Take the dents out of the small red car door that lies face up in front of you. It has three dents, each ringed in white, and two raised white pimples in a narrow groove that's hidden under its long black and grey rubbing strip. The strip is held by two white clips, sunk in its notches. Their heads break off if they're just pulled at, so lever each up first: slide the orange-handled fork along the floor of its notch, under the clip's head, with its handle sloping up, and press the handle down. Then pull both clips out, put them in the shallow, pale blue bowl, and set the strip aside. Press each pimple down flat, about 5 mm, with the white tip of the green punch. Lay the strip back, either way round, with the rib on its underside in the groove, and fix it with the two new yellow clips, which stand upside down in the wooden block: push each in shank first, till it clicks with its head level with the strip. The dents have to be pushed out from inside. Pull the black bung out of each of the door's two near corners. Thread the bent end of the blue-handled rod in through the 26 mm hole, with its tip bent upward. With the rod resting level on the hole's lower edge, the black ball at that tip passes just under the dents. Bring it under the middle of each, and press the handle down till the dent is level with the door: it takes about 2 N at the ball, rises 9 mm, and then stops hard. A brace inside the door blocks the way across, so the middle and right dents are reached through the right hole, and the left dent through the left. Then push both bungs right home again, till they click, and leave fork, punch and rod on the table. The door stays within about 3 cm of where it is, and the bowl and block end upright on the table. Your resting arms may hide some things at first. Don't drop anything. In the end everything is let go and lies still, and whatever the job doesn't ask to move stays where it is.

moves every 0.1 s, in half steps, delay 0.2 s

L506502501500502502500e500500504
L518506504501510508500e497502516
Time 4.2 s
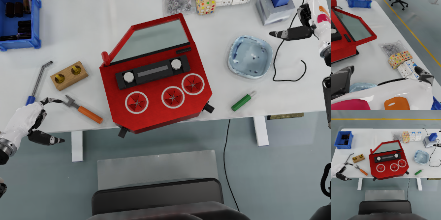C576 R575665355423548542534474591100e602649243 L430696290567574509489498599101e390640195

L533508507502520518500e491502533
L543508514506528527500e487502549
L546504520509534533500e486498561
L544498524513538537500e486494569
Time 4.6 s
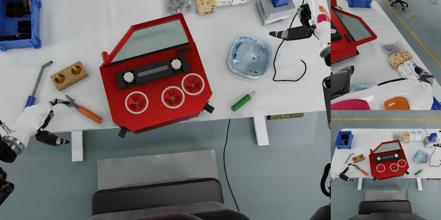C576 R575665355423548542534474591100e602649243 L435699290560580502499498600101e389640199

L535492529518538542500e487488571
L525486532522536544500e487482571
L517478536524534542500e490476567
L511474537524530540500e492474560
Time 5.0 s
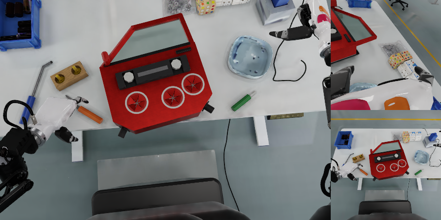C576 R575665355423548542534474591100e602649243 L443702292535594496526494596101e386639211

L505472535523524534500e495476550
L503474530520518524500e497478536
L500482520513512515500e498486522
L499488512505504507500e499492508
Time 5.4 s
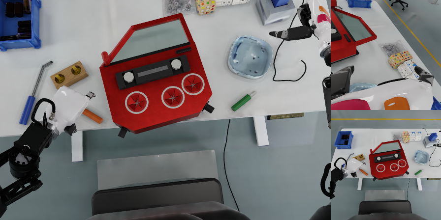C576 R575665355423548542534474591100e602649243 L445699297509599505547491588101e385635222

L500496502
L500498500
hold
hold
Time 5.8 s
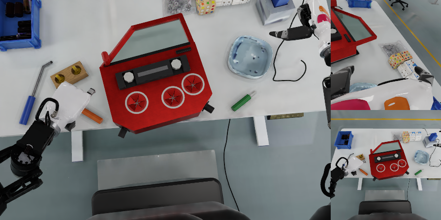C576 R575665355423548542534474591100e602649243 L445697299505599509550490586101e385634224

L500512498500500500489
L500524498500500500489
L500532500500500500495
L502532500
L502524500
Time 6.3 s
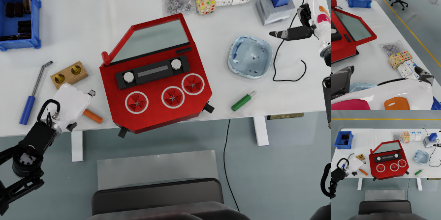C576 R575665355423548542534474591100e602649243 L445700299504599509550490586092e385635224

L502522500500500498490
L500526500500500498490e509520491
L500532498e511524493
L503536494
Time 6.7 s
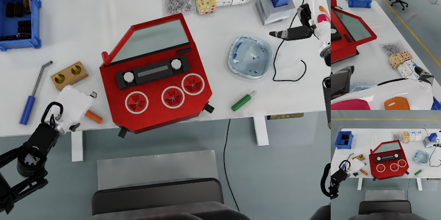C576 R575665355423548542534474591100e602649243 L445704299505599510551489586084e387637224

L502524498
L502524500500500500489
L502528500500500500489
L502532498
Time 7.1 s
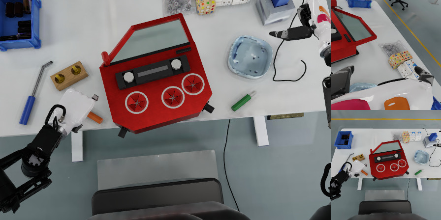C576 R575665355423548542534474591100e602649243 L445710299505599509550489586078e388641223

L502530500
L502522500
L502524500500500500490
L502528500500500500490e505504513
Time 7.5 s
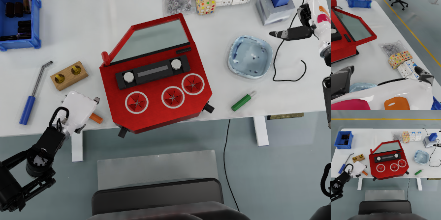C576 R575665355423548542534474591100e602649243 L445715299505599509550490586070e390643224

L502528498e505504514
L499518508
L500520504
L502514500
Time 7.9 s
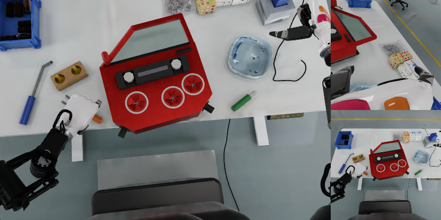C576 R575665355423548542534474591100e602649243 L445721298505600509550490586060e391644225

L502514500500500500490
L502516500500500500490
L500518498e503500512
L502516498e503498514
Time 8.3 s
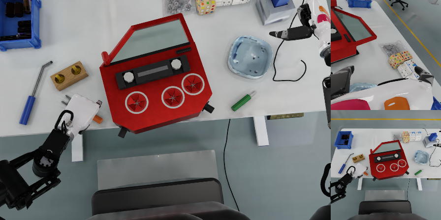C576 R575665355423548542534474591100e602649243 L445723299505599509550490586052e392646226

L497506510
L499508506
L502510500
L502510500
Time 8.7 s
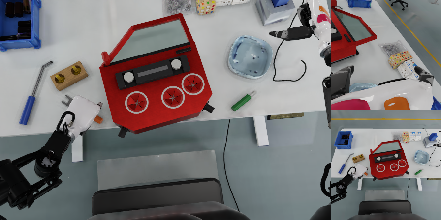C576 R575665355423548542534474591100e602649243 L444726299504599509550490586049e393646228

L502512500
L502512500
L502510498e503498512
L502510498e503496514
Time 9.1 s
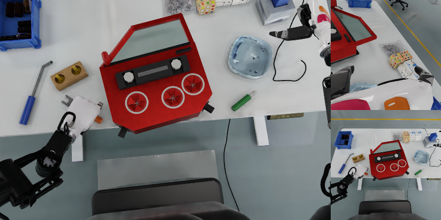C576 R575665355423548542534474591100e602649243 L444728299505599509550490586049e393647228

L497504508
L497508506
L502510502
L502510500
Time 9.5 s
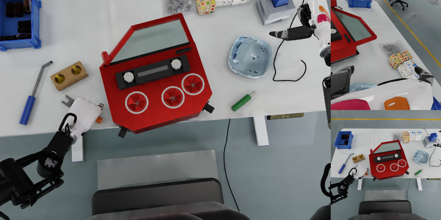C576 R575665355423548542534474591100e602649243 L445730298505599509550490586049e394647230

L502506500500500498460
L502502500500500500460
L502500500500500500482
L500500500500500500486
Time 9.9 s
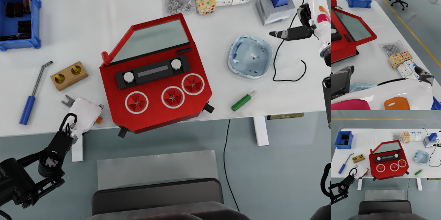C576 R575665355423548542534474591100e602649243 L445731299505599509550490586020e394647230

L502500500500500500486
L502500500500500500486
L500472500500502500490
L500442498498502498490
L496410504493512493490
L492398503485524489490
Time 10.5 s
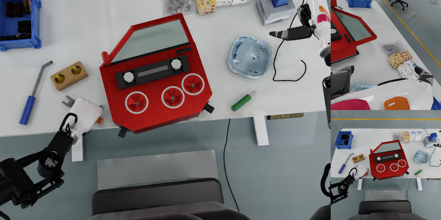C576 R575665355423548542534474591100e602649243 L446728298506600508551490586020e393645230

L485390511485526489490
L483392510485526489490
L487392511485526489490
L487390513485526489490
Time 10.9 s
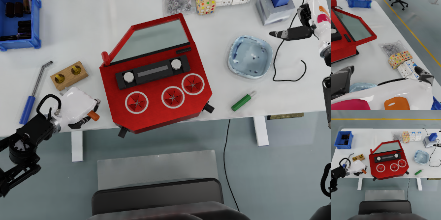C576 R575665355423548542534474591100e602649243 L446709297516598494563494577020e386631230

L487432513493514493490
L487476513
L494500501
hold
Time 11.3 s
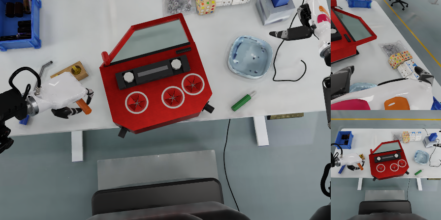C576 R575665355423548542534474591100e602649243 L445693298522596483573496568020e383620232

hold
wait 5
L528482505497502494490e505500514
L590444508490508481490e516500544
L640410505485518470490e528498567
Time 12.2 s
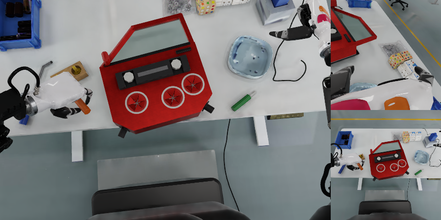C576 R575665355423548542534474591100e602649243 L445692299522596482573496568020e383620233

L625416498488520477490e526496561
L562456498497514490490e515496532
L518488500
hold
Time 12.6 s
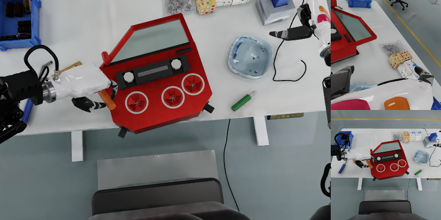C576 R575665355423548542534474591100e602649243 L466679299534589471578490562020e387620241

hold
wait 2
L510500501e503502506
L531500507496504496490e516508526
L563496512491510489490e534512549
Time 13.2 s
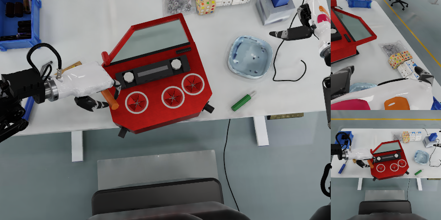C576 R575665355423548542534474591100e602649243 L467678299534589470579490561020e388620243

L593492517487516487490e552514571
L617486515487520487490e570510585
L634482510489524489490e588502589
L638478503491526493490e600494586
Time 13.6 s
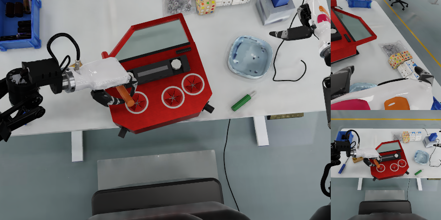C576 R575665355423548542534474591100e602649243 L480678301538584461582489556020e395621253

L637476495492526495490e607486576
L628478486494526499490e607480562
L608482484496522502490e598478547
L584484484498518502490e577480531
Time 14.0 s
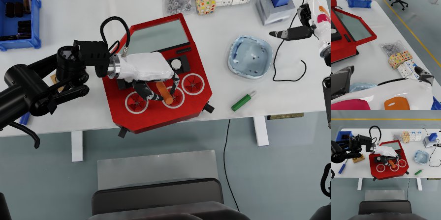C576 R575665355423548542534474591100e602649243 L505675301534579449589490544020e413620268

L551490489500512502490e549488517
L523494492e522494506
L506500497
hold
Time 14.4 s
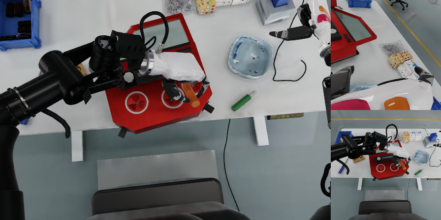C576 R575665355423548542534474591100e602649243 L518673299528579445594491534020e427617274

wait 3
L500512500
L498524500
L498530502502500498490
L500530502
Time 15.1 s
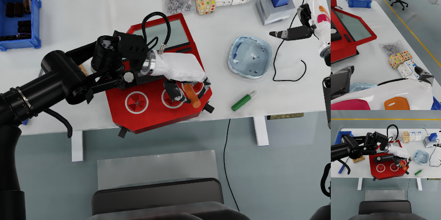C576 R575665355423548542534474591100e602649243 L519674299527579445594491534020e428618274

L500532502
L500526500
L497522506
L497522512
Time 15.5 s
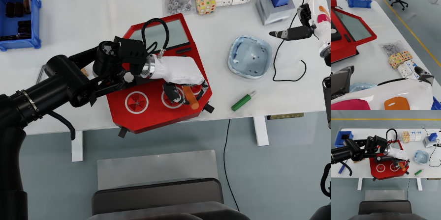C576 R575665355423548542534474591100e602649243 L519680300528579446594490534020e429621274

L497520512
L500518504
L500518502
L500512500
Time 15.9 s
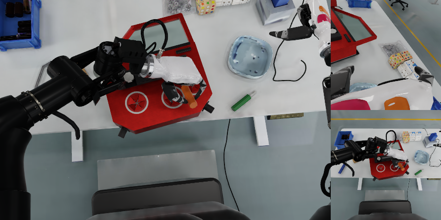C576 R575665355423548542534474591100e602649243 L518684302528579446594490534020e431623274

L500506500
L497502512
L494502522
L493502528
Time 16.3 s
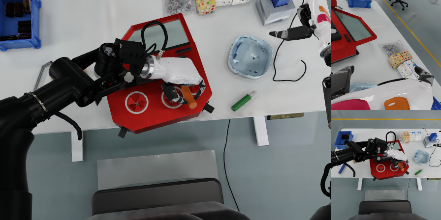C576 R575665355423548542534474591100e602649243 L518686302528579445594490534020e432624274

L494500526
L493500528
L493500528
L497502516
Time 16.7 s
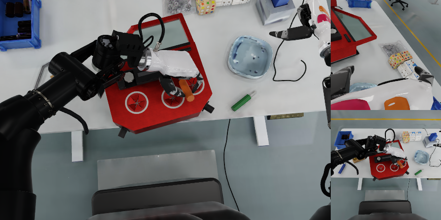C576 R575665355423548542534474591100e602649243 L516686307528579445594490534020e435624274

hold
L503510494514500505490
L503520490525500508490
L499520486528502507490
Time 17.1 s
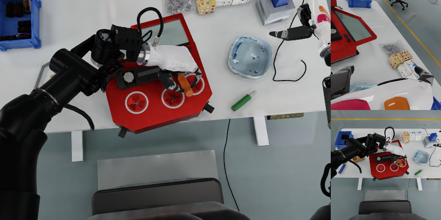C576 R575665355423548542534474591100e602649243 L516686310527580447594490534020e437624274

L499520488528502507490
L501520488529500509490
L501522488529500509490
L501520486528500507490
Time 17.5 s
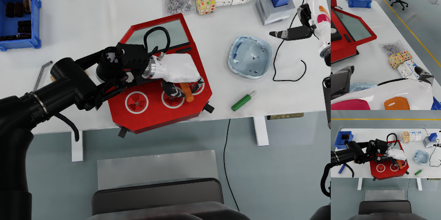C576 R575665355423548542534474591100e602649243 L516691308522591464594490531020e431623274

L501520486526500506490
L501510490516500503490
L505502486
L505500484
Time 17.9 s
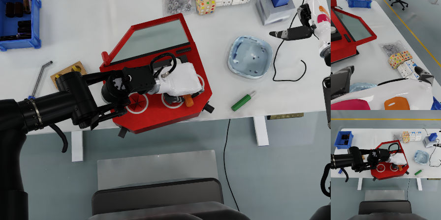C576 R575665355423548542534474591100e602649243 L517695306516597482595490530020e428623273

L506500480
L502500482
L501500484
L501502486
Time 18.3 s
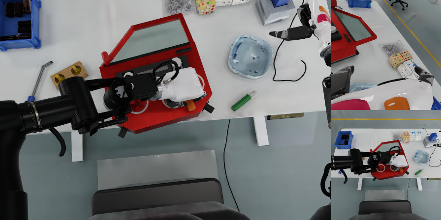C576 R575665355423548542534474591100e602649243 L518695302517597483595489530020e428623273

L501502488
L504486478
L507470469
L506474478
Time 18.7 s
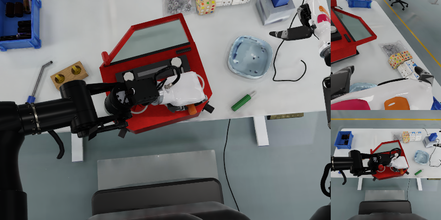C576 R575665355423548542534474591100e602649243 L519695299516597483595489530020e427623273

L501490494
hold
hold
hold
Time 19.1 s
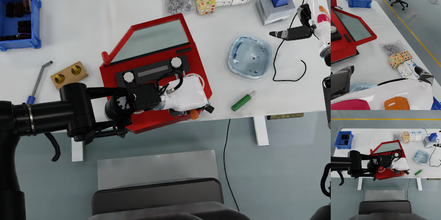C576 R575665355423548542534474591100e602649243 L520691296516597483595489529020e425621273

L493476507498496498490e488492499
L478420518494490495490e463470492
L460358522493484493490e433448484
L443324513497486492490e420434472
L436340494502494496490e423438465
L449394491506498501490e448458471
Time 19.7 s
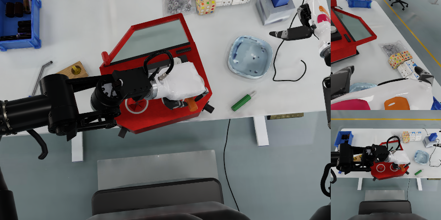C576 R575665355423548542534474591100e602649243 L516670298523595479592486537020e418615271

L474460498e475480486
L492494501
hold
hold
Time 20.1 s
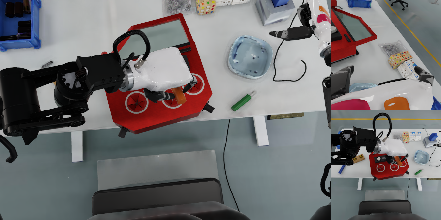C576 R575665355423548542534474591100e602649243 L508652296524595482591485538020e409608267

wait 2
L494504503500496498490e494506497
L480518516502490498490e485518491
L457540530504482500490e472534481
L434558540504474500490e459548468
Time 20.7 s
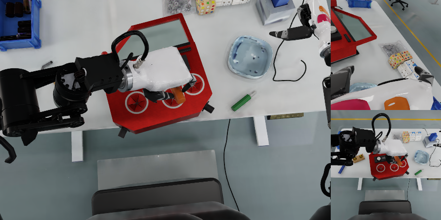C576 R575665355423548542534474591100e602649243 L507653297524595483590484540020e408609266

L412576542504468500490e450558455
L392592536504462504490e445560441
L375602524503458508490e444560429
L367604508503460510490e445554419
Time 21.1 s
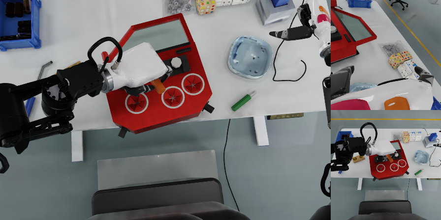C576 R575665355423548542534474591100e602649243 L494664306526596493582482555020e400617259

L362602489503462512490e448542411
L364596473503464514490e454530409
L373584460501468516490e462520414
L390572452499474516490e471510423
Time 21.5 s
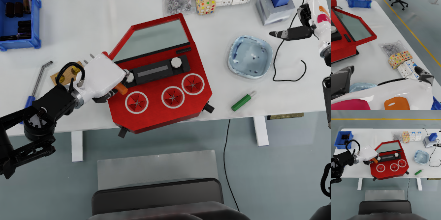C576 R575665355423548542534474591100e602649243 L468682308519598506565483574020e390627244

L410556453499480516490e478502436
L433540460499486512490e485498450
L460522472499492506490e491498469
L483512486e495498486
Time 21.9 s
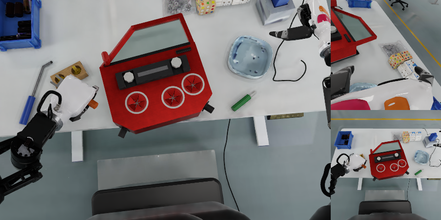C576 R575665355423548542534474591100e602649243 L448694301507599510553488584020e385629230

L494504495
hold
hold
hold
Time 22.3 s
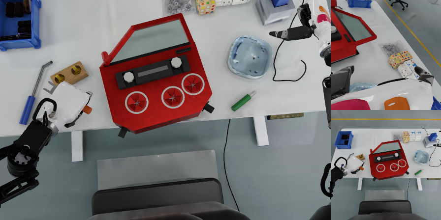C576 R575665355423548542534474591100e602649243 L444696299505599510551489585020e384629227

hold
L500512500
L500524500
L502532500
L502532500
L502524500
L502524498e507526491
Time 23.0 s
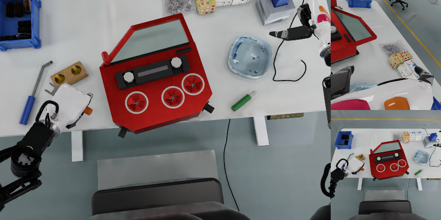C576 R575665355423548542534474591100e602649243 L444700299505599510551489585020e384631227

L502528500e509528489
L503538492
L502534496
L502524498
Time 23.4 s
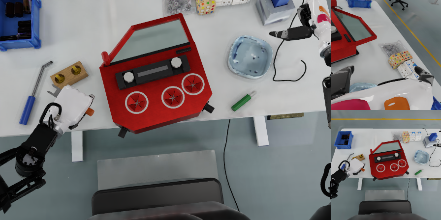C576 R575665355423548542534474591100e602649243 L444705299505599510551489585020e386635226

L502524498
L502526500
L502532500
L502532500
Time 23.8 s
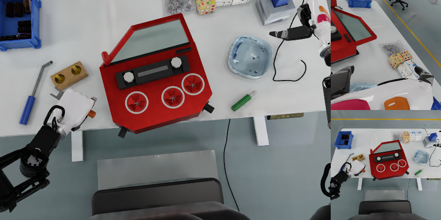C576 R575665355423548542534474591100e602649243 L444710299505599510551489585020e387637226

L502524498
L504522498
L502526500
L502528500
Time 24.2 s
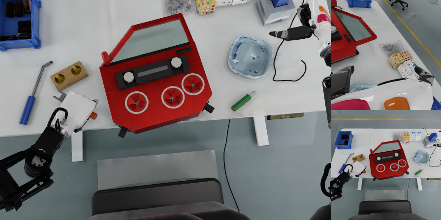C576 R575665355423548542534474591100e602649243 L444716299505599510551489585020e389640226

L502526500
L504524498
L502516498
L502516500
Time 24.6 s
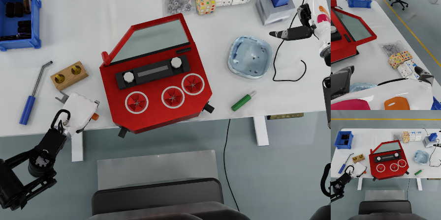C576 R575665355423548542534474591100e602649243 L444720299505599510551489585020e390643227

L502516500e503500512
L502518498e503500514
L499508508
L499510506
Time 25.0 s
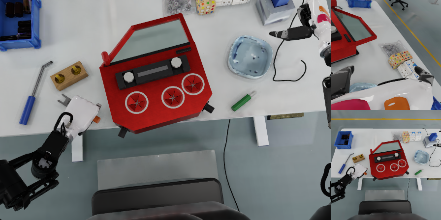C576 R575665355423548542534474591100e602649243 L444724298505599509552490585020e391644228

L502512502
L502512500
L502510500
L502510500
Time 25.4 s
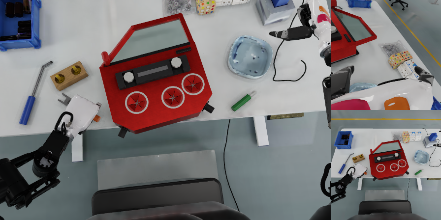C576 R575665355423548542534474591100e602649243 L444726299505599510551489585020e392644229

L502512500
L502512498e503498512
L502512498e503496512
L499504510
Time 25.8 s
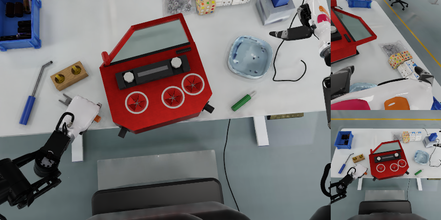C576 R575665355423548542534474591100e602649243 L444728298505599509551489585020e393645229

L501506506
L502510500
L502510500
L502506500
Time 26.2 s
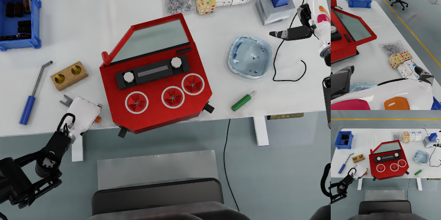C576 R575665355423548542534474591100e602649243 L444730299505599510551489585020e393645230

hold
L502502500498502500532
L502502500498502500532
L498500500500500500521
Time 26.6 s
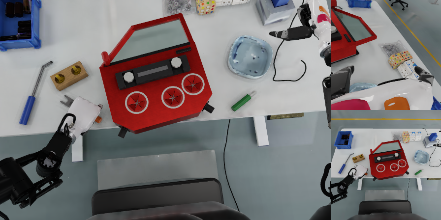C576 R575665355423548542534474591100e602649243 L444731299505599510552489585020e394646231

L498500498500500500506
L500502498
hold
hold
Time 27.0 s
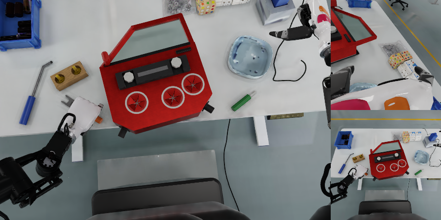C576 R575665355423548542534474591100e602649243 L444731299505599509552489585039e393645231

hold
L500466500
L500432500
L495446506
L494482503
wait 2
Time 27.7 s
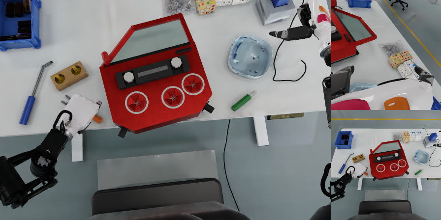C576 R575665355423548542534474591100e602649243 L445722299506599509552489585039e390641230

hold
L500506500
L500514500
L502516500
L504516498
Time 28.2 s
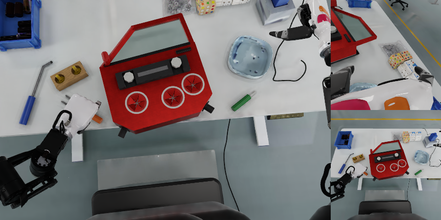C576 R575665355423548542534474591100e602649243 L444723299505599509552489585039e391642230

L504514498500498500500
L502514498
L502512498
L502512498
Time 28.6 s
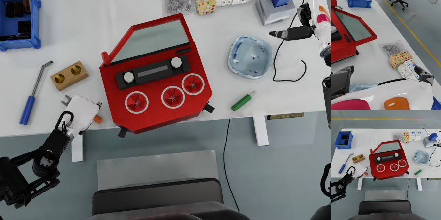C576 R575665355423548542534474591100e602649243 L444726299505599509551489585039e392643230

L504512498
L504512498
L504510500
L502508500
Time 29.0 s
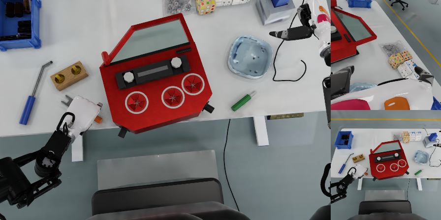C576 R575665355423548542534474591100e602649243 L444728299505599509551490585039e393645231

L502508498
L502510498500498500500
L502512498
L504512500
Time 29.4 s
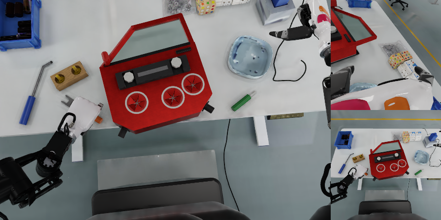C576 R575665355423548542534474591100e602649243 L444729299505599509551490586040e393646231

L502510500
L504506498500500498460
L502502498500500498460
L502500498500500500484
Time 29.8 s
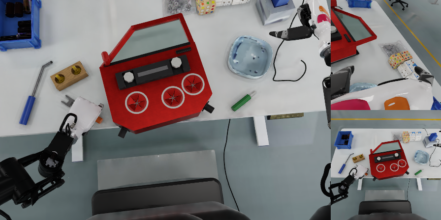C576 R575665355423548542534474591100e602649243 L445731299505599509550490586030e394647231

L500500498500500500486
L500500500500500500486
L502500500500500500486
L502472500498502500490
L500442500498504498490
L495410506493514493490
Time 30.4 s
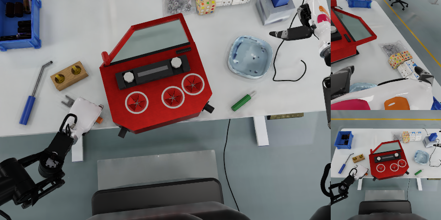C576 R575665355423548542534474591100e602649243 L445731298505599509550490586020e394646231

L492398503485522489490
L487388511485526489490
L485390511485526489490
L487390513485526489490
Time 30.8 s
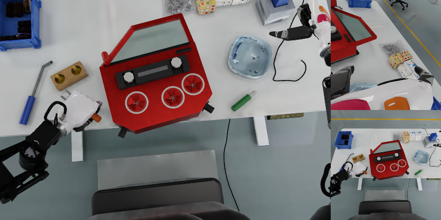C576 R575665355423548542534474591100e602649243 L447714297514599498559493580020e387634231

L487390513485526489490
L487434513493514493490
L489476513
L496498504
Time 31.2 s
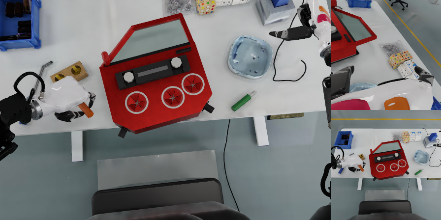C576 R575665355423548542534474591100e602649243 L446694297521596483573496568020e383621232

L498498504
hold
hold
hold
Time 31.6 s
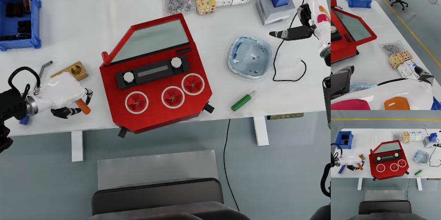C576 R575665355423548542534474591100e602649243 L445693298522596483573496568020e383619233

L510494501498502498490e501500506
L544480502493508491490e510502525
L586458500486520483490e519502550
L621432495482530478490e531496573
L636410489480538476490e542486584
L635396476478542478490e550478585
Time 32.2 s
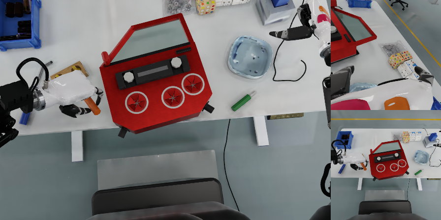C576 R575665355423548542534474591100e602649243 L456688297527592471578496562020e386619239

L618398467480540482490e551472577
L592414464485534487490e545470558
L556444477493522493490e531478537
L525474492498510498490e515490515
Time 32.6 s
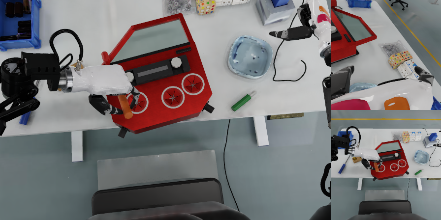C576 R575665355423548542534474591100e602649243 L479669290530581449591493541020e394615253

L506494499
hold
hold
hold
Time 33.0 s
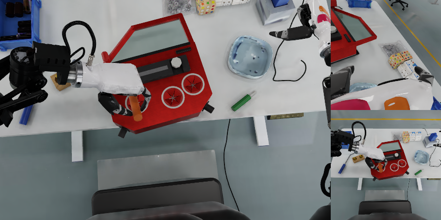C576 R575665355423548542534474591100e602649243 L484664289527579445593492534020e397613257

L502512498
L500524500
L500532498
L502530498502500500490
L502530498
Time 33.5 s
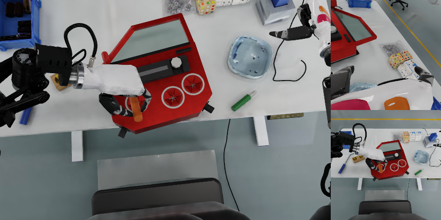C576 R575665355423548542534474591100e602649243 L484667289527579445594492534020e398614257

L500530498
L500522500
L502522500
L502526500
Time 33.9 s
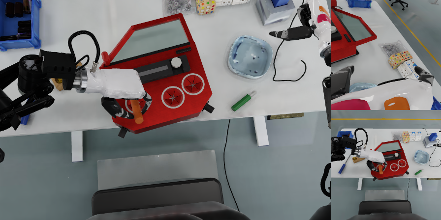C576 R575665355423548542534474591100e602649243 L484673289527580446594492534020e398617257

L500530500500502502490
L500530500
L502530502
L502522500
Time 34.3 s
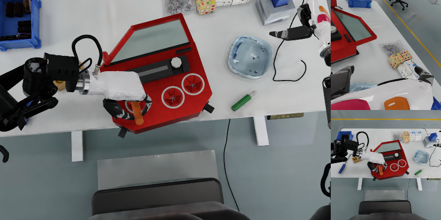C576 R575665355423548542534474591100e602649243 L484678289526580446594492534020e399619258

L499518506
L497522512
L497518510
L502516504
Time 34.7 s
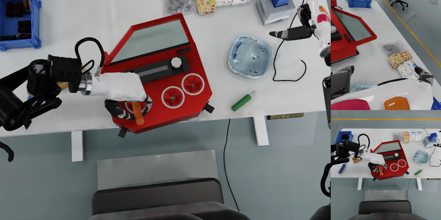C576 R575665355423548542534474591100e602649243 L484682290526580446594492533020e400621259

L502518502
L500514500
L500504498
L497500510
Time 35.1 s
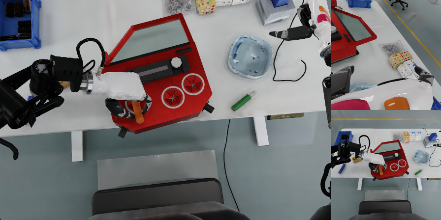C576 R575665355423548542534474591100e602649243 L484685291526580446594492534020e402623260

L494502522
L493502528
L495500528
L493500528
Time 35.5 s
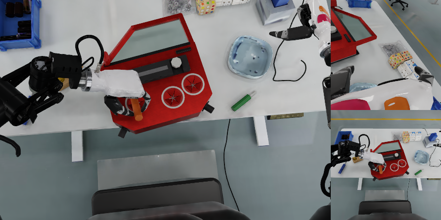C576 R575665355423548542534474591100e602649243 L482686294526580445594492534020e403623261

L493500528
L499500516e509490509
L501500506e504488504
L502506498516500503490
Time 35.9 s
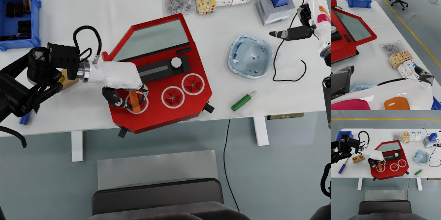C576 R575665355423548542534474591100e602649243 L481686299526580445594492534020e405623262

L505516492528500507490
L501522486528500507490
L501522486528500507490
L501522486527500509490
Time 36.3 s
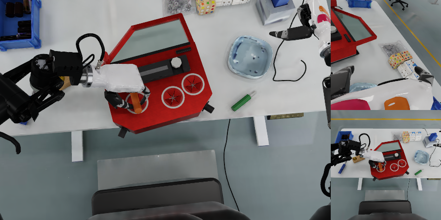C576 R575665355423548542534474591100e602649243 L482688298523587456594492532020e403622261

L501522486527500509490
L501522484528500507490
L503522484528500507490
L506512476516500503490
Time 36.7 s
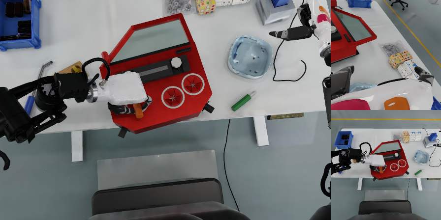C576 R575665355423548542534474591100e602649243 L482693296517595475595491531020e400622258

L509502469
L507500469
L505500472
L507486471
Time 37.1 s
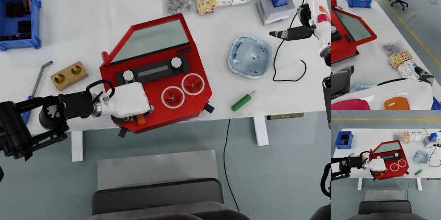C576 R575665355423548542534474591100e602649243 L484695292515598484595490530020e397623255

L507472465
L490436483504484502490
L468408503508470505490
L471440507508480505490
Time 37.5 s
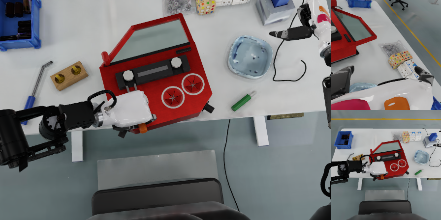C576 R575665355423548542534474591100e602649243 L485691286515598484594491532020e395621253

L486484503504494502490
hold
hold
hold
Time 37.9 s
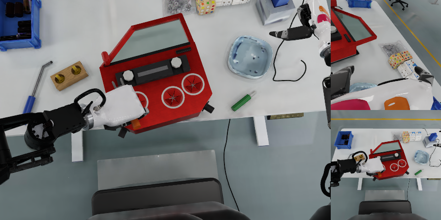C576 R575665355423548542534474591100e602649243 L481681287514598489590491542020e391616249

L498500502e498502498
L489506509502490500490e495514489
L476516524504480500490e488530477
L459530526504472500490e485542464
L441540529504464500490e482546452
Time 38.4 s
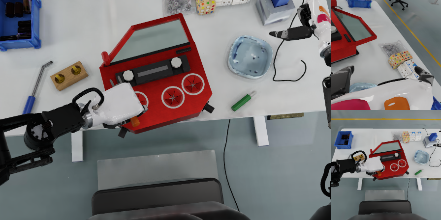C576 R575665355423548542534474591100e602649243 L480681289515599492588490546020e391618248

L423546527504460504490e481548442
L410550522503458506490e482546434
L401552511503456508490e484540432
L398550500501458512490e488530435
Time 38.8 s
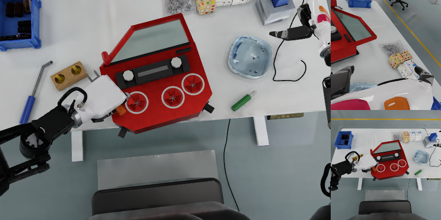C576 R575665355423548542534474591100e602649243 L468687298515599503574487566020e387626239

L406542491501466512490e491522441
L425534489501474510490e492514453
L453524488499484506490e497508470
L483510492498494502490e499504488
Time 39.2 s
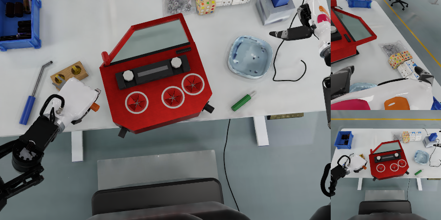C576 R575665355423548542534474591100e602649243 L448694300506599510554489583020e385632228

L496504498
hold
hold
hold
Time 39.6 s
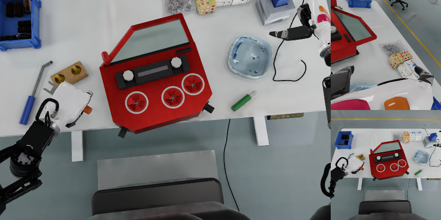C576 R575665355423548542534474591100e602649243 L444696299503599509551490586020e385633224

L500512500
L500524500
L502530498
L502530500
L502522500
L502522500e509520491
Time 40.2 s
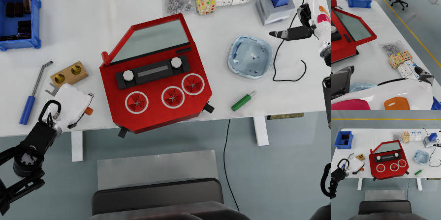C576 R575665355423548542534474591100e602649243 L444701299503600509551490586020e386635224

L502526500e509522491
L503536494
L502532498
L502522500
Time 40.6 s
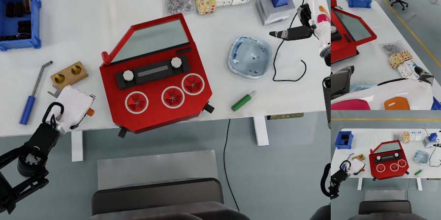C576 R575665355423548542534474591100e602649243 L444706299503600509551490586020e387638224

L502522500
L502526500
L502530498
L502530498
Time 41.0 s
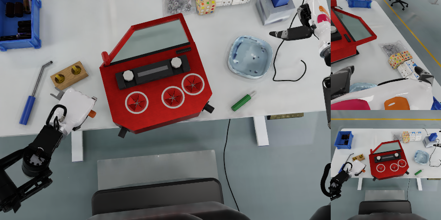C576 R575665355423548542534474591100e602649243 L444711299503600509551490586020e388641224

L502522500
L502522500
L504524500e505502514
L504526498e504502516
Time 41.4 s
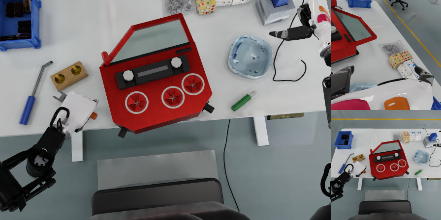C576 R575665355423548542534474591100e602649243 L444716299503600509551490586020e390643224

L499516510
L499518506
L502514502
L504512500
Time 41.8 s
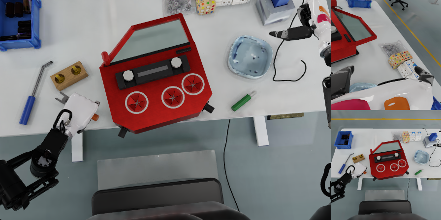C576 R575665355423548542534474591100e602649243 L444721299503600509550491586020e391644226

L504514500
L502516498
L502514498e503498514
L502514500e502496516
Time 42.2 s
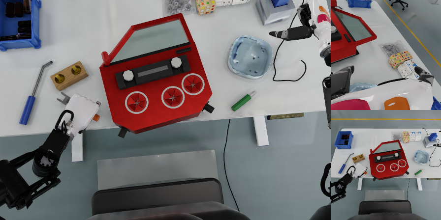C576 R575665355423548542534474591100e602649243 L444724299503600509550490586020e392646226

L499504510
L499506506
L502508502
L502510500
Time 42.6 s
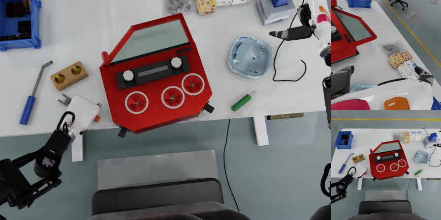C576 R575665355423548542534474591100e602649243 L444726299503600509551491586020e393646228

L504510500
L502510500e503498512
L502506500e501494514
L499500508
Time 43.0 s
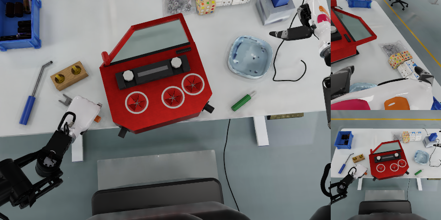C576 R575665355423548542534474591100e602649243 L444729298503600509551491586020e393646228

L499504506
L500508502
L502508500
L502508500
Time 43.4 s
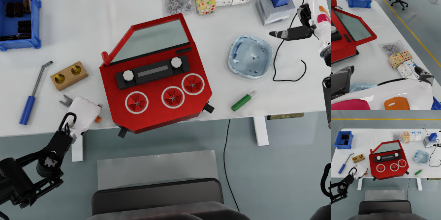C576 R575665355423548542534474591100e602649243 L444730299503600509550491586020e394646230

L502506498
L504502500
L502500500500502500532
L502500500502502502532
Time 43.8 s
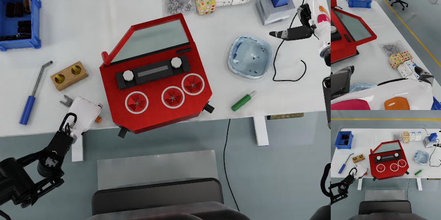C576 R575665355423548542534474591100e602649243 L444731299503600509550490586020e394647230

L500500500502500502521
L502500500500500500506
Le499494508
hold
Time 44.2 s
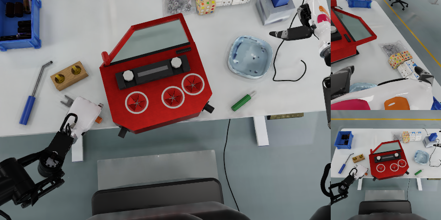C576 R575665355423548542534474591100e602649243 L444731299503599510551490586039e394647230

L497494506
hold
hold
hold
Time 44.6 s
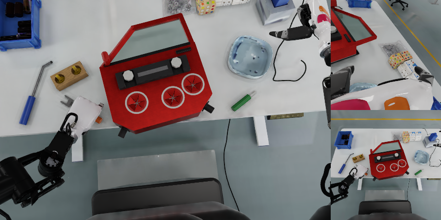C576 R575665355423548542534474591100e602649243 L444731299503599510551490585039e394646231

hold
hold
hold
L500466500
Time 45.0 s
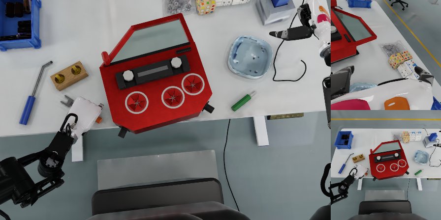C576 R575665355423548542534474591100e602649243 L444731299503600510551490585039e394646231

L500432500
L496450504
L494484501
hold
hold
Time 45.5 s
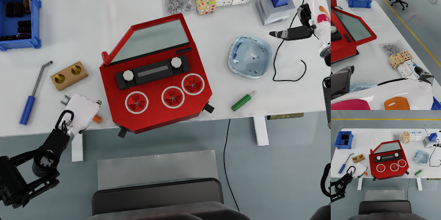C576 R575665355423548542534474591100e602649243 L444722299503599510551490585039e391642231

hold
R486502501500496498500e497500506
R447508505503482490500e490498519
R395514506506464480500e479496536
R349520500509448471500e467494553
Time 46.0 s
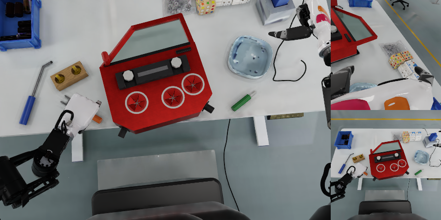C576 R573666356423550540530473591100e601649245 L444722299503599510551490585039e391642231

R319524485512434463500e458488564
R306532468510424459500e449478572
R316540449510420453500e443468573
R341546435509420447500e439460571
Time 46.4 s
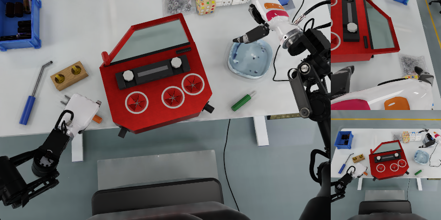C576 R542672353426567512485466593100e594647255 L444722299503599510551490585040e391642231

R378548430505424444500e438456564
R418544436505434446500e441454555
R453536449505446450500e450456544
R479526466502460460500e459464530
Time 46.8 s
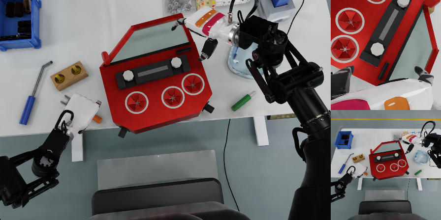C576 R514683340460590482427481566100e583639268 L444722299503599510551490585040e391642231

R492510483502478476500e474476518
R496502496501492490500e489490507
hold
hold
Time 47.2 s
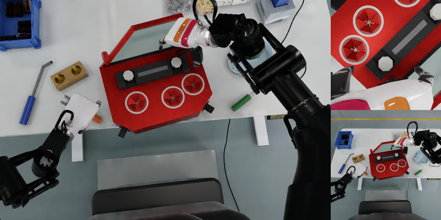C576 R510688334487597477411500546100e576633273 L444722299503599510551490585040e391642231

hold
hold
R498506500500500500482
R500514500500500500482
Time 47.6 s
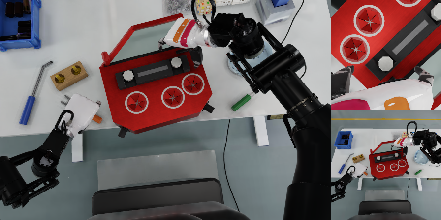C576 R510688334488597477411500546100e576633274 L444722299503599510551490585040e391642231

R500518498500500500475
R502520496500500500484
R500520498500500500476
R500520498500500500484
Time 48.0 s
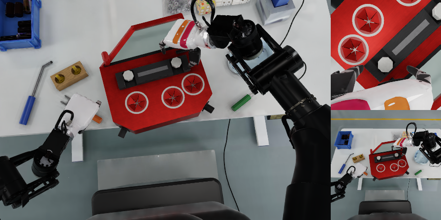C576 R509690333488597477411500546070e575634273 L444722299503599510551490585040e391642231

R500514498500500500494
R502514498
R502516500e498494502
R502518500e496494504
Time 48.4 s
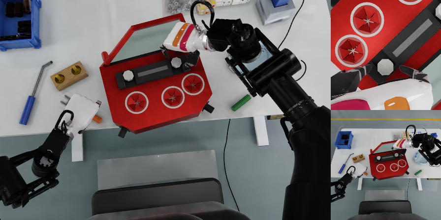C576 R509693333488597477411499546048e575635273 L444722299503599510551490585040e391642231

R504508502
R504502502500500500460
R502500500500500500460
R500500500500500500479
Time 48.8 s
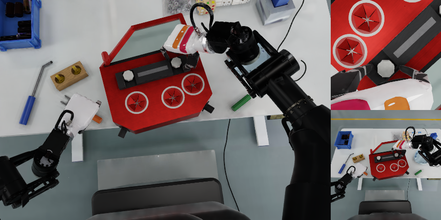C576 R509695333488597477411500546037e575635273 L444722299503599510551490585040e391642231

R500500500500500500479
R500500500500500500479
hold
R500472500
R500444500
R502428502
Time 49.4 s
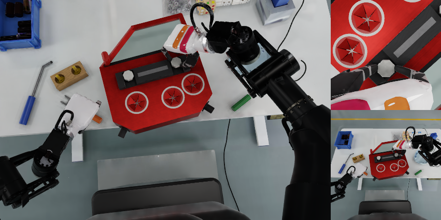C576 R509694333488597477411500545027e575634273 L444722299503600510551490585040e391642231

R504428502
R519414508
R535400511
R527434513
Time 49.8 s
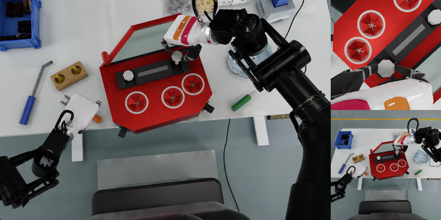C576 R510681333488596476411500545027e578628274 L444722299503600510551490585040e391642231

R509476507
hold
hold
R533530517503508490490e504504498
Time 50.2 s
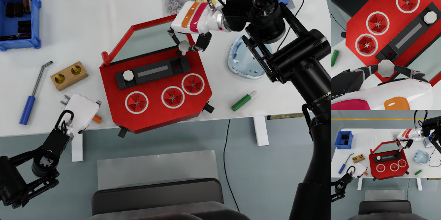C576 R514671334488597477411500545027e581623274 L444722299503600510551490585040e391642231

R615602557515522467490e517518490
R717670583529532442490e532534479
R658618547518522459490e526524484
R672606524516518457490e526524480
R703608525525512446490e528528479
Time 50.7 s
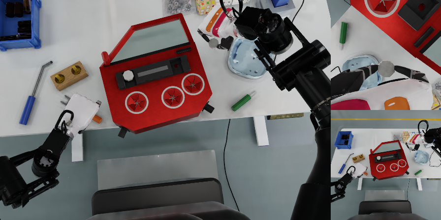C576 R539691345510599490420514558027e584626271 L444722299503600510551490585040e391642231

R688596504514510453490e526526478
R575536497504502482490e511510491
R514506499
hold
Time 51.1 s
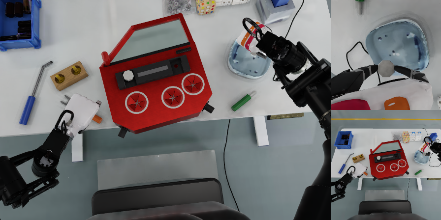C576 R572709348538592500431528566027e588631268 L444722299503600510551490585040e391642231

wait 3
R500516500
R502530502
R500528498
R498524498
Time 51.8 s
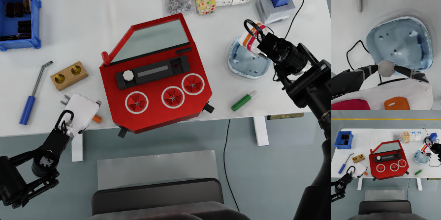C576 R573711349539592501431528566027e588632268 L444722299503600510551490585040e391642231

R498522500e487498509
R498522498e487498509
R500514502
R498510502
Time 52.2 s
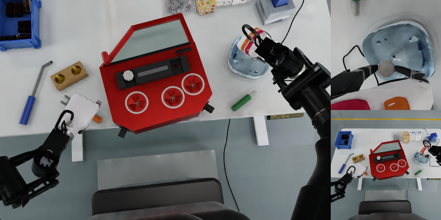C576 R573716348539592500431529566027e585634269 L444722299503600510551490585040e391642231

R498514500
R498514500
R498518498
R498512498
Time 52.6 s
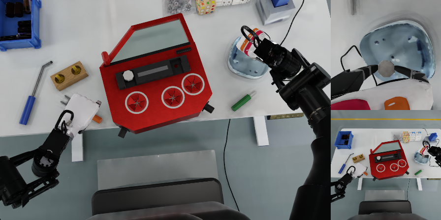C576 R573718349539592501431529566027e584634269 L444722299503600510551490585040e391642231

R498506498
R498502498500500500525
R498502498500500500525
R500502498500500500519
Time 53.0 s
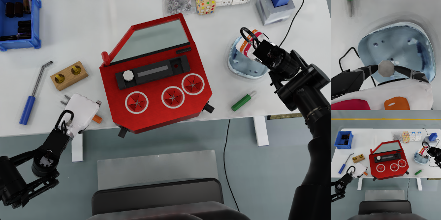C576 R573719349539592501431529566027e583636270 L444722299503600510551490585040e391642231

R502500500500500500505
hold
hold
hold
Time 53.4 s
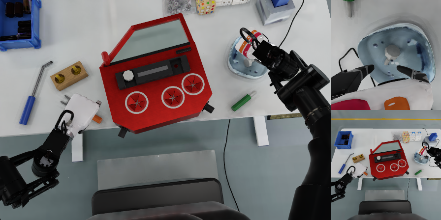C576 R573720348539592501431529566039e583635269 L444722299503600510551490585040e391642231

hold
R500476500
R500452500
R496434504
R492430501
R480426498
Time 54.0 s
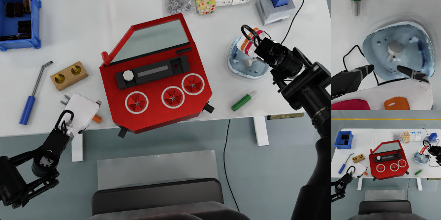C576 R573714348539592500431529566039e586632269 L444722299503600510551490585040e391642231

R472422497
R480450500
R494480503
hold
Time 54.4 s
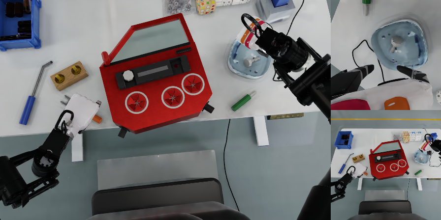C576 R569701347539592500431529566039e590624268 L444722299503600510551490585040e391642231

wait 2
R470496501500498504500e491500505
R393486506503492514500e470502517
R293472501504482526500e443506533
R217454478501472536500e416506542
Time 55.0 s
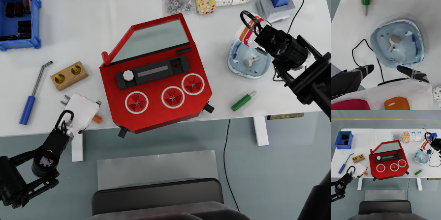C576 R564699348537593501430527566039e589623269 L444722299503600510551490585040e391642231

R186440444496466538500e400502543
R307462456496476522500e433500526
R321460435494476520500e432498520
R300452407492476521500e420496517
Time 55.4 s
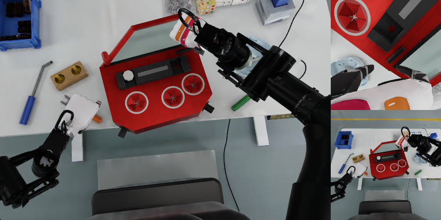C576 R514690342514599505416510553039e574624276 L444722299503600510551490585040e391642231

R288446384492468521500e414494514
R377468420493478511500e445496507
R451486465498492504500e476498502
R489498491
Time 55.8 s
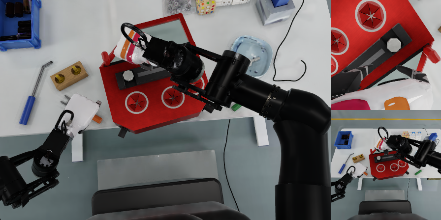C576 R479681325501600500408501538039e561623279 L444722299503600510551490585040e391642231

R496500498
R496500498
R496500498
hold
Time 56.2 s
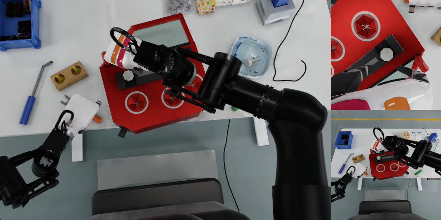C576 R475680323500600500407500537039e559623279 L444722299503600510551490585040e391642231

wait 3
R500524500
R500544500
R502542498
R502532500
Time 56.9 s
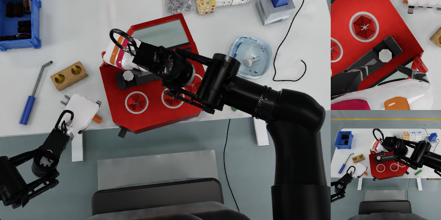C576 R475683323500600500407500536039e558624279 L444722299503600510551490585040e391642231

R500530502
R502530498
R500524498
R500520500
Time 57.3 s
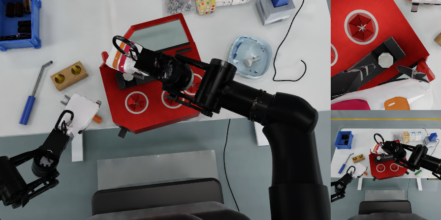C576 R475689323500600500407500537040e558627278 L444722299503600510551490585040e391642231

R500516498
R500516498
R500516500
R500518498
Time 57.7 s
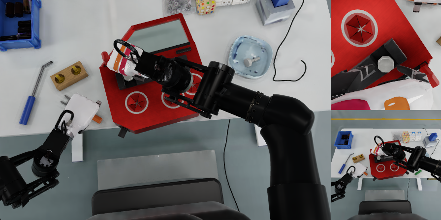C576 R475693323500600500407500537040e557629278 L444722299503600510551490585040e391642231

R500512498
R502504498500498500460
R502500500500498500460
R502500500500500500479
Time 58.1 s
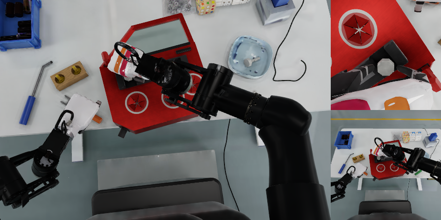C576 R475695323500600500407500537033e556630278 L444722299503600510551490585040e391642231

R502500500500500500479
R502500502500500500479
R502500502
R502472500
R502444500
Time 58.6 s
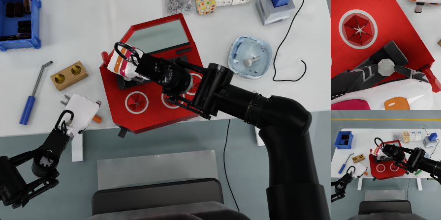C576 R475695323500600500407500536027e557630278 L444722299503600510551490585040e391642231

R502428502
R502428504502502498490
R515414509509512491490
R531402513516520481490
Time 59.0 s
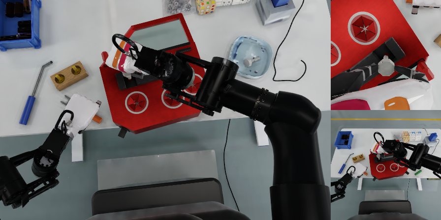C576 R475685322500600499407501536027e558625279 L444722299503600510551490585040e391642231

R517434510511512489490
R500476502
hold
hold
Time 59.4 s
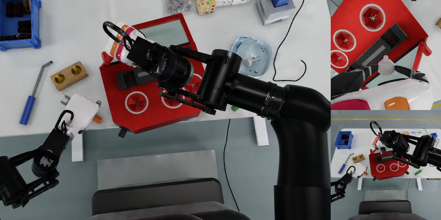C576 R479671324509599506411505545027e559618279 L444722299503600510551490585040e391642231

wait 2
R533512529504508496490e514504499
R624544594515528487490e549512495
R745580651529548473490e590520484
R685558602518536480490e566514486
R729562582519538474490e572514479
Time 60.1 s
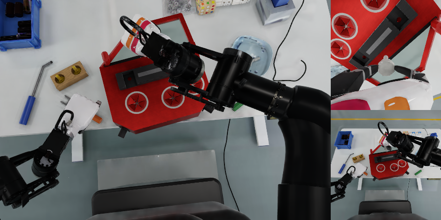C576 R496676337516598513417506556027e565619278 L444722299503600510551490585041e391642231

R806568579526540458490e592516464
R743556547515532467490e569512470
R688536514510522475490e553506473
R652522506510514477490e542504478
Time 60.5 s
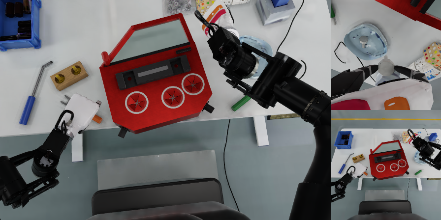C576 R546689354542589520438512577027e581622274 L444722299503600510551490585041e391642231

R609516498503512484490e528502485
R520502500
hold
hold
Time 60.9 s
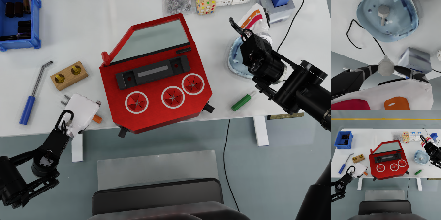C576 R570693355554582520446515583027e588623270 L444722299503600510551490585041e391642231

hold
R500524500
R500548500
R498566498
R496566498
R496564498
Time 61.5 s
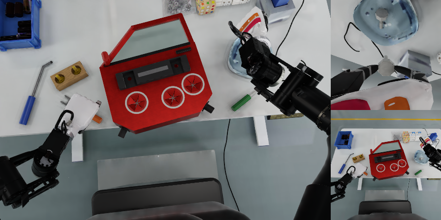C576 R570699356553582520446514583027e586626270 L444722299503600510551490585041e391642231

R496556498
R496540498
R496532498
R498530498
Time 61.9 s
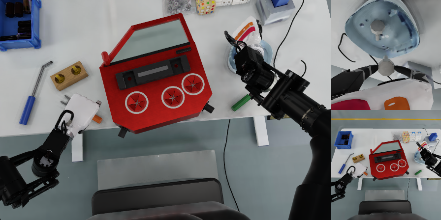C576 R570710356553582520446514583027e582633271 L444722299503600510551490585041e391642231

R498530498
R496526498
R496520498
R496516498
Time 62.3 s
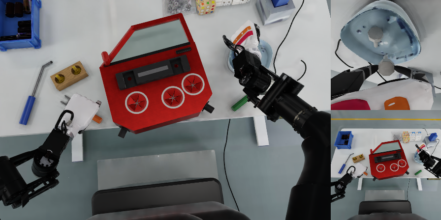C576 R571715356553582520446514583027e580637271 L444722299503600510551490585041e391642231

R498514498
R496516498
R496518500
R496512500
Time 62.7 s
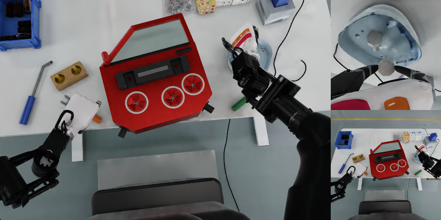C576 R570718355553582520446514583027e578639271 L444722299503600510551490585041e391642231

R496506498
R498502498498500500525
R498502498498500500525
R496500500500498500519
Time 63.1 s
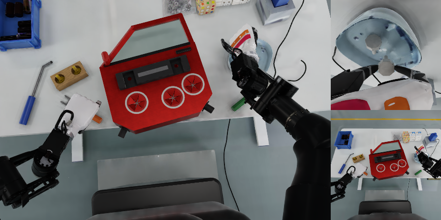C576 R570720355554582520446515583027e577640270 L444722299503600510551490585041e391642231

R496500500500498500505
hold
hold
hold
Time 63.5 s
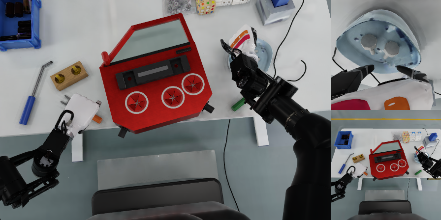C576 R570720355553582520446515583039e577640271 L444722299503600510551490585041e391642231

R500474500
R500446500
R501428494499500506500
R499426484497500512500
R499428468494500520500
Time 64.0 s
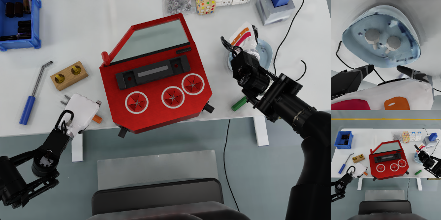C576 R569714354553583519445516582039e581635270 L444722299503600510551490585041e391642231

R494430457491500527500
R495430451489500529500
R497430451489498527500
R501456472497500516500
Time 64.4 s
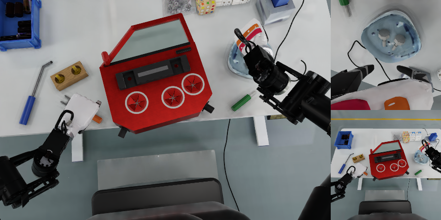C576 R567700347539591514442512581039e593624266 L444722299503600510551490585041e391642231

R507484493
hold
hold
hold
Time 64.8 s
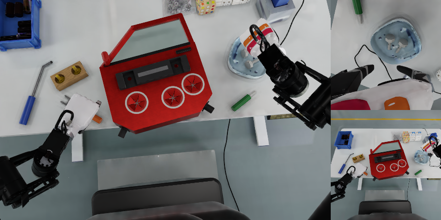C576 R567693342531594512441509580039e599619261 L444722299503600510551490585041e390641231

hold
L497470512493492489500
L494438524488482481500
L497420534488480479500
L505424531486482479500
L517424532488480479500
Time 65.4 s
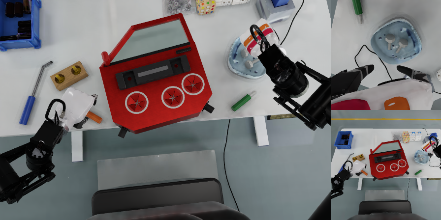C576 R567693342530595512441509580039e599619261 L444714302512599504542491590041e389638231

L527426533488478481500e507502515
L545436534488478481500e522522526
L565448530488478481500
L560464524493484487500
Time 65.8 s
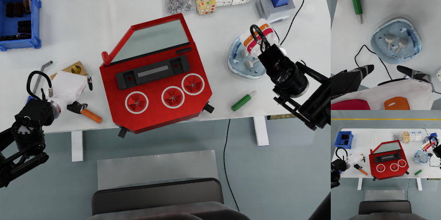C576 R567693342530595512441509580039e599619261 L447699309527596497525496597041e389637233

L547478514497492492500
L534502499492490495500e662678447
L546524480483486490500e662640461
L564522480483490484500
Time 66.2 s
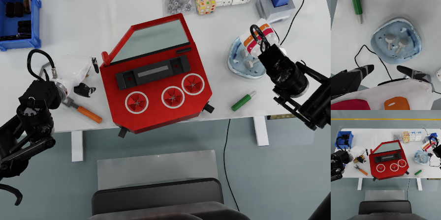C576 R567693342530595512441509581039e599619261 L453688317531595501515494599041e401650235

L557500497491492487500
L540494504495494491500
L542496504497496492500
L533496509497492494500
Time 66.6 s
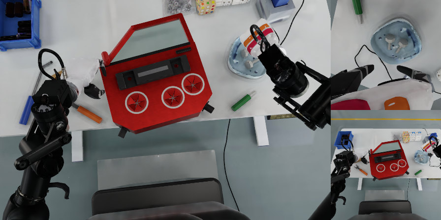C576 R567693342530595512441509581039e599619261 L460690316537593496507501600041e426668232

L533498511501492492500
L524500504
L512500501
hold
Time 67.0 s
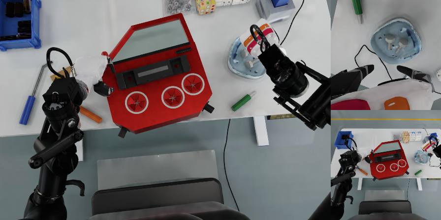C576 R567693342530595512441509581039e599619261 L466690317541591498502501600041e435670232

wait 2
L508498503500502500500e500498504
L529486509504510498500e495494516
L559470514509520495500e485488529
L579456515513528491500e474480540
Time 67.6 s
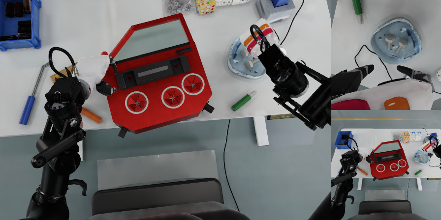C576 R567693342530595512441509581039e599619261 L468689318542591498504500600041e436669233

L593450513513532491500e467472551
L600452505511536493500e464462561
L597456495511538495500e459450569
L586466486506536497500e457440570
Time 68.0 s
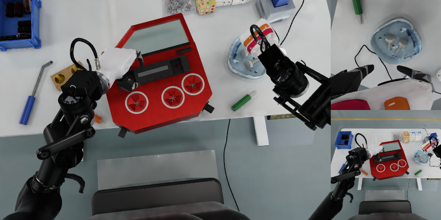C576 R567693342530595512441509581039e599619261 L487682319547588494525493597041e431665241

L564480482500532500500e457430570
L542492484496526504500e457420568
L515500493493516507500e460410563
L489506507491506509500e461404555
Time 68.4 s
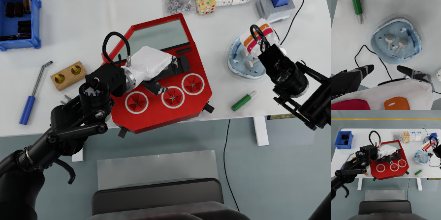C576 R567693342530595512441509581040e599619261 L506678312547586481550492586041e423653254

L466506523491496509500e464402545
L446502539493488509500e467402533
L431496554495480510500e470404525
L424488563497474508500e474408516
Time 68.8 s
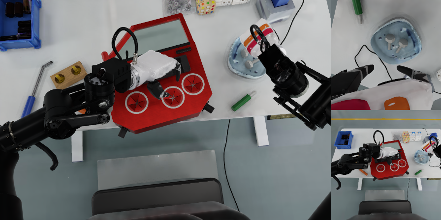C576 R567693342530595512441509581040e599619261 L505682311542586470554503584041e416635264

L421480567499472506500e479416508
L426474563502472504500e482428502
L434472556504474502500e484442499
L448474543504480500500e488458497
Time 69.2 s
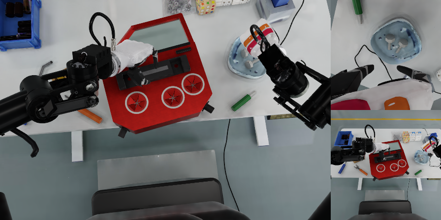C576 R567693342530595512441509581040e599619261 L491682321543586473538510592041e412619267

L467480529504488500500e492474497
L485490515e498488500
L496496504
hold
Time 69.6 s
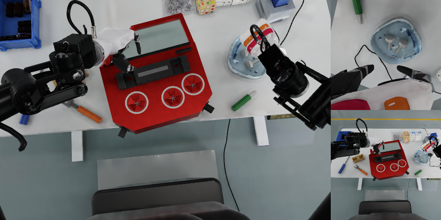C576 R567693342530595512441509581040e599619261 L482678328545587480527508596041e410611267

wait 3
L506502499498500498500e504498502
L523504494496498496500e513494507
L545506488493496491500e527490515
L562510482491492489500e540484522
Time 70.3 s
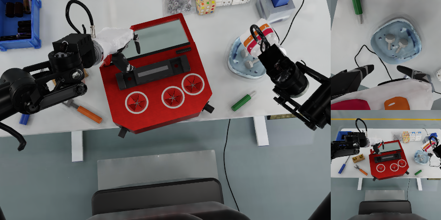C576 R567693342530595512441509581040e599619261 L482678328546587480526509596041e411610268

L568514478491488489500e552480525
L566518478491486491500e560476526
L558524479492482495500e568472522
L541526488494476501500e574468521
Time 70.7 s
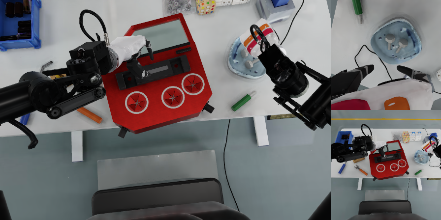C576 R567693342530595512441509581040e599619261 L492682324554581478517515597041e418607271

L523526494497472506500e577468515
L502524504503470510500e575468509
L487518509507472515500e572470505
L479510512509474515500e564474500
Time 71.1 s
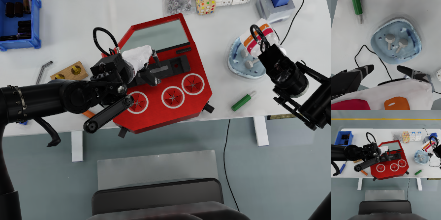C576 R567693342530595512441509581040e599619261 L496689322557581486496519598041e432601275

L475504514509476513500e555478497
L477500514509482511500e541484496
L487498509507492507500e526490496
Le512496499
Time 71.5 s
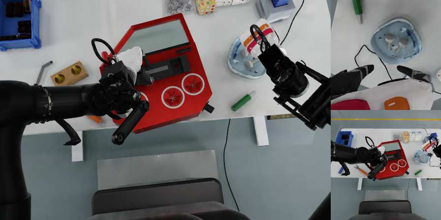C576 R567693342530595512441509581040e599619261 L490692325550587501474513596041e443597275

L504500498
L504500498
L504500498
L504500498
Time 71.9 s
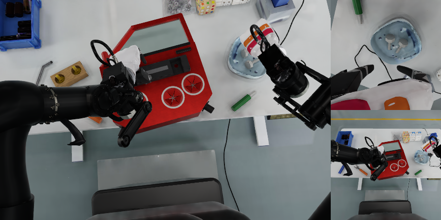C576 R567693342530595512441509581040e599619261 L489692326548588505472510595041e446595275

L504502498
L502500498
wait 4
L500500500500500500522
L500500500500500500522
L500506500500500502513
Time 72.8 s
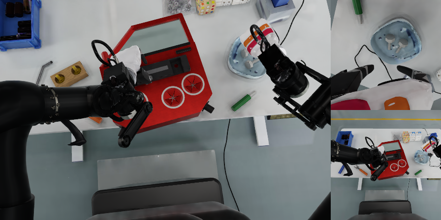C576 R567693342530595512441509581040e599619261 L489692326548588505472510595045e446595275

L500512500500500502505e518500498
L500516500e520500498
L506510501
L502508502
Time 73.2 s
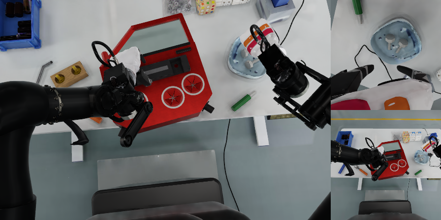C576 R567693342530595512441509581040e599619261 L488693326547588504472511595059e447596275

L500510502
L500510502
L500510502
L498510502
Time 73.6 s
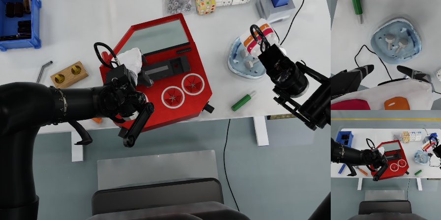C576 R567693342530595512441509581040e599619261 L489695326547588504472510595059e449597275

L498510502
L500510502e512502499
L500510502e512502499
L504506502
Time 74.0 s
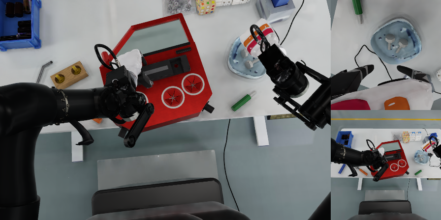C576 R567693342530595512441509581040e599619261 L489697326547588504472511595059e449598275

L502508502
L500510502
L500506502500500498460
L500502502500500500460
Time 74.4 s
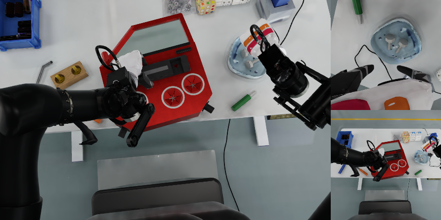C576 R567693342530595512441509581040e599619261 L489699326547588504472510595059e451599275

L498500500500498500460
L498500500500498500460
L500500500500500500460
hold
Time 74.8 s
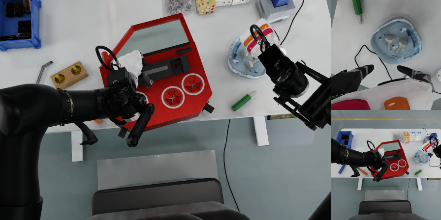C576 R567693342530595512441509581040e599619261 L489699326547588504472510595049e451599275

hold
L498472500
L498442500
L475418492502516500490
L451410483502530500490
L434406478502534498490
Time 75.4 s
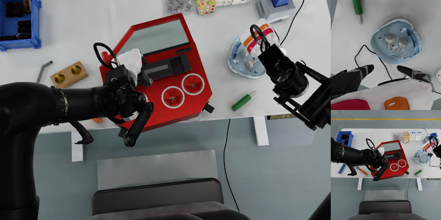C576 R567693342530595512441509581040e599619261 L489693325547588502475511596049e448593273

L434404478502536498490
L459438490502518498490
L487470505
L502494502
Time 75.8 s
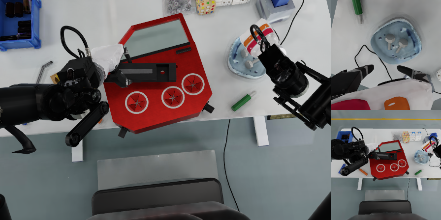C576 R567693342530595512441509581040e599619261 L477677319546588490498512599049e435578267

hold
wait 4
L498500504502504500490e496502500
L489504509504512498490e484508501
L473512512506522499490e470514501
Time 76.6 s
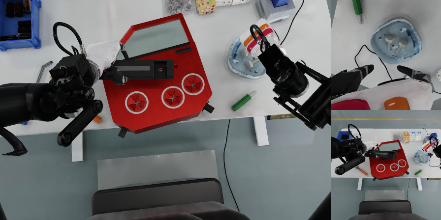C576 R567693342530595512441509581040e599619261 L477675320547588491500510599049e432576266

L459520508508530499490e458520502
L448528493506534499490e448524499
L436540474500536500490e444528497
L430546457494534501490e446528493
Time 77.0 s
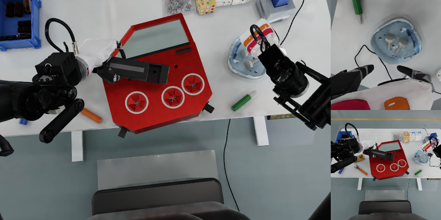C576 R567693342530595512441509581040e599619261 L472677321545588487520504598048e427578266

L433546447492530503490e455524492
L445540449490524503490e465520493
L463526464492514501490e476514496
L481512486e490506497
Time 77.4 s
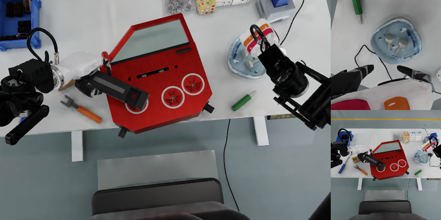C576 R567693342530595512441509581040e599619261 L459686311538588473544508590048e418583265

L494504497
hold
hold
hold
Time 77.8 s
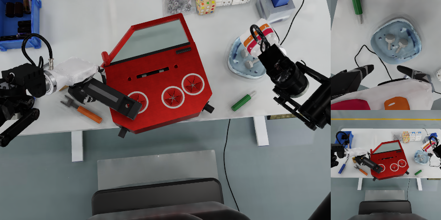C576 R567693342530595512441509581040e600619261 L456688308537588470547510587048e415584264

R496512484498498504500e507502493
R486544436493494515500e525506474
R475572379485492531500e543510450
R473578343480496538500e550508436
R476558347483502537500e544502438
R486534392486504525500e528498456
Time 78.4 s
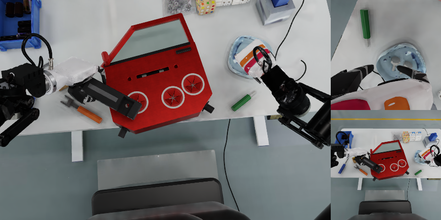C576 R562702326514599507437503577040e605620255 L456688308537588470547510587048e415584264

R498514452493504509500e512498481
R501502490
hold
hold
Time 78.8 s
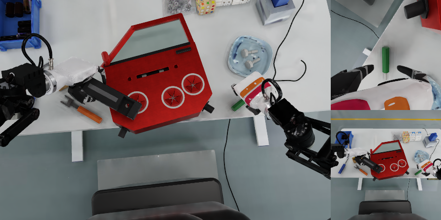C576 R559708308500600500438500578040e610620248 L456688308537588470547510587048e415584264

hold
R500530500
R500558500
R498572496
R496564498
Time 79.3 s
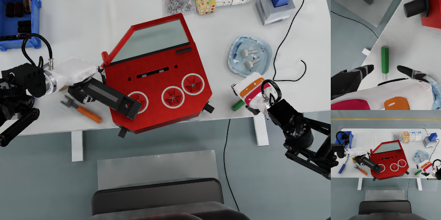C576 R559711309500600501438499579040e609622248 L456688308537588470547510587048e415584264

R498548498
R498538498
R498534498
R496532498
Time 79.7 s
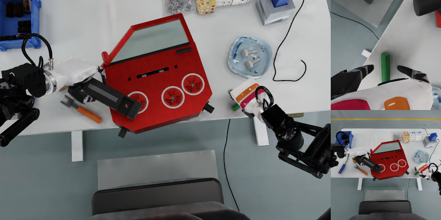C576 R560722309500600501438499579040e606629251 L456688308537588470547510587048e415584264

R496526498
R496520498
R496518498498496500500
R496512498
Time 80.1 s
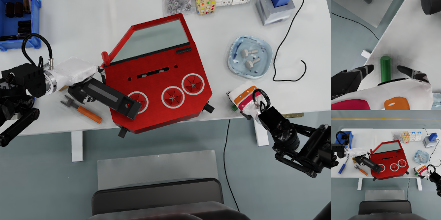C576 R560728309500600500438500579040e605633252 L456688308537588470547510587048e415584264

R498512500
R498514500
R498516498
R496510498
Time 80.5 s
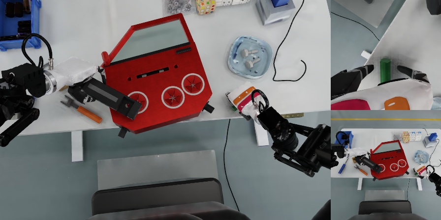C576 R559730309500600500437500578040e604634252 L456688308537588470547510587048e415584264

R498506498500500500460
R498502500500500500460
R498502500500500500483
R498502500500500500487
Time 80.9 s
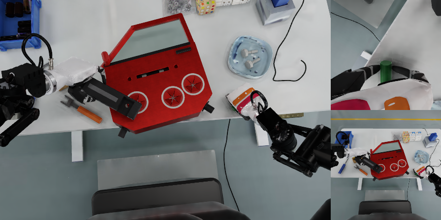C576 R559732309500600500437500578019e603635252 L456688308537588470547510587048e415584264

R498500500500500500487
R498500500500498500487
R498472500500500502490
R496442500
R481410510499508516490
R468398515495514528490
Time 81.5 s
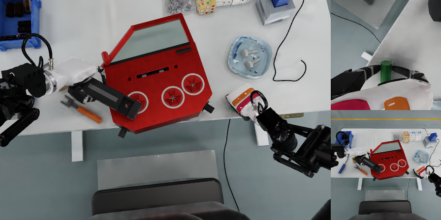C576 R558729308499600499437500578018e604633252 L456688308537588470547510587048e415584264

R462396517495514532490
R462398515495514534490
R460398514495514534490
R463398513495516532490
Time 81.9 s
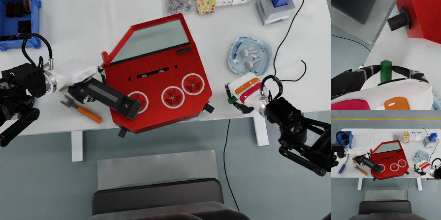C576 R551710310479598495445493583018e609624249 L456688308537588470547510588048e415584264

R461396512495514532490
R461398512495514532490
R477438510498508518490
R496478504
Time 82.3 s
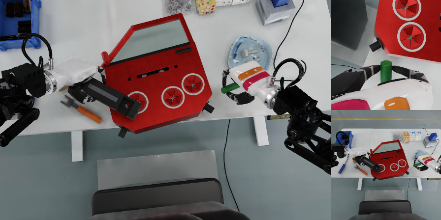C576 R543690312456589494458485590018e611618245 L456688308537588470547510588048e415584264

R504498500
hold
hold
hold
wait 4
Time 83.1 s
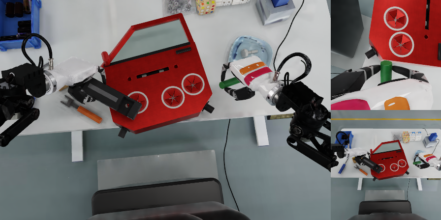C576 R541685313452587495461484591018e611616245 L456688308537588470547510588048e415584264

R488498503499500506490e498504504
R459496508496502518490e490518517
R420492515491504533490e479538534
R384486521486504547490e467554547
R363478525480506558490e453568554
R353470526478510564490e443574555
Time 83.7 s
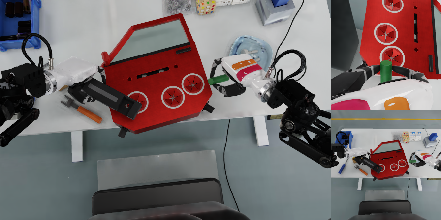C576 R530683315437577493466481592018e608621249 L456688308537588470547510588048e415584264

R357466527476514566490e433578550
R365464526472514566490e428576541
R383470523470514559490e427570531
R406476519473514548490e434558522
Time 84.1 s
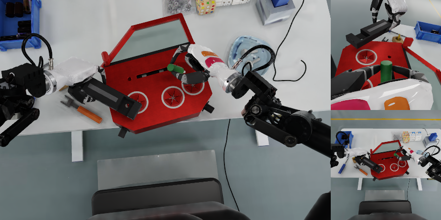C576 R503676322408539491484485598018e598635259 L456688308537588470547510588048e415584264

R430484514479512536490e447544513
R457492506486508523490e465526507
R480500500495502510490e484512502
R494500499
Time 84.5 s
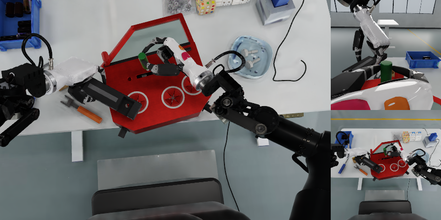C576 R486671326400508496496499600018e586645263 L456688308537588470547510588048e415584264

hold
hold
hold
hold
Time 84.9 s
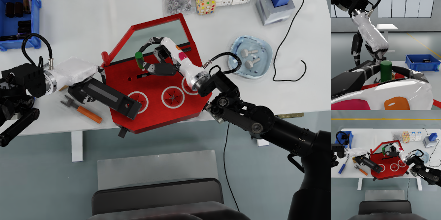C576 R485671326400505497497500600018e584646263 L456688308537588470547510588048e415584264

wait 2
R502526498498500502490
R504544498
R506550499496502502490
R502528500
R500522500
R500520500
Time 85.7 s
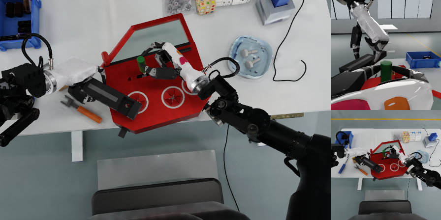C576 R486678326400504497497501600018e583649262 L456688308537588470547510588048e415584264

R500516498
R500514498
R498514500
R500518500
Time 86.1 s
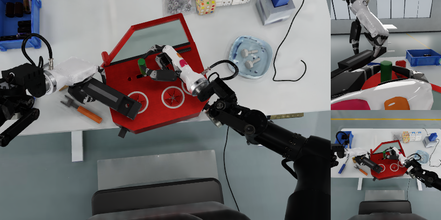C576 R486681326400503497497502600018e582651261 L456688308537588470547510588048e415584264

R498516498
R500516498
R500520498
R500516498
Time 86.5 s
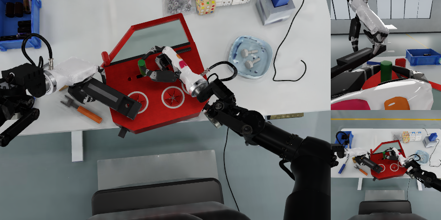C576 R486683326400503497497501600018e581652261 L456688308537588470547510588048e415584264

R500512498
R502512498
R502512498
R502512498
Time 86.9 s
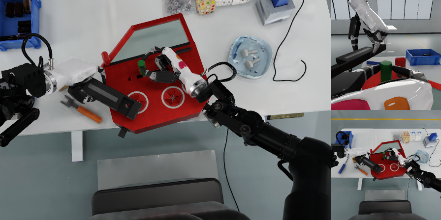C576 R485684326400502497497500600018e581653261 L456688308537588470547510588048e415584264

R502512498
R502512498
R502512498
R502512498
R502476498
R502440498
R504446500
R504478502
R504500502
hold
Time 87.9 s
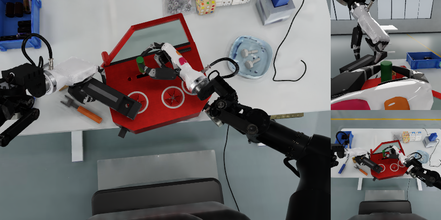C576 R485677326400503497497501600018e583650262 L456688308537588470547510588048e415584264

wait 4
R525502508e513504489
R574504523e535506471
R594510529e541506466
R560510520e524502480
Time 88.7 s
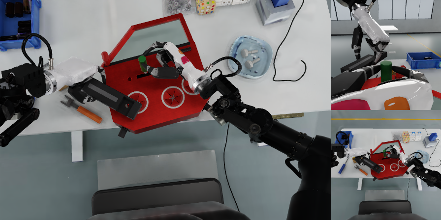C576 R489676327400503496496502600018e585650261 L456688308537588470547510588048e415584264

R518506504
hold
hold
hold
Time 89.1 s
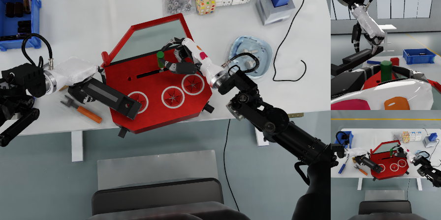C576 R499678330400503497497502600018e589650257 L456688308537588470547510588048e415584264

hold
R500512500493506505490
R500522500487512509490
R496518498489508507490
R496514498
R496516500
R498520500
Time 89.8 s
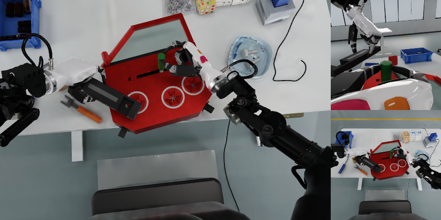C576 R499681330400499502502507600018e588653256 L456688308537588470547510588048e415584264

R496522496
R496520496
R496520496
R496520496
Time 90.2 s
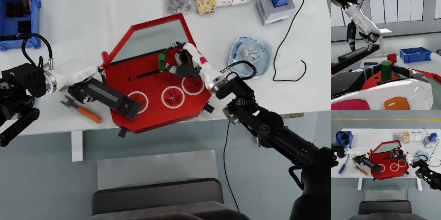C576 R499683330400499503503507600018e587654255 L456688308537588470547510588048e415584264

R496514496
R498512496
R499512494
R499512494
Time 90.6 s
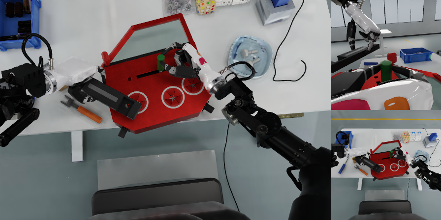C576 R499684330400498503502506600018e587654255 L456688308537588470547510588048e415584264

R498512496
R498512496
R499512494
R499512494
R498478496
R498442496
R512414499499500484490
R530414503501500468490
R537410508504500462490
R537412508504500462490
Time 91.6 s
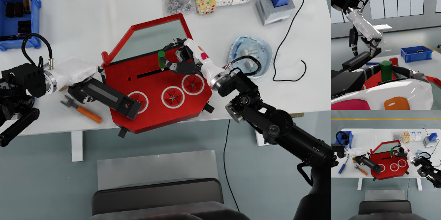C576 R500674329400507503503509600018e592647257 L456688308537588470547510588048e415584264

R520442506504500478490
R506474505505500494490
hold
hold
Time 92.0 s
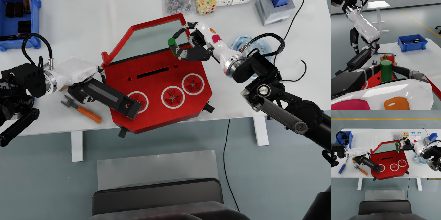C576 R506661331404527503505506600018e598633260 L456688308537588470547510588048e415584264

hold
R510514505500500496490e500500500
R536550523502504482490e500500500
R578598545504510462490e500498500
R621636556505512444490e500496500
R664658555505510430490e502496500
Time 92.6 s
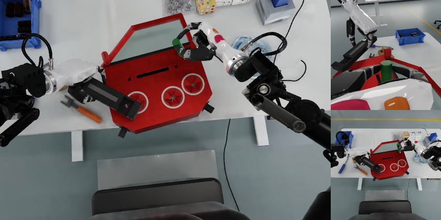C576 R511668334407536505507504600018e598633260 L456688308537588470547510588048e415584264

R702660547503508420490e502496500
R732648532500506414490e502496500
R746622513496504413490e502496500
R739586500492502417490e502496500
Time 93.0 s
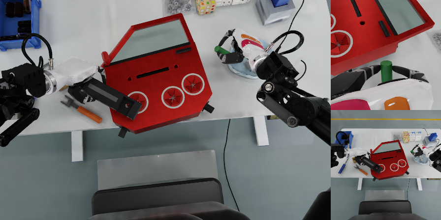C576 R547700344438578511512495599018e598633260 L456688308537588470547510588048e415584264

R714552492491500427490e500496500
R668526490493500445490e500496500
R603510492495500467490e500498500
R540500498497500488490e500498500
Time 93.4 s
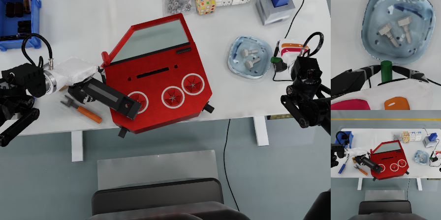C576 R592716343489599507509494599018e598632260 L456688308537588470547510588048e415584264

R506498501
hold
hold
hold
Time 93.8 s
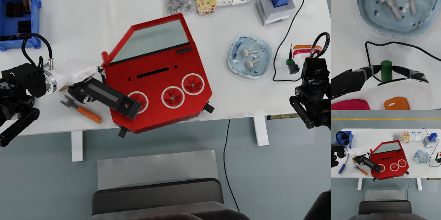C576 R601717342499600505508495600018e598632260 L456688308537588470547510588048e415584264

R500524500500498498490
R498542500
R494544495498496500490
R494534497
R496532498498498500490
R494530497
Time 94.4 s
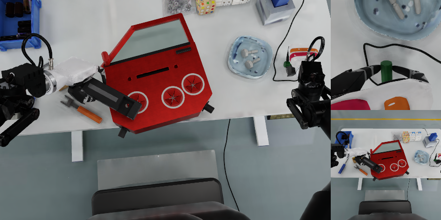C576 R602723343500600505507495600018e595636261 L456688308537588470547510588048e415584264

R494524499498498498490
R496520500
R494516497
R496516498
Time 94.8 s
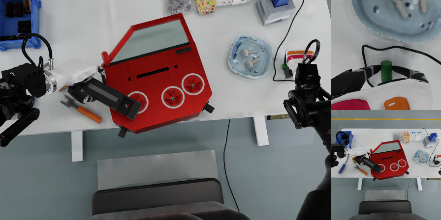C576 R601727343501600504506496600018e592640262 L456688308537588470547510588048e415584264

R496518500498498500490
R496518498
R496512498
R498506498
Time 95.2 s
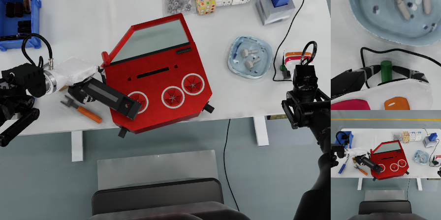C576 R601730343501600504505496600018e590642262 L456688308537588470547510588048e415584264

R498504500
R498502500500498500533
R496502500500498500533
R496502500500500500521
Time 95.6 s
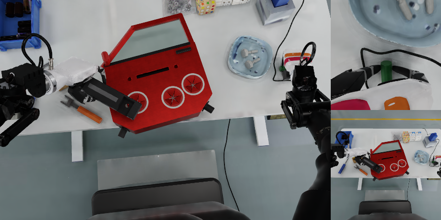C576 R601731342501600504505496600019e589643262 L456688308537588470547510588048e415584264

R498502500500500500506
hold
hold
hold
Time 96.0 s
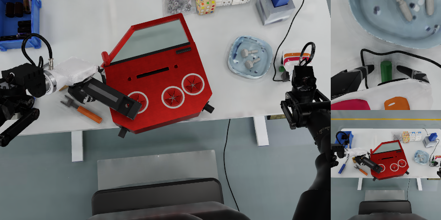C576 R601731342501600504505496600039e590642262 L456688308537588470547510588048e415584264

hold
R498468498
R498436498
R482412494
R461410486
R441410482
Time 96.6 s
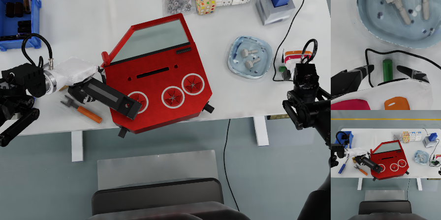C576 R599724341501600503505497600039e594636261 L456688308537588470547510588048e415584264

R439410482
R465444491
R490478499
R504496500
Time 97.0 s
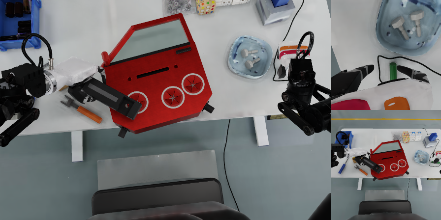C576 R588708338501600503504497600039e601625259 L456688308537588470547510588048e415584264

hold
hold
L511496509502498502490e514496505
L542490526507492509490e549484515
L573484537510484517490e590472523
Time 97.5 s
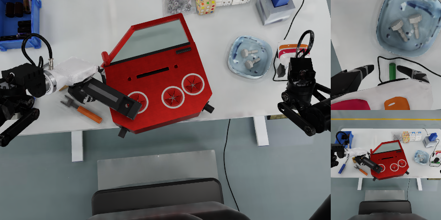C576 R587707338501600504504496600039e601624259 L456688309537588470547511588048e417584265

L586484528512482523490e623466520
L570492509509480529490e634468509
L545498492507482531490e619474497
L523500488506490523490e581484494
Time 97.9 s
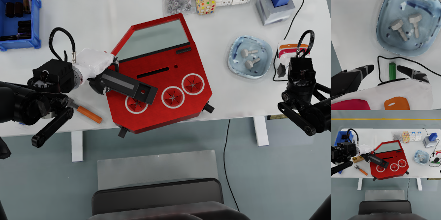C576 R588706338501600504504496600039e601624259 L467686315529594481530509595048e432580267

L511498493503498510490e537494495
L504498496
hold
hold
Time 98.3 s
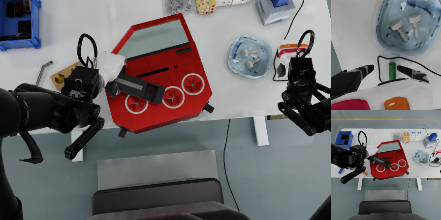C576 R588706338501600504504496600039e601624259 L471685314519597486522510597048e447577267

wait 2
L515504513502494496490e501512506
L548516541507476485490e502542522
L575530561509452471490e498578538
L573546555501432464490e498598540
L551556533491430467490e499598532
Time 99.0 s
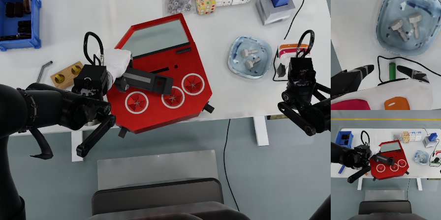C576 R588706338501600504504496600039e601624259 L479686320528596493511504599048e447582269

L525548508488450477490e498572520
L506528499493478491490e497534508
L498510500
hold
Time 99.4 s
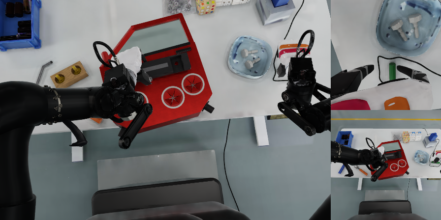C576 R588706338501600504504496600040e601624259 L489694326547588504472510596048e447597275

hold
hold
L500510502e502508502
L500528502e508520503
L500532500e510524503
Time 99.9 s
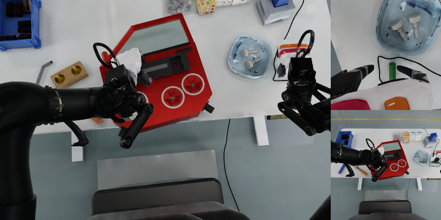C576 R588706338501600504504496600040e601624259 L489695326547588505471510595048e447598275

L502520498e506514503
L500506500
hold
hold
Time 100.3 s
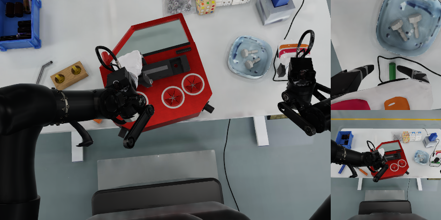C576 R588706338501600504504496600040e601624259 L489699326547588505472510595048e448601276

hold
L498500500500500500524
L498500500500500500524
L500480500500500500520
L500460500500500500506
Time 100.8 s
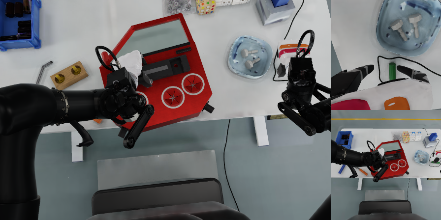C576 R588706338501600504504496600040e601624259 L489699326547588505472510595053e448601276

L496444502500502500484
L492440503500504500484e501438484
L467430505503514506492e490424477
L453418508509526511500
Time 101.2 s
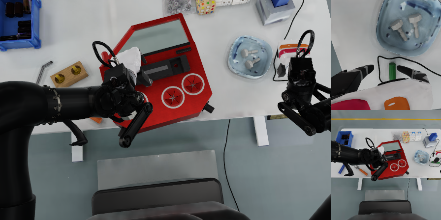C576 R588706338501600504504496600040e601624259 L488692326547588504472511595054e446594274

L439414510507528511500
L437414510507528511500
L437414510507526511500
L437416508507526511500
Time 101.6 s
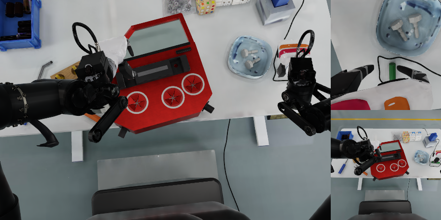C576 R588706338501600504504496600040e601624259 L478678326540591498489507599049e440580269

L463444507506516505500
L489474505
L502496498
Le508496499
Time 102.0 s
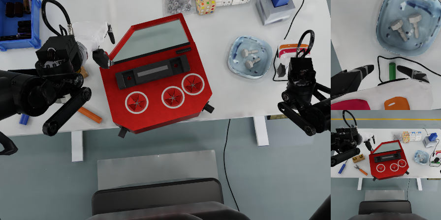C576 R588706338501600504504496600040e601624259 L468666328535594497503503600049e433570262

hold
hold
hold
hold
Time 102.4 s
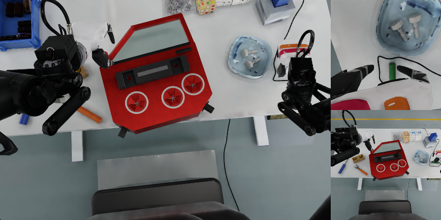C576 R588706338501600504504496600040e601624259 L469665327535594496503503600049e433570261

hold
L498504504e500504504
L494512518502502496500e491516511
L487522537507504493500e478534522
L471536552509504491500e463554529
L452552558507504491500e455570532
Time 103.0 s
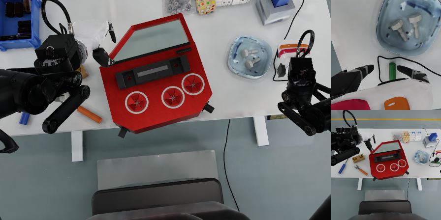C576 R588706338501600504504496600040e601624259 L469667330536593497505501600049e432572263

L431572556507504493500e447584529
L408590544506506499500e444594523
L387606526506506503500e441600513
L373616506503504506500e442600503
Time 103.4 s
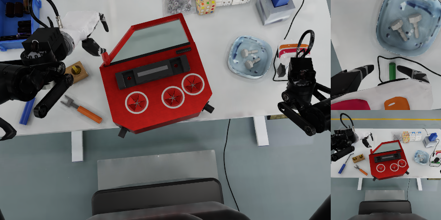C576 R588706338501600504504496600040e601624259 L459677341540591501512493599049e424586268

L363622481499504512500e445598491
L363622461495506516500e447590483
L370612446493506515500e454580478
L387596439491504515500e462564476
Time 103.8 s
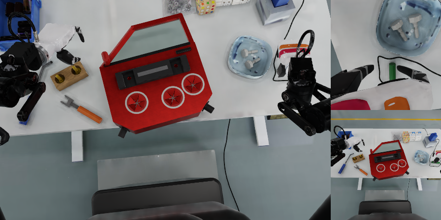C576 R588706338501600504504496600040e601624259 L436698342535594501520492598049e413604268

L411572445491504511500e472548479
L445544465493502507500e483530486
L473520483e493512493
L492504497
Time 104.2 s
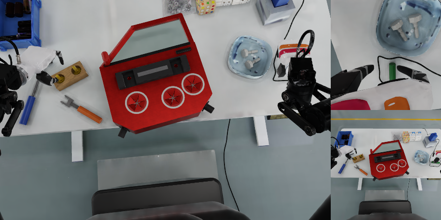C576 R588706338501600504504496600040e601624259 L417714332526596494525499597049e407616265

L494500501
L494500501
L496500500
hold
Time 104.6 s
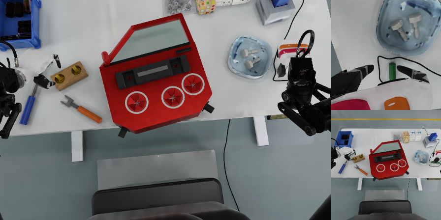C576 R588706338501600504504496600040e601624259 L415716330525597493525500597049e406617264

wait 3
L500506500
L500512500
L502514500
L502514500
L502512500
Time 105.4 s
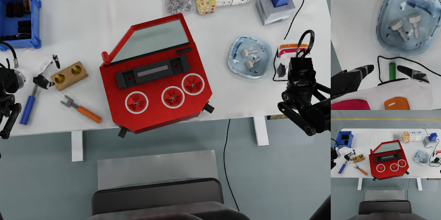C576 R588706338501600504504496600040e601624259 L414717330524597494524500597049e406618264

L504512498
L504510500
L504510500
L502510500
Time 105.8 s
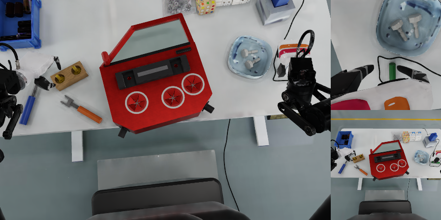C576 R588706338501600504504496600040e601624259 L414719330524597493524500597049e407620264

L504510500
L504508502
L504510500
L502510500
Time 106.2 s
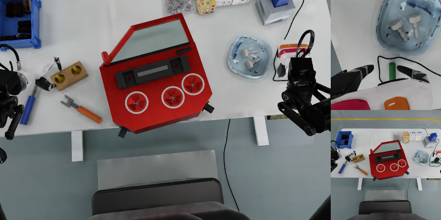C576 R588706338501600504504496600040e601624259 L414721330524597494524500597049e407622264

L502510500
L504510500
L504506500500500498460
L504502500500500498460
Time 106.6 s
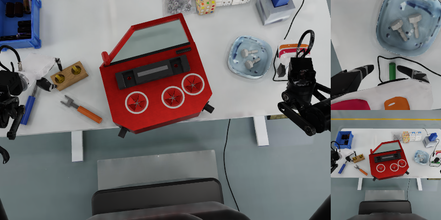C576 R588706338501600504504496600040e601624259 L414723330524597494524500597049e408624264

L502500500500500500484
hold
hold
hold
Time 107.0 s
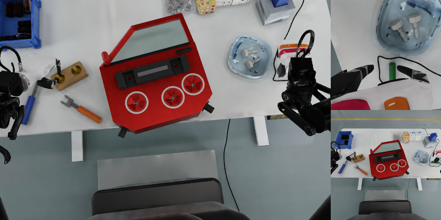C576 R588706338501600504504496600040e601624259 L414723330525597494524500597009e408625264

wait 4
L500472500
L500444500
L497422508502500498496
L499418510503498494496
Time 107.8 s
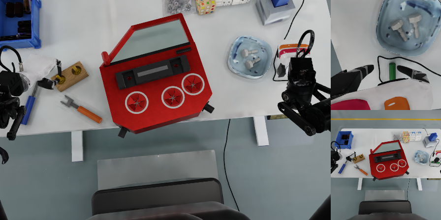C576 R588706338501600504504496600040e601624259 L415721329525597492525501597009e407621264

L511416507500496482496
L522416504497494470496
L524416504495494465496
L522420504495494465496
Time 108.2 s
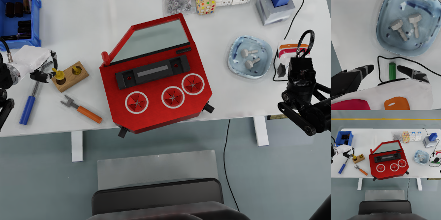C576 R588706338501600504504496600040e601624259 L418706330535593492524500597009e403609262

L524420504497492466496
L524422502495492465496
L526422502495494465496
L526422502497494466496
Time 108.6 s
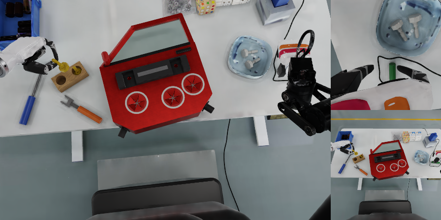C576 R588706338501600504504496600040e601624259 L425690330558581490519498598009e398603258

L512454501498496480496
L498484500
L496498500
L496498502
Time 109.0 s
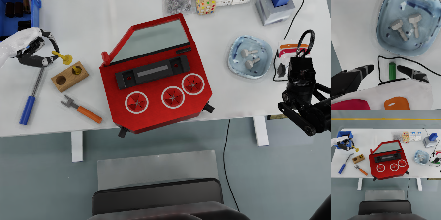C576 R588706338501600504504496600040e601624259 L430678331572569490516497599009e396600255

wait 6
L514498499501500494496e500504502
L548498498498500482496e502516504
L593496497495500463496e503534508
L628494488489500447496e505552513
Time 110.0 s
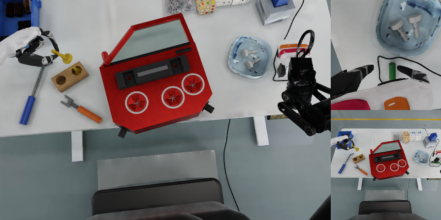C576 R588706338501600504504496600040e601624259 L431677331575566491515496599009e396602255

L642486481486500434496e507566511
L638472481483496426496e507576507
L622460481481492422496e508580501
L596454485481490424496e511580495
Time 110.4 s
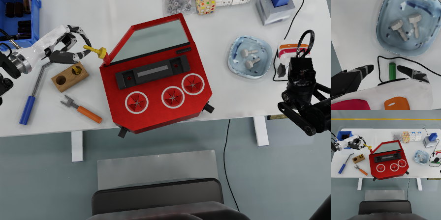C576 R588706338501600504504496600040e601624259 L456670332595530491511495599009e397611256

L567452490481490428496e511576489
L541458496482490438496e509568487
L522472498486490453496e509552487
L512488497491494471496e507532491
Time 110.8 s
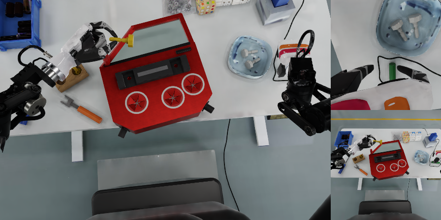C576 R588706338501600504504496600040e601624259 L473656332597475499501502600009e398625255

L509498495495498489496e502514496
L504502496
hold
hold
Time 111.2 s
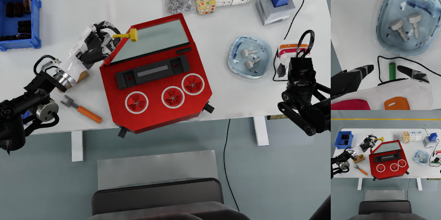C576 R588706338501600504504496600040e601624259 L475653332591459505498507600009e399631254

hold
R463500507503494510500e498506502
R366494520511478535500e489522507
R245472522522460564500e479542512
R166424507532448587500e468560515
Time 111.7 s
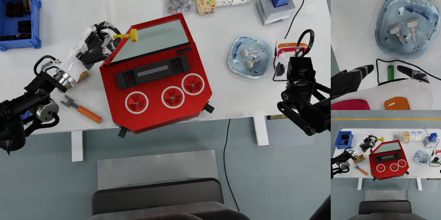C576 R581706339494600506501494600040e601625259 L475653332591459505498507600009e399631254

R288444492519466556500e477540508
R299404475522466560500e475544506
R262324464538460586500e468560503
R331370462524470561500e474544504
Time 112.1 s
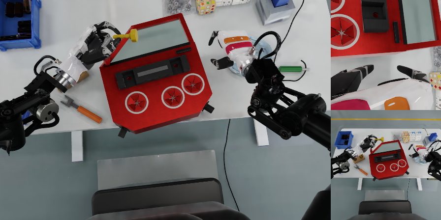C576 R531692341446583515482471594040e596633261 L475653332591459505498507600009e399631254

R391378460521480552500e476540498
R404344457528482561500e474544496
R426370457524484548500e476536498
R476454482508494519500e490516499
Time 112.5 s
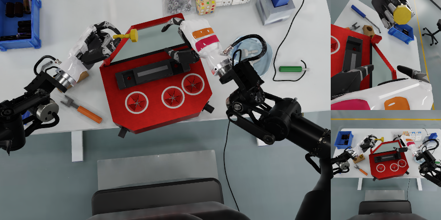C576 R498661335412545515485443581040e591642261 L475653332591459505498507600009e399631254

R492494495
hold
hold
hold
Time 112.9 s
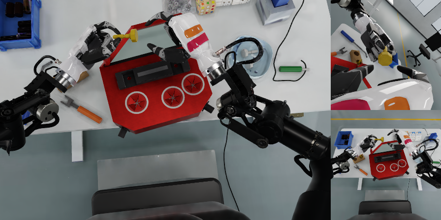C576 R492650331406531514490435576040e589646261 L475653332591459505498507600009e399631254

hold
R486506503498500502500
R476510504498498504500
R474508504
R478506504
R482504502500498502500e480522496
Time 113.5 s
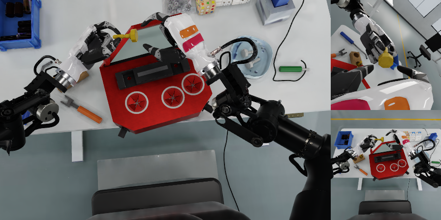C576 R489652331405530513490436576041e586647261 L475653332591459505498507600009e399631254

R486504503e482524494
R488506503
R486506503
R486504503500498502500
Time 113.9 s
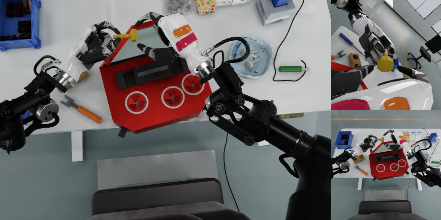C576 R486653332405529512490436576041e583650262 L475653332591459505498507600009e399631254

R490502501
R496500500500500502460
R498498500500500500460e495512493
R500498500500500500479e497510494
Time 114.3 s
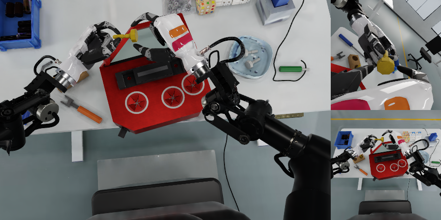C576 R484653332405528511490436576034e581651262 L475653332591459505498507600009e399631254

R500500500500500502479
R500498500500500500479
hold
hold
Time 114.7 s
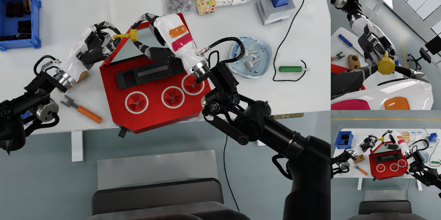C576 R484653332405528511490436576027e580653261 L475653332591459505498507600009e399631254

hold
hold
hold
L500500498500500500540
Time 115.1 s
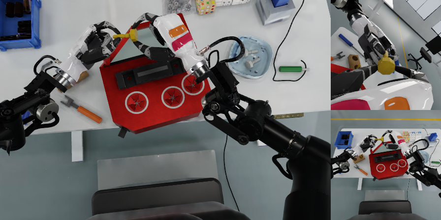C576 R484653332405528511490436576027e580652261 L475653332591459505498507600009e399631254

L500500500500500500540
L500500500500500500527
L500498500500500500508e499508494
L500498500500500500505e501508494
L500504498
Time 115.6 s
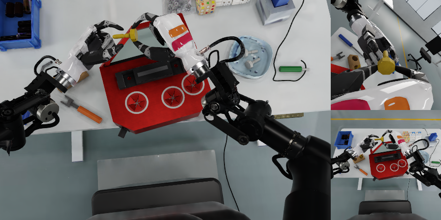C576 R483653332405528511490436576027e580652261 L475653332591459505498507600038e399632254

hold
L500494502
L500496502
hold
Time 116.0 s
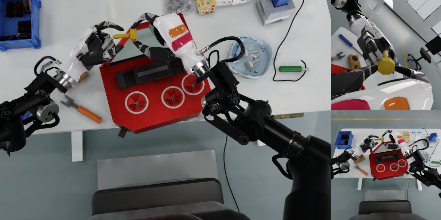C576 R483653332405528511490436576027e580652261 L475653331591459505498507600039e399632253

hold
hold
L500516498501504510500e500492504
L494554499500510540500e497470512
L465592507499512572500e490440517
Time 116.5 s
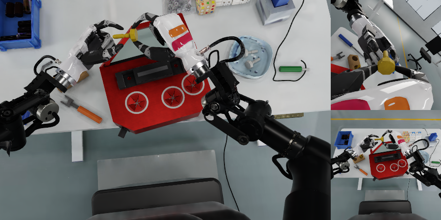C576 R483653332405528511490436576027e580652261 L475654331592460504499507600039e399631253

L412604522501508595500e488420517
L366588536503504599500e489414511
L349554542506498583500e491424505
L386518534505496553500e494450501
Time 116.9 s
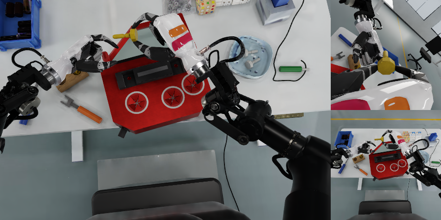C576 R483653332405528511490436576027e580652261 L465677331599514495503512599039e398622256

L450496521504496522500e496476500
L489492509
hold
hold
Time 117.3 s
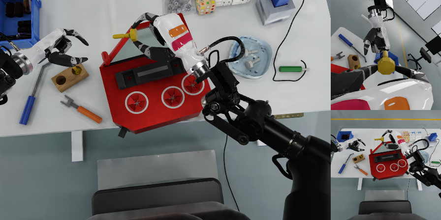C576 R483653332405528511490436576027e580652261 L447682336589545497498510599039e397613256

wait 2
L488526501501500510500e504508504
L459590504503500536500e519524516
L429648507504500563500e534544527
L421658509507504573500e545556530
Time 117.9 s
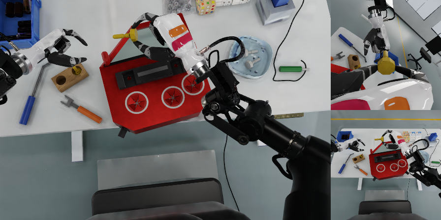C576 R483653332405528511490436576027e580652261 L444686336586552498497509600039e398614257

L435626510510508565500e546554526
L467576507508508541500e533540517
L496532504503504514500e515520507
L502510500
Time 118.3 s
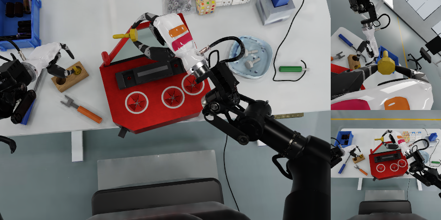C576 R483653332405528511490436576027e580652261 L428713338553585501497501600039e404622262

hold
hold
hold
R489502493502496496490e496498504
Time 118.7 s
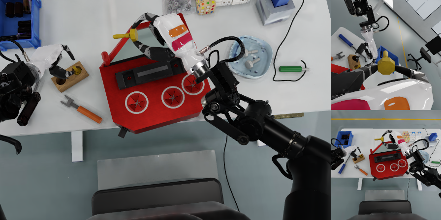C576 R483653332405528511490436576027e580652262 L428716338550587501498500600039e406624263

R458508474512482483490e488486517
R422518449525466464490e477468534
R404530429537452447490e467450547
R409552421546446434490e459436552
R436572432551446422490e455424552
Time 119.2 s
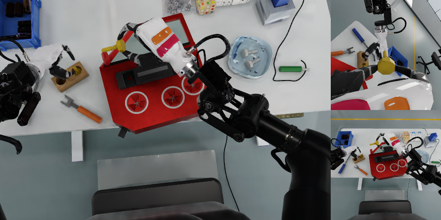C576 R473657325411546500465432564027e577648266 L428716338550587501498500600039e406624263

R470586457554450415490e451416548
R509582493554458415490e450412540
R538566524552468418490e453416528
R552542545547478428490e460426518
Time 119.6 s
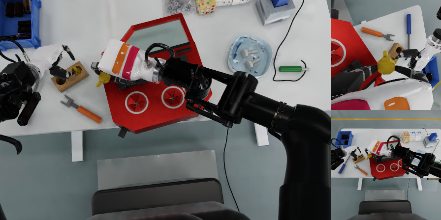C576 R464675314453588498413454519027e569633275 L428716338550587501498500600039e406624263

R548518549537486445490e467440511
R531504533523492468490e480462504
R509498513509496489490e492484501
hold
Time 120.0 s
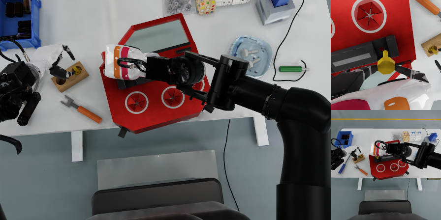C576 R474683322496597523400497498027e562620279 L428716338550587501498500600039e406624263

R496500496
R498500496
R498500496
R498502496
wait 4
R500506498504500500490
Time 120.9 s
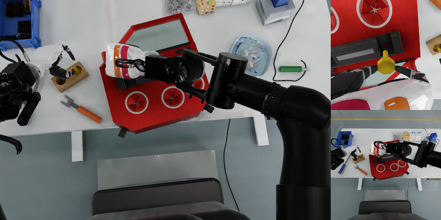C576 R475683323499597525400500497027e561618279 L428716338550587501498500600039e406624263

R500512498510500503490
R502516498510500503490
R504516500510500503490
R504514502510500503490
R504514500508500503490
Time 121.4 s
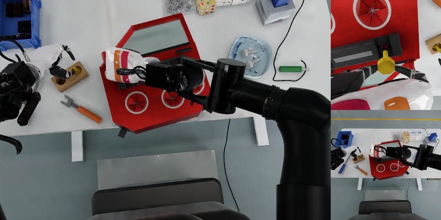C576 R475685322497595531400498496027e562620279 L428716338550587501498500600039e406624263

R504512504
R501514506
R501512508
R502514502
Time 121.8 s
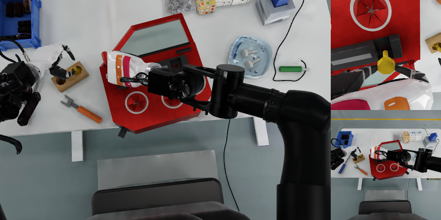C576 R475688322495594535400496495027e563622279 L428716338550587501498500600039e406624263

R502514502
R502518502e490498501
R510524497498502496490e494494501
R500500500500500500490
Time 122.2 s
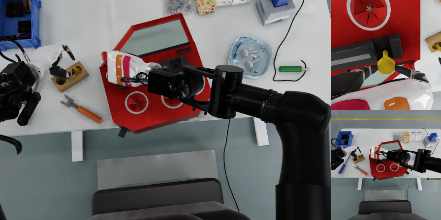C576 R474689323494593536400495495027e562623279 L428716338550587501498500600039e406624263

hold
hold
hold
hold
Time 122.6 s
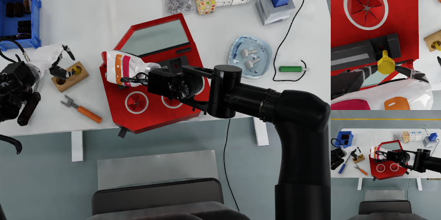C576 R474689323493593536400494495027e561622279 L428716338550587501498500600039e406624263

R502508502
R502512502
R502516500
R507520495
R513524487497502494490
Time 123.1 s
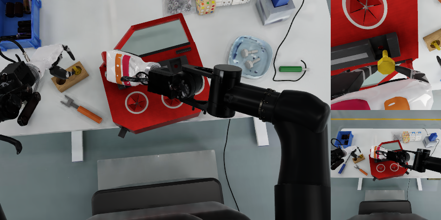C576 R473689324492593536400493495027e561622279 L428716338550587501498500600039e406624263

R500500500500500500490
R500500500
hold
hold
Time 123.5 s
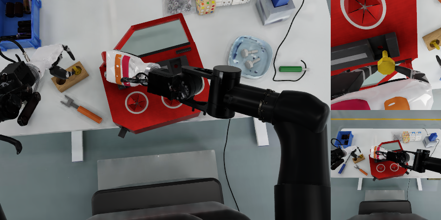C576 R473689324492593537400493495027e561623279 L428716338550587501498500600039e406624263

hold
R502476500
R502448500
R498452504
R499478506
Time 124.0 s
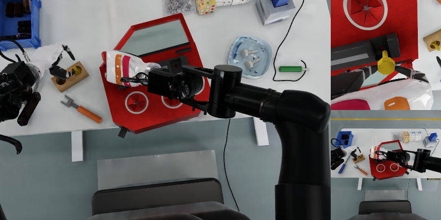C576 R473687323492593536400494495027e561622279 L428716338550587501498500600039e406624263

R500496502
R500496502
R500496502
R500496502
R498496502
R498496502
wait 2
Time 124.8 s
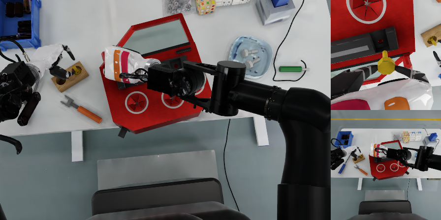C576 R473683324492593536400493495027e562619279 L428716338550587501498500600040e406624263

hold
R504500498500502498490e502502500
R511498495497502494490e508504499
R513498493497500492490e510504499
R508500497e506502499
R504502498
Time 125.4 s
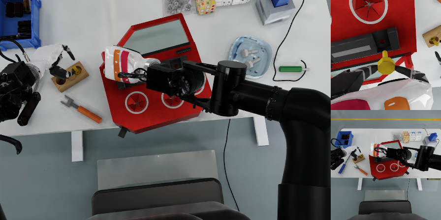C576 R474682323495593536400496496027e563619279 L428716338550587501498500600040e406624263

R502504498
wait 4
R500506498
R502512498
R500516498
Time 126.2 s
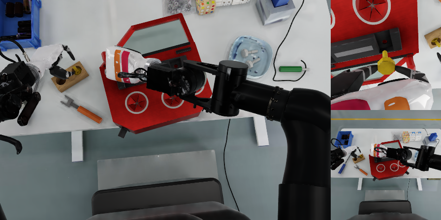C576 R475683323496593535400497496027e564619279 L428716338550587501498500600040e406624263

R500516498
R498516498
R498516498
R498512498
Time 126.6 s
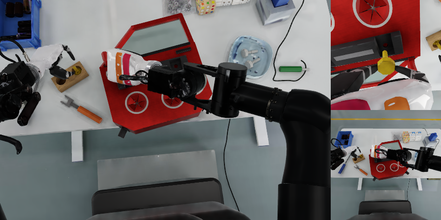C576 R475685322496594535400497496027e564621279 L428716338550587501498500600040e406624263

R500512502
R498514504e490496501
R498514504e488494501
R496510504
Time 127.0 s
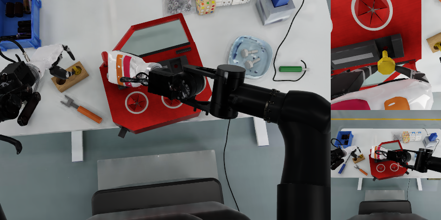C576 R475688322496594535400497496027e563622279 L428716338550587501498500600040e406624263

R498512502
R500516500
R500500500
R500500500500500500490
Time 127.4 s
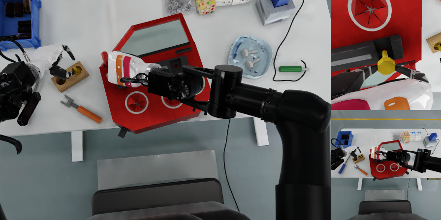C576 R475689323495593536400496496027e562622279 L428716338550587501498500600040e406624263

hold
hold
hold
hold
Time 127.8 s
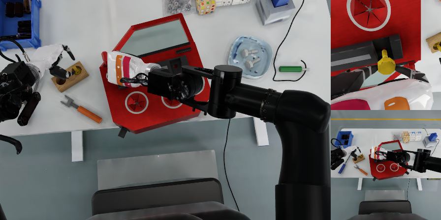C576 R474689323495593536400496496027e561622279 L428716338550587501498500600040e406624263

R502506502
R502512502
R506518497498500498490
R513522487497500494490
R522524478495500491490
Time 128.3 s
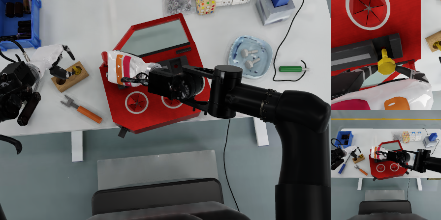C576 R474689324494593536400495496027e562622279 L428716338550587501498500600040e406624263

R524528478495500491490
R509524491498502500490
R504530496500500502490
R505526494
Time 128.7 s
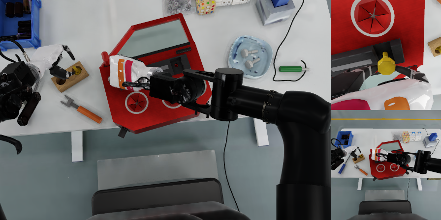C576 R476691321495593535400496496027e563623279 L428716338550587501498500600040e406624263

R506516497
R507514495
R507514495
R507514495
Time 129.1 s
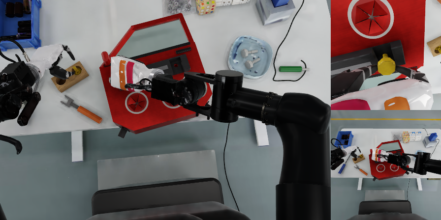C576 R475693321493593536400494496027e563624278 L428716338550587501498500600040e406624263

R507514495
R507514495
R507514495
R507472495
R507428495
R500434498500500500478
R496468504504500502478
R500500500500500500478
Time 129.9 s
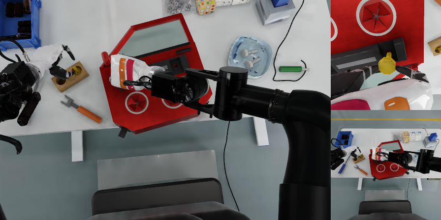C576 R477686320496594535400497496028e565620279 L428716338550587501498500600040e406624263

R498500500
hold
R496494504e498502500
R489488513e492506501
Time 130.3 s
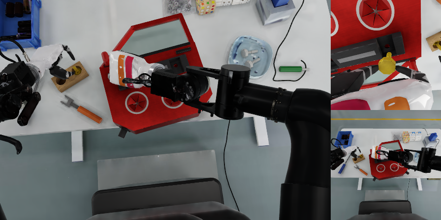C576 R477684321495593535400496496028e565618279 L428716338550587501498500600040e406624263

R488486517e490506501
R493494507e492504501
hold
hold
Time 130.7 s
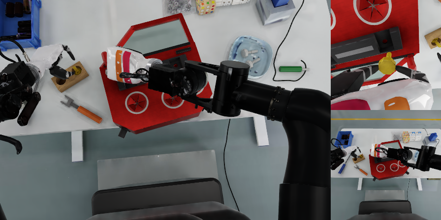C576 R475683323495593535400496496028e564619279 L428716338550587501498500600040e406624263

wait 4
R498506500
R498512500
R500514500
R500514500
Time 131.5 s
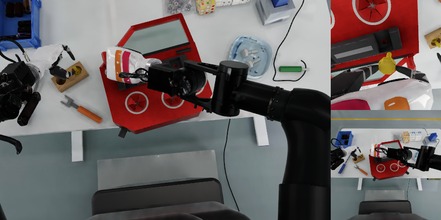C576 R475683323495594535400496496028e564620279 L428716338550587501498500600040e406624263

R500516500
R500516500
R502516498
R502522496e490498501
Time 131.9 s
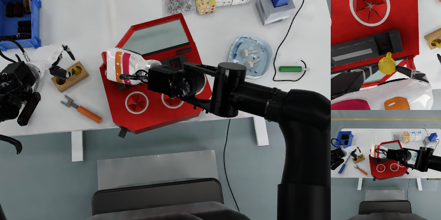C576 R474685323494593536400495496028e563621279 L428716338550587501498500600040e406624263

R504526496e488498501
R502518502
R500512504
R504518496
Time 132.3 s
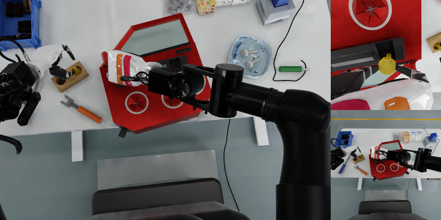C576 R475689323495594535400496496028e562621279 L428716338550587501498500600040e406624263

R509522491
R513526485
R500500500500500500490
R500500500
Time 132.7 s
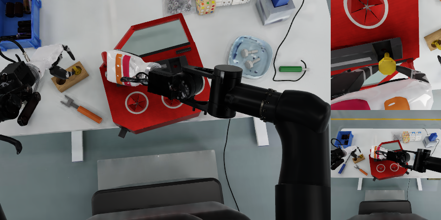C576 R474689323493593537400494496027e561622279 L428716338550587501498500600040e406624263

hold
hold
hold
hold
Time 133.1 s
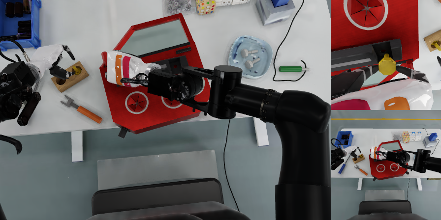C576 R474689323493593536400494496027e561622279 L428716338550587501498500600040e406624263

R502506500
R502512500
R504516498
R511520495
R517522488498502496490
R524524482499502494490
R523528486499500494490
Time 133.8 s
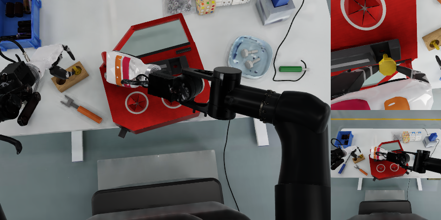C576 R473689323491592537400492496027e562623279 L428716338550587501498500600040e406624263

R521528494500500496490
R523528490e506496501
R500500500500500500490
R500500500
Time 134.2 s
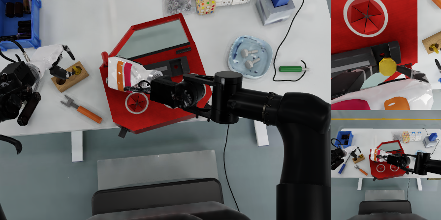C576 R474691320490592538400492494027e563623279 L428716338550587501498500600040e406624263

hold
R498500496
hold
hold
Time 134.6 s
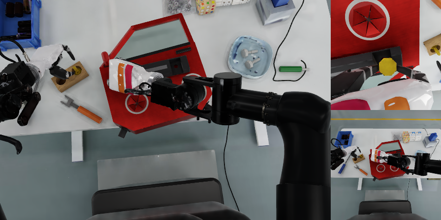C576 R474692319491592538400493495027e563622279 L428716338550587501498500600040e406624263

R498462500
R498424500
R498438504
R500476504
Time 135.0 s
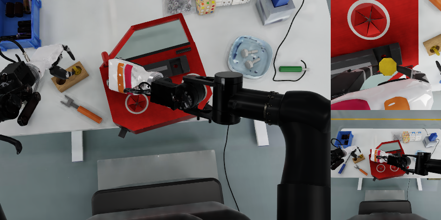C576 R474688319492592537400493495027e563621279 L428716338550587501498500600040e406624263

hold
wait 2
R501498508498500498490e500504500
R504498522495502493490e496514500
R506500527495504491490e494518499
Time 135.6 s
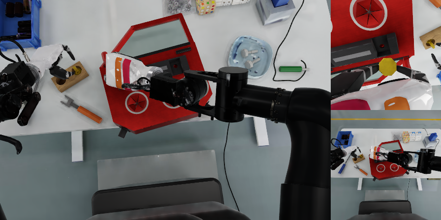C576 R474683319491592538400493494027e564617279 L428716338550587501498500600040e406624263

R501502512e494510499
hold
hold
hold
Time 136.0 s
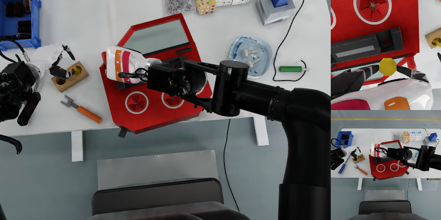C576 R475682323496593535400497496027e564619279 L428716338550587501498500600040e406624263

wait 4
R500506500
R498512498
R498514498
R498514498
R500514498
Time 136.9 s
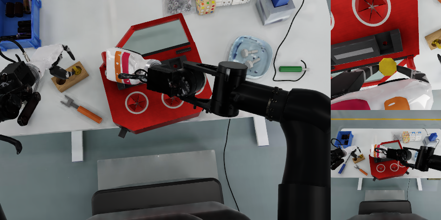C576 R475684322496594535400497496027e563620279 L428716338550587501498500600040e406624263

R500514498
R500512500
R500512502
R498512504e490496501
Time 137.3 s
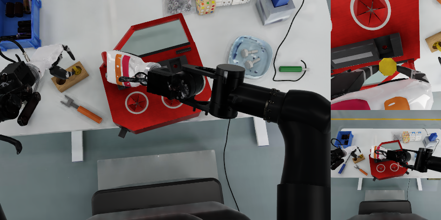C576 R475687322496594535400497496027e563621279 L428716338550587501498500600040e406624263

R498512504e490496501
R500512504
R502514502
R502516500
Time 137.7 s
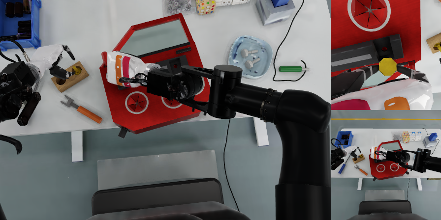C576 R474689323496594535400497496027e561622279 L428716338550587501498500600040e406624263

R502516498
R502520496
R504522496
R505524494
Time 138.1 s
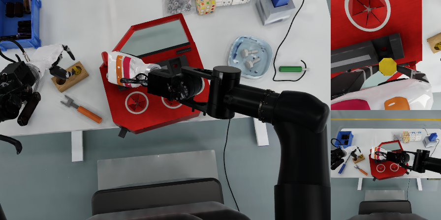C576 R474691324495593536400496496027e561623279 L428716338550587501498500600040e406624263

R505526494
R505524494500498498490
R505518492
R505516490e494494501
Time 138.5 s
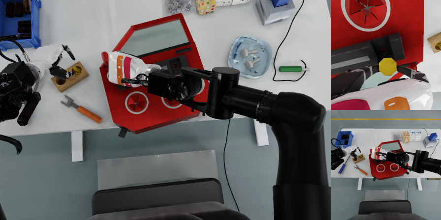C576 R474693325494593537400495496027e560624279 L428716338550587501498500600040e406624263

R505514490e494492501
R505514490
R503510490
R503510490
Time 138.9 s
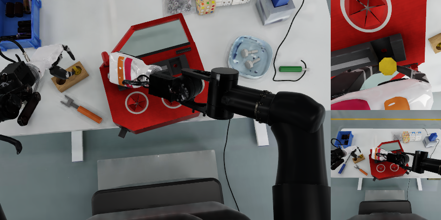C576 R474694325494592538400495496027e560624279 L428716338550587501498500600040e406624263

R503510490
R503510490
R503508492496498498517
R503508492496498498517
R503494492498498496514
R500474498
R500474502500500500465
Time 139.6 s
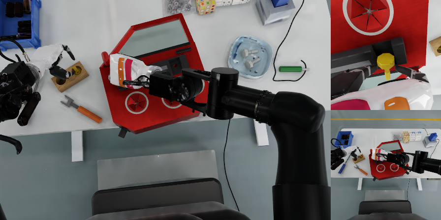C576 R475695323495593536400497496031e560624279 L428716338550587501498500600041e406624263

R502488504500500502465
R502496502500500500490
hold
R502506502
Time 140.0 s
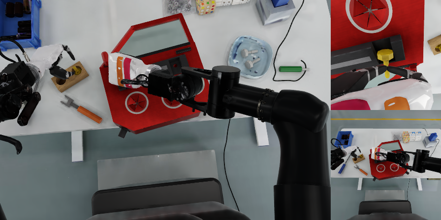C576 R475692323495593536400497495000e560622279 L428716338550587501498500600041e406624263

R500512502
R500516502
R500516500
R500516500
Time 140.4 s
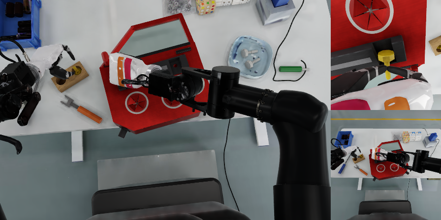C576 R475693323496593536400497495000e560623279 L428716338550587501498500600041e406624263

R500516500
R500514500
R500508500
R502506496
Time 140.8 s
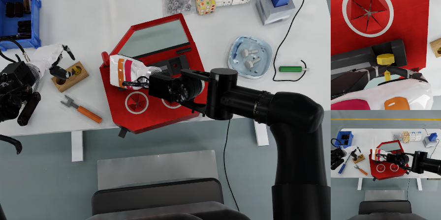C576 R475696324495593536400497496000e559624279 L428716338550587501498500600041e406624263

R502506496
R502506496
R502506496
R502506496
R502506496
R502506496
R502510496
R502512496
R502516496
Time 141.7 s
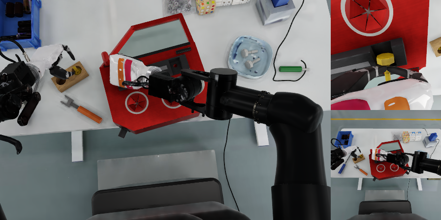C576 R475696324495593537400496496000e559625279 L428716338550587501498500600041e406624263

R503518494
R503520492
R500500500500500500500
hold
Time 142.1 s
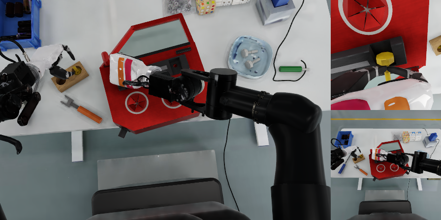C576 R474696325494593537400495496000e559625279 L428716338550587501498500600041e406624263

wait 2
R502504496
R502508496
R503510494
R505512492496500498500
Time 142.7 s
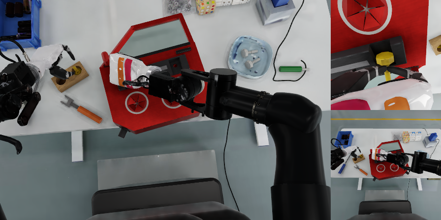C576 R474696325494593537400495496000e559625279 L428716338550587501498500600041e406624263

R505516490
R505518490
R505522488
R500500500500500500500
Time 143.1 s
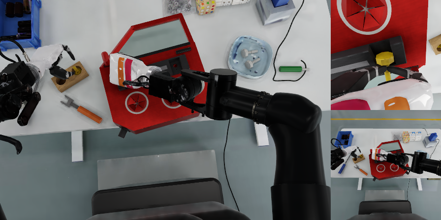C576 R474696325494593537400495496000e559625279 L428716338550587501498500600041e406624263

hold
hold
hold
R505490490496500496514
R508476483493498493509
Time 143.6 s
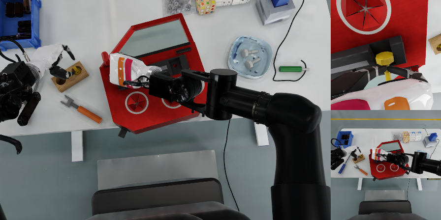C576 R474696325493592538400494496000e559625279 L428716338550587501498500600041e406624263

R505462488496498498522
R502454504502500500520
R501456506502500500532
R500456504500500500524
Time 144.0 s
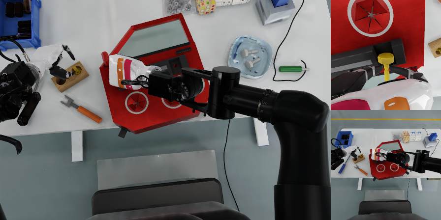C576 R475692322496594534400497495015e561621279 L428716338550587501498500600041e406624263

R500472504500502500513
R500486504
R500496504
R500494504
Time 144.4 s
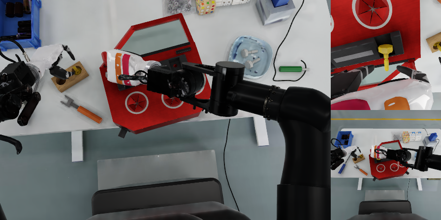C576 R475686322497594534400498496039e562618279 L428716338550587501498500600041e406624263

R500494504
R500496504
R500496504
R500498502
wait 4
R498506502496498500500e500516500
R498520502484500497500e496544498
R502530498480502494500e492552495
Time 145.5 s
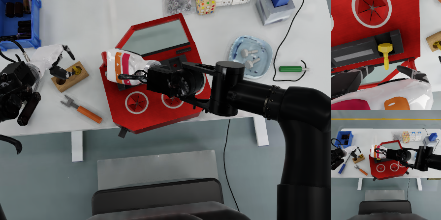C576 R475685323496594534400498496039e562618279 L428716338550587501498500600041e406624263

R500522496488502497500e494532497
R498510496
R496504496
R498502496
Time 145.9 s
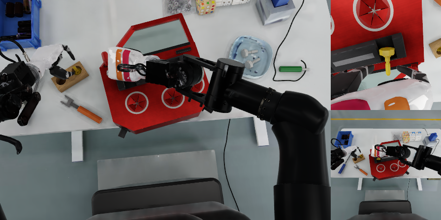C576 R475689323499597526400500497039e561625279 L428716338550587501498500600041e406624263

R498502496
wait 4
R500512500
R500522500
R502526502
R500520502
R500510502500500500460e492492501
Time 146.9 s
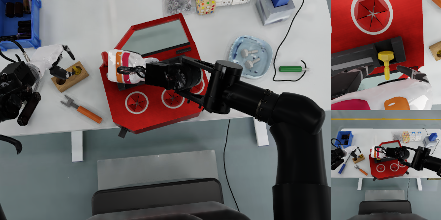C576 R475692323499597526400500496039e560626278 L428716338550587501498500600041e406624263

R500504502500500500460e494486503
R501496506502502500484
R502498504
R502506500
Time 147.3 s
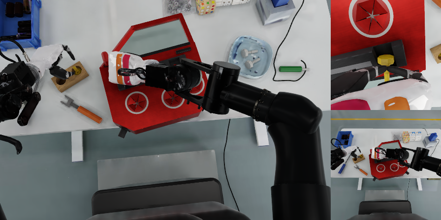C576 R475694323499597525400500496000e559626279 L428716338550587501498500600041e406624263

R502512502
R502516502
R500516502
R502514500
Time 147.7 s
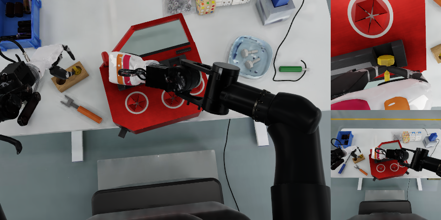C576 R475695323499597526400499497000e559626278 L428716338550587501498500600041e406624263

R506512499
R508512499
R508512499
R508512499
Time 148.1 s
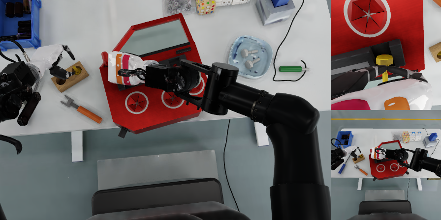C576 R474695323497596526400498497000e559627278 L428716338550587501498500600041e406624263

R508512499
R508512499
R508512499
R508512499
R508516499
R508520499
R508522499
R502516496
R505520494
R505524492
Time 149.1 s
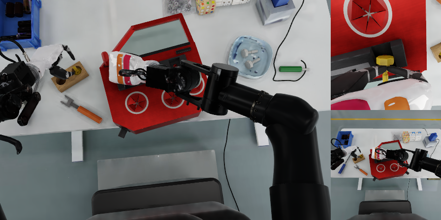C576 R474696324498596527400498497000e558628278 L428716338550587501498500600041e406624263

R505526490
R500500500500500500500
hold
R502502498
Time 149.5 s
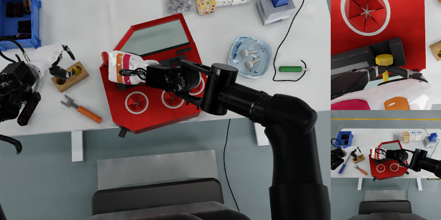C576 R474696324497596527400497497000e558628278 L428716338550587501498500600041e406624263

hold
R502506496
R504508496
R505512494
R505514494498500498500
R507518493
R507520491496498496500
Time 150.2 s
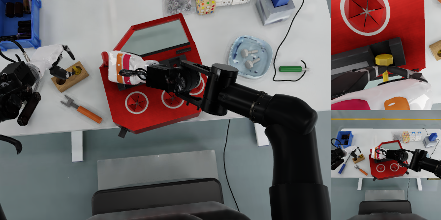C576 R474696324496596528400497497000e558628278 L428716338550587501498500600041e406624263

R509522491497498494500e492494501
R500500500500500500500
hold
hold
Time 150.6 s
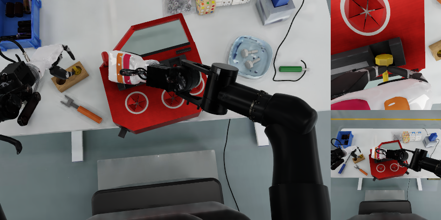C576 R474696324496596527400497497000e558628278 L428716338550587501498500600041e406624263

hold
hold
R507490493496500496514
R511476487495500491509
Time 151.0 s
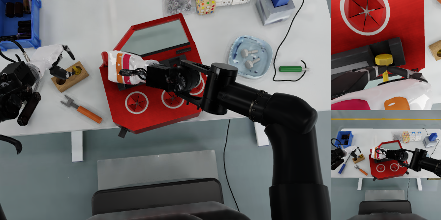C576 R474696325496596528400497497000e558627278 L428716338550587501498500600041e406624263

R509464493496500496522
R504458500500500500520
R502460504500500500532
R500460504500500500524
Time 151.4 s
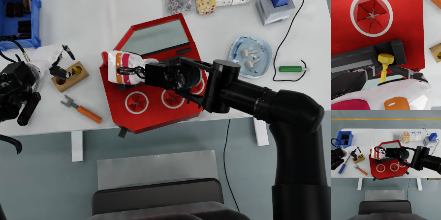C576 R475691322499597525400500497015e559623279 L428716338550587501498500600041e406624263

R502474504502500500513
R502490502
hold
hold
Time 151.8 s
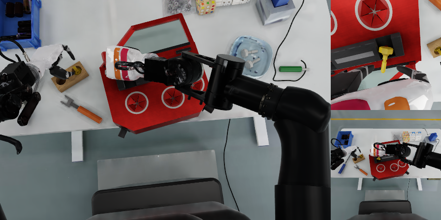C576 R475686323499597525400500496039e560620279 L428716338550587501498500600041e406624263

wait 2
R500506502e502510498
R500516502e504530496
R498522498e504536496
R498516496e502522498
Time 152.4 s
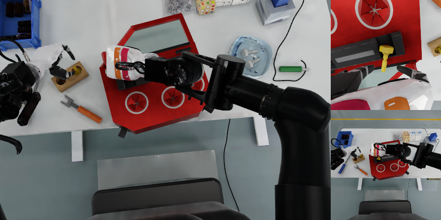C576 R475686323499596526400500496039e561621279 L428716338550587501498500600041e406624263

R498506496
hold
hold
hold
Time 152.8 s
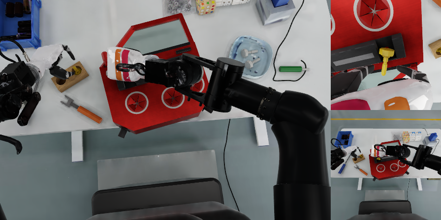C576 R475688323499597526400500496039e561625279 L428716338550587501498500600041e406624263

R498514498
R498526498
R500528500
R500518500
R500508500500502500460
R500502502500502500460e496486502
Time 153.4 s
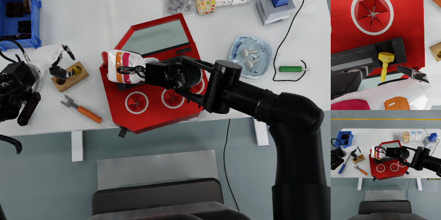C576 R475692323499597525400500496039e560626278 L428716338550587501498500600041e406624263

R500500500500500500484e496486504
R498496502
R498506502
R500514500
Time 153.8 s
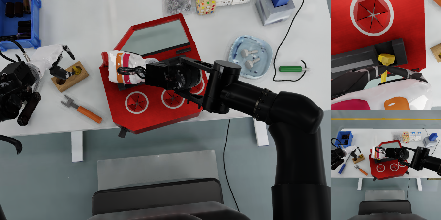C576 R475693323499597525400500497000e559626279 L428716338550587501498500600041e406624263

R500514500
R500514500
R500514500
R500514500
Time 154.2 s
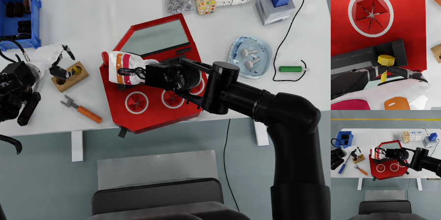C576 R475695323499597525400500497000e559627278 L428716338550587501498500600041e406624263

R502512498
R504512496
R506512497
R506512497
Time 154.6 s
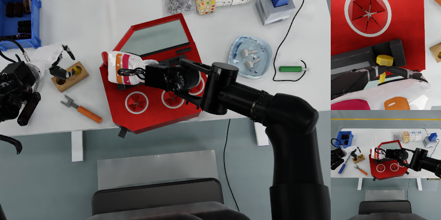C576 R474695323498597526400499497000e559628278 L428716338550587501498500600041e406624263

R506512497
R506512497
R506512497
R506512497
R506514497
R506518497
R507520495
R504518496
R504520496
R505522494
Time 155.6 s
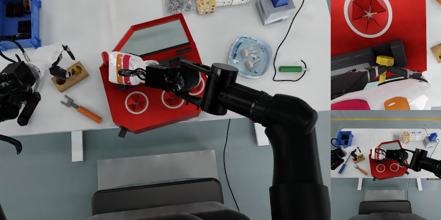C576 R474696324498596526400499497000e558628278 L428716338550587501498500600041e406624263

R500500500500500500500
R500500500
hold
hold
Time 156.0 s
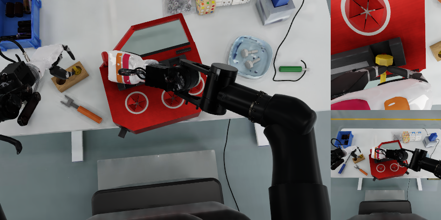C576 R474696325497596527400498497000e558629278 L428716338550587501498500600041e406624263

R502506498
R502510496
R505512494
R505516492
R507518493
R500500500500500500500
hold
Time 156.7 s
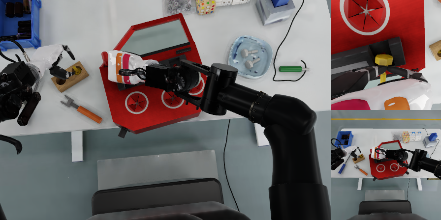C576 R474696325496596528400497497000e558629278 L428716338550587501498500600042e406624263

hold
hold
R507490493496500496514
R511476485495500493509
R509462491498498498522
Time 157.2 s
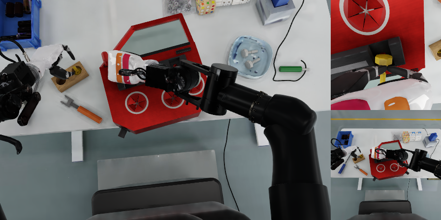C576 R474696324497596527400498497000e558628278 L428716338550587501498500600042e406624263

R502456502500498500520
R502458504500500500532
R500458504502500502524
R500474502502500502513
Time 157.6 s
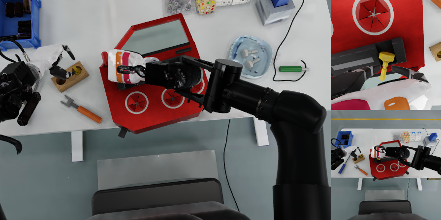C576 R475690322500597525400500496024e560624279 L428716338550587501498500600042e406624263

R500488502
R500496502
R500496502
R500496502
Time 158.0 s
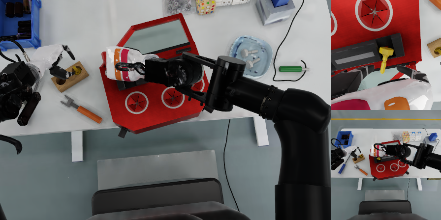C576 R475686322499597525400500496039e561622279 L428716338550587501498500600042e406624263

hold
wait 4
R500506500e498506500
R500518502e498518498
R500522502e498524498
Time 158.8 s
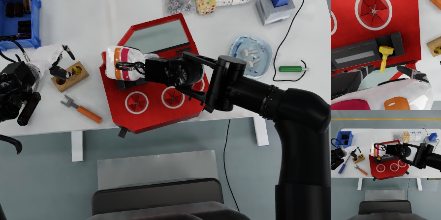C576 R475686323499597526400500496039e561622279 L428716338550587501498500600042e406624263

R498514496e498516498
R498504496
hold
hold
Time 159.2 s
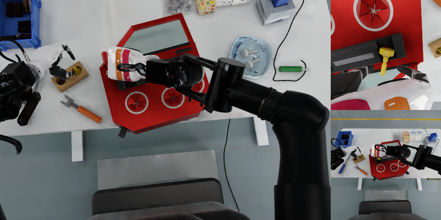C576 R475688323499597526400499497039e561625279 L428716338550587501498500600042e406624263

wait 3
R498514500
R498526500
R500528500
R502518502
R502508502500502500460
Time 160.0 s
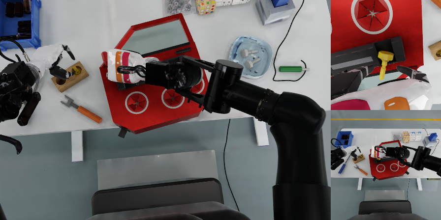C576 R475691323499597525400500496039e561626278 L428716338550587501498500600042e406624263

R502502502500502500460e494486503
R500500502500500500484e494484503
R500496504
R500504502
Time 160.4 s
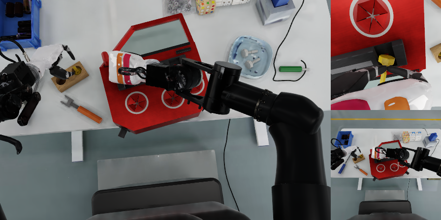C576 R475693323499597525400499497000e560626278 L428716338550587501498500600042e406624263

R502512502
R500514502
R502514502
R500514500
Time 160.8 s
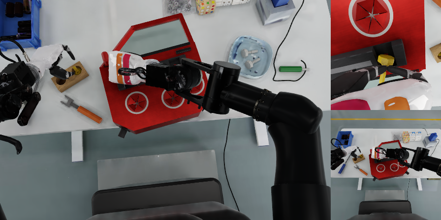C576 R475694323499597525400499496000e559626278 L428716338550587501498500600042e406624263

R502514502
R504512500
R506512501
R508512501
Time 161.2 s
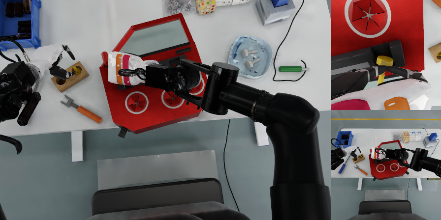C576 R474695323497597526400498496000e559627278 L428716338550587501498500600042e406624263

R508512501
R508512501
R508512499
R508512499
R508512499
R508516499
R508520499
R508522499
R500500500500500500500
hold
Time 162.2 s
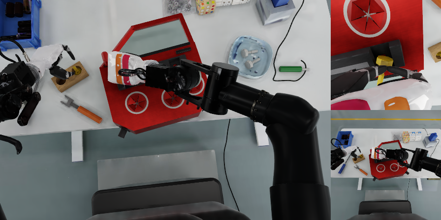C576 R474695323497596526400498496000e559627278 L428716338550587501498500600042e406624263

R502500498
hold
hold
hold
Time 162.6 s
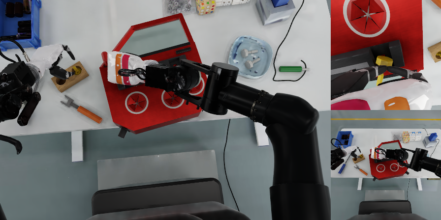C576 R474695323497597526400498496000e559627278 L428716338550587501498500600042e406624263

R504504502
R504508502
R504510502
R506514501
R508516499
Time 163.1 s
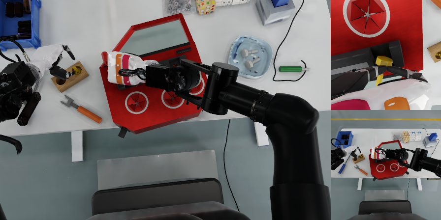C576 R474695323496596526400497496000e559627278 L428716338550587501498500600042e406624263

R500500500500500500500
hold
hold
hold
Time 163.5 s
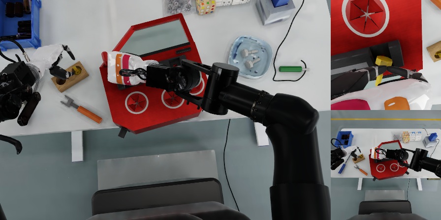C576 R473695323495596526400496495000e559627278 L428716338550587501498500600042e406624263

R508490499498502496514
R514478497499504492510
R508466501500502496524
R500462504500500500520
R500462504500500500530
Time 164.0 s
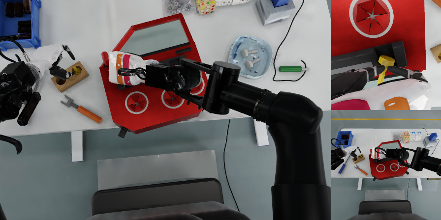C576 R475693322499597525400500497009e560625279 L428716338550587501498500600042e406624263

R500460504502500500523
R500474502502500500513
R500490502
hold
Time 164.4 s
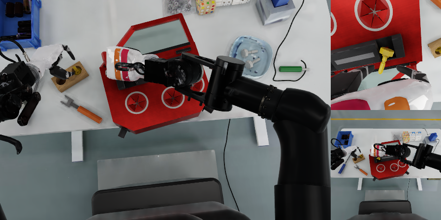C576 R475686323500597526400500497039e561621279 L428716338550587501498500600042e406624263

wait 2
R500504502e500508500
R500516502e502522498
R500522498e500528496
R498516496e500516498
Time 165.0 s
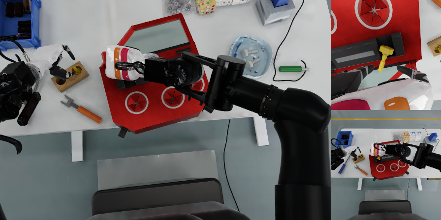C576 R475686323499596526400500497039e561622279 L428716338550587501498500600042e406624263

R498506498
hold
hold
hold
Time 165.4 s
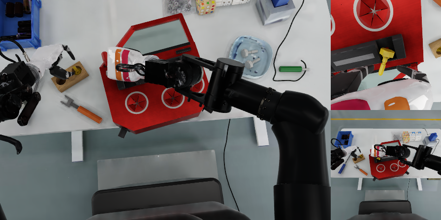C576 R475688323499597526400500497039e561625279 L428716338550587501498500600042e406624263

R498514498
R500526500
R500528500
R500518502
R500506500500500502460
R500500502500500500460e496486502
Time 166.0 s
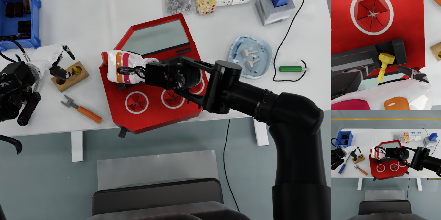C576 R475692323499597525400500497039e560626278 L428716338550587501498500600042e406624263

R502498502500500500484e496484504
R499494506
R500504502
R502514502
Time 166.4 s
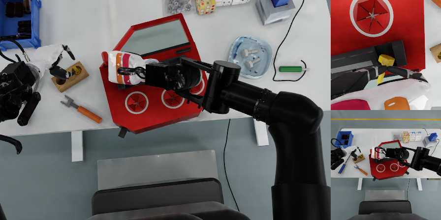C576 R475693323499597525400500496000e559626279 L428716338550587501498500600042e406624263

R500514500
R500512500
R500514500
R500514500
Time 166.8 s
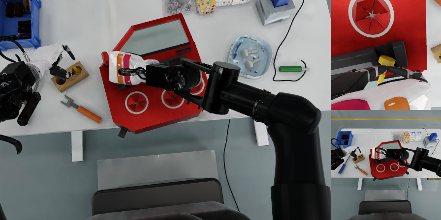C576 R475695323499597525400500497000e559627278 L428716338550587501498500600042e406624263

R502512498
R504512498
R506512499
R506512499
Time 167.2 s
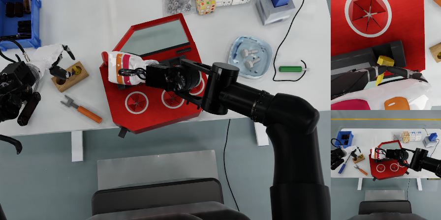C576 R474695323497597526400498496000e559628278 L428716338550587501498500600042e406624263

R506512497
R506512497
R506512497
R506512497
R506516497
R506518497
R508522497
R500500500500500500500
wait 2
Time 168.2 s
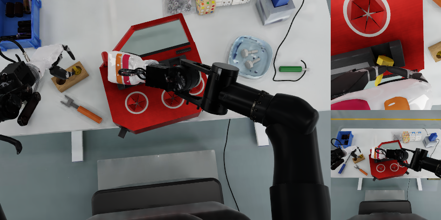C576 R474695323497596526400498496000e559628278 L428716338550587501498500600042e406624263

hold
R502504498
R504508498
R504512498
R504514496
R506518497
R500500500500500500500
hold
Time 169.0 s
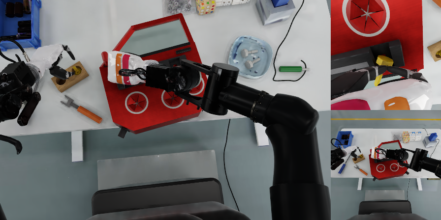C576 R473695324496596527400497496000e559628278 L428716338550587501498500600042e406624263

hold
hold
R506492497498500496514
R513480495497502492510
R510466497498500496524
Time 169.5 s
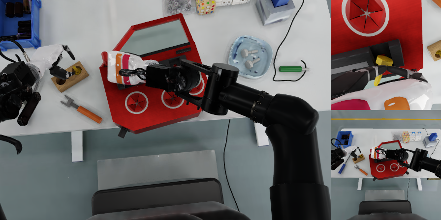C576 R474695323496596526400497496000e559628278 L428716338550587501498500600042e406624263

R502460500500500500520
R502464502500500500530
R500464502500500500522
R500476502500500500513
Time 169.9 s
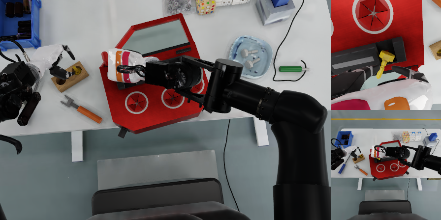C576 R475689323499597525400500497025e560624279 L428716338550587501498500600042e406624263

R500490500500500500505
hold
hold
hold
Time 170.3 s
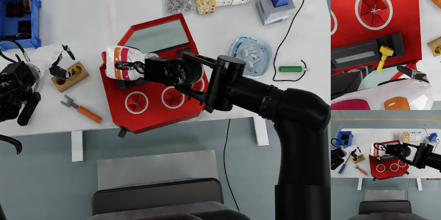C576 R475686323499597525400500497039e561621279 L428716338550587501498500600042e406624263

hold
hold
hold
hold
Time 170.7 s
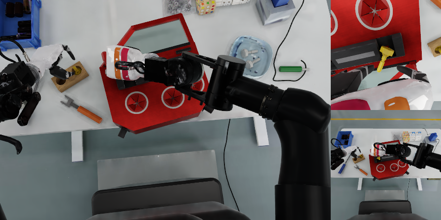C576 R475686323499597525400500497039e561621279 L428716338550587501498500600042e406624263

hold
R498506500e500508500
R498516500e500522498
R498522498e500526498
R498516496e500516498
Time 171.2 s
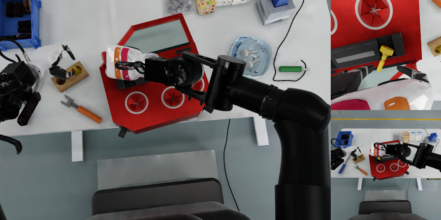C576 R475686323499597526400500497039e561622279 L428716338550587501498500600042e406624263

R498506498
hold
hold
hold
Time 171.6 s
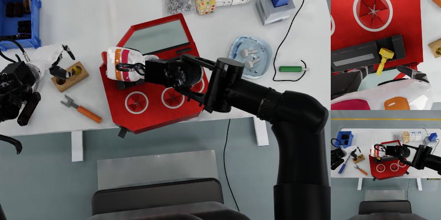C576 R475688323499597525400500497039e561625279 L428716338550587501498500600042e406624263

R500516498
R500526498
R500528500
R500518500
R500508500500500500460
R500502500500500500460e496486504
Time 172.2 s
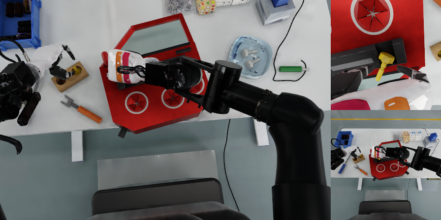C576 R475692323499597525400500497040e560627278 L428716338550587501498500600042e406624263

R500502500500500500484e496486504
R500498502
R498504502
R500512500
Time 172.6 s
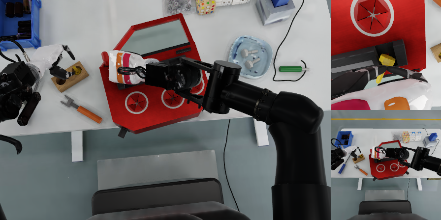C576 R475693323499597525400500497000e560626279 L428716338550587501498500600042e406624263

R500514498
R500516498
R500516500
R500514500
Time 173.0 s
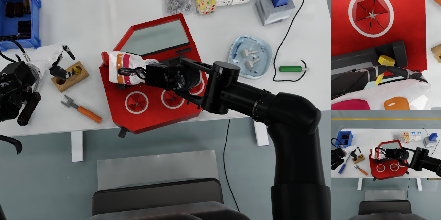C576 R475695323499597525400500497000e559627278 L428716338550587501498500600042e406624263

R502510500
R504510498
R506510499
R506510499
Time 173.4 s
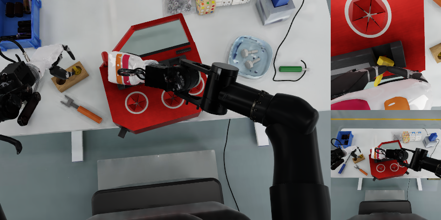C576 R474695323498597526400499497000e559628278 L428716338550587501498500600042e406624263

R506510499
R506510499
R506510499
R506510499
R506514499
R506518499
R508520499
R510524497
R500500500500500500500
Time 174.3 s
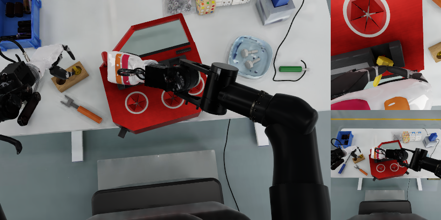C576 R473695323497597526400498496000e558628278 L428716338550587501498500600042e406624263

hold
R502500498
hold
hold
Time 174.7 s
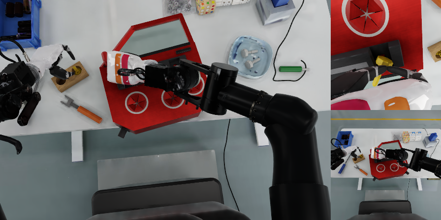C576 R473695323497597526400498496000e558628278 L428716338550587501498500600042e406624263

hold
R504506500
R504508500
R506512501
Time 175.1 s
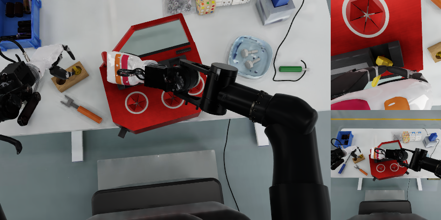C576 R473695323497597526400498496000e558628278 L428716338550587501498500600042e406624263

R508514501
R508518499
R510520497498500496500
R500500500500500500500
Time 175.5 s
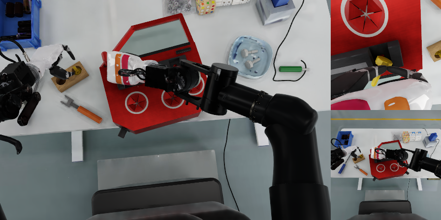C576 R473695323495596526400496496000e558628278 L428716338550587501498500600042e406624263

hold
hold
hold
R510492497498500496514
R518480496497502492510
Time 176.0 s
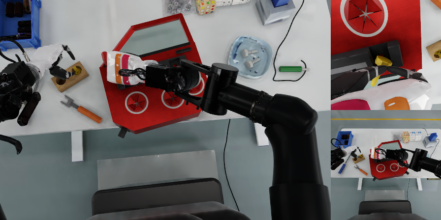C576 R473695323495596526400496496000e559628278 L428716338550587501498500600042e406624263

R512468499499502494523
R502462502500500498520
R498460500500500500530
R498460502500500500523
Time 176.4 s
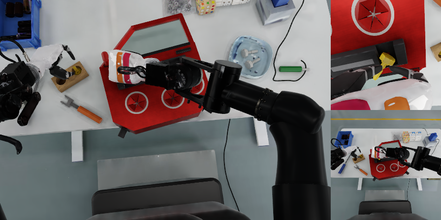C576 R475691323500597525400500497016e560625279 L428716338550587501498500600042e406624263

R498476500502500502513
R500490502502500502505
hold
hold
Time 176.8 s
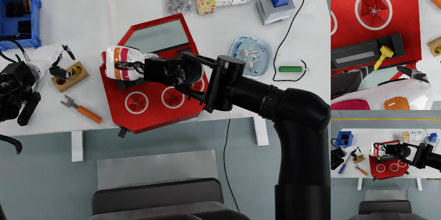C576 R475686323499597525400500497039e561621279 L428716338550587501498500600042e406624263

hold
R500506500e500506500
R500516500e498518498
R498520500e498524498
R498514496e498514498
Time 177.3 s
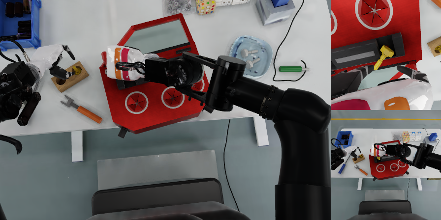C576 R475686323499597526400500497039e561622279 L428716338550587501498500600042e406624263

R498506496
R496502498
hold
hold
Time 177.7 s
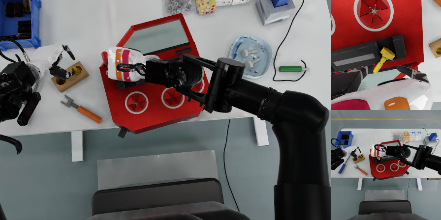C576 R475688323499597526400500497040e561625279 L428716338550587501498500600042e406624263

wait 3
R500512500
R500524500
R502528500
R500518500
R500508500500500500460
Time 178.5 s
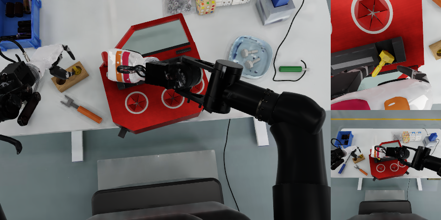C576 R475691323499597525400500497040e560626278 L428716338550587501498500600042e406624263

R500500500500500500460e496486504
R500500500500500500484e496486504
R500496504
R500504502
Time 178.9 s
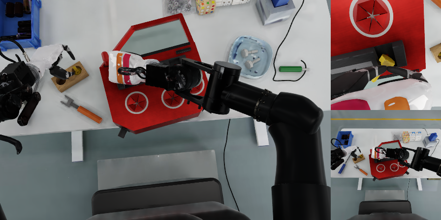C576 R475693323499597525400499497000e560626278 L428716338550587501498500600042e406624263

R500514498
R500514498
R500514500
R500514502
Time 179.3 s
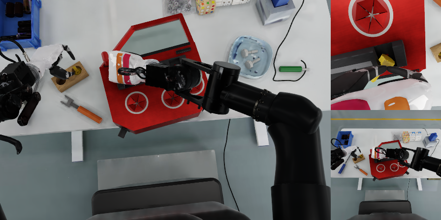C576 R475694323499597525400499497000e559626278 L428716338550587501498500600043e406624263

R500512500
R502510498
R504510498
R504510498
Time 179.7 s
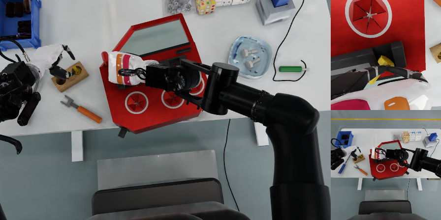C576 R474695323498597526400499497000e559627278 L428716338550587501498500600043e406624263

R506510499
R506510499
R506510499
R506510499
R506510499
R506514499
R506516499
R506520499
R500500500500500500500
R500500500
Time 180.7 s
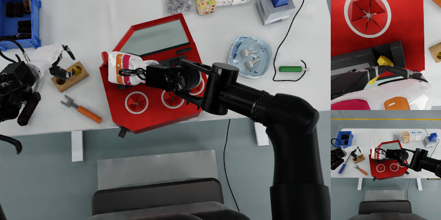C576 R474695323497597526400498496000e559628278 L428716338550587501498500600043e406624263

R502500500
hold
hold
hold
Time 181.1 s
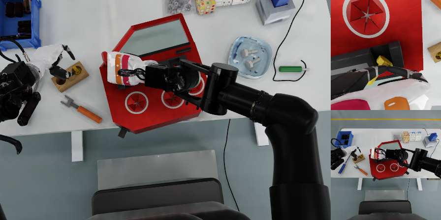C576 R473695323497597526400498496000e558628278 L428716338550587501498500600043e406624263

R504504500
R504508500
R504510498
R506514499
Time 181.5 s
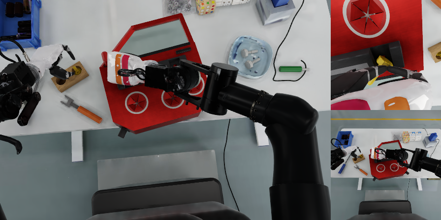C576 R473695323497597526400498496000e558628278 L428716338550587501498500600043e406624263

R508516499
R510520501
R512522501
R500500500500500500500
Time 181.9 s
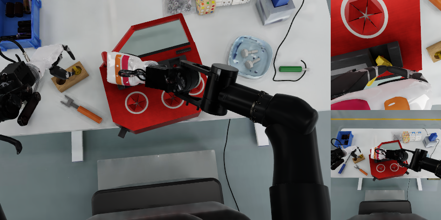C576 R473695323495596526400496496000e559628278 L428716338550587501498500600043e406624263

hold
hold
hold
hold
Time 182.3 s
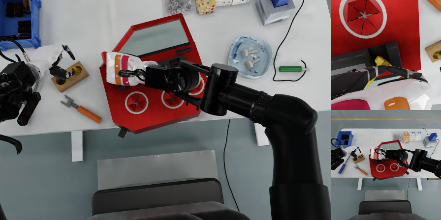C576 R472695323494596526400495496000e559628278 L428716338550587501498500600043e406624263

R512492501499502494514
R522482502499502490509
R514468503501500494523
R504460502500500500520
R500458502500500502531
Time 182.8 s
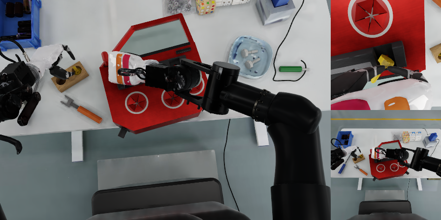C576 R475693323499597525400500497008e559626279 L428716338550587501498500600043e406624263

R500460502500500500524
R500474500500500500513
R500488500
hold
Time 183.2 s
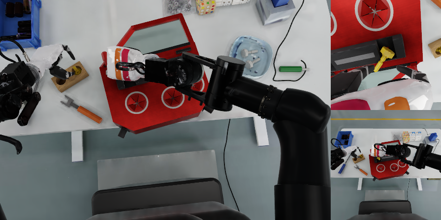C576 R475686323499597525400500497039e561622279 L428716338550587501498500600043e406624263

hold
hold
R498504500e500506500
R498516500e500522498
R498522498e498526498
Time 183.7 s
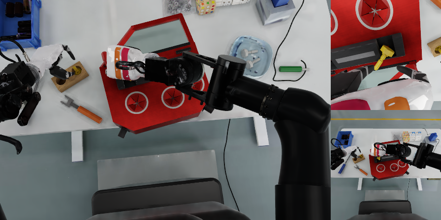C576 R475686323499597525400500497039e561621279 L428716338550587501498500600043e406624263

R498516496e498516498
R498504498
hold
hold
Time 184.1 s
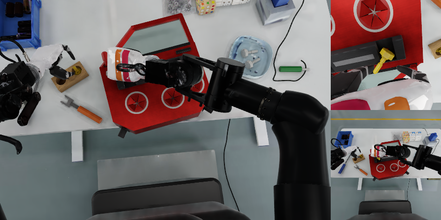C576 R475688323499597525400500497039e561625279 L428716338550587501498500600043e406624263

hold
R500516500
R500526500
R500528500
R498518500
R500508500500500500460
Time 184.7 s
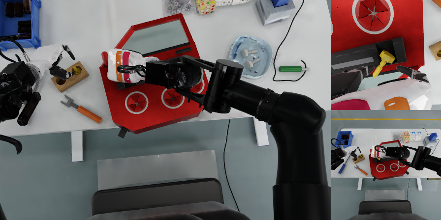C576 R475691323499597525400500497039e561626278 L428716338550587501498500600043e406624263

R500502500500500500460e496486504
R500500502502500500484e496486504
R500498504
R500506500
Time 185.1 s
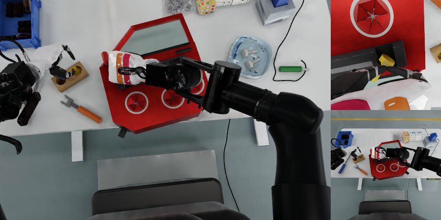C576 R475693323499597525400500497000e560626278 L428716338550587501498500600043e406624263

R500514498
R500512500
R500514502
R500514502
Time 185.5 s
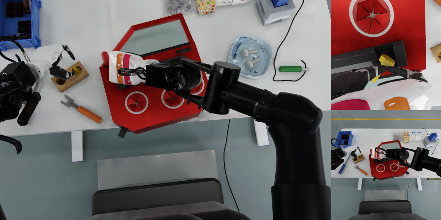C576 R475694323499597526400500496000e559626278 L428716338550587501498500600043e406624263

R500514500
R500510500
R502510498
R504510498
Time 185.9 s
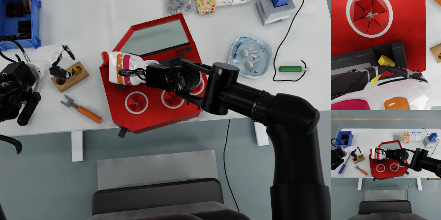C576 R474695323498597526400499496000e559627278 L428716338550587501498500600043e406624263

R506510499
R506510499
R504510498
R504510498
R506510499
R506514499
R506518497
R506520497
R508524497
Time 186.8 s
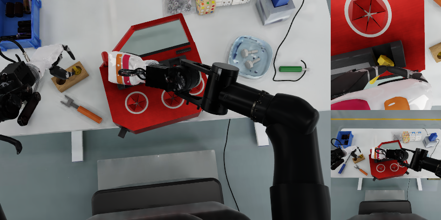C576 R474695323497596526400498496000e559628278 L428716338550587501498500600043e406624263

R500500500500500500500
R500500500
R502500498
hold
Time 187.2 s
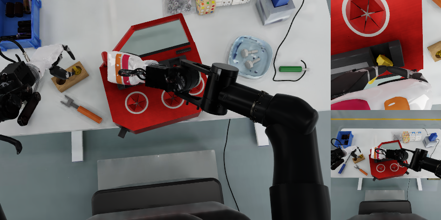C576 R473695323496596527400497496000e559628278 L428716338550587501498500600043e406624263

hold
hold
R504506500
R504508500
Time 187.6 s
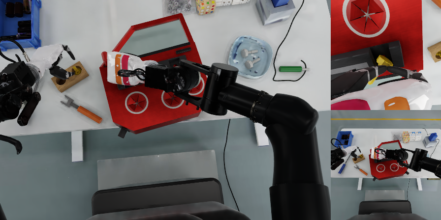C576 R473695323497596526400498496000e559628278 L428716338550587501498500600043e406624263

R506512501
R506514501
R508516499
R510520499498502496500
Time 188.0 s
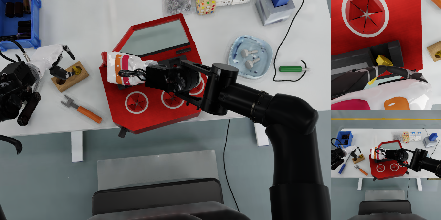C576 R473695323495596527400496496000e559628278 L428716338550587501498500600043e406624263

R500500500500500500500
hold
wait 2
R510492499498502496514
R518480498497502492510
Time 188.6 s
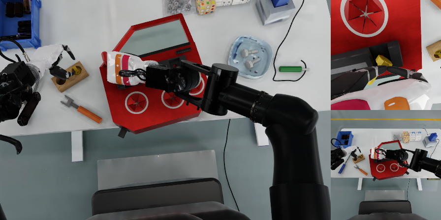C576 R473695323495596527400496496000e559628278 L428716338550587501498500600043e406624263

R510468499499500494523
R502460502500500498520
R498460500500500500530
R500460502500500502523
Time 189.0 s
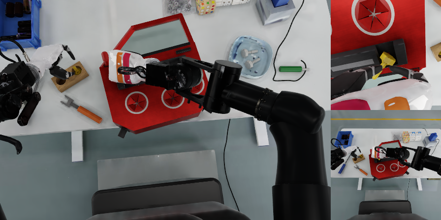C576 R475691323500597525400500497016e560624279 L428716338550587501498500600043e406624263

R500476502500500502513
R500490502502500500505
hold
hold
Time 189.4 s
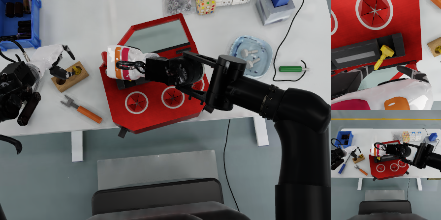C576 R475686323499597525400500497039e561621279 L428716338550587501498500600043e406624263

hold
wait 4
R499498510494512503500e498506500
R501496528475538514500e496524498
R508502541454564524500e492542495
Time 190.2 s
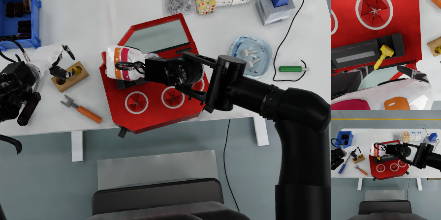C576 R475685323499597525400500498039e561622279 L428716338550587501498500600043e406624263

R519518536437572526500e491552493
R521528516436562522500e491550491
R514526501454540516500e493536493
R502514496481516508500e496518496
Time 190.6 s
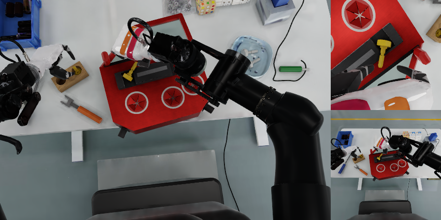C576 R478686330488599493410492542039e560628278 L428716338550587501498500600043e406624263

R498506496496504502500
R496502498
R496500496
R496500498
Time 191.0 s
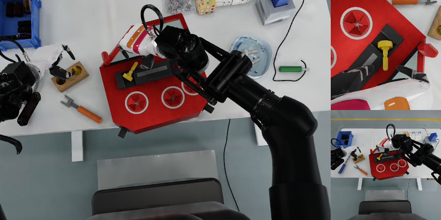C576 R480689330482597482416495554039e560632277 L428716338550587501498500600043e406624263

hold
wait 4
R500512498500500498479
R500522498502500498479
R500526498504502496490
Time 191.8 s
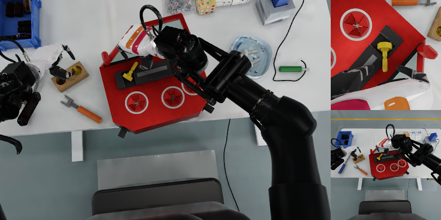C576 R479689330482596481416495554038e559632277 L428716338550587501498500600043e406624263

R502522500
R498518498
R502512500
R502512498502500498500
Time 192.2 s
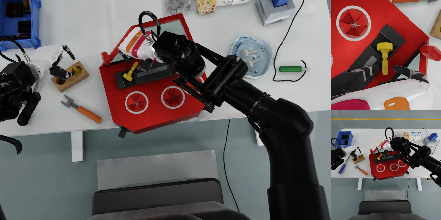C576 R479693330483597483416495555024e559634277 L428716338550587501498500600043e406624263

R500514500
R500518498504500498500
R500512500
R500504498500500498478
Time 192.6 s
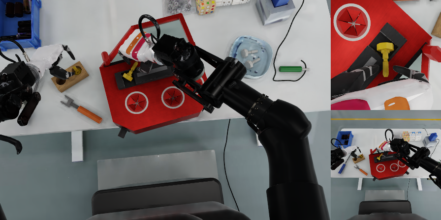C576 R479695330483597484416495555024e558635276 L428716338550587501498500600043e406624263

R500500500500500498478
hold
hold
hold
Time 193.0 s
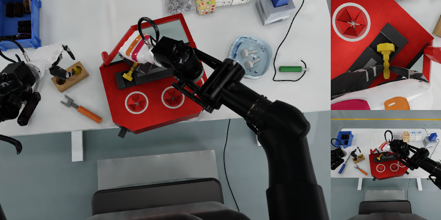C576 R479696329484597484416495554009e558636276 L428716338550587501498500600043e406624263

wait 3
R500478502
R500458500
R502444502499502506497
R508444503497504508497
R516452503491508513497
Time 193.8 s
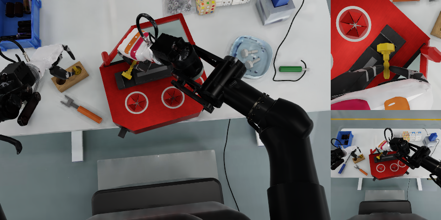C576 R479691329484597484416495555008e559634277 L428716338550587501498500600043e406624263

R516456501486512517497
R514478501491508511497
R506494501
hold
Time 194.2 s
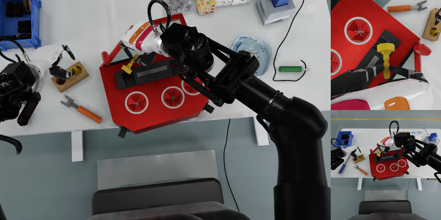C576 R481682329474594479420492560008e564632277 L428716338550587501498500600043e406624263

hold
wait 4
R495500493495502506497e504508496
R482500478481510526497e513530489
R473496467463520549497e524558476
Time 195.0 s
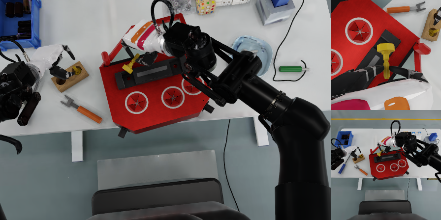C576 R481682329472594478421491560008e565633276 L428716338550587501498500600043e406624263

R483490470448532565497e532580459
R503480488441544577497e537590443
R535480511440552579497e541592431
R567486530443556573497e537582423
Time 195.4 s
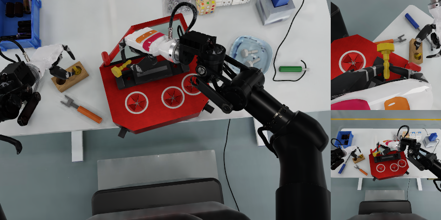C576 R476677324434566463439482577008e570644270 L428716338550587501498500600043e406624263

R587498538448552561497e531568425
R585508534460542544497e524550436
R560512522475528526497e514530459
R526508506489512511497e506512482
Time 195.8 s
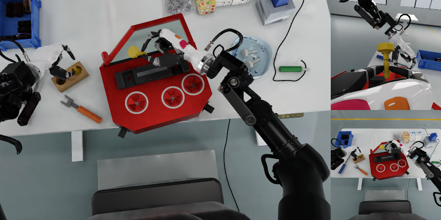C576 R489673330403512480479494598008e577659257 L428716338550587501498500600043e406624263

R506504501
hold
hold
hold
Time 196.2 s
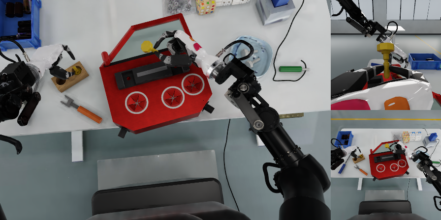C576 R494674332401502488488500599008e578662253 L428716338550587501498500600043e406623263

L523472508506510497500e496486502
L579400519521536488500e490452503
L637316521536562479500e482414500
L659270497544576476500e479396492
L642280465544574480500e479402484
L590348460529550489500e485432485
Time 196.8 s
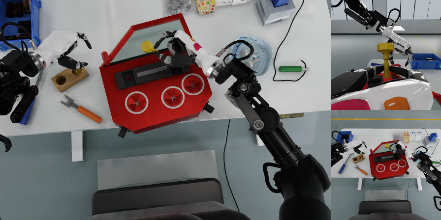C576 R494674332401502488488500599008e578662253 L448692339559581496529483594043e404614263

L534432483513520495500e493468491
L502484496
hold
hold
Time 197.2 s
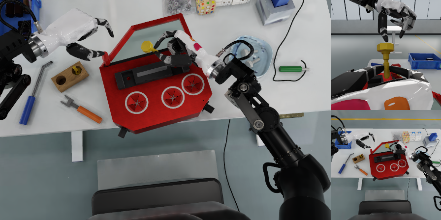C576 R494674332401503488488501599008e578662253 L464668333563577492553465577043e402603261

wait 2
L544482502508514499500e513506511
L623452497520538496500e537522532
L641452491521542494500e545528536
L577486489508522497500e528518521
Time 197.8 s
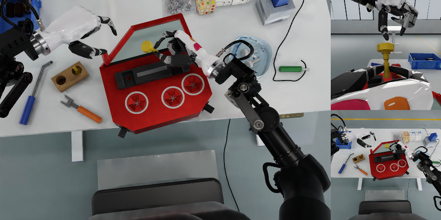C576 R494675332401503488488501599008e578662253 L470664334563577491558461571043e403603262

L519506494
L500506498
hold
hold
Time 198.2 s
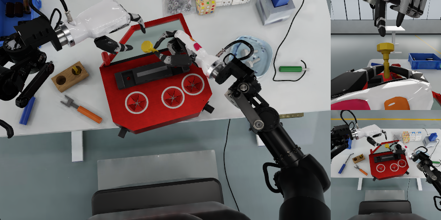C576 R494675332401503488488501599008e578662253 L484659333563576487566455560043e408606266

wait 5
L504506500
L508510499
L510512499
L510512497
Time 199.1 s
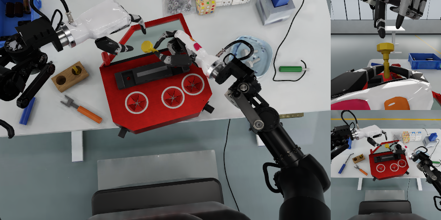C576 R494675332401503488488501599008e578662253 L484660333563577487567455560043e408607266

L508512497
L508510499
L508508499
L506508499
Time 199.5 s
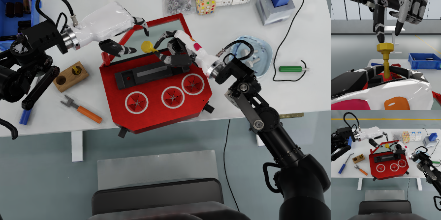C576 R494675332401503488488501599008e578662253 L486663332563577488566455560043e409608267

L504508498
L506508499
L506508499
L504506500e496512498
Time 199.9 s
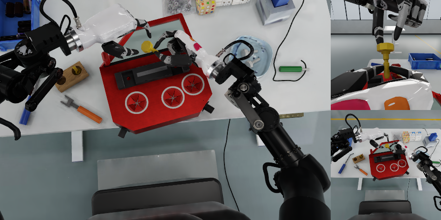C576 R494675332401503488488501599008e578662253 L487664332563577487567455560043e410609267

L504506500e496514498
L502510498
L504510498
L506506499
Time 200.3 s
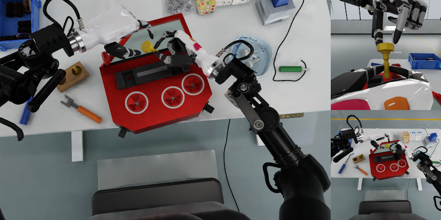C576 R494675332401503488488501599008e578662253 L488665332563577488567455559043e410611267

L506506501
L502502500500500502460
L500500500500500502460
L500498500500500500479
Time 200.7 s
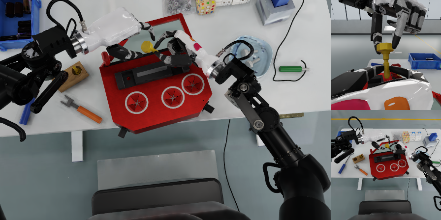C576 R494675332401503488488501599008e578662253 L489667332563577487567455560035e410612267

L500498500500500500479
L500498500500500500479
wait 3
R500500500500500500540
R500500500500500500540
R500500500500500500528
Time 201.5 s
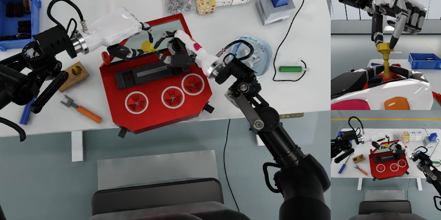C576 R494674332401503488488501599011e578662253 L489667332562577487567456560027e410611267

R500500500500500500509
R500500500500500500505
hold
hold
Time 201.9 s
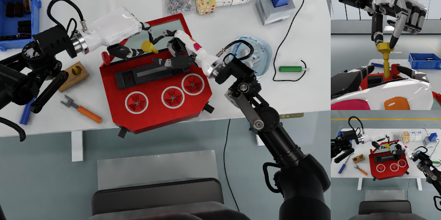C576 R494674332401503488488501599039e579662252 L489667332562577487567456560027e410611267

R520502502502506502500e511502489
R572506501505520513500e542506460
R633512492510538521500e574506423
R677524474512548517500e592496394
R681526453513548509500e591482388
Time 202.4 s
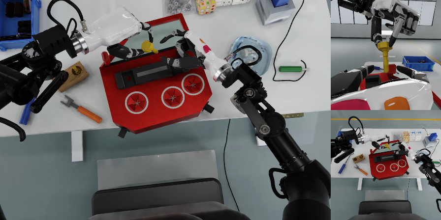C576 R504674333400496498498496600039e584662247 L489667332562577487567456560027e410611267

R654520444512540503500e573472402
R597514453506524499500e546474436
R538506475500508498500e521486472
R507500493
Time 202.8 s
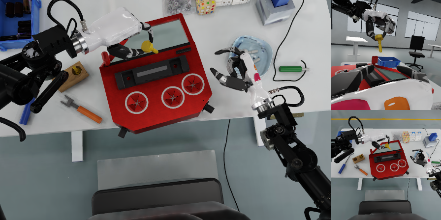C576 R536677325405487527529488595039e599660229 L489667332562577487567456560027e410611267

hold
hold
hold
R505516494491504507500e497506490
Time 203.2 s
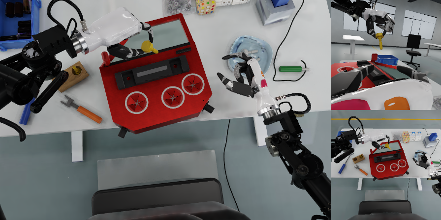C576 R539677323405488529531488594039e601659225 L489667332562577487567456560027e410611267

R514560477466516523500e489518463
R517612447436526542500e479530428
R514644413419532555500e469530403
R506646388416534558500e464522394
R496618389427528551500e467512406
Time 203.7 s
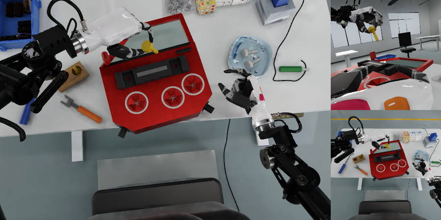C576 R542693316414481547542525587039e598662217 L489667332562577487567456560027e410611267

R493572421452518536500e476504435
R495526465481508514500e488502473
R497504492
hold
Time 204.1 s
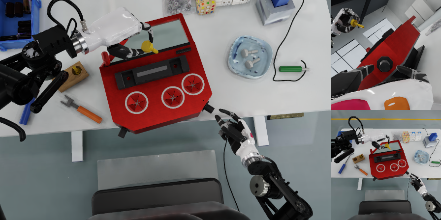C576 R542713299429482568540570559039e593664201 L489667332562577487567456560027e410611267

hold
hold
L491524485496506518490e504486502
L460574458491516555490e513454507
L417596446490520583490e520428506
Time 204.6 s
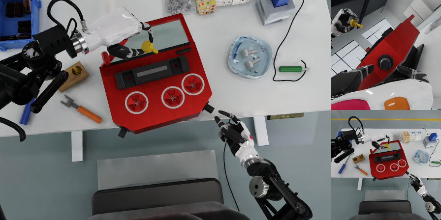C576 R542713298429482569539571559039e592664201 L489668331560579486568458560027e411610267

L417558468497514570490e518436504
L462510494503506530490e510466501
L494494501503502506490
hold
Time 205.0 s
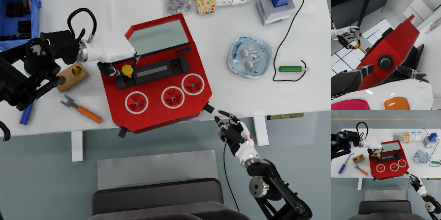C576 R542713298429482569539571559039e592664201 L475684323518596477585497553027e413601268

hold
hold
hold
L500504502
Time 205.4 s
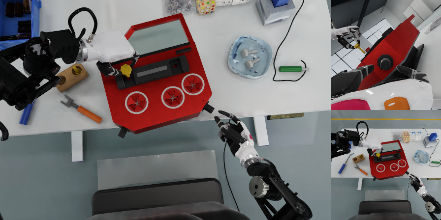C576 R542713298429482569539571559039e592664201 L474684323516596478585498553027e413600268

L500508500
L500510498
L500512498
L500512498
L500512498
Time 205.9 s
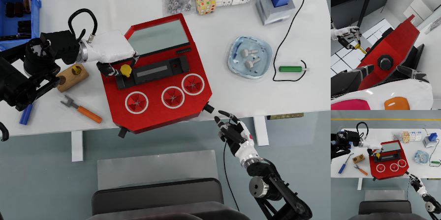C576 R542713298429482569539571559039e592664201 L474685323516596478585498553027e413600268

L500512500
L500512500
L500512498
L500512498
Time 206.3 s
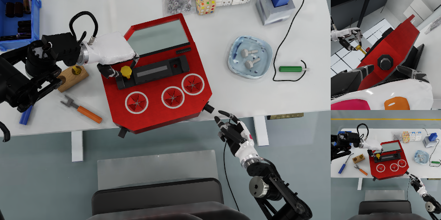C576 R542713298429482569539571559039e592664201 L474686322516596478585498553027e414601269

L500508500
L500508502
L500510502
L502512500
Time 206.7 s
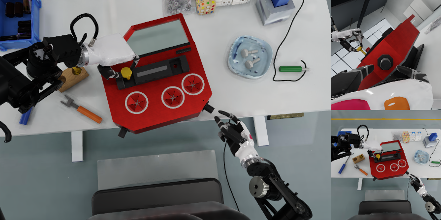C576 R542713298429482569539571559039e592664201 L474688322516596478585498553027e414602269

L502512500
L500508502
L500508500
L502510500
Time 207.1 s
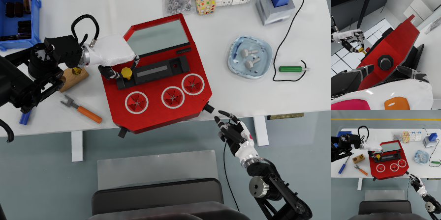C576 R542713298429482569539571559039e592664201 L474690323516596478585498553027e414604269

L502512498
L502512500
L502512500
L500512500
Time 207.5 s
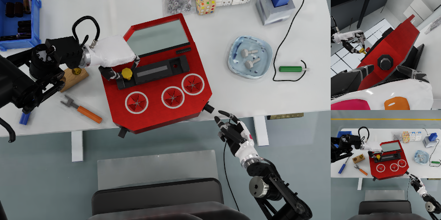C576 R542713298429482569539571559039e592664201 L474691323516596478585498553027e415605270

L500512500
L500512500
L500512500
L500512500
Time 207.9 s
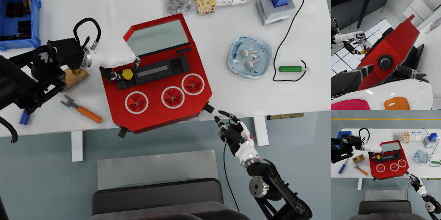C576 R542713298429482569539571559039e592664201 L474693323516596478585498553027e415606270

L500512500
L500512500
L500512500
L500508500
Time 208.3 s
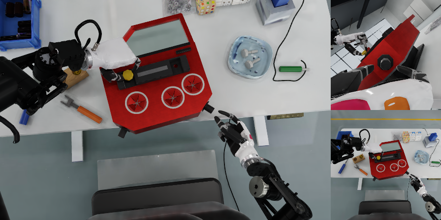C576 R542713298429482569539571559039e592664201 L474695323516596478585498553027e416607270

L500504498
hold
hold
L500502500498500500517
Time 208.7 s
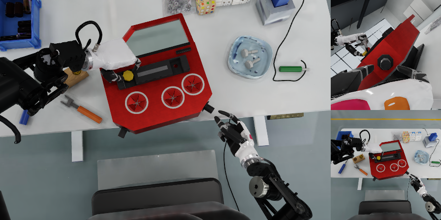C576 R542713298429482569539571559039e592664201 L474696323516596478585498553027e416608270

L500502500498500500517
L502488500498500500514
L504474500
L504478502500500500465
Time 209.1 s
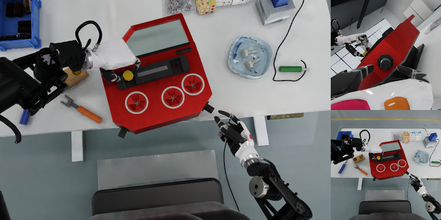C576 R542713298429482569539571559039e592664201 L474696323516596477585498553031e416608270

L500490502500500500465
L500496500500498500490
hold
L500502502
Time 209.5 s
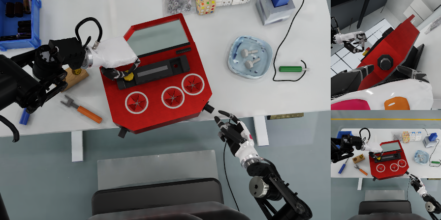C576 R542713298429482569539571559039e592664201 L474693323516596477585498553000e416606270

L500506502
L500510500
L502510500
L500508500
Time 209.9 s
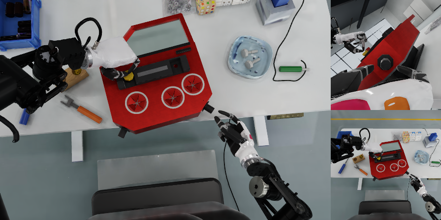C576 R542713298429482569539571559039e592664201 L474694323516596477585498553000e416606270

L502508498
L500510500
L500512500
L500512500
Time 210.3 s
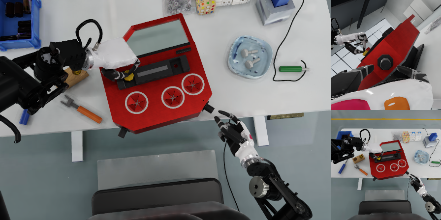C576 R542713298429482569539571559039e592664201 L474695323516596477584498554000e416608270

L500508500
L500506500
hold
hold
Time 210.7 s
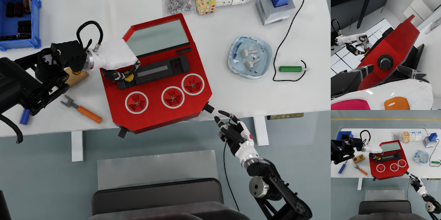C576 R542713298429482569539571559040e592664201 L474697323516596477584498554000e416609271

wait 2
L500504500
L500506500
L500508498
L500510498
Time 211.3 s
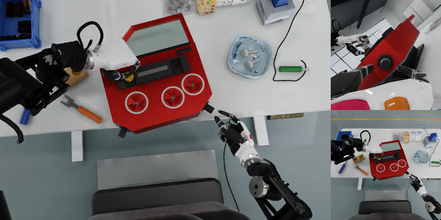C576 R542713298429482569539571559040e592664201 L474697323516596477585498553000e417609271

L500510500
L500510502
L500500500
L500500500
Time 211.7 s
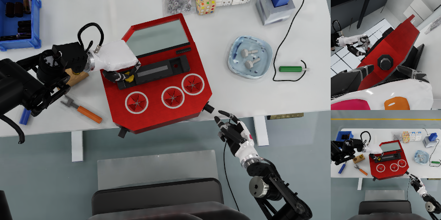C576 R542713298429482569539571559040e592664201 L475698323517596478585498553000e417610271

hold
hold
hold
L498478498500500500514
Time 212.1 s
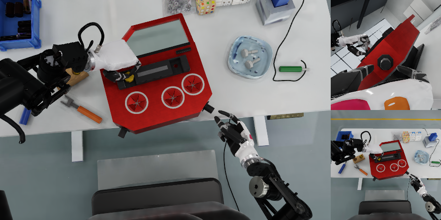C576 R542713298429482569539571559040e592664201 L475698323516596478585498553000e417610271

L498456498500502500509
L496442504500500498530
L495440506500498498528
L479430510502488500528
L462418517502480500516
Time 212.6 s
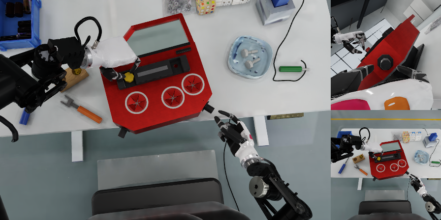C576 R542713298429482569539571559040e592664201 L474691322516596476585499553021e415604269

L441408525504472500509
L431404528504466500500
L427402527502464500500
L427402527504464500500
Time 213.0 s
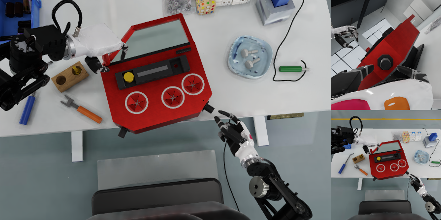C576 R542713298429482569539571559040e592664201 L466676325519596479576500565039e409595264

L458438520504478500500
L487472509502494500500
L500494500
L502496502
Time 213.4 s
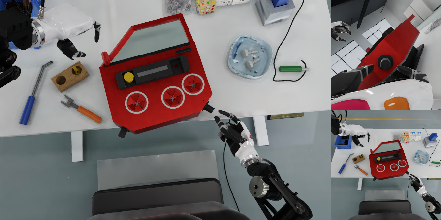C576 R542713298429482569539571559040e592664201 L455663329521596484562500579039e403587257

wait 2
R491500507
R483500512
R479500514
R483500510
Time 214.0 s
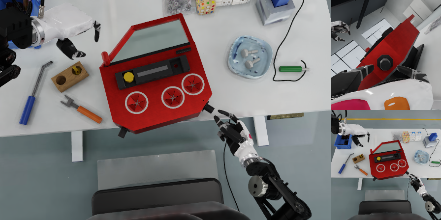C576 R541713299430483569540571558040e592665201 L455662329521596483562500578039e403587257

R485500509
R491500505
R491502505
R489502507
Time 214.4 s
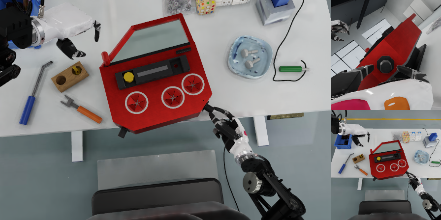C576 R538712301430482569539571559040e590667203 L455662329521596483562500578039e403587257

R487502509
R491500505
R496500502500500500460
R498500500500500500460
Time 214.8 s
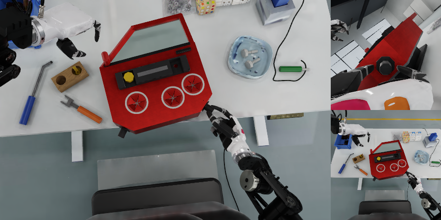C576 R536713302430482569540571559040e589668204 L455662329521596483562500578039e403587257

R498500500500500500484
R498500500500500500487
R498500500502500500487
R500500500502500500487
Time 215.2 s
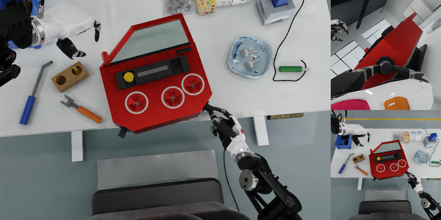C576 R536713302430482569540571558018e589668204 L455662329521596483562500578039e403586257

hold
hold
hold
R524498484
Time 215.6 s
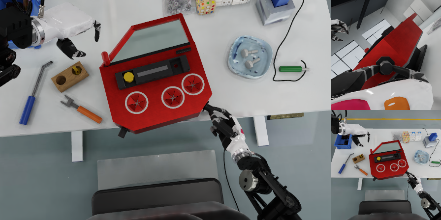C576 R536713302430482569540570559018e589667204 L455662329521596483562500578039e403586257

R549498468
R554468483501490486490
R548440506503484472490
R538418522507478469490
R532418525507478467490
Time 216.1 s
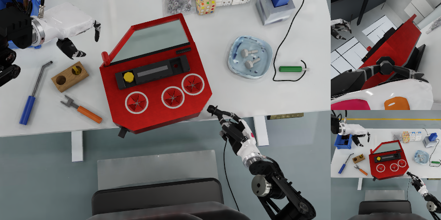C576 R543709299426486566541568560018e596662202 L455662329521596483562500578039e403586257

R531416529507478467490
R529414529509478467490
R532416527509478467490
R530416527507478467490
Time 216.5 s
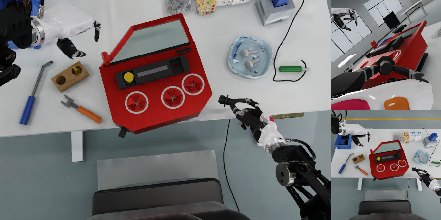C576 R549693303415502553544557569018e608649208 L455662329521596483562500578039e403586257

R518448518504486478490
R507480509503496492490
hold
hold
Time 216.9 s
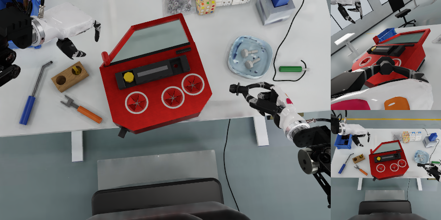C576 R553680307411515543545546577018e614637215 L455662329521596483562500578039e403586257

hold
R500502502502498498490e500500502
R500510504503494492490e499502508
R499522508503490484490e499504516
R497536510506486478490e498506524
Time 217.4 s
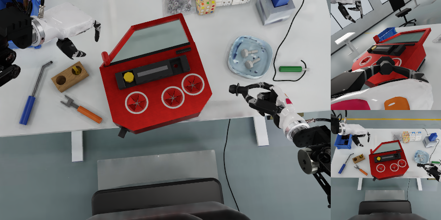C576 R553681307411516542545545577018e614637215 L455662329521596483562500578039e403586257

R493546509509480473490e497508532
R493552511509476465490e494508538
R495556514510472459490e494506544
R499560514510468455490e492504547
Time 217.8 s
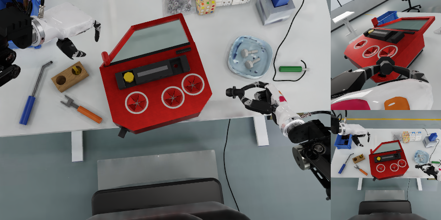C576 R552690308411531532542534584018e614638220 L455662329521596483562500578039e403586257

R504562516511466451490e491502549
R512562517513464449490e489498551
R518558520513464447490e489494551
R526550523513464445490e487492551
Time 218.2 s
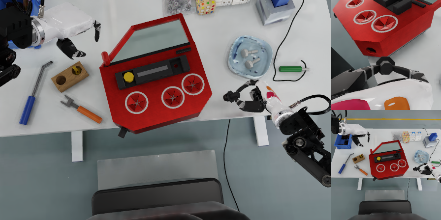C576 R553703310421560514529515595018e612639230 L455662329521596483562500578039e403586257

R530542525513464447490e488490547
R536534527511468451490e488488541
R536524527510472455490e488488537
R534514525510476463490e491488529
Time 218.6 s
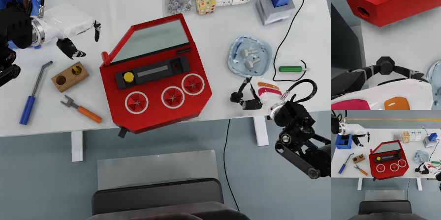C576 R559714314448585503505500600018e610637239 L455662329521596483562500578039e403586257

R526508521507482472490e494490522
R515504513505490484490e495494514
R503502506503496494490e497498506
hold
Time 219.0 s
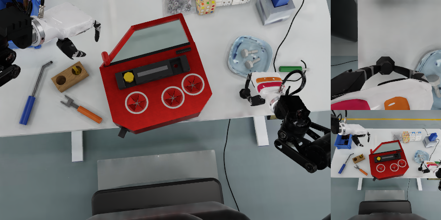C576 R565717318469595502489495599018e608635244 L455662329521596483562500578039e403586257

hold
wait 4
R500510502
R500520502502500498490
R498524498502500496490
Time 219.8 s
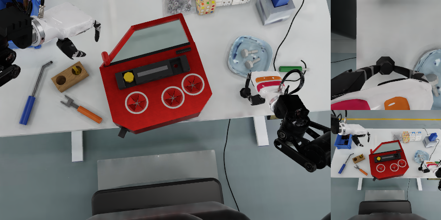C576 R566718318471596502488494599018e608635245 L455662329521596483562500578039e403586257

R499522494
R498516496
R500516498
R498516498500500498490
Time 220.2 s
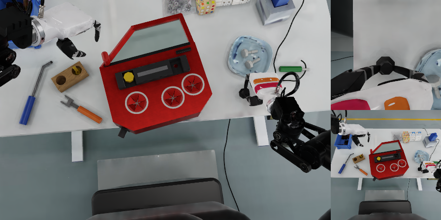C576 R566721319473596503489493599018e607638246 L455662329521596483562500578040e403586257

R498518496
R498512496
R500506498
R500502498500498500533
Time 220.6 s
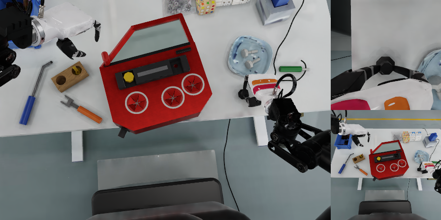C576 R566724319474596504489493599018e606639246 L455662329521596483562500578040e403586257

R500500498500498500533
R500500498500500500522
R500500498500500500506
hold
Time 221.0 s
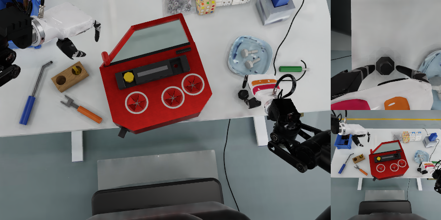C576 R566724319474596504488493599038e606639246 L455662329521596483562500578040e403586257

hold
R500468500
R500436500
R503414506501500516500
R504412504499500532500
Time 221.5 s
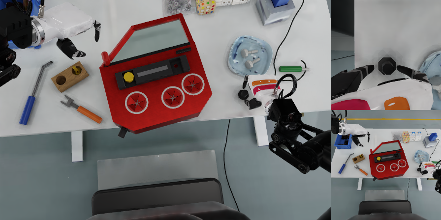C576 R565721318474596503488494599039e607637245 L455662329521596483562500578040e403586257

R510414505501502534500
R510420503501502534500
R508454501500500520500
R508486501
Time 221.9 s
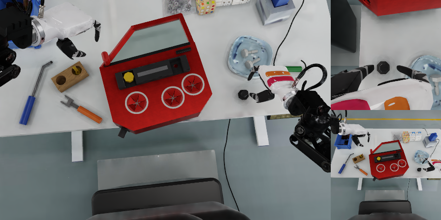C576 R565703318453588502490492599039e612627240 L455662329521596483562500578040e403586257

hold
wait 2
L491526509498492498500e503512508
L465590529493474493500e513542529
L426674543489454493500e527582553
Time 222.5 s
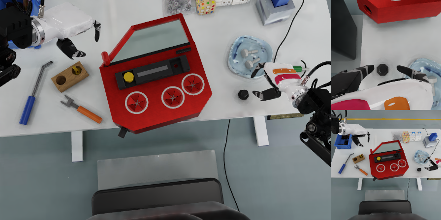C576 R566700318448586502490491599039e614625238 L455662330522596484561499579040e404588258

L396728538490444499500e541618560
L390734518497448508500e546634548
L408694497503462512500e542626528
L447626485501478510500e529588513
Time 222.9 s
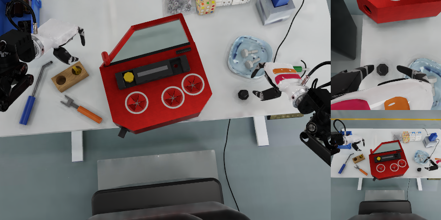C576 R566700318448586502490491599039e614624238 L437695339529595490531500595040e409602266

L485558489500492504500e514540503
L501516494
hold
hold
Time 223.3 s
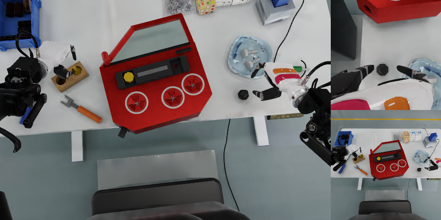C576 R566700318448586502490491599039e614624238 L428716338525597496517500598040e414618269

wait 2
L498508500
L498512500
L502516498
L504514498
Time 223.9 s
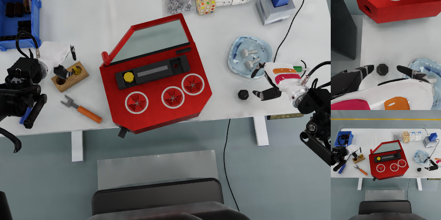C576 R566700318448586502490491599039e614624238 L427717338525597496517500598040e414618269

L504512500
L502512500
L502512498
L502512498
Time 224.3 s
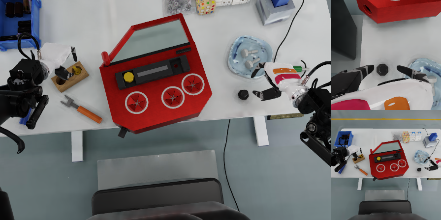C576 R566700318448586502490491599039e614624238 L427719338525597496517499598040e415621269

L502512498
L502510498
L504510498
L504510498
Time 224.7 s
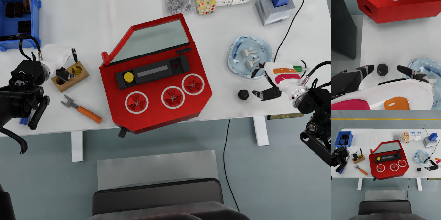C576 R566700318448586502490491599039e614624238 L427721338525597496517499598040e415623269

L502512498
L502512498
L502512498
L504508498498500500460
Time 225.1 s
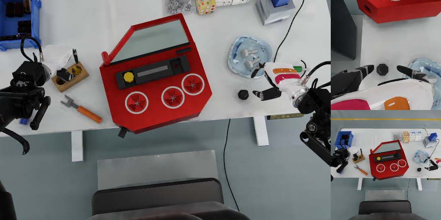C576 R566700318448586502490491599039e614624238 L427722338525597496517499598040e416624268

L502504498498500500460
L502500500500500500484
hold
hold
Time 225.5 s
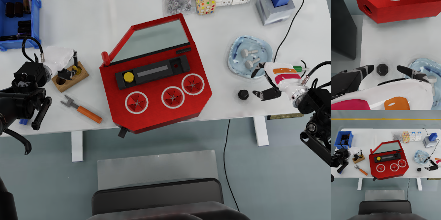C576 R566700318448586502490491599039e614624238 L428724338525597495517500598009e416625268

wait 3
L502466500
L502430500
L497406506
L495404508502500498496
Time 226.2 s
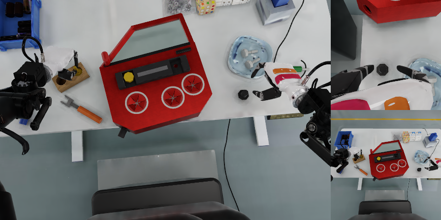C576 R566700318448586502490491599040e614624238 L429720337525597494517501598009e415621269

L517406492495494486496
L536408475488486475496
L549410468485484470496
L547412468485486470496
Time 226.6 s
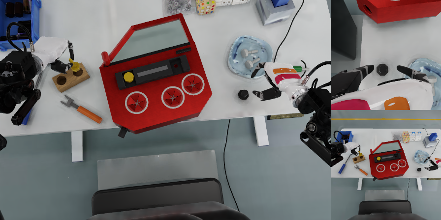C576 R566700318448586502490491599040e614624238 L432703335532594492515503599009e410605267

L547414468485486470496
L547416468485486470496
L549416468485486470496
L549416466485484470496
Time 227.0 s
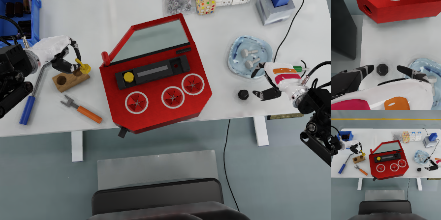C576 R566700318448586502490491599040e614624238 L443686328553583486506513599009e405593261

L526448480494490483496
L504482496
L496500502
hold
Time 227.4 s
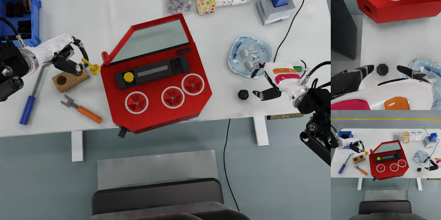C576 R566700318448586502490491599040e614624238 L451673323567573484501521598009e402587256

hold
L507506493496500496496e498504502
L531518473488500483496e497516506
L565532446475500468496e495534510
L594542418462498452496e493552513
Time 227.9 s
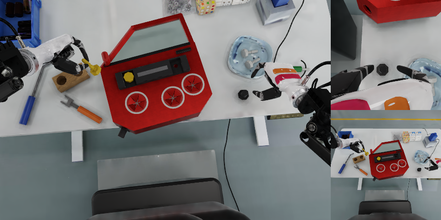C576 R566700318448586502490491599040e614624238 L452674322569570483501522598009e401588256

L612540398453492439496e491566513
L619526393446486429496e487580511
L616504400443482422496e487590505
L602486417439474418496e486596495
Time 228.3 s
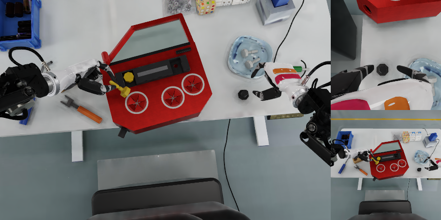C576 R566700318448586502490491599040e614624238 L473678307590533474510544589009e400598258

L580472441437464418496e487598485
L552470465439458422496e488596475
L523474488442452428496e489592467
L498488504444450436496e492584461
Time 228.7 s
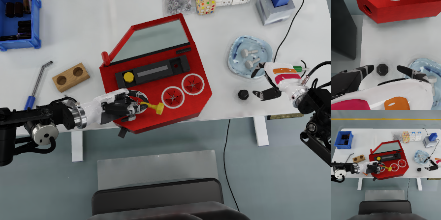C576 R566700318448586502490491599040e614624238 L492671295595468495526566570009e397616256

L481502508449454447496e494572461
L473512510458460458496e497558464
L473516508469468469496e499544470
L484514502480480482496e500526480
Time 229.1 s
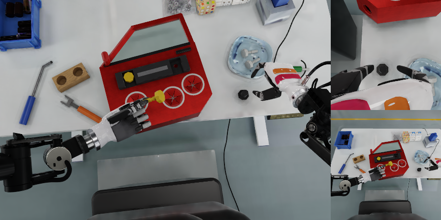C576 R566700318448586502490491599040e614624238 L490668298567439541535576555009e396631250

L494508497491494493496e499512492
hold
hold
hold
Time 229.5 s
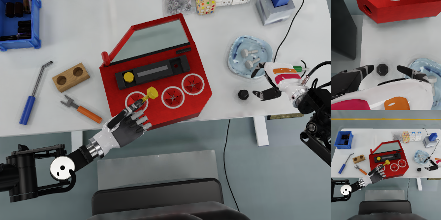C576 R566700318448586502490491599040e614625238 L487670299555438556537578550009e396636246

hold
R468492501499494508500e495506508
R385466503495476528500e485520529
R287422496493452554500e469534555
R233370475493434570500e453538574
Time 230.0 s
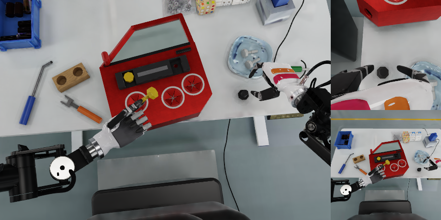C576 R560698318444583499487492599040e612626240 L487670299555438556537578550009e396636246

R242336446495430572500e445532577
R293336432496436564500e445522567
R374384446498456542500e460512544
R450450477501482516500e482504520
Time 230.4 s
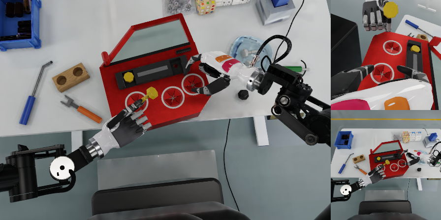C576 R513673310421549464450483585040e605631252 L487670299555438556537578550009e396636246

R488490495
hold
hold
hold
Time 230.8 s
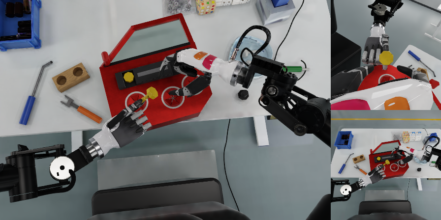C576 R502662306421539453442476578040e600633257 L487670299555438556537578550009e396636246

R487506493
R477510488
R475512484
R481510486
R485508489
R487508491
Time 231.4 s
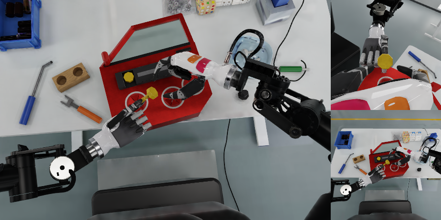C576 R498664304421539453442476578040e599634258 L487670299555438556537578550009e396636246

R487508493500498498500
R487508493
R487506493
R491504493
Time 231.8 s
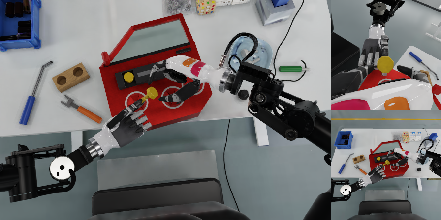C576 R496665302421539453442477578040e598635258 L487670299555438556537578550009e396636246

R496502496502500500460
R500500498502500500460
R500500498500500500478
R500500498500500500478
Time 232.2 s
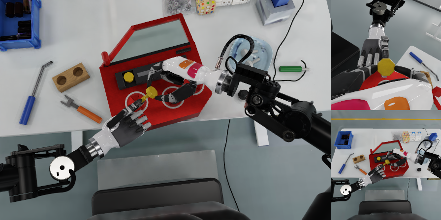C576 R494666302421540453442476578027e598636259 L487670299555438556537578550009e395636246

R500500500500500500478
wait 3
L500500500500500500540
L500498500500500500540
L500498500500500500527
L500500500500500500508
L500500500500500500505
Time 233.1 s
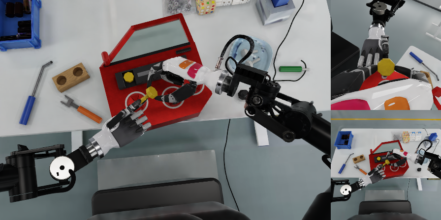C576 R494666301421540453442476578027e598636258 L487670299555438556537578550036e395636246

hold
hold
L487516487494496503500e491502487
L456554450477486512500e470502451
L423588402458478524500e450494411
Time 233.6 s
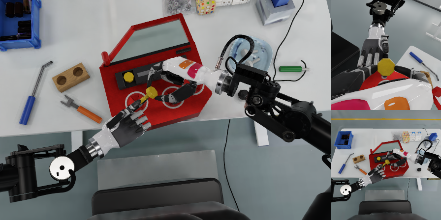C576 R494666302421540453442476578027e598636258 L487670298555438556537579550039e394636244

L408594369445476529500e442480390
L416572368449480527500e451468397
L443542404466486519500e470472429
L472518457485494509500e487486469
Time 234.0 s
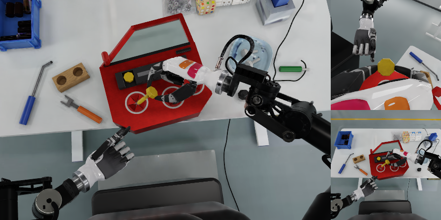C576 R494666302421540453442476578027e598636258 L474685279554466577518594529039e387634231

L491506489
hold
hold
hold
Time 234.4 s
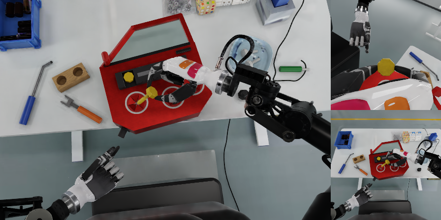C576 R494666302421540453442476578027e598636258 L468689270553478582511598519039e384632223

L497530510494494503500e508518501
L489596529479482512500e526558504
L491644533464474517500e544586506
L502620518469478511500e542576504
L512554501484490501500e524540500
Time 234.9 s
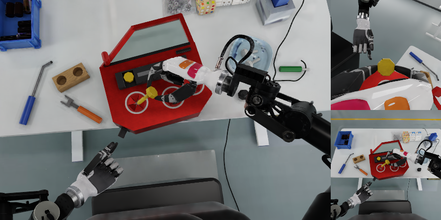C576 R494666302421540453442476578027e598636258 L465701275546490588503599510039e386637224

L508514497
L502502498
hold
hold
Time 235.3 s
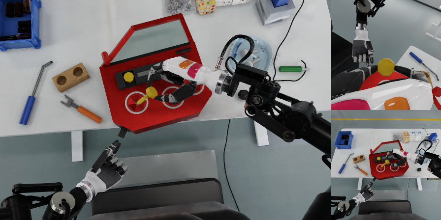C576 R494666302421540453442476578027e598636259 L466712277540500592500600500039e391645224

hold
R502508504503498494490e498498504
R504530520512494479490e487492515
R510554543524492462490e475486530
R522566568533494447490e464480539
R536564592538496437490e458472542
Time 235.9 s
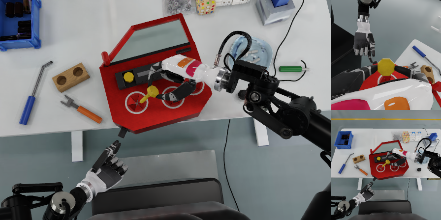C576 R495670304428551453437478574027e596635261 L466712276540500592500600500039e391645224

R548550605538498435490e454468544
R554530608536500439490e454468538
R550510593531502453490e463472529
R531498559519504472490e476480518
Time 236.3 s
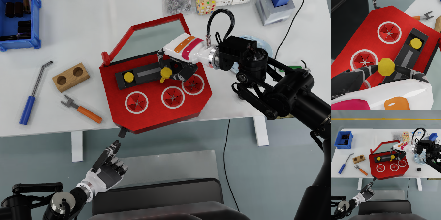C576 R504683323460587470427490568027e588630268 L466712276540500592500600499039e391645224

R512498523507502487490e489492507
R501500506
R500502502
hold
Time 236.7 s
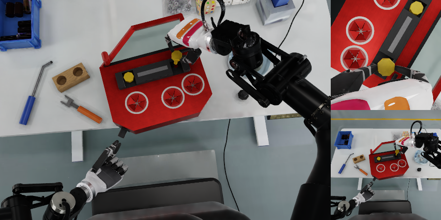C576 R510683333477595481427496568027e583626272 L466712276540500592500600499039e391645224

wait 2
R502506498
R500512498502500498490
R500516498504500496490
R498518496
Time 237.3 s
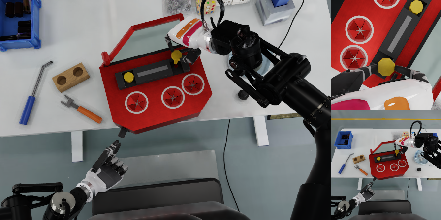C576 R510684333477596481427496568027e583627272 L466712276540500592500600499039e391645224

R498518496502500498490
R500516496502500496490
R500512496
R500512498
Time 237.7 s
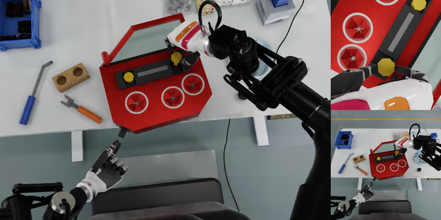C576 R510687333479596484427496568027e583628272 L466712276540500592500600499039e391645224

R500516502
R502516504
R500516502
R500516500
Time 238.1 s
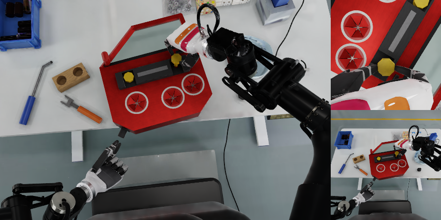C576 R510689333480597484427496568027e583629272 L466712276540500592500600499039e391645224

R502518498
R504518496
R507516495498502498490
R507516495
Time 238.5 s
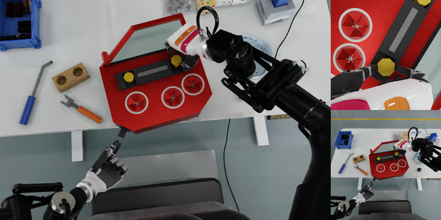C576 R510692333480597484427496568027e582630272 L466712276540500592500600499039e391645224

R505520494
R504524496
R504518498
R504510498
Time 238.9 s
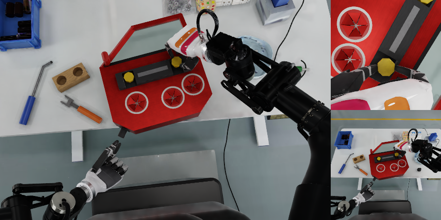C576 R510694333480597484427496569027e582631271 L466712276540500592500600499039e391645224

R504506496
R504506496
R504506496
R504506498
R504506498
R504506498
R504504498
R504504498500500500517
R504504498500500500517
R502490498500500498514
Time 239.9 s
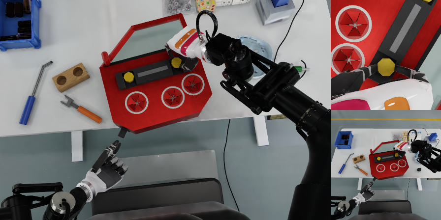C576 R510695333480597484427496569027e581632271 L466712276540500592500600499039e391645224

R498472500
R496474502502500502465
R498484504502500502465
R498492504502500502490
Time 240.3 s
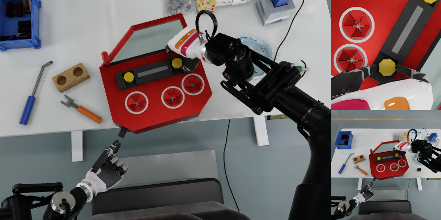C576 R510694332481597483427498568022e582631271 L466712276540500592500600499039e391645224

R498494504
R498502504
R498508502
R498512502
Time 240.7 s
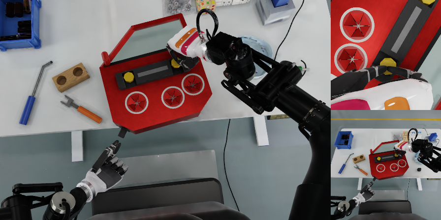C576 R510693333481597484427497568000e582631271 L466712276540500592500600499039e391645224

R496512500
R496514500
R498514500
R498508500
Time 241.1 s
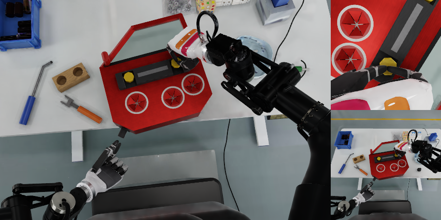C576 R511695333481597484427497569000e582632271 L466712276540500592500600499039e391645224

R496502500
R496500502
hold
hold
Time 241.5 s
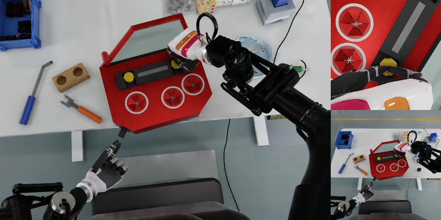C576 R511697333480597484427497569000e582633271 L466712276540500592500600499039e391645224

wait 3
R498502500
R498506500
R498510500
R498510502
R500512502
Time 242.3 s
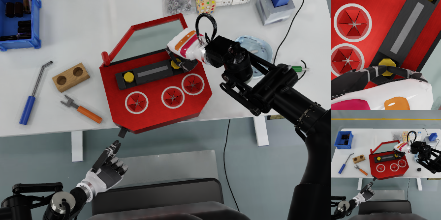C576 R510697333480597484427496568000e581633271 L466712276540500592500600499039e391645224

R500500500
R500500500500500500500
hold
hold
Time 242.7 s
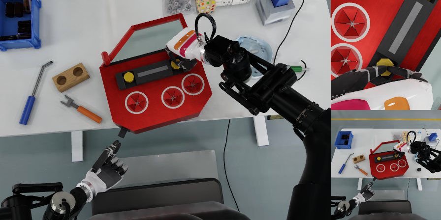C576 R509698333480597484427496568000e580633272 L466712276540500592500600499040e391645224

hold
hold
R502482500500500500514
R504464498500502500508
R502454502500502500521
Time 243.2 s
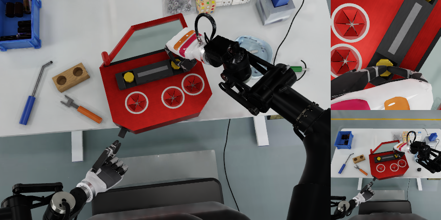C576 R509697333480597484427496568000e581633272 L466712276540500592500600499040e391645224

R502456502500500500520
R500456504502500500533
R500456504502500500525
R500474502500500500514
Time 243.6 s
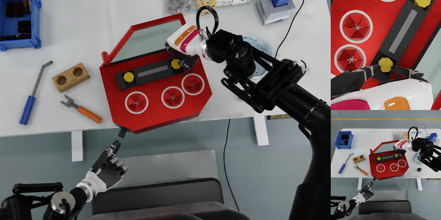C576 R510690333480597484427496568023e582630272 L466712276540500592500600499040e391645224

R502488502
hold
hold
hold
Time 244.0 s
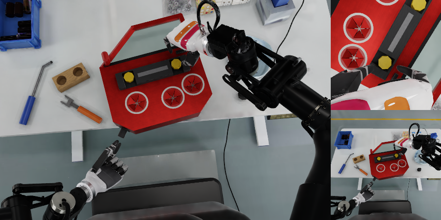C576 R510686333480597484427496568039e583627272 L466712276540500592500600499040e391645224

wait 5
R500516500500500500480
R500532500500500500480
R500528498500500500490
R498524498500500500479
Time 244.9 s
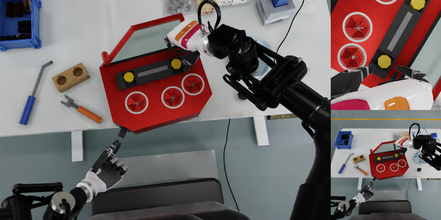C576 R510687334480597485427496569031e583628272 L466712276540500592500600499040e391645224

R498524498500500500478
R498528496
R498518498
R498516498
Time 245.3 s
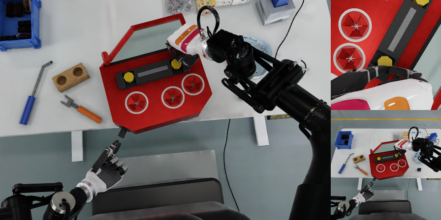C576 R510691334479597485428495569000e582630272 L466712276540500592500600499040e391645224

R498516498
R498516498
R498516498
R498518498
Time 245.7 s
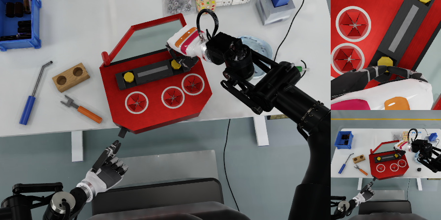C576 R510694334479597485428496569000e582632271 L466712276540500592500600499040e391645224

R498518498
R498510498
R498504498
R498504498
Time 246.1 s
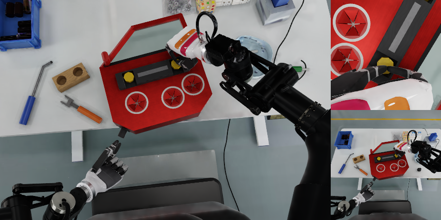C576 R510696334479597485428496569000e581633271 L466712276540500592500600499040e391645224

R498504498
R498504498
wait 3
R500504500
R500506500
R500508500
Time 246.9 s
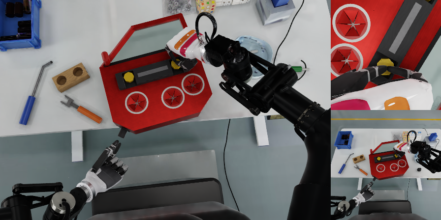C576 R510697333480597484428496569000e581633271 L466712276540500592500600499040e391645224

R500508500
R500508500
R500508498
R500508498
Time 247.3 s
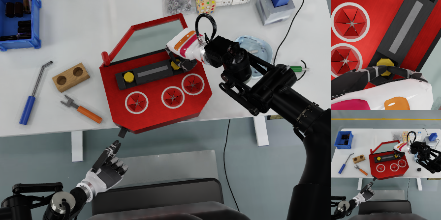C576 R510698334480597484428496569000e580634271 L466712276540500592500600499040e391645224

R500510498
R502510498
R502508496
R502508496
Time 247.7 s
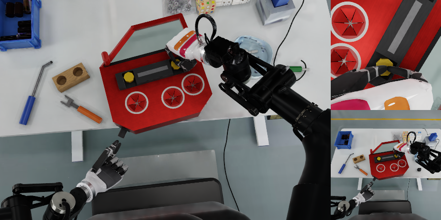C576 R509699334479597485428495569000e580634271 L466712276540500592500600499040e391645224

R502508496
R502508496
R502508496
R502508496
R502508496
R502488496
R502466496
R502440500500500500523
R504428504502500500523
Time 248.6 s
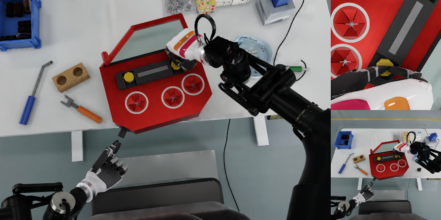C576 R509698333480597484427496569000e581633271 L466712276540500592500600499040e391645224

R504426504502500500538
R502426504502502500528
R501454506502502500515
R502482504502500500505
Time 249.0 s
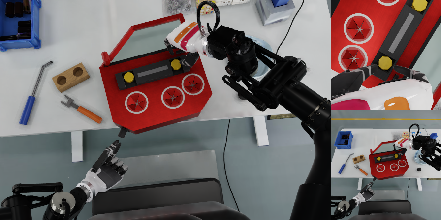C576 R509685333480597484427496568032e583628272 L466712276540500592500600499040e391645224

hold
hold
hold
hold
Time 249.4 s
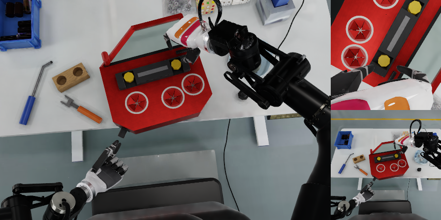C576 R509681333480597484427496569039e584625272 L466712276540500592500600499040e391645224

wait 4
L501500506
L505500511
L505500513
L505500513
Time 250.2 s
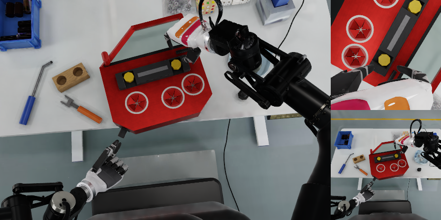C576 R510681333480597484427496569039e584625272 L467712277540500592500600499040e391645224

L505502513e505510490
L505500511e505510486
L504506500
L503504506
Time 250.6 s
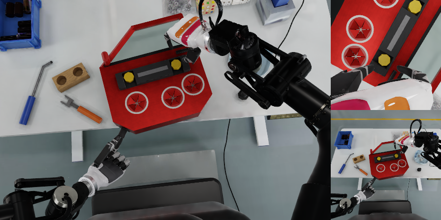C576 R510681333480597484427496569039e584625272 L468712280540500592500600500040e392646224

L501502508
L501500510
L503500510e505508490
L503500510e505510488
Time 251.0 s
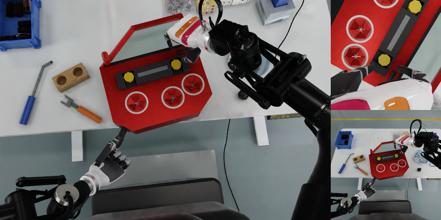C576 R510681333480597484427496569039e584625272 L468712281540500592500600499040e392647224

L504506500
L504504504
L503502508
L501500506502500502460
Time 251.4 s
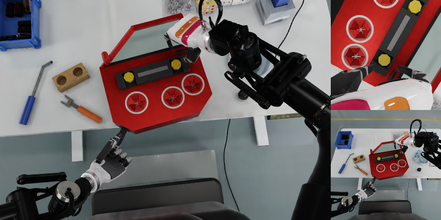C576 R510681333480597484427496569039e584625272 L469712283540500592500600500040e393648223

L500500504502500502460
L500500500500500500484
L500500500500500500487e501504490
L500500500500500500487e501504490
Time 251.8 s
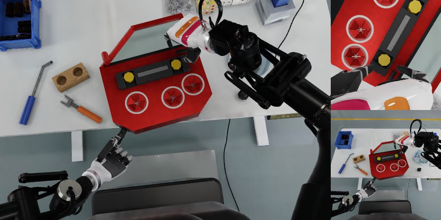C576 R510681333480597484427496569039e584625272 L469712284540500592500600500018e394649223

L500502500500500500487
hold
hold
L497500494
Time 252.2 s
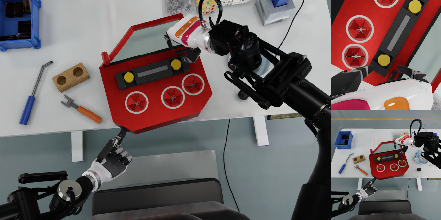C576 R510681333480597484427496569039e584625272 L469712284540500592500600500018e394649222

L493500489
L491502485
L493502485
L493500487
L495500487
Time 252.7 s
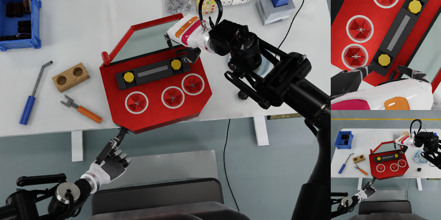C576 R510681333480597484427496569039e584625272 L468712282540500592500600500018e393648221

L495500491e498502478
L495500491e500504476
L495504486
L495502487
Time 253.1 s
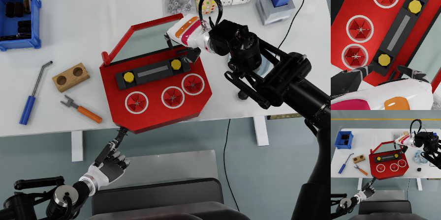C576 R510681333480597484427496569039e584625272 L468712280540499592500600501018e392648219

L495498491
L495500491
L495500491
L495500489
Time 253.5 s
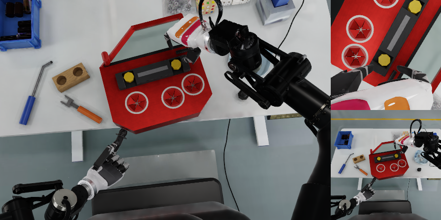C576 R510681333480597484427496569039e584625272 L467712278540500592500600500018e392648217

L495498491
L495498491e500500480
L497500494e500502480
L499504492
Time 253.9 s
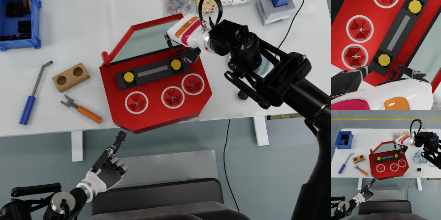C576 R510681333480597484427496569040e584625272 L466712277540500592500600500018e391647216

hold
hold
hold
L500498500502506502490e498498500
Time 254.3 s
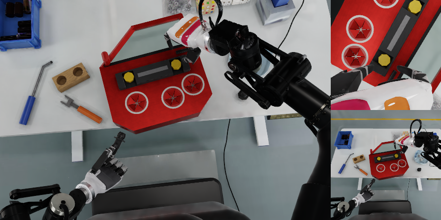C576 R510681333480597484427496569040e584625272 L466712276539500592500600500018e391647214

L500496498509516511490e493490505
L496494500516530520490e487480515
L490494499519542528490e480468520
L478500498521548538490e478460522
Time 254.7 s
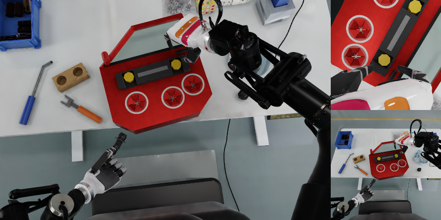C576 R510681333480597484427496569040e584625272 L467711275548498588496600505018e391646215

L466508495520548542490e478458522
L458510496520544542490e480456520
L450514499516538540490e482460516
L454510502513528533490e487466511
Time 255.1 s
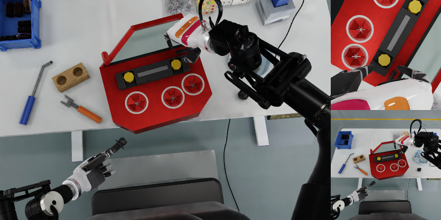C576 R510681333480597484427496569040e584625272 L464712273575503566476594524018e387639219

L466508503508516523490e491478507
L484502504503506510490e496490504
L494500503
hold
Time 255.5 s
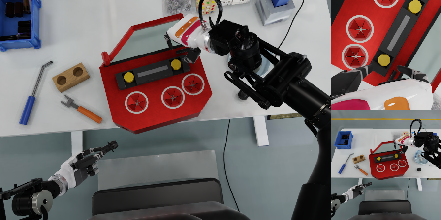C576 R510681333480597484427496569040e584625272 L457714272584514553463586536018e384634221

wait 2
L500498502502502500490e500498500
L502498502504506502490e500498504
L504498502505514507490e499496508
L504500504509520509490e499494514
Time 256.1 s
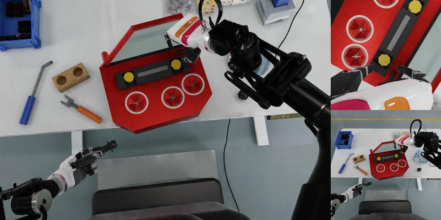C576 R510681333480597484427496569040e584625272 L457714272585514552463585537018e384633221

L501500506513526513490e500492518
L503498506515530515490e500490520
L501500508518534520490e500488522
L495504508520540522490e500486524
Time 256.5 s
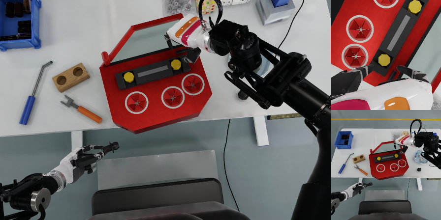C576 R510681333480597484427496569040e584625272 L458714272591518538464580549018e384632224

L489506509520542526490e500482526
L481508510521544530490e501480528
L475510514523546534490e501478530
L464512519523546538490e501476528
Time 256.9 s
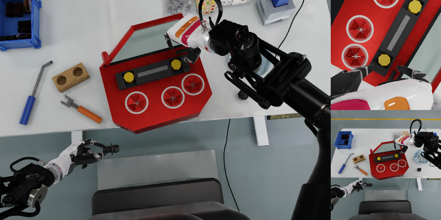C576 R510681333480597484427496569040e584625272 L457715272594530513469566569018e384629229

L455512526524546540490e501474528
L445512531524546542490e504472526
L436508538526544545490e504470526
L429502546526540547490e504470524
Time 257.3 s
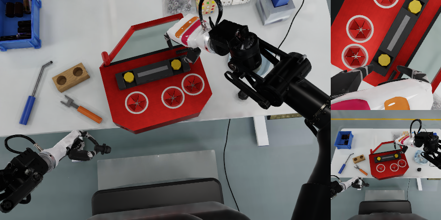C576 R510681333480597484427496569040e584625272 L450719274582556489480546587018e385624234

L427496555526538547490e504470522
L424490559526536547490e504470520
L424484563526534545490e504472516
L428478566526530543490e505472514
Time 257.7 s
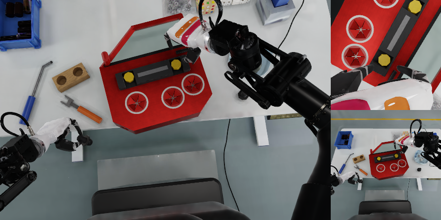C576 R510681333480597484427496569040e584625272 L435720281554582480497526597018e385619239

L430474564524526540490e505474514
L440468563523524538490e505476511
L446466557521520534490e503478508
L455468548517516528490e503480506
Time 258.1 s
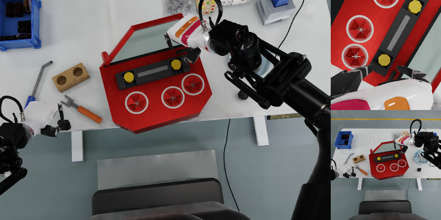C576 R510681333480597484427496569040e584625272 L421717293522597487513510599018e386613242

L464472541516514522490e503484506
L473478532512510517490e502488504
L484486521507504511490e502494502
L493494507e500496500
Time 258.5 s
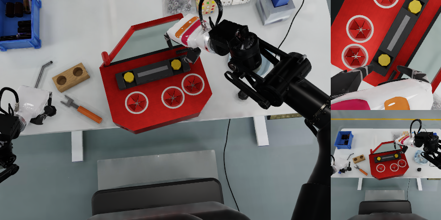C576 R510681333480597484427496569040e584625272 L413711302503600497523502597018e387610243

L496498502
hold
hold
hold
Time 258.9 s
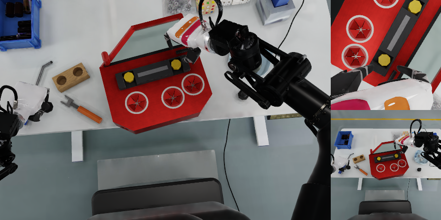C576 R510681333480597484427496569040e584625272 L411710303500600500524500597018e387610243

hold
L500512500
L500522500
L502528498
L502526498502502500490
L502524498
L502518496
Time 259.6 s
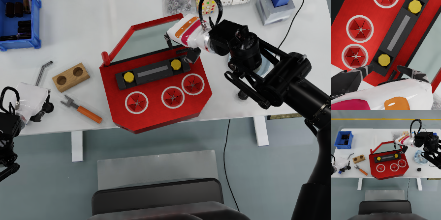C576 R510681333480597484427496569040e584625272 L411713304500600500525500597018e388612244

L502516498
L500516500
L500518498
L502516498
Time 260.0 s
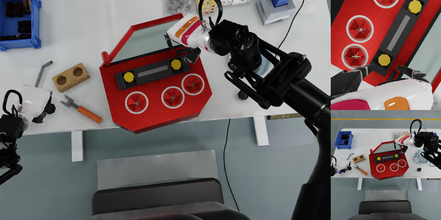C576 R510681333480597484427496569040e584625272 L411717303499600501525499597018e388615245

L504514498
L504514498
L502512498
L502512500e499516494
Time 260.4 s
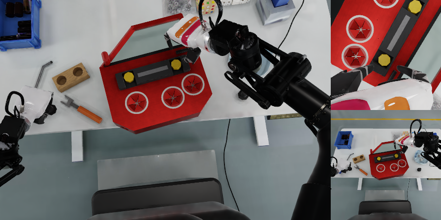C576 R510681333480597484427496569040e584625272 L411719303499600501525499597018e389617246

L502512500e497518492
L497516492500500502490
L499514494
L502510498
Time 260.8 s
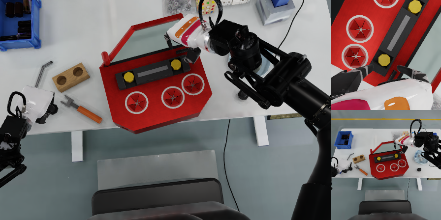C576 R510681333480597484427496569040e584625272 L411721304499600501525499597018e389619245

L502512498
L502512498
L502512498
L502510500
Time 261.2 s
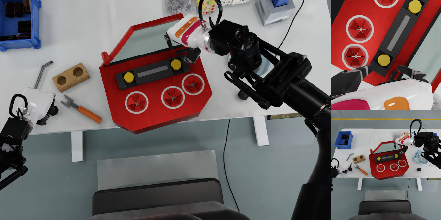C576 R510681333480597484427496569040e584625272 L411723303499600502525499597018e389621246

L502506500
L502504498e497508492
L502502498500500500533e495508489
L495506491498498500533
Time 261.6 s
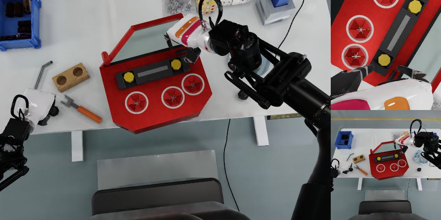C576 R510681333480597484427496569040e584625272 L411724304499600502525498597018e390622246

L498500500500498500522
L500498502502500500506
hold
hold
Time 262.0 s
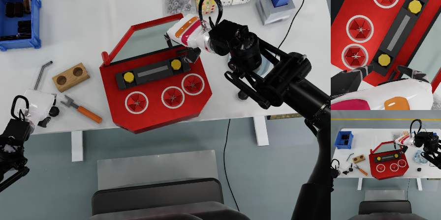C576 R510681333480597484427496569040e584625272 L411725303499600502525499597039e389623245

hold
hold
hold
L500468500
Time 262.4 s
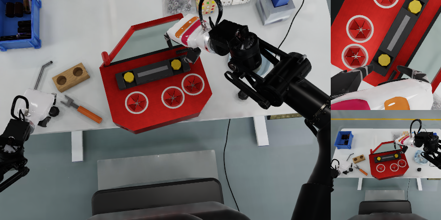C576 R510681333480597484427496569040e584625272 L411724303499600502525498597039e389622244

L498434500500498498500
L482412504505484490500
L468410503509472485500
L460416496510468483500
L458418494510468481500
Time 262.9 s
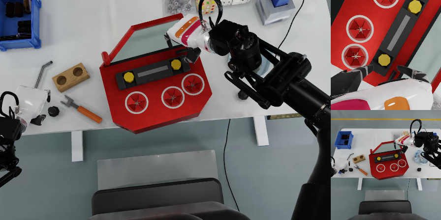C576 R510681333480597484427496569040e584625272 L410712303504600503518496598039e385614240

L458418494510468481500
L458418494510468483500
L474450498507482491500
L488482501504494498500
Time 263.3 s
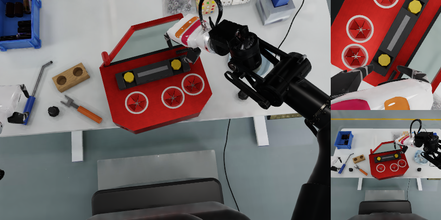C576 R510681333480597484427496569040e584625272 L403696301516598511495490599039e382605229

hold
hold
hold
hold
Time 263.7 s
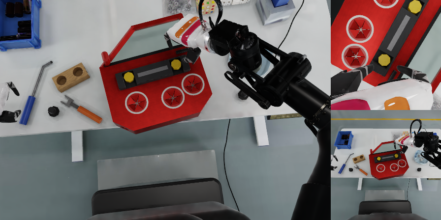C576 R510681333480597484427496569040e584625272 L400692301517597514489487599039e381602225

L504500502e500502502
L509504509500500496500e499508506
L518508518503500492500e501518510
L524516524505498490500e501530514
L530522527505496486500e502540516
L534530527506494482500e502550516
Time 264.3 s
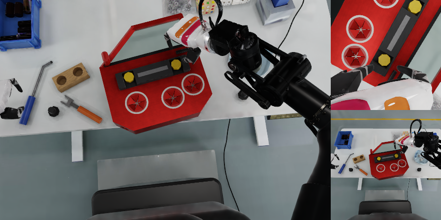C576 R510681333480597484427496569040e584625272 L403692305521596517488485598039e381605227

L536534527506490480500e505560513
L536540523504486476500e507570507
L528546519505480472500e510578499
L517552512505474470500e513582489
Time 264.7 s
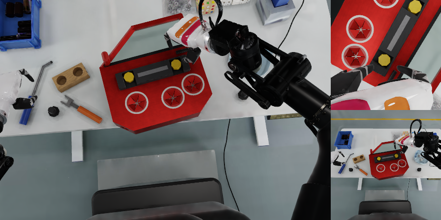C576 R510681333480597484427496569040e584625272 L410694313532591526481480596039e382615229

L504558502503468470500e516584479
L487564493501464470500e521584468
L472568479499460470500e524580458
L455574464497456472500e527574450
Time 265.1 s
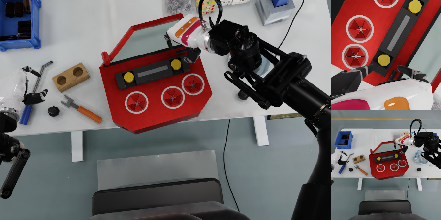C576 R510681333480597484427496569040e584625272 L412700319543581539458479588039e384630226

L444576453494454473500e529568444
L437578440494454477500e531558443
L436576430492456481500e531548445
L438568428491460485500e529538448
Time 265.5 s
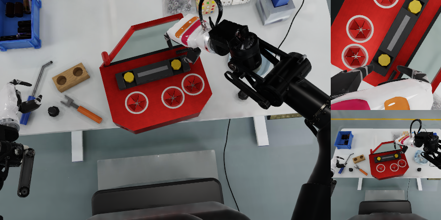C576 R510681333480597484427496569040e584625272 L401711314543572554430489570039e389643217

L448558431493466489500e524528456
L461546442495474491500e519520466
L477528464496484496500e512512479
L492514483496494498500e505504490
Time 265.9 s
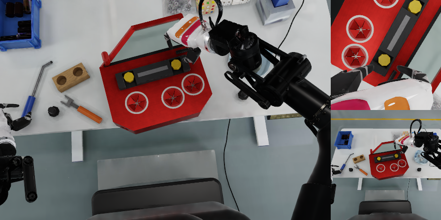C576 R510681333480597484427496569040e584625272 L389722302534570562413498550039e394650208

L497504494
hold
hold
hold
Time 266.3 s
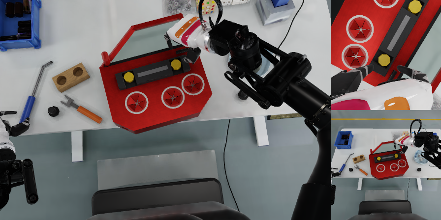C576 R510681333480597484427496569040e584625272 L387724299532571563411500546039e395652206

hold
L498506500
L498512500
L500514500
L502514500e521520494
L502512502e523522492
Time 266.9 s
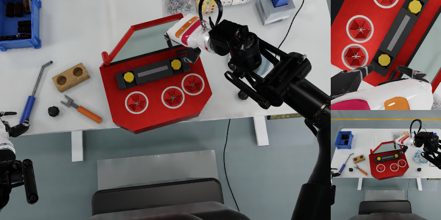C576 R510681333480597484427496569040e584625272 L386725299532571562411500546040e396652206

L509520495
L506516497
L502512498
L502510500
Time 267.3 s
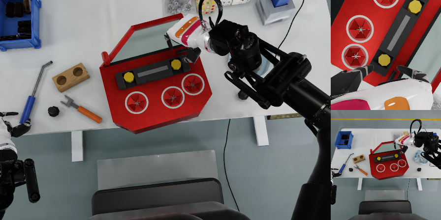C576 R510681333480597484427496569040e584625272 L387728299532571562411500546040e399655205

L502508502e519516494
L502508502e521518494
L507518495
L504514496
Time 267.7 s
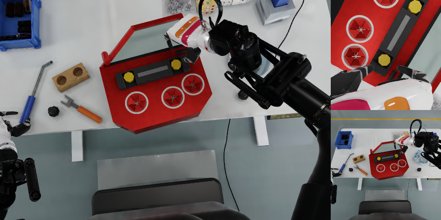C576 R510681333480597484427496569040e584625272 L386729300532571563411499546040e401657205

L500510500
L502508502
L502506500502500500460e514512495
L502502500502500500460e515512493
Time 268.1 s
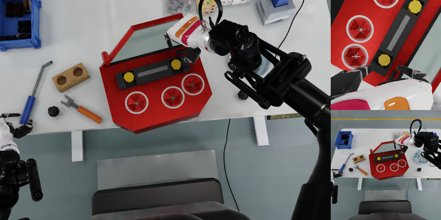C576 R510681333480597484427496569041e584625272 L386731299532571562411500546040e403659205

L506508497498500498483
L504506496498500498483
L504506496498500500483
L502504496
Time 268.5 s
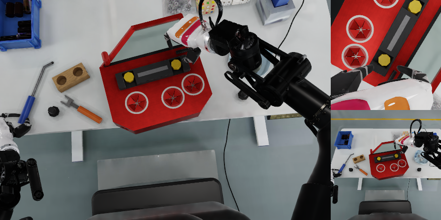C576 R510681333480597484427496569041e584625272 L386731299532570563411499546023e404660204

L502504498
L502504498
L502504498
L502504498
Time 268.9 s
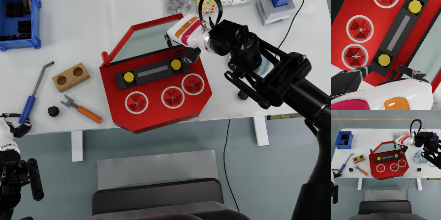C576 R510681333480597484427496569041e584625272 L386731299532571563411499546023e404659204

L505474494498500496490
L507444493
L516420479495504486490
L532416463492506473490
L537416453491506469490
L539420449489506469490
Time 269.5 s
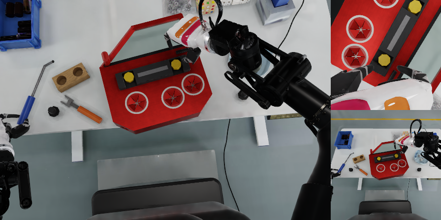C576 R510681333480597484427496569041e584625272 L391720296540569560412511546023e399653199

L539422449489508471490e436388478
L531418453488508473490
L528416454488508473490
L539426447487508471490e474390481
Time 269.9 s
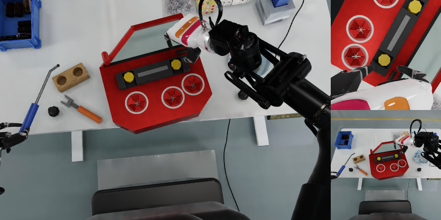C576 R510681333480597484427496569041e584625272 L400704286559560554420537547023e390637192

L522462462491506485490e483426492
L502494482496504502490
hold
L500494504
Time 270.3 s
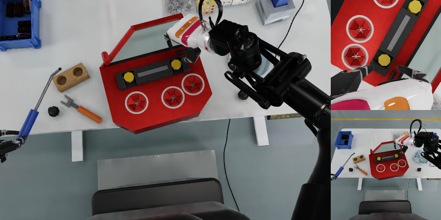C576 R510681333480597484427496569041e584625272 L406693279570553548429552547023e385621189

L500494504
L497496506
L498498504
L498498504
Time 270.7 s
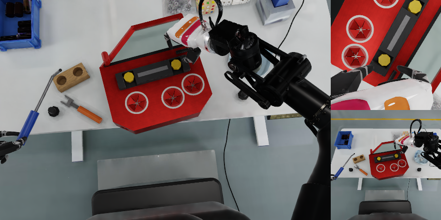C576 R510681333480597484427496569041e584625272 L406693279570553548428552547023e385620189

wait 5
L507514489496502496490e500500498
L530548455489506485490e505506490
L561586411483512470490e512514477
L591606370478512454490e519520468
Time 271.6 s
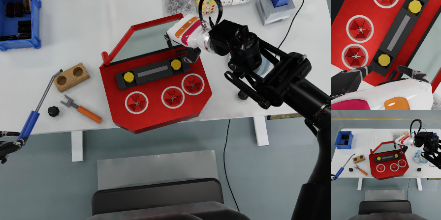C576 R510681333480597484427496569041e584625272 L407695277572552546430554547023e385621188

L613598344477506444490e524520462
L624572335478500440490e526518460
L619540348481494442490e528516462
L598514381486490453490e523512468
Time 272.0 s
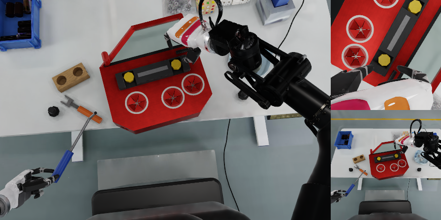C576 R510681333480597484427496569041e584625272 L427714250589531533457580542023e388624183

L561502427491492469490e516508479
L523498472495496486490e507504491
L504498496
hold
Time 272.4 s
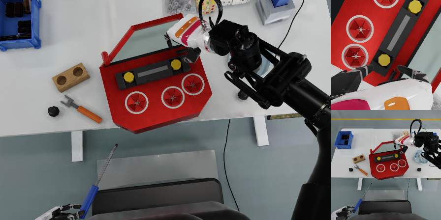C576 R510681333480597484427496569041e584625272 L444717229593508535480592534023e392626178

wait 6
L505500511
L510500523
L513498531502500502490
L513498531
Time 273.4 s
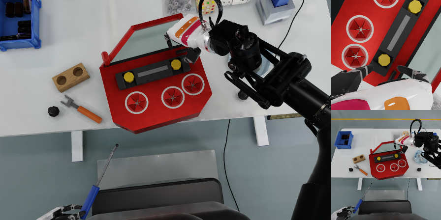C576 R510681333480597484427496569041e584625272 L444717230593507536481593533023e392627178

L513498531500500500490
L513498531
L513496533
L513498531
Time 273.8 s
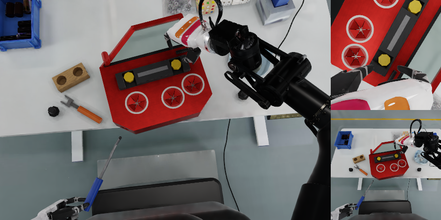C576 R510681333480597484427496569041e584625272 L447717235593508536480593532023e393629179

L510498523
L512494523
L516490524
L512492519
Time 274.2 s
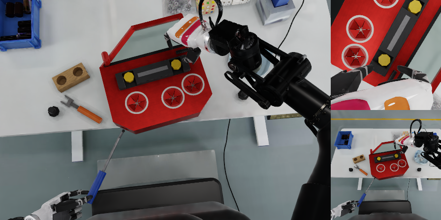C576 R510681333480597484427496569041e584625272 L449717240593508536480593532023e393632180

L511488515
L512484517
L516482522
L516482522e488498519
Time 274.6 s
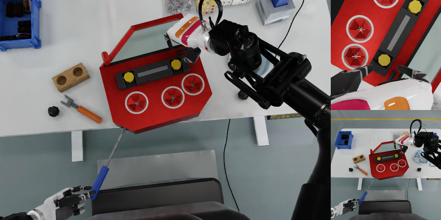C576 R510681333480597484427496569041e584625272 L451716243593508536480593532023e392633182

L514492525e488504525
L509500531
L509502533
L511500531
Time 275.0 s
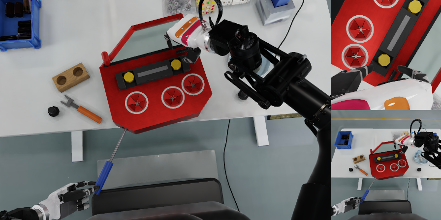C576 R510681333480597484427496569041e584625272 L454713247593507536480593532023e391634184

L512500527
L512500525500498502490e492508525
L510500523e489506529
L504496526
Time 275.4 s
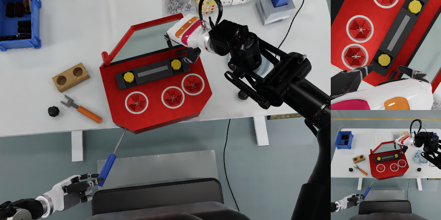C576 R510681333480597484427496569041e584625272 L456714252593508536480593532023e392638187

L504498520
L506500517
L506500517
L507500515e492500523
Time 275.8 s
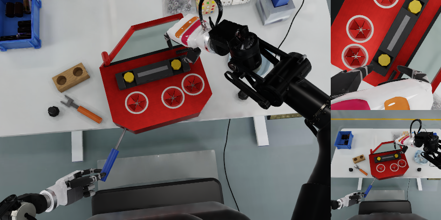C576 R510681333480597484427496569041e584625272 L458714256593508536479592532023e390639191

L507500513e490496525
L495498516
L497502510506498501490
L499506506508498497490
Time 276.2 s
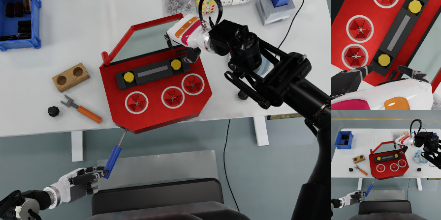C576 R510681333480597484427496569041e584625272 L459714258593508536480593531023e390640194

L502508504509500495490
L502508504508500497490e502504504
L504506502508500497490e502504504
L501504506508500497490
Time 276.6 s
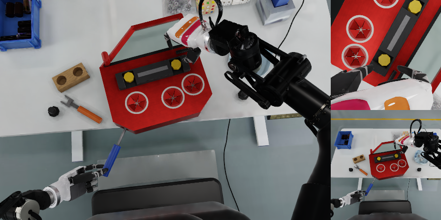C576 R510681333480597484427496569041e584625272 L459716259593505538481592535023e390641194

L501506506508500497490
L503506506508500497490
L503506506510500497490
L504506504510500497490
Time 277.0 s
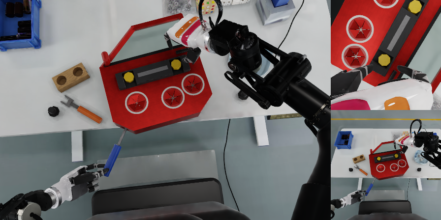C576 R510681333480597484427496569041e584625272 L459717259593501538483590540023e391642194

L504502502
hold
hold
hold
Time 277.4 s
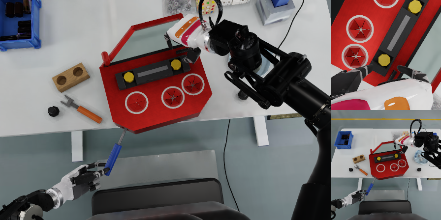C576 R510681333480597484427496569041e584625272 L459719260592498538484588544023e392644194

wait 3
L502502502502502498490
L502506504506502497490
L501506506506500499490
L500500500500500500490
L500500500500500500490
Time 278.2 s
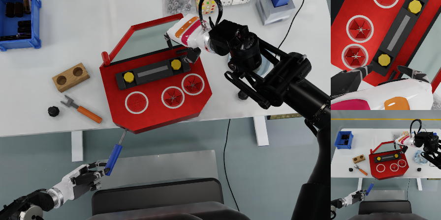C576 R510681333480597484427496569041e584625272 L460719260593496537486587546023e393644194

L498500500
hold
hold
hold
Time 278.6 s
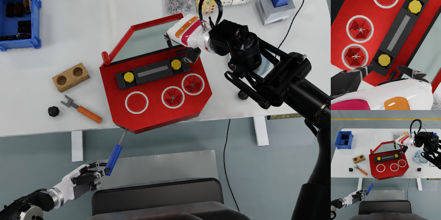C576 R510681333480597484427496569041e584625272 L460719259593495536486587547023e393644194

L496490498491500505490
L494482495481498508490
L493478493477498512490
L491478493477500512490
L487488485485500507490
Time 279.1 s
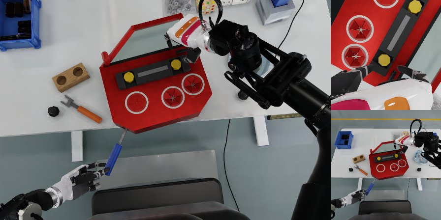C576 R510681333480597484427496569041e584625272 L460716259593501537483590540023e391642194

L482498478496500504490
L483504470
L483502468498502502490
L488504479
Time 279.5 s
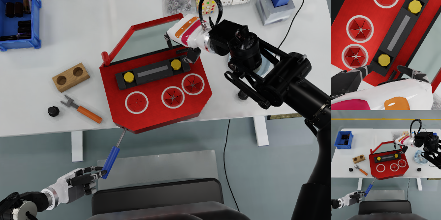C576 R510681333480597484427496569041e584625272 L458713257593507537480592533023e388637194

L486504479
L484502474
L481502468
L484502474
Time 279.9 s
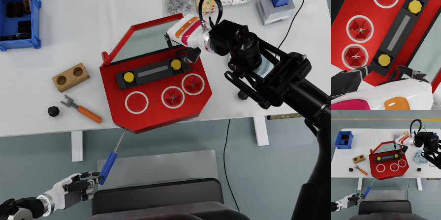C576 R510681333480597484427496569041e584625272 L456713252593507536480592534023e388634193

L484502474
L485502472
L488502479
L486512481
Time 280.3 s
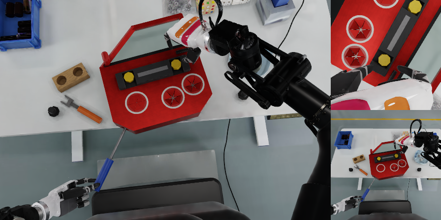C576 R510681333480597484427496569041e584625272 L454713248593507536480592534023e387631191

L484518482
L485518485
L487516485
L484518480
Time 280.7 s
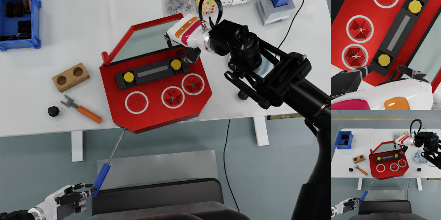C576 R510681333480597484427496569041e584625272 L452714245593507536480592533023e387629190

L486518483
L488510481
L486502475
L483502468500500504490
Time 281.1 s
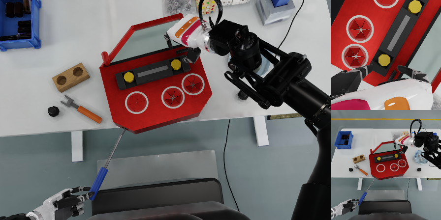C576 R510681333480597484427496569041e584625272 L450716242593507536480592534023e387629189

L481502466
L488472477512500505490
L491444487527500509490
L495430487531498509490
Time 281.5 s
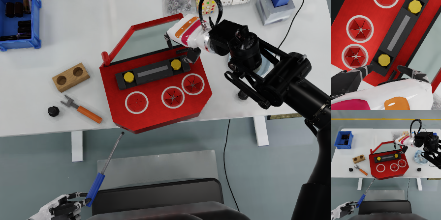C576 R510681333480597484427496569041e584625272 L448714238593506536479591537023e386625188

L496432484529498509490
L495464486514500505490
L495496487
L496504496
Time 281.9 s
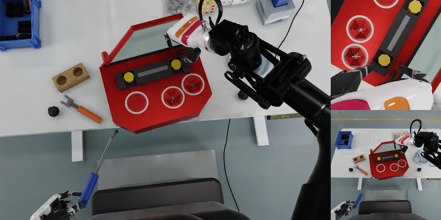C576 R510681333480597484427496569041e584625272 L447701237592502538475579556023e385616186

L496504498
L496504498
L496504498
L496504498
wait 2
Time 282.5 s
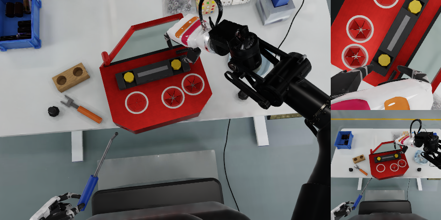C576 R510681333480597484427496569041e584625272 L447701236593503538475579556023e385614186

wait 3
L501500510504500502490e502506498
L507500535516502503490e507524493
L518496570534504505490e513552487
L524490609549504509490e521578486
L535476640559504510490e531602493
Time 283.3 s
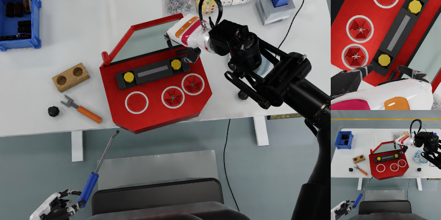C576 R510681333480597484427496569041e584625272 L448701240593503537474574562023e386618185

L545458661567502510490e541618508
L556440674573498511490e552630529
L568416679575496509490e562632550
L576392676576496507490e572624571
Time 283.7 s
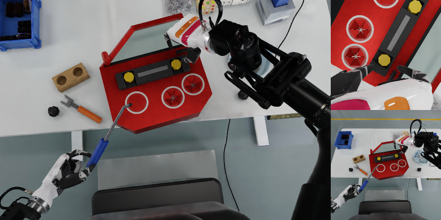C576 R510681333480597484427496569041e584625272 L454697267594498533470540587023e393637186

L581374660572494505490e578610586
L583364638566494502490e582590592
L582364612558496499490e578570592
L572378585548496498490e571548583
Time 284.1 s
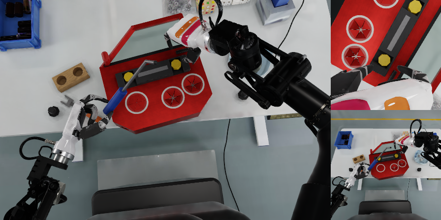C576 R510681333480597484427496569041e584625272 L468677299594489533466490594023e406659198

L557400558536496497490e556530564
L537434532522498498490e536516540
L519470512508500499490e516506518
L506490505
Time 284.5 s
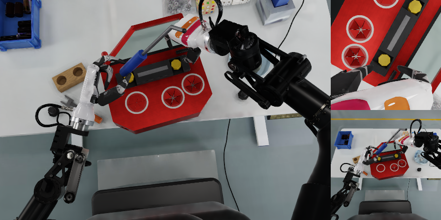C576 R510681333480597484427496569041e584625272 L480657314593481531464463586023e418668212

L502494500
L502494498
L502496500
L502496500
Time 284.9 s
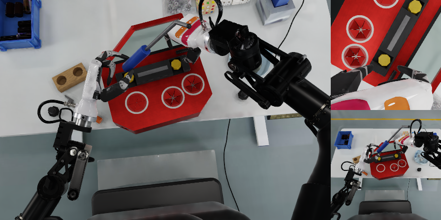C576 R510681333480597484427496569041e584625272 L481655315593480531464462585023e419669214

L502496500
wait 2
R491502491495498506500e500504498
R471508471488496523500e507516495
R447508447478494546500e515532485
R438500430470494563500e522544476
R444480432469498575500e525552468
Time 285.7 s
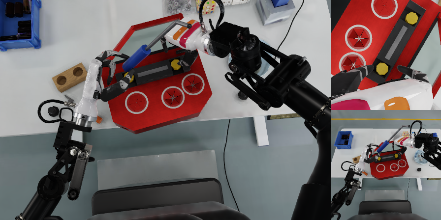C576 R505681329468592478427491567041e585628271 L481654315593480531464462585023e419669214

R463460446470506584500e530556461
R491446469476516584500e530556455
R523446490485524579500e529552450
R548454504491528570500e527544452
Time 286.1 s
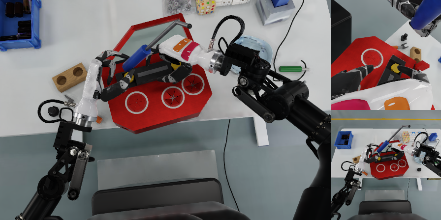C576 R494673318424554464440465572042e589637265 L481654315593480531464462585023e419669214

R561468514495530554500e522536456
R557482515497526536500e517526463
R539492508498518520500e510516477
R516498501499508508500e505506490
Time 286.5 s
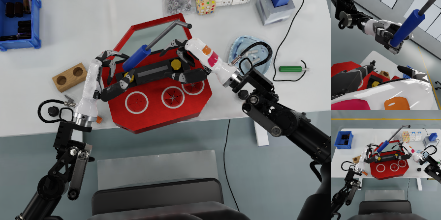C576 R503663319403512479476448582042e594646256 L481654315593480531464462585023e419669214

R504500498
hold
hold
hold
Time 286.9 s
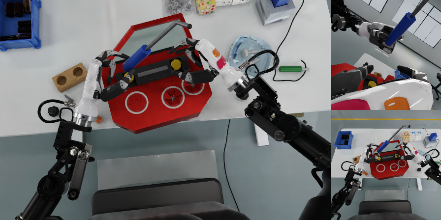C576 R506663320401506484484448584042e595648254 L481654315593480531464462585023e419669214

R492496495495500508500e494508497
R473482487483504527500e485528493
R450464477467508551500e468554481
R442456471451510570500e455572470
R452458473441512577500e444580457
R468468481437512576500e441578446
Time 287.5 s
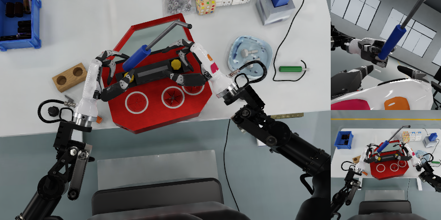C576 R500657317403478491500460592042e591654251 L481654315593480531464462585023e419669214

R483478488437510570500e443566444
R491490491449508555500e450550451
R495496493469506535500e467530469
R496500496487502515500e485512487
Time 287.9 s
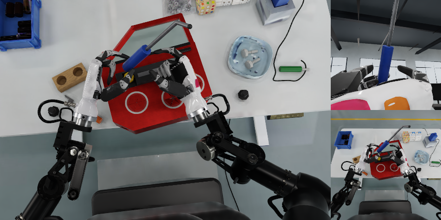C576 R495651315426435518518507598042e581668242 L481654315593480531464462585023e419669214

hold
hold
hold
hold
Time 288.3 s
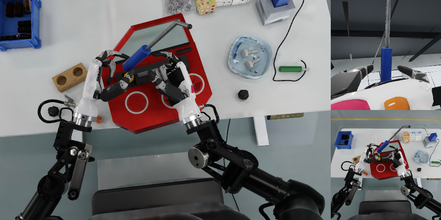C576 R495651314434430526518519597042e577671239 L481654315593480531464462585023e419669214

R483478508496500502500
R468460517494500503500
R469456513495498506500
R479472508
R492486503500500502460
R498494502500500502460e493506493
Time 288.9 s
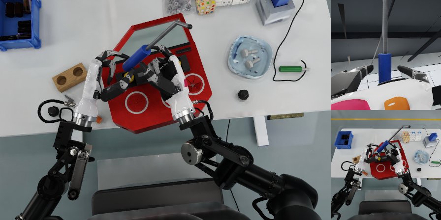C576 R490645316435430529517523596042e574671242 L481654315593480531464462585023e419669214

R500498500500500500484e495506491
R500500500500500500484
R500500500500500500484
hold
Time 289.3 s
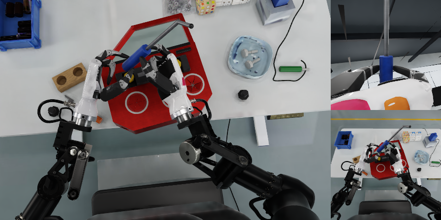C576 R489644317435429529517523596021e572671242 L481654315593480531464462585023e419669214

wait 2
L500500498500500500528
L500500498500500500528
L500500500500500500519
L498502502500500500506
hold
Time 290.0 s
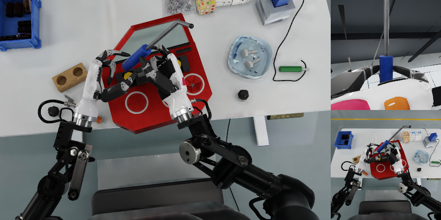C576 R489644317435429529517523596021e572671242 L482654315593479530464461585038e419669214

hold
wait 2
L490520501497500512500e488496497
L462574500490504547500e455480490
L414636496480508586500e419458484
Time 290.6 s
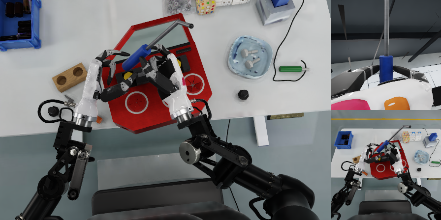C576 R489644317435429529517523596021e572671242 L481655315593481530464461585039e418668214

L356666493472504608500e401440481
L326650490472498604500e409434481
L360594489481496573500e439450486
L432538494491498531500e472476493
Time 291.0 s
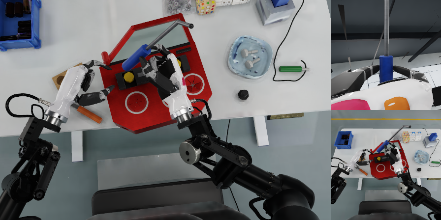C576 R489644317435429529517523596021e572671242 L461681315587541526491461592039e406661211

L484510497497500508500
hold
hold
hold
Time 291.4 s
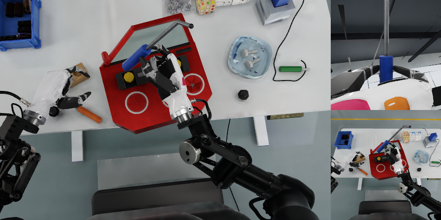C576 R489644317435429529517523596021e572671242 L448689314576561524498465594039e399655210

L495520493495502512500e494494503
L476566480486508539500e477478514
L435606468477514570500e459456528
L375618464475514592500e450440536
L328592470481512601500e451432534
L323552479488508589500e459436526
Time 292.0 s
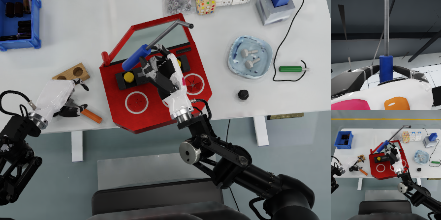C576 R489644317435429529517523596021e572671242 L440707308550586509515481597039e394650213

L370514492495504558500e474456516
L440496502500502524500e489480505
L486498503501500506500
hold
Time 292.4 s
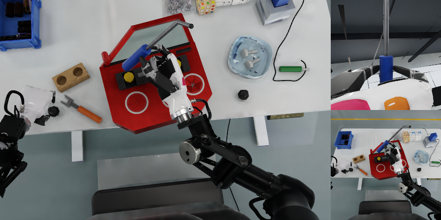C576 R489644317435429529517523596021e572671242 L412717303501600500525500597039e387640218

hold
hold
hold
R494502495502496498490e505496507
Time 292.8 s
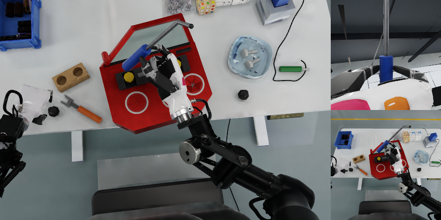C576 R489644317435429529517523596021e573671242 L411717303500600500525500597039e387640218

R478506480505484490490e522482520
R465518463508468479490e547462539
R465536446509458467490e567438553
R481562442506454456490e579416558
R511582447503456450490e584396552
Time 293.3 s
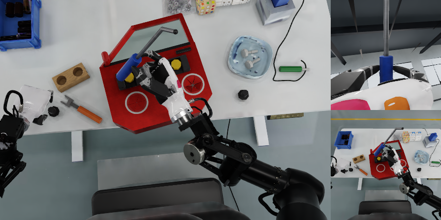C576 R483647310425436515503519598021e579665247 L411717303500600500525500597039e387640218

R552594463497462445490e583380540
R588594478493472445490e578372523
R617580495489484449490e570374505
R628562506486494457490e559384489
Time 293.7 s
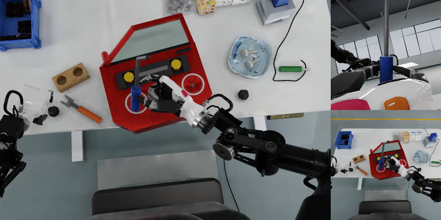C576 R487665299407465489480525595021e594646255 L411717303500600500525500597039e387640218

R624540510487502467490e546402480
R600522509490506477490e532426477
R564506508493506487490e520456482
R526500504499504494490e509480491
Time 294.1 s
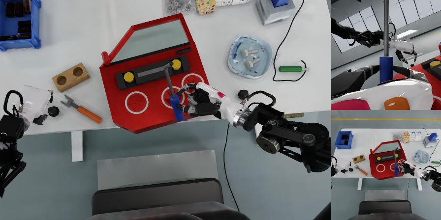C576 R511678299401491487484540590021e605625254 L411717303500600500525500597039e387640218

R506498501
hold
hold
hold
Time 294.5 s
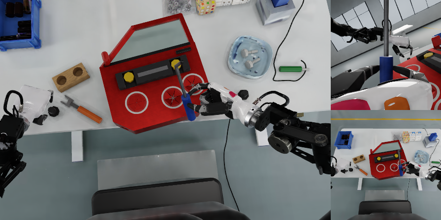C576 R516678299401495489488542590021e607620252 L411717303500600500525500597039e387640218

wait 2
R511514495497498494490e500496500
R538554479490492477490e502484498
R580604461480488454490e504472496
R632634446472488433490e505460492
R681636431467488423490e505452488
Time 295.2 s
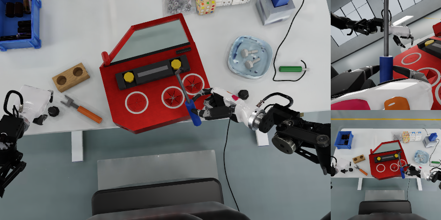C576 R521687295401506484489548587021e607618252 L411717303500600500525500597039e387640218

R718618420463490418490e507452485
R733586415463494420490e506456480
R719550418466498431490e506462480
R677520432473500445490e506470482
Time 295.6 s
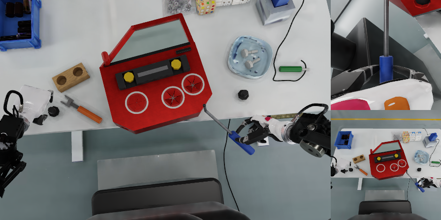C576 R560713279420551468515569571021e608610250 L411717303500600500525500597039e387640218

R610504458483502466490e503482488
R543500486495502487490e500492496
R510500499
hold
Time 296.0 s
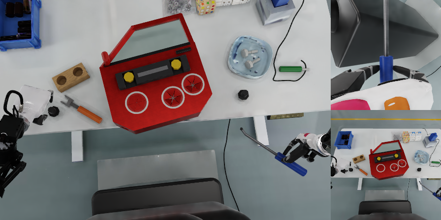C576 R590718266440568458539571559021e609604247 L411717303500600500525500597039e387640218

hold
hold
R474500516
R451500534500498498490
R434498542
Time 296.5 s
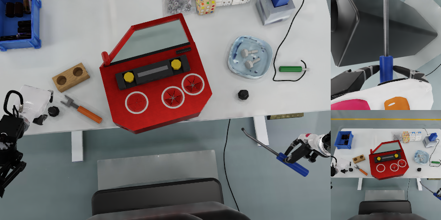C576 R590718267441569458540570559021e609604248 L411717303500600500525500597039e387640218

R434498540
R434500540498498498490
R434500540e450500558
R438500540e447496555
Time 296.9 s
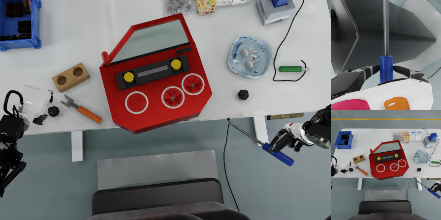C576 R579718275441569458540570559021e604605255 L411717303500600500525500597039e387640218

R442500539
R455500530
R466500521
R474494518e462486525
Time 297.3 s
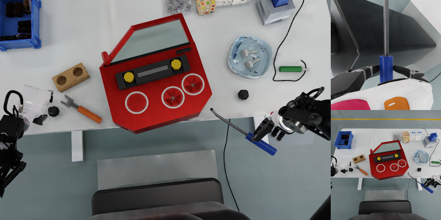C576 R567718282442569457540570559021e595606264 L411717303500600500525500597039e387640218

R476488516e460478524
R478482518
R479480514
R479484512
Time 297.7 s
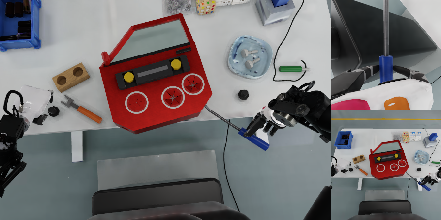C576 R562716285442569457540570559021e589604268 L411717303500600500525500597039e387640218

R475488512e464484517
R473498514500502500490e456488522
R472502515502504498490
R467504507500516498490
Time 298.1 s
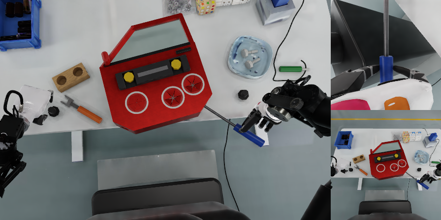C576 R558713288442569458541570559021e585601270 L411717303500600500525500597039e387640218

R464502497498528500490
R463502490498532500490e473494512
R465504491500530500490e467492511
R480502498500514498490
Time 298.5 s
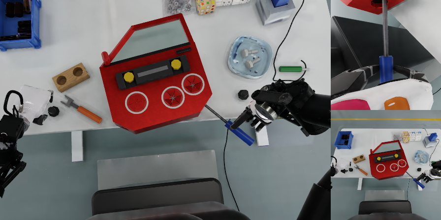C576 R551714289436569467549570552021e580601272 L411717303500600500525500597039e387640218

R482500496500514498490
R478500496500520500490
R478500494500518500490
R484502495498510500490e477496506
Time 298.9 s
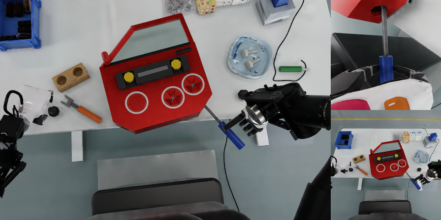C576 R546714289432570478557569544021e576600274 L411717303500600500525500597040e387640218

R490508497506504505490e486498505
R496512504513500509490
R498510498507500507490
R498510498509500507490
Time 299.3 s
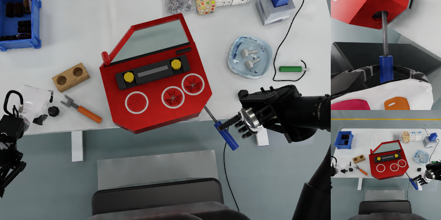C576 R543715289429569485558569543021e575601274 L411717303500600500525500597040e387640218

R498512500513500509490
R498510498509500507490
R500504496
hold
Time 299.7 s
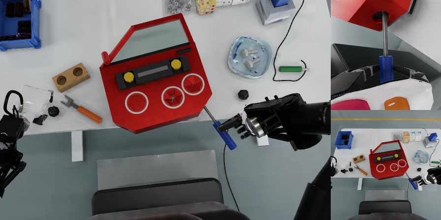C576 R543717289426566490554569548021e578603274 L411717303500600500525500597040e387640218

hold
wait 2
R498504500502500502490
R498506502506500505490
R500500500500500500490
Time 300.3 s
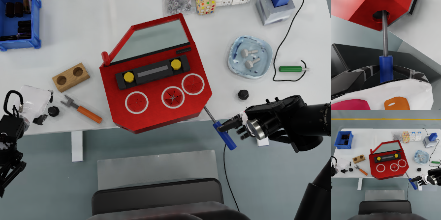C576 R543717289425566491554568549021e579603274 L411717303500600500525500597040e387640218

R500500500500500500490
R500498500
hold
hold
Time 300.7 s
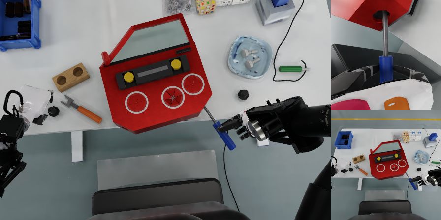C576 R543717289424565492553568550021e579604273 L411717303500600500525500597040e387640218

hold
hold
R502494500492500495490
R502488496483500488490
R502484498481500486490
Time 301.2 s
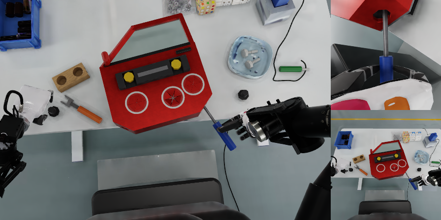C576 R543717289425565491553569549021e579603273 L411717303500600500525500597040e387640218

R502484496481500486490
R501492508489486491490
R500498520496472498490
R502500522500468500490
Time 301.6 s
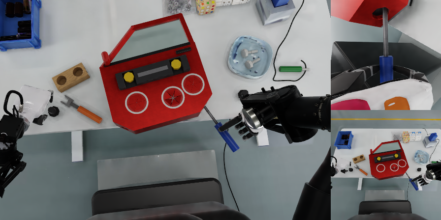C576 R544714288431569481559570541021e574600274 L411717303500600500525500597040e387640218

R502500522500470498490e465498509
R500500522500470498490e461498508
R498500524502466500490
R498502524502468500490
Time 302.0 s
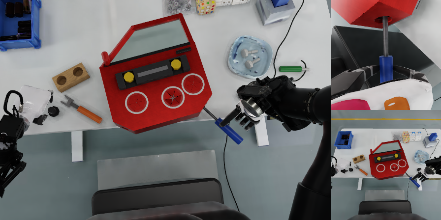C576 R544714292437570466549570552021e569600276 L411717303500600500525500597040e387640218

R500502522500470500490
R500502522500468500490
R500502522500468500490e471510505
R500502522500468500490e471510505
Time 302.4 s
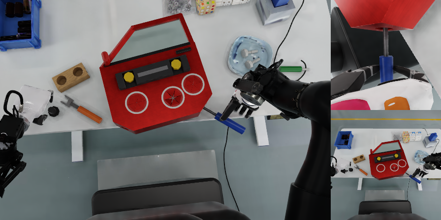C576 R544714297446570453535570563021e565601277 L411717303500600500525500597040e387640218

R500502522500470498490
R499502514500482498490
R499502510500486500490
R501502512500480500490
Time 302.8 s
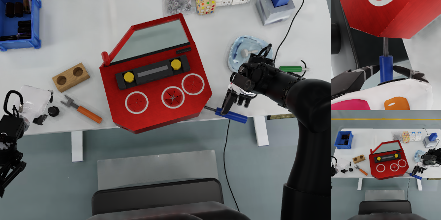C576 R545714301457570442521570568021e560604278 L411717303500600500525500597040e387640218

R501502514500480500490
R497504508501488506490
R496506504503496512490
R496506502503502514490
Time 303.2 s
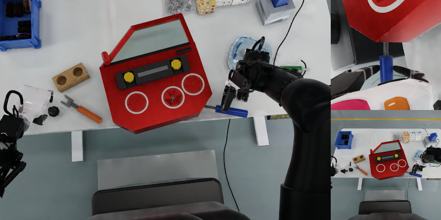C576 R545714303464569438512570571021e560605278 L411717303500600500525500597040e387640218

R496508500503502514490
R496506500501500510490
hold
hold
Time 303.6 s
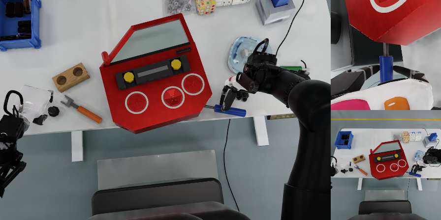C576 R544715304459567439505569572021e563606278 L411717303500600500525500597040e387640218

hold
hold
R496502500500500504490
R494504499501500508490
R494504499501502510490
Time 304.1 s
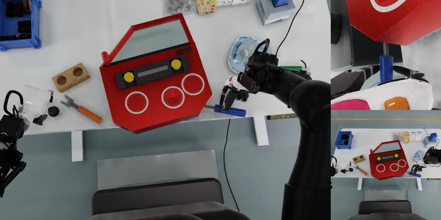C576 R544715304458567439504569572021e563607278 L411717303500600500525500597040e387640218

R492506499503502512490
R500500500500500500490
R500500500500500500490
R500498500
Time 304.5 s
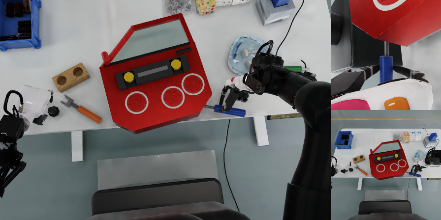C576 R544716304454565439501569573021e565608278 L411717303500600500525500597040e387640218

hold
hold
hold
hold
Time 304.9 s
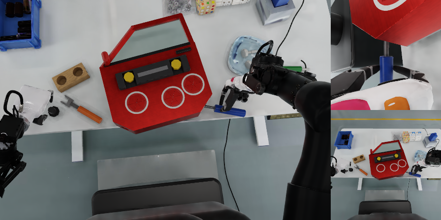C576 R544715304454565439501569573021e565607278 L411717303500600500525500597040e387640218

R500498500499500492490
R500494498498500482490
R498494498496498478490
R500494496496498478490
R514498479497514486490
R527500464498530496490
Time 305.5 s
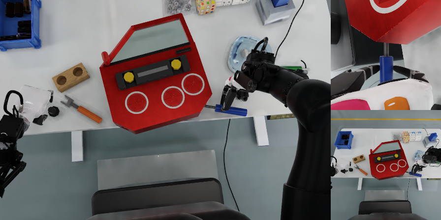C576 R545714304462569438510569571021e562605278 L411717303500600500525500597040e387640218

R541500454496536498490
R540500456498536498490
R536498455500536500490
R536498455498536500490
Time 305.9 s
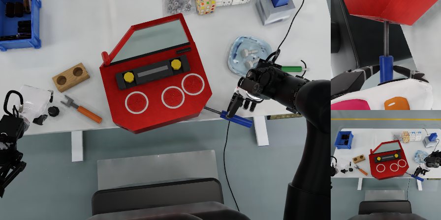C576 R550714297453570446526569567021e564601277 L411717303500600500525500597040e387640218

R533494465498524500490
R531492473500512500490
R528502483
R526512484
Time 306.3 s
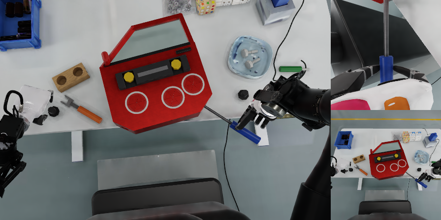C576 R556714289443570456539570560021e571598275 L411717303500600500525500597040e387640218

R526520484
R524522482
R532516477
R536508475
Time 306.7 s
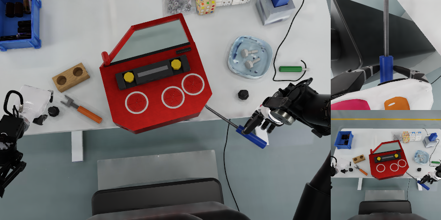C576 R561716286442570457539570560021e575599274 L411717303500600500525500597040e387640218

R534504479
R532482499513494493490
R535462515525488488490
R519470514519492494490e516468479
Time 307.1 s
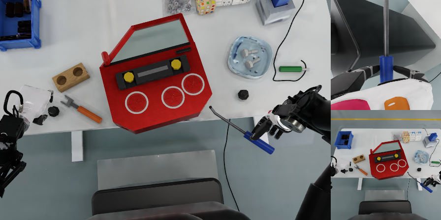C576 R568717282444571458540568562021e578599272 L411717303500600500525500597040e387640218

R506488505506500499490e513490489
hold
hold
hold
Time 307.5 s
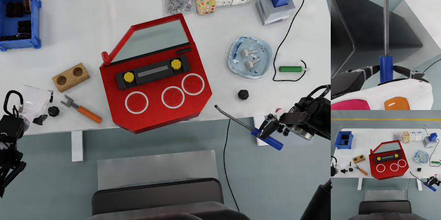C576 R571713284448577463539560570021e581594270 L411717303500600500525500597040e387640218

R511504515506498497490e502504500
R537510554521494492490e516514498
R575512597537490487490e533528493
R611508623552486481490e545536488
R635496625557482473490e552542483
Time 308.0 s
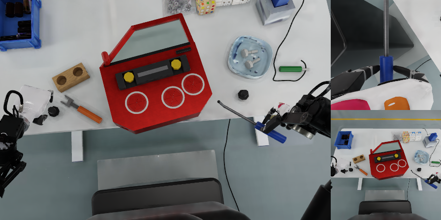C576 R576714292453583470539550577021e583596269 L411717303500600500525500597040e387640218

R640482610555480471490e552540477
R632470587547478470490e547536474
R609470554535482473490e536526477
R570480529522488482490e524516484
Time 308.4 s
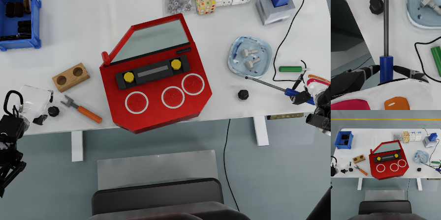C576 R602711317472596500531509595021e592603266 L411717303500600500525500597040e387640218

R529494509509496493490e511508493
R508500501
hold
hold
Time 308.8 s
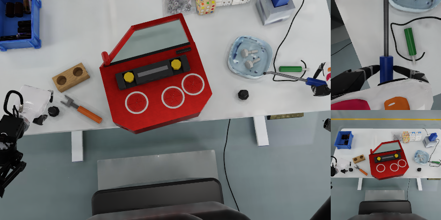C576 R613708323481598512524493597021e596607263 L411717303500600500525500597040e387640218

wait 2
R500526500
R500554500
R497572494498496500490
R497568494
R497550494
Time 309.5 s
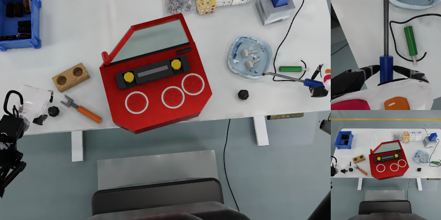C576 R614714323481597513524492597021e596612264 L411717303500600500525500597040e387640218

R496540496
R496534500
R496532498
R496526498
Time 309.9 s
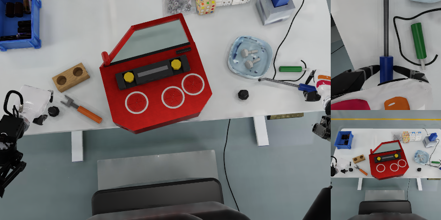C576 R614723323481597512523492597021e595622265 L411717303500600500525500597040e387640218

R496522498e505522492
R494518497500498500490e505520490
R502516496
R504516498
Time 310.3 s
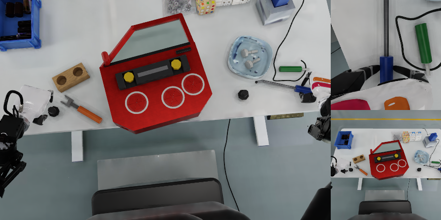C576 R613728323481597512522492597021e595626265 L411717303500600500525500597040e387640218

R496518500
R494512497
R494506497
R496502500
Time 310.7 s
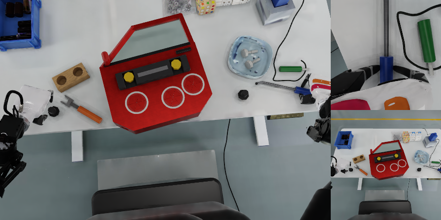C576 R614730323482598512523492597021e595629264 L411717303500600500525500597040e387640218

R496502500500498500530
R496502500500498500530
R498502500500500500519
R498502500500500500506
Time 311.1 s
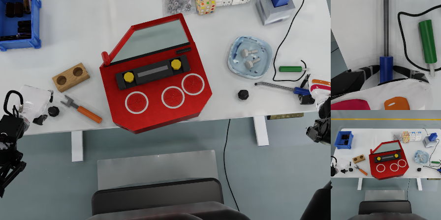C576 R614730322482598512522492597029e594630264 L411717303500600500525500597040e387640218

hold
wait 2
R500466500
R498434500500498500500
R486404503498484502500
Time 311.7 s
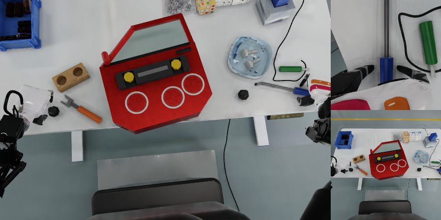C576 R613730322481598512522492597039e595628264 L411717303500600500525500597040e387640218

R470396503495472506500
R481432506500482504500
R497472506
hold
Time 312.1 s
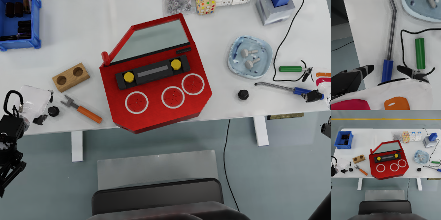C576 R609714322479597507510495599039e597613263 L411717303500600500525500597040e387640218

hold
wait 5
R482508498498498502500e498502502
R434524494492494503500e493506505
R373536488489484505500e487510513
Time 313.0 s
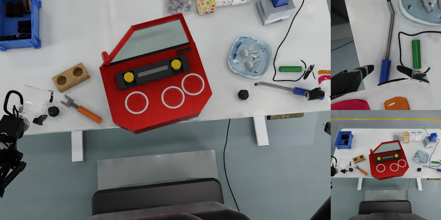C576 R609712322478597507509495599039e598611263 L411717303500600500525500597040e387640218

R329532486491476507500e482514516
R321518485495474506500e482516516
R343502487499478506500e485514513
R394496490500486504500e489510509
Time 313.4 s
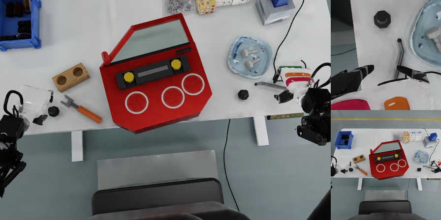C576 R583717320476597499497500600039e596612264 L411717303500600500525500597040e387640218

R454498494500494502500e496504504
R488502497
R498502498
hold
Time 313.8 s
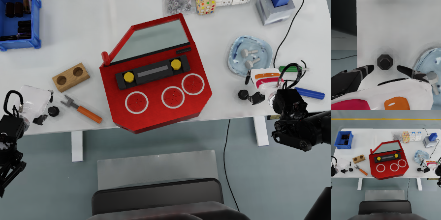C576 R566717319474597498489500599040e594614266 L411717303500600500525500597041e387640218

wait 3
R498514500
R498522500
R498524500
R500520500
R500516500e509522491
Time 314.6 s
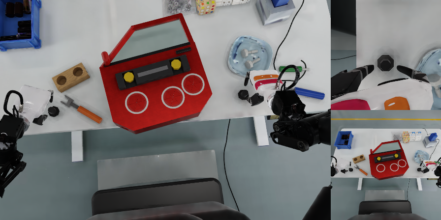C576 R566720319474597497488500599040e594616266 L411717303500600500525500597041e387640218

R500508502e513518487
R508510501
R508514501
R502516500
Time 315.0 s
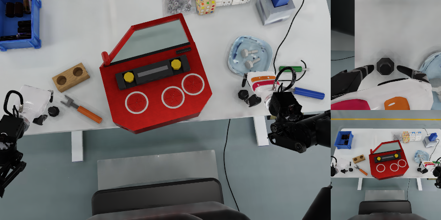C576 R565722319474597497488500599040e594620266 L411717303500600500525500597041e387640218

R498508500
R498502502500500500460e511508491
R500498502500500500460e513508489
R508500501500502500484
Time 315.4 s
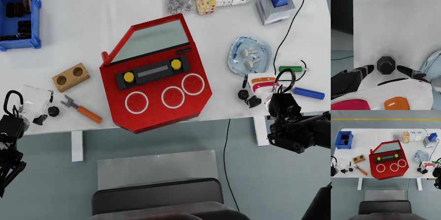C576 R565724319474597497488500599030e594622265 L411717303500600500525500597041e387640218

R506500501500500500488
R504500500500500500488
R504500500500500500488
hold
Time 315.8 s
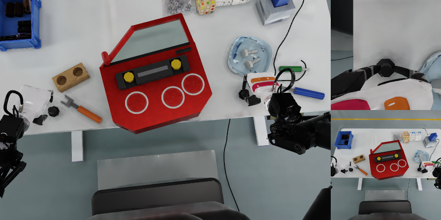C576 R565724319474597497487500599018e596623264 L411717303500600500525500597041e387640218

hold
hold
hold
R498474500500502502490
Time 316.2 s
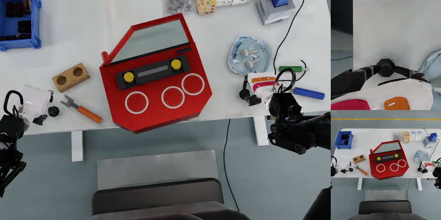C576 R566724319474597497488500599018e596622264 L411717303500600500525500597041e387640218

R498448500
R492438499499510514490
R489444493498516524490
R493468493499512516490
R498488500500504504490
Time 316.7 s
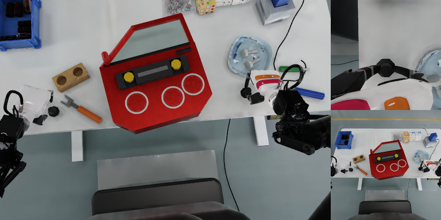C576 R565716318468595497492501600018e599617262 L411717303500600500525500597041e387640218

hold
hold
hold
hold
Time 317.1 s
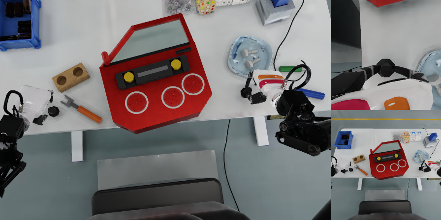C576 R564713317464593497496501600018e601616259 L411717303500600500525500597041e387640218

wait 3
R497506494497502506490e504504496
R490516475490510517490e511516489
R484530454479518530490e520528476
R478534438472526544490e527536464
R480528436471536552490e533540453
R487516443474542558490e535540443
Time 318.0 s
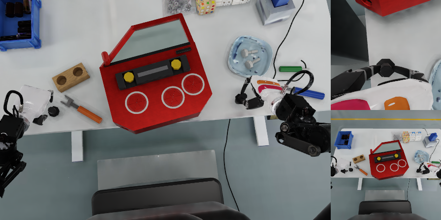C576 R560716311448585493504511599018e604619256 L411717303500600500525500597041e387640218

R498502458478546560490e534534437
R517490473485550555490e530526435
R533478489491548549490e526516438
R541476494494542540490e521508446
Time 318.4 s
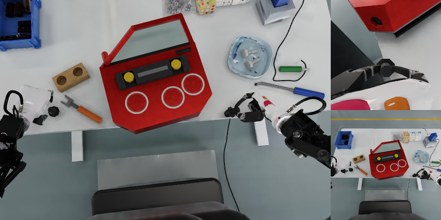C576 R556717303416554503524533591018e610626246 L411717303500600500525500597041e387640218

R544480500497534528490e516502457
R530488499501520516490e508500475
R516496498499508506490e503500488
R508500499
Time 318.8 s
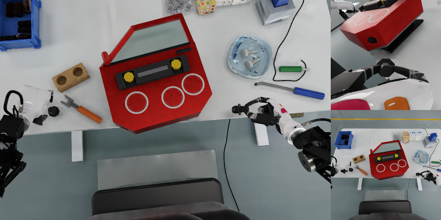C576 R562711303408530525537543582018e614628236 L411717303500600500525500597041e387640218

R504502500
R504502498
hold
hold
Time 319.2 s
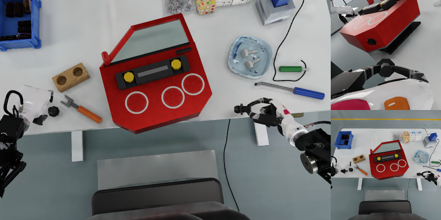C576 R563711303408529527538544581018e614629235 L411717303500600500525500597041e387640218

R484500501501504508490e498512498
R442500499503518528490e491544493
R400502491501534552490e479582484
R390506478496548564490e469604467
R414510472490558561490e462606452
R445514467485554551490e461588446
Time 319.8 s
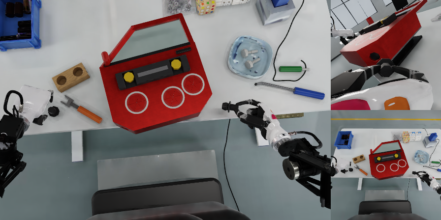C576 R552710303411506545541552575018e612638232 L411717303500600500525500597041e387640218

R472514473487536531490e472554459
R487508487495514512490e488524481
R494500497
hold
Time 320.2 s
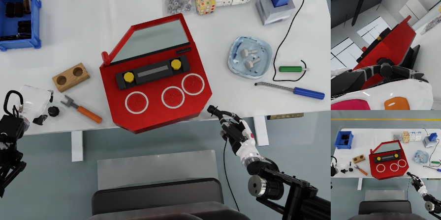C576 R543712299431487571544570556018e606653225 L411717303500600500525500597041e387640218

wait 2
R494498503502500502490
R489498507
R491498507502500502490
R489498507e491514489
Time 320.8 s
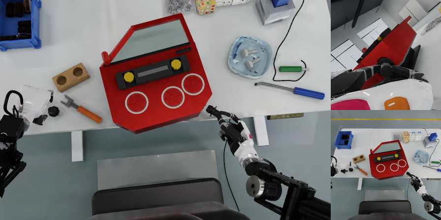C576 R542712299431486571544570557018e605654224 L411717303500600500525500597041e387640218

R487500509e489516487
R487504505
R487502507
R487500509
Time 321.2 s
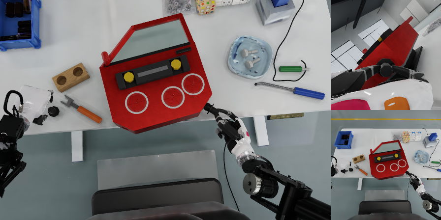C576 R540712301431484571543570557018e603656223 L411717303500600500525500597041e387640218

R485500507
R487498505
R490496501e493510489
R490496501e493510487
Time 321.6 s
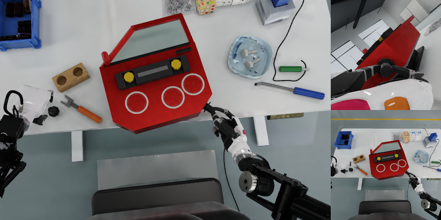C576 R537712302431484571543570557018e602658224 L411717303500600500525500597041e387640218

R490496499
R490496501
R492498501
R494498501
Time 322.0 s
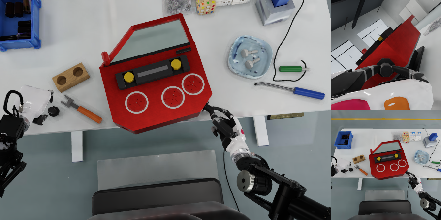C576 R536712302432485571544570557018e601659222 L411717303500600500525500597041e387640218

R494498499
R494498499
R494498499
R494498499
R496498500
R496498500
R494498499
R494498499
R494498499
R494498499
R494498499
R494498499
R494498499
R494498499
R494498499
R494498499
R494498499500500502534
R494496499500500502534
R494496499500500502521
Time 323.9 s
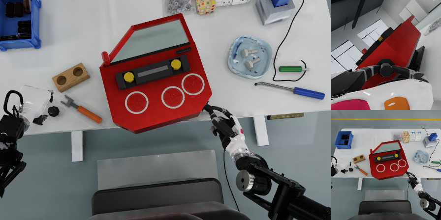C576 R536712302432485571544570557019e601659222 L411717303500600500525500597041e387640218

R500500500500500500505
hold
hold
R529504487e514488483
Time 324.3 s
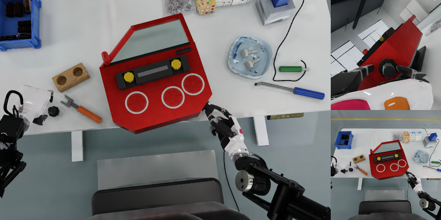C576 R535711302432484571543570557039e601659222 L411717303500600500525500597041e387640218

R580508457e537462451
R594512444e541452444
R556512463e523470470
R517502490
hold
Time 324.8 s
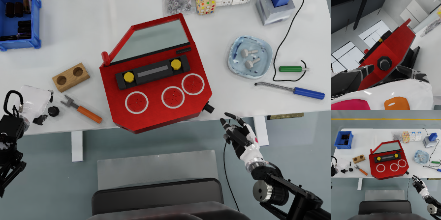C576 R547712296432484571543570557039e606654215 L411717303500600500525500597041e387640218

hold
hold
L500506500
L500510500
L500514500
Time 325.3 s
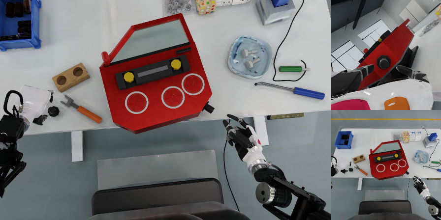C576 R548712295432484571543570557039e606653215 L411717303500600500525500597041e387640218

L500512500
L500512500
L500510500500502500500
L502510500e499496510
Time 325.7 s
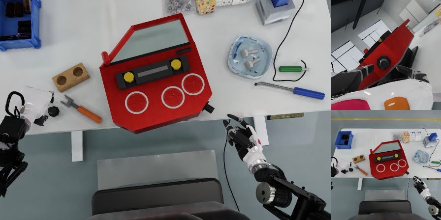C576 R548712295432484571543570557039e606653215 L411720303500600500525500597041e388641218

L500510502e499496512
L495504508
L496504504
L500506502
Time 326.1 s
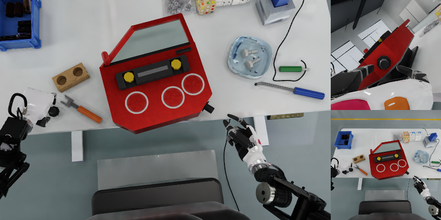C576 R548712295432484571543570557039e606653215 L411722303500600500526500596041e388641219

L500508502
L500508502
L502508502
L502508502
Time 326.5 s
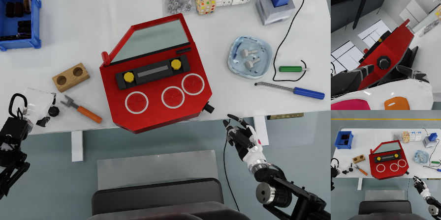C576 R548712295432484571543570557039e606653215 L411723303500600500526500597041e388642220

L502504502500502500460e497494510
L500500502500502500460e495490510
L493494507502500500484
L496498504500500500488
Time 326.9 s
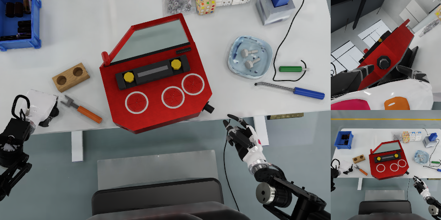C576 R548712295432484571543570557039e606653215 L412725303500600499527500596018e389642220

L498500500500500500488
L498500500500500500488
hold
hold
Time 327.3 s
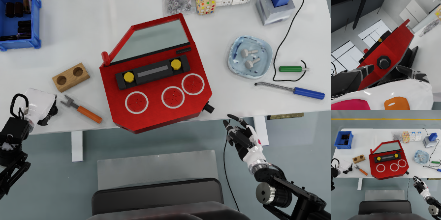C576 R548712295432484571543570557039e606653215 L411725303500600500527500596017e388641221

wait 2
L502470500500498500490
L504442498498496498490
L515424493497488488490
L521424486494480481490
L526428480490476479490
L528428481490476477490
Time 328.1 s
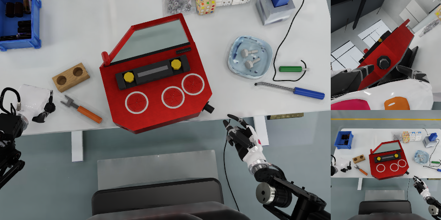C576 R548712295432484571543570557039e606653215 L413713303507600499519500598017e385636219

L530428481492478477490
L528430479492478479490
L515462485493488489490
L505490494
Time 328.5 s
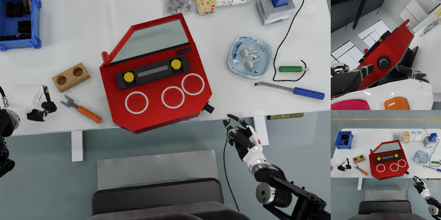C576 R548712295432484571543570557039e606653215 L419697300526597496501504600017e383631216

hold
hold
hold
hold
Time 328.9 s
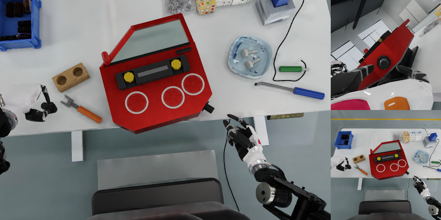C576 R548712295432484571543570557039e606653215 L421694299528596494498507600017e383630216

L511508493499498494490e502506496
L540522482494492475490e505518488
L576540465488482453490e512536479
L597548453482470434490e521550468
L605548448477460424490e528560454
L599544447473448419490e537564445
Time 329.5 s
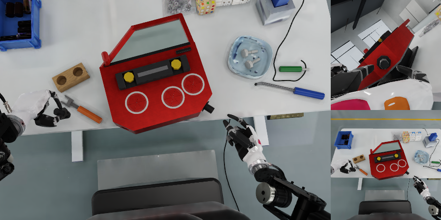C576 R548712295432484571543570557039e606653215 L431699295551586493491513599017e384634213

L585540452471438419490e544560436
L562538456469432427490e549552430
L540538460468432437490e551542430
L521536464471440447490e548532436
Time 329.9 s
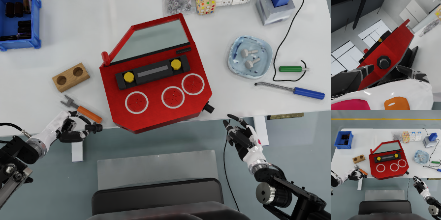C576 R548712295432484571543570557039e606653215 L449705286589545510469541586017e391645203

L509532469475452462490e539520449
L502524478484470478490e525512468
L501510490495488493490e511504485
hold
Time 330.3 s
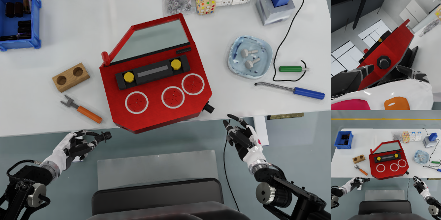C576 R548712295432484571543570557039e606653215 L453711280590519540459567561017e399651192

hold
hold
hold
L506498501499494494490e506504497
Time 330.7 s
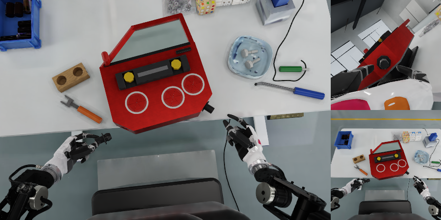C576 R548712295432484571543570557039e606653215 L453712280589518542458569559017e401652190

L516496503492478477490e523514486
L528494505482456458490e545526474
L538496502473442445490e564532464
L543500496466436437490e578532459
L543504490462436434490e584528460
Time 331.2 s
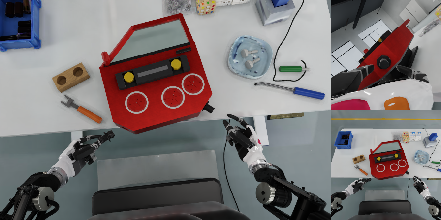C576 R548712295432484571543570557039e606653215 L456711281580505560462582543017e406655187

L544506484462444438490e582520463
L538504485469456449490e569512472
L525500488481474468490e546506482
L511500495493490487490e521502492
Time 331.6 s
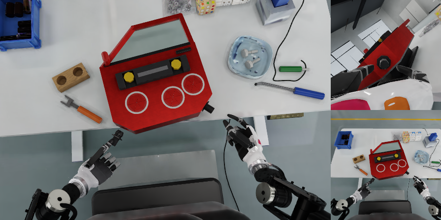C576 R548712295432484571543570557039e606653215 L464712279548497588491599508017e421660180

hold
hold
hold
hold
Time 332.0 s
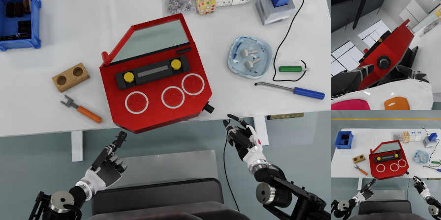C576 R548712295432484571543570557039e606653215 L466712278540498591501600502017e425660178

L500500504
L501498508
L501498510
L501500510e472502517
L501500508e468498517
L493502509
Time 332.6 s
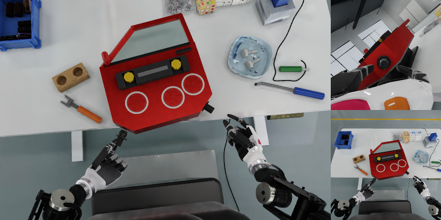C576 R548712295432484571543570557039e606653215 L466712279540497592502600502017e425661179

L499502508
L503500508
L503500508
L503500510e484502517
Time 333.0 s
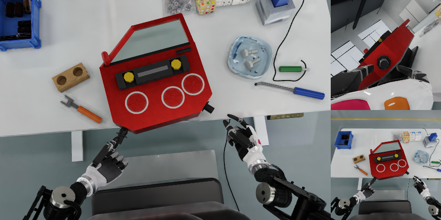C576 R548712295432484571543570557039e606653215 L466712281540498592501600502017e422661182

L503500510e482502516
L501500510
L503502510
L503502508
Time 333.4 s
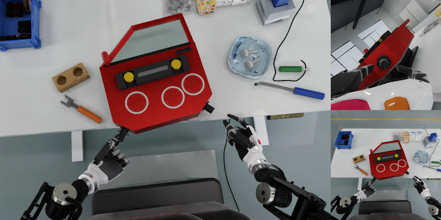C576 R548712295432484571543570557039e606653215 L467712282540497592501600502017e420662184

L503502508
L503502508
L503502506
L503502506
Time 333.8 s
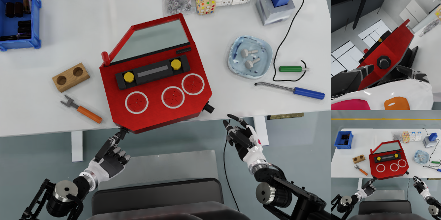C576 R548712295432484571543570557039e606653215 L468712284540497592501600503017e420663186

L503502506e489502511
L502502504e489500511
L500500500500500500490
hold
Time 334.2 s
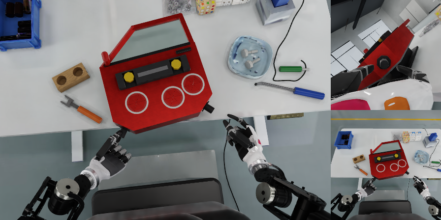C576 R548712295432484571543570557039e606653215 L468712285540497592501600502017e420663187

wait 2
L500500500500500500534
L500500500500500500534
L500500500500500500522
L500500500500500500507
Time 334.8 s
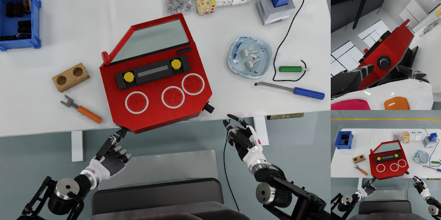C576 R548712295432484571543570557039e606653215 L468712285540497592501600502028e419663188

hold
hold
L488502477e488484481
L469502429e469452445
L462502412e464440436
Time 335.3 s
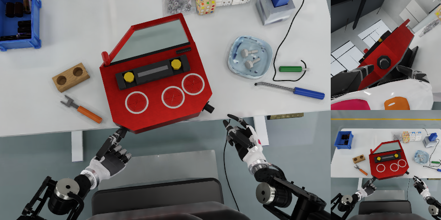C576 R548712295432484571543570557040e606653215 L468712285540497592502600503040e419662186

L477506444e477462462
L492504481
hold
hold
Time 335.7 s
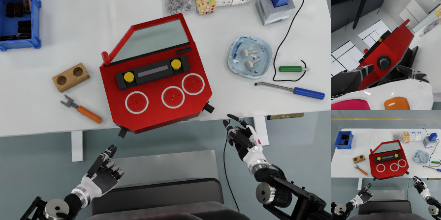C576 R548712295432484571543570557040e606653215 L463712273540497592502600502040e414655178

hold
hold
hold
hold
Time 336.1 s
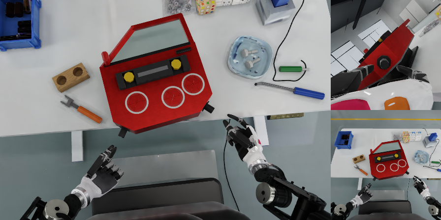C576 R548712295432484571543570557040e606653215 L463712273540497592502600502040e414655178

hold
hold
hold
hold
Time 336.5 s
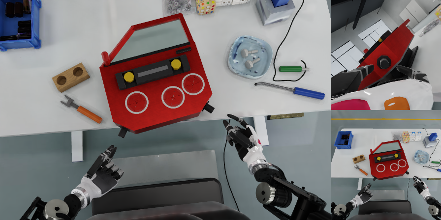C576 R548712295432484571543570557040e606653215 L463712273540497592502600502040e414655178

hold
hold
hold
hold
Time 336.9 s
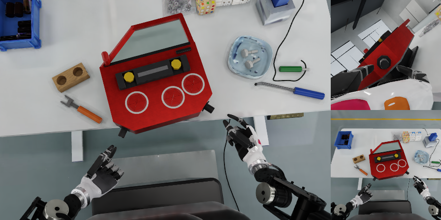C576 R548712295432484571543570557040e606653215 L463712273540497592502600502040e414655178

done
